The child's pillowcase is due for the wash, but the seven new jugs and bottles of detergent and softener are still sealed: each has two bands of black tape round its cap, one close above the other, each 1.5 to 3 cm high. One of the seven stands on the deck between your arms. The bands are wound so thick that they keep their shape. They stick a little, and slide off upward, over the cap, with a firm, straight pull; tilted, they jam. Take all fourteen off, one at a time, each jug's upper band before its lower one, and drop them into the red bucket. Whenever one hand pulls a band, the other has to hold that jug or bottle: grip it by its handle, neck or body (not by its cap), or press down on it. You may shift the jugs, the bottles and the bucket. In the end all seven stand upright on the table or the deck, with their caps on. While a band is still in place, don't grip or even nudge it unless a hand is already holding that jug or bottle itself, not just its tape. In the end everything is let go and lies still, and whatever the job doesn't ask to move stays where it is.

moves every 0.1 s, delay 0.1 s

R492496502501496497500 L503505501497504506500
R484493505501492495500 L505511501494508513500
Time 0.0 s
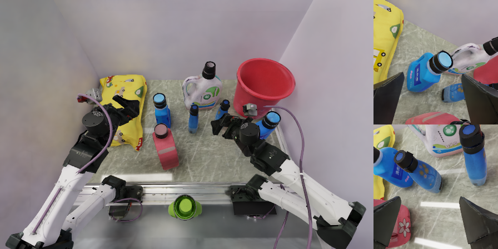C559 R541656344473530591590540514086 L446635352507515599582444503086

R464484513503484490500 L508518506489516524500
R447470521506477487500 L509520511485523532500
R428459529510471486500 L509517517484531537500
R415456533512467487500 L511519519483538539500
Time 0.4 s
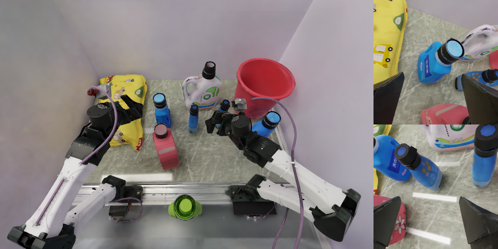C559 R533658349467538587593530522086 L447642355514530594592461499086

R409463535514466488500 L511521520484545536500
R408464535516466490500 L512523519484550532500
R410471533517468492500 L511522519487554525500
R412477531517469493500 L512520519489557520500
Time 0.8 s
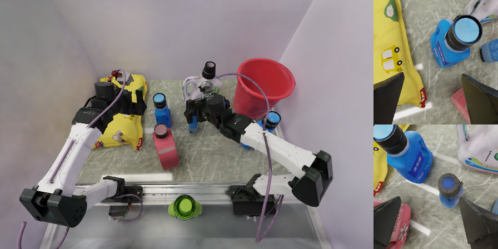C559 R508655361449542575586514550086 L448651364530557576595489470086

R423481526516474495500 L512522521492559511460
R434483521515478498500 L511523521493559505460
R452481513512484501500 L511522520496556496468
R463478508511488503500 L511520518499552490494
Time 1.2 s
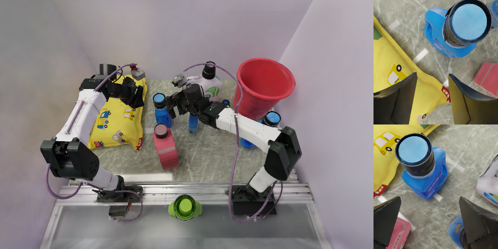C559 R488658371438543565573503568086 L448660376553571547571494430047

R475474504509492504500 L513519515502547484500
R481473502508494505500 L513516513504542480500
R485474500507496505500 L514515514508537475500
R487476500507496505500 L513514514510533472500
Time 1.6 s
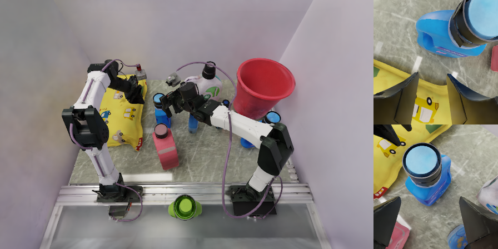C559 R483658372435543563570501572086 L448671386573566519536488407043

R487477500506496505500 L512517526519528470500
R487477500506496505500 L511518538527523470500
R488479500506497505500 L511518541531517472500
R491486500504498503500 L512515541532512475500
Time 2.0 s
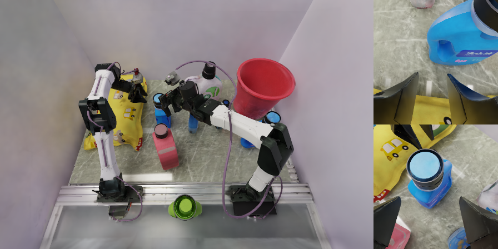C559 R482655373433539563569500573086 L449683399588547506508500400043

R496494500 L511507527523508481500
L510500517516504486500
L507491506508502489500
R501503500 L506486500503501491500
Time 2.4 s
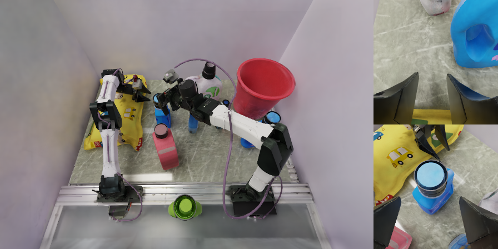C559 R480651372431536563567499574086 L451692409594534507500521402043

R501503500 L505487499501500492500
R502503500 L505490496498500493500
R502502500 L504492494497500493500
R502502500 L504492494497500493500
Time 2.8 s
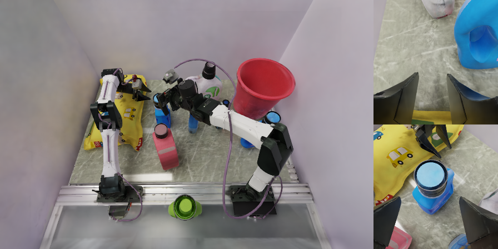C559 R480652372431536563567499574086 L451690410594532508499525403043

R501502500 L504493495497500494500
R501502500 L502494496497500496500
R501502500 L501496496497500497500
R501502500 L500498496497500499500
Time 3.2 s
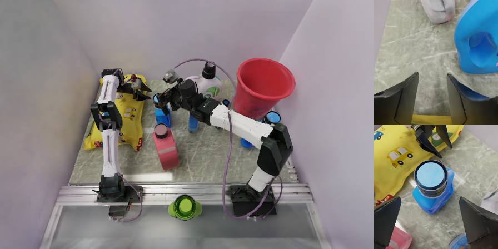C559 R480652372431536563567499574086 L452689410596528508500526403043

R501502500 L500500495496500499500
R501502500 L499501495496500500500
R501502500 L499501495496500500500
R501502500 L499501495496500500500
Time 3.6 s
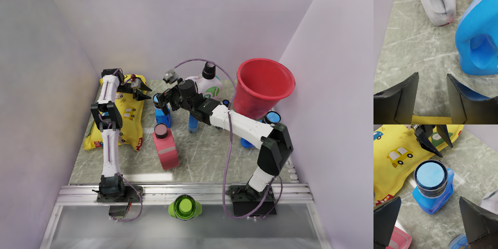C559 R480652372431536563567499574086 L452688410596527508501527404043

R501502500 L500501495496500500500
R501502500 L500501494496500500500
R501502500 L501501494496500500500
R501502500 L501501494496500500500
L501501495496500500500
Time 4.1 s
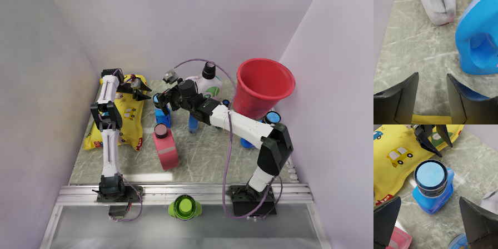C559 R480652372431536563567499574086 L452689410596527508501526403043

L500497497
L500495498
L500495497
L500495497
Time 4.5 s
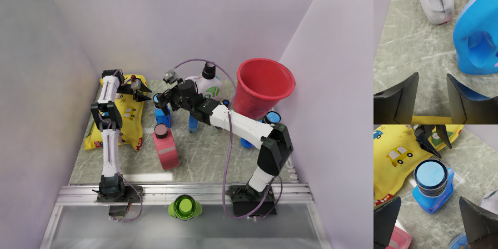C559 R480652372431536563567499574086 L452690409596527508501524403043

L500496497
L500497497
L502498498496499500500
L503501498493498500500
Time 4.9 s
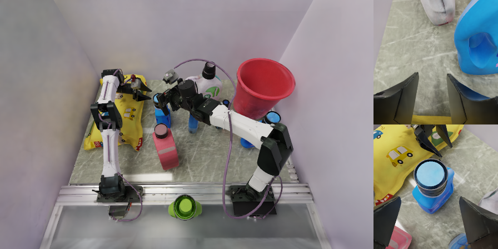C559 R480652372431536563567499574086 L452689410596527508501526403043

L508504494489497499500
L513504492488497498500
L515498495494497499500
L517494505504497500500
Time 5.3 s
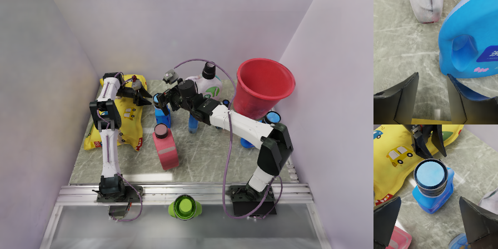C559 R480652372431536563567499574086 L453693402596526504504499400043

L518496508510498500500
L516498510513498500500
L513499514516499500500
L512499517517499500500
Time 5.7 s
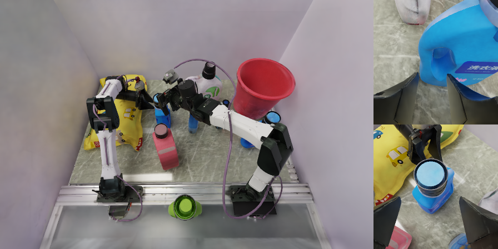C559 R480652372431536563567499574086 L457693394596527502507485401043

L512498523519499500500
L513497524520499500500
L515495527522500500500
L516494529523500500500
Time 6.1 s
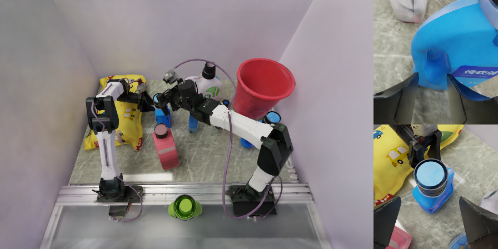C559 R480652372431536563567499574086 L460695393596527503508482402043

L519494529523501499500
L522495528522501499500
L525495525521502499500
L526495522519502499500
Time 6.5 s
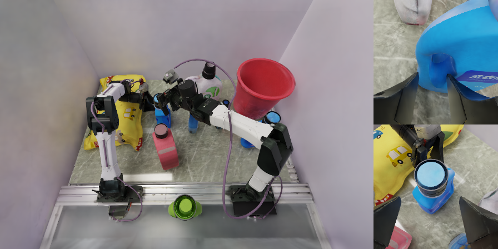C559 R480652372431536563567499574086 L462696395596527505510485402043

L524494518517503499500
L523496515516503499500
L518497514515502499500
L515496514515502499500
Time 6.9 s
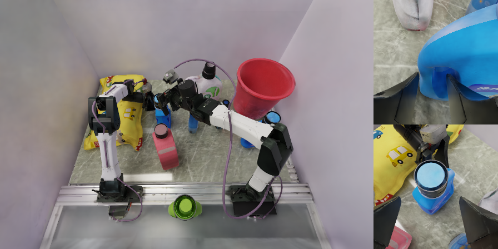C559 R480652372431536563567499574086 L466696396596527506509487401042

L513496514515502499500
L513496513515503500500
L513496513515503500500
L513496513515503500500
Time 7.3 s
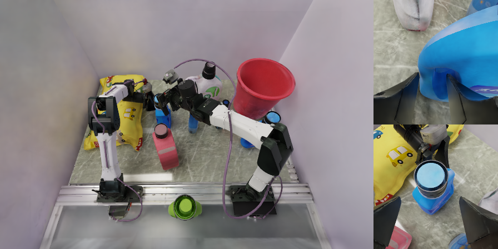C559 R480652372431536563567499574086 L466696396596527506510487401042

L512496514515502499500
L509495514515502499500
L505494515514501499500
L503494516513501500500
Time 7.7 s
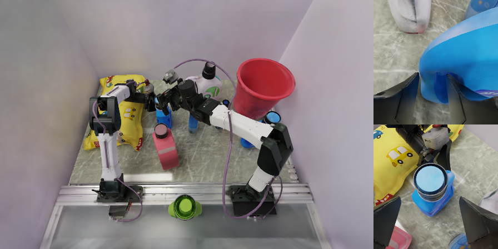C559 R480652372431536563567499574086 L468696395596526505508488401042

L502494516513500499500
L502494516513500499500
L501494515512500499500
L500494514511500500500
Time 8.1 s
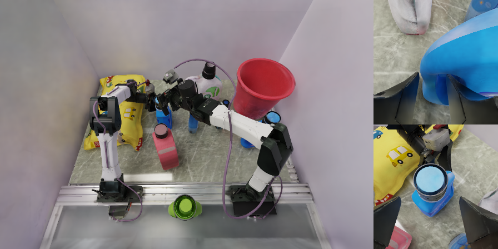C559 R480652372431536563567499574086 L469696396596526505507491401042

L498494511509500500500
L497494510507499500500
L496495508505499500500
L495496507504499500500
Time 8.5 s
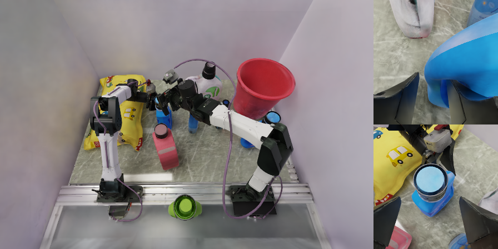C559 R480652372431536563567499574086 L470696398596526506507497400042

L495499504
L497500502
L498500502
L498500501
L498500501
L498500501
L498500501
hold
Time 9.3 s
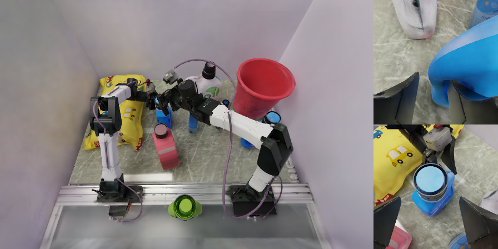C559 R480652372431536563567499574086 L470695398596526506507499400042

hold
hold
hold
L501500499500500500460
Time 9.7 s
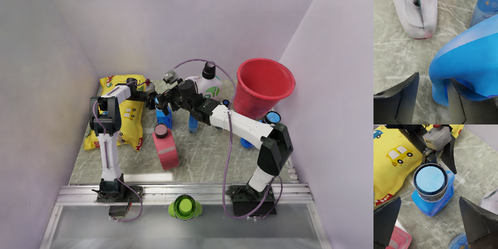C559 R480652372431536563567499574086 L470695399596526507507499400042

L501500498500500500460
L500501498501500501471
L500502497502500501477
L497514496499499505477
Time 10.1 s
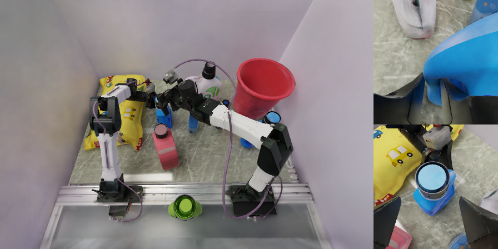C559 R480652372431536563567499574086 L470695398597525506507497400024

L494526494496498508477
L493534492494497510490
L492542490492497511490
L492541490492497511490
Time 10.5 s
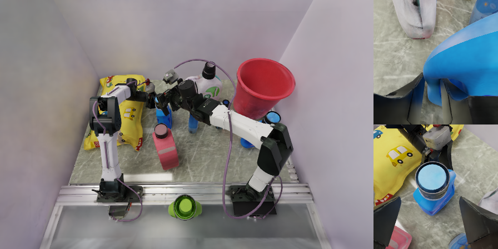C559 R480652372431536563567499574086 L470695398596525507507497400024

L492541490492498511490
L493541490492498511490
L493540490492498511490
L492540490492498511490
L493540490492498511490
L493540490492498511490
L493540491493498511490
R497503504 L493540491492498511490
R494507508499499499500 L493539491493498510490
R487512515498500498500 L493539491493498510490
R482513520 L493539491493498510490
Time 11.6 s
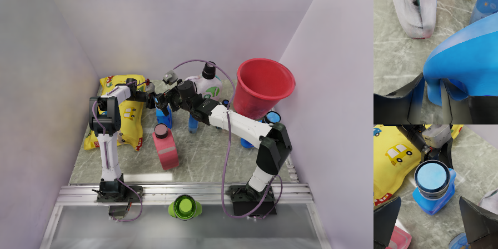C559 R479655373432538562567499574086 L470695398596525507508498400024

R477506523500500499500 L493539490492498510490
R478501523500500500500 L493539490492498510490
R481493521 L493539490492498510490
R485491517 L493539491492498510490
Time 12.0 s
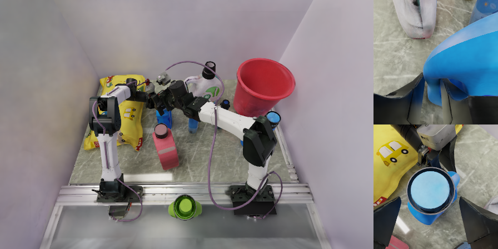C559 R473662379433543561567499574086 L470695398596525507508498400024

R492490509 L493539491493498510490
R495488505 L493539491493498510490
R498488503 L493539491493498510490
R498487504 L493539490492498510490
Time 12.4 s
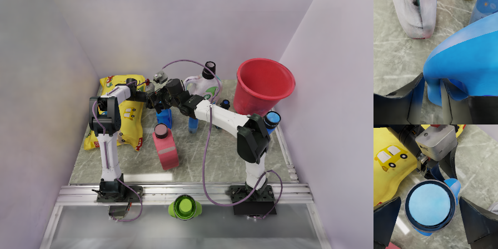C559 R470663381433543561567499574086 L470695398597525507508498400024

R499487504 L493539490492498511490
R499487504 L493539490492498511490
R499488503 L493539491493498511490
R499493501 L493539491492498510490
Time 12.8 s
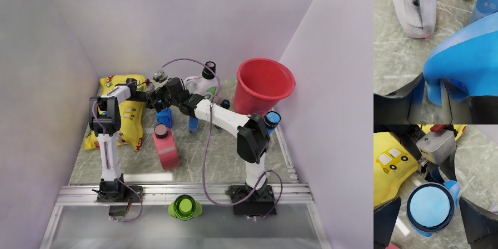C559 R470661382433542561567499574086 L470695398597525507508498400024

R500498500 L493539491492498510490
L493539491493498511490
L493539491492498511490
L493539491492498511490
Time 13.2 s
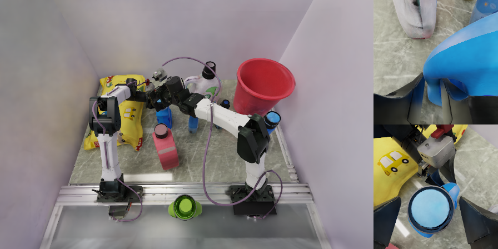C559 R469660382433541562567499574086 L470695398597525507508498400024

L493539491492498510490
R501500500500499500460 L493539491493498510490
R502500501500499500460 L493539491493498511490
R501498502501499501460 L493539491492498511490
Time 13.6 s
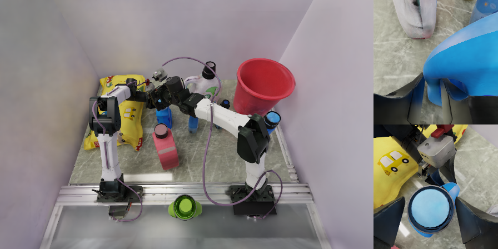C559 R469660382432541561567499574067 L470695398597525507508498400024

R499496501502500502460 L493539491492498511490
R495466505509500509460 L493539491492498511490
R491437509516500516460 L493539491492498511490
R491414509520500521490 L493539491492498511490
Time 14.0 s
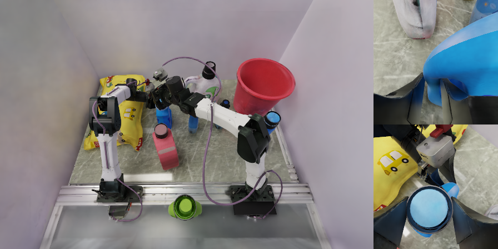C559 R470660382432541561567500574060 L470695398597525507508498400024

R491392508525500526490 L493539491492498511490
R493396506522500523490 L493539491492498511490
R495400504520500520490 L493539491492498511490
R497411502515500515490 L493539491493498511490
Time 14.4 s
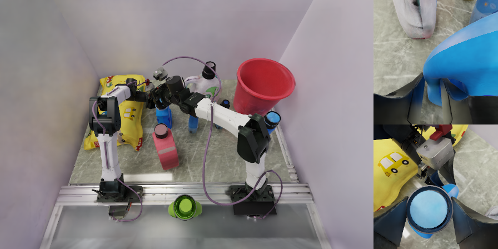C559 R469659383432540561567500574060 L470695398597525507508498400024

R500423500510500510490 L493539491493498511490
R501436499507500507490 L493539491492498511490
R502452499504500504490 L493539491492498511490
R504476496501500500490 L493539491492498511490
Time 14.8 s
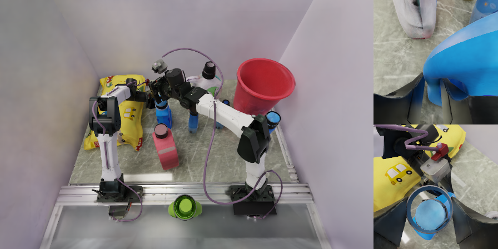C559 R468647384430534563567500575060 L470695398597525507508498400024

R505497495497500496490 L493539491492498511490
R504502496497500496490 L493539491492498511490
R503498497 L493539491492498511490
R501498499 L493539491492498511490
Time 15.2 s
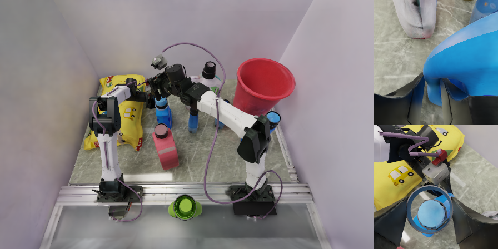C559 R469644383431536562567500575060 L470695398597525507508498400024

L493539491492498511490
L493539491492498511490
L493539491492498511490
L493539491492498511490
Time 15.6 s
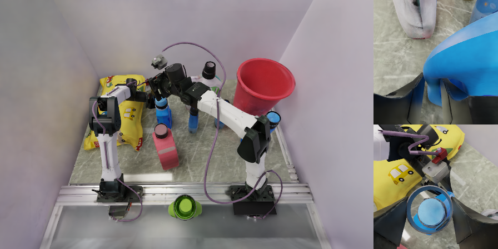C559 R469644383431537562567500575060 L470695398597525507508498400024

L493539491492498511490
L493539491492498511490
L493539491492498511490
L493539491492498511490
L493539491492498511490
L493539491492498511490
R506498501500501498490 L493539491492498511490
R512495503499502497490 L493539491492498511490
R534492512498507495490 L493539491492498511490
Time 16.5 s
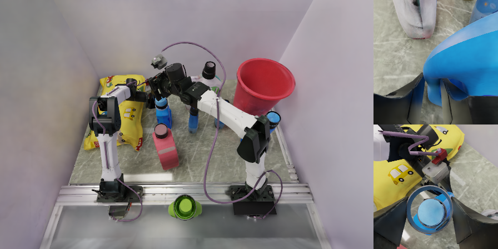C559 R470643383431538562566499575060 L470695398597525507508498400024

R553491522498511493490 L493539491492498511490
R577494528497516491490 L493539491492498511490
R592490527498519491490 L493539491492498511490
R600478517499521492490 L493539491492498511490
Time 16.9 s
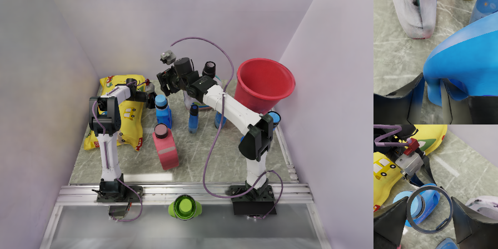C559 R483645391440545566573497568060 L470695398597525507508498400024

R602471507500521492490 L493539491492498511490
R600467499501521494490 L493539491492498511490
R597470496500521495490 L493539491492498511490
R595478499500522497490 L493539491492498511490
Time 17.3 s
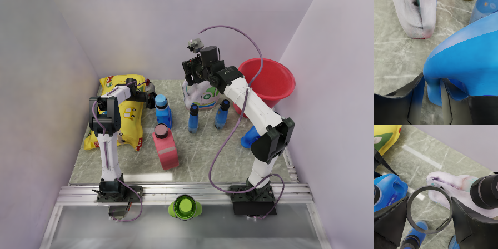C559 R513636397458547578586493551060 L470695398597525507508498400024

R594482504501522500490 L493539491492498511490
R593490510503522503490 L493539491492498511490
R592495514504521505490 L493539491492498511490
R591498517507521507490 L493539491492498511490
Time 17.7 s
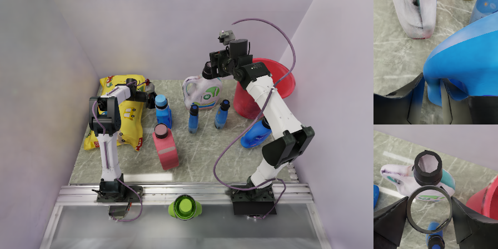C559 R543631401478546586595492529060 L470695398597525507508498400024

R587496521510520508490 L493539491492498511490
R582498519512518508490 L493539491492498511490
R578497518513517507490 L493539491492498511490
R565500513511513506490 L493539491492498511490
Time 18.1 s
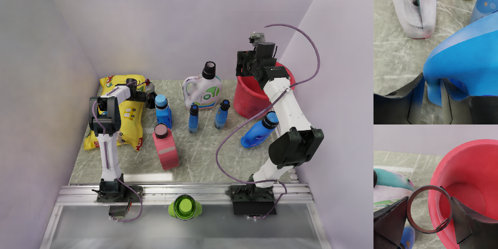C559 R574636407498544590600494505060 L470695398597525507508498400024

R554500510510511505490 L493539491492498511490
R534500507508507505490 L493539491492498511490
R521503505505504504490 L493539491492498511490
R506504503503501504525 L493539491492498511490
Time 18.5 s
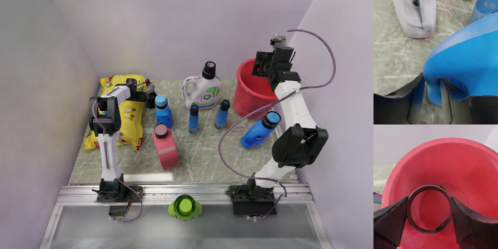C559 R594638409510539592599496491060 L470695398597525507508498400024

R501504502502500503525 L493539491492498511490
R497506502501500503524 L493539491492498511490
R498507501501500503500 L493539491492498511490
R498507501 L493539491492498511490
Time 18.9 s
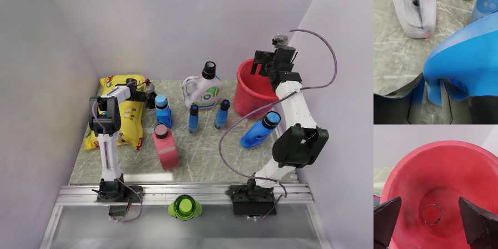C559 R594638410510537592600497491084 L470695398597525507508498400024

R498507501 L493539491492498511490
R498507501 L493539491492498511490
R498505500 L493539491492498511490
L493539491492498511490
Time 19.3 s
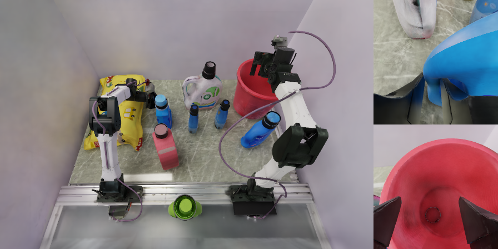C559 R594640410509538592600498491084 L470695398597525507508498400024

R499498500 L493539491492498511490
R500497500 L493539491492498511490
R500497499 L493539491492498511490
R500498499 L493539491492498511490
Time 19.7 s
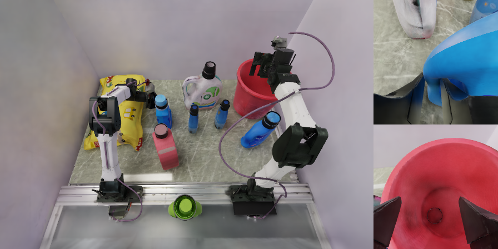C559 R594640410509537593600499491084 L470695398597525507508498400024

R500499498 L493539491492498511490
R500499498 L493539491492498511490
R500499499 L493539491492498511490
R500497499 L493539491492498511490
R501497499 L493539491492498511490
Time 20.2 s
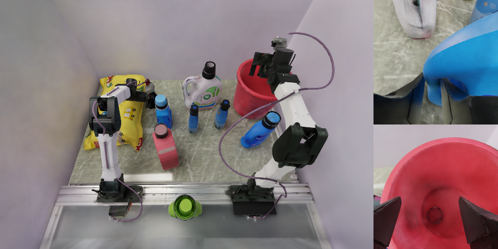C559 R594640410509537592600500491084 L470695398597525507508498400024

R500497499 L493539491492498511490
R500497499 L493539491492498511490
R500497499 L493539491492498511490
R500497499 L493539491492498511490
R500497499 L493539491492498511490
R500497499 L493539491492498511490
R500497499 L493539491492498511490
R500497499 L493539491492498511490
R500497499 L493539491492498511490
R494499497499498499500 L493539491492498511490
R487501495498497498500 L493539491492498511490
R467503491496492496500 L493539491492498511490
R449506487494487494500 L493539491492498511490
R426510483493481493500 L493539491492498511490
R416513479493478492500 L493539491492498511490
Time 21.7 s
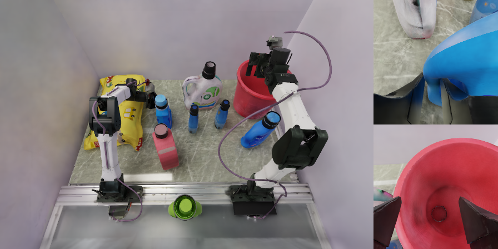C559 R585638409503538593600498498084 L470695398597525507508498400024

R415518475493478492500 L493539491492498511490
R416521472493478493500 L493539491492498511490
R418524470494478493500 L493539491492498511490
R419525468495478494500 L493539491492498511490
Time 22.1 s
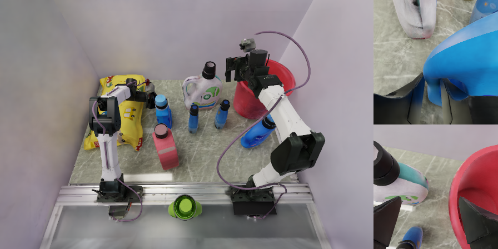C559 R557639402482540590597493523084 L470695398597525507508498400024

R420525465497478493500 L493539491492498511490
R421522463499477493500 L493539491492498511490
R421517463502477492500 L493539491492498511490
R421511464504476493500 L493539491492498511490
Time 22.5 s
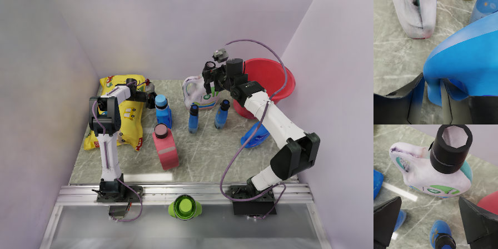C559 R531644391462545581588490546084 L470695398597525507508498400024

R419508466506477496500 L493539491492498511490
R417508467506478499500 L493539491492498511490
R416519473503483505500 L493539491492498511490
R415531478498487510500 L493539491492498511490
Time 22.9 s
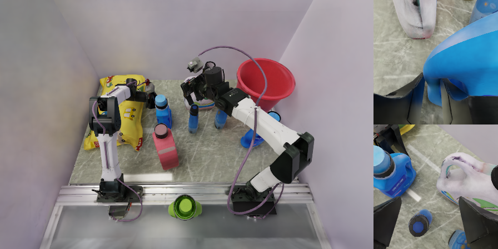C559 R506643379444541572574486566084 L470695398597525507508498400024

R422548491493492511500 L493539491492498511490
R431559499488496510500 L493539491492498511490
R447554510490499506500 L493539491492498511490
R458545515493499503500 L493539491492498511490
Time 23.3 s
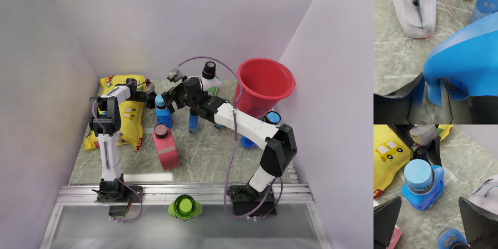C559 R484653375434539564568495574084 L470695398597525507508498400024

R464530518497499502500 L493539491492498511490
R465516521500499503500 L493539491492498511490
R469509517501499503500 L493539491492498511490
R473511513 L493539491492498511490
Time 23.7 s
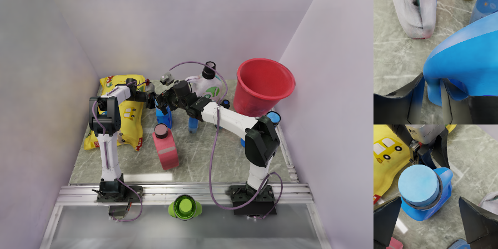C559 R476663380434542562568498574084 L470695398597525507508498400024

R481512507 L493539491492498511490
R486512504 L493539491492498511490
R488510502 L493539491492498511490
R489509502 L493539491492498511490
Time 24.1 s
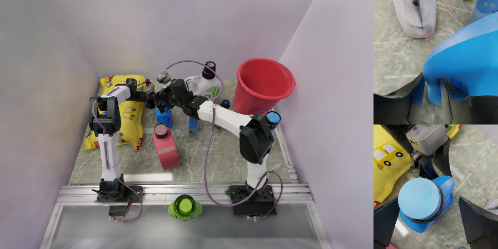C559 R473664383433541562567499574084 L470695398597525507508498400024

R489509502 L493539491492498511490
R491510501 L493539491492498511490
R494508500 L493539491492498511490
R497502500 L493539491492498511490
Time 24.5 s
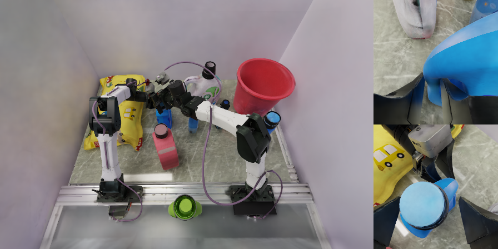C559 R471666383433542561567499574084 L470695398597525507508498400024

R499497501 L493539491492498511490
R500496501 L493539491492498511490
R501498501 L493539491492498511490
L493539491492498511490
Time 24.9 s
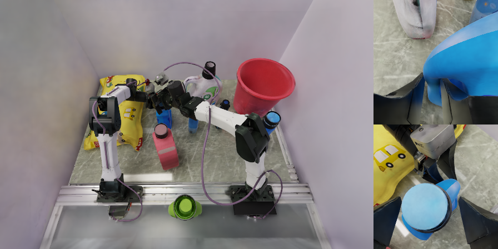C559 R470666383432541561567499575084 L470695398597525507508498400024

L493539491492498511490
L493539491492498511490
L493539491492498511490
L493539491492498511490
R500501499500500500460 L493539491492498511490
R498501499500500500460 L493539491492498511490
R497498500501500501460 L493539491492498511490
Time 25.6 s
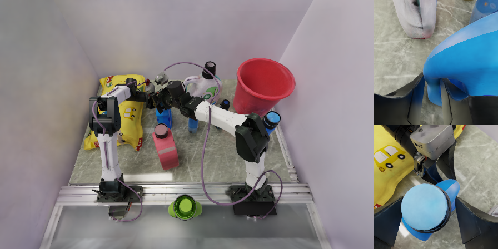C559 R470666383432541561567500574068 L470695398597525507508498400024

R498495503502500502460 L493539491492498511490
R493463507510500510460 L493539491492498511490
R488430511517500518460 L493539491492498511490
R488404511522500523490 L493539491492498511490
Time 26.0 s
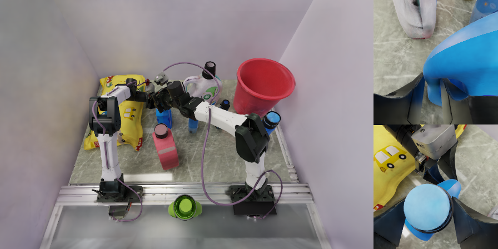C559 R470666383432541561567500574062 L470695398597525507508498400024

R488379511527500529490 L493539491492498511490
R490379510526500527490 L493539491492498511490
R491378509524500525490 L493539491492498511490
R492373508524500525490 L493539491492498511490
R493369508524500525490 L493539491492498511490
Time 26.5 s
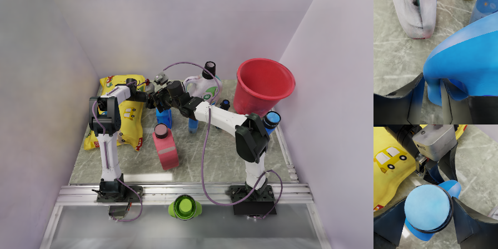C559 R469665383432540561567500574062 L469695398597525507508498400024

R495372506523500524490 L494539491492498511490
R498376505521500522490 L494539491492498511490
R500394503516500516490 L493539491492498511490
R502411502512500511490 L493539491492498511490
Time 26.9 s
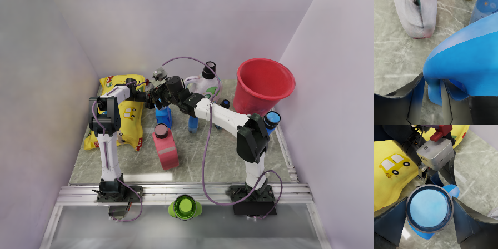C559 R468658383431539561567500574062 L469695398597525507508498400025

R503427501509500508490 L494539491492498511490
R504444500506500505490 L494539491492498511490
R506468499502500501490 L494539491492498511490
R508494497497500496490 L493538492492497510490
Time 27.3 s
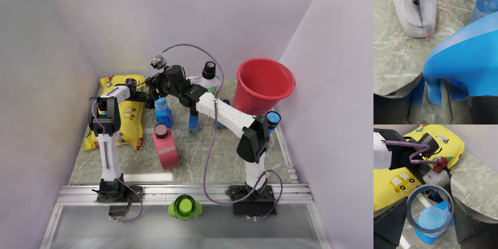C559 R467642384429530564567500574062 L469695398597525507508498400025

R508504496496500494490 L493538492492497510490
R507505497497500495490 L493538492492498511490
R506506499498500496490 L493538492492498511490
R505507499498500496490 L494538492492498511490
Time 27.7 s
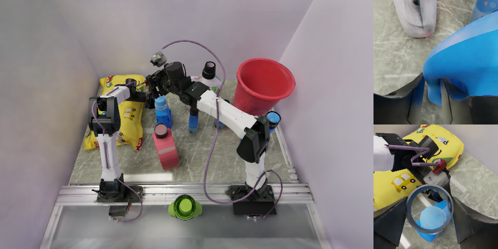C559 R467640384429532563567500574062 L469695398597525507508498400025

R505506499498500497490 L493538492492498511490
R505506500498500497490 L493538492492498511490
R504505500 L493538492492498511490
R504502501 L493538492492498511490
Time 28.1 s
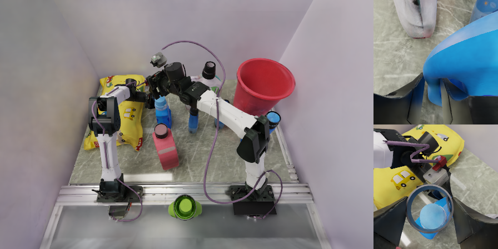C559 R468641383430534563567500574062 L469695398597525507508498400025

R503500501 L493538492492498511490
R502499501 L494538492492498511490
R500498501 L493538492492498511490
R500498500 L493538492492498511490
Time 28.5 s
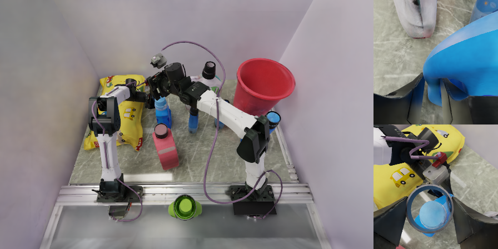C559 R468642383430536562567500575062 L469695398597525507508498400025

R500498500 L493538492492498511490
R499498500 L494538492492498511490
R499498500 L493538492492498511490
L493538492492498511490
L493538492492498511490
L493538492492498511490
L493538492492498511490
L493538492492498511490
L493538492492498511490
R506497501501501497490 L497526494495499507490
R512495502501501494490 L500513496497500502490
R532492509502503490490 L502504497500501500490
R552492515502506486490 L503495499502501498490
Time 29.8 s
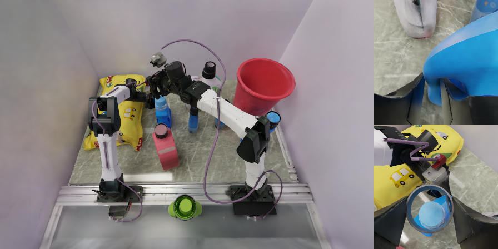C559 R469640383430535563566498575062 L469695398597525507508498400025

R576497520501512484490 L502497499502501500514
R593494519500516485490 L502499499501501500514
R600487511499521489490 L502499497501501500513
R601487504496524493490 L502499497
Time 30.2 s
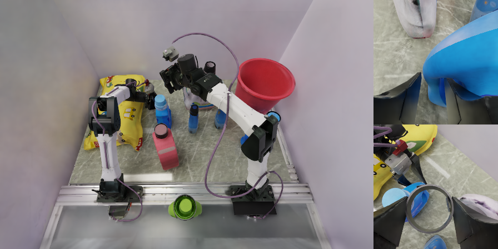C559 R489639391443543570574488567062 L469695398597525507508499400036

R598493501494527497490 L498499494499501500500
R596500501491529500490 L495497493
R595506506491531503490 L489494492498501500500
R593505509493531505490 L485491491497502500500
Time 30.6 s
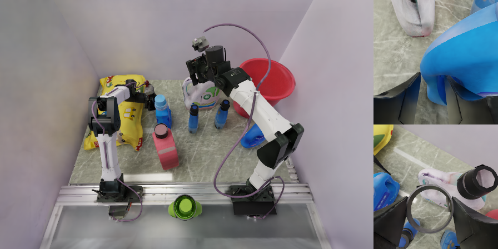C559 R519632395463544582588487546062 L468696397596526507507500400037

R590504515497528506490 L481489493497501499500
R588503518499526506490 L479490495
R586501521502523505490 L478497495497500499500
R583500524505520505490 L479499497497500500500
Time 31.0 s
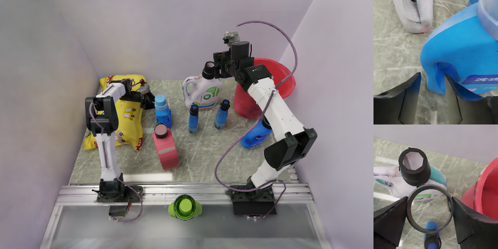C559 R548631401487545588598491519062 L462692396596527506506501400037

R582501522507518506490 L479491508502499504500
R581503520508515506490 L478483517507498508500
R578507516509513506490 L484467530513494513500
R574509513509510506490 L491455539517491515500
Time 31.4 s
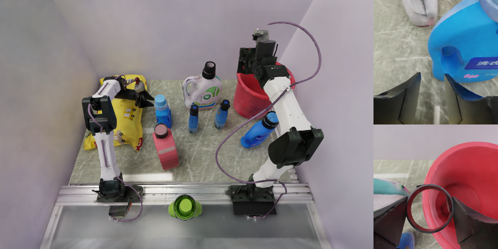C559 R577633408506541591600493496062 L456690399595530509507506400037

R561511509508507505490 L502446540516487514523
R550510506507504504490 L510431542517484512523
R531509505505502503490 L525426540514481508517
R518511503503500503490 L535432536509478504500
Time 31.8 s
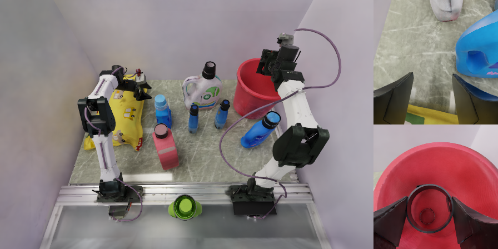C559 R601636409518536592598497482062 L455679408588541523516520403059

R505511503501498502523 L545441530504474498500
R500513502500498502523 L551445526501471493500
R497513501499498502522 L551444519500470488500
R498513500 L549436515501469484500
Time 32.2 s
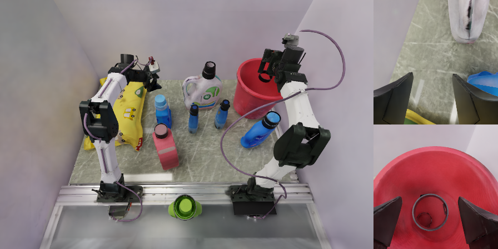C559 R604636410518533593598498482083 L470667414581543539532523408060

R498513500498498502500 L548434506501468478500
R498513500498499502500 L549434498500468474500
R498513500 L546441490499472473500
R498512500 L544446487500476474500
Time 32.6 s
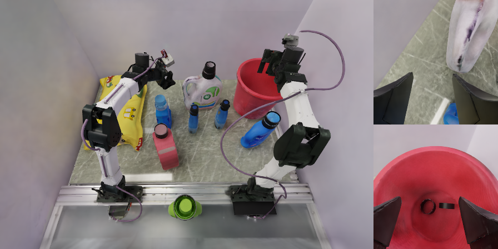C559 R604637410517534593598498483084 L487658411574537556556512418060

R498508500 L531456489502483479500
R499503501 L521465492503489485500
L509468499505493489500
L503469504506494491500
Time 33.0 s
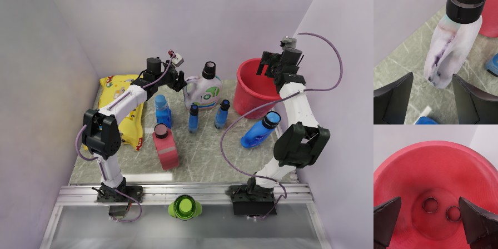C559 R603639410516535592599498483084 L498654404571532563566500425060

L501469505507495492500
L501469504508496493500
L501469504508497493500
L501469503508497493500
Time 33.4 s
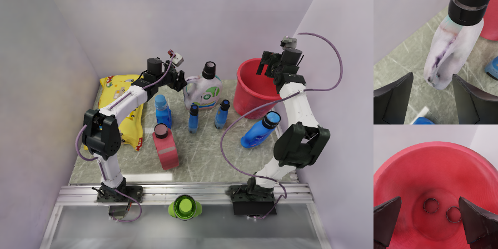C559 R603639410516535592599499483084 L498654405570531565568498427060

L501470503507498494500
L501476503506499496500
L501486502504500497500
L501496503
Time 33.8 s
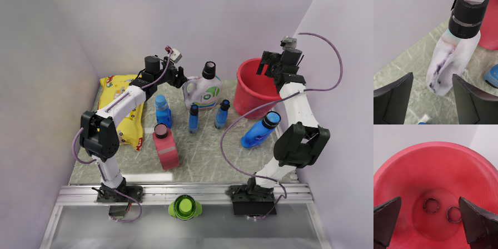C559 R603639410516535592599499483084 L498647405570524568570499428060

L501500502
L501502501
L501504500
L501504500
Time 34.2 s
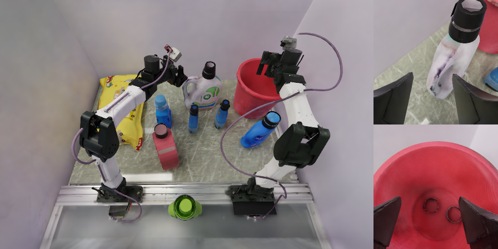C559 R603639410516535592599499483084 L499645405570522568570499428060

L500504501
L500504501
L501504500
L501504500
L501504500
L500503501
L501503500
L501503500
L501503500
L501503500
L500503501
R493500498499498500500 L499515499495500505500
R485500497498496500500 L498527497491501509500
R464497495498492501500 L498544496486502514500
R445495492497488502500 L497557495483503519500
R419490490497482502500 L500558501485503518500
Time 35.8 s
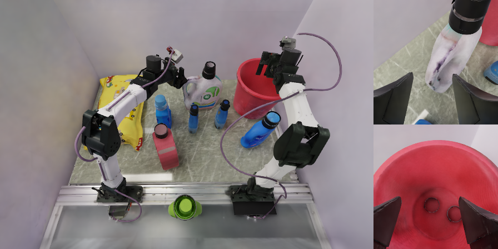C559 R601640410514536592599499485084 L498651406569531565569498428060

R406483486498479502500 L502554506487502517500
R404473483501478502500 L508539511493501511500
R405465481503478502500 L513523514498500506500
R410463479506479502500 L514512512501500503500
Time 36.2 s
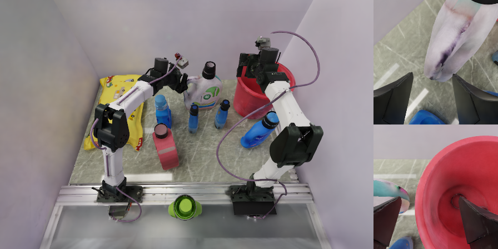C559 R574641410495540591600500505084 L500667408566548558568497426060

R413464478507480502500 L513505510
R425474478507483501500 L508501506
R436478481507485501500 L503500504
R456481485507490501500 L501499502502499501460
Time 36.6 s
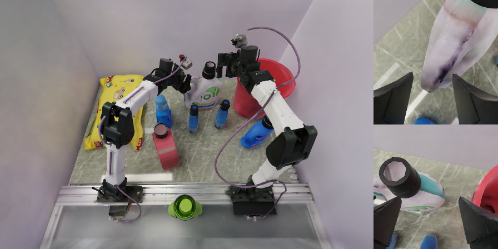C559 R547636407476538590597500526084 L504669411566549558567497426060

R470484489506493501500 L500498502502500501460
R484486492505496501500 L500499502501500501460
R491488493504498500500 L500499502500499501467
R495489493503498500500 L498508499498498502467
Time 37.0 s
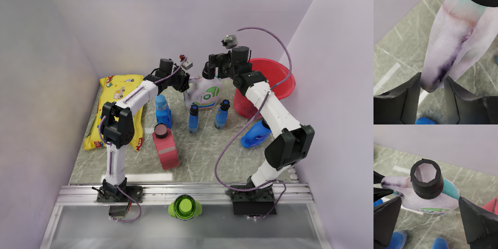C559 R539635405470535589595500532084 L504670411566549557566499425034

R495490493503498500500 L497516497495498503467
R495490493503498500500 L496522495493498504490
R495490493503498500500 L496528493492498505490
R496490493503499500500 L496528493492498504490
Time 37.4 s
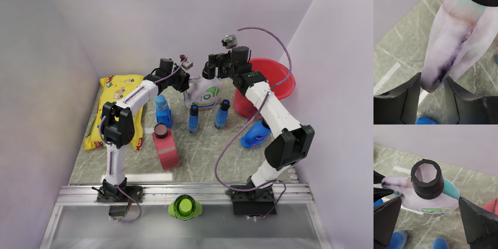C559 R538635405470535589595500532084 L504670411566549557566499425034

R497491494503499500500 L496527493492498504490
R499493496 L496527493492498504490
R501497499 L496527493492498504490
R501502501 L496527493492498504490
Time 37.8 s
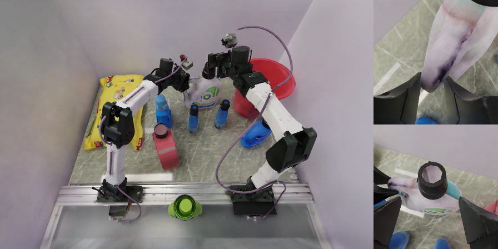C559 R537632403468532589594500534084 L504670411566549557566499425034

R501505501 L496527493492498504490
R500505501 L496527493492498504490
R500504501 L496526493492498504490
R500503501 L496526493492498504490
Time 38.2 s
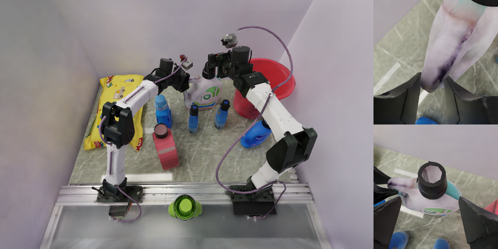C559 R537632403468532589594499534084 L504670411566549557566499425034

R500503501 L496526493492498504490
R500503501 L496526493492498504490
R500502501 L496526493492498504490
R500502501 L496526493492498504490
R500502501 L496526493492498504490
R500502501 L496526493492498504490
R500502501 L496526493492498504490
R500502501 L496526493492498504490
R500502501 L496526493492498504490
R500502501 L496526493492498504490
R500502501 L496526493492498504490
R500502501 L496526493492498504490
R500502501 L496526493492498504490
R500502501 L496526493492498504490
R500502501 L496526493492498504490
L496526493492498504490
L496526493492498504490
L496526493492498504490
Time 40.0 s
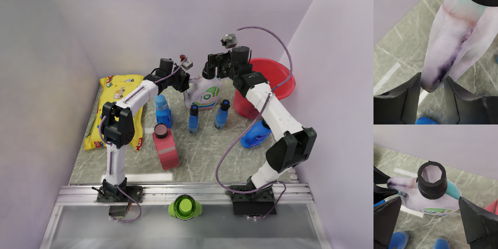C559 R537632403468533589594499534084 L504670411566549557566499425034

L496526493492498504490
L496526493492498504490
R498501506 L496526493492498504490
R496504513502500501500 L496526493492498504490
R492509522 L496526493492498504490
R490509529 L496526493492498504490
R489507533503500501500 L496526493492498504490
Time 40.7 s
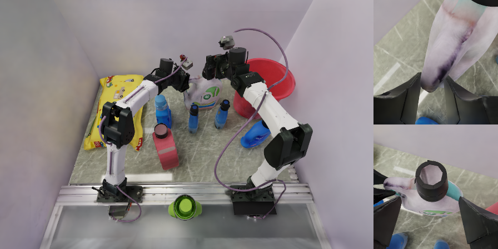C559 R536637407468535588594499534084 L504670411566549557566499425034

R488502534504500501500 L496526493492498504490
R490496528505500502500 L496527493492498504490
R492493522505500502500 L496526493492498504490
R495488513505500502500 L496526493492498504490
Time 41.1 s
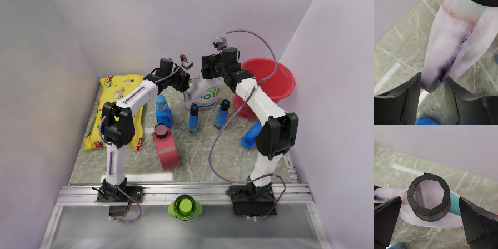C559 R533645416469537588594500534084 L504670411566549557566499425034

R497484508505500502500 L496527493492498504490
R498482504505500502500 L496526493492498504490
R499482503505500502500 L496526493492498504490
R499483503504500502500 L496527493492498504490
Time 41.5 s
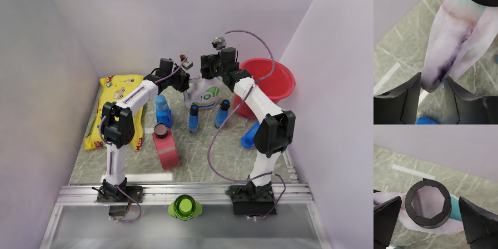C559 R532646418469537588594500534084 L504670411566549557566499425034

R498483503504500502500 L496526493492498504490
R499485503504500501500 L496527493492498504490
R499492501 L496526493492498504490
L496526493492498504490
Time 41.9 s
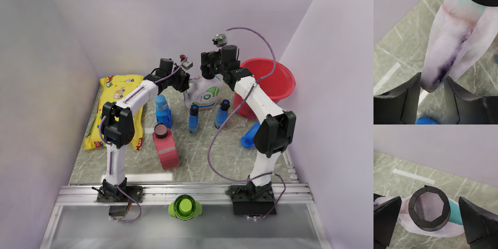C559 R532641419468533589594499534084 L504670411566549557566499425034

L496526493492498504490
L496526493492498504490
R500501500500500500460 L496526493492498504490
R500501502500500500460 L496527493492498504490
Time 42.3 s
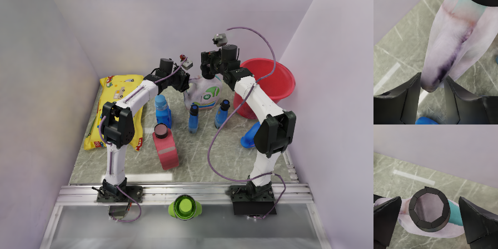C559 R532641419468532589594499534079 L504670411566549557566499425034

R499498503501500500460 L496527493492498504490
R499496504502500501460 L496526493492498504490
R498466506512500504460 L496526493492498504490
R497436508521500508460 L496526493492498504490
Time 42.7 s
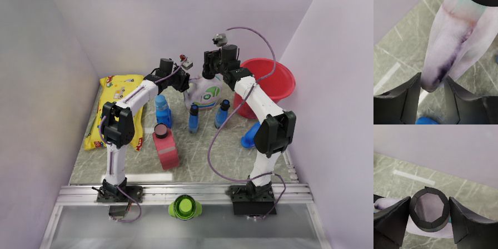C559 R532641419468532589594499534055 L504670411566549557566499425034

R499412506528500510490 L496526493492498504490
R500390503534500512490 L496526493492498504490
R500394500530500511490 L496527492492499504490
R501409495523500509490 L496526491491499504490
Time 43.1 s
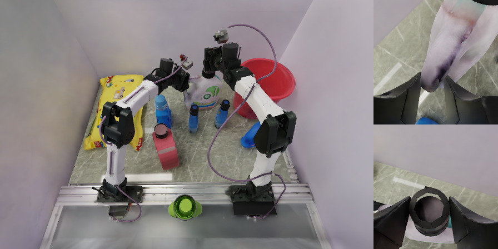C559 R531633421468522592594499533055 L503670411565549558567500426033

R503437490513500505490 L496526490491500503490
R504465488504500502490 L496526490491500503490
R504493489494500498490 L496526491491500503490
R504513489485500495490 L497526490491500503490
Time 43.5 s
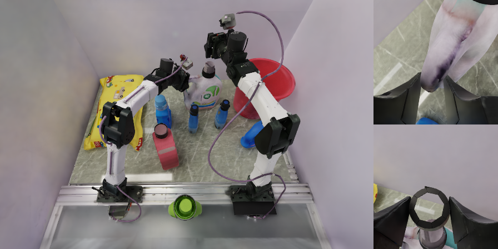C559 R531615422467506594594499533055 L503670411565549558567500426033

R503523490482500494490 L497526490491500503490
R502534493479500493490 L496526490491500503490
R500541498480500493490 L496526491491500503490
R499541501482500494490 L497526490491500503490
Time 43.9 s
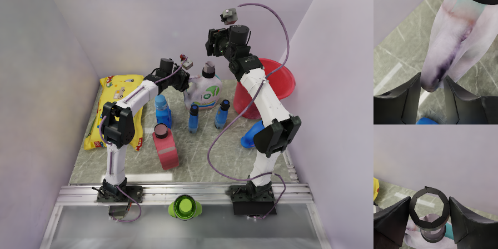C559 R532613420467514593594499533055 L503670411565549558567500426033

R500532500487500496490 L497526491491500503490
R501521497491500497490 L497526490491500503490
R501512496494500498490 L496526491491500503490
R501507496496500499490 L497526490491500503490
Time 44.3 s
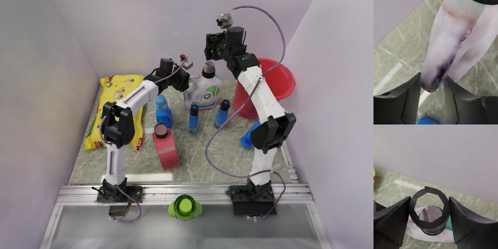C559 R532621420468525591594499533055 L503670411565549558567500426033

R501507497497500499490 L496526491491500503490
R501507498497500499490 L497526490491500503490
R500507498497500499490 L497526490491500503490
R500506498 L496526491491500503490
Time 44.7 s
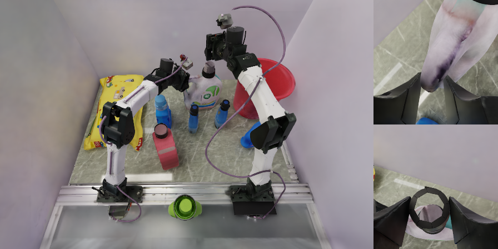C559 R532621420468526591594499533055 L503670411565549558567500426033

R500504499 L497526490491500503490
L496526490491500503490
L496526490491500503490
L497526490491500503490
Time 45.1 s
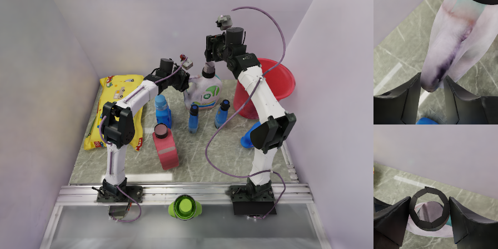C559 R532623419468528591594499533055 L503670411565549558567500426033

L497526490491500503490
R502495500 L497526490491500503490
R505491499499501500490 L497526491491500503490
R525490499500504500490 L496526490491500503490
R544491498501508500490 L496526490491500503490
R569506494500513500490 L496526491491500503490
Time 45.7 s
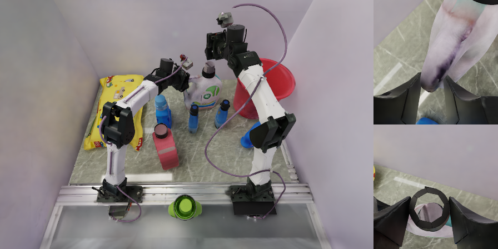C559 R533621420469528591594499533055 L503670411565549558567500426033

R590508488501517500490 L497526490491500503490
R598502482506519501490 L497526491491500503490
R596492481511519502490 L496526490491500503490
R590493480513518502490 L496526491491500503490
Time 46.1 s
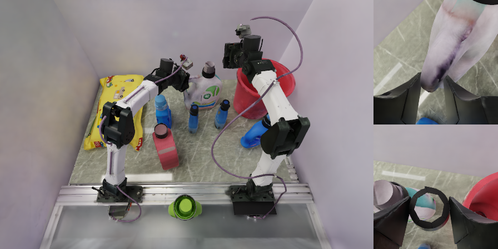C559 R558633416485537592599499516055 L503670411565549558567500426033

R586500480512518501490 L496526491491500503490
R574505482510515501490 L497526490491500503490
R562506483509513500490 L497526490491500503490
R543500487508509500490 L496525490491500503490
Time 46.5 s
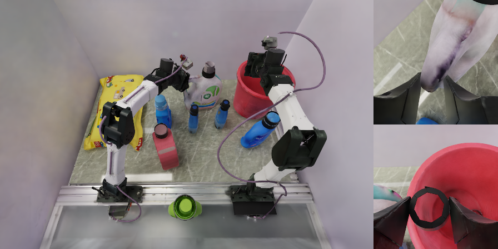C559 R585639409503534594600499497055 L503670411565549558567500426033

R529495489507506500490 L497526491491500503490
R515488492507503500531 L497526490491500503490
R508486494506501500531 L496526491491500503490
R505486494506501500529 L496526490491500503490
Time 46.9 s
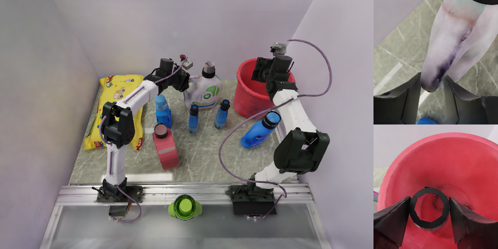C559 R593643407510533594600499490069 L503670411565549558567500426033

R504488494505501500500 L497526490491500503490
R504488494505501500500 L497526491491500503490
R504489494505500500500 L497526491491500503490
R503489495505500500500 L497526490491500503490
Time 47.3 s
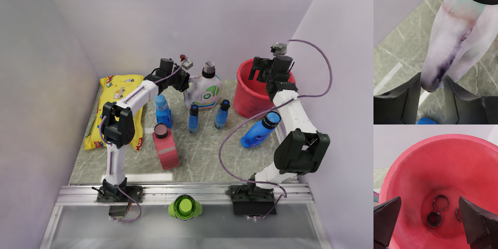C559 R593642406510532594600499490085 L503670411565549558567500426033

R503492498504500500500 L497526490491500503490
R501496500 L496526491491500503490
R499502501 L497526490491500503490
R499505501 L497526490491500503490
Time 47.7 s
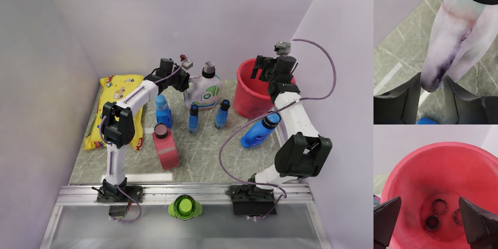C559 R595638405511527596599499489085 L503670411565549558567500426033

R499505501 L496526491491500503490
R499504501 L497526490491500503490
R499504501 L497526490491500503490
R500504501 L496526491491500503490
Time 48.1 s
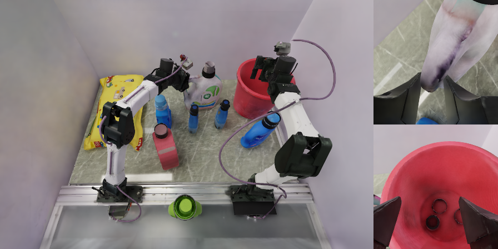C559 R595638405511527596599499489085 L503670411565549558567500426033

R500503501 L497526491491500503490
R500503501 L497526490491500503490
R500503500 L497526490491500503490
R500503501 L497526491491500503490
R500503500 L496526491491500503490
R500503500 L496526491491500503490
R500503500 L497526490491500503490
R500503500 L497526490491500503490
R500503500 L496526491491500503490
R500503500 L497526491491500503490
R500503500 L497526490491500503490
R500503500 L497526490491500503490
R492504500498498500500 L497526491491500503490
R483506499497496501500 L496526491491500503490
R460506497496491501500 L497526490491500503490
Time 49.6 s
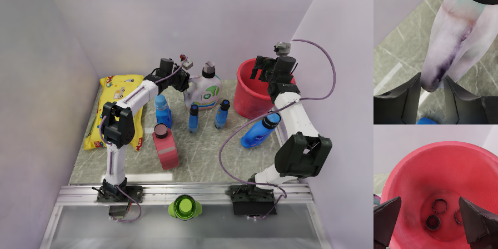C559 R594639405510527596599499490085 L503670411565549558567500426033

R439506496495486501500 L496525491491500503490
R414504495495480501500 L497526491491500503490
R403502494496477501500 L496526491491500503490
R403497492498477501500 L497526491491500503490
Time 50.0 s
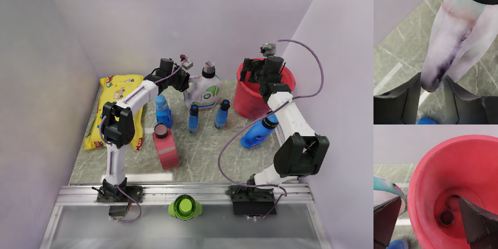C559 R577642405497532595600499504085 L503670411565549558567500426033

R404492492501477502500 L497526491491500503490
R412492502503481501500 L496526491491500503490
R418494513505485500500 L497526491491500503490
R439498525505491500500 L496526491491500503490
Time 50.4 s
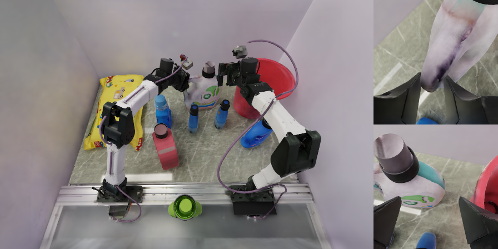C559 R548645404475536590596500527085 L503670411565549558567500426033

R458501533505495501500 L496526491491500503490
R477498535506499501500 L497525490491500503490
R486492536507501502500 L497526490491500503490
R488487530508501502500 L496526491491500503490
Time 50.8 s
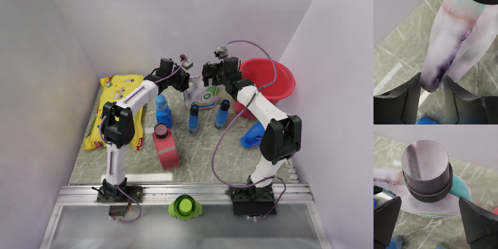C559 R535653412468539586594500535085 L503670411565549558567500426033

R489484525508501502500 L497526491491500503490
R493483517507501501500 L497526490491500503490
R495486511506502501500 L497526490491500503490
R497488507505502500500 L497526490490500503490
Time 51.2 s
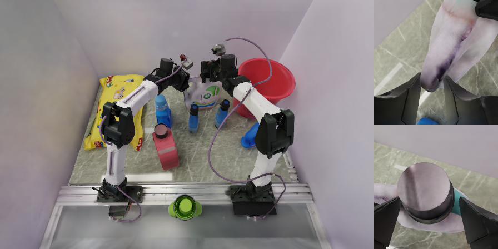C559 R533653418467536587594501535085 L503670412564549559567501426033

R497488505504502500500 L497526490491500503490
R497488505504502500500 L497526490490500503490
R497488505504501500500 L497526490491500503490
R497488504504501500500 L497526490491500503490
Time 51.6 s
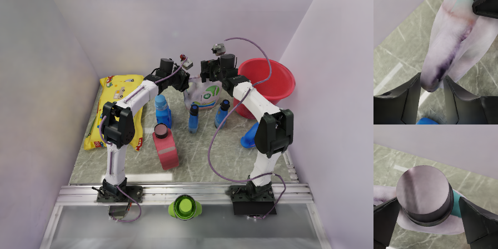C559 R533653419468536588594501534085 L503670412564549559567501426033

R497489502504500500500 L497525490491500503490
R497490501503500500500 L497526490490500503490
R497492500 L497526490490500503490
R499494500 L497525490491500503490
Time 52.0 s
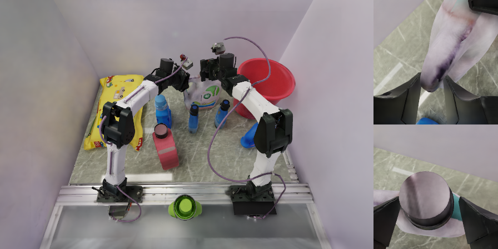C559 R532651419469534589594500533085 L503670412564549559567501426033

R500497500 L497525490491500503490
L497525490491500503490
L497526490490500503490
L497526490491500503490
R498500502 L497525490491500503490
R496500504 L497525491491499503490
R496500504500500500460 L497526490490499503490
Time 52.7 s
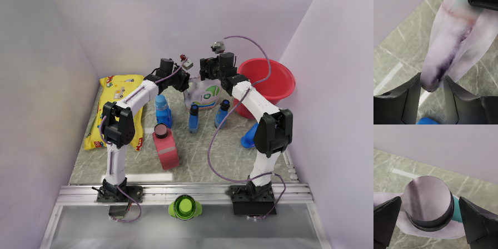C559 R532649420469533589594499533085 L503670412564549559567501426033

R497504503499500500460 L497526490490499503490
R498506502499500500460 L497525490491500503490
R498503503501500501460 L497525491491499503490
R497469506511500505460 L497526491491499503490
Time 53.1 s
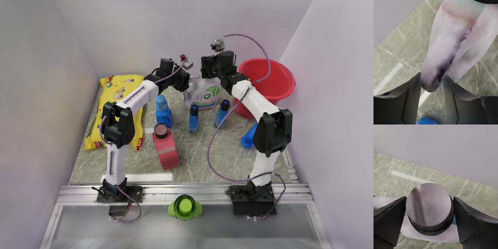C559 R531648421468531590594499534068 L503670411564549559567501426033

R496435509522500509460 L496526490490499503490
R497409506529500511490 L496526491490499503490
R498384504536500514490 L497525490491499503490
R499383502534500513490 L497525491491499502490
R499385500530500512490 L497525490491500502490
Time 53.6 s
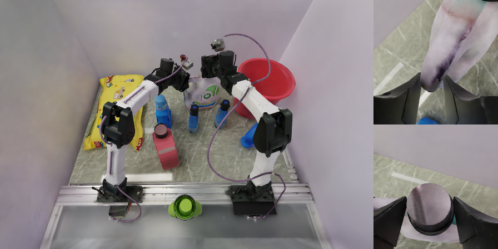C559 R531646421468529590594499533068 L503670412564549559567501426032

R499383497528499511490 L497526489490500502490
R501392494525499510490 L497524490490500502490
R502424489516499506490 L496525490490500502490
R503456488506499503490 L497524490490500502490
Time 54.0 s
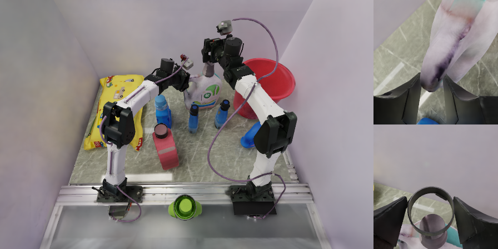C559 R530620423467505594594499533068 L503670412563549560568502427032

R503475490500499501490 L497524490490500502490
R503483490496499499490 L496524490490500502490
R502506491488500496490 L496524490490500502490
R502527493481500494490 L496524490490500502490
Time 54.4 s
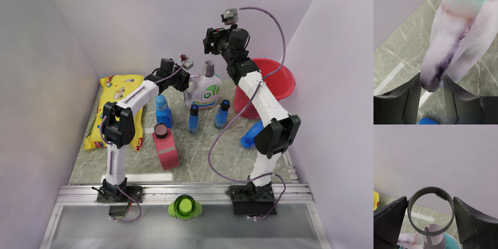C559 R531608421467498594594498533068 L503670412563549560568502427032

R500546497476500492490 L496524490490500502490
R498560501473499491490 L496524490490500502490
R497558503476499492490 L496524490490500502490
R498548502481499494490 L497524490490500502490
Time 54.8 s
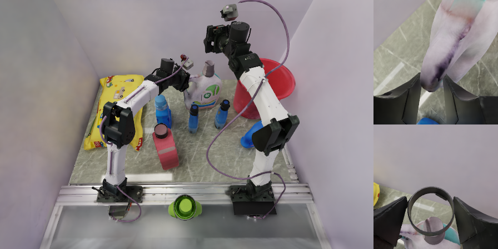C559 R531611421468511594594499533068 L503670412563549560568502427032

R499533499487499496490 L496524490490500502490
R500520497491499498490 L496524490490500502490
R500512496494500499490 L496524490490500502490
R500510497495500499490 L496524490490500502490
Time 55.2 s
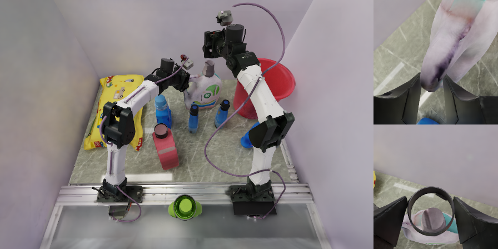C559 R531618422468522592594499533068 L503670412563549560568502427032

R500512498495500499490 L496524490490500502490
R499513498495499499490 L496524490490500502490
R499512499496499499490 L496525490490500502490
R499509500497499500490 L496524490490500502490
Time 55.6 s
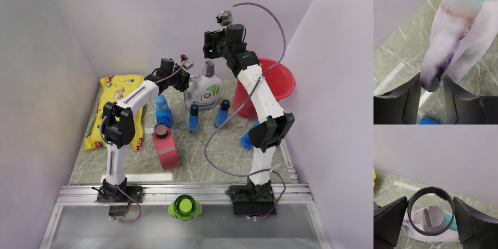C559 R531619421468524592594499533068 L503670412563549560568502427032

R499506500 L496524490490500502490
R499504500 L496524490490500502490
L496524490490500502490
L497525490490500502490
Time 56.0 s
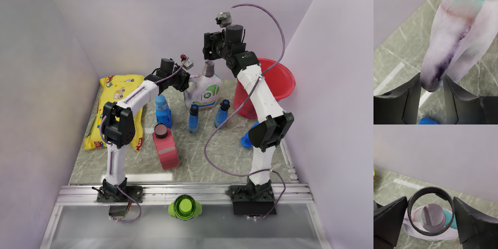C559 R531620421468526591594499533068 L503670412563549560568502427032

L496524490490500502490
R501499500499500500490 L498516493493501500490
R502497499498501499490 L500507496496501499490
R518494501499503500490 L502500498498501498490
R533490503500506500490 L502493499500501497490
R556497503501511500490 L502495498499501497529
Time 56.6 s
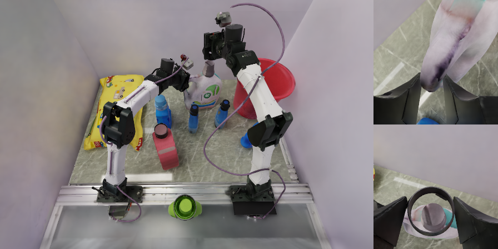C559 R531621421468527591594499533068 L503670412563549560568502427032

R576502502502515500490 L502496498499501497529
R588506497503517500490 L502496498499501497527
R591494494507518501490 L503484501504502497500
R587482492512518502490 L499466500509503495500
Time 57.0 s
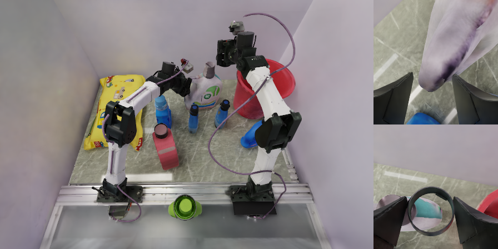C559 R552633422481537591598499520068 L503678410561557555569496428059

R584480491515517501490 L495455498511503495500
R580486490514517501490 L486448489511504496500
R577492490513516500490 L480435483513504496500
R566493490512514500490 L479409477518506497500
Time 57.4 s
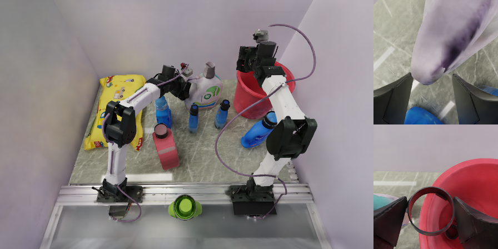C559 R578638419498534594600499502068 L501682406560561552569494428059

R556492490511512499490 L480391476522508499500
R538486491510509499490 L480383470524510501500
R526480493510506499490 L478386462523512503500
R514475494509504499518 L467405455519511504500
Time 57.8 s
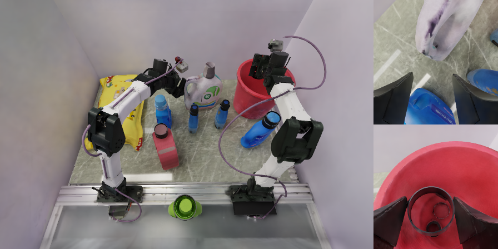C559 R595646416510534594599499490068 L494663397560558554566501425059

R510474494508503499518 L457421449515511504500
R507474495508502499517 L445448442509508503481
R506475495507502499500 L437473437503507503481
R506476495507502499500 L439494432499505502486
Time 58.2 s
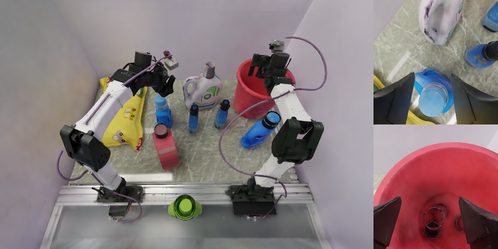C559 R596645416510532594599499490084 L480646382560558555562509422048

R506476494507502499500 L445502431498505501500
R506478495506502499500 L453504427500505500500
R506484496505502500500 L458502426502505499500
R504495499 L466501423506505497500
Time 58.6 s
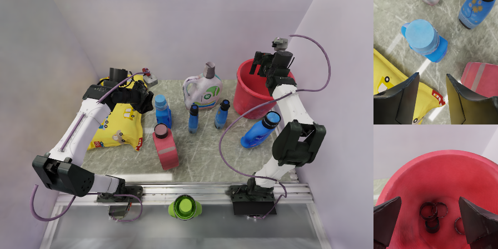C559 R597639415511527596599499489084 L460653360556567549564502423041

R502504501 L473502421508505497500
R500509502 L489509420509508494500
R500508501 L502515422509511492500
R500507501 L520525430506516487500
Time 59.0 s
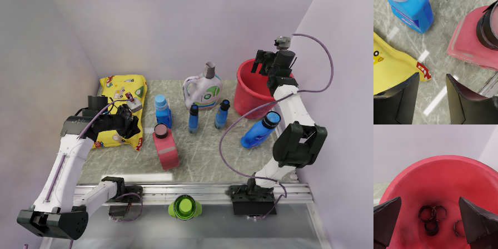C559 R597637414512524596599499488084 L450659335556567549565501424041

R500507501 L531532438502520483500
R500506502 L540534447504524479500
R500505502 L544534452507527477500
R500505502 L540525464516525478500
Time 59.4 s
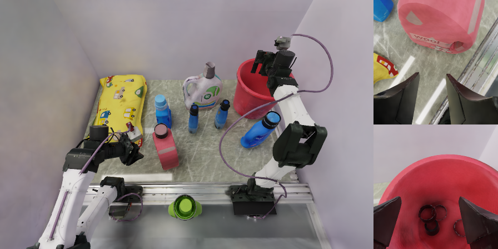C559 R597638414512525596599499488084 L455675313570561537554489417041

R500505501 L535513477524522479500
R500505501 L525500492524515483500
R500504501 L518494499521511487500
R500504501 L512486504516507490500
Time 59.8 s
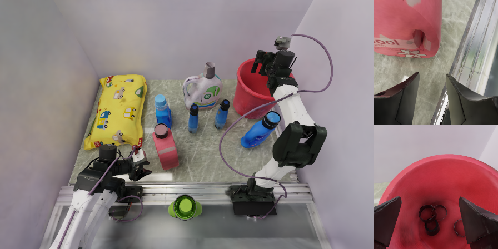C559 R597638415512525596599499488084 L463687303583548529537491408041

R500503501 L509484505513505492500
L508483505512505493500
L507483505511505494500
L507484505510504494500
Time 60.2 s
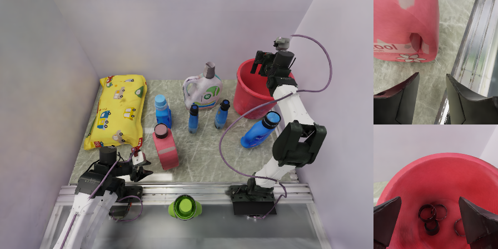C559 R597639415512526596599500488084 L464687303585544529535494407041

L507485505510504495500
L506486505510503496500
L504490504507503497500
L502494502504502498500
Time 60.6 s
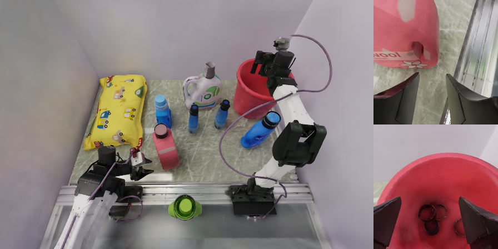C559 R597639415512526596599500488084 L465684304587539530533499406041

hold
hold
L499502501
L499502501
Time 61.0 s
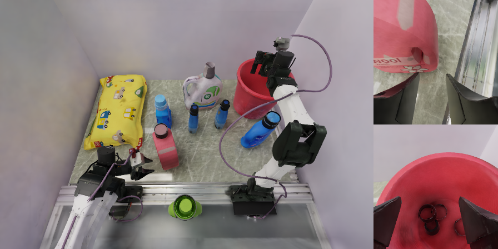C559 R597639415512526596599500488084 L466683304589536529531500405041

L499502501
L499502501
R500498500 L499502501
R500498500
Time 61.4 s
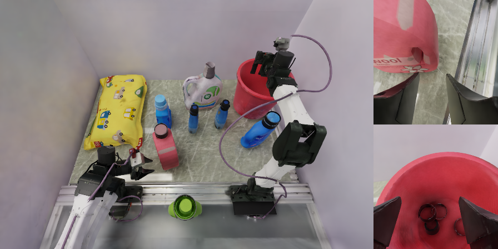C559 R597639415512526596599500488084 L466683304589536529530500405041

hold
R500498500
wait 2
R500498500
hold
R500498500
hold
R493501495498497499500 L502500506498499500500
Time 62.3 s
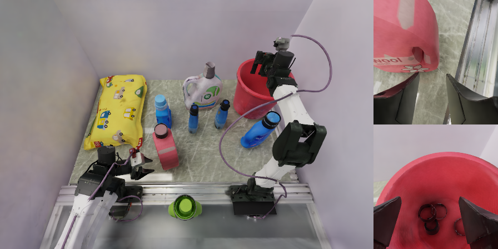C559 R597639415512526596599499488084 L466683304588537529531501405041

R485503491497494499500 L504499512498498500500
R467505479494488499500 L510501513
R452505468493483499500 L515501512501499499500
R430504454492476498500 L517501507503500498500
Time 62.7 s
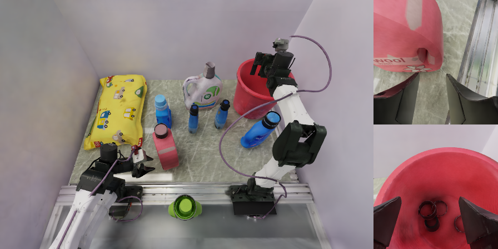C559 R596641413510530595599499490084 L467685306588539528531499405041

R417503445492471498500 L516499506504499497500
R414503441493468498500 L513496508504497496500
R416507440493467498500 L512494508504497496500
R419512440493467498500 L513493509504497495500
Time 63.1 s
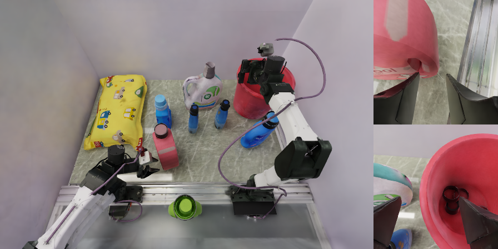C559 R573639400488535593599499514084 L471687306588539526528500404041

R420514439493466498500 L515494510504497495500
R420514437494466498500 L517498508503498496500
R422513436495465499500 L517500508502498496500
R423512434497464499500 L514500506501499497500
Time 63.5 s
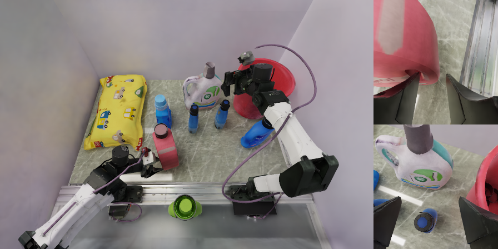C559 R550640384461539584591499542084 L475689307589538526528501404041

R425511433498464499500 L511499505501499497500
R426511432499463499500 L508496503501499497500
R427510431499462500500 L506495501501500497500
R430510430500462500500 L505494501501500497460
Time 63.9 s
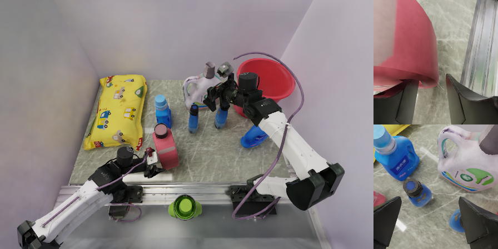C559 R527641367436539566572500570084 L477692307589539525528500404041

R432510429501462501500 L504494501501500497460
R436509429502463501500 L504495498499501497473
R439507431503464502500 L503497497499501498474
R449504441503469503500 L499508493495501502474
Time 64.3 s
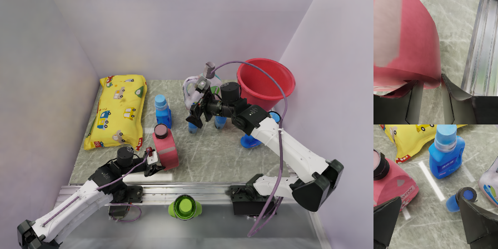C559 R505643348417540540543500590084 L477691308588538527529501404027

R456505450503473503500 L494519490491500505474
R469508465502480502500 L492526487489500507490
R477510475501485501500 L489533485487499509490
R486509484501490501500 L490532484487500509490
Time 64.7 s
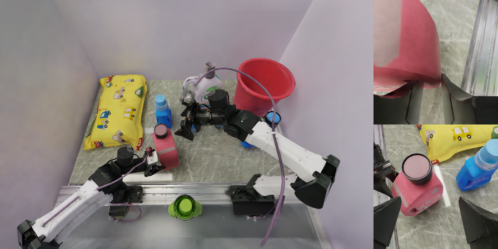C559 R493643335410537521523499597084 L477691308588538527529501404027

R491507488501493501500 L489532484487500509490
R493507490501494501500 L489532485487499509490
R494507491501494500500 L489532485487499509490
R494508492501494500500 L490532484487500509490
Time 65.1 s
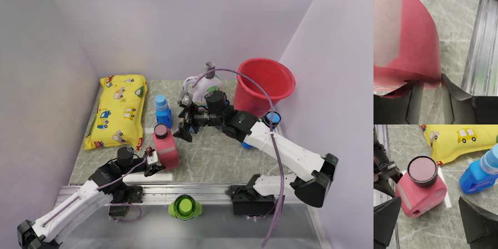C559 R492643333409537519520499598084 L477691308588538527529501404027

R494508492500494500500 L489532485487499509490
R495507492500495500500 L489532485487499509490
R496506495500496500500 L489532485487499509490
R498502497 L489532485487500509490
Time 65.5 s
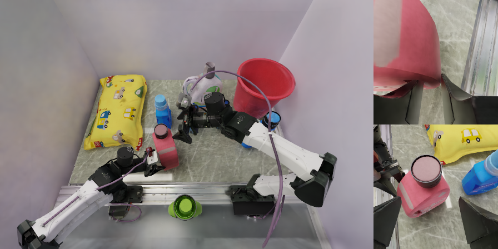C559 R491644332409537516517499599084 L477691308588538527529501404027

L489532485487499509490
L490532484487500509490
L490532484487500509490
L489532485487499509490
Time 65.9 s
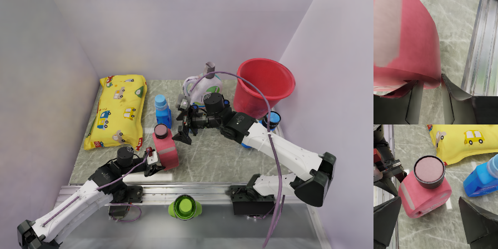C559 R490644331408537514514498599084 L477691308588538527529501404027

L489532485487499509490
R494501503500502500500 L489532485487499509490
R486502505500503499500 L489532485487499509490
R475505505500503498500 L489532485487499509490
R468505507500504498500 L489532485487499509490
R465501510501504499500 L489532485487499509490
R464496511502505501500 L489532485487499509490
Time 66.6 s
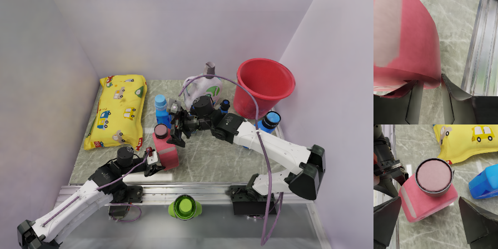C559 R483651330410541511512500599084 L477691308588538527529501404027

R471493511502505502500 L489532485487499509490
R476492509501504502500 L489532485487499509490
R486489509501504502500 L489532485487499509490
R492485509501505503500 L489532485487499509490
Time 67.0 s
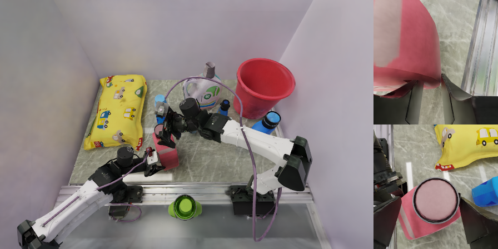C559 R474655331411544510511500599084 L477691308588538527529501404027

R496484507501505503500 L489532485487499509490
R497484506501504503500 L489532485487499509490
R497484506501504503500 L489532485487499509490
R497484506501504503500 L489532485487499509490
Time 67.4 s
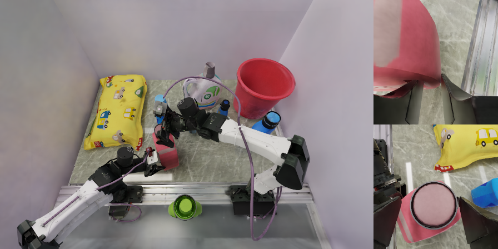C559 R474654331411544511512500599084 L477691308588538527529501404027

R498486505501503503500 L489532485487499509490
R499492503 L489532485487499509490
R500498501 L489532485487499509490
L489532485487499509490
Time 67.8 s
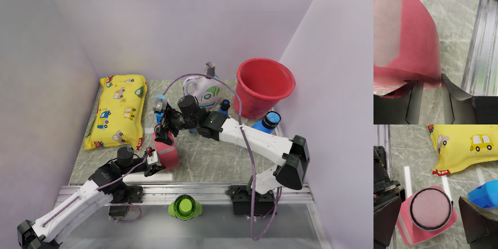C559 R473651333410541514514499599084 L477691308588538527529501404027

L489532485487499509490
L489532485487499509490
R500499500501500500460 L489532485487499509490
R500499500501500500460 L489532485487499509490
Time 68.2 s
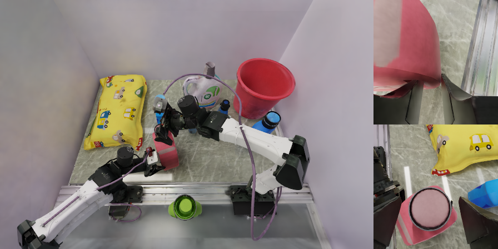C559 R473651333410541514515499599079 L477691308588538527529501404027

R499497500501500501460 L489532485487499509490
R498495499501499502460 L489532485487499509490
R493472501506498510460 L489532485487499509490
R488448502511497517460 L489532485487499509490
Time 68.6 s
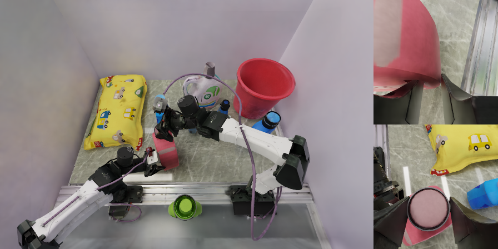C559 R473651333410541515516499599057 L477691308588538527529500404027

R488430502514497523490 L489532485488499509490
R487412501517496528490 L489532485488500509490
R491421500515497524490 L489532485488500509490
R494430500512497520490 L489532485488500509490
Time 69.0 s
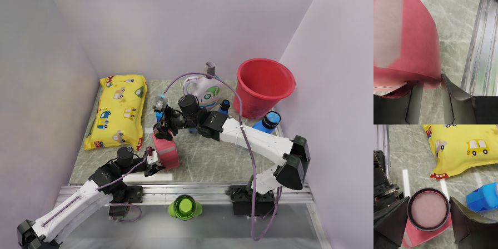C559 R472648333409538515515497599057 L477691308588538527530499405027

R498447499507498511490 L490532484488501510490
R506480495499499498490 L489532484488501510490
R510509493493500489490 L489532484488500510490
R512527492489500483490 L488532485488500510490
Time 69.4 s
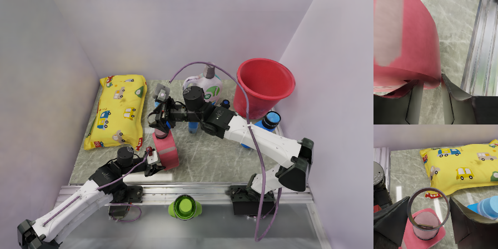C559 R470631334404524517516491598057 L477692308588538527530499404027

R510530494490500484490 L489532484488500510490
R507528497491500486490 L488532485488500510490
R505525498493500489490 L488532484488500510490
R504520498495500491490 L488532485488500510490
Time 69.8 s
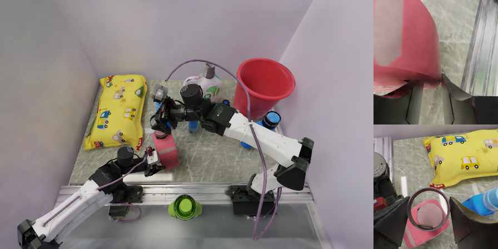C559 R472634333407534516515495599057 L477692308588538527530499404027

R504515499496500493490 L489532484488500510490
R503512499497500495490 L488532484488500510490
R503511499498500496490 L488532484488500510490
R503512499498500496490 L488532485488500510490
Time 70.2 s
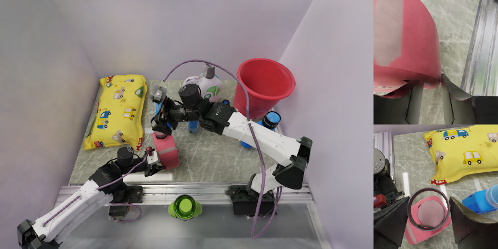C559 R472636333408537515515497599057 L477692308588538527530499404027

R503511499498500496490 L488532485488500510490
R502510500498500497490 L488532484488500510490
R501508500 L489532484488500510490
R501504501 L489532484488500510490
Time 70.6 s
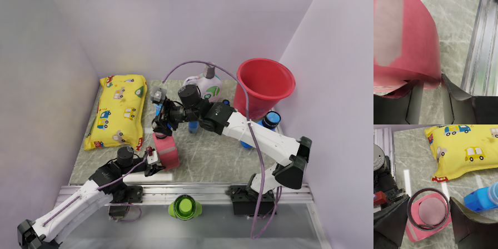C559 R473638333409539514515498599057 L477692308588538527530499404027

R501502500 L488532485488500510490
L488532485488500510490
L488532485488500510490
R505499502499501498490 L489532484488500510490
R510496504498502497490 L489532484488500510490
R526493516497508496490 L489532484488500510490
R539486528497513497490 L488532485488500510490
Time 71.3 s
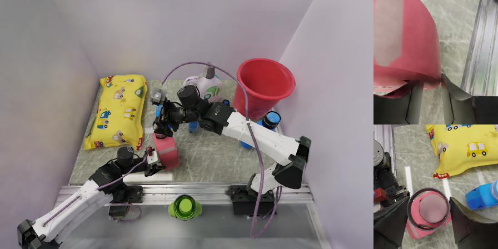C559 R474640332411543514515500599057 L477692308588538527530499404027

R557485542497519498490 L488532485488500510490
R570482547497523499490 L488532485488500510490
R578479546499526501490 L489532484488500510490
R580483544499527501490 L489532484488500510490
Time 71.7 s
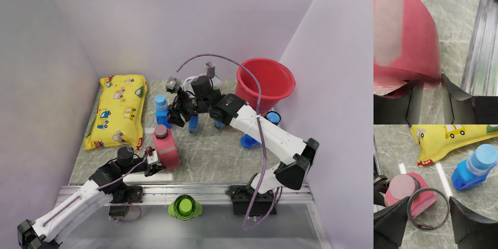C559 R489639346416547528533503594057 L477692308588538527530499404027

R580490543499527500490 L489532484488500510490
R578497544498527499490 L488532485488500510490
R577499545498528499490 L488532485488500510490
R577498544499528499490 L488532485488500510490
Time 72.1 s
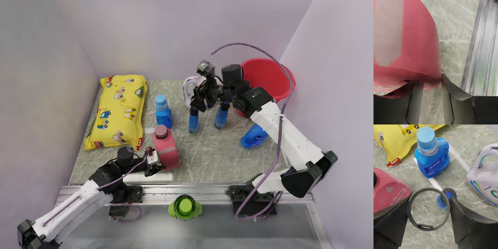C559 R514635361428547551559503581057 L477692308588538527530499404027

R578495542501528500490 L489532484488500510490
R579491541502527501490 L489532484488500510490
R580489540504527501490 L489532484488500510490
R580488540505527501490 L488532485488500510490
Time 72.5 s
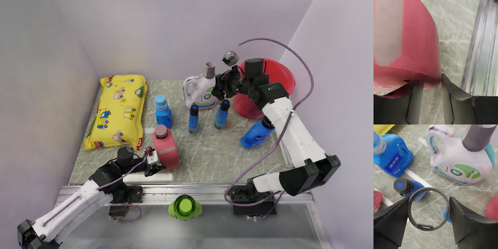C559 R539636375446548569580503560057 L477692308588538527530499404027

R580487541507526501490 L488532485488500510490
R580487544508526501490 L488532485488500510490
R581487546510525500490 L489532484488500510490
R581486547511524500490 L489532484488500510490
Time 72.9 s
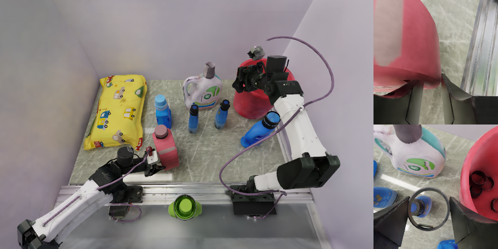C559 R565637386467548581593502536057 L477692308588538527530499404027

R579487544512522499490 L489532484488500510490
R577488542512521499490 L488532485488500510490
R567490534510518498490 L488532485488500510490
R557490529509515498490 L488532485488500510490
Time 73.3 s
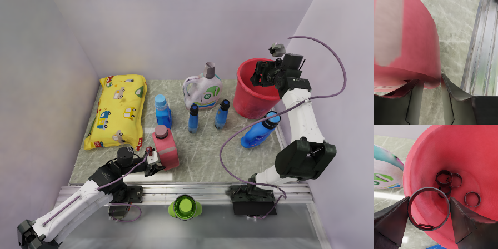C559 R589641396487546588599501514057 L477692308588538527530499404027

R540488521509511498490 L489532484488500510490
R529486516508508499490 L489532484488500510490
R517483510508505499529 L489532484488500510490
R511483508507503499529 L488532485488500510490
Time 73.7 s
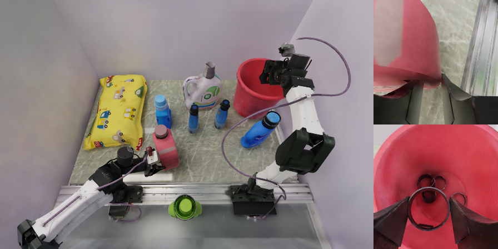C559 R600644401496545589600500504057 L477692308588538527530499404027

R508483507506502499527 L488532485488500510490
R508484506506502499500 L488532485488500510490
R508485506506502499500 L489532484488500510490
R507485506506502499500 L489532484488500510490
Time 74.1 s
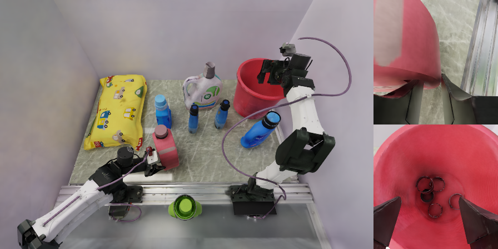C559 R601643401497544590600500504085 L477692308588538527530499404027

R507486505505502499500 L489532484488500510490
R504489504504501499500 L488532485488500510490
R502494502 L488532485488500510490
R501499501 L488532485488500510490
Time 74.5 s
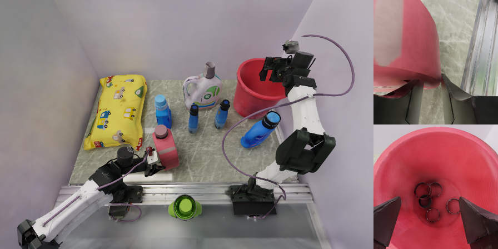C559 R602639403499540592600499502085 L477692308588538527530499404027

R500502500 L489532484488500510490
R500503499 L489532484488500510490
R500503499 L489532484488500510490
R500502499 L488532485488500510490
R500502499 L488532485488500510490
R500502499 L488532485488500510490
R500502499 L489532484488500510490
R500502499 L489532484488500510490
R500502499 L489532484488500510490
R500502499 L488532485488500510490
R499502499 L488532485488500510490
R499502499 L488532485488500510490
R499502500 L489532484488500510490
R499502499 L489532484488500510490
R499502499 L489532484488500510490
R499502499 L488532485488500510490
R499502500 L488532485488500510490
R492504495498498501500 L488532485488500510490
R485506491496496501500 L489532484488500510490
R467507481494491501500 L489532484488500510490
R451507471493486501500 L489532484488500510490
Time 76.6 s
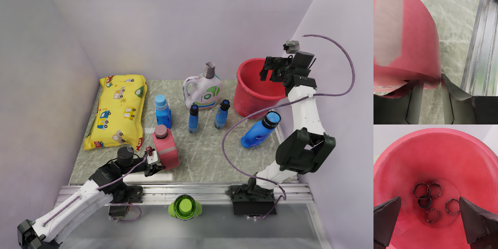C559 R602640402499541591600499502085 L477692308588538527530499404027

R428505460494480500500 L488532485488500510490
R415498452495475500500 L488532485488500510490
R411494448498473500500 L488532485488500510490
R413495448498472500500 L489532484488500510490
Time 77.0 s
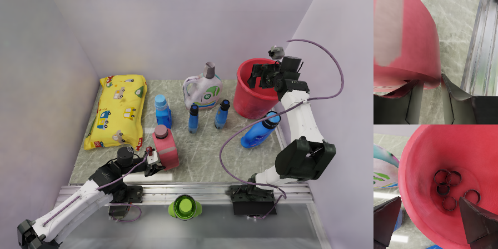C559 R584643394484547587598501518085 L477692308588538527530499404027

R416502448498471500500 L489532484488500510490
R418506448497470500500 L489532484488500510490
R419508446497469501500 L488532485488500510490
R420508444498469501500 L488532485488500510490
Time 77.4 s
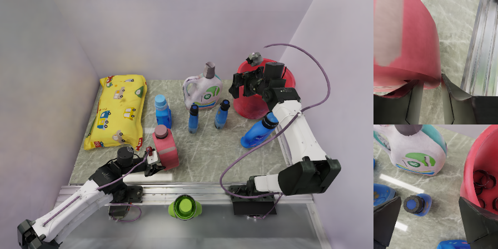C559 R558642380461548579590502543085 L477692308588538527530499404027

R421506441500468502500 L488532485488500510490
R423505440501468502500 L489532484488500510490
R425503439502467502500 L489532484488500510490
R426501440504467503500 L489532484488500510490
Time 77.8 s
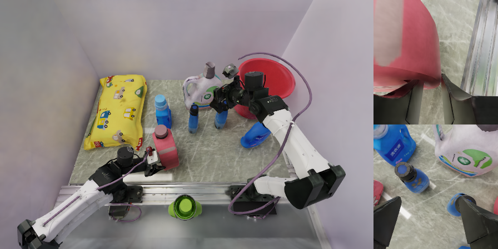C559 R534645365439549562573504568085 L477692308588538527530499404027

R425500441505466504500 L488532485488500510490
R425498442507466505500 L488532485488500510490
R424495445509467506500 L488532485488500510490
R423495448510468507500 L489532484488500510490
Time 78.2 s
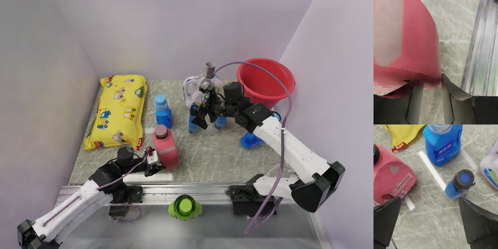C559 R511647348422548540547504588085 L477692308588538527530499404027

R426502456509472507500 L489532484488500510490
R431508463507477506500 L489532484488500510490
R444511477505485505500 L488532485488500510490
R453511488504491504500 L488532485488500510490
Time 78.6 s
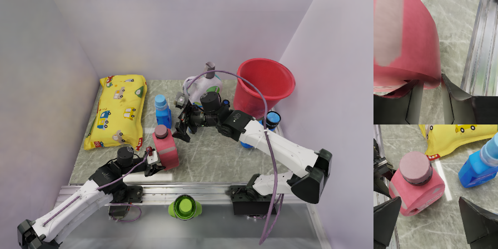C559 R489649334412543520522501598085 L477692308588538527530499404027

R462509498503495503500 L488532485488500510490
R465508502503498503500 L489532484488500510490
R471504501503498503500 L489532484488500510490
R474497500503498504500 L489532484488500510490
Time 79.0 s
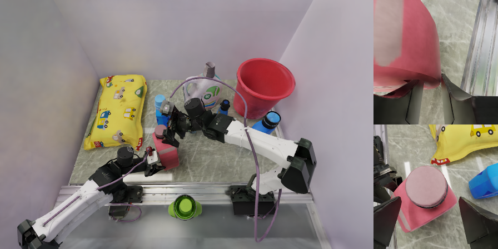C559 R479657333412545514516501599085 L477692308588538527530499404027

R482488499503499505500 L488532485488500510490
R486484500503499506500 L488532485488500510490
R490483499503499506500 L488532485488500510490
R491484498503499505500 L489532484488500510490
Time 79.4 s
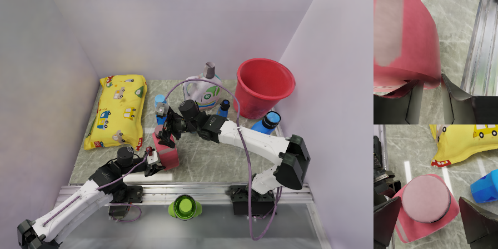C559 R475659333412545514516501599085 L477692308588538527530499404027

R492485498503499505500 L489532484488500510490
R492486498502499504500 L489532484488500510490
R493487498502499504500 L488532485488500510490
R495490499502499503500 L488532485488500510490
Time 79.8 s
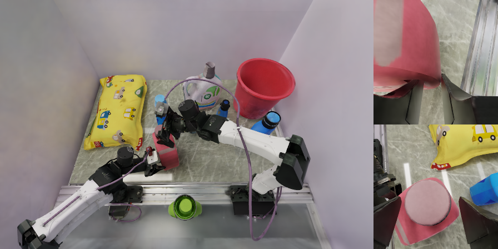C559 R474657333411543514515500599085 L477692308588538527530499404027

R497496499 L488532485488500510490
L489532484488500510490
L489532484488500510490
L489532484488500510490
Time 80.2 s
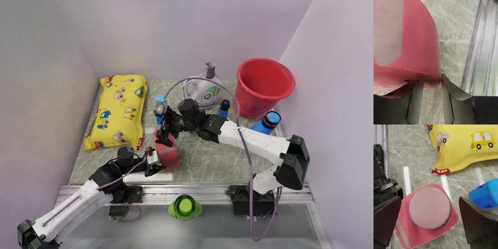C559 R473655333410541514515498599085 L477692308588538527530499404027

R501502500 L488532485488500510490
R501502500 L488532485488500510490
R501502500 L488532485488500510490
R501502500 L489532484488500510490
R501502500 L489532484488500510490
L489532484488500510490
L488532485488500510490
L488532485488500510490
R501502500 L488532485488500510490
L489532484488500510490
L489532484488500510490
L489532484488500510490
L488532485488500510490
R501502501499500500460 L488532485488500510490
R501502502499500500460 L488532485488500510490
R500499502500500501460 L489532484488500510490
R498497502501500502460 L489532484488500510490
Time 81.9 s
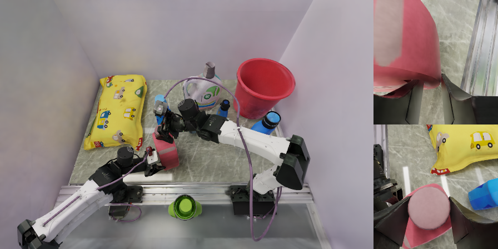C559 R473655333410541514515498599054 L477692308588538527530499405027

R493471504506499510460 L489532484488500510490
R487445506511498519460 L488532485488500510490
R487425505514497524490 L488532485488500510490
R486405505518497530490 L488532485488500510490
R488404504517497528490 L489532484488500510490
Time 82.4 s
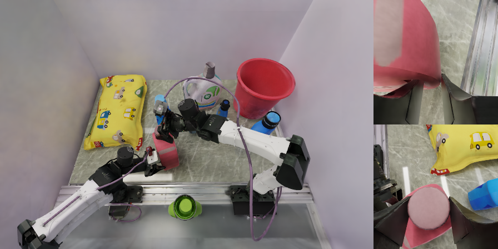C559 R473655333410541515515498599054 L477692308588538527530499405027

R490403503516497526490 L489532484488501510490
R491402502515497525490 L489532484489501510490
R493400501514497524490 L488532484489500510490
R496413500510498518490 L489532484489501510490
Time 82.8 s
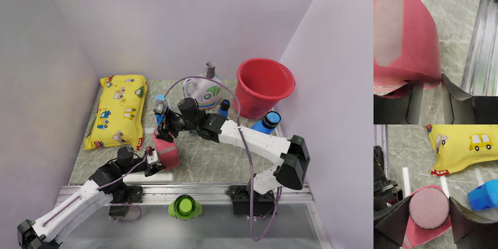C559 R473653333410540515515498599054 L477692308588538527530499405027

R499428500506499511490 L488532484489500510490
R500440499504499507490 L488532484489501510490
R502455499502499503490 L488532484489500510490
R503476498499499500490 L488532484489501510490
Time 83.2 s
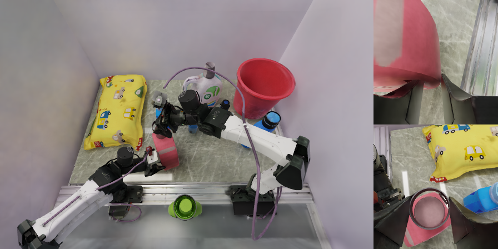C559 R471640334408535516515496599054 L477692308588538527530499405027

R506502497496500494490 L488532484489501510490
R505509497495499493490 L488531485489501510490
R503505498497499495490 L489531484489501510490
R502501499498499497490 L489531484489501510490
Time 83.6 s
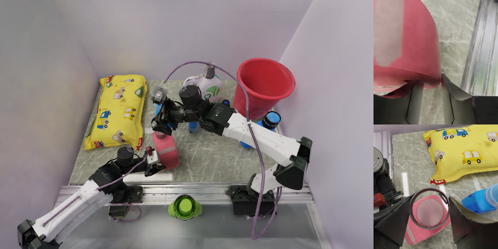C559 R472637333408537515515496599054 L477692308588538527530499405027

L489532484489501510490
L488532484489501510490
L488532484489501510490
L488532484489501510490
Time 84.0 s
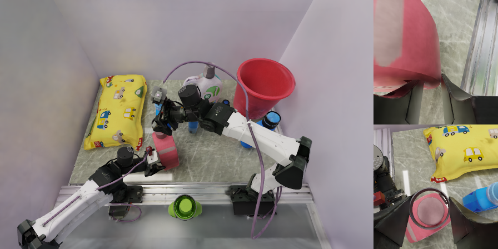C559 R473638333409538515515497599054 L477692308588538527530499405027

L489532484489501510490
L489532484489501510490
L489532484489501510490
L488532484489501510490
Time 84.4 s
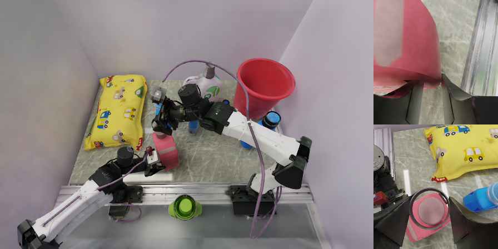C559 R473637333409539514515498599054 L477692308588538527530499405027

L488532484489501510490
L488532484489501510490
L489532484489501510490
L489532484489501510490
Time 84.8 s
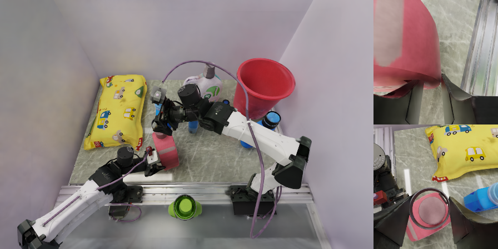C559 R473637332409539514514498599054 L477692308588538527530499405027

R505498503498502499490 L494520488493502506490
R511496506496504496490 L499507494497502502490
R527496521494510494490 L502499496500503499490
R541497536492515493490 L505490498503503497490
R559504549490522493490 L504492497502503497514
R569507554489525493490 L504494497502503498514
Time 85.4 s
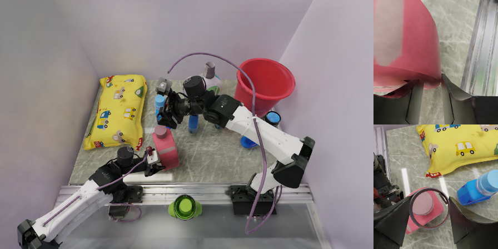C559 R480634341412543521523500597054 L478692308588538527530499405027

R574505552491527495490 L503496495501503499514
R577498549494527498490 L502497494500504499500
R579491546498528500490 L497497491499504500500
R581488545500529501490 L493498487498505501500
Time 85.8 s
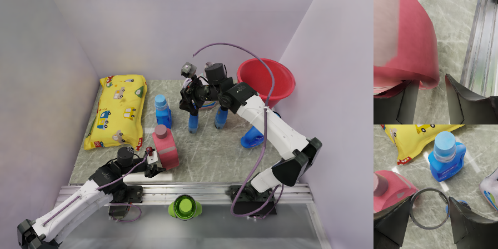C559 R502638360423550540549505587054 L478692307589538526529498404039

R582490544501530501490 L487492484498506501500
R582494544501530501490 L483484483499507500500
R583496544501530501490 L482478485499505499500
R583496544502530501490 L483475486499504498500
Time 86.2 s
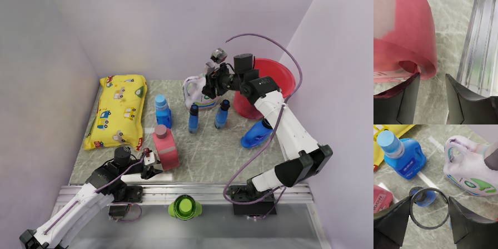C559 R528634376438548561572504570054 L473692306588541525529497404040

R583494545504529501490 L486479481491501501500
R582492548506529501490 L487482478484498504500
R582491552509528501490 L491478470476496510500
R583492554510527500490 L493476465470494516500
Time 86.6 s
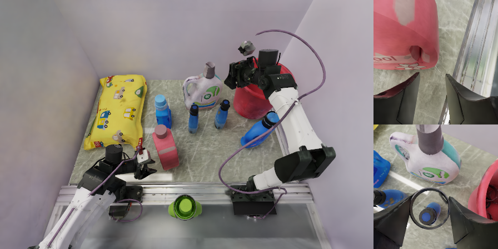C559 R555634388458547577588503547054 L468687304585545526533491406040

R582496551511526500490 L500468461478500518518
R582498548511525499490 L505463463488504519518
R570502539510522499490 L510458466503510512513
R561505532508518499490 L515453471513513505500
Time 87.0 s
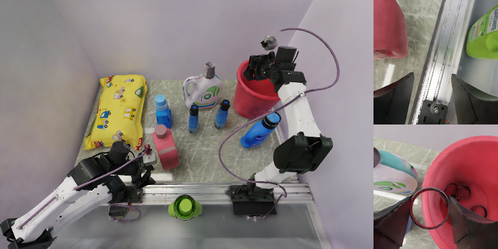C559 R580636402478543588597500524054 L470676290578562506524480405057

R542504521506514500490 L519451473516510496500
R530504514505510500490 L523448474516508489500
R516502508503507501532 L523447470510504477500
R510502505502505501532 L524444468504502466500
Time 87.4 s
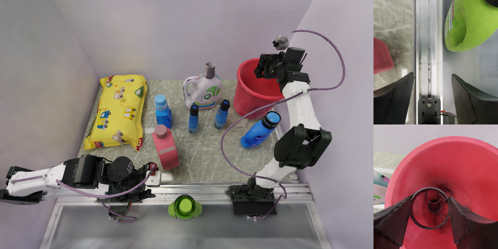C559 R593638407489540591599498513055 L474665276578563494498494400057

R506505503501505501529 L522451470499500464500
R506505503501504501500 L521462473495497468500
R506505503501504501500 L518478482495496480500
R506506503500504501500 L514489487496496488500
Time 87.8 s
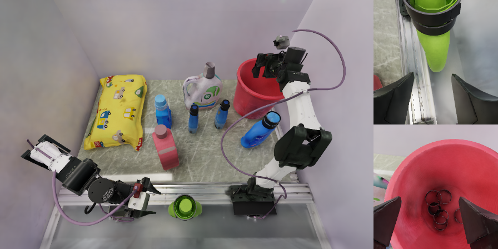C559 R593638408489539591599498513085 L478657263590541484483499401057

R506506502500504501500 L510488495496496492500
R505507502500504501500 L508489499496496494500
R504506501500503501500 L505488499495497495500
R503504501 L504489499495497495500
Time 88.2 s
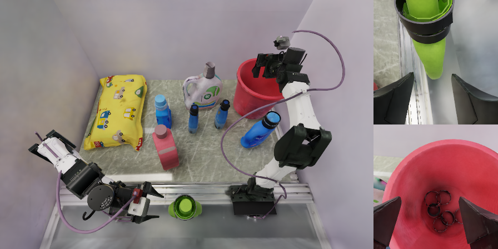C559 R594639408491539592599498510085 L480657261592537485484500401057

L503490499496497496500
R501498500 L503490499496497496500
L502491499496498496500
L502493499497499497500
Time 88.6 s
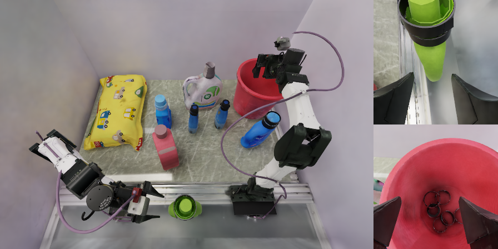C559 R595639408492538592600499509085 L481656261593535487486499401057

L501495500
L500497500
hold
hold
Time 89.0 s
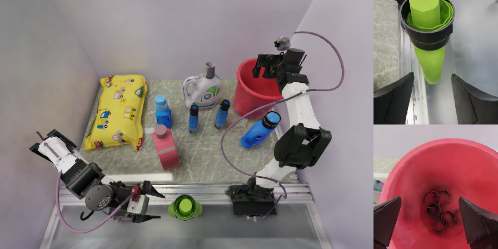C559 R595639408492538592600499509085 L481654261594532487487497401057

hold
hold
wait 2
R495502492497499500500 L502503497499502498505
R490504486495499500500 L506505494498503496505
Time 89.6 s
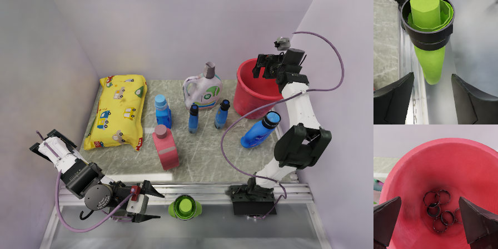C559 R595640408492538592600499509085 L481654261594532486487497401058

R477506468492497500500 L508522496498503493500
R466505451489495499500 L510536500499502492500
R452497433489492498500 L509543500500503491500
R442488425491489497500 L510537498500504490500
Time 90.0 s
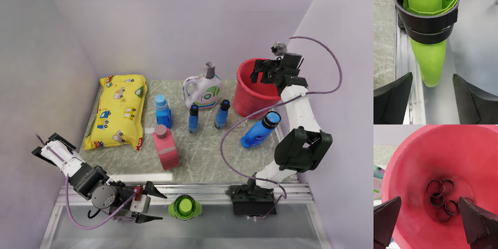C559 R591644401491546588599501510085 L483663261595528486487495401062

R441490420492487496500 L515521494499505490500
R444497419492486495500 L519509493499504492500
R447504420491485494500 L522501494500503494500
R448507421491483494500 L523500493501503496500
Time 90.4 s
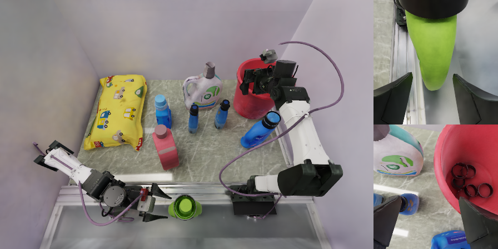C559 R572638379479549585597500524085 L486673261596523486486495401062

R450507421493481494500 L519504495502502499500
R453507420494480494500 L515506496502502500500
R455507418496477495500 L508504498
R457506419498476495500 L504503499502502500500
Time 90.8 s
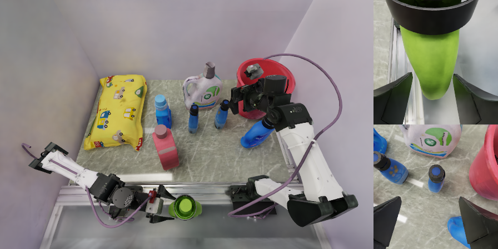C559 R554637356463551577590498544085 L492675260596524486486495401062

R459506419499473497500 L501503500502502500460
R460506420499471498500 L500503499503502500460
R462505420500468500500 L499505500503501501460
R462504420500466501500 L499508502504500502462
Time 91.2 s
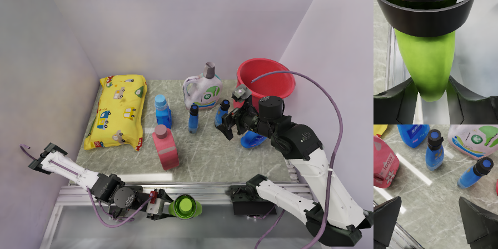C559 R538636332440549564571495570085 L492675260596524484485495401039

R464503418500465503500 L490530505507501511462
R466500418499464505500 L482552509511501520462
R469497418499464506500 L474567511513501526490
R469495420499464508500 L467581514516502532490
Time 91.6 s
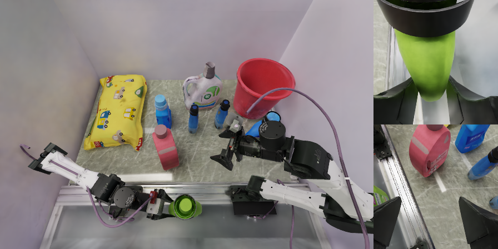C559 R525635304416543533534496594085 L492675260596524484485495401039

R471492421499465510500 L469578513515502530490
R474489423498467511500 L471575512514501528490
R480488434498474510500 L471575512514501528490
R484488444497479509500 L471575513514501528490
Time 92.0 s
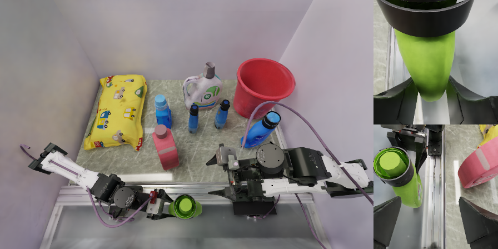C559 R517635278408538494492498600085 L492675260596524484485495401039

R488494462498487506500 L471575513514501528490
R491499475499492503500 L471575513514501528490
R494499487499497501500 L471575512514501529490
R495498494 L471575512514501529490
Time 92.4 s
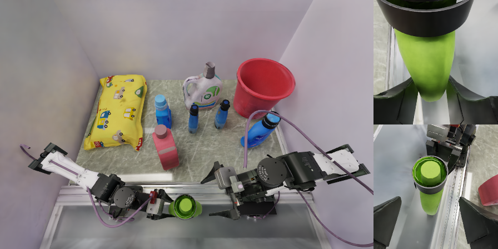C559 R515634266409534477475499597085 L492675260596523484485495401039

R496497497 L471575512514501529490
R497497498 L471575513514501529490
R497497498 L471574513514501529490
R497497498 L471575512514501529490
R497497498 L471575512514501529490
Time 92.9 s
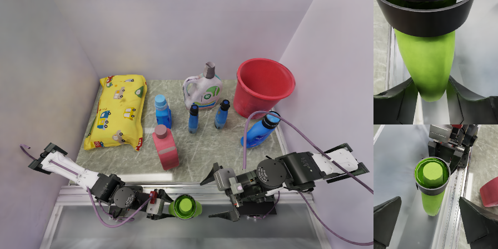C559 R514634265409533477475499597085 L492675260596523484485495401039

R498497498 L471575512514501529490
R499497499 L471575513514501529490
R500496500 L471575513514501529490
R501497500 L471575512514501529490
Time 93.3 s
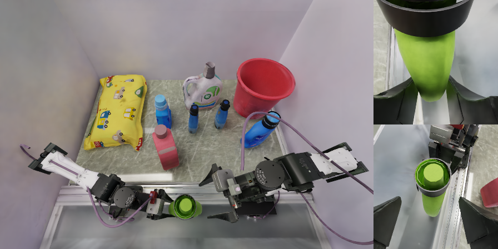C559 R513635265409534477475500597085 L492675260596523484485495401039

R501497500 L471575512514501529490
R501497500 L471575512514501529490
R501497500 L471575513514501529490
R501497500 L471575513514501529490
R501497500 L471575512514501529490
R501497500 L471575512514501529490
R501497500 L471574512514501529490
L471575513514501529490
L471574513514501529490
L471575512514501529490
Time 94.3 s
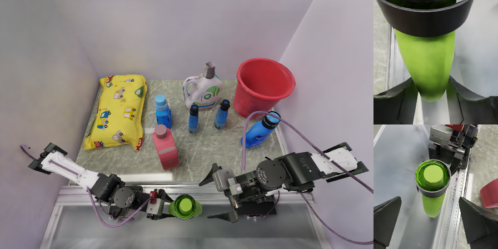C559 R513634265408533477475500597085 L492675260596523484484495401039

L471575512514501529490
L471575512514501529490
L471574513514501529490
R492501498500499502500 L471575513514501529490
R484502496499499505500 L471575512514501529490
R473508494499500505500 L471575512514501529490
R465519492500500503500 L471574512514501529490
R461530491 L471575513514501529490
R460534491501500498500 L471575513514501529490
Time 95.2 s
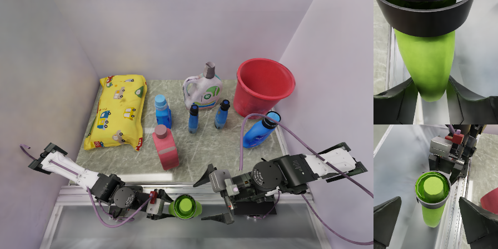C559 R507634263407527477475500597085 L492675260596523484484495401039

R469531493501500497500 L471575512514501529490
R477527494501500497500 L471575512514501529490
R487520497 L471575512514501529490
R494513499 L471575513514501529490
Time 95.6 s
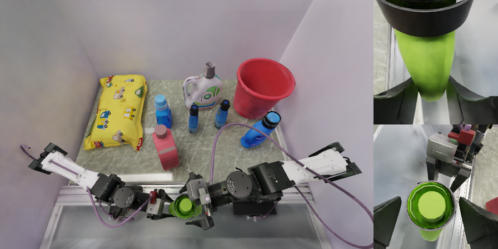C559 R498642261408532477475500597085 L492675260596523484484495401039

R497510500 L471574513514501529490
R498512500 L471574512514501529490
R498513500 L471575512514501529490
R499514500501500497500 L471575512514501529490
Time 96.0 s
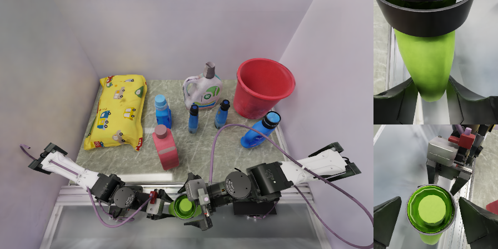C559 R497642261408531477475500597085 L492675260596523484484495401039

R499513500501500497500 L471575512514501529490
R499509500 L471575513514501529490
R499505500 L471575513514501529490
L471574513514501529490
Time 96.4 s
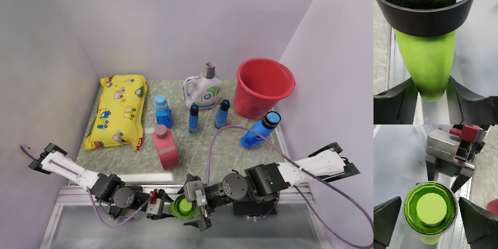C559 R497645261409533477475500597085 L492675260596523484484495401039

L471574512514501529490
L471574512514501529490
R500500500500500500460 L471575512514501529490
R500500500500500500460 L471574512514501529490
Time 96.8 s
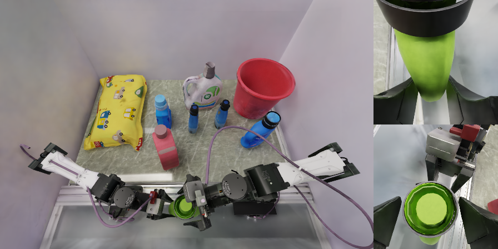C559 R497645261409533477475500597079 L492675260596523484484495401039

R499497499500500501460 L471575513514501529490
R498495499500499502460 L471575513514501529490
R494471498497499512460 L471575513514501529490
R490447496495499521460 L471575512514501529490
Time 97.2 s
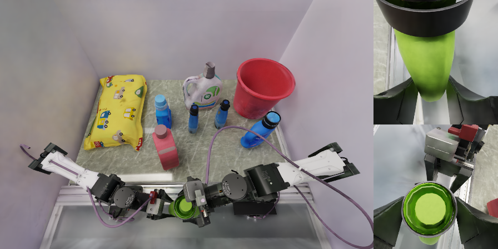C559 R497645261408533478476499597070 L492675260596523484484496401039

R490430497493499527490 L471575512514501529490
R491413497492499533490 L471574512514501529490
R493417497493499529490 L471575513514501529490
R495422498494500525490 L471575513514501529490
R498433499496500516490 L471575512514501529490
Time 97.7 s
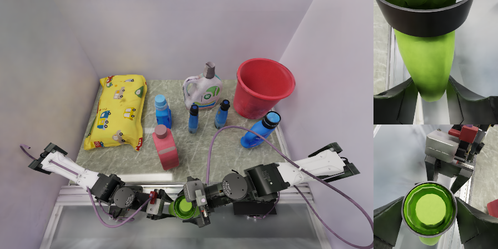C559 R496645261408532477476500597070 L492675260596523484484496401039

R501443500498500508490 L471574512514501529490
R503451500500499503490 L471575512514501529490
R504468500501499497490 L471574513513501529490
R505485500502499494490 L471574513513501529490
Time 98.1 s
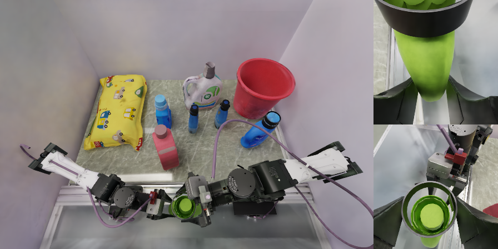C559 R496632261406527477476499597070 L492675260596523484484496401039

R504497500502499491490 L470575512514501529490
R505499500502499493490 L471575513514501529490
R506495500501499497490 L471575513514501529490
R507494501 L471574513513501529490
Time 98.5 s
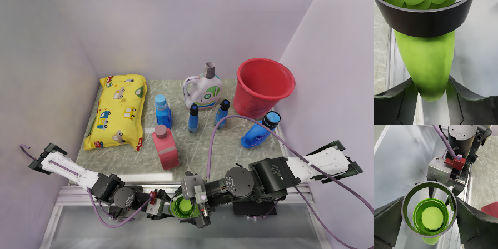C559 R495631261408532478476499597070 L492675260596523484484496401039

R506494501 L470574512513501529490
R506494500 L470575513514501529490
R506493500 L471574513514500529490
R505493500 L471575513514501529490
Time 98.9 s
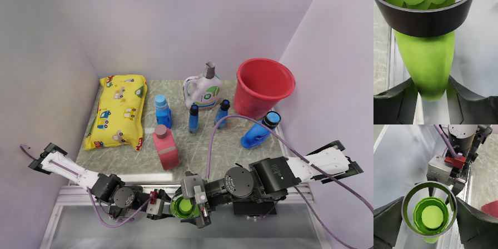C559 R495632261408533478476499597071 L492675260596523484484496401039

R504493500 L470574512513501529490
R503495500 L471575513513501529490
R502498500 L470575512514501529490
L470575512514501529490
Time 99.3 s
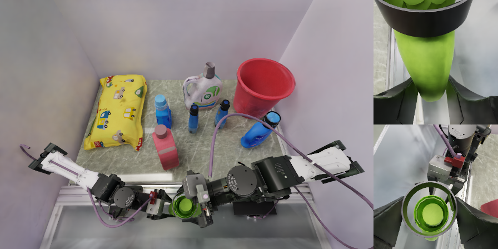C559 R496630261408533478476500597071 L492675260596523484484496401039

L471574513514501529490
L471574513513500529490
L471574513514501529490
L470574512514501529490
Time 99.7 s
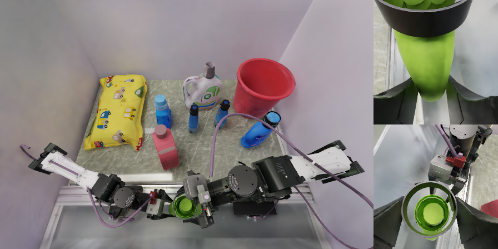C559 R497630261409533477475499597071 L492675260596523484484496401039

R502498505500502498490 L470574512513501529490
R505497510501503496490 L470574512513501529490
R510496523500507495490 L471575513514500529490
R513500534500511493490 L470574512513501529490
R521508550500517492490 L470574513513501529490
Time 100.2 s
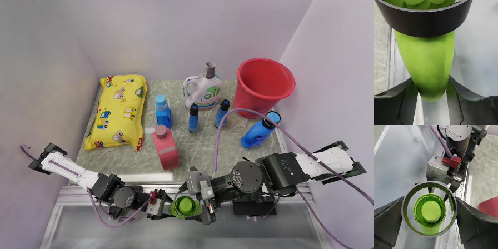C559 R498627264408534480478500598071 L492675260596523484484496401039

R529510558500521491490 L471574513514500529490
R537511567499526492490 L470574512514501529490
R541512572499529492490 L470574512513501529490
R542513575499533492490 L471575513514500529490
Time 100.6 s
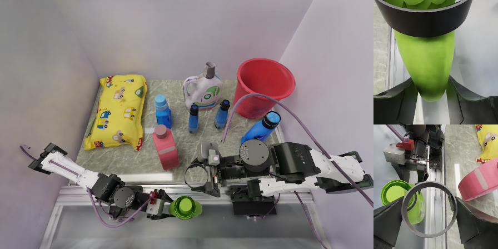C559 R507627284408538503503500600071 L492675260596523484484496401039

R542514575499534492490 L471574513514500529490
R542512574499535493490 L471574513513501529490
R542509575500536494490 L471574514514500529490
R543505574500536496490 L471574513514501529490
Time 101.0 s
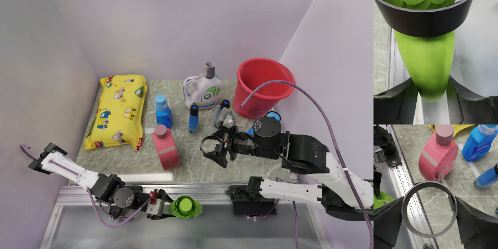C559 R521628309418542539542499591071 L492675260596523484484496401039

R543502573501535497490 L470574512513501529490
R544500573501535497490 L470574512513501529490
R543500575501533498490 L470574512513501529490
R545499577502532499490 L470575512513501529490
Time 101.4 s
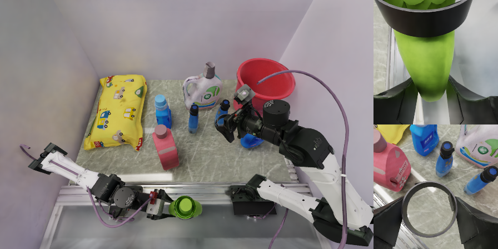C559 R537628331441543568575497566071 L492675260596523484484496401039

R549497579504532500490 L470575512513501529490
R552493576506530501490 L470574512513501529490
R554491575507528502490 L470574512513501529490
R557490574509526502490 L470574512513501529490
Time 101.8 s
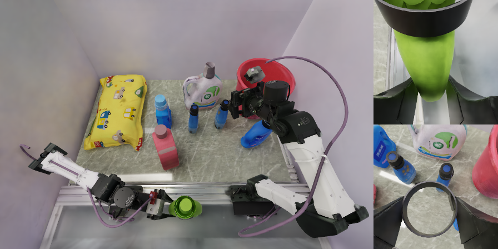C559 R554631353468546583593497538071 L492675260596523484484496401039

R559489574510525502490 L470574512513501529490
R559491573511523502490 L470575512513501529490
R560493573511522502490 L470574512513501529490
R562495572511520502490 L470575512513501529490
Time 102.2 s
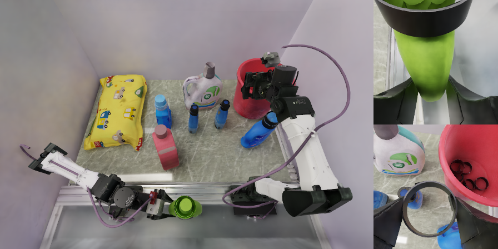C559 R572631374490543590599496513071 L492675260596523484484496401039

R563496571512519502490 L470574512513501529490
R562500567512518502490 L470574512513501529490
R559504563511517502490 L470575512513501529490
R550505553509514502490 L470574512513501529490
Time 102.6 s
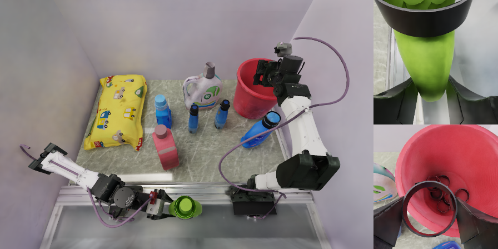C559 R592635393506538592600497495071 L492675260596523484484496401039

R544505544508512502490 L470574512513501529490
R532503530507509502490 L470574512513501529490
R524501521506508501490 L470574512513501529490
R515498513505506501515 L470574512513501529490
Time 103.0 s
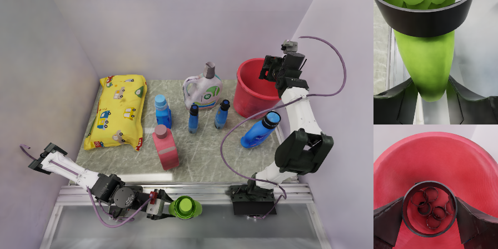C559 R603640405514536592599498485071 L492675260596523484484496401039

R510496509504505501515 L470574512513501529490
R508496507504504501515 L470575512513501529490
R508498506503504501500 L470575512513501529490
R508499505503504501500 L470574512513501529490
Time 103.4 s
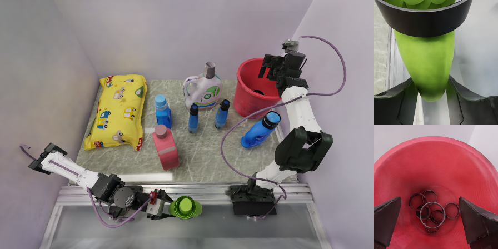C559 R604639406515535593599498485084 L492675260596523484484496401039

R508500505502504501500 L470574512513501529490
R507501504502504501500 L470574512513501529490
R505502503501503501500 L470574512513501529490
R502501502 L470574512513501529490
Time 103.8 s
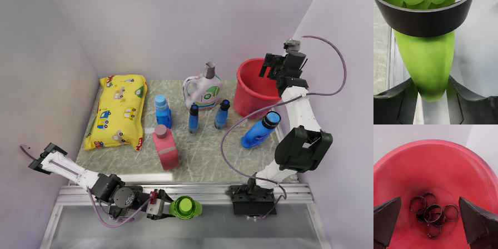C559 R606639407517533593598499482084 L492675260596523484484496401039

L470574512513501529490
L470574512513501529490
L470574512513501529490
R499502499 L470575512513501529490
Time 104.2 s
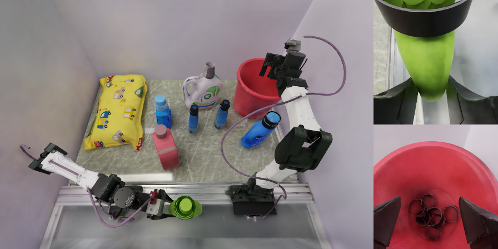C559 R607639407519532593598499481084 L492675260596523484484496401039

R499502499 L470574512513501529490
R499502499 L470575512513501529490
R499502499 L470574512513501529490
R499502499 L470574512513501529490
L470575512513501529490
L470575512513501529490
L470574512513501529490
L470575512513501529490
L470575512513501529490
L470575512513501529490
L470574512513501529490
L470574512513501529490
L470574512513501529490
L470574512513501529490
R495505492496499500500 L470574512513501529490
R490509485493498500500 L470575512513501529490
R475513466489495499500 L470575512513501529490
R463513449486492499500 L470574512513501529490
R446505432486487497500 L470574512513501529490
R437496425487484496500 L470575512513501529490
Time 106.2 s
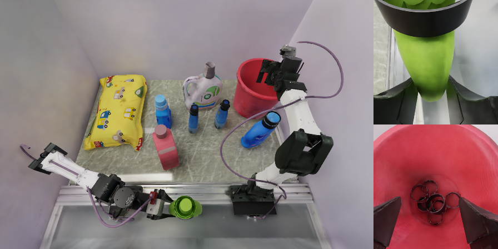C559 R601645399515542589599499484084 L492675260596523484484496401039

R436498421488482495500 L470574512513501529490
R438505420487481495500 L470575512513501529490
R442514419486480495500 L470574512513501529490
R444517419486478494500 L470574512513501529490
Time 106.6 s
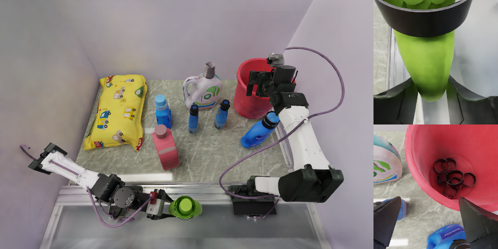C559 R581641378500548588600495503084 L492675260596523484484496401039

R447517419488476493500 L470575512513501529490
R448516418490474493500 L470574512513501529490
R450516418492471493500 L470575512513501529490
R452516417494469494500 L470574512513501529490
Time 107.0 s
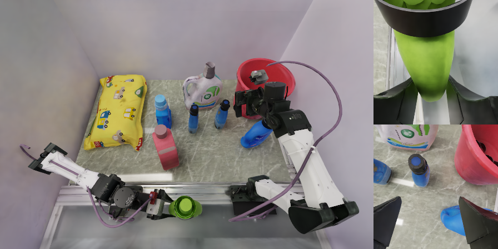C559 R562642355479554582595493529084 L492675260596523484484496401039

R455515417495466495500 L470575512513501529490
R456514417496463496500 L470575512513501529490
R459512417497460498500 L470574512513501529490
R460512416498457500500 L470574512513501529490
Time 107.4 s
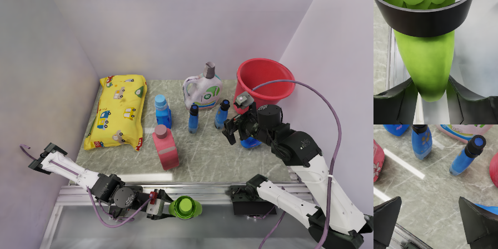C559 R545643330450554568577491563084 L492675260596523484484496401039

R463509414498455503500 L470574512513501529490
R464504412498452505500 L470575512513501529490
R462498411498452509500 L470574512513501529490
R460493410497452513500 L470575512513501529490
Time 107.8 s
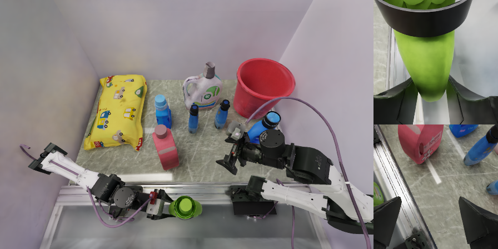C559 R532643303421549536538492592084 L492675260596523484484496401039

R455487413496457517500 L470574512513501529490
R450481418494463521500 L470574512513501529490
R449483429494472520500 L470575512513501529490
R448488441494480517500 L470575512513501529490
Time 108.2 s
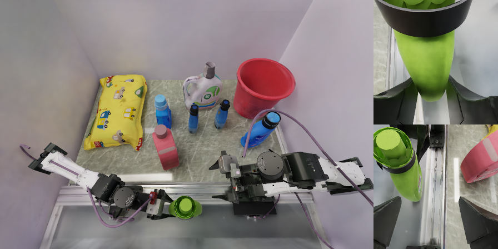C559 R519643276408539492490496599084 L492675260596523484484496401039

R452497459495489512500 L470575512513501529490
R456502473496495509500 L470574512513501529490
R461504484497499506500 L470575512513501529490
R464505488498500505500 L470574512513501529490
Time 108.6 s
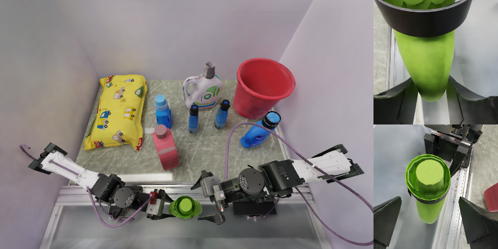C559 R506647264409534477475498597084 L492675260596523484484496401039

R472506490498500503500 L470575512513501529490
R479509492499500501500 L470574512513501529490
R488505494 L470574512513501529490
R493497495499500503500 L470575512513501529490
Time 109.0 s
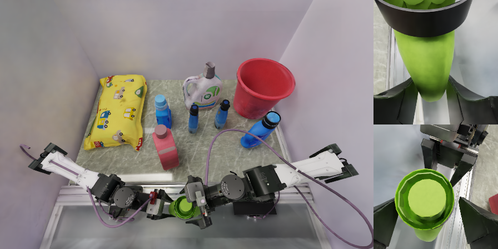C559 R498652262409536477475499597084 L492675260596523484484496401039

R496495496499500503500 L470574512513501529490
R497496496 L470574512513501529490
R498498496 L470575512513501529490
R498498496 L470574512513501529490
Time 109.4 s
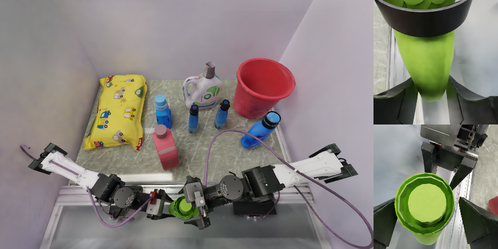C559 R497652261409534477475499597084 L492675260596523484484496401039

R498498497 L470575512513501529490
R498499499 L470574512513501529490
L470575512513501529490
L470574512513501529490
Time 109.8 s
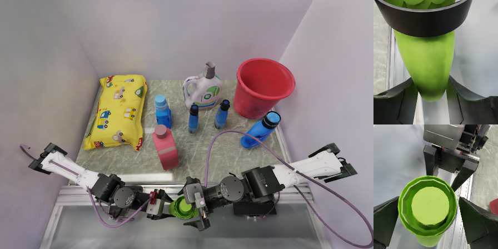C559 R497651261409533477475499597084 L492675260596523484484496401039

L470575512513501529490
L470574512513501529490
R501500499500500500460 L470575512513501529490
R501500498500500500460 L470574512513501529490
R499497498499500502460 L470574512513501529490
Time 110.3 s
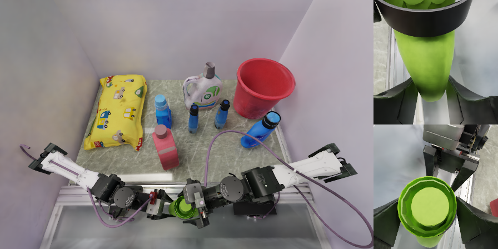C559 R496651261408533477476499597071 L492675260596523484484496401039

R497493497499499504460 L470574512513501529490
R492458496495499517460 L470575512513501529490
R487423494492499530460 L470574512513501529490
R490398495489499538490 L470574512513501529490
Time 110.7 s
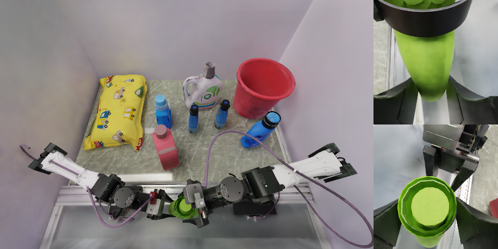C559 R496651261408533478476499597069 L492675260596523483484496401039

R492372496487499547490 L470574512513501529490
R493373496488499544490 L470574513513500529490
R494375497489499541490 L471574513513500529490
R495372497489499540490 L471574513513500529490
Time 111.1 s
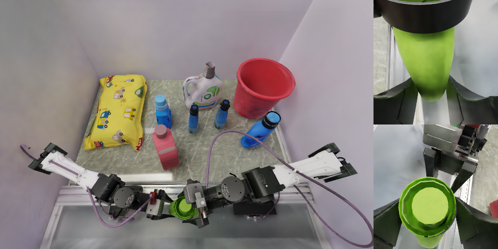C559 R496650260408532478476499597069 L492675259596523483483496401039

R496368498489499540490 L471574513513500529490
R497374498490499537490 L471574514513500529490
R499386499492499533490 L471574514513499529490
R501411499495499521490 L471574515513499529490
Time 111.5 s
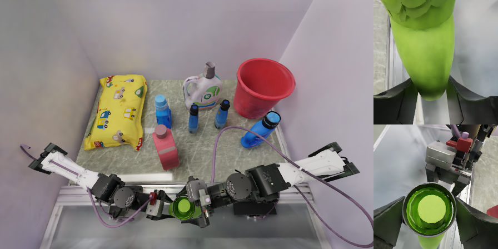C559 R495639260406524477476499597069 L492676259596523482482497402039

R503445500499499506490 L471574515513498529490
R507493501503499489490 L471574514513499529490
R507525501506499478490 L471574514513499529490
R505531501506499478490 L471574515513499529490
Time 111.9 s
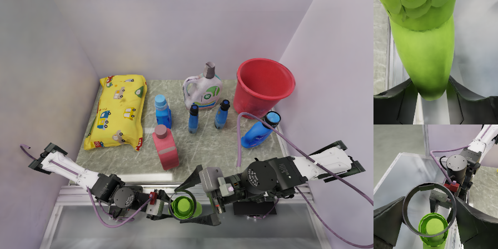C559 R495619260403509476476499597069 L492676259596523483483496401039

R505524501505499481490 L471574514513500529490
R506513501504499488490 L471574514513500529490
R509500502502499495490 L471574514513500529490
R508496502 L471574513513500529490
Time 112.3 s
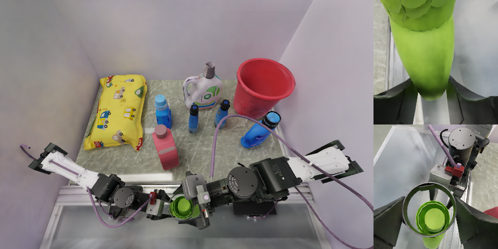C559 R494628260407528477476499597069 L492676259596523483483496401039

R507495501 L471574513513500529490
R506494501 L471574513513500529490
R505493501 L471574513513500529490
R504494501 L471574513513500529490
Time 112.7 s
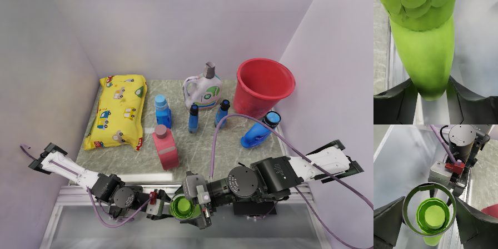C559 R495628260407530477476499597069 L492676259596523483483496401039

R503496500 L471574513513500529490
R502498500 L471574513513500529490
L471574513513500529490
L471574513513500529490
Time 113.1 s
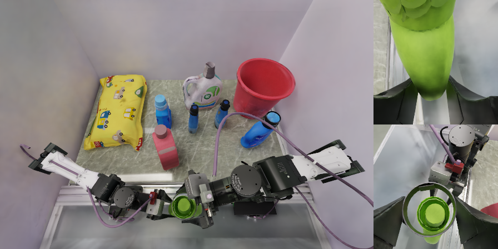C559 R496627260407530477476499597069 L492676259596523483483496401039

L471574513513500529490
L471574513513500529490
L471574513513500529490
L471574513513500529490
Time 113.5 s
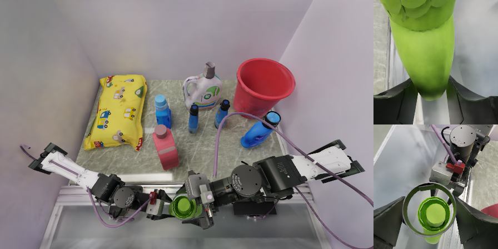C559 R496627260407530476475499597069 L492676259596523483484496401039

L471574513513500529490
L471574513513500529490
L471574513513500529490
L471574513513500529490
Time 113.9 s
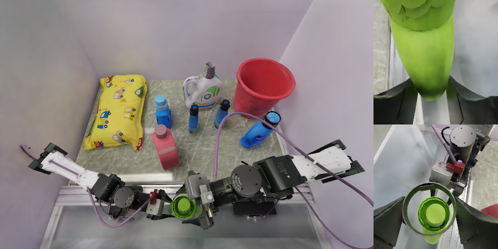C559 R496627260407530476475499597069 L492676259596523483484496401039

L471574513514500529490
L471574513513500529490
L471574513513500529490
L471574514513500529490
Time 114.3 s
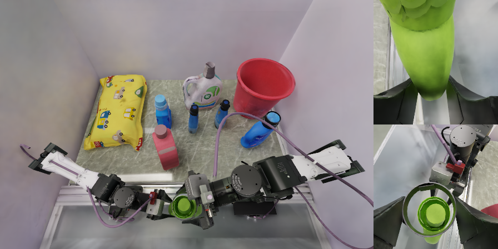C559 R496627260407530476475499597069 L492676259596523483484496401039

L471574513513500529490
L471574513513500529490
L471574513513500529490
L471574513513500529490
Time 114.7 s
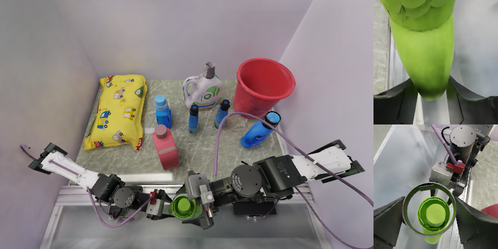C559 R496627260407530476475499597069 L492676259596523483484496401039

L471574513513500529490
L471574513513500529490
L471574513513500529490
L471574513513500529490
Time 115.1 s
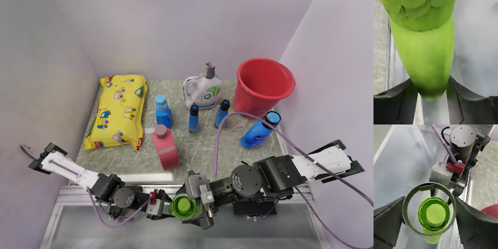C559 R496627260407530476475499597069 L492676259596523483484496401039

L471574513513500529490
L471574513513500529490
L471574513513500529490
L471574513513500529490
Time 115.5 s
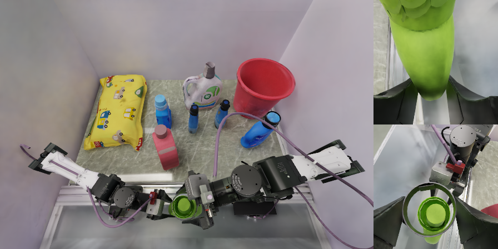C559 R496627260407530476475499597069 L492676259596523483484496401039

L471574513513500529490
L471574513513500529490
L471574513513500529490
L471574513513500529490
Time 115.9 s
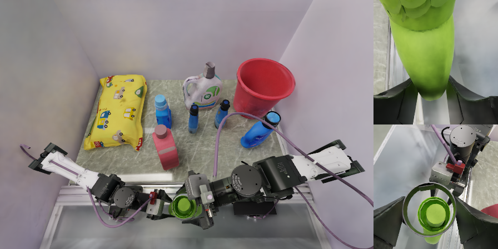C559 R496627260407529476475499597069 L492676259596523483484496401039

L471574513513500529490
L471574513513500529490
L471574513513500529490
L471574513513500529490
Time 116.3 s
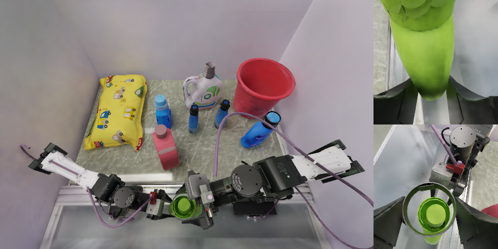C559 R496627260407529476475499597069 L492676259596523483484496401039

L471574513513500529490
L471574513513500529490
L471574513513500529490
L471574513513500529490
L471574513513500529490
L471574513513500529490
L471574513513500529490
L471574513513500529490
L471574513513500529490
L471574513513500529490
L471574513513500529490
L471574513513500529490
L471574513513500529490
L471574513513500529490
L471574513513500529490
L471574513513500529490
L471574513513500529490
L471574513513500529490
L471574513513500529490
L471574513513500529490
L471574513513500529490
L471574513513500529490
L471574513513500529490
L471574513513500529490
L471574513513500529490
L471574513513500529490
L471574513513500529490
L471574513513500529490
L471574513513501529490
L471574513513500529490
L471574513513500529490
L471574513513501529490
L471574513513500529490
L471574513513500529490
L471574512513501529490
L471574512513501529490
L471574512513501529490
L471574512513500529490
L471574512513500529490
L471574513513500529490
L471574514514500529490
L471574513514500529490
L470574512513501529490
L471574513513500529490
L471574513514500529490
L470574512513501529490
L471574513513500529490
L471574513514500529490
L470574512513501529490
L470574513513500529490
L471574513514500529490
L470574512513501529490
L471574513514500529490
L471574513514500529490
L470574513513501529490
L471574514513500529490
L470574513514500529490
L470574512513501529490
L470574512513501529490
L471574513514500529490
L470574512513501529490
L470574513513501529490
L470574513513500529490
L470574512513501529490
L470574512513501529490
L470574513513500529490
L470574512513501529490
L470574512513501529490
L470574513513501529490
L470574512513501529490
L470574512513501529490
L470574513513501529490
L470574512513501529490
L470574512513501529490
L470574513514501529490
L470574512513501529490
L470574512513501529490
L470574512513501529490
L470574512513501529490
R501498505500502499490 L482551508509500519490
R502495510500504497490 L493527504505500509490
R503493531500510497490 L498511502503500503490
R505492551500517497490 L502495500500499498490
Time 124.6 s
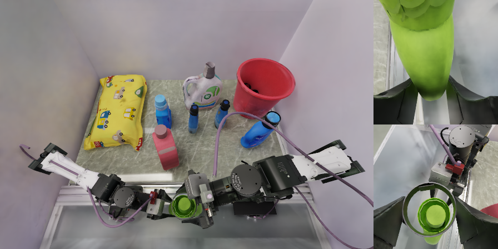C559 R496626261407530478476499597069 L492676260596523484484496401039

R512496572500524497490 L501499501501500499525
R520501580499528497490 L500502501502499501525
R530502582499530498490 L500504503502499502524
R536503580499530498490 L499507503502499503500
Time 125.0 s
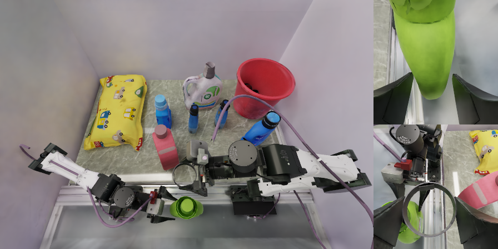C559 R498625285405531505505499600069 L492676260596523484485496401061

R541509577499531496490 L492509505503499504500
R543516575498531494490 L485512507504498506500
R546519572498531494490 L475511509504498507500
R549518570498531494490 L468511510504498508500
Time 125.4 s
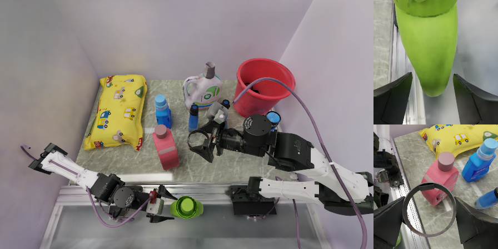C559 R510623312413529540542499591069 L491676261596525485486497401062

R551514568498531495490 L465500506499499510500
R552510567499530496490 L465489503494500513500
R552509566499529496490 L471462500486498517500
R551507567499528497490 L476440499479497518500
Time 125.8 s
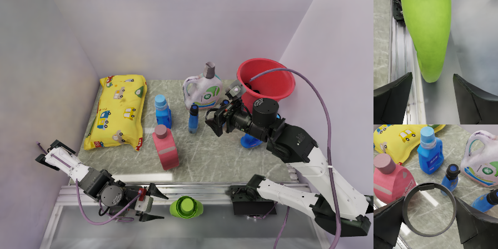C559 R528625336436531570573499568069 L482672261595528483485493401062

R550503568501526498490 L491422498474494518500
R550499569502525499490 L505419499473492518500
R553492567505524500490 L526429505478491513500
R555486565507523501490 L542436509482491508500
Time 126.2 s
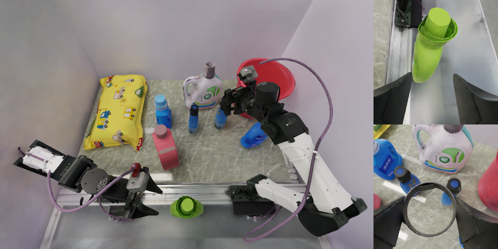C559 R547632358464538585592498540069 L482643264594532486496469405062

R558480564510522501490 L557455522490491502524
R560481564510521501490 L567464531497490497524
R563485563510520501490 L571480540502491495517
R564488562510519501490 L573486544505492493500
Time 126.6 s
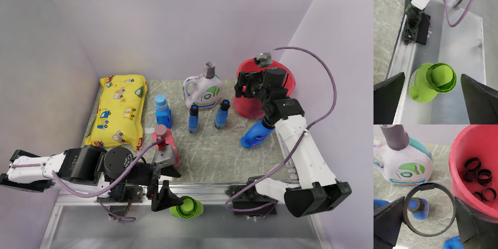C559 R566632378487536592599498514069 L501630273593536498514459410085

R564492557510517501490 L571494549507494493500
R562495553510516501490 L570498550507495493500
R554500542509513501490 L568501551506497493500
R545502533508511500490 L568505551505499493500
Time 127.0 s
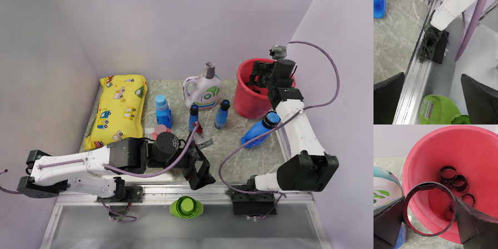C559 R588637395506534594600498494069 L523636289591539510526462411085

R531499522507507500490 L567510552506500493500
R520497514505505500490 L567512553507501492500
R510495508504502501517 L566511553511503489500
R505495504503501501516 L566510555515504486500
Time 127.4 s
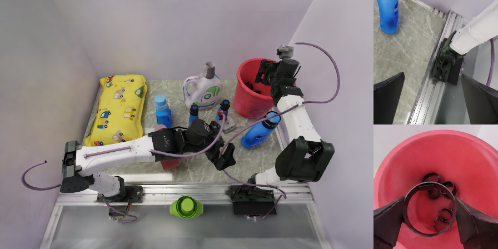C559 R598641401514531594599498486069 L543647306590540515531464412085

R502494503502501501516 L564508557521504483500
R502495502 L564505559526504480500
R501496502 L560504558530504479500
R501496502 L557504557532504478500
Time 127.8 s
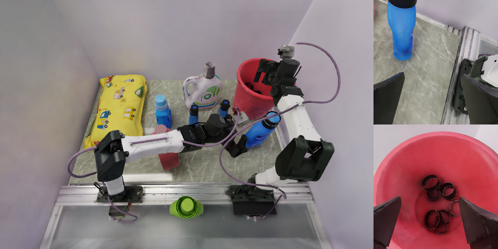C559 R599640401514530594599499486084 L562660323593531519528474408085

R501495502 L547504548529503481500
R501495502 L539504541526502483500
R501495501 L526500528519502488500
R501496500 L518497520514502491500
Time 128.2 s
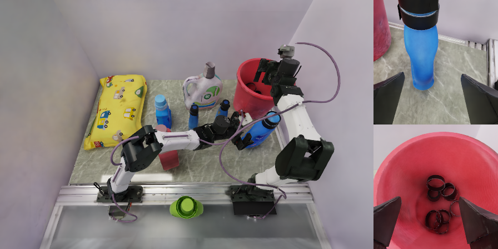C559 R599640402514530594599499485084 L575672337596516523525490404085

R501498500 L511489512509502493500
L507484508507502494500
L505484505506502495500
L504487504505502496500
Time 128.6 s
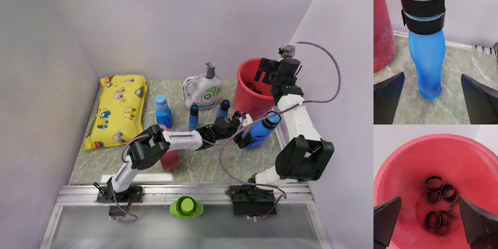C559 R599639402514530594599499485084 L577673340597511524524495403085

L504489504504502497500
L504490504504501498500
L503492503503501498500
L502497502
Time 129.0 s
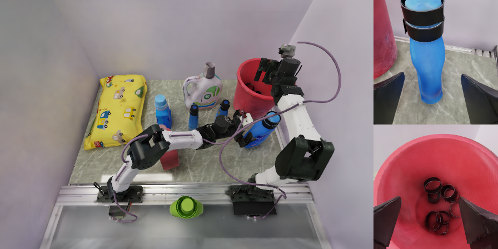C559 R599639402514530594599499485084 L578671341597508523523497403085

hold
L500504500
L500502500
hold
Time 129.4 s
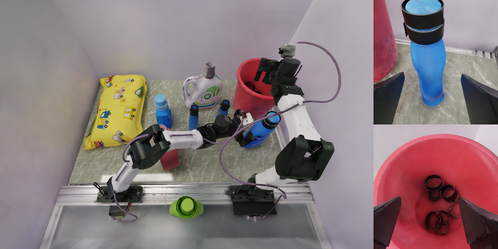C559 R599639402514530594599499485084 L579671341597507522523498403085

hold
hold
hold
hold
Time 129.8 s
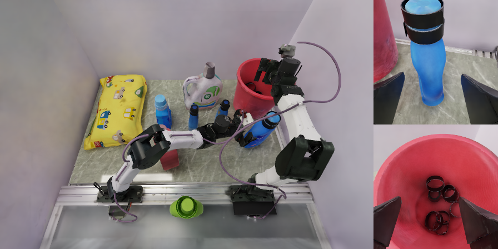C559 R599639402514530594599499485084 L579671341597507522522498403085

hold
hold
hold
hold
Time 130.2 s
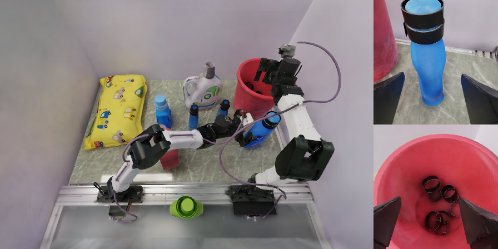C559 R599639402514530594599499485084 L579671341597507522522498403085

hold
hold
hold
hold
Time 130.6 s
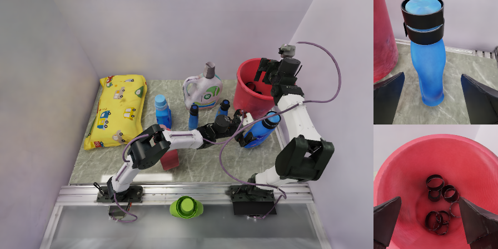C559 R599639402514530594599499485084 L579671341597507522522498403085

hold
hold
hold
hold
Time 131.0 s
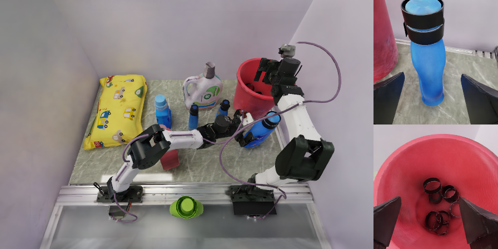C559 R599639402514530594599499485084 L579671341597507522522498403085

hold
hold
hold
hold
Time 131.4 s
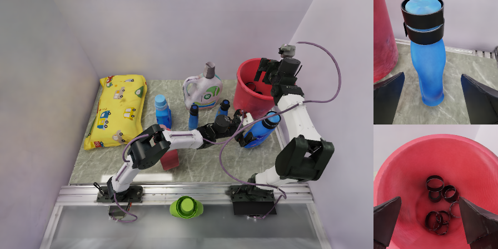C559 R599639402514530594599499485084 L579671341597507522522498403085

hold
hold
hold
hold
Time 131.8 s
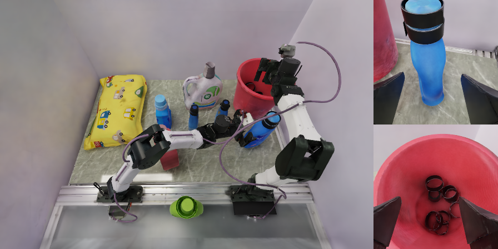C559 R599639402514530594599499485084 L579671341597507522522498403085

hold
hold
hold
hold
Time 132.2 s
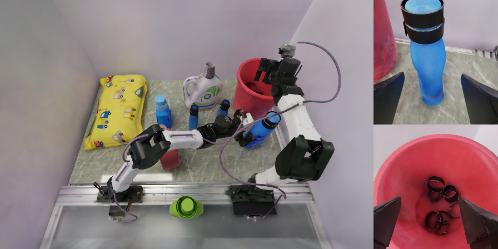C559 R599639402514530594599499485084 L579671341597507522522498403085

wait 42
L500502501501500499500
L501505502502500497500
R499500500 L502521502502499497500
R499501499 L502538502502498497500
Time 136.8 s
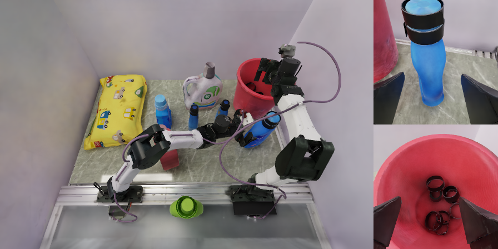C559 R599639402514530594599499485084 L579670341597506522522499403085

R498504492498498500500 L503558502500498501500
R497506484496497500500 L503579500497499506500
R497510462494496501500 L509574501496499509500
R497515442490494501500 L514558501496499508500
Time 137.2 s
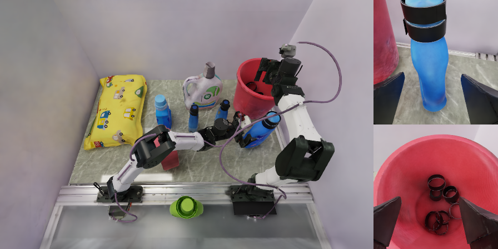C559 R599639401514529595599500485084 L580677343597502523523499403085

R496522420488494502500 L517535502498500504500
R495525411488494502500 L518519503
R493532407488494502500 L512517499
R491536408488495503500 L507523496498500503500
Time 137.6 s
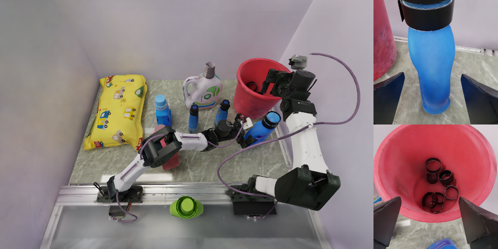C559 R601637378514531594599500486084 L584681345597503524524499403085

R491539413490497503500 L503531495497500505460
R490542418491498503500 L502533494497500506460
R489544432491499502500 L502536494497500507460
R488544446491499501500 L501538495496500508460
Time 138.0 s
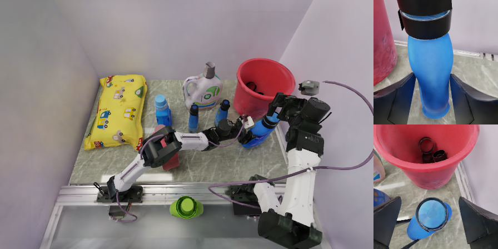C559 R601639351517530594598499482084 L585680345597502524524499403052

R488541466491497502500 L494568492492500517460
R491540480490496503500 L487598489488500526460
R494535491490497503500 L481619486486500531490
R495529496491497503500 L474639483483500536490
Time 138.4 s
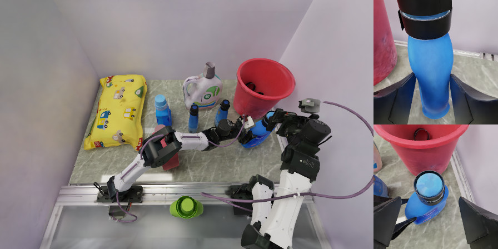C559 R599643339520529594598497480084 L585680345597502524524499403051

R494524498493497503500 L474637483483500535490
R495523499493497503500 L474636483483500535490
R495523499493497503500 L474636483483500536490
R495523499493497503500 L474636483483500536490
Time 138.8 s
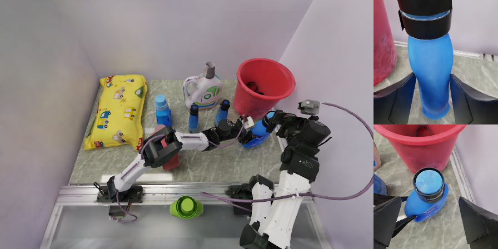C559 R599644338520529593598497480084 L586680345597501524524499403051

R495523499493497503500 L473636483483500536490
R495521499493497503500 L473636483483500536490
R496513500495497502500 L473636483483500536490
R497506501498498501500 L473636483483500536490
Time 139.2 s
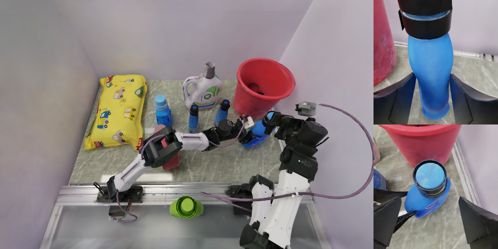C559 R599648338518534592598498481084 L586680345597501524524499403051

R498503502 L473636483483500536490
R499502501 L473636483483500536490
L473636483483500536490
L473636483483500536490
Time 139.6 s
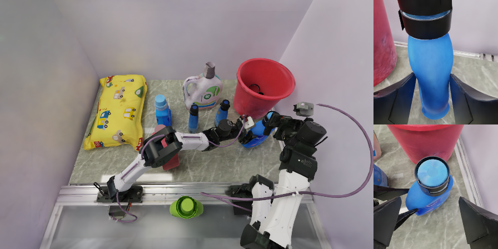C559 R598650338516536592599499483084 L586680345597501524524499403051

R501498501 L473636483483500536490
R501498501 L473636483483500536490
R501498501 L473636483483500536490
R501498501 L473636483483500536490
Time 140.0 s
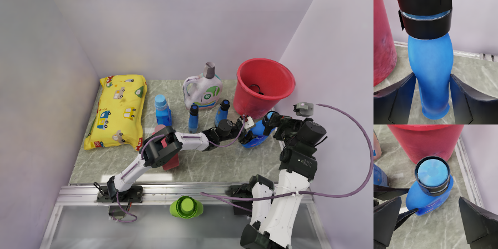C559 R598650338516536592599499483084 L586680345597501524524499403051

R501498501 L473636483483500536490
R501498501 L473636483483500536490
R501498501 L473636483483500536490
R501498501 L473636483483500536490
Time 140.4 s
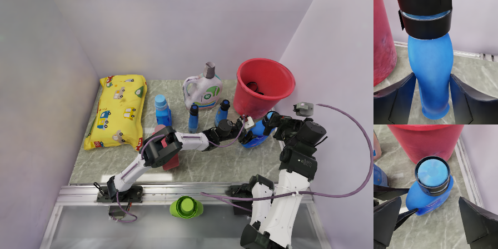C559 R598650338516536592599499483084 L586680345597501524524499403051

R501498501 L473636483483500536490
R501498501 L473636483483500536490
R501498500 L473636483483500536490
L473636483483500536490
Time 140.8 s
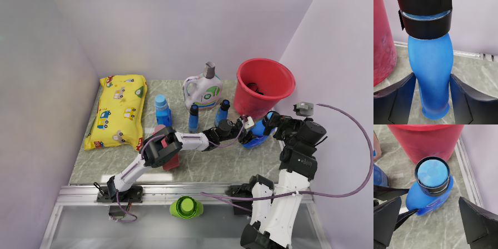C559 R598650338516536592599499483084 L586680345597501524524499403051

L473636483483500536490
L473636483483500536490
L473636483483500536490
L473636483483500536490
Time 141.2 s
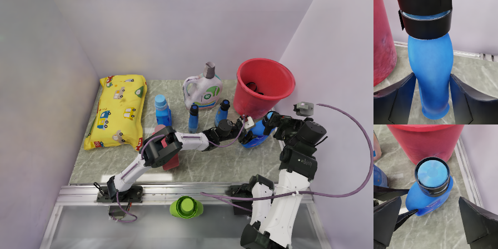C559 R598650338516536592599499483084 L586680345597501524524499403051

L473636483483500536490
L473636483483500536490
L473636483483500536490
L473636483483500536490
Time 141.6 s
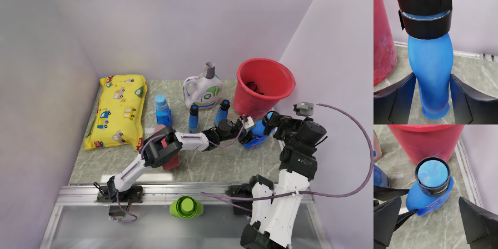C559 R598650338516536592599499483084 L586680345597501524524499403051

L473636483483500536490
L473636483483500536490
L472636483483500536490
L473636483483500536490
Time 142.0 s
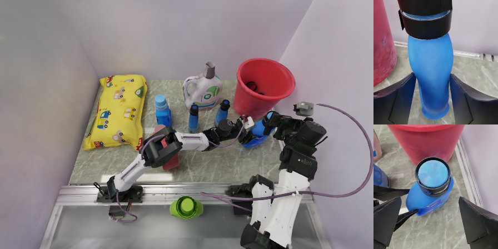C559 R598650338516536592599499483084 L586680345597501524524499403051

L473636483483500536490
L473636483483500536490
L473636483483500536490
L473636483483500536490
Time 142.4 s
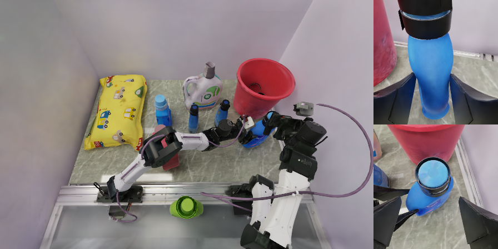C559 R598650338516536592599499483084 L586680345597501524524499403051

L473636483483500536490
L473636483483500536490
L473636483483500536490
R504499508501501499500 L473636483483500536490
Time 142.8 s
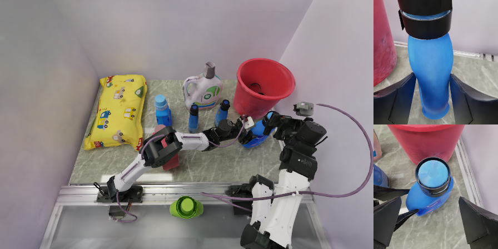C559 R598650338516536592599499483084 L586680345597501524524499403051

R507499516502501498500 L472636483483500536490
R511504526501502499500 L472636483483500536490
R513511533 L473636483483500536490
R512518536497502501500 L473636483483500536490
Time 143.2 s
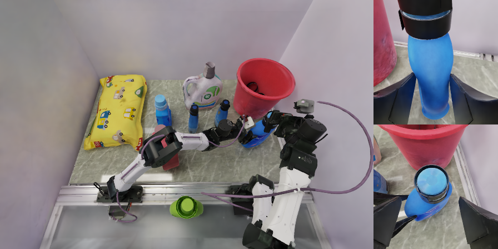C559 R599649342516534593599498484084 L586680345597501524524499403051

R511520536496503501500 L473636483483500536490
R507517528496502501500 L473636483483500536490
R504516520497502501500 L473636483483500536490
R504510511498502500500 L473636483483500536490
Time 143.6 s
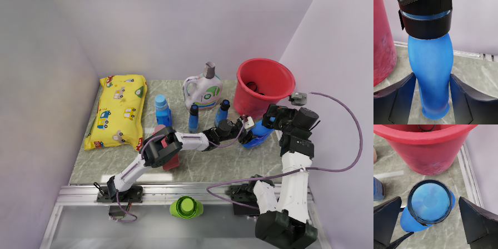C559 R601656352514540590599499485084 L586680345597501524524499403051

R502504505 L472636483483500536490
R502502503 L473636483483500536490
R501503502 L472636483483500536490
R501504501 L473636483483500536490
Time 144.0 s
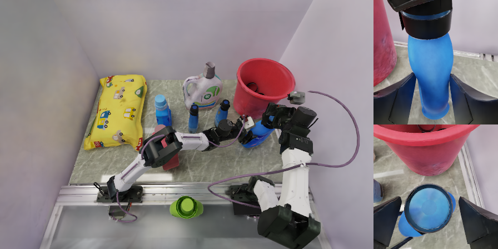C559 R602657354514541590599499485084 L586680345597501524524499403051

R501504501 L472636483483500536490
R501504501 L473636483483500536490
R501504500 L473636483483500536490
R501503500 L473636483483500536490
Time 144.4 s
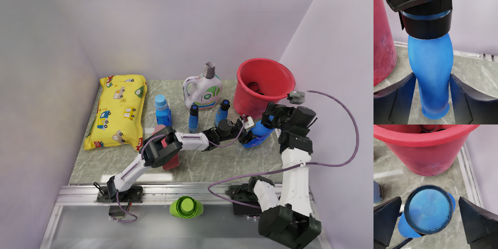C559 R602657354515541590599499484084 L586680345597501524524499403051

L473636483483500536490
L473636483483500536490
L473636483483500536490
L472636483483500536490
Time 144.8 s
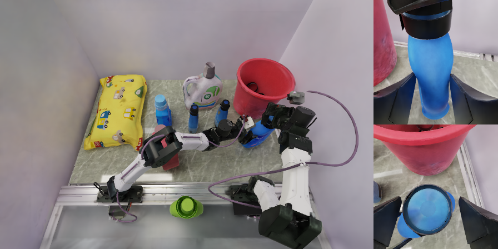C559 R602658354515541590599499484084 L586680345597501524524499403051

L472636483483500536490
L473636483483500536490
L473636483483500536490
L472636483483500536490
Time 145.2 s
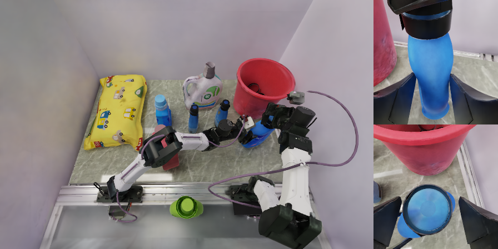C559 R602658354515541590599499484084 L586680345597501524524499403051

L473636483483500536490
L473636483483500536490
L472636483483500536490
R499500499500501500460 L473636483483500536490
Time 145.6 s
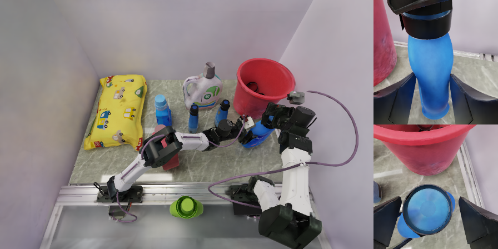C559 R602658354515541590599499484084 L586680345597501524524499403051

R498501499500501500460 L472636483483500536490
R498498501501500500460 L473636483483500536490
R500496501502500499460 L472636483483500536490
R501474507511500496460 L472636483483500536490
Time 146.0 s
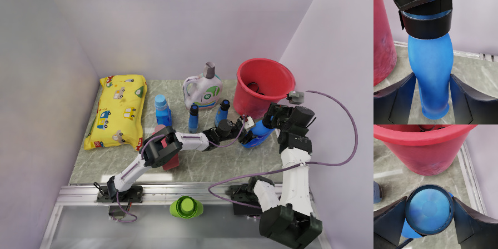C559 R602658354515541590599499483063 L586680345597501524524499403051

R503453513519499493460 L472636483483500536490
R503437514524499491490 L472636483483500536490
R504421515529499489490 L473636483483500536490
R504424513526499491490 L473636483483500536490
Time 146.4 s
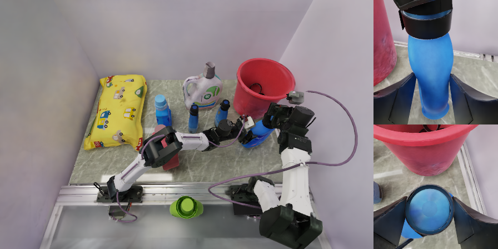C559 R602658355516541590599499483063 L586680345597501524524499403051

R503426510523499492490 L472636482484501536490
R502436505516500495490 L472636482484501536490
R500445501509500497490 L472636482484501537490
R500454499504500498490 L472636482484501537490
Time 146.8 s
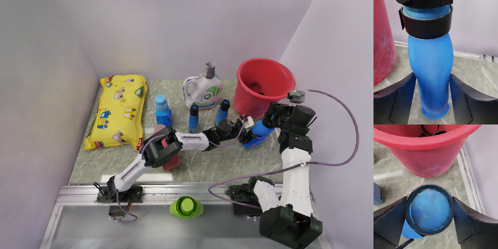C559 R602655355516540590599499483063 L586680345597500525525498403051

R499468497499500500490 L472636482484501537490
R499483495496500501490 L472636482484501537490
R498500493492500503490 L472636482484501537490
R498503493493500503490 L472636482484501537490
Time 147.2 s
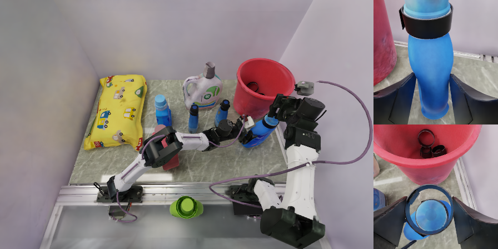C559 R602645356517537592598498483063 L586680345597500525525498403051

R498498494496500501490 L472636482484501537490
R499494495 L472636482484501537490
R499492496 L472636482484501537490
R499492497 L472636482484501537490
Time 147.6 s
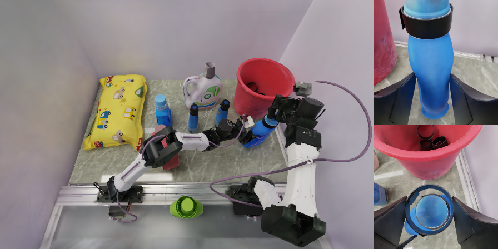C559 R602647355516541590599499483063 L586680345597500525525498403051

R499492497 L472635482484501536490
R500496498 L472636482484501537490
L472636482484501537490
L472636482484501537490
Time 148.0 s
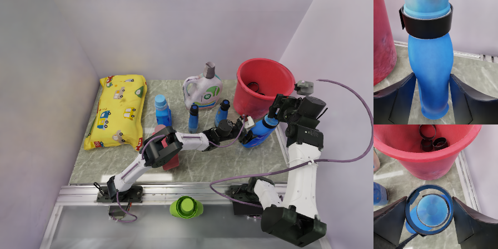C559 R602645354516541590599499483063 L586680345597500525525498403051

L472636482484501537490
R500498500 L472636482484501537490
R501498500 L472636482484501537490
R500498500 L472636482484501537490
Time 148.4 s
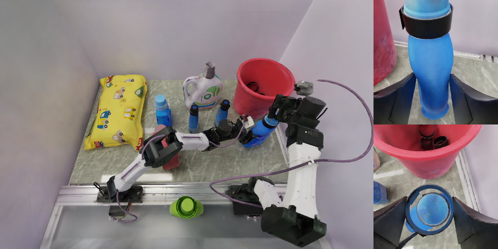C559 R601646354516542589599499483063 L586680345597500525525498403051

R500498500 L472636482484501537490
R500498500 L472636482484501537490
R500498500 L472636482484501537490
L472636482484501537490
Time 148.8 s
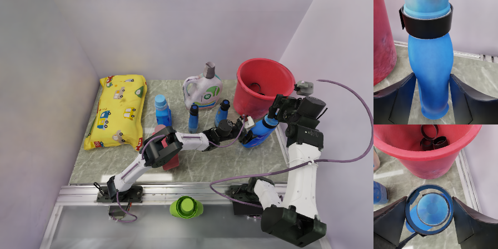C559 R601645354516542589599499483063 L586680345597500525525498403051

L472636482484501537490
L472636482484501537490
L472636482484501537490
L472636482484501537490
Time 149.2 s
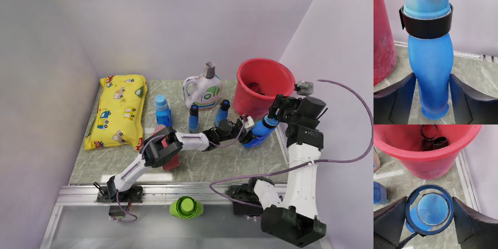C559 R601645354516542590599499483063 L586680345597500525525498403051

L472636482484501537490
L472636482484501537490
L472636482484501537490
L472636482484501537490
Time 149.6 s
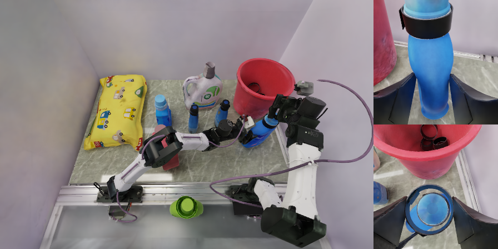C559 R601645354516542590599499483063 L586680345597500525525498403051

L472636482484501537490
L472636482484501537490
L472636482484501537490
L472636482484501537490
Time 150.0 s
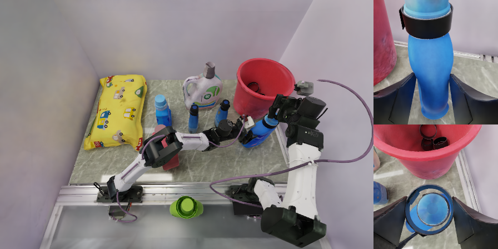C559 R601645354516542590599499483063 L586680345597500525525498403051

L472636482484501537490
L472636482484501537490
L472635482484501536490
L472636482484501537490
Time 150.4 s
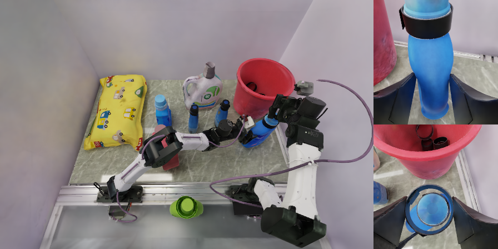C559 R601645354516542590599499483063 L586680345597500525525498403051

L472636482484501537490
L472636482484501537490
L472636482484501537490
L472636482484501537490
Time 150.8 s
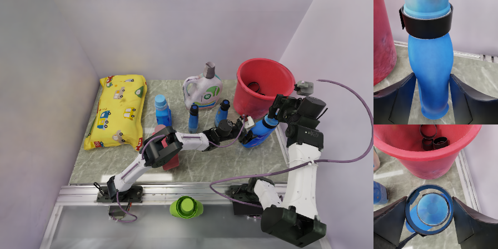C559 R601645354516542590599499483063 L586680345597500525525498403051

L472636482484501537490
L472636482484501537490
L472636482484501537490
L472636482484501537490
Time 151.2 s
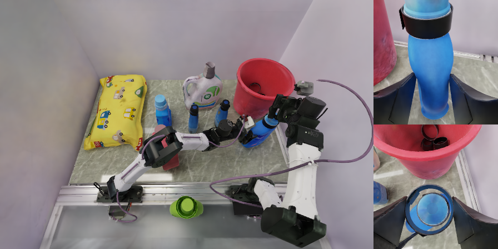C559 R601645354516541590599499483063 L586680345597501525525498403051

L472636482484501537490
L472636482484501537490
L472635482484501537490
L472636482484501537490
L472636482484501537490
L472636482484501537490
L472636482484501537490
L472636482484501537490
L472635482484501536490
L472636482484501537490
L472636482484501537490
L472635482484501536490
L472635482484501537490
L472635482484501536490
L472636482484501537490
L472636482484501537490
L472636482484501537490
L472635482484501536490
L472636482484501537490
L472636482484501537490
L472635482484501536490
L472636482484501537490
L472636482484501537490
L472636482484501537490
L472636482484501536490
L472636482484501537490
L472635482484501536490
L472635482484501537490
R501494502 L472635482484501537490
R501488504 L472635482484501536490
R502482522500499500490 L472636482484501537490
R504483539499498501490 L472636482484501537490
R504485558498497501490 L472636482484501537490
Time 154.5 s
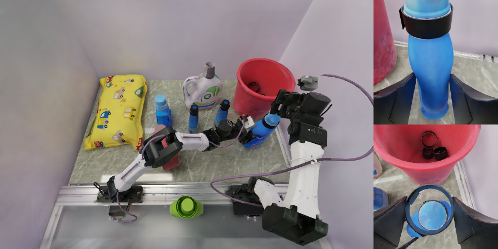C559 R602638357516537592599498484063 L586680345597501525525498403051

R506486571499497501490 L472635482484501536490
R505491576499498501490 L472635482484501536490
R504493576501498501490 L472636482484501537490
R504499574501499501490 L472636482484501537490
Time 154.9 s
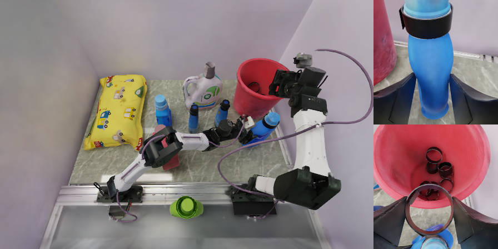C559 R603635380511541591599498489063 L586680345597501525525498403051

R504508573 L472635482484501536490
R504515562499500502490 L472635482484501536490
R503516552 L472636482484501537490
R502511534 L472636482484501537490
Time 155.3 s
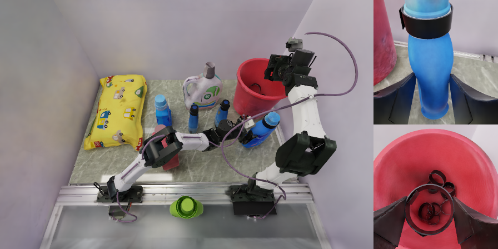C559 R604637402508541591600497492063 L586680345597501525525498403051

R501505523 L472635482484501536490
R500502512501501502522 L472636482484501537490
R500502507500501503522 L472636482484501537490
R501504504500501503521 L472635482484501536490
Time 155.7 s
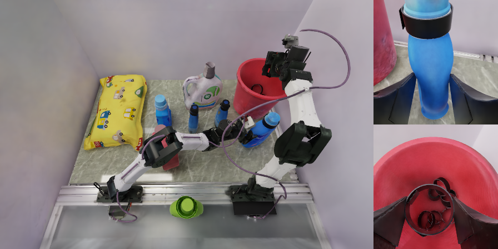C559 R605638409508540591600497492073 L586680345597501525525498403051

R501506503499501503500 L472635482484501536490
R501508502498501503500 L472635482484501536490
R501509502498501503500 L472636482484501537490
R501508502498501502500 L472635482484501537490
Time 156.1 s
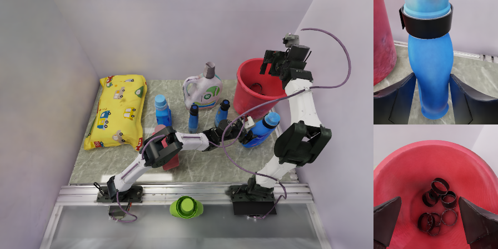C559 R605638410508540591600497492084 L586680345597501525525498403051

R501506501 L472636482484501537490
R501503499 L472635482484501536490
L472635482484501536490
L472636482484501537490
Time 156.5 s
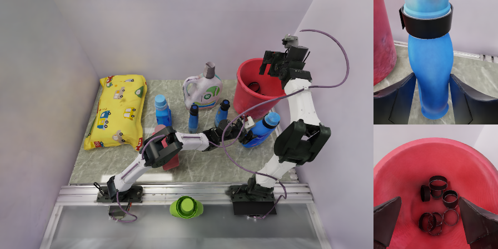C559 R605639410508541591600499491084 L586680345597501525525498403051

L472636482484501537490
L472636482484501537490
L472635482484501536490
L472635482484501536490
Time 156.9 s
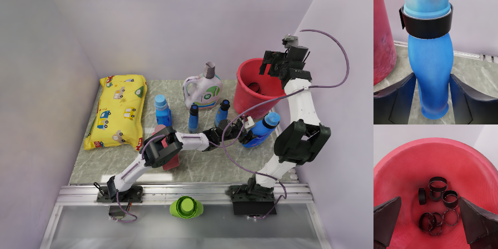C559 R605639410508541591600499491084 L586680345597501525525498403051

L472635482484501537490
L472636482484501537490
L472636482484501537490
L472635482484501536490
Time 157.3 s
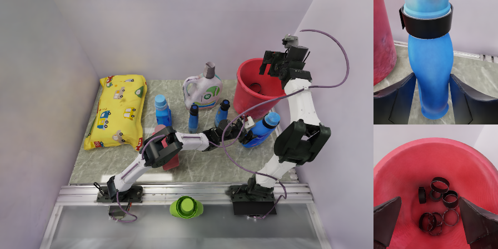C559 R605639410508541591600499491084 L586680345597501525525498403051

L472635482484501536490
L472635483484501537490
L472635482484501536490
L472635482484501536490
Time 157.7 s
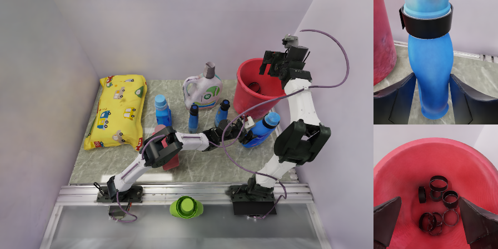C559 R605639410508541591600499491084 L586680345597501525525498403051

L472635482484501537490
L472635482484501537490
L472635482484501536490
L472635482484501536490
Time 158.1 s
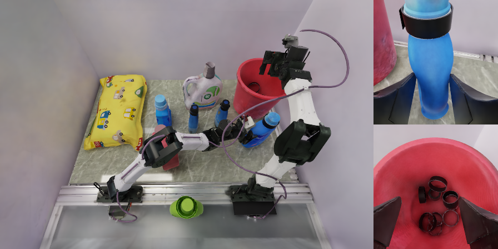C559 R605639410508541591600499491084 L586680345597501525525498403051

L472636482484501537490
L472635483484501537490
L472635483484501536490
L472635482484501537490
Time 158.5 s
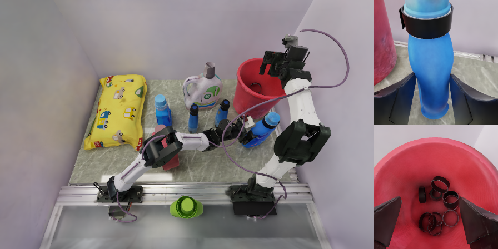C559 R605639410508541591600499491084 L586680345597501525525498403051

R498501491499500502500 L472635482484501536490
R497501484499499503500 L472635483484501536490
R496501462498499505500 L472635482484501537490
R495497444498499508500 L472635482484501536490
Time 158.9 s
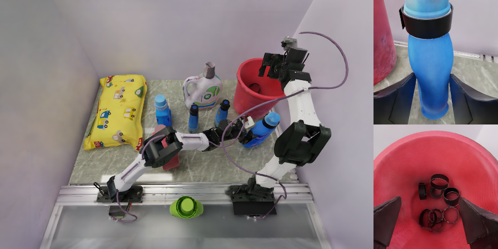C559 R604642407508543590600500491084 L586680345597501525525498403051

R494495425499499510500 L472635482484501536490
R492494416500499510500 L472636482484501537490
R488500413501500512500 L472635482484501536490
R487506413501500513500 L472635482484501536490
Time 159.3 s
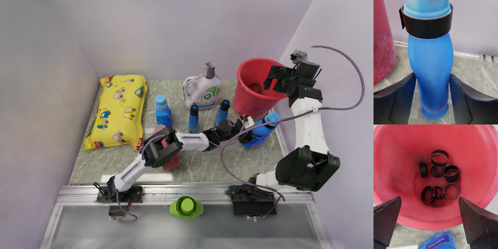C559 R604641383508545589599506489084 L586680345597501525525498403051

R492509417502504512500 L472635482484501537490
R497509420503507511500 L472635482484501537490
R497517434503506502500 L472635482484501536490
R496527446501504494500 L472635482484501536490
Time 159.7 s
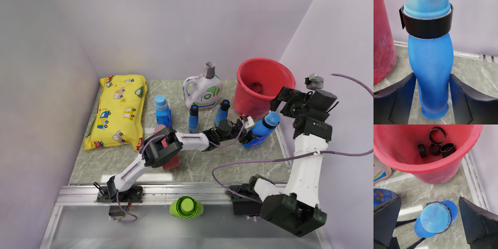C559 R604641354513540591597513480084 L586680345597501525525498403051

R491542469499499488500 L472635483484501537490
R492551486496495483500 L472636482484501537490
R497543509498496486500 L472635482484501536490
R502528528500496490500 L472635482484501536490
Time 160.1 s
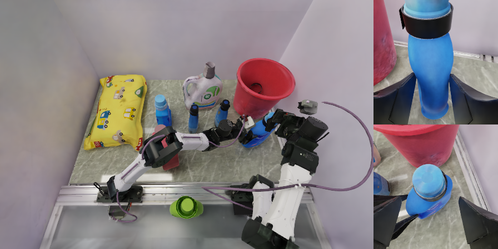C559 R600654341518539590598505478084 L586680345597501525525498403051

R507513538503498493500 L472635482484501536490
R510507542504499495500 L472635482484501537490
R508509535502499497500 L472635482484501537490
R504510527500499499500 L472635483484501536490
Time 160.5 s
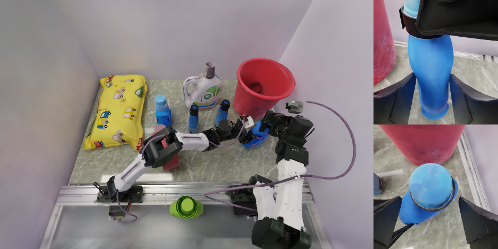C559 R600663348516541590598500482084 L586680345597501525525498403051

R502503519 L472635482484501536490
R501499513 L472636482484501537490
R501496510503499499500 L472635483484501537490
R500497509503499499500 L472636483484501537490
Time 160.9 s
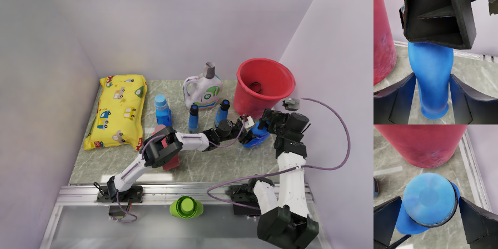C559 R601666352516543589598500483084 L586680345597501525525498403051

R500498508 L472636482484501537490
R500499508 L472635483484501536490
R500499507 L472635482484501536490
R499500505 L472635482484501537490
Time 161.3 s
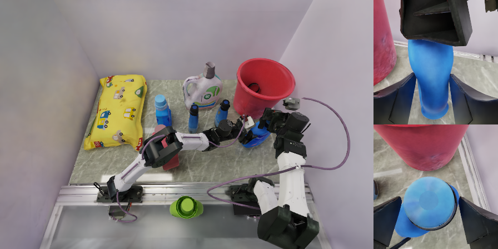C559 R601665353516542590599499483084 L586680345597501525525498403051

R499499502 L472635482484501536490
R500499501 L472635483484501536490
L472635483484501537490
L472635482484501537490
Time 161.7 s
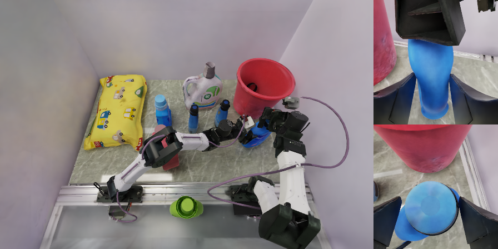C559 R601665354515541590599499484084 L586680345597501525525498403051

L472636482484501537490
L472635483484501536490
L472635483484501536490
L472636482484501537490
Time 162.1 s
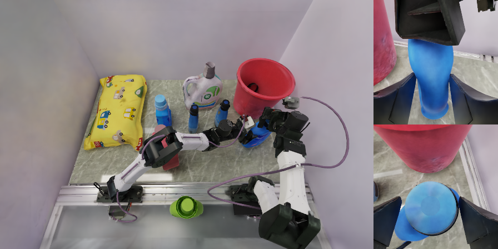C559 R601665354515541590599499484084 L586680345597501525525498403051

L472635482484501537490
L472635482484501536490
L472635482484501536490
L472635483484501536490
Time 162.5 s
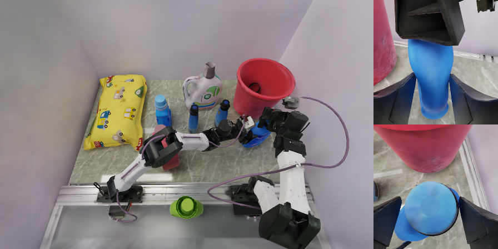C559 R601665354515541590599499484084 L586680345597501525525498403051

L472635483484501537490
L472635482484501536490
L472635482484501536490
L472635482484501536490
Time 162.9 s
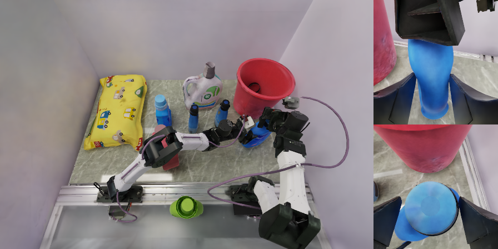C559 R601665354515541590599499484084 L586680345597501525525498403051

L472636482484501537490
L472635482484501536490
L472635483484501536490
L472635483484501537490
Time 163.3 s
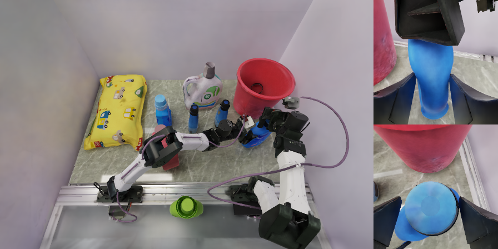C559 R601665354515541590599499484084 L586680345597501525525498403051

L472635482484501537490
L472635482484501536490
L472635483484501536490
L472635483484501537490
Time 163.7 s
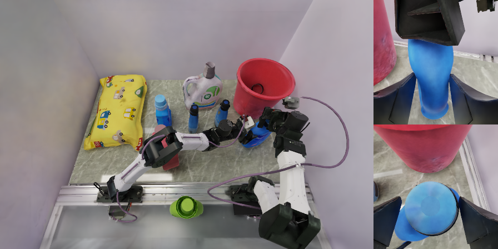C559 R601665354515541590599499483084 L586680345597501525525498403051

L472635483484501537490
L472635483484501536490
L472635483484501536490
L472635482484501536490
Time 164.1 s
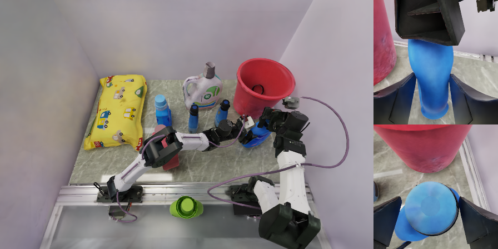C559 R601665354515541590599499483084 L586680345597501525525498403051

L472635482484501537490
L472635483484501537490
L472635483484501536490
L472635483484501536490
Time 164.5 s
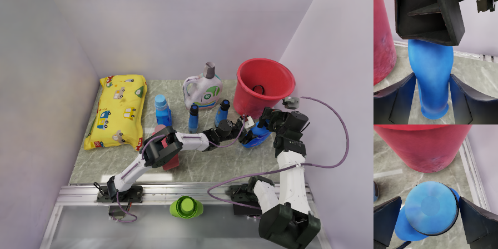C559 R601665354515541590599499483084 L586680345597501525525498403051

L472635482484501536490
L472635482484501536490
L472635483484501536490
L472635483484501537490
L472635482484501536490
L472635482484501536490
L472635483484501536490
L472635483484501537490
L472635483484501536490
L472635483484501536490
L472635482484501536490
L472635482484501536490
L472635482484501537490
L472635483484501536490
R502499500 L472635483484501536490
R503499500 L472635483484501536490
R503499500500499500460 L472635483484501537490
R503499500500499500460 L472635483484501536490
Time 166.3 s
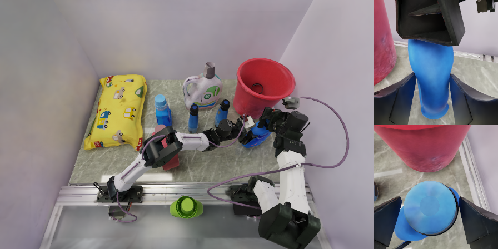C559 R602665354516542590599499483079 L586680345597501525525498403050

R501496502502499499460 L472635483484501536490
R500493504503499499460 L472635482484501536490
R502469511512498495460 L471635483484501537490
R505445518521498491460 L472635483484501537490
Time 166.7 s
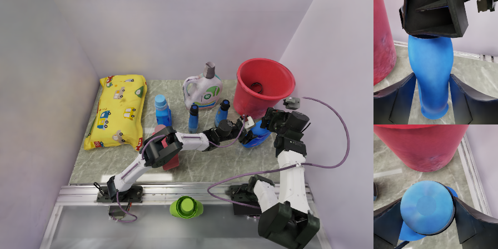C559 R602666354516542589598499483067 L586680345597501525525498403050

R505428519527497489490 L472635483484501536490
R505411521533497486490 L472635483484501536490
R504409519530497487490 L472635482484501537490
R504407517528498488490 L471635483484501537490
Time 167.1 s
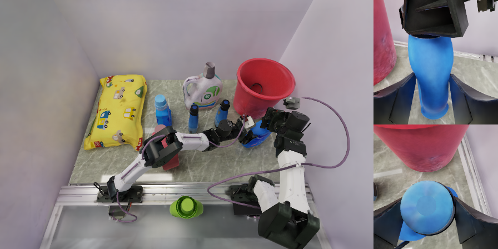C559 R602665354516541590599499483067 L586680345597501525525498403050

R504402516528498488490 L471635482484501537490
R503405514526498489490 L471635482485502537490
R503413512524498489490 L471635481485502537490
R502428507518499491490 L472635480485503537490
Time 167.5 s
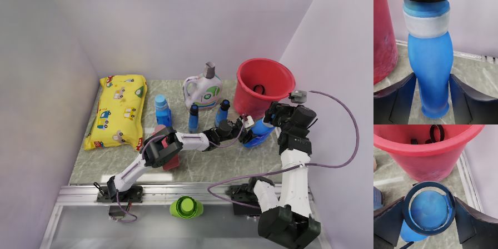C559 R602652356515533593599499484067 L586680346596501527527497404050

R502454501508500495490 L472635479485503537490
R500489494494500501490 L472635479485503537490
R499513490486500504490 L472635479485503537490
R498525489481500506490 L472635479485503537490
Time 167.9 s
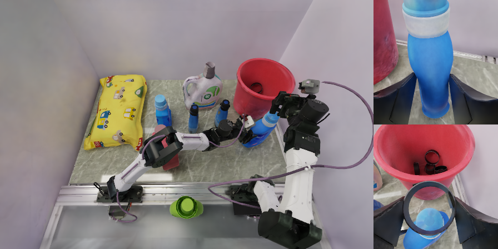C559 R602637357517523596599496484067 L586680346596501527527497404050

R498523490484500505490 L472634479485503537490
R499517493487500503490 L472635479485503537490
R499510494492500501490 L472635479485503537490
R500502496497500499490 L472635479485503537490
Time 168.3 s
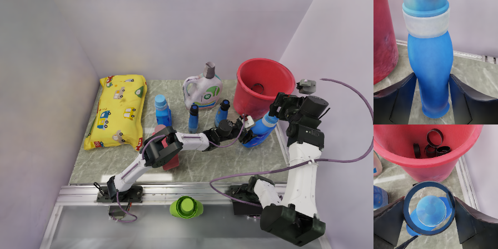C559 R602644355515539591599500484067 L586680346596501527527497404050

R500499497 L472635480485503537490
R501498498 L472634480485503536490
R500498499 L472635479485503537490
R500497499 L472635480485503537490
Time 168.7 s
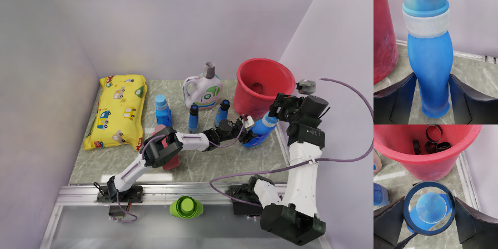C559 R602644355515541590599501483067 L586680346596501527527497404050

R500497499 L472634480485503537490
R501497499 L472635480485503537490
R500497499 L472634480485503536490
R500497500 L472634480485503536490
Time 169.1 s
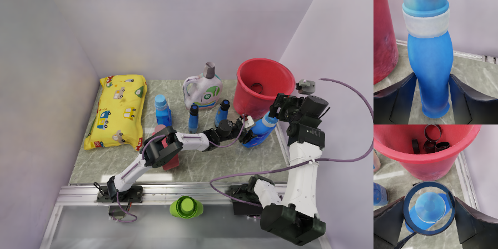C559 R602644355515541590599499483067 L586680346596501527527497404050

R499498500 L472635480485503537490
L472635479485503537490
L472634480485503536490
L472635480485503537490
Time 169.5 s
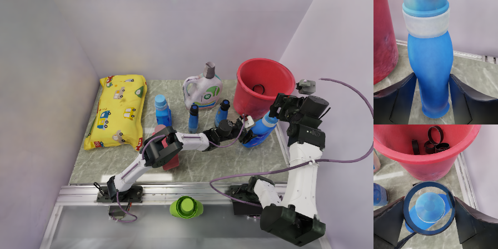C559 R602644354516540590599499484067 L586680346596501527527497404050

L472634480485503537490
L472634480485503536490
L472635480485503536490
L472634480485503536490
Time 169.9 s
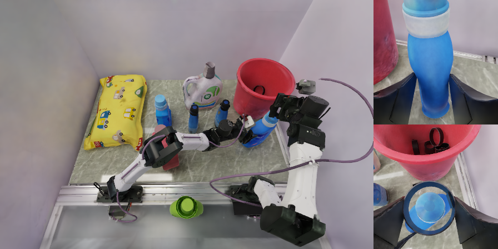C559 R602644354516540590599499484067 L586680346596501527527497404050

L472634480485503537490
L472634480485503537490
L472635480485503537490
L472634480485503536490
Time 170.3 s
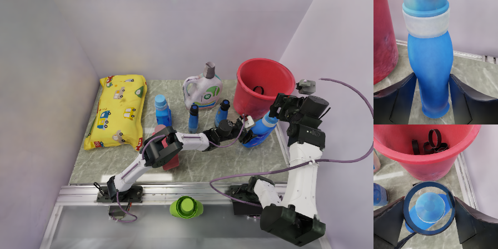C559 R602644354516540590599499484067 L586680346596501527527497404050

L472635480485503537490
L472635480485503537490
L472635480485503537490
L472634480485503536490
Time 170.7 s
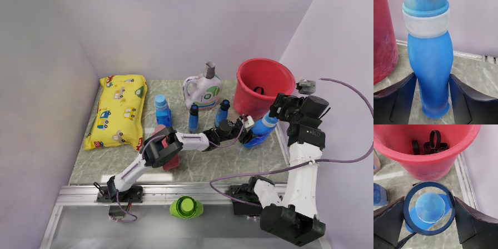C559 R602644354516540590599499484067 L586680346596501527527497404050

L472634480485503536490
L472635480485503537490
L472634480485503537490
L472635480485503537490
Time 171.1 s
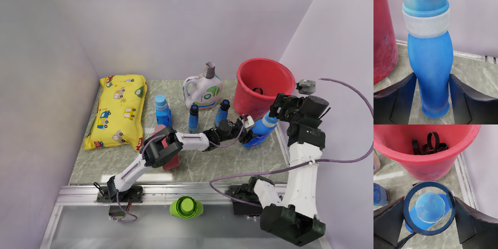C559 R602644354516540590599499484067 L586680346596501527527497404050

L472634480485503536490
L472634480485503536490
L472634480485503536490
L472635480485503537490
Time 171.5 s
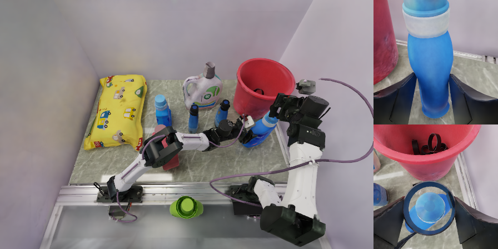C559 R602644354516540590599499484067 L586680346596501527527497404050

L472635480485503537490
L472635480485503537490
L472634480485503536490
L472634480485503536490
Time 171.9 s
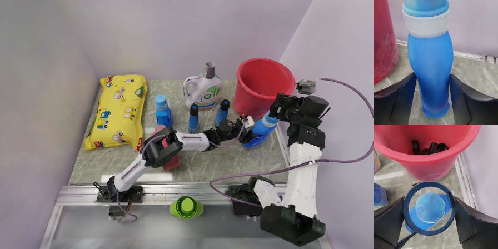C559 R602644354516540590599499484067 L586680346596501527527497404050

L472635480485503537490
L472634480485503537490
L472634480485503537490
L472634480485503536490
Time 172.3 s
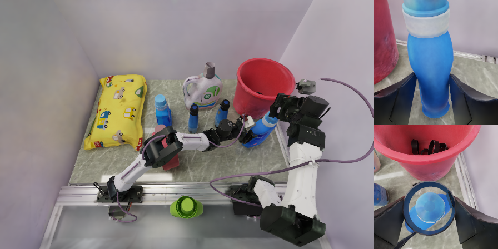C559 R602644354516540590599499484067 L586680346596501527527497404050

L472635480485503536490
L472634480485503537490
L472635480485503537490
L472635480485503537490
L472634480485503536490
L472635480485503537490
L472635480485503537490
L472634480485503536490
L472635480485503536490
L472635480485503537490
L472634480485503537490
L472634480485503536490
L472634480485503536490
L472635480485503537490
L472634480485503537490
L472634480485503536490
L472635480485503536490
L472634480485503537490
L472635480485503537490
L472634480485503536490
L472634480485503536490
L472634480485503537490
L472634480485503537490
L472635480485503537490
L472634480485503536490
L472634480485503536490
L472634480485503536490
L472635480485503537490
L472634480485503537490
L472635480485503537490
L472634480485503536490
L472634480485503536490
L472635480485503537490
L472634480485503537490
L472634480485503536490
L472634480485503536490
L472635480485503537490
L472634480485503536490
L472634480485503536490
L472634480485503537490
L472634480485503537490
L472634480485503536490
L472634480485503536490
L472634480485503537490
L472635480485503537490
L472634480485503536490
L472635480485503537490
L472634480485503536490
L472634480485503536490
L472634480485503536490
L472634480485503537490
L472635480485503537490
L472635480485503537490
L472634480485503536490
L472634480485503536490
L472635480485503537490
L472634480485503536490
L472634480485503536490
R501493503 L482598486489503527490
R502486507 L491562492494503518490
R505480527502499500490 L496531496497503511490
R507476546503498499490 L501500500501503505490
R507473565503498499490 L500504499500503506537
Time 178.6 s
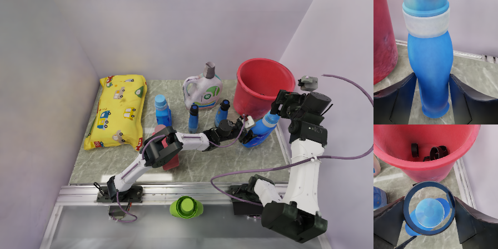C559 R604640358516539591599499483067 L586680346596501526526497404050

R506467577505497499490 L500508497499503506537
R506475582505497499490 L499507497499502504534
R506482580505498499490 L499502498
R504496568503498499490 L493497497502502500500
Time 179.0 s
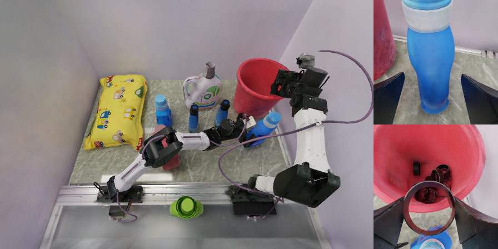C559 R607636381513540591599499486067 L586682345597506525525497403085

R502507558500499500490 L486493496
R500508540 L470494497503497501500
R498502528501499500490 L456492501505492501500
R496494516502499500519 L456478507511479502500
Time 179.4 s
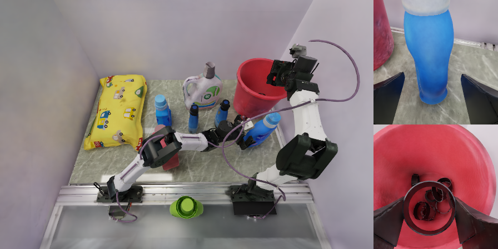C559 R609642398512542590599499487067 L582686343596511525526497403085

R496489510503499499519 L463465514517467503500
R495489508503499499518 L465458516520459500500
R495492507 L462459509521457497500
R495493506 L449475513518455493500
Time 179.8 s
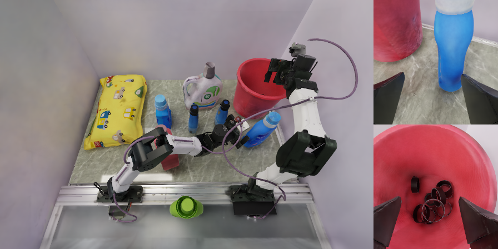C559 R609641399512541590599499487085 L572679346586509551550508414085

R495493506 L437486524515452489500
R495495505 L433494531511450485500
R497498503 L435499533507449483500
L449509531504459481500
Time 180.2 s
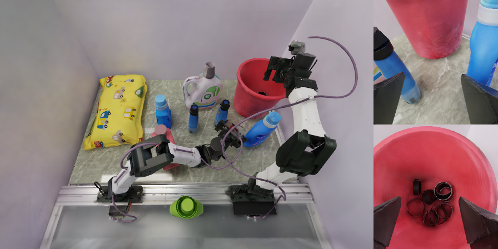C559 R608639401511540591599499488085 L559673351558492581581512443085

L462522529501470482500
L477520524501482487500
L486514521502489492500
L490507516502494495500
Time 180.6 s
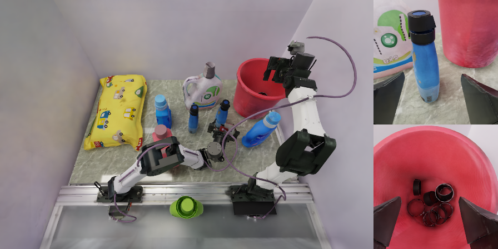C559 R608640401511540591599499488085 L550678358530484594595499469085

L494506510501497498500
L497509504
L499512501
L499512501500499503500
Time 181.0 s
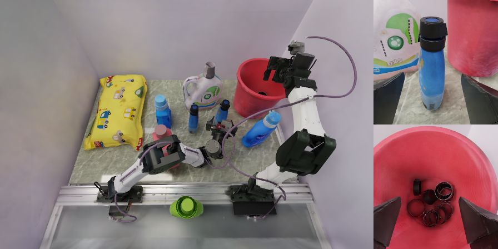C559 R608639401511540591599499488085 L548676361526481595596494473085

L500512501500499503500
L500512501500500503500
L500509501500500503500
L499503501
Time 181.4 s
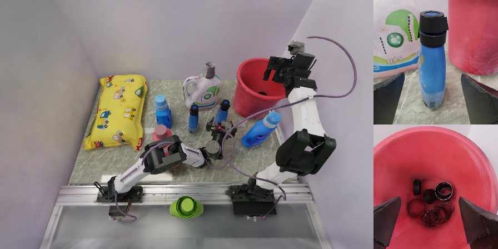C559 R608639401511540591599499488085 L548679361525482595596495473085

hold
hold
hold
hold
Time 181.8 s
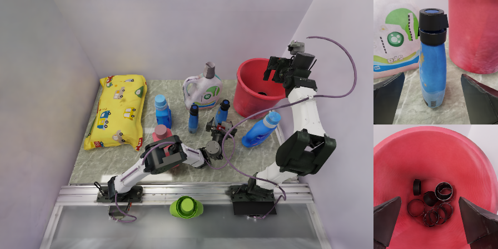C559 R608639401511540591599499488085 L548679362525482595596496474085

hold
hold
hold
hold
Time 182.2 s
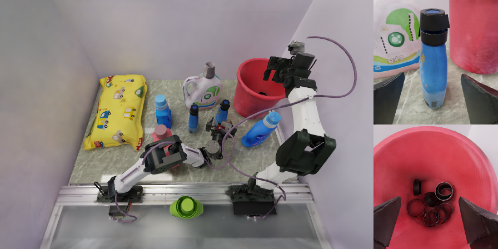C559 R608639401511540591599499488085 L548679362525482595596496474085

hold
hold
hold
hold
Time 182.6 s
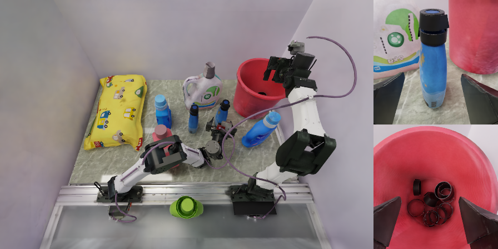C559 R608639401511540591599499488085 L548679362525482595596496473085

hold
hold
hold
hold
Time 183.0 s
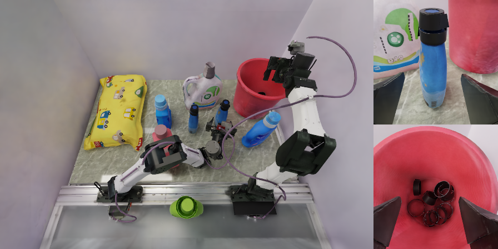C559 R608639401511540591599499488085 L548679362526482595596496473085

hold
hold
hold
hold
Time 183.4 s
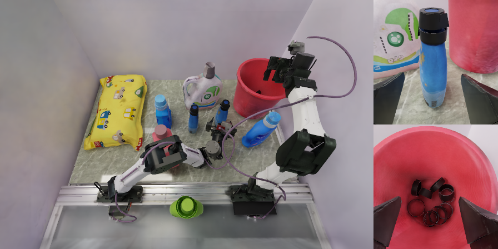C559 R608639401511540591599499488085 L548680362526482595596496473085

hold
hold
hold
hold
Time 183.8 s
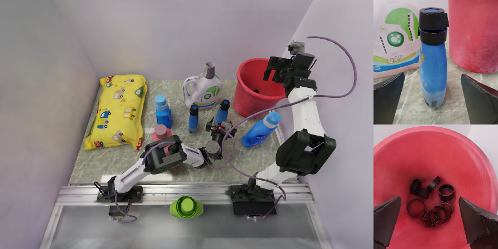C559 R608639401511540591599499488085 L548680362526482595596496473085

hold
hold
hold
hold
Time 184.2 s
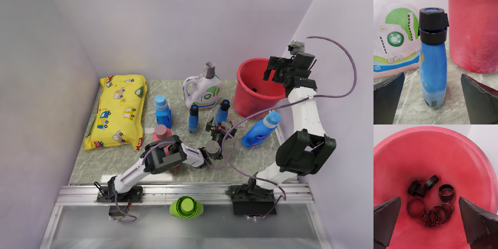C559 R608639401511540591599499488085 L548680362526482595596496473085

hold
hold
hold
hold
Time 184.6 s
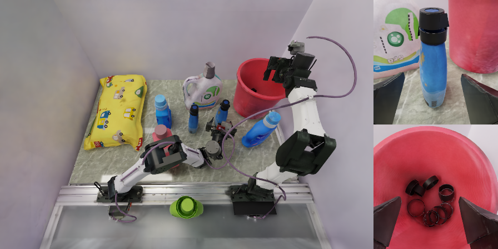C559 R608639401511540591599499488085 L548680362526482595596496473085

hold
hold
hold
hold
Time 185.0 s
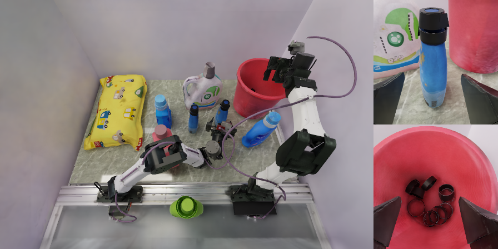C559 R608639401511540591599499488085 L548680362526482595596496473085

hold
hold
hold
hold
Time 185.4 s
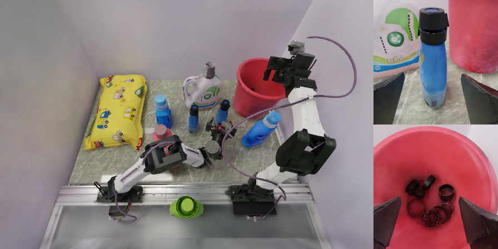C559 R608639401511540591599499488085 L548680362526482595596496473085

hold
hold
hold
hold
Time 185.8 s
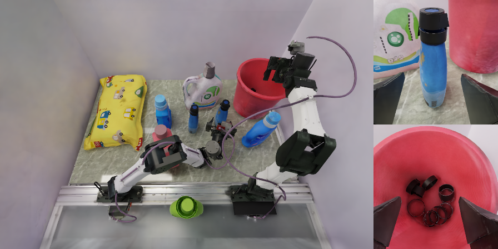C559 R608639401511540591599499488085 L548680362526482595596496473085

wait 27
L504504505
L507508511500502500500
L511518524
L514530536500502501500
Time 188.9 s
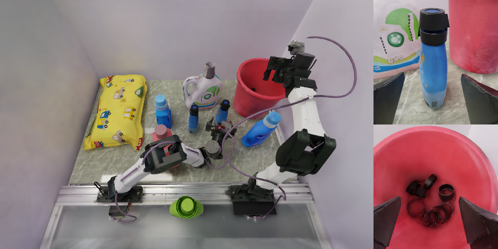C559 R608640401511540591599499488085 L548679363526481595596496473085

L515534540499501503500
L514538537497501506500
L513530527497502506500
L514518519499502503500
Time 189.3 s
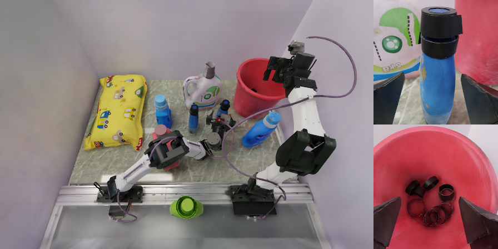C559 R608640401511540591599499488085 L550682375523481595597495475085

L511515511
L509519505
L506524503498502503500
L506523502498501503500
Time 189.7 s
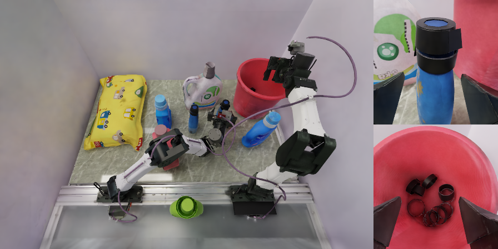C559 R608640401511540591599499488085 L551681378524480595597494474085

L506523502498501503460
L505523502498501503460
L505523502498501503460
L504522502498501503460
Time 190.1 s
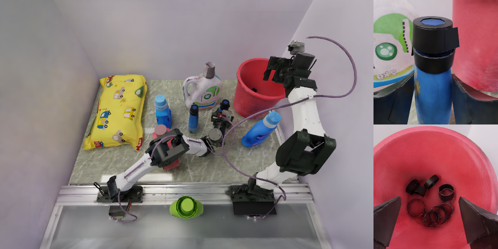C559 R608640401511540591599499488085 L552681378524479595596494474051

L503522501498501503460
L502522500497501504460
L501522500497501504490
L501522500497501504490
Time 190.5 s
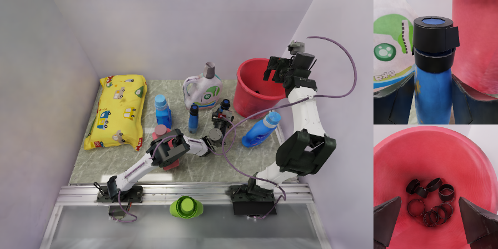C559 R608640401511540591599499488085 L552681379524478595596493474051

L501522500497501504490
L501522500497501505490
L502522500497501505490
L502517500496501506490
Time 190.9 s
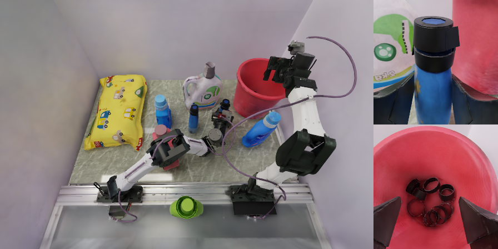C559 R608640401511540591599499488085 L552681379524478595596493474051

L502512500496501506490
L501507499496501505490
L501502499497501505490
L501502499497501505490
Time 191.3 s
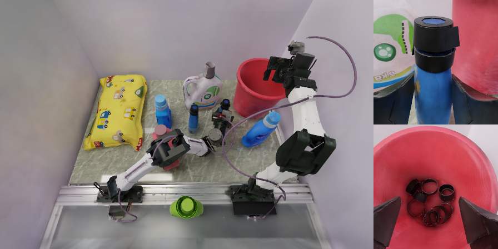C559 R608640401511540591599499488085 L552681379524478595596493474051

L501502499497501505490
L501502499497501504490
L500502499497501504490
L500502499497501504490
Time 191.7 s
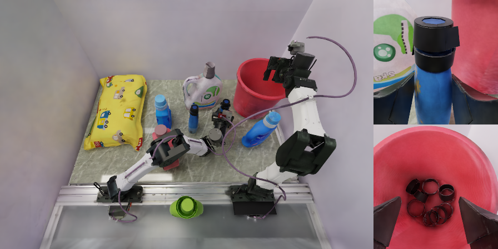C559 R608640401511540591599499488085 L553681379524478594596493474051

L500502499497500504490
L500503499497500504490
L500502499497500504490
L500502499497500504490
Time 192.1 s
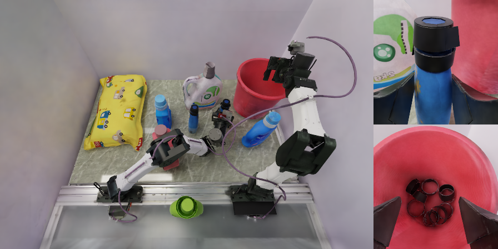C559 R608640401511540591599499488085 L553681379525478594596493473051

L500502499497500504490
L499502499497500503490
L499503499498500503490
L498503499
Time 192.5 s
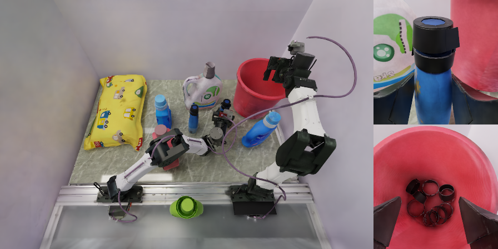C559 R608640401511540591599499488085 L553681379525481595596495473051

L498502499
L499502499
L499502500
L499502500
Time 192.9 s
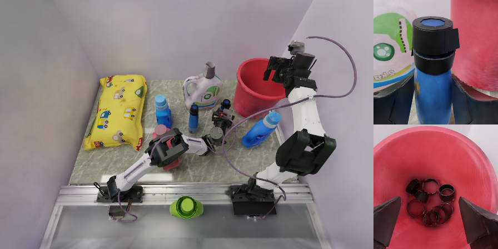C559 R608640401511540591599499488085 L553681379526482595596495473051

L499502500
L499502500
L499502500
hold
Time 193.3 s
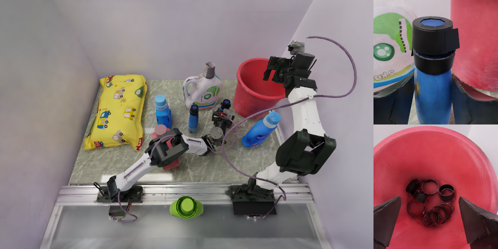C559 R608640401511540591599499488085 L553681379526482595596495473051

hold
hold
hold
hold
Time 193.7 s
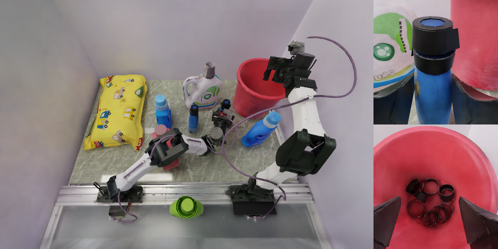C559 R608640401511540591599499488085 L553681379526482595596495473051

hold
hold
hold
hold
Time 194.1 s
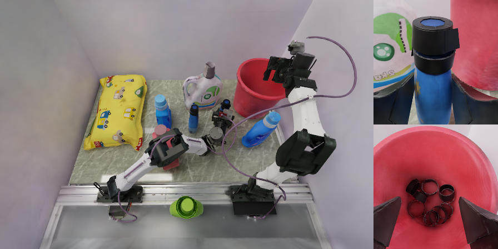C559 R608640401511540591599499488085 L553681379526482595596495473051

hold
hold
hold
hold
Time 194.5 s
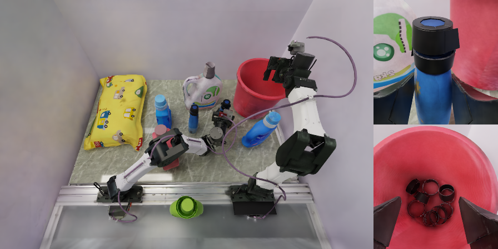C559 R608640401511540591599499488085 L553681379526482595596495472051

hold
hold
hold
hold
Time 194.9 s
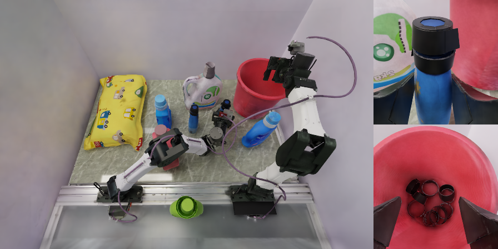C559 R608640401511540591599499488085 L553681378526481595596495472051

hold
hold
hold
hold
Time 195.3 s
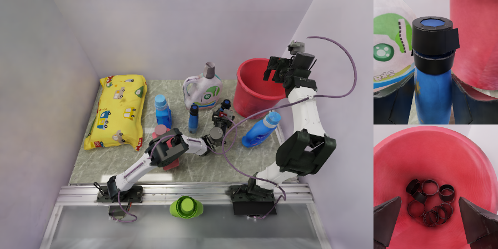C559 R608640401511540591599499488085 L553681378526481595596496472051

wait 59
L500493500501500500490
L500485500503499500490
L500480500503499499490
L500475500504499499490
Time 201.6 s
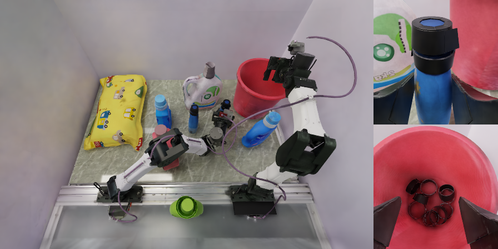C559 R608639401511540591599499488085 L553681378526481595596496472051

L500476501504499498490
L500476501504499498490
L500476501503499498490
L500476501503499497490
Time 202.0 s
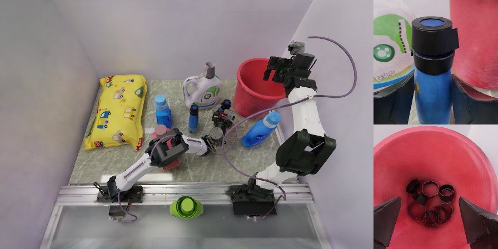C559 R608639401511540591599499488085 L553681378526481595596497473051

L500476501503499497490
L500476501503499497490
L500477501503499497490
L500477500503500496490
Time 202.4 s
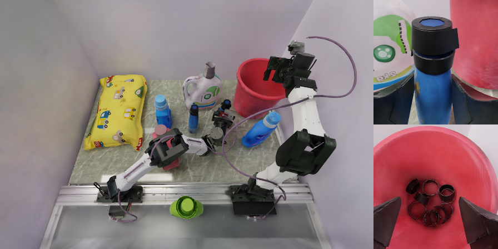C559 R608639401511540591599499488085 L553681379526482595596499473051

L500477500503500495490
L501478500503501494490
L501479499503501494490
L502479499503501493490
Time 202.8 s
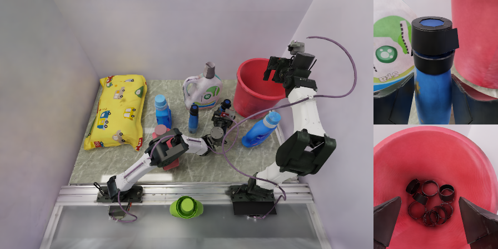C559 R608639401511540591599499488085 L552681379525482595597502475051

L502479499503502493490
L502480499503502493490
L502480499503502493490
L502480499503502493490
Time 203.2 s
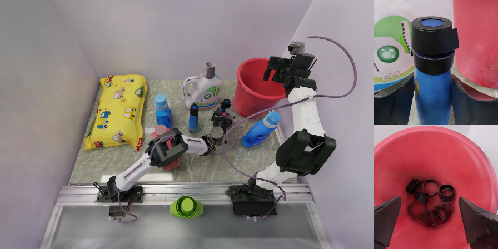C559 R608639401511540591599499488085 L552681379524483595597502476051

L502481499503502492490
L502481499503502493490
L502481499503502493490
L502482499503502493490
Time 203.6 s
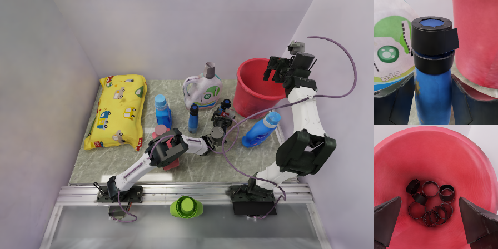C559 R608639401511540591599499488085 L552680379524483595597502476051

L502484499503502493490
L503488499502502494490
L503493499502502496490
L503497499501501497490
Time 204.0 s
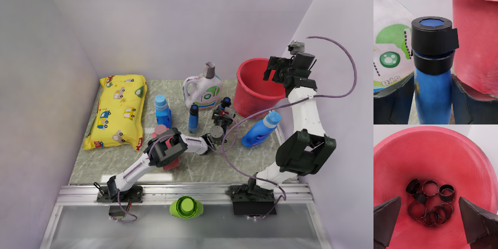C559 R608639401511540591599499488085 L552677379524480595597499475051

L502499499
hold
L502501500
L502502500
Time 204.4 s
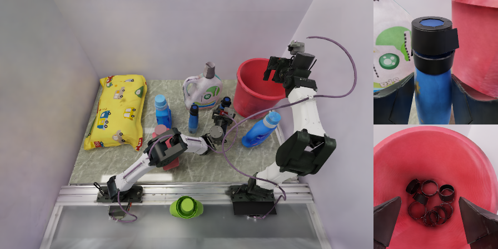C559 R608639401511540591599499488085 L552676379524479595597497475051

L502502500
L502503500
L501505500
L501506499
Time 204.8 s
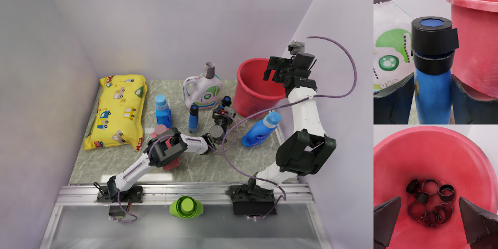C559 R608639401511540591599499488085 L552674379524478595597496475051

L501506500
L501506500
L501506500
L501506499
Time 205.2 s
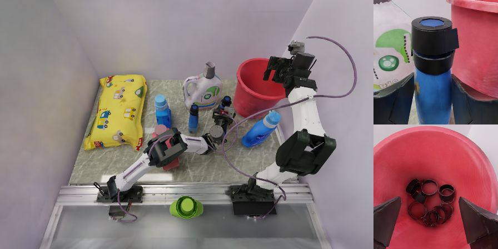C559 R608639401511540591599499488085 L552674379524478595597496475051

L500506500
L500506500
L500506500
L501505500
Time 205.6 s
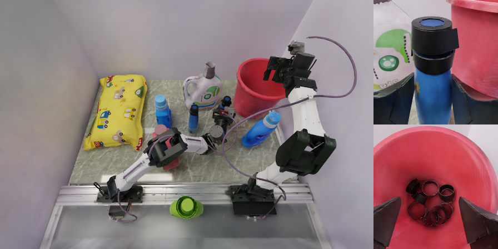C559 R608639401511540591599499488085 L552674379524478595597496475051

L500505500
L500505500
L500505500
L500505500
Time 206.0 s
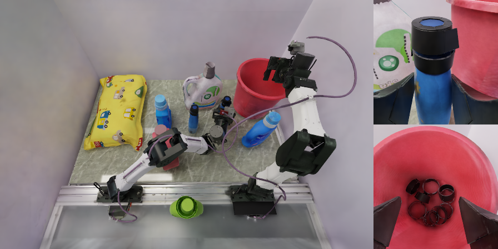C559 R608639401511540591599499488085 L552674379524478595597496475050

L500505500
L500505500
L500505500
L500505500
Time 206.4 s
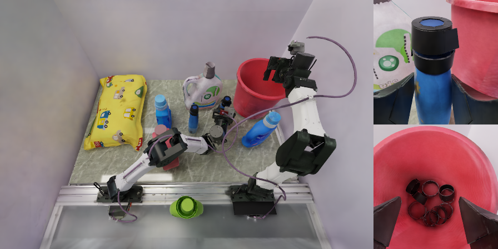C559 R608639401511540591599499488085 L552674379524478595597496475050

L500504500
L500504500
L500503500
L500503500
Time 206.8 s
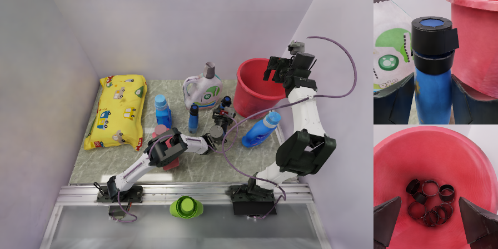C559 R608639401511540591599499488085 L552675379524478595597496475050

hold
hold
hold
hold
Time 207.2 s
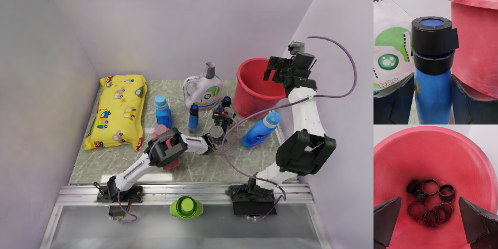C559 R608639401511540591599499488085 L552675379524478595597496475050

hold
hold
hold
hold
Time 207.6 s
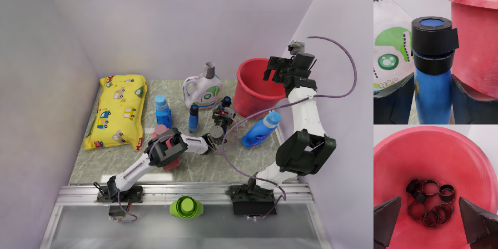C559 R608639401511540591599499488085 L553675379524479595597496475050

hold
hold
hold
hold
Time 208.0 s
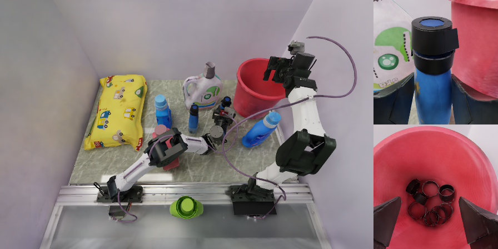C559 R608639401511540591599499488085 L553675379524479595597496475050

hold
hold
hold
hold
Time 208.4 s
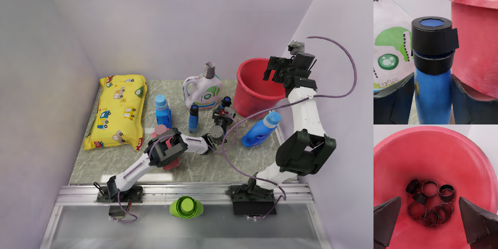C559 R608639401511540591599499488085 L553675379524479595597496475050

hold
hold
hold
hold
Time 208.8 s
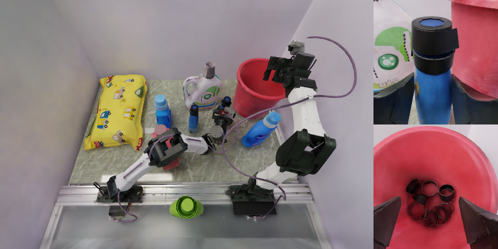C559 R608639401511540591599499488085 L553675379524479595597496475050

hold
hold
hold
hold
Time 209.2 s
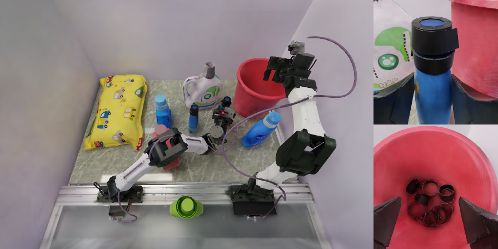C559 R608639401511540591599499488085 L553675379524479595597496475050

hold
hold
hold
hold
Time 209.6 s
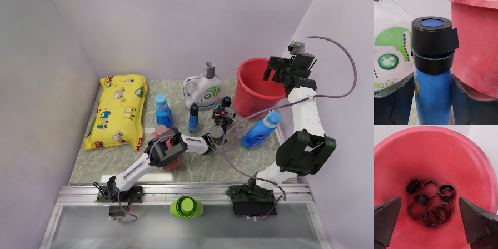C559 R608639401511540591599499488085 L553675379524479595597496475050

hold
hold
hold
hold
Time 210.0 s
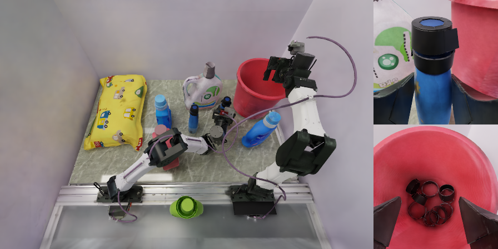C559 R608639401511540591599499488085 L553675379524479595597496475050

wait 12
L506497493501505500490
L511493487502510499490
R499501500500499500500 L520491469503519498490
R498502499499498500500 L528484454504527496490
R492505491496491498478 L533474437504534493490
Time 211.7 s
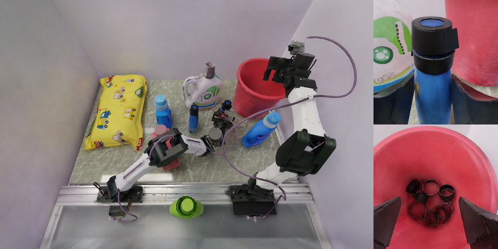C559 R608639401511540591599499488085 L554680376533480592594500467050

R486508483493485495478 L538474424503538494490
R474510461490472491484 L536473420502539494490
R464509442488462488500 L530471424501537494490
R457510423490454487500 L518475440500529494490
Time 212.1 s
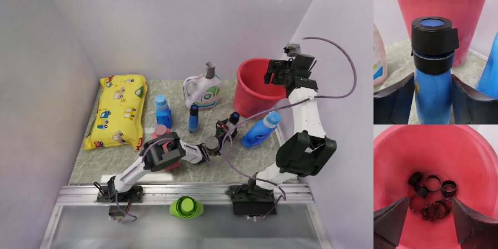C559 R604641397501545589600494502063 L562680356562480576578501437050

R453511414493449487500 L509479455500521494490
R448520410495447490500 L502485475500511494490
R446526410497447493500 L498492489500504494490
R445529412500452499500 L498497495500501495490
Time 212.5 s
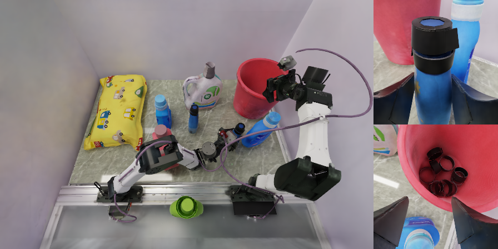C559 R594641373473551582589481541063 L565681344577481561562500422050

R444528414502456505500 L499502497500500496490
R447526421502464513500 L500506497499500498490
R450523428501471518500 L500510498498499500490
R456523440498480523500 L495550497493498514490
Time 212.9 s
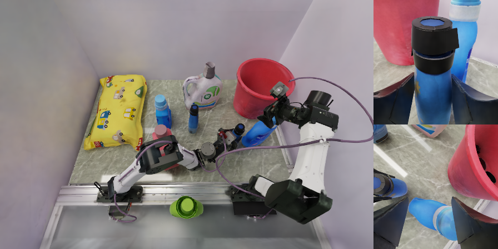C559 R583648350448551568569479569063 L565681343577480560562499421050

R461523448496488526500 L490590496489498527490
R470517463495494523500 L482616494486498535490
R479512474496498519500 L473642491483497543490
R484502486498498515500 L473641491483497542490
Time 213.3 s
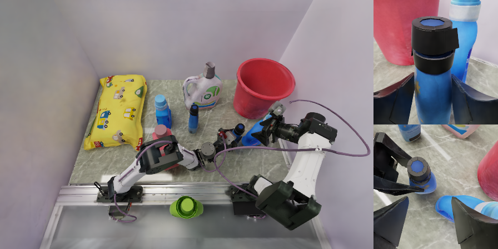C559 R576657336435545561565491576063 L565681343577480560562499421050

R486499492499498513500 L474638492484497542490
R487497495499498511500 L474638492483497542490
R488497495499498511500 L474638492483497543490
R488497495498499511500 L474638492483497543490
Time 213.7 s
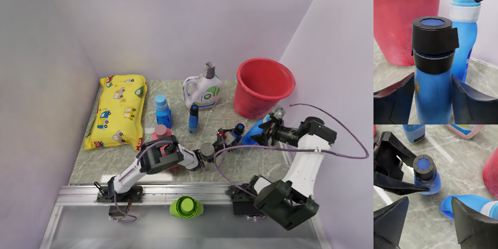C559 R576657334434544561565492576063 L565681343577478560562499421050

R489497496498499511500 L474638492483497543490
R490497497498499510500 L474638492483497543490
R493497498499499508500 L474638492483497543490
R496498499500500505500 L474638492483497543490
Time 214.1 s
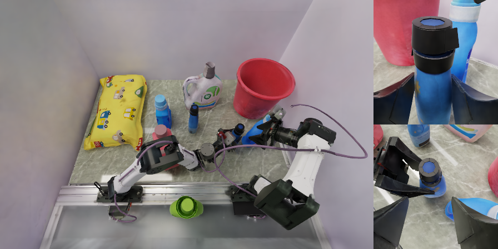C559 R573657333431540560564497577063 L565681343577478560562499421050

R498499499 L474638491483497543490
L474638491483497543490
L474638492483497543490
L474638492483497543490
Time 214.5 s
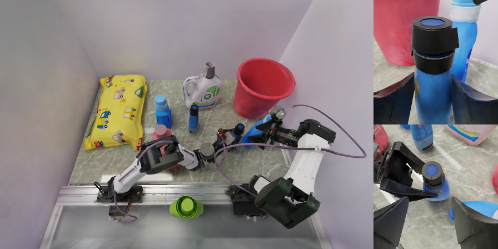C559 R572657333429537560564500577063 L565681343577478560562499421050

L474638492483497543490
L474638492483497543490
L474638492483497543490
L474638492483497543490
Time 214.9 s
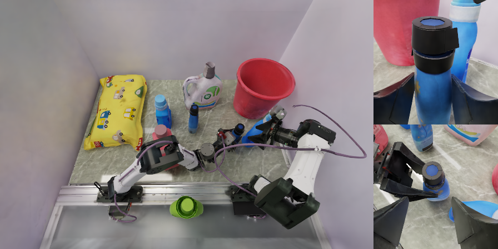C559 R572657333429537560564500577063 L565681343577478560562499421050

L474638492483497543490
L474638492483497543490
L474638492483497543490
L474638491483497543490
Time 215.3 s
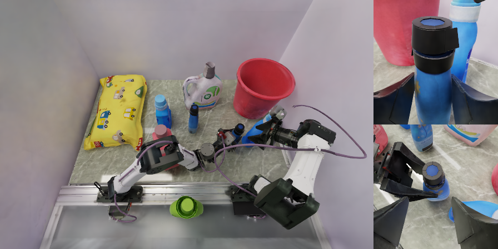C559 R572657333429537560564500577063 L565681343577478560562499421050

L474638491483497543490
L474638492483497543490
L474638492483497543490
L474638492483497543490
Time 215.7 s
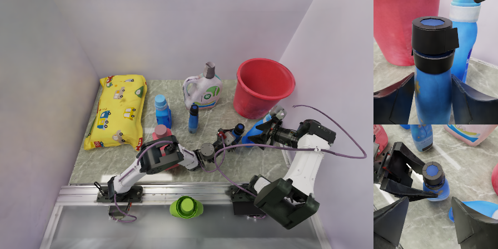C559 R572657333429537560564500577063 L565681343577478560562499421050

L474638492483497543490
L474638492483497543490
L474638492483497543490
L474638491483497543490
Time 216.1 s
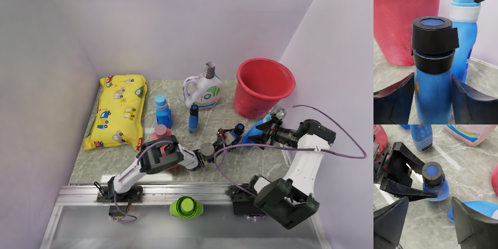C559 R572656333429537560564499577063 L565681343577478560562499421050

L474638491483497543490
L474638492483497543490
L474638492483497543490
L474638492483497543490
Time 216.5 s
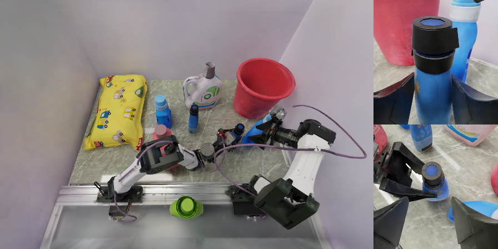C559 R572656333429537560564499577063 L565681343577478560562499421050

L474638492483497543490
L474638491483497543490
L474638492483497543490
L474638492483497543490
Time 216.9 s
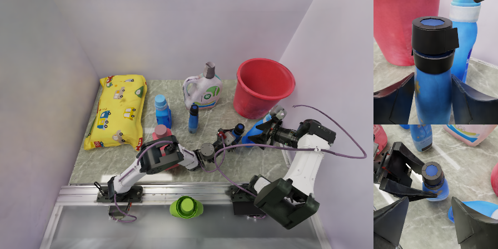C559 R572656333429537560564499577063 L565681343577478560562499421050

L474638492483497543490
L474638491483497543490
L474638491483497543490
L474638492483497543490
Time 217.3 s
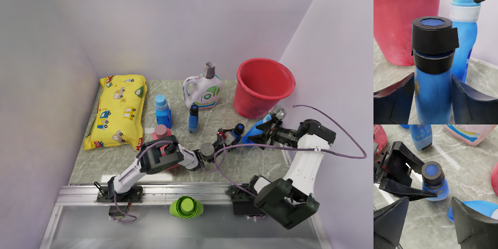C559 R572657333429537560564499577063 L565681343577478560562499421050

L474638492483497543490
L474638492483497543490
L474638492483497543490
L474638492483497543490
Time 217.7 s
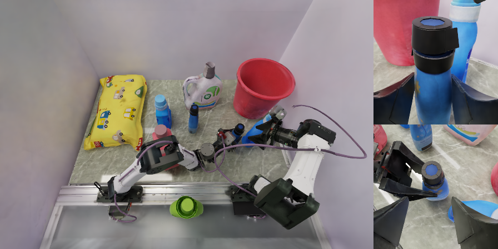C559 R573657333429538560564499577063 L565681343577478560562499421050

L474638491483497543490
L474638492483497543490
L474638492483497543490
L474638492483497543490
L474638491483497543490
L474638492483497543490
L474638492483497543490
L474638492483497543490
L474638492483497543490
L474638492483497543490
L474638492483497543490
L474638492483497543490
L474638492483497543490
L474638492483497543490
L474638492483497543490
L474638492483497543490
L474638491483497543490
L474638492483497543490
L474638492483497543490
L474638492483497543490
L474638492483497543490
L474638491483497543490
L474638492483497543490
L474638492483497543490
L474638492483497543490
L474638492483497543490
L474638492483497543490
L474638492483497543490
L474638492483497543490
L474638492483497543490
L474638491483497543490
R501501504499501500500 L474638492483497543490
R501502507498502499500 L474638492483497543490
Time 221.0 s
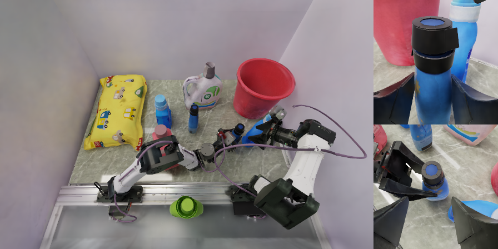C559 R573657333429538560564499576063 L565681343577478560562499421050

R500502510498502498500 L474638492483497543490
R497503511498502497500 L474638492483497543490
R494503512499502497500 L474638491483497543490
R493504513499502496500 L474638492483497543490
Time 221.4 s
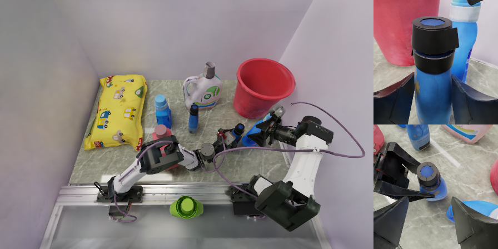C559 R572657335431540560566500575063 L565681343577478560562499421050

R493504515499503496500 L474638492483497543490
R493504517499503496500 L474638492483497543490
R492505519499504495500 L474638491483497543490
R491505521500504495500 L474638491483497543490
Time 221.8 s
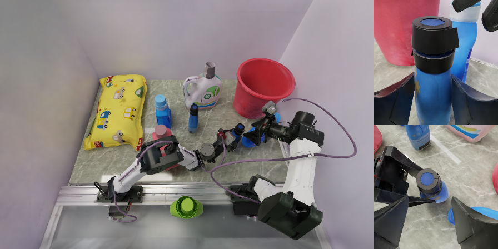C559 R569659338432543559566501575063 L565681343577478560562499421050

R487506523500504494500 L474638492483497543490
R485507525500503494500 L474638492483497543490
R484506520500501495500 L474638492483497543490
R486505515500500496500 L474638491483497543490
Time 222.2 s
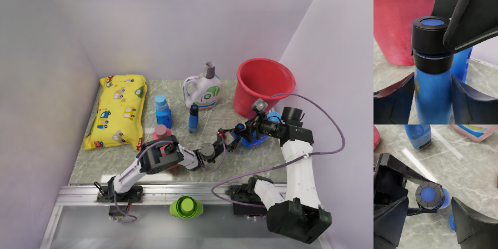C559 R563662342433548556565501576063 L565681343577478560562499421050

R493504511 L474638492483497543490
R497502508 L474638492483497543490
R500500507502501498500 L474638491483497543490
R500498507503501499500 L474638492483497543490
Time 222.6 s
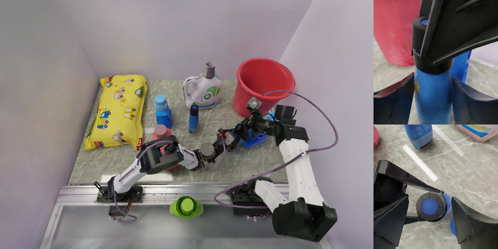C559 R561664344434551555565502576063 L565681343577478560562499421050

R499498506503500499500 L474638491483497543490
R499498506503500499500 L474638492483497543490
R499498505503500499500 L474638491483497543490
R500499503 L474638492483497543490
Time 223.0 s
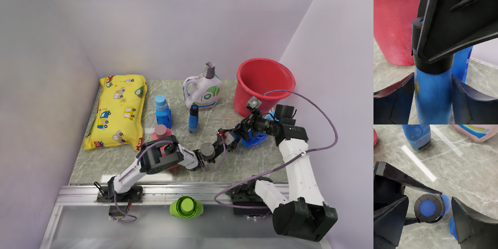C559 R561664345434550556565500576063 L565681343577478560562499421050

L474638492483497543490
L474638492483497543490
L474638492483497543490
L474638491483497543490
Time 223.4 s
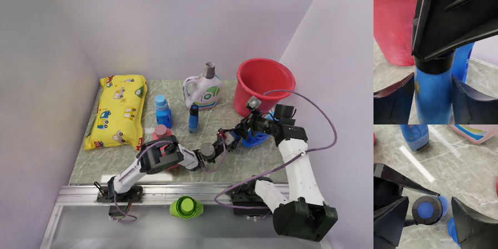C559 R561664345434550557565499576063 L565681343577478560562499421050

L474638492483497543490
L474638492483497543490
L474638492483497543490
L474638491483497543490
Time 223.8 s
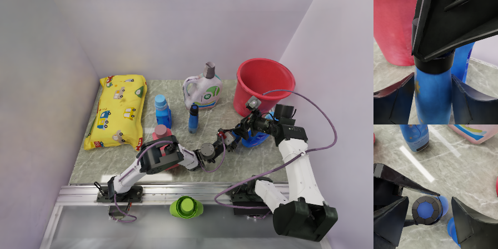C559 R561664345434550557565499576063 L565681343577478560562499421050

L474638491483497543490
L474638492483497543490
L474638492483497543490
L474638492483497543490
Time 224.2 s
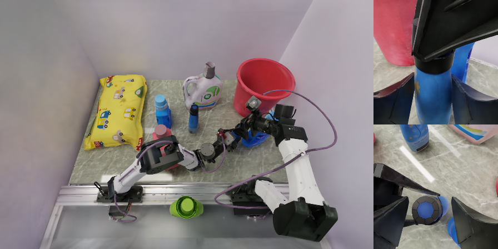C559 R561664345434550557565499576063 L565681343577478560562499421050

L474638492483497543490
R499500495 L474638492483497543490
R499501491 L474638492483497543490
R499501492499499500460 L474638491483497543490
R500501495499499500460 L474638491483497543490
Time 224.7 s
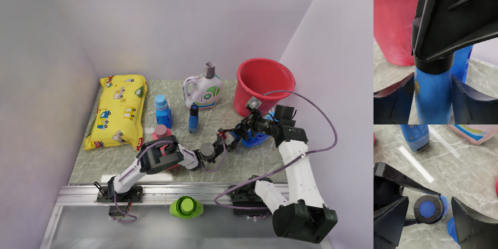C559 R560663345435549557565498576057 L565681343577478560562499421050

R500501498499499500460 L474638492483497543490
R499500499499499501463 L474638492483497543490
R497489503505497502463 L474638492483497543490
R494477508511495503463 L474638492483497543490
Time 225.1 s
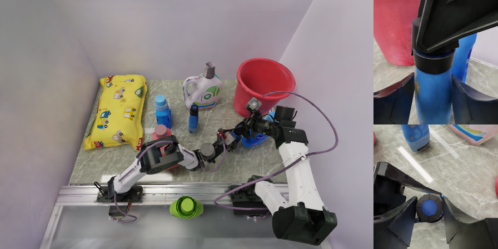C559 R560663344435549558565497576038 L565681343577478560562499421050

R492468509515494503490 L474638492483497543490
R491460511518492503490 L474638492483497543490
R492461508515494503490 L474638491483497543490
R494463505511495502490 L475638491484498543490
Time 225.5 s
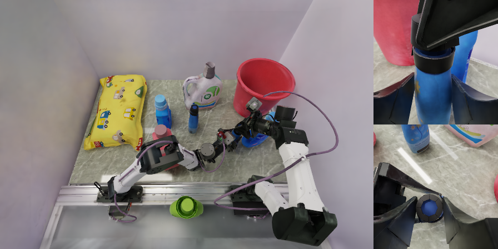C559 R560662344434548558565496576038 L565681343576478561562498421050

R497471500503498501490 L475638491484498544490
R501483493494500500490 L475638490484498544490
R502491490489501500490 L476638490484498544490
R503496490487502500490 L476638490484498544490
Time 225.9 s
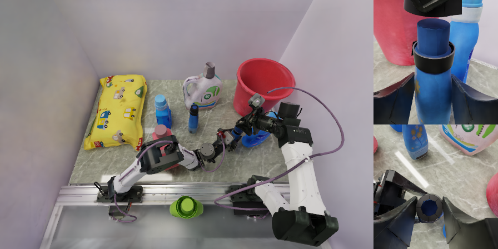C559 R560655344433545559564494577038 L564681343576478561562497422050

R503491495492502499490 L475638490484498544490
R503485500498501499490 L476638490484498544490
R502484502 L476638490484498544490
R502489502 L476638490484498544490
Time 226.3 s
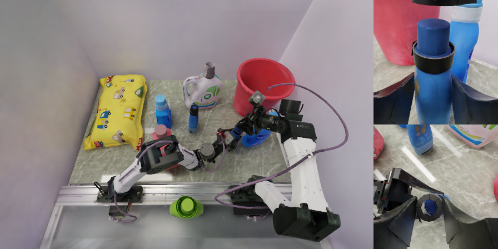C559 R560654343434550556565499576038 L564681343576478561562497422050

R502494501 L475638490484498544490
R502495501 L476638490484498544490
R502495501 L476638490484498544490
R502494502 L476638490484498544490
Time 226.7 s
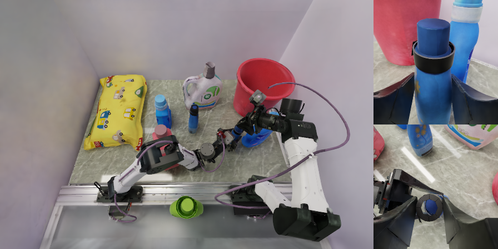C559 R560653343434550556565499576038 L564681343576478561562497422050

R501495502 L476638490484498544490
R500496501 L475638490484498544490
L476638490484498544490
L476638490484498544490
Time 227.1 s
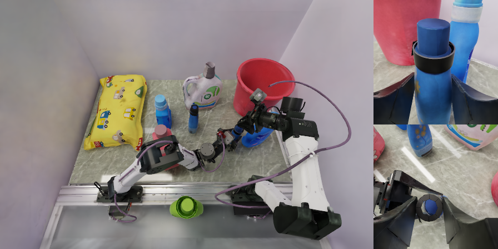C559 R560652343434550556565499576038 L564681343576478561562497422050

L475638490484498544490
L476638490484498544490
L476638490484498544490
L475638490484498544490
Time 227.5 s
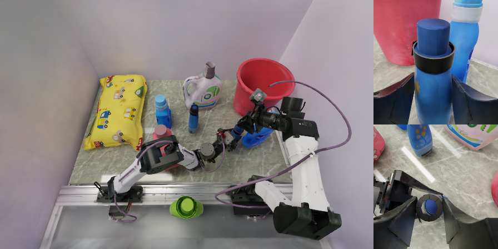C559 R560651343434550556564499576038 L564681343576478561562497422050

L475638490484498544490
L476638490484498544490
L476638490484498544490
L475638490484498544490
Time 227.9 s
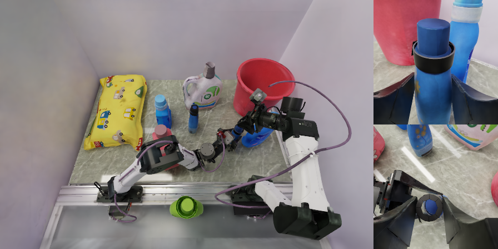C559 R560651343434550556564499576038 L564681343576478561562497422050

L475638490484498544490
L476638490484498544490
L476638490484498544490
L476638490484498544490
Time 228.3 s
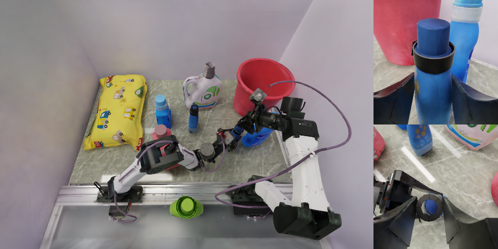C559 R560651343434550556564499576038 L564681343576478561562497422050

L475638490484498544490
L475638490484498544490
L476638490484498544490
L476638490484498544490
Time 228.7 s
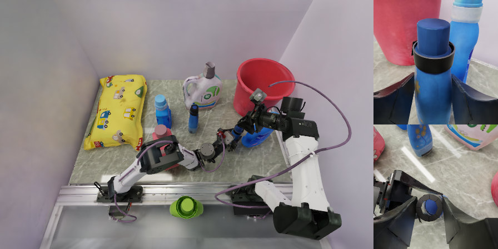C559 R560651343434550556564499576038 L564681343576478561562497422050

L475638490484498544490
L475638490484498544490
L475638490484498544490
L476638490484498544490
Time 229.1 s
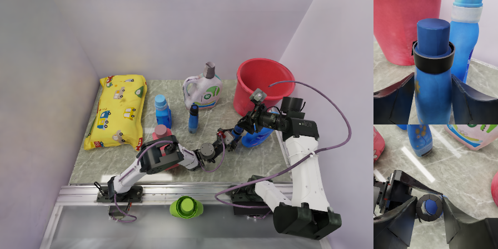C559 R560651343434550556564499576038 L564681343576478561562497422050

L475638490484498544490
L476638490484498544490
L476638490484498544490
L475638490484498544490
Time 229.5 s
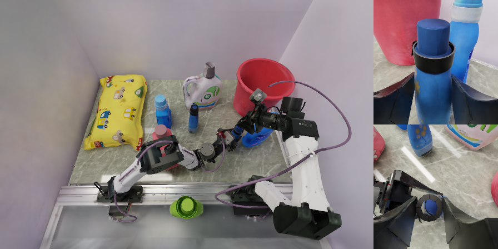C559 R560651343434550556564499576038 L564681343576478561562497422050

L475638490484498544490
L475638490484498544490
L476638490484498544490
L475638490484498544490
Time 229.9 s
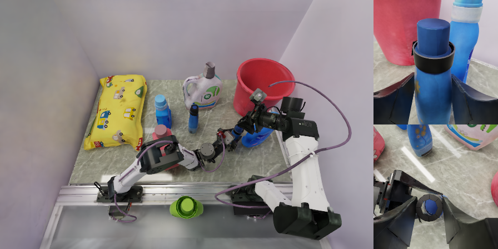C559 R560652343434550556564499576038 L564681343576478561562497422050

L475638490484498544490
L476638490484498544490
L476638490484498544490
L475638490484498544490
L475638490484498544490
L475638490484498544490
L475638490484498544490
L475638490484498544490
L476638490484498544490
L475638490484498544490
L475638490484498544490
L475638490484498544490
L476638490484498544490
L476638490484498544490
L475638490484498544490
L475638490484498544490
L476638490484498544490
L475638490484498544490
L475638490484498544490
R503494503499502500490 L476638490484498544490
R505489505499503499490 L476638490484498544490
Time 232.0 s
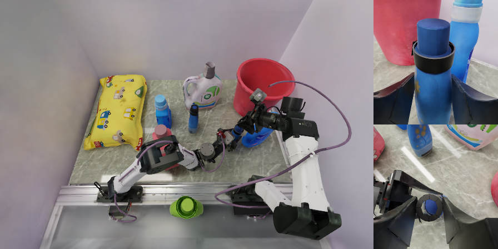C559 R560651343434550556564499576038 L564681343576478561562497422050

R514483523499508499490 L475638490484498544490
R523483539497514499490 L475638490484498544490
R534487557494519500490 L476638490484498544490
R540487569495522500490 L476638490484498544490
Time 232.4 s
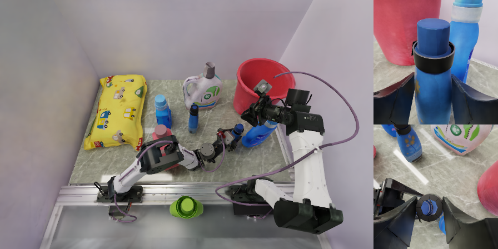C559 R564643350439549562569495572038 L564681343576478561562497422050

R544486575497523501490 L475638490484498544490
R545484575499523501490 L475638490484498544490
R545480574502523501490 L476638490484498544490
R545481576504523501490 L475638490484498544490
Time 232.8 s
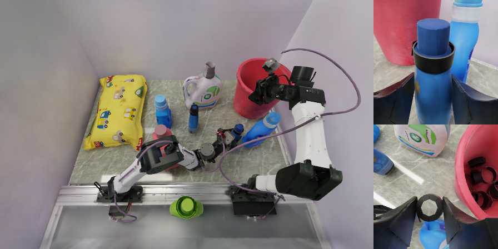C559 R577640373453552572583498556038 L564681343576478561562497422050

R544493573502522502490 L475638490484498544490
R543502571501521502490 L476638490484498544490
R537508560500517503490 L476638490484498544490
R531509550500514502490 L475638490484498544490
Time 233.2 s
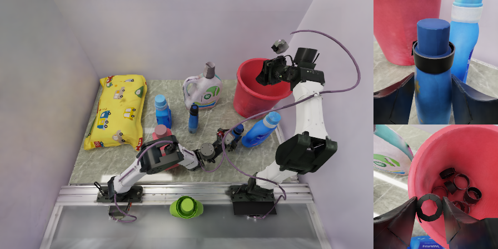C559 R589637396467550580592497539038 L564681343576478561562497422050

R522507534500510502490 L475638490484498544490
R515503524501507501490 L475638490484498544490
R509500513502505501529 L476638490484498544490
R506500507501503500529 L476638490484498544490
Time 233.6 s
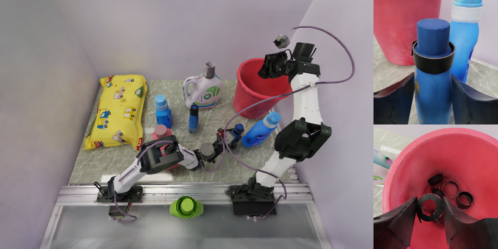C559 R595639406473550582595499531038 L564681343576478561562497422050

R505501505501502500527 L476638490484498544490
R505502504 L475638490484498544490
R504502504 L475638490484498544490
R504502504 L475638490484498544490
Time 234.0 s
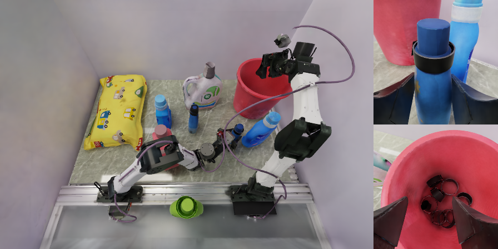C559 R595639406474549583595498530065 L564681343576478561562497422050

R504503504 L475638490484498544490
R503503503 L475638490484498544490
R502503502 L476638490484498544490
L476638490484498544490
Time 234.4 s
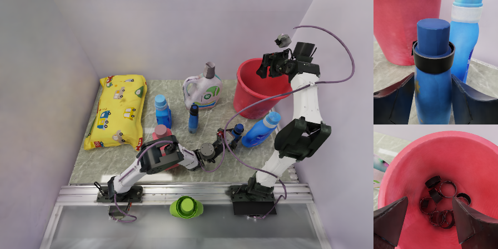C559 R596639407475549584596498529065 L564681343576478561562497422050

L476638490484498544490
L475638490484498544490
L475638490484498544490
L475638490484498544490
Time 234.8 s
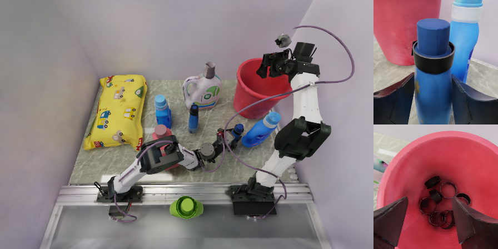C559 R596640407475549584596498529065 L564681343576478561562497422050

L476638490484498544490
L475638490484498544490
L475638490484498544490
L475638490484498544490
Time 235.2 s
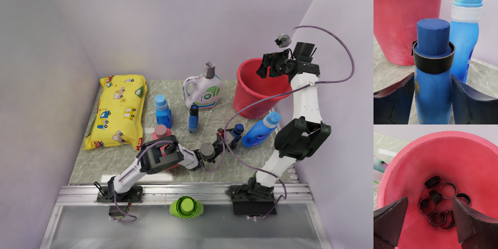C559 R596640407475549584596498529065 L564681343576478561562497422050

L476638490484498544490
L476638490484498544490
L475638490484498544490
L475638490484498544490
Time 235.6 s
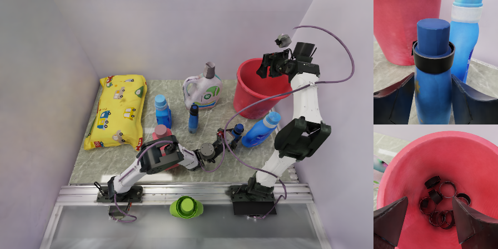C559 R596640407475549584596498529065 L564681343576478561562497422050

L475638490484498544490
L475638490484498544490
L475638490484498544490
L476638490484498544490
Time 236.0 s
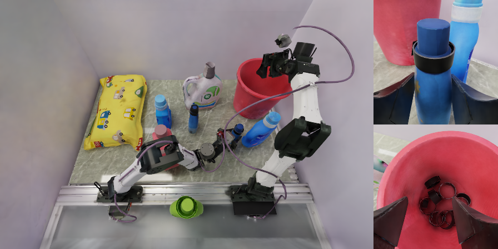C559 R596640407475549584596498529065 L564681343576478561562497422050

L475638490484498544490
L475638490484498544490
L475638490484498544490
R496503489498496499500 L476638490484498544490
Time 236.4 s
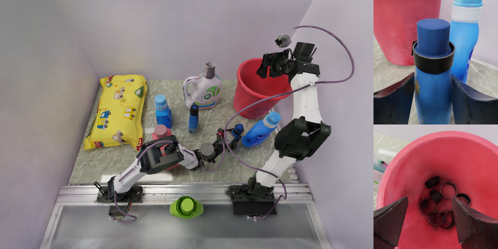C559 R596640407475549584596498529065 L564681343576478561562497422050

R491506479496492498500 L476638490484498544490
R484508455494486497500 L475638490484498544490
R477505432492480496500 L475638490484498544490
R470498410494475497500 L475638490484498544490
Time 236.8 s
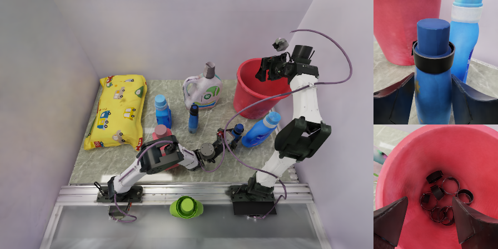C559 R595644403472554580594499534065 L564681343576478561562497422050

R466491400497472497500 L476638490484498544490
R462499396497472500500 L475638490484498544490
R461509396496473503500 L476638490484498544490
R461519400494477507500 L475638490484498544490
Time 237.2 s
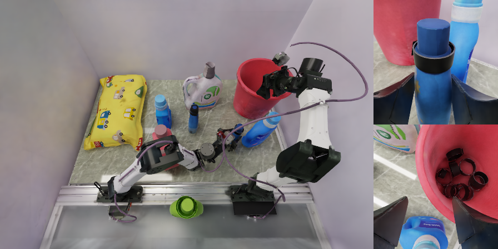C559 R589642376460557571586496552065 L564681343576478561562497422050

R461523402493479511500 L475638490484498544490
R461528412498480510500 L475638490484498544490
R461531422504480509500 L476638490484498544490
R462538444509481506500 L475638490484498544490
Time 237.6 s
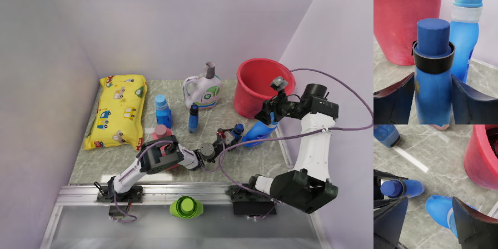C559 R581650350447558562577502564065 L564681343576478561562497422050

R464540464513482503500 L475638490484498544490
R468530487510488503500 L476638490484498544490
R473518503508493504500 L475638490484498544490
R475505514506496504500 L475638490484498544490
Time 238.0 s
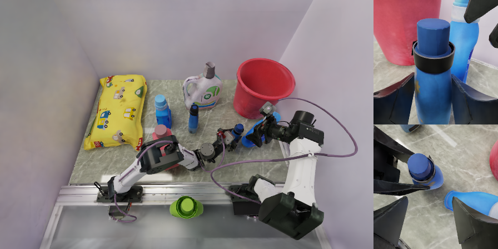C559 R573664337440554559569498572065 L564681343576478561562497422050

R477504517504499505500 L475638490484498544490
R478506517502500504500 L475638490484498544490
R479509516500500503500 L476638490484498544490
R481509510499499502500 L475638490484498544490
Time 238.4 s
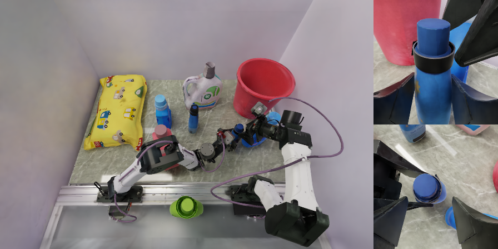C559 R566666342436550559566496575065 L564681343576478561562497422050

R483510505498498502500 L475638490484498544490
R489509501497499502500 L476638490484498544490
R493507500497499502500 L475638490484498544490
R496505499497500501500 L476638490484498544490
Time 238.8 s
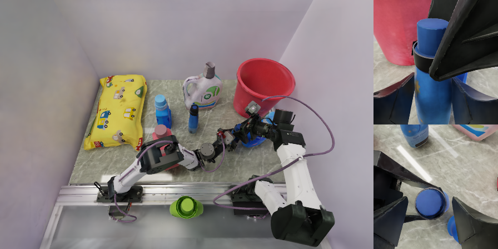C559 R561668344435549558565496576065 L564681343576478561562497422050

R496505498497499501500 L475638490484498544490
R496505497497499501500 L475638490484498544490
R496505497497499501500 L475638490484498544490
R496505497 L476638490484498544490
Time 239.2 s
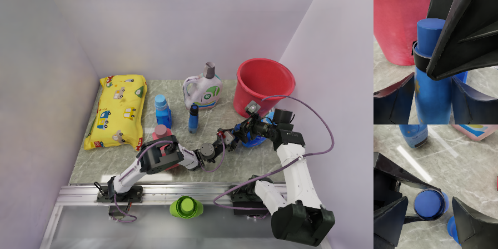C559 R561668344435549558565497576065 L564681343576478561562497422050

R497504497 L475638490484498544490
R499503498 L476638490484498544490
L475638490484498544490
L475638490484498544490
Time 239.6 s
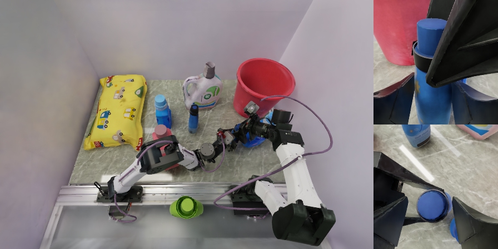C559 R560669344434550557565499576065 L564681343576478561562497422050

L476638490484498544490
L475638490484498544490
L476638490484498544490
L475638490484498544490
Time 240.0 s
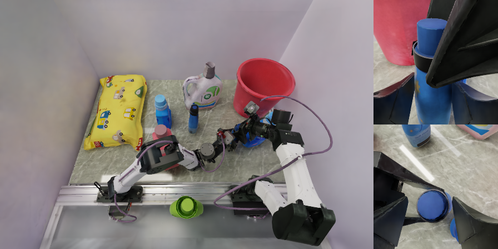C559 R560669344434550557565499576065 L564681343576478561562497422050

L475638490484498544490
L476638490484498544490
L475638490484498544490
L476638490484498544490
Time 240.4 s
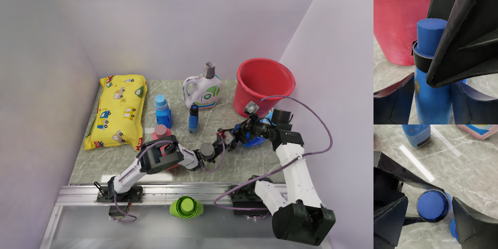C559 R560669344434550557565499576065 L564681343576478561562497422050

L476638490484498544490
L475638490484498544490
L475638490484498544490
L475638490484498544490
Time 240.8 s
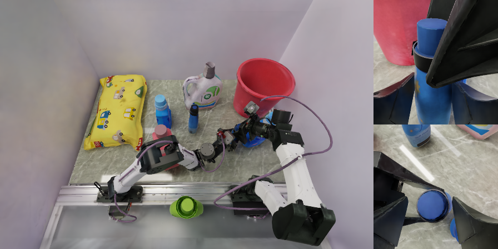C559 R560669344434550557565499576065 L564681343576478561562497422050

L475638490484498544490
L476638490484498544490
L475638490484498544490
L476638490484498544490
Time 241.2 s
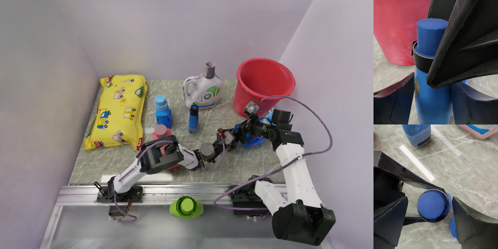C559 R560669343434550557565499576065 L564681343576478561562497422050

L476638490484498544490
L475638490484498544490
L475638490484498544490
L475638490484498544490
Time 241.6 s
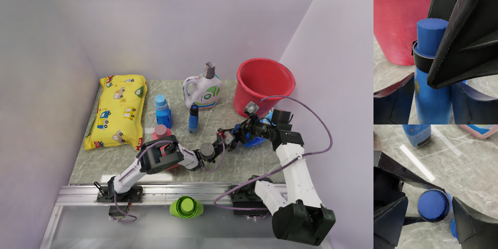C559 R560669343434550556565499576065 L564681343576478561562497422050

L475638490484498544490
L475638490484498544490
L475638490484498544490
L476638490484498544490
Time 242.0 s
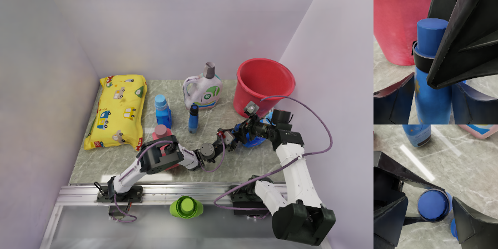C559 R560669343434550556565499576065 L564681343576478561562497422050

L475638490484498544490
L476638490484498544490
L475638490484498544490
L475638490484498544490
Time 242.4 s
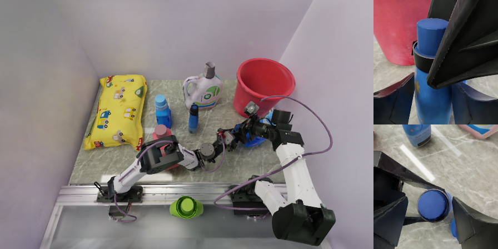C559 R560669343434550556565499576065 L564681343576478561562497422050

L475638490484498544490
L475638490484498544490
L475638490484498544490
L475638490484498544490
L476638490484498544490
L475638490484498544490
L475638490484498544490
L475638490484498544490
L476638490484498544490
L476638490484498544490
L476638490484498544490
L475638490484498544490
L475638490484498544490
L476638490484498544490
L476638490484498544490
L475638490484498544490
L475638490484498544490
L475638490484498544490
L476638490484498544490
L476638490484498544490
L475638490484498544490
L475638490484498544490
L476638490484498544490
L476638490484498544490
L475638490484498544490
L475638490484498544490
L475638490484498544490
L475638490484498544490
L476638490484498544490
L475638490484498544490
L475638490484498544490
R500499502501500500460 L476638490484498544490
R500499504501500500460 L475638490484498544490
R499498505501499500460 L476638490484498544490
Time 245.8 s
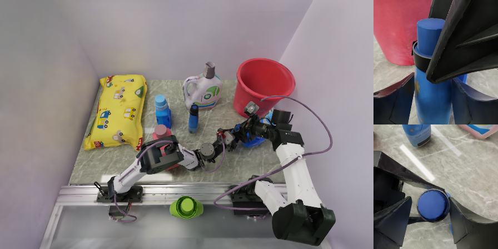C559 R561669344435550557565498576048 L564681343576478561562497422050

R496497503501498502460 L475638490484498544490
R494484508508496503460 L475638491484498544490
R491469512515494504460 L475638491484498544490
R489460514518492504490 L476638490484498544490
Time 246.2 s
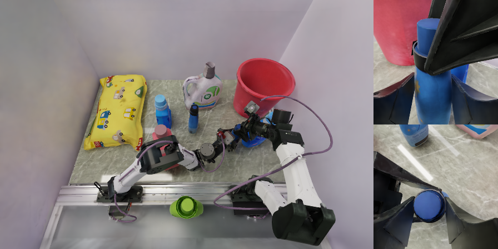C559 R561669344435550558565498576043 L564681343576478561562497422050

R488452516522491504490 L476638490484498544490
R489449514521492504490 L476638490484498544490
R489446513519492504490 L476638490484498544490
R489443511518492504490 L476638490484499544490
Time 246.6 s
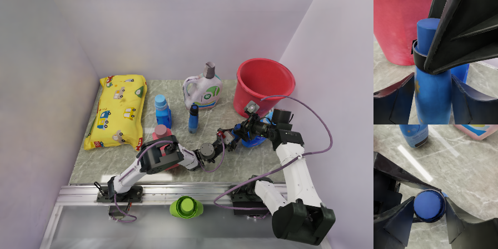C559 R561669345435549558565497576043 L564681344576478561562497422050

R489440511518493504490 L476638489484499544490
R490444508516493503490 L477638489485499545490
R491450505512494503490 L477638488485499545490
R496468498502498501490 L478637487486500545490
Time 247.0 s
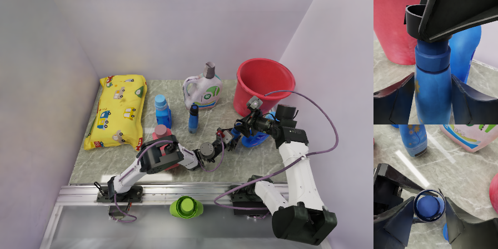C559 R560660346433545560564493577043 L564681344575478562563495422050

R500484492492501500490 L478637487486500545490
R502495488487502500490 L477638487486500545490
R504500487485503499490 L477638488485499545490
R503492493492503498490 L477637488485499545490
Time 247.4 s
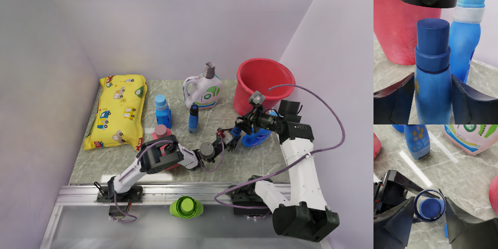C559 R560655345432547557563498577043 L564681344576478562562496422050

R502483499499502498490 L477638488485499545490
R502482502502501498490 L477637488485499545490
R501486502503501499490 L477638488485499545490
R501490502 L477637488485499545490
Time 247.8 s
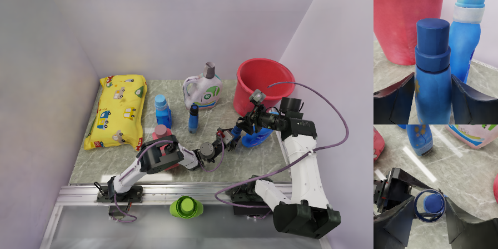C559 R560653344433550556564501576043 L564681344576478562562496422050

R501492501 L477637488485499545490
R501492501 L477637488485499545490
R501492501 L477637488485499545490
R501492501 L477638488485499545490
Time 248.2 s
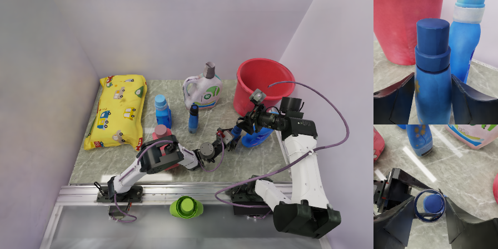C559 R560653344434550556565501576043 L564681344576478562562496422050

R501493501 L477637488485499545490
R500496500 L477637488485499545490
L477638488485499545490
L477638488485499545490
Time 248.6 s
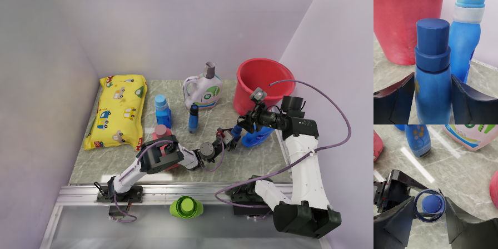C559 R560651345434549557565499576043 L564681344576478562562496422050

L477637488485499545490
L477637488485499545490
L477637488485499545490
L477638488485499545490
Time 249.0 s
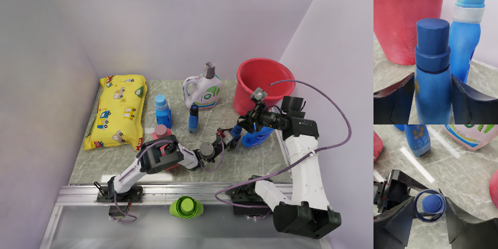C559 R561651344434549557565499576043 L564681344576478562562496422050

L477637488485499545490
L477638488485499545490
L477638488485499545490
L477637488485499545490
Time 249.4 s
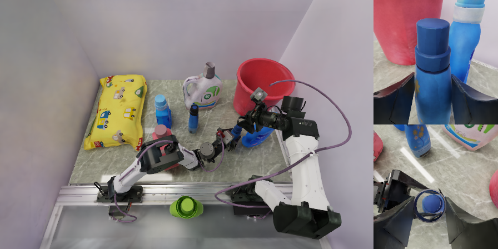C559 R561651344435549557565499576043 L564681344576478562562496422050

L477637488485499545490
L477638488485499545490
L477637488485499545490
L477637488485499545490
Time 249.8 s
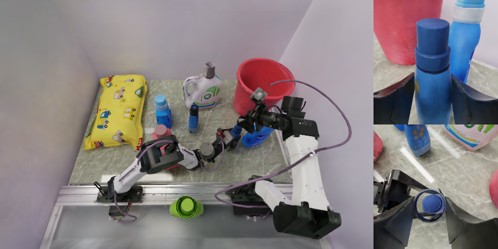C559 R561651344435549557565499576043 L564681344576478562562496422050

L477637488485499545490
L477638488485499545490
L477638488485499545490
L477638488485499545490
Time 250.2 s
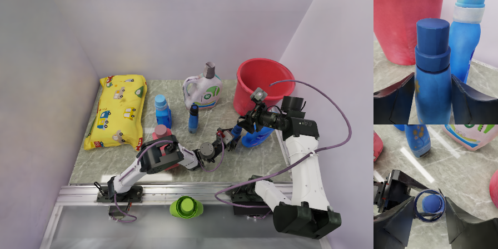C559 R560651344434549557565499576043 L564681344576478562562496422050

L477637488485499545490
L477637488485499545490
L477638488485499545490
L477638488485499545490
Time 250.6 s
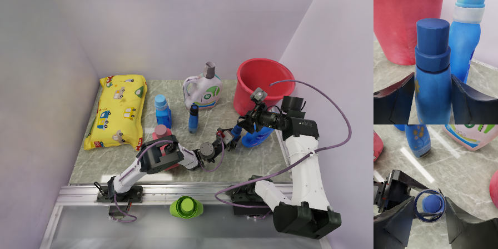C559 R560651344434549557565499576043 L564681344576478562562496422050

L477638488485499545490
L477637488485499545490
L477638488485499545490
L477637488485499545490
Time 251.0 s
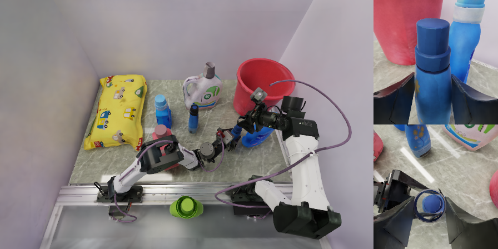C559 R560651344434549557565499576043 L564681344576478562562496422050

L477637488485499545490
L477637488485499545490
L477638488485499545490
L477637488485499545490
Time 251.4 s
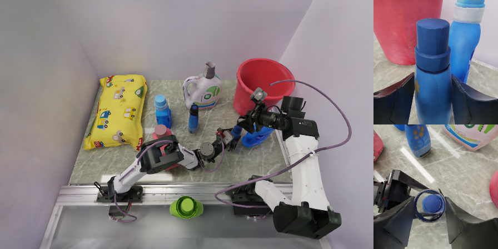C559 R560651344434549557565499576043 L564681344576478562562496422050

L477637488485499545490
L477637488485499545490
L477638488485499545490
L477638488485499545490
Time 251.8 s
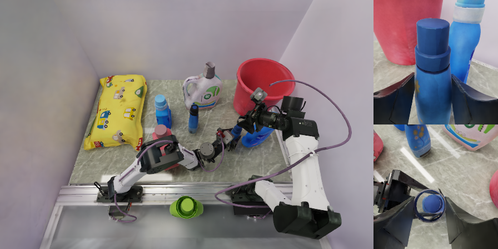C559 R560651344434549557565499576043 L564681344576478562562496422050

L477637488485499545490
L477637488485499545490
L477637488485499545490
L477637488485499545490
L477638488485499545490
L477638488485499545490
L477637488485499545490
L477638488485499545490
L477638488485499545490
L477637488485499545490
L477637488485499545490
L477637488485499545490
L477637488485499545490
L477637488485499545490
L477638488485499545490
L477637488485499545490
L477637488485499545490
L477638488485499545490
L477638488485499545490
L477638488485499545490
L477638488485499545490
L477638488485499545490
L477637488485499545490
L477638488485499545490
L477638488485499545490
L477637488485499545490
L477637488485499545490
L477637488485499545490
L477638488485499545490
L477637488485499545490
L477638488485499545490
L477637488485499545490
L477638488485499545490
L477638488485499545490
L477638488485499545490
L477637488485499545490
L477638488485499545490
L477637488485499545490
L477637488485499545490
L477637488485499545490
L477638488485499545490
L477638488485499545490
L477637488485499545490
L477637488485499545490
L477637488485499545490
L477638488485499545490
L477637488485499545490
L477637488485499545490
L477638488485499545490
L477637488485499545490
L477637488485499545490
L477637488485499545490
L477637488485499545490
L477637488485499545490
L477638488485499545490
L477638488485499545490
L477637488485499545490
L477637488485499545490
L477637488485499545490
L477637488485499545490
L477637488485499545490
L477637488485499545490
L477637488485499545490
L477637488485499545490
L477638488485499545490
L477638488485499545490
L477638488485499545490
L477637488485499545490
L477637488485499545490
L477637488485499545490
L477638488485499545490
L477637488485499545490
L477638488485499545490
L477637488485499545490
L477637488485499545490
L477638488485499545490
L477637488485499545490
L477638488485499545490
L477637488485499545490
L477637488485499545490
L477637488485499545490
L477637488485499545490
R503494503499501499490 L487598492491500529490
R505488506498503499490 L496558495496501514490
R518480525499510498490 L498533497500501505490
R531472542500516497490 L500509500502501497490
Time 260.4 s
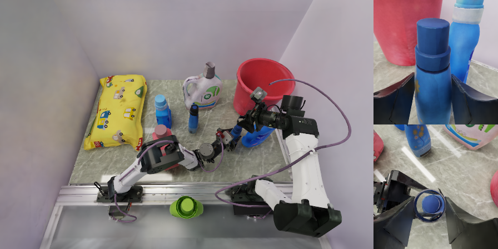C559 R561651345435550557565500576043 L564681344576476561562496422050

R545471560500523497490 L501516501500500501533
R556472571501527497490 L501522502498499504533
R561471576502528497490 L501523502498499506531
R562467577504528497490 L501528503497498508500
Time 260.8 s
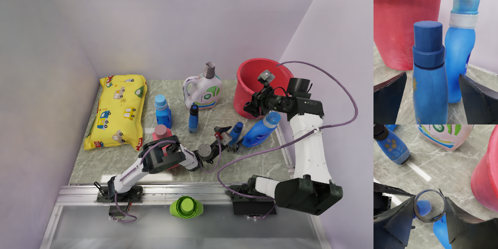C559 R571645362445553565577502564043 L564679343576471559560495420080

R563467577507527497490 L500524504496497509500
R564469577508527498490 L499519503495497510500
R563480574507526499490 L493508503494494511500
R563487573506526500490 L489496503492492511500
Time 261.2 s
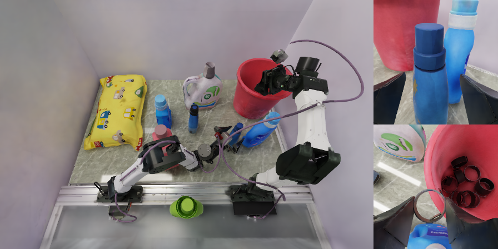C559 R587639384461552576589500545043 L564679343576472559560495420082

R555494562505522500490 L476493496488484511500
R548495553505519499490 L467498490485478510500
R537491537505514498490 L455517479481473513500
R530486526506511498490 L446536474478471517500
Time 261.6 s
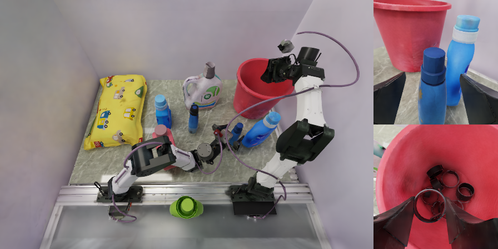C559 R599643402474553581595502530043 L559669340570475567567491426082

R522482514506508497523 L437544481477471519500
R518482508506506497523 L432540490479472519500
R516483506506505497522 L430535518480469518500
R515484506505505497500 L430534540480465518500
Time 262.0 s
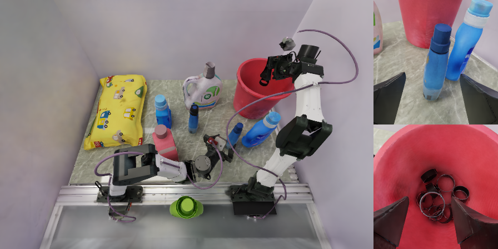C559 R602644406477552582596502526063 L546671330559493581579484441082

R515484505505505497500 L426536550484457521500
R515484505505505497500 L420538551488451524500
R514487504504504498500 L427532540491456521500
R509492503503503499500 L434526531494464518500
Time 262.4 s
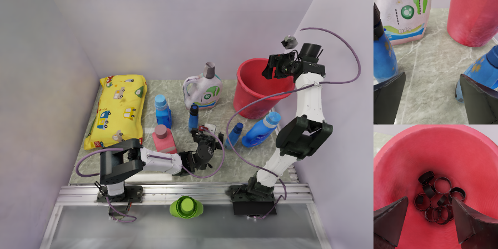C559 R604641407479551584597500524065 L531673344528509595595483473082

R504497502 L449523524495474516500
R500501502 L462519520496481514500
R499503501 L474515512497487512500
R498503500 L480515505498491511500
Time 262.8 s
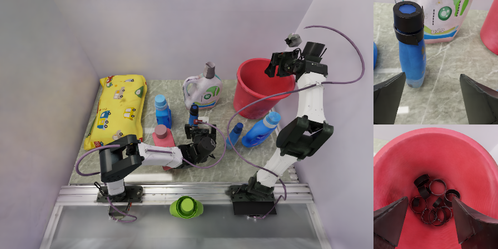C559 R606639407482549586598498522065 L521675352508514599599486494082

R499503500 L481518501498493512500
R499502499 L482518501498493513500
R499502499 L482518500498493513500
R499503499 L482518501498493513500
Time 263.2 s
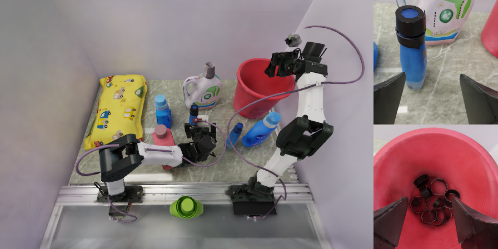C559 R606639408482549586598498522065 L521675353507514599599486495082

R499502499 L483518500498494512500
R499502499 L486516500498495511500
R499503499 L490513500498497509500
R499502499 L493509500498498506500
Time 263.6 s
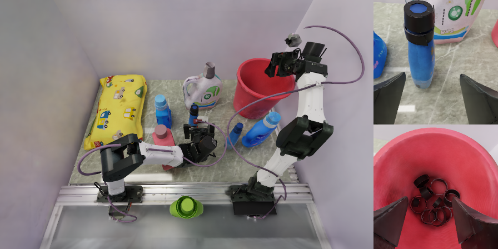C559 R606639408482549586598498522065 L518678353501515599600493500082

R499502499 L497504500499499503500
R499502499
R499502499
L502498500
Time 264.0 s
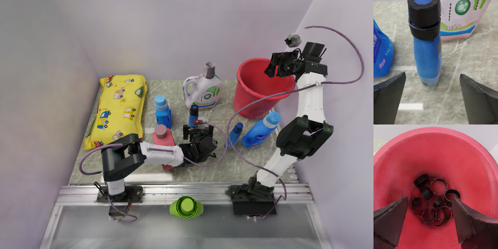C559 R606639407482549585598499522065 L516680353499516599600498502082

L502498500
L502498500
L502498500
L502498500
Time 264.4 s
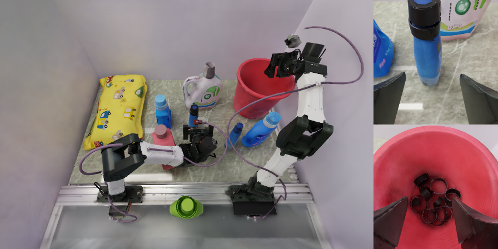C559 R606640407482549585598499522065 L516680353499516599600498502082

L502498500
L502498500
L502498500
L502498500
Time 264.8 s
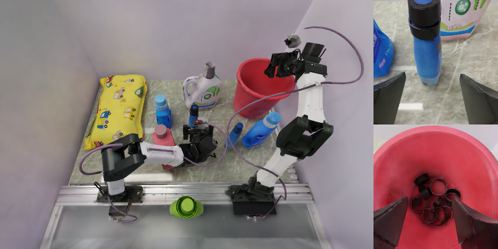C559 R606640407482549585598499522065 L516680353499516599600498502082

L502498500
L502499500
hold
hold
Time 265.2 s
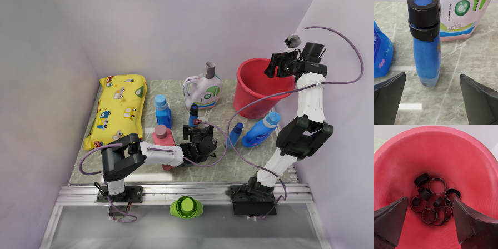C559 R606640407482549585598499522065 L516679353499516599600497502082

hold
hold
hold
hold
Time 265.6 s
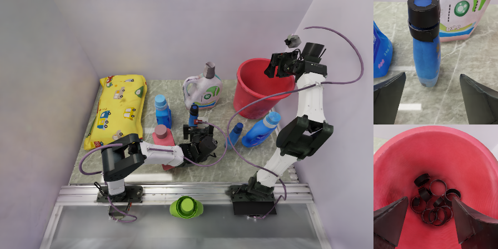C559 R606640407481549585598499522065 L516679353499515599600496502082

hold
hold
hold
hold
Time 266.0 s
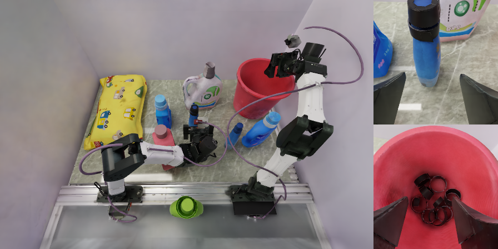C559 R606640407481549585598499522065 L516679353499515599600496502082

hold
hold
hold
hold
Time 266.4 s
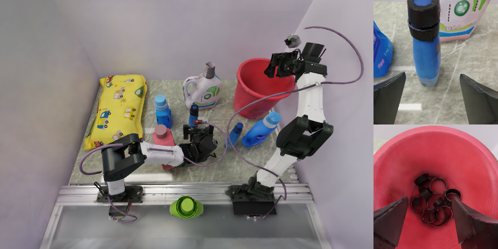C559 R606640407481549585598499522065 L516679353499515599600497502082

hold
hold
hold
hold
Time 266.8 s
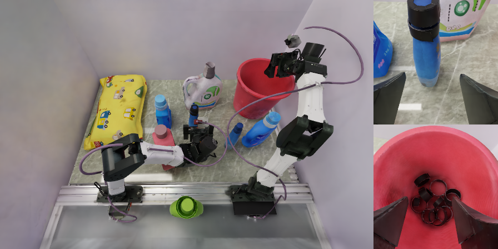C559 R606640407481549585598499522065 L516679353499515599600497502082

hold
hold
hold
hold
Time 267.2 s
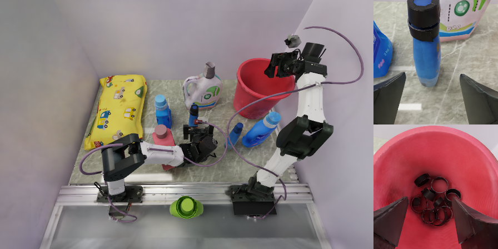C559 R606640407481549585598499522065 L516679353499515599600497502082

hold
hold
hold
hold
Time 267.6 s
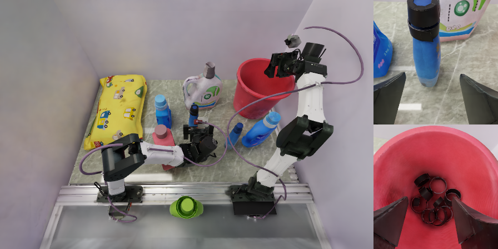C559 R606640407481549585598499522065 L516679353499516599600497502082

hold
hold
hold
hold
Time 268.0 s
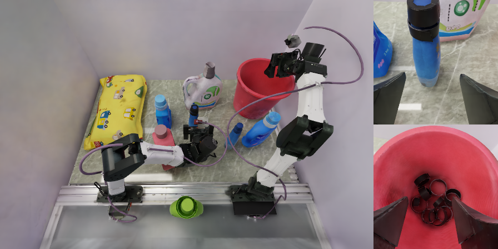C559 R606640407481549585598499522065 L516679353499516599600497502082

hold
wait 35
L499502506502497499500
L499504513503494498500
L497511522504490498500
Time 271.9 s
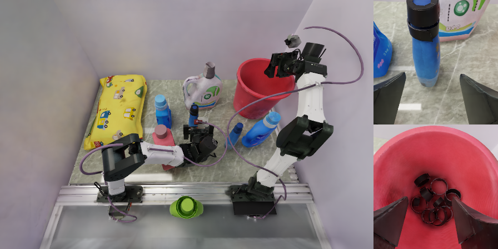C559 R606640407481549585598499522065 L517680354499515599600496502082

L493515530505486499500
L488514533506484500500
L486513532506484502500
L486506529506485502500
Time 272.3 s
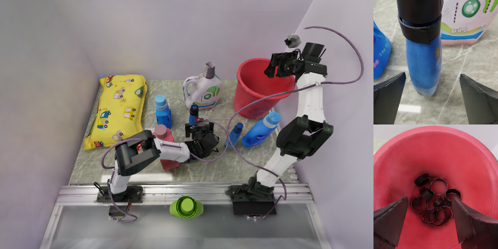C559 R606640407481549585598499522065 L516687362489513599599496512082

L486502528505485501500
L487499524504487501500
L488498520503489500500
L490499511502493501500
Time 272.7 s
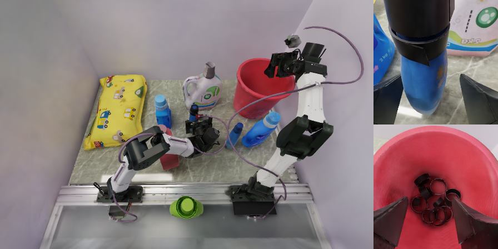C559 R606640407481549585598499522065 L514689371477509597597495524082

L492499505501495502500
L493499501501497502500
L494499500501497502500
L494500500500497502500
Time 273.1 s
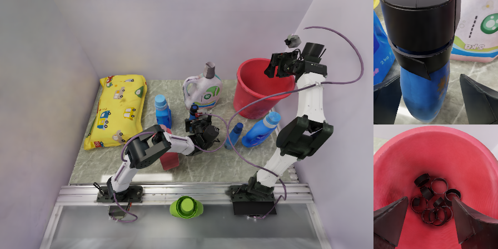C559 R606640407481549585598499522065 L514689373474508596596494526082

L494501500500497502500
L495501500500498502500
L496502500
L497502501
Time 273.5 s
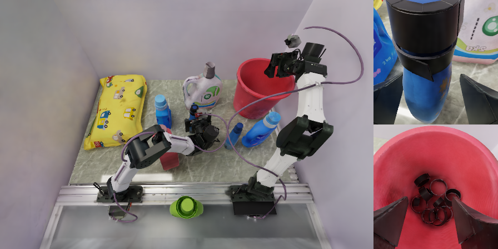C559 R606640407481549585598499522065 L513689373472507596596495528082

L498501501
hold
hold
hold
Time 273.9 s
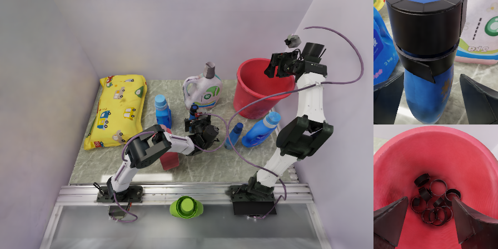C559 R606640407481549585598499522065 L512689373472507596596496529082

hold
hold
hold
hold
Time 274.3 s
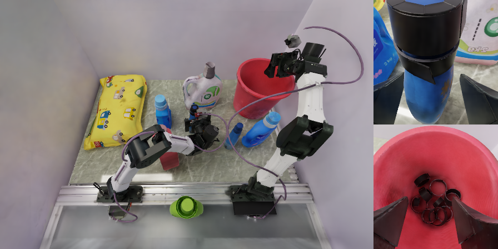C559 R606640407481549585598499522065 L512689373472507596596495529082

hold
hold
hold
hold
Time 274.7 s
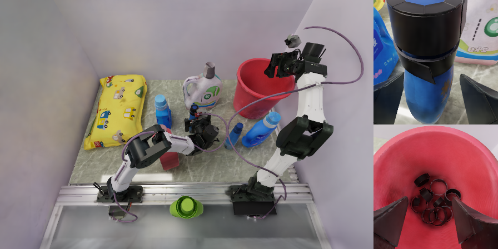C559 R606640407481549585598499522065 L512689373472507596596495529082

hold
hold
hold
hold
hold
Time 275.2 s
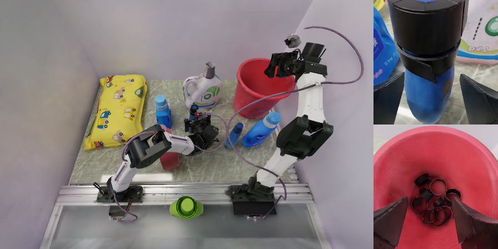C559 R606640407481549585598499522065 L512689373472507596596496529082

hold
hold
hold
hold
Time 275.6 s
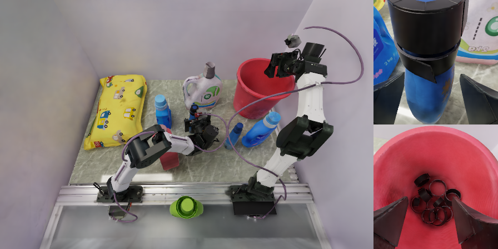C559 R606640407481549585598499522065 L512689373472507596596496529082

hold
hold
hold
hold
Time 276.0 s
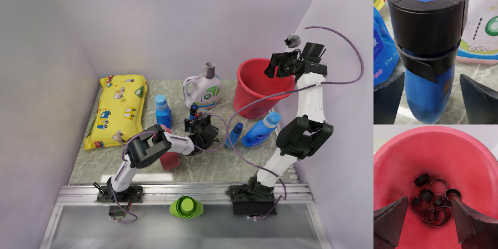C559 R606640407481549585598499522065 L512689373472507596596496529082

hold
hold
hold
hold
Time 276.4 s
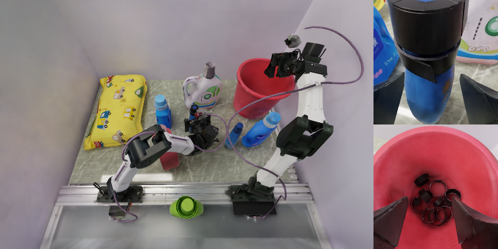C559 R606640407481549585598499522065 L512689373472507596596496529082

hold
hold
hold
hold
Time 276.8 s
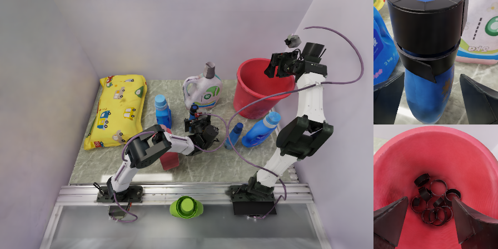C559 R606640407481549585598499522065 L512689373472507596596496529082

hold
hold
hold
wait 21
L500500500500500500460
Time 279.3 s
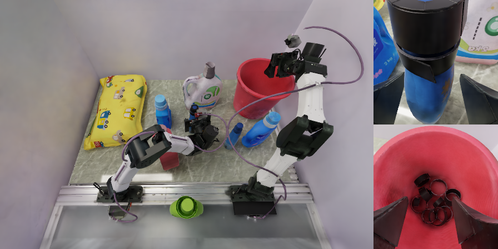C559 R606640407481549585598499522065 L512689373472507596596496529082

L500500500500500500460
L500500500500500500460
L500500500500500500460
L500500500500500500460
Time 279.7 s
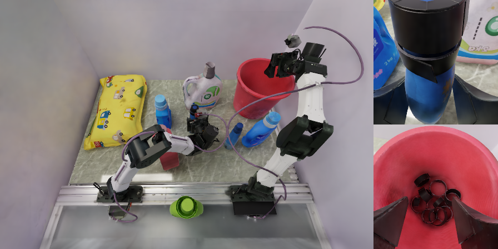C559 R606640407481549585598499522065 L512689373472507596596496529057

L500500500500500500460
hold
hold
hold
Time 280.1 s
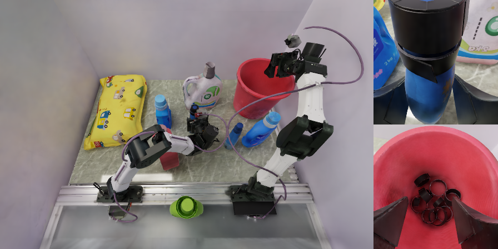C559 R606640407481549585598499522065 L512689373472507596596496529057

L500501499499500501490
L499495499
L499490499
L499485500
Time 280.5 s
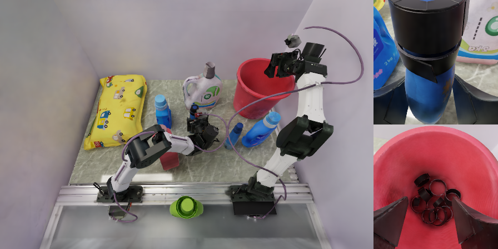C559 R606640407481549585598499522065 L512689373472507596596496529057

L500480500500500500490
L500481500
L500481500
L500481500
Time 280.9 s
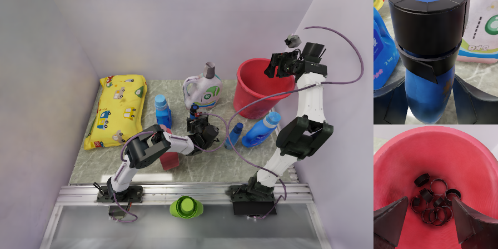C559 R606640407481549585598499522065 L512689373472508596596497528057

L500481501
L499481501
L499481501
L501482501502499498490
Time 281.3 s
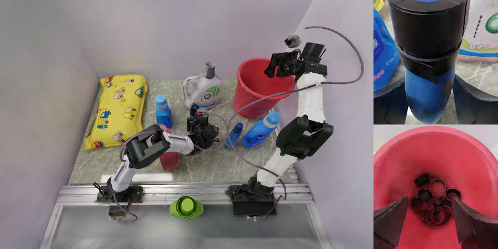C559 R606640407481549585598499522065 L512689373473508596596499528057

L502482501503499496490
L503483502504499495490
L503483503504498493490
L503485503504498493490
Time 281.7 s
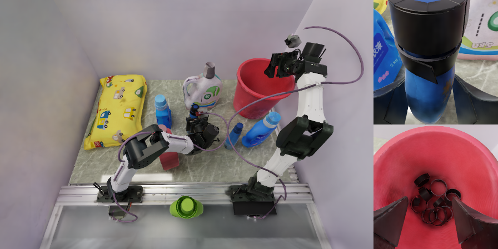C559 R606640407481549585598499522065 L511688372472509596596504527057

L503488502504498493490
L501493501503499495490
L499499500502499497490
L499502500
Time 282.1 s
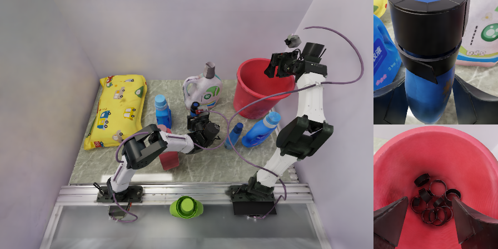C559 R606640407481549585598499522065 L512684373472507596596498528057

L499503499
L499505499
L499505499
L499505499
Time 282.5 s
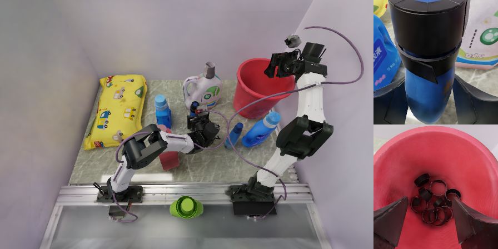C559 R606640407481549585598499522065 L512683373472507596596495529057

L499506499
L499505499
L499505500
L499505500
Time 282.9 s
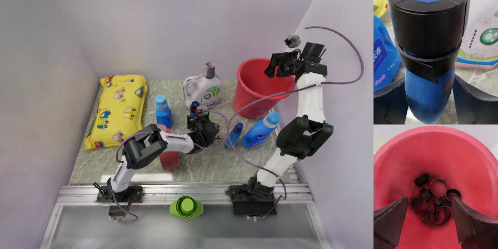C559 R606640407481549585598499522065 L512683373472507596596495529057

L499505500
L499505499
L500504499
L501503500
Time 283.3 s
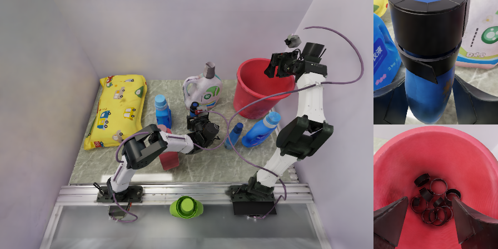C559 R606640407481549585598499522065 L512684373472507596596496529057

hold
hold
hold
hold
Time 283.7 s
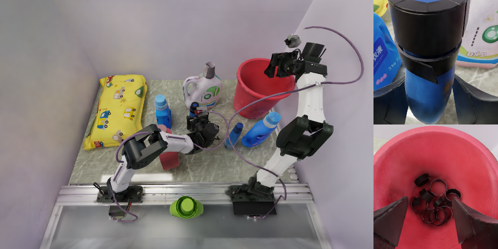C559 R606640407481549585598499522065 L512684373472507596596497529057

hold
hold
hold
hold
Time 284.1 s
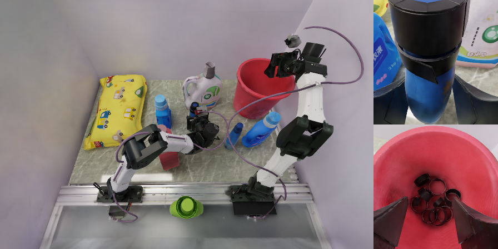C559 R606640407481549585598499522065 L512684373472507596596497529057

hold
hold
hold
hold
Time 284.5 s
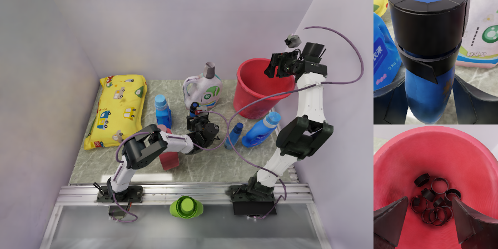C559 R606640407481549585598499522065 L512684373472507596596497529057

hold
hold
hold
hold
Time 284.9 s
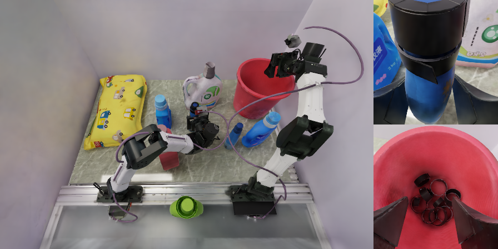C559 R606640407481549585598499522065 L512684373472507596596497528057

hold
hold
hold
hold
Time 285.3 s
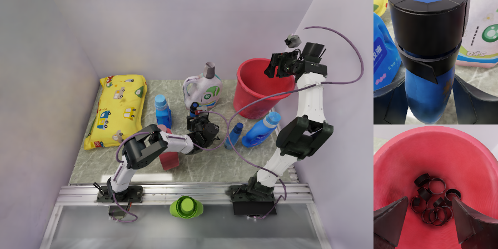C559 R606640407481549585598499522065 L512684373472507596596497528057

hold
hold
hold
hold
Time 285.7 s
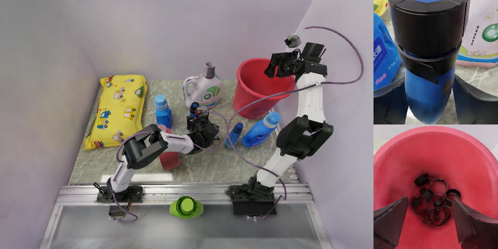C559 R606640407481549585598499522065 L512685373472507596596497528057

hold
hold
hold
hold
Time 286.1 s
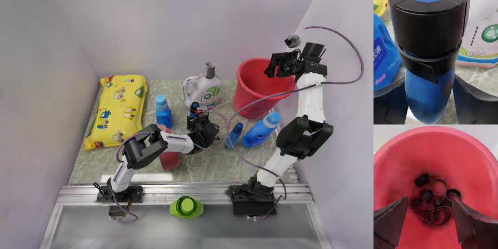C559 R606640407481549585598499522065 L512684373472507596596497528057

hold
hold
hold
hold
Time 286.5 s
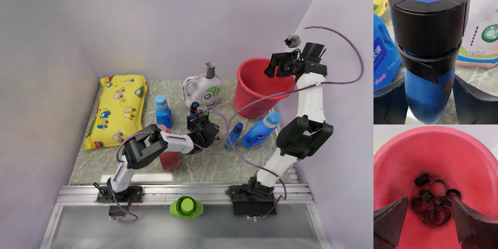C559 R606640407481549585598499522065 L512684373472507596596497528057

hold
hold
hold
hold
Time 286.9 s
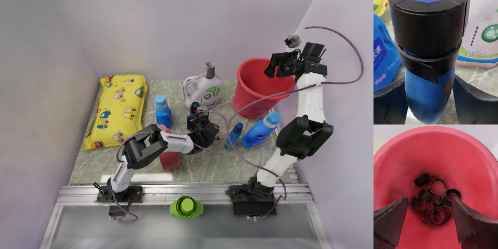C559 R606640407481549585598499522065 L512684373472507596596497528057

hold
hold
hold
hold
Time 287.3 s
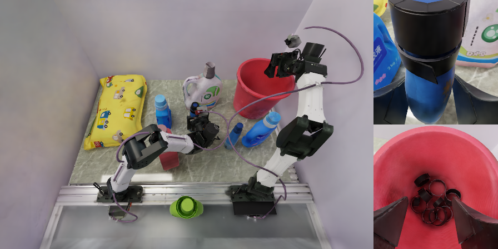C559 R606640407481549585598499522065 L512684373472507596596497528057

hold
hold
hold
hold
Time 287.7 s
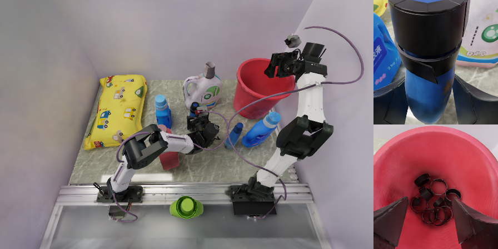C559 R606640407481549585598499522065 L512684373472507596596497528057

hold
hold
hold
hold
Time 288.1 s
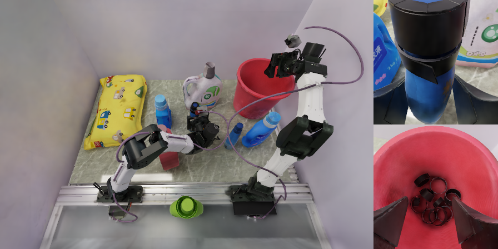C559 R606640407481549585598499522065 L512684373472507596596497528057

hold
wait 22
L506498495499505501490
L513496490498510502490
L525492475496521503490
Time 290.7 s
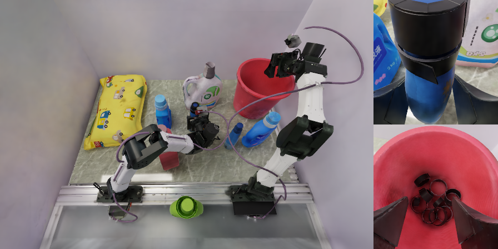C559 R606640407481549585598499522065 L512684373473507596596497528057

L534488459495530504490
R494501494499499500500 L539485444496539503490
R489502489498497500500 L541479439498543499490
R475503473496494501500 L535478444500544495490
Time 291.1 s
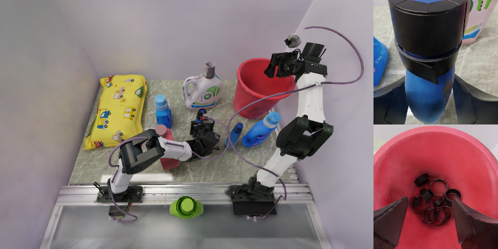C559 R606640407481549585598499522065 L521686361499513599600503501057

R463502459495491501500 L530481449502542493490
R446503443495487502500 L523484447503543493490
R435502435495484502500 L519485442503544493490
R431505431496481502500 L515480434504546492490
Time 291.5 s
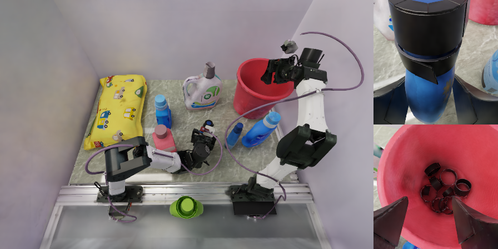C559 R597640395477552582596501527065 L527687345537516592593502462057

R433509431496480502500 L515472426505548489490
R436516431495479502500 L513464426506547485490
R438521431495479502500 L510459428507545483490
R439524430496477502500 L507468444507536483490
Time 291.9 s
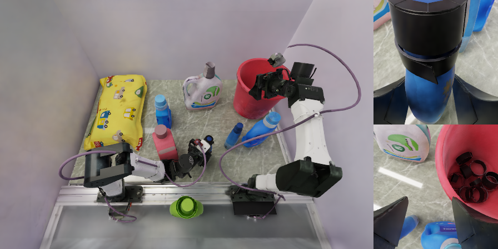C559 R577640374463552577590502543065 L527687325571518568570500428057

R440525429497476502500 L504477457507527483490
R442524427498474503500 L503489474506517486490
R444524426499473503500 L501498485505509489490
R448525424500471504500 L502502491504506492490
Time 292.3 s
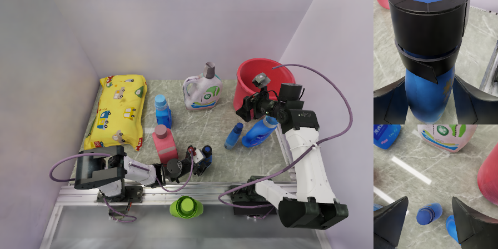C559 R560644351446550568579502561065 L527687315585512551552497415057

R450526423501469505500 L501502493504504493490
R455526423502468505500 L499503493503504497490
R458526424503467505500 L496508492502505500490
R467523434502470505500 L484539489498505514490
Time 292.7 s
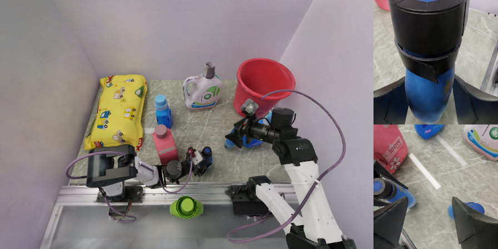C559 R545649328426543553558500582065 L528689315585509551552496414057

R474521444502473504500 L472569486495505527490
R483518463499480503500 L462586484494505534490
R488517474498485501500 L451603482492505541490
R492512486497491500500 L452602482492505541490
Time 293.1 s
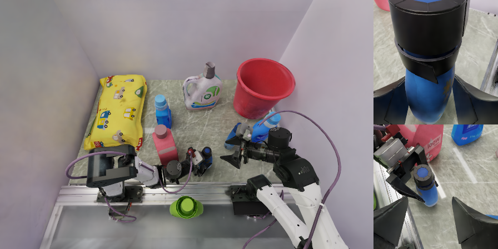C559 R538653311414535536537496593065 L527689315586508551551496414057

R494509492497493499500 L452600482492505540490
R496508496497495499500 L453600482492505541490
R497508498497496499500 L453600482492505541490
R497508498496497499500 L453600482492505541490
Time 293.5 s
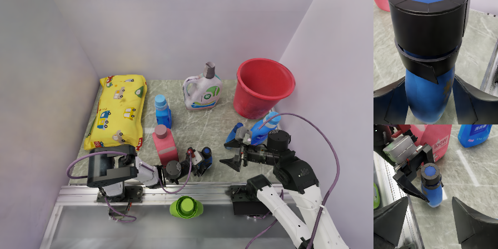C559 R537654309412535532533495594065 L527689314586508551551496414057

R497508499496497499500 L453600482492505541490
R498507499496498499500 L453600482492505541490
R498506500497498499500 L453600482492505541490
R499505500 L453600482492505541490
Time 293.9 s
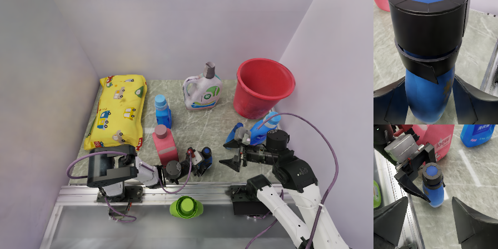C559 R536655309411535530531497595065 L527689314586508551551496414057

R499503499 L453600482492505541490
L453600482492505541490
L453600482492505541490
L453600482492505541490
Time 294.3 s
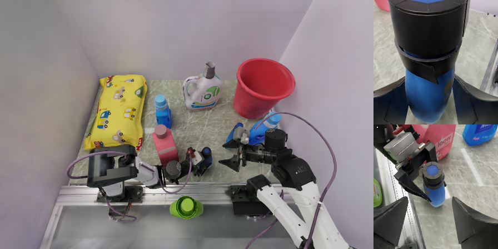C559 R536656309411536529530498595065 L527689314586508551551496414057

L453600482492505541490
L453600482492505541490
L453600482492505541490
L453600482492505541490
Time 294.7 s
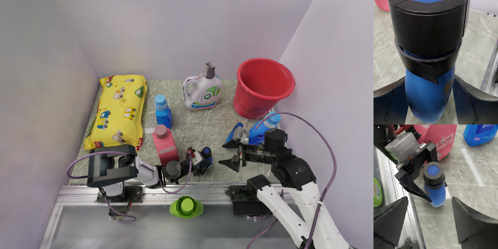C559 R536656309411536528529498596065 L527689314586508551551496414057

L453600482492505541490
L453600482492505541490
L453600482492505541490
L453600482492505541490
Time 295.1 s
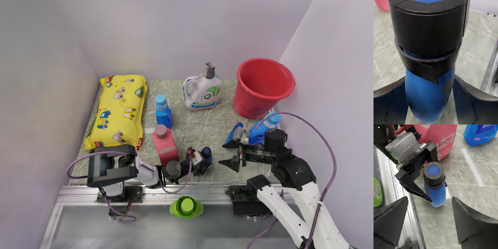C559 R536656309411536528529498596065 L527689314586508551551496414057

L453600482492505541490
L453600482492505541490
L453600482492505541490
L453600482492505541490
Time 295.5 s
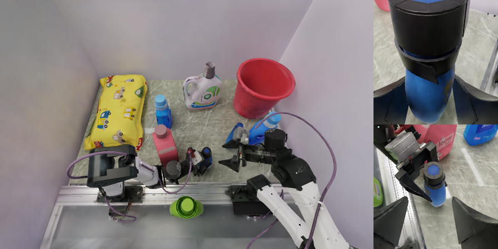C559 R536656309411536528530498595065 L527689314586508551551496414057

L453600482492505541490
L453600482492505541490
L453600482492505541490
L453600482492505541490
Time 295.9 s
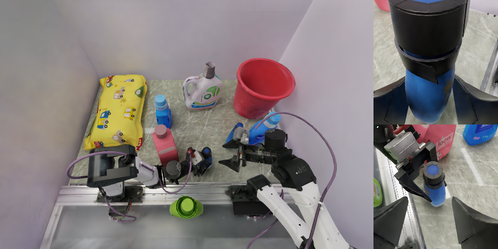C559 R536656309411536529530498595065 L527689314586508551551496414057

L453600482492505541490
L453600482492505541490
L453600482492505541490
L453600482492505541490
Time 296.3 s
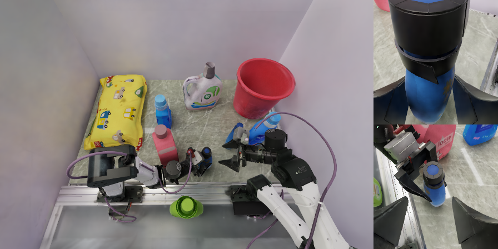C559 R536656309411536529530498595065 L527689314586508551551496414057

L453600482492505541490
L453600482492505541490
L453600482492505541490
L453600482492505541490
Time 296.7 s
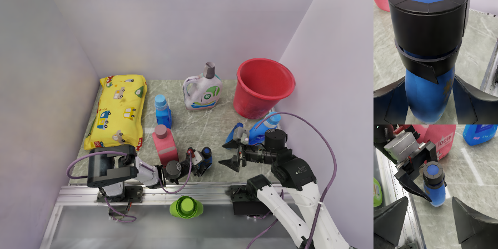C559 R536656309411536529530498595065 L527689314586508551551496414057

L453600482492505541490
L453600482492505541490
L453600482492505541490
L453600482492505541490
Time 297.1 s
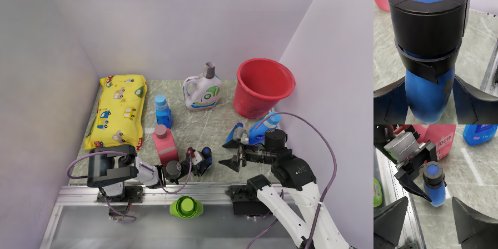C559 R536656309411536529530498595065 L527689314586508551551496414057

L453600482492505541490
L453600482492505541490
L453600482492505541490
L453600482492505541490
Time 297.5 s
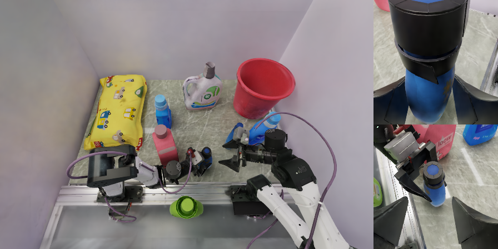C559 R536656309411536529530498595065 L527689314586508551551496414057

L453600482492505541490
L453600482492505541490
L453600482492505541490
L453600482492505541490
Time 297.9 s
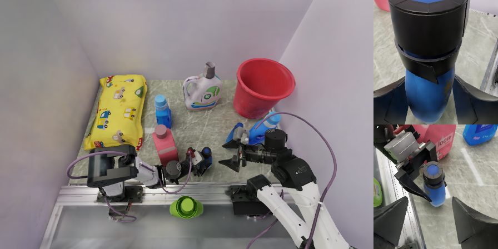C559 R536656309411536529530498595065 L527689314586508551551496414057

L453600482492505541490
L453600482492505541490
L453600482492505541490
L453600482492505541490
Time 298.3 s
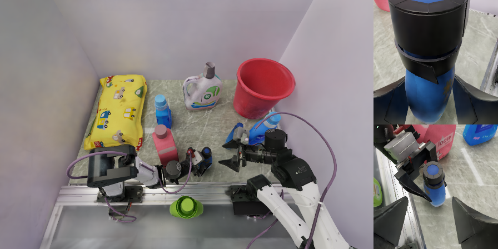C559 R536656309411536529530498595065 L527689314586508551551496414057

L453600482492505541490
L453600482492505541490
L453600482492505541490
L453600482492505541490
L453600482492505541490
L453600482492505541490
L453600482492505541490
L453600482492505541490
L453600482492505541490
L453600482492505541490
L453600482492505541490
L453600482492505541490
L453600482492505541490
L453600482492505541490
L453600482492505541490
L453600482492505541490
L453600482492505541490
L453600482492505541490
L453600482492505541490
L453600482492505541490
L453600482492505541490
L453600482492505541490
L453600482492505541490
L453600482492505541490
L453600482492505541490
L453600482492505541490
L453600482492505541490
L453600482492505541490
L453600482492505541490
L453600482492505541490
L453600482492505541490
L453600482492505541490
L453600482492505541490
L453600482492505541490
L453600482492505541490
L453600482492505541490
L453600482492505541490
L453600482492505541490
L453600482492505541490
L453600482492505541490
L453600482492505541490
L453600482492505541490
L453600482492505541490
L453600482492505541490
L453600482492505541490
R493498507502499501500 L453600482492505541490
R486496514504499502500 L453600482492505541490
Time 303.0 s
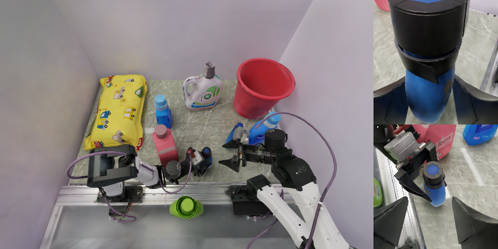C559 R536656309411536529530498595065 L527689314586508551551496414057

R475500519505496503500 L453600482492505541490
R468505525504495503500 L453600482492505541490
R465511524503495502500 L453600482492505541490
R464512522503495501500 L453600482492505541490
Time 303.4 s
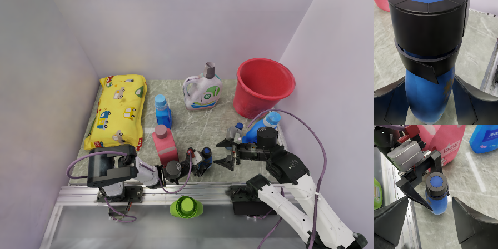C559 R529658310409535521521497598065 L527689314586508551551496414057

R470511515502496501500 L453600482492505541490
R477511511501497500500 L453600482492505541490
R487505510 L453600482492505541490
R493501509 L453600482492505541490
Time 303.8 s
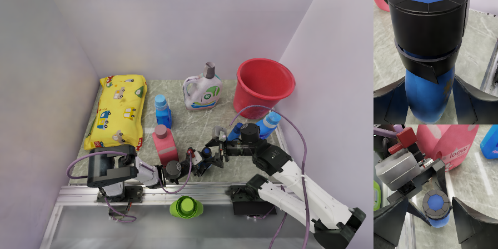C559 R520663312408538513513500599065 L527689314586508551551496414057

R497498508503502502500 L453600482492505541490
R498498507502502502500 L453600482492505541490
R498499506 L453600482492505541490
R498500506 L453600482492505541490
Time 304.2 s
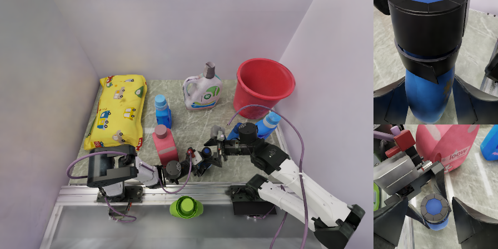C559 R519663313408537512513499599065 L527689314586508551551496414057

R499500505 L453600482492505541490
R500499504 L453600482492505541490
R500500503 L453600482492505541490
R500500502 L453600482492505541490
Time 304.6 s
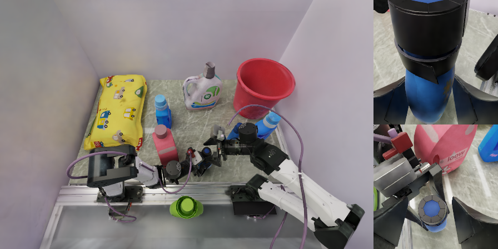C559 R519663314408536514514498599065 L527689314586508551551496414057

L453600482492505541490
L453600482492505541490
L453600482492505541490
L453600482492505541490
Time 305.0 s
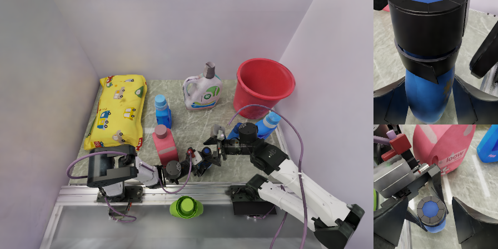C559 R519663314408536514515498599065 L527689314586508551551496414057

L453600482492505541490
L453600482492505541490
L453600482492505541490
L453600482492505541490
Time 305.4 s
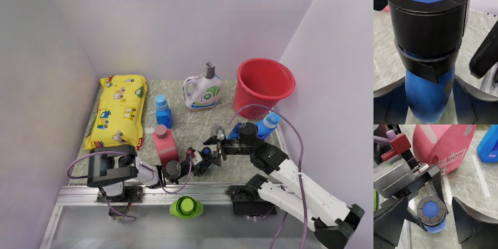C559 R519663314408536514515498599065 L527689314586508551551496414057

L453600482492505541490
L453600482492505541490
L453600482492505541490
L453600482492505541490
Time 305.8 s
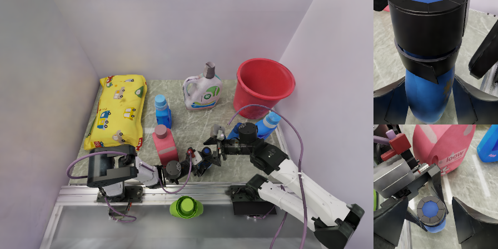C559 R519663314408536514515498599065 L527689314586508551551496414057

L453600482492505541490
L453600482492505541490
L453600482492505541490
L453600482492505541490
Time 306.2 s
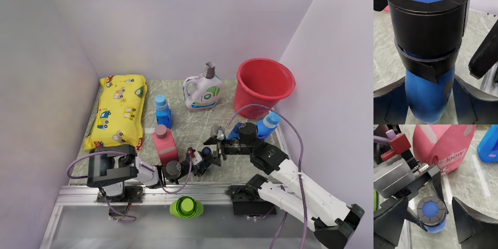C559 R519663314408536514515498599065 L527689314586508551551496414057

L453600482492505541490
L453600482492505541490
L453600482492505541490
L453600482492505541490
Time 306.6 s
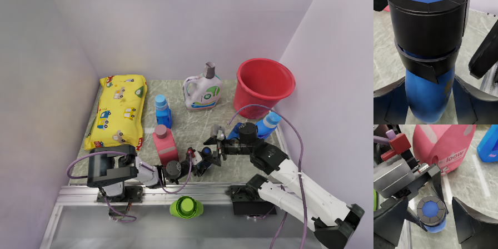C559 R519663314408536514515498599065 L527689314586508551551496414057

L453600482492505541490
L453600482492505541490
L453600482492505541490
L453600482492505541490
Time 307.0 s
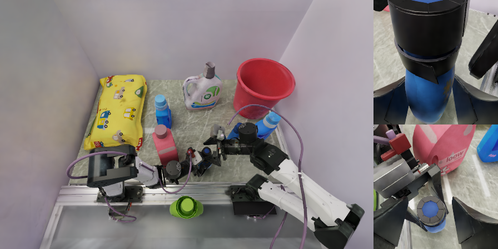C559 R519663314408536514515498599065 L527689314586508551551496414057

L453600482492505541490
L453600482492505541490
L453600482492505541490
L453600482492505541490
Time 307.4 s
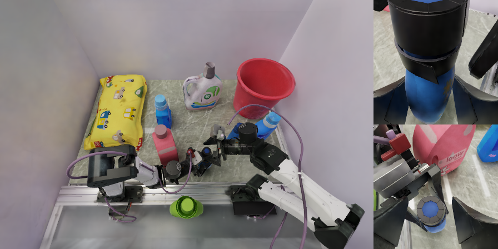C559 R519663314408536514515498599065 L527689314586508551551496414057

L453600482492505541490
L453600482492505541490
L453600482492505541490
L453600482492505541490
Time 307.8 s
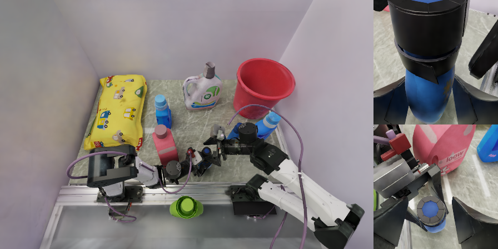C559 R519663314408536514515498599065 L527689314586508551551496414057

L453600482492505541490
L453600482492505541490
L453600482492505541490
L453600482492505541490
L453600482492505541490
L453600482492505541490
L453600482492505541490
L453600482492505541490
L453600482492505541490
L453600482492505541490
L453600482492505541490
L453600482492505541490
L453600482492505541490
L453600482492505541490
L453600482492505541490
L453600482492505541490
L453600482492505541490
L453600482492505541490
L453600482492505541490
L453600482492505541490
L453600482492505541490
L453600482492505541490
L453600482492505541490
L453600482492505541490
L453600482492505541490
L453600482492505541490
L453600482492505541490
L453600482492505541490
L453600482492505541490
L453600482492505541490
L453600482492505541490
L453600482492505541490
L453600482492505541490
L453600482492505541490
L453600482492505541490
L453600482492505541490
L453600482492505541490
L453600482492505541490
L453600482492505541490
L453600482492505541490
L453600482492505541490
L453600482492505541490
L453600482492505541490
L453600482492505541490
L453600482492505541490
L453600482492505541490
L453600482492505541490
L453600482492505541490
L453600482492505541490
L453600482492505541490
L453600482492505541490
L453600482492505541490
L453600482492505541490
L453600482492505541490
L453600482492505541490
L453600482492505541490
L453600482492505541490
L453600482492505541490
L453600482492505541490
L453600482492505541490
L453600482492505541490
L453600482492505541490
L453600482492505541490
L453600482492505541490
L453600482492505541490
L453600482492505541490
L453600482492505541490
L453600482492505541490
L453600482492505541490
L453600482492505541490
L453600482492505541490
L453600482492505541490
R502500501500500500460 L453600482492505541490
R503500502500499500460 L453600482492505541490
R502498502501499500460 L453600482492505541490
R500497502501499501463 L453600482492505541490
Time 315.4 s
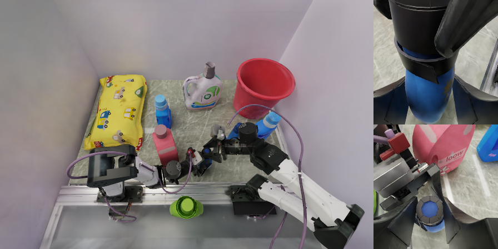C559 R519663314408536514514498599038 L527689314586508551551496414057

R496481504507498506463 L453600482492505541490
R492465506513497511463 L453600483492505541490
R490453506516496514490 L453600482492505541490
R488444507520495516490 L453600483492505541490
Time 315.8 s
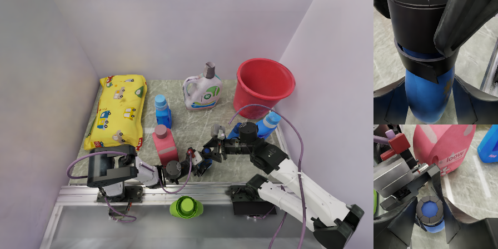C559 R519663314407535514514498599038 L527689314586508551551497414057

R490446506517496514490 L453600482492505541490
R492449504514496512490 L453600482492505541490
R496457502508498506490 L453600482492505541490
R501467500502500500490 L453600482492505541490
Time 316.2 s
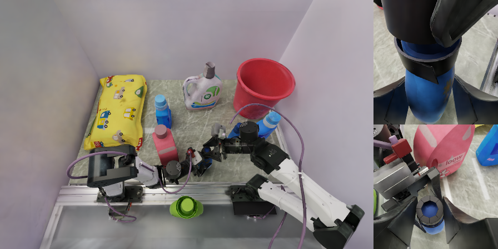C559 R519660315407533514513496599038 L527689314586508551551496414057

R504481498497501496490 L453600482492505541490
R508496495492502492490 L453600482492505541490
R506499498493502493490 L453600482492505541490
R503491501497501496490 L453600482492505541490
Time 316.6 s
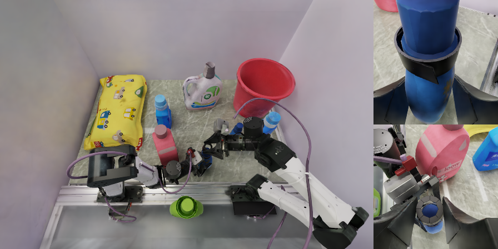C559 R519653314407534513513498599037 L527689314586508551551496414057

R501486502 L453600482492505541490
R501486502503501500490 L453600482492505541490
R501489502503501501490 L453600482492505541490
R501490502503501501490 L453600482492505541490
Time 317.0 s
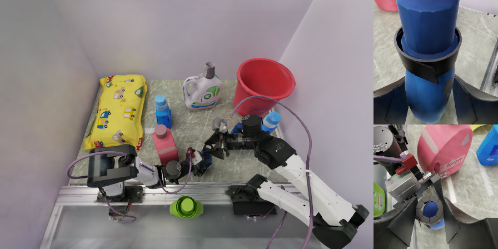C559 R519653314408537512514501599037 L527689314586508551551496414057

R500490503503501501490 L453600482492505541490
R500490502503500501490 L453600482492505541490
R500490502503500501490 L453600482492505541490
R500492502 L453600482492505541490
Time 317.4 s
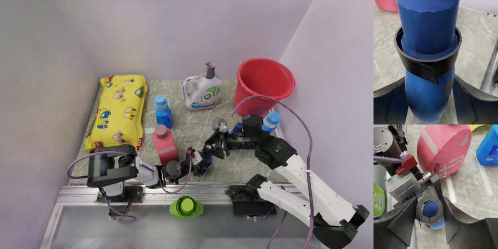C559 R519652314408537513514500599037 L527689314586508551551496414057

R500497501 L453600482492505541490
L453600482492505541490
L453600482492505541490
L453600482492505541490
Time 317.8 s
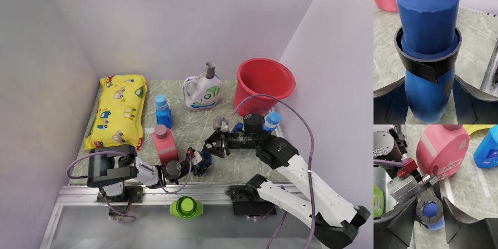C559 R519651314408536513514498599037 L527689314586508551551496414057

L453600482492505541490
L453600482492505541490
L453600482492505541490
L453600482492505541490
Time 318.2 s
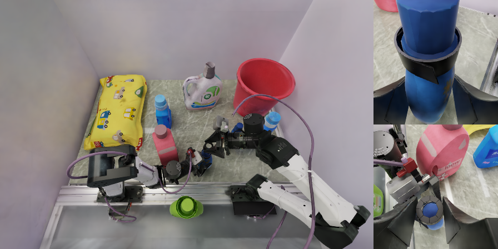C559 R519651314408536514514498599037 L527689314586508551551496414057

L453600482492505541490
L453600482492505541490
L453600482492505541490
L453600482492505541490
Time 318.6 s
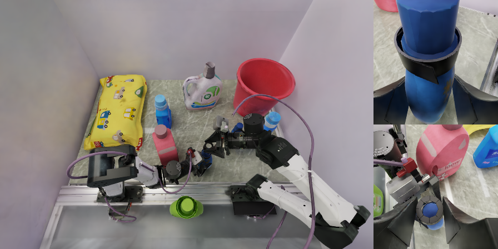C559 R519651314408536514514498599037 L527689314586508551551496414057

L453600482492505541490
L453600482492505541490
L453600482492505541490
L453600482492505541490
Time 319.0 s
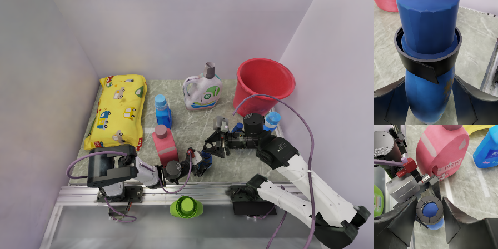C559 R519651314408536514514498599037 L527689314586508551551496414057

L453600482492505541490
L453600482492505541490
L453600482492505541490
L453600482492505541490
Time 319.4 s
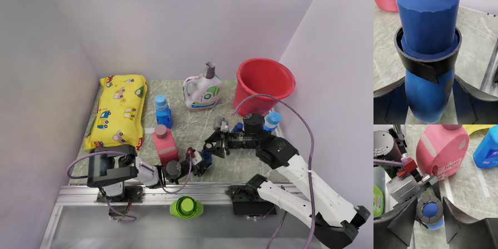C559 R519651314408536514514498599037 L527689314586508551551496414057

L453600482492505541490
L453600482492505541490
L453600482492505541490
L453600482492505541490
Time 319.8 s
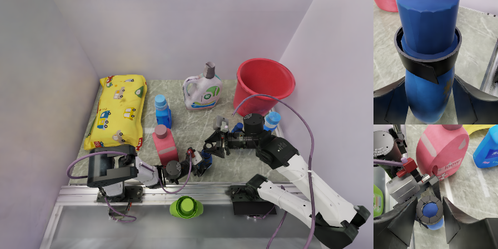C559 R519651314408536514514498599037 L527689314586508551551496414057

L453600482492505541490
L453600482492505541490
L453600482492505541490
L453600482492505541490
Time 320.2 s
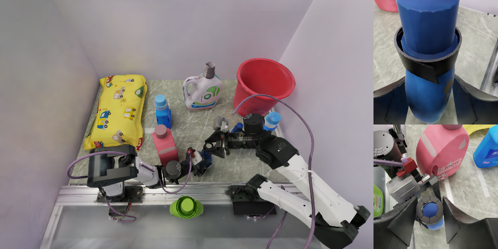C559 R519651314408536514514498599037 L527689314586508551551496414057

L453600482492505541490
L453600482492505541490
L453600482492505541490
L453600482492505541490
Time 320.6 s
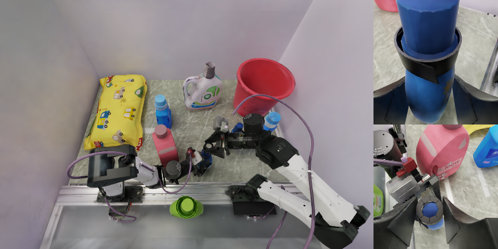C559 R519651314408536514514498599037 L527689314586508551551496414057

L453600482492505541490
L453600482492505541490
L453600482492505541490
L453600482492505541490
L453600482492505541490
L453600482492505541490
L453600482492505541490
L453600482492505541490
L453600482492505541490
L453600482492505541490
L453600482492505541490
L453600482492505541490
L453600482492505541490
L453600482492505541490
L453600482492505541490
R503496503499502499490 L453600482492505541490
R505492505498504498490 L453600482492505541490
R516486522497513497490 L453600482492505541490
R524479538498520498490 L453600482492505541490
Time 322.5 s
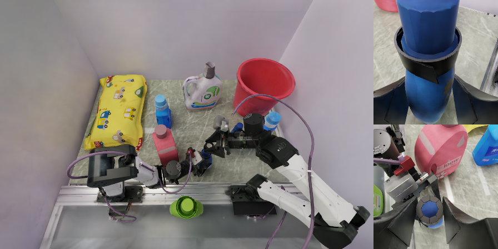C559 R520651316409538515516499599037 L527689314586508551551496414057

R537477557498529498490 L453600482492505541490
R545480564498533498490 L453600482492505541490
R550482566497533499490 L453600482492505541490
R551481567498532500490 L453600482492505541490
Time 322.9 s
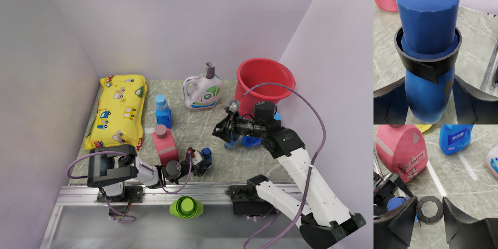C559 R532647334418540542545500589037 L527689314586508551551496414057

R552479566500530500490 L453600482492505541490
R552476567501528501490 L453600482492505541490
R554472567504527501490 L453600482492505541490
R555467568508526501490 L453600482492505541490
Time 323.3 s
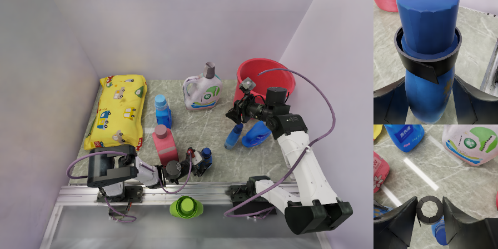C559 R550646354437545563572504569037 L527689314586508551551496414057

R557466567510524500490 L453600482492505541490
R559467567511523500490 L453600482492505541490
R561469567511522500490 L453600482492505541490
R561472567511521499490 L453600482492505541490
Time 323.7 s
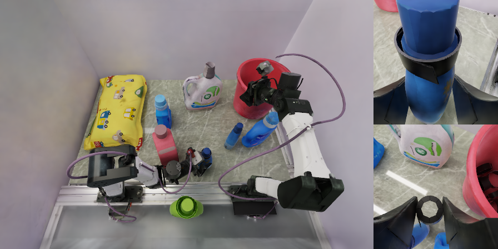C559 R569642374456544578588502548037 L527689314586508551551496414057

R559476564510519499490 L453600482492505541490
R556480561510517499490 L453600482492505541490
R548483551509514499490 L453600482492505541490
R540485543508511499490 L453600482492505541490
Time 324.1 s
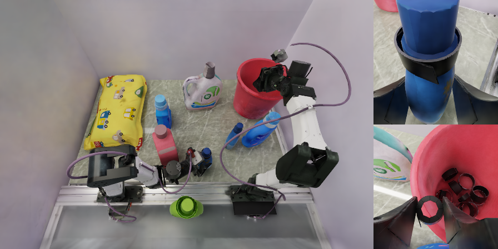C559 R588642392472542587595501530037 L527689314586508551551496414057

R527484531508508499490 L453600482492505541490
R519482523507505499490 L453600482492505541490
R510481514507503499529 L453600482492505541490
R505479510507502499529 L453600482492505541490
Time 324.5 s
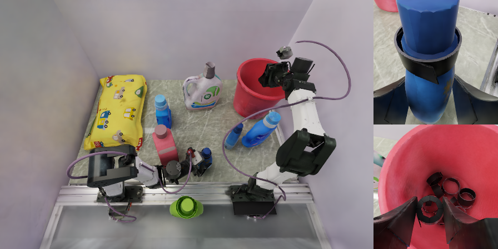C559 R596645400479542589597500523038 L527689314586508551551496414057

R503479507507501499527 L453600482492505541490
R502480506506501500500 L453600482492505541490
R502481506506501500500 L453600482492505541490
R502481506506501500500 L453600482492505541490
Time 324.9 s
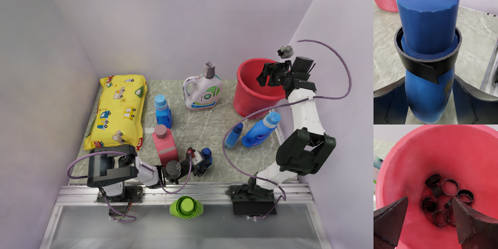C559 R597644401480541589598500522065 L527689314586508551551496414057

R502482505505500499500 L453600482492505541490
R501487504504500499500 L453600482492505541490
R501493502 L453600482492505541490
L453600482492505541490
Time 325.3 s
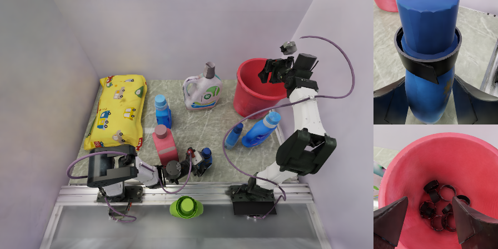C559 R598639402481536591598498521065 L527689314586508551551496414057

R499504499 L453600482492505541490
R499504499 L453600482492505541490
R499504499 L453600482492505541490
R499503499 L453600482492505541490
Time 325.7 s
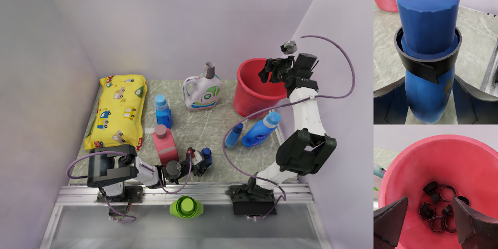C559 R598638402481535592598498521065 L527689314586508551551496414057

R499504499 L453600482492505541490
R499504499 L453600482492505541490
R499504499 L453600482492505541490
R499504499 L453600482492505541490
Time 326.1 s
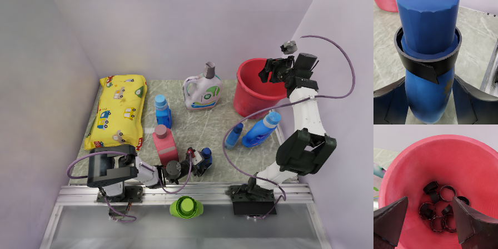C559 R598638402481535592598498521065 L527689314586508551551496414057

R500504499 L453600482492505541490
R500504499 L453600482492505541490
R500503499 L453600482492505541490
R499503499 L453600482492505541490
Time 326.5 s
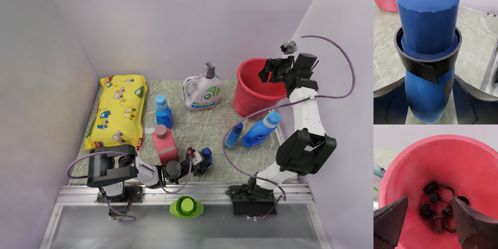C559 R598638402481536591598498521065 L527689314586508551551496414057

R499503499 L453600482492505541490
R499503500 L453600482492505541490
L453600482492505541490
L453600482492505541490
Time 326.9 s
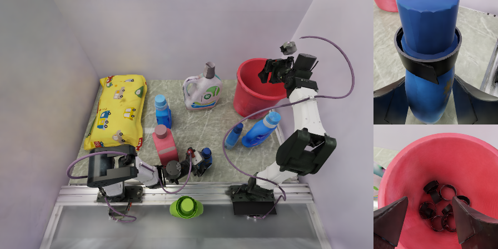C559 R598639402481536591598498521065 L527689314586508551551496414057

L453600482492505541490
L453600482492505541490
L453600482492505541490
L453600482492505541490
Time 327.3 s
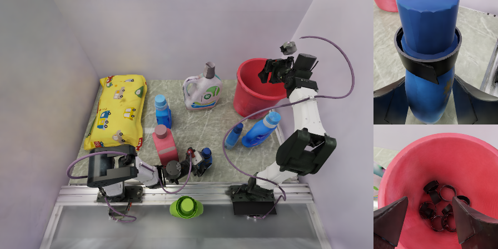C559 R598639402481536591598498521065 L527689314586508551551496414057

L453600482492505541490
L453600482492505541490
L453600482492505541490
L453600482492505541490
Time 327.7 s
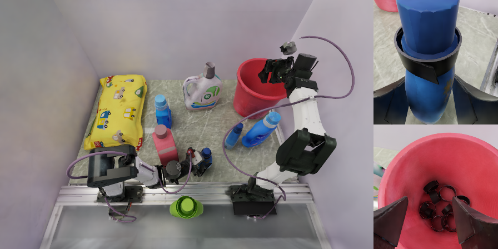C559 R598639402481536591598498521065 L527689314586508551551496414057

L453600482492505541490
L453600482492505541490
L453600482492505541490
L453600482492505541490
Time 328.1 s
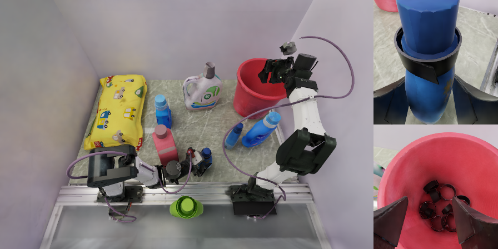C559 R598639402481536591598498521065 L527689314586508551551496414057

L453600482492505541490
L453600482492505541490
L453600482492505541490
L453600482492505541490
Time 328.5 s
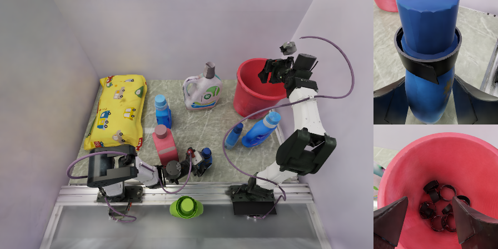C559 R598639402481536591598498521065 L527689314586508551551496414057

L453600482492505541490
L453600482492505541490
R494501494499498500500 L453600482492505541490
R488502488498495500500 L453600482492505541490
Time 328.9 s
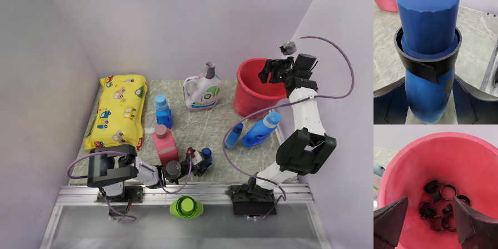C559 R598640402481536591598499521065 L527689314586508551551496414057

R473504472497490499500 L453600482492505541490
R459504457496485498500 L453600482492505541490
R441504439497479498500 L453600482492505541490
R429497430499475498500 L453600482492505541490
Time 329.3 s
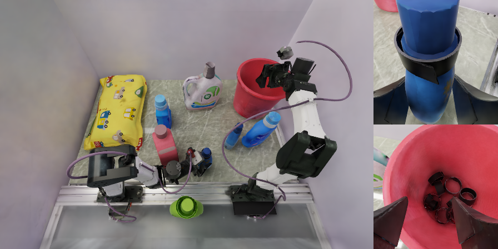C559 R593644396476542588597500526065 L527689314586508551551496414057

R427500425500472498500 L453600482492505541490
R429507424499472499500 L453600482492505541490
R435517422497471500500 L453600482492505541490
R438523419495471500500 L453600482492505541490
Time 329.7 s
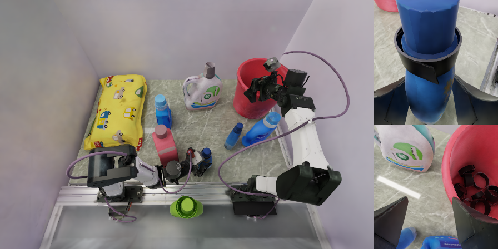C559 R573643375458542580588499547065 L527689314586508551551496414057

R444523415496471501500 L453600482492505541490
R447521412497471502500 L453600482492505541490
R451520409499469502500 L453600482492505541490
R453519409500467503500 L453600482492505541490
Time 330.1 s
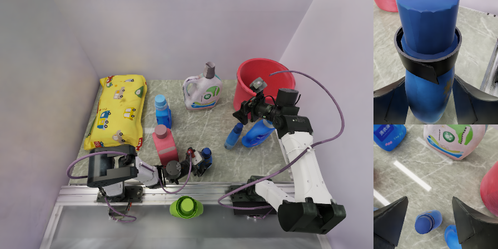C559 R557648352439544566574500567065 L527689314586508551551496414057

R453524414502462503500 L453600482492505541490
R452528417503458503500 L453600482492505541490
R452533430503458504500 L453600482492505541490
R453533441504460505500 L453600482492505541490
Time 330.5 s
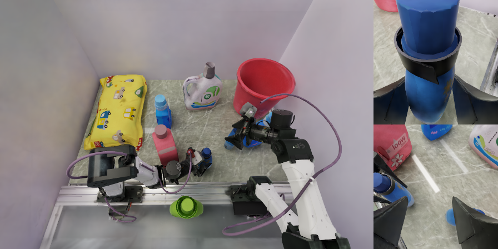C559 R544653328420540545548496588065 L527689314586508551551496414057

R459529462502471505500 L453600482492505541490
R464520479503482505500 L453600482492505541490
R468509494505491505500 L453600482492505541490
R471505504504498505500 L453600482492505541490
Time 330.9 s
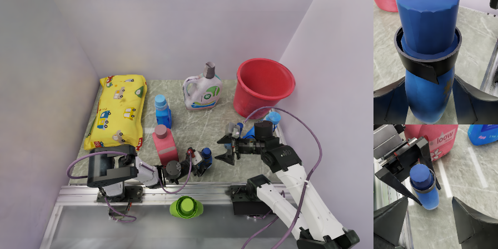C559 R532663315410539518519498598065 L527689314586508551551496414057

R473506508503501504500 L453600482492505541490
R473509509502502503500 L453600482492505541490
R477513504500500501500 L453600482492505541490
R481515500499499500500 L453600482492505541490
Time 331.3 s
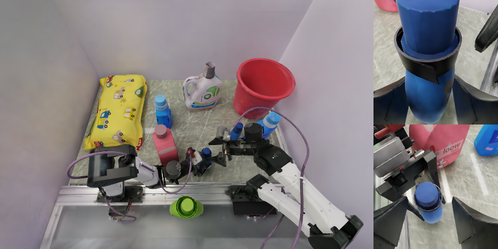C559 R523665315408536515515497599065 L527689314586508551551496414057

R489510501 L453600482492505541490
R494505501 L453600482492505541490
R497502502 L453600482492505541490
R498502501 L453600482492505541490
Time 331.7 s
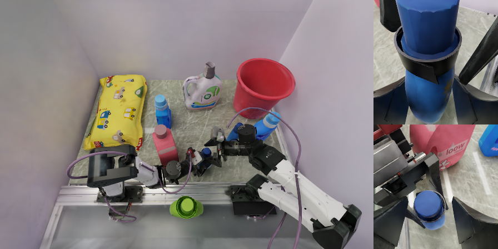C559 R520668315408537514515498599065 L527689314586508551551496414057

R498503500 L453600482492505541490
R498503499 L453600482492505541490
R498503499 L453600482492505541490
R498501499 L453600482492505541490
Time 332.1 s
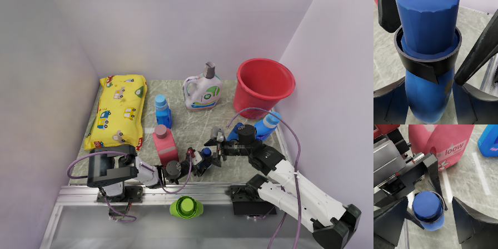C559 R520669315408537515515498599065 L527689314586508551551496414057

L453600482492505541490
L453600482492505541490
L453600482492505541490
L453600482492505541490
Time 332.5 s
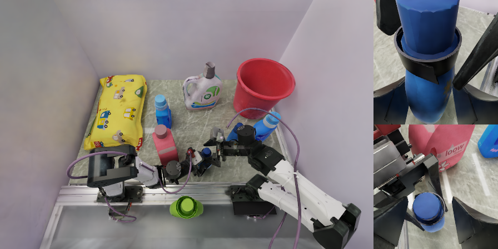C559 R520669315408536515515498599065 L527689314586508551551496414057

L453600482492505541490
L453600482492505541490
L453600482492505541490
L453600482492505541490
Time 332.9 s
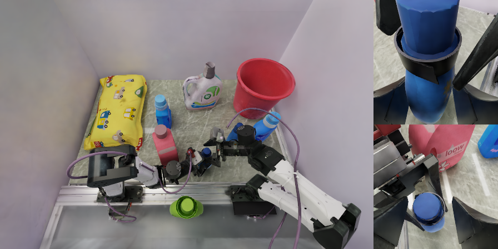C559 R520669315408536515515498599065 L527689314586508551551496414057

L453600482492505541490
L453600482492505541490
L453600482492505541490
L453600482492505541490
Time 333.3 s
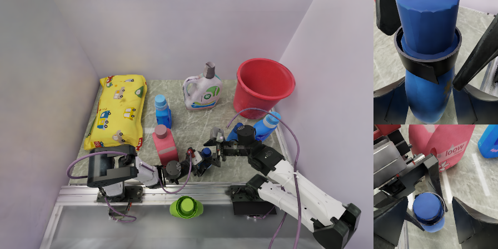C559 R520669315408536515515498599065 L527689314586508551551496414057

L453600482492505541490
L453600482492505541490
L453600482492505541490
L453600482492505541490
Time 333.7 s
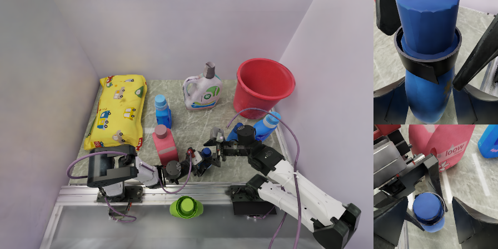C559 R520669315408536515515498599065 L527689314586508551551496414057

L453600482492505541490
L453600482492505541490
L453600482492505541490
L453600482492505541490
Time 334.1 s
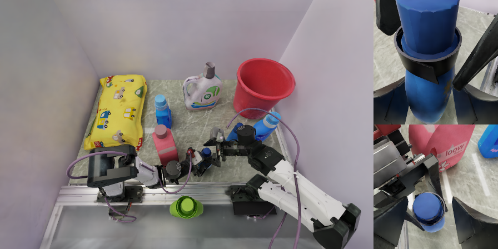C559 R520669315408536515515498599065 L527689314586508551551496414057

L453600482492505541490
L453600482492505541490
L453600482492505541490
L453600482492505541490
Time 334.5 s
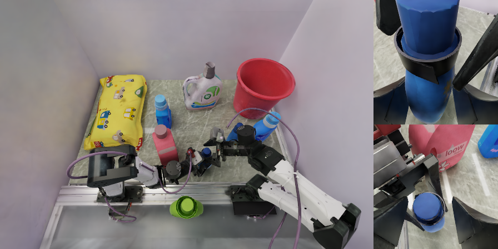C559 R520669315408536515515498599065 L527689314586508551551496414057

L453600482492505541490
L453600482492505541490
L453600482492505541490
L453600482492505541490
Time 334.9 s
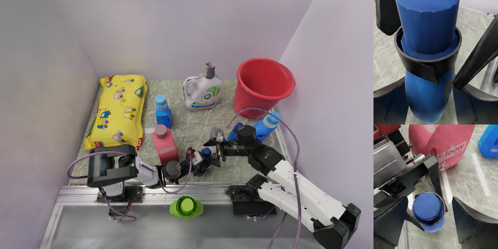C559 R520669315408536515515498599065 L527689314586508551551496414057

L453600482492505541490
L453600482492505541490
L453600482492505541490
L453600482492505541490
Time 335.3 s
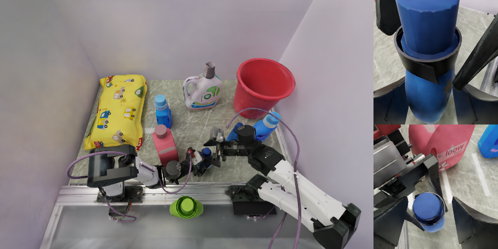C559 R520669315408536515515498599065 L527689314586508551551496414057

L453600482492505541490
L453600482492505541490
L453600482492505541490
L453600482492505541490
L453600482492505541490
L453600482492505541490
L453600482492505541490
L453600482492505541490
L453600482492505541490
L453600482492505541490
L453600482492505541490
L453600482492505541490
L453600482492505541490
L453600482492505541490
L453600482492505541490
L453600482492505541490
L453600482492505541490
L453600482492505541490
L453600482492505541490
L453600483492505541490
L453600482492505541490
L453600482492505541490
L453599482492505541490
L453600482492505541490
L453600482492505541490
R499500500500500500460 L453600482492505541490
R498500500500500500460 L453600482492505541490
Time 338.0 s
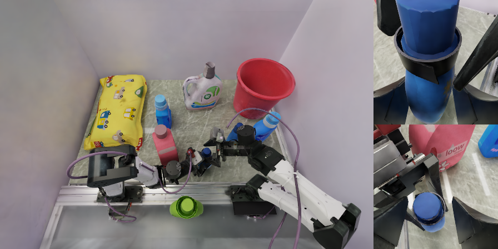C559 R520669315408537515515498599059 L527689314586508551551496414057

R497498501501500501460 L453599482492505541490
R497495502502500502460 L453600482492505541490
R492477505508498508460 L453600482492505541490
R487459507514496513460 L453600482492505541490
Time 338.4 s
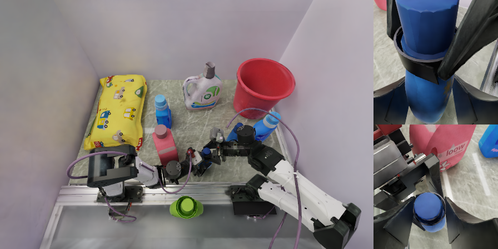C559 R519669315408537514515498599043 L527689314586508551551496414057

R485446507518495517490 L453600482492505541490
R484434508521494520490 L453600482492505541490
R485433507520495518490 L453600482492505541490
R486432507518495517490 L453600482492505541490
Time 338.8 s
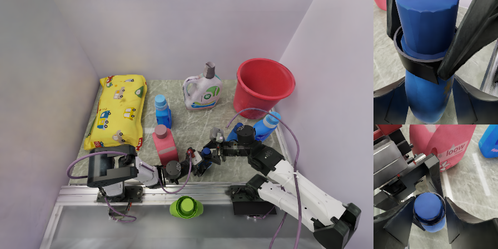C559 R519669315408537514514498599043 L527689314586508551551496414057

R486427506518495517490 L453600482492505541490
R487423506518495517490 L453600482492505541490
R488425505517495516490 L454600482492505541490
R490430504515496514490 L454600482492506541490
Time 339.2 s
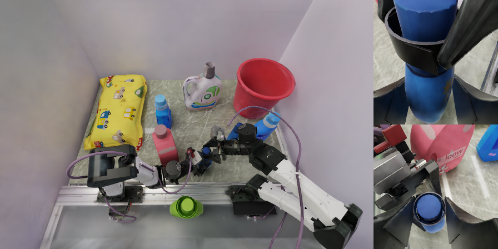C559 R519664315407534515514496599043 L527689315585508552552496415057

R495449501508498507490 L454599481492506541490
R501476499498500499490 L454600481492506541490
R505494496492501493490 L454600482492505541490
R508503495489502490490 L454599482492505540490
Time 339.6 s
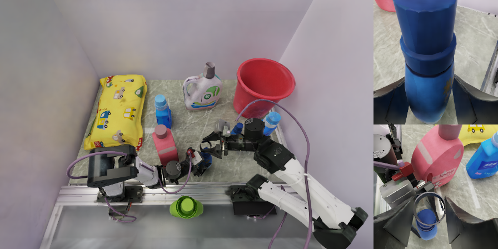C559 R518651316405528515513490599043 L527689315585508551552497414056

R506501497491502492490 L454599482492505540490
R504494499495502495490 L454599482492505540490
R502490501 L454599482491505541490
R501488502 L454599482491505541490
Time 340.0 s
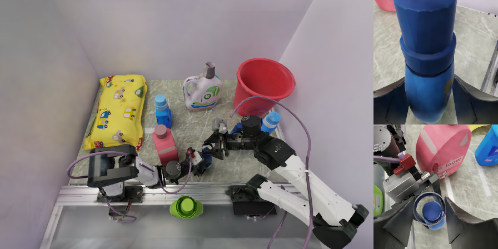C559 R519653314408537513514499599043 L527689315586508551552497414056

R500489502 L454599482491505541490
R500489502 L454599482491505541490
R499488502503501502490 L454600482491505541490
R499488503503500502490 L454599482491505541490
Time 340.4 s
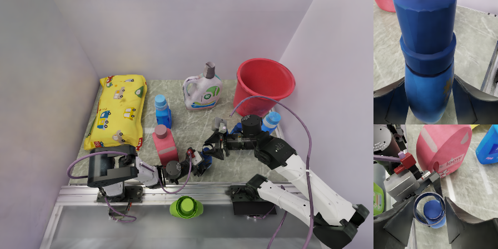C559 R519653314408538513514500599043 L527689315586508551552497414056

R499489502503500502490 L454599482491505541490
R499492502 L454599482491505541490
R500496501 L454599482491505541490
L454599482491505541490
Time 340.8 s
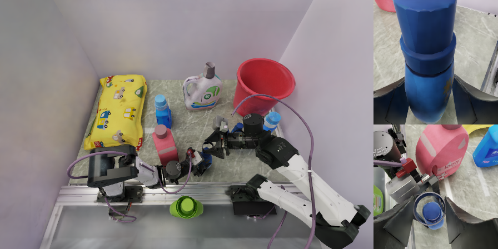C559 R519651315408536514515498599043 L527689315586508551552497414056

L454599482491505541490
L454600482491505541490
L454599482491505541490
L454599482491505541490
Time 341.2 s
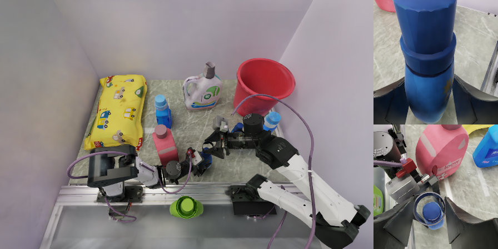C559 R519651315408536514515498599043 L527689315586508551552497414056

L454599482491505541490
L454599482491505540490
L454599482491505541490
L454599482491505540490
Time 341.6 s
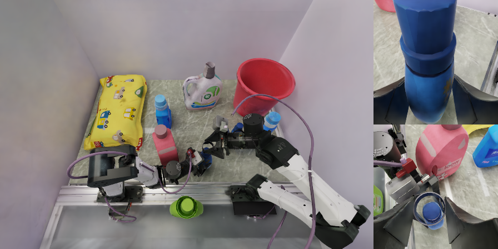C559 R519651315408536514515498599043 L527689315586508551552497414056

L454599482491505540490
L454599482491505540490
L454599482491505541490
L454599482491505540490
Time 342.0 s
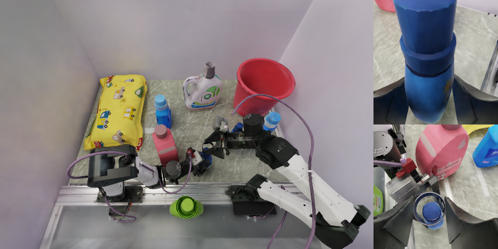C559 R519651315408536514515498599043 L527689315586508551551497414056

L454599482491505541490
L454599482491505541490
L454599482491505540490
L454599482491505540490
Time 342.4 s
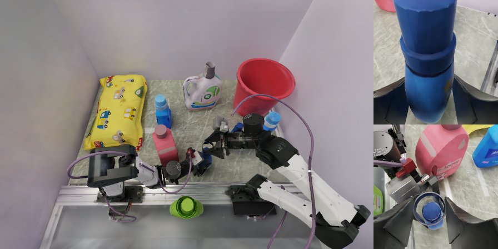C559 R519651315408536514514498599043 L527689315586508551551497414056

L454599482491505540490
L454599482491505540490
L454599482491505540490
L454599482491505540490
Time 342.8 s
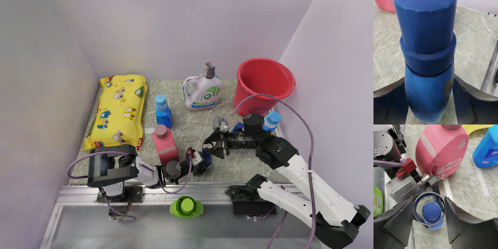C559 R519651315408536514514498599043 L527689315586508551551497414056

L454599482491505540490
L454599482491505540490
L454599482491505541490
L454599482491505540490
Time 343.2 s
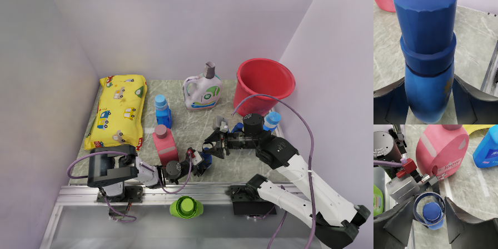C559 R519651314408536514514498599043 L527689315586508551551497414056

L454599482491505540490
L454599482491505540490
L454599482491505540490
L454599482491505540490
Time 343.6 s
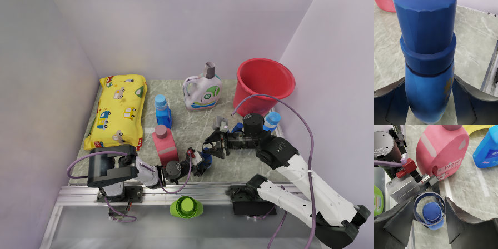C559 R519651314408536514514498599043 L527689315586508551551497414056

L454599482491505540490
L454599482491505540490
L454599482491505540490
L454599482491505540490
L454599482491505540490
L454599482491505540490
L454599482491505540490
L454599482491505540490
L454599482491505540490
L454599482491505540490
L454599482491505540490
L454599482491505540490
L454599482491505540490
L454599482491505540490
L454599482491505540490
L454599482491505540490
L454599482491505540490
L454599482491505540490
L454599482491505540490
L454599482491505540490
L454599482491505540490
L454599482491505540490
L454599482491505540490
L454600482491505541490
L454599482491505540490
L454599482491505540490
L454599482491505540490
L454599482491505540490
L454599482491505540490
L454599482491505540490
L454600482491505540490
L454599482491505540490
L454599482491505540490
L454599482491505540490
L454599482491505540490
L454599482491505540490
L454599482491505540490
L454600482491505540490
L454599482491505540490
L454599482491505540490
L454599482491505540490
L454599482491505540490
L454599482491505540490
L454599482491505540490
L454599482491505540490
L454599482491505540490
L454599482491505540490
L454599482491505540490
L454599482491505540490
L454599482491505540490
L454599482491505540490
L454599482491505540490
L454599482491505540490
L454599482491505540490
L454599482491505540490
L454599482491505540490
L454599482491505540490
R503497503498502499490 L472568487495505524490
R506493507497505498490 L489536493499505508490
R517488526496514497490 L495520496501505500490
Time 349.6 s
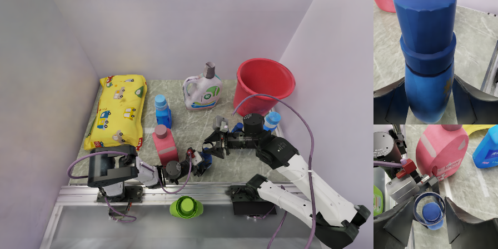C559 R519650315408536515515497599043 L527689315586507551551497414056

R528489543494523496490 L501506498502505494490
R542494560492532495490 L499513497500505499527
R550498568491536495490 L496520495499504504527
R555499572491536496490 L495522494498504507525
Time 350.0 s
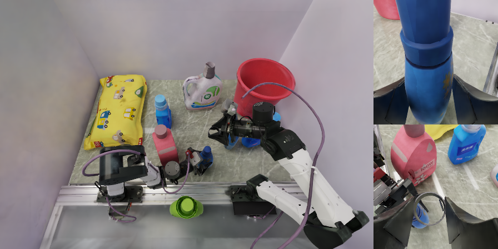C559 R527643330413536535537497593043 L528689316586500551551496414068

R557498572491535497490 L494526494497504508500
R558495571493533498490 L492524493497504510500
R558494570494531499490 L490523493496504512500
R560490569498529499490 L488512492496503513500
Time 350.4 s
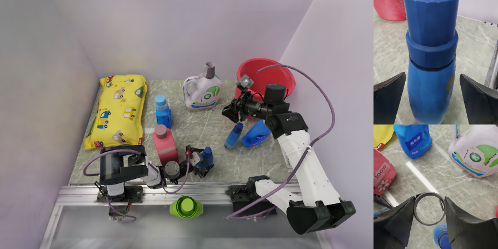C559 R545641354432541560567502574043 L528689315587501550550496414082

R562486570501528499490 L486499491497503512500
R564486570503527499490 L488491492497503509500
R566486569504526499490 L490495492497503509500
R567489568505524500490 L496505494497503512500
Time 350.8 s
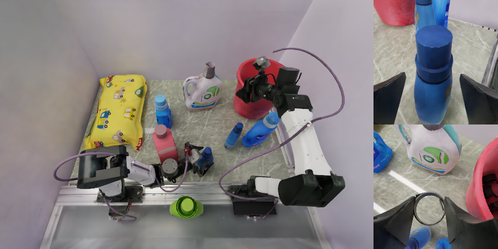C559 R564637375450542576584501554043 L527679315587500550550496413082

R567491568505523500490 L500509494496503513500
R566497566505522500490 L500506495497503513500
R564500565505520500490 L499502494497503512500
R555504554504517500490 L495500494497503511500
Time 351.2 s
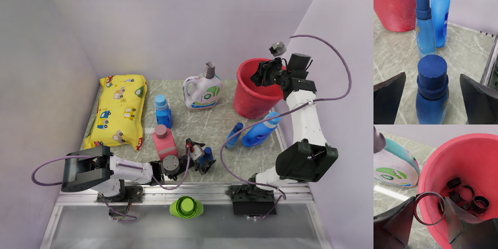C559 R584636396468539586594500535043 L528672315587501550550496413082

R548505545504515500490 L493499493497503511500
R534504530503511500490 L491498492497503512500
R524501521502509500490 L489496492497503512500
R515497511502506500524 L488493491497503511500
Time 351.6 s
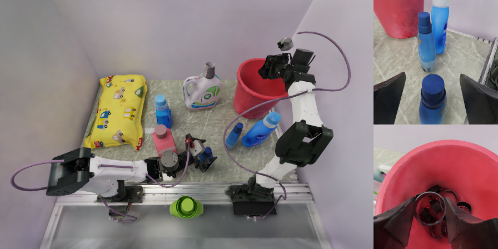C559 R597640409478537590597499525043 L527661315587501550550496413082

R510496506501505500524 L486491490497503510500
R507498502501504500522 L489496490498503509500
R507499502500504500500 L492500491498503507500
R507500502500504500500 L496514492498503508500
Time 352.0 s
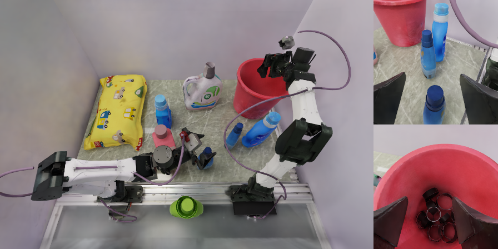C559 R598639411479536591597499523065 L524648314587498550550496413082

R507500501500504500500 L498524493497503509500
R507500501500504500500 L500527494497503510500
R506500501500504500500 L500526494498503509500
R504500501 L500524494498503508500
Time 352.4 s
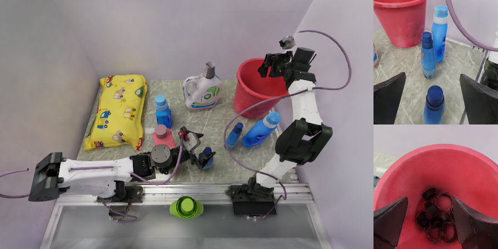C559 R599639411480536591598498522065 L523647314587499550550496413082

R502500501 L500522494498503507500
L500521494498503507500
L500519495498502506500
L500516496499502504500
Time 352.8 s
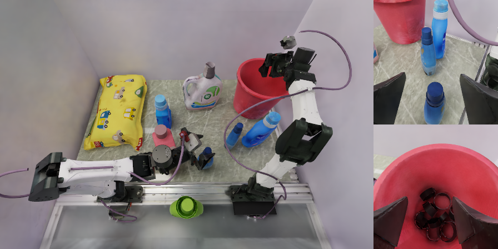C559 R600639411483536592598498519065 L523649313587502549549497413082

L500512498499501503500
L500509499
L501505500
L501503500
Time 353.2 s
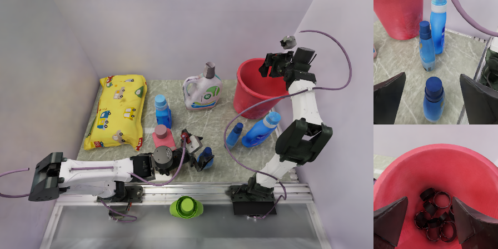C559 R600639411483536592598498519065 L523652313588505548548498412082

L501502500
hold
hold
hold
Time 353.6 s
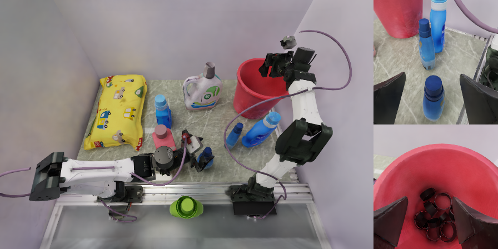C559 R600639411483536592598498519065 L523653313588506548548498412082

hold
hold
hold
hold
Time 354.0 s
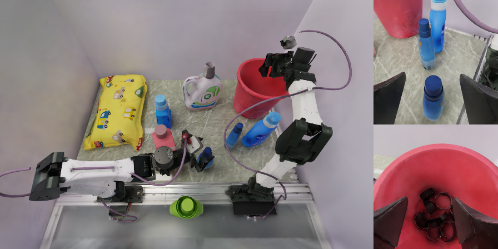C559 R600639411483536592598498519065 L523653313588506548548498412082

hold
hold
hold
hold
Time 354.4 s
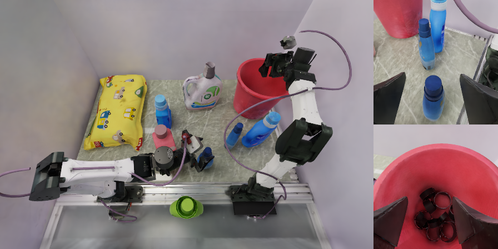C559 R600639411483536592598498519065 L523653313588506548548498412082

hold
hold
hold
hold
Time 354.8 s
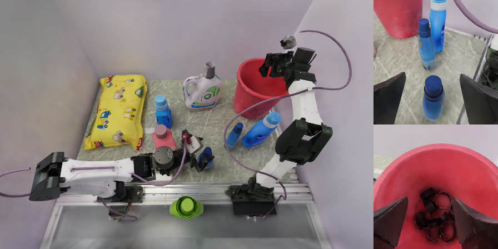C559 R600639411483536592598498519065 L523653313588506548548498412082

hold
hold
hold
hold
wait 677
done
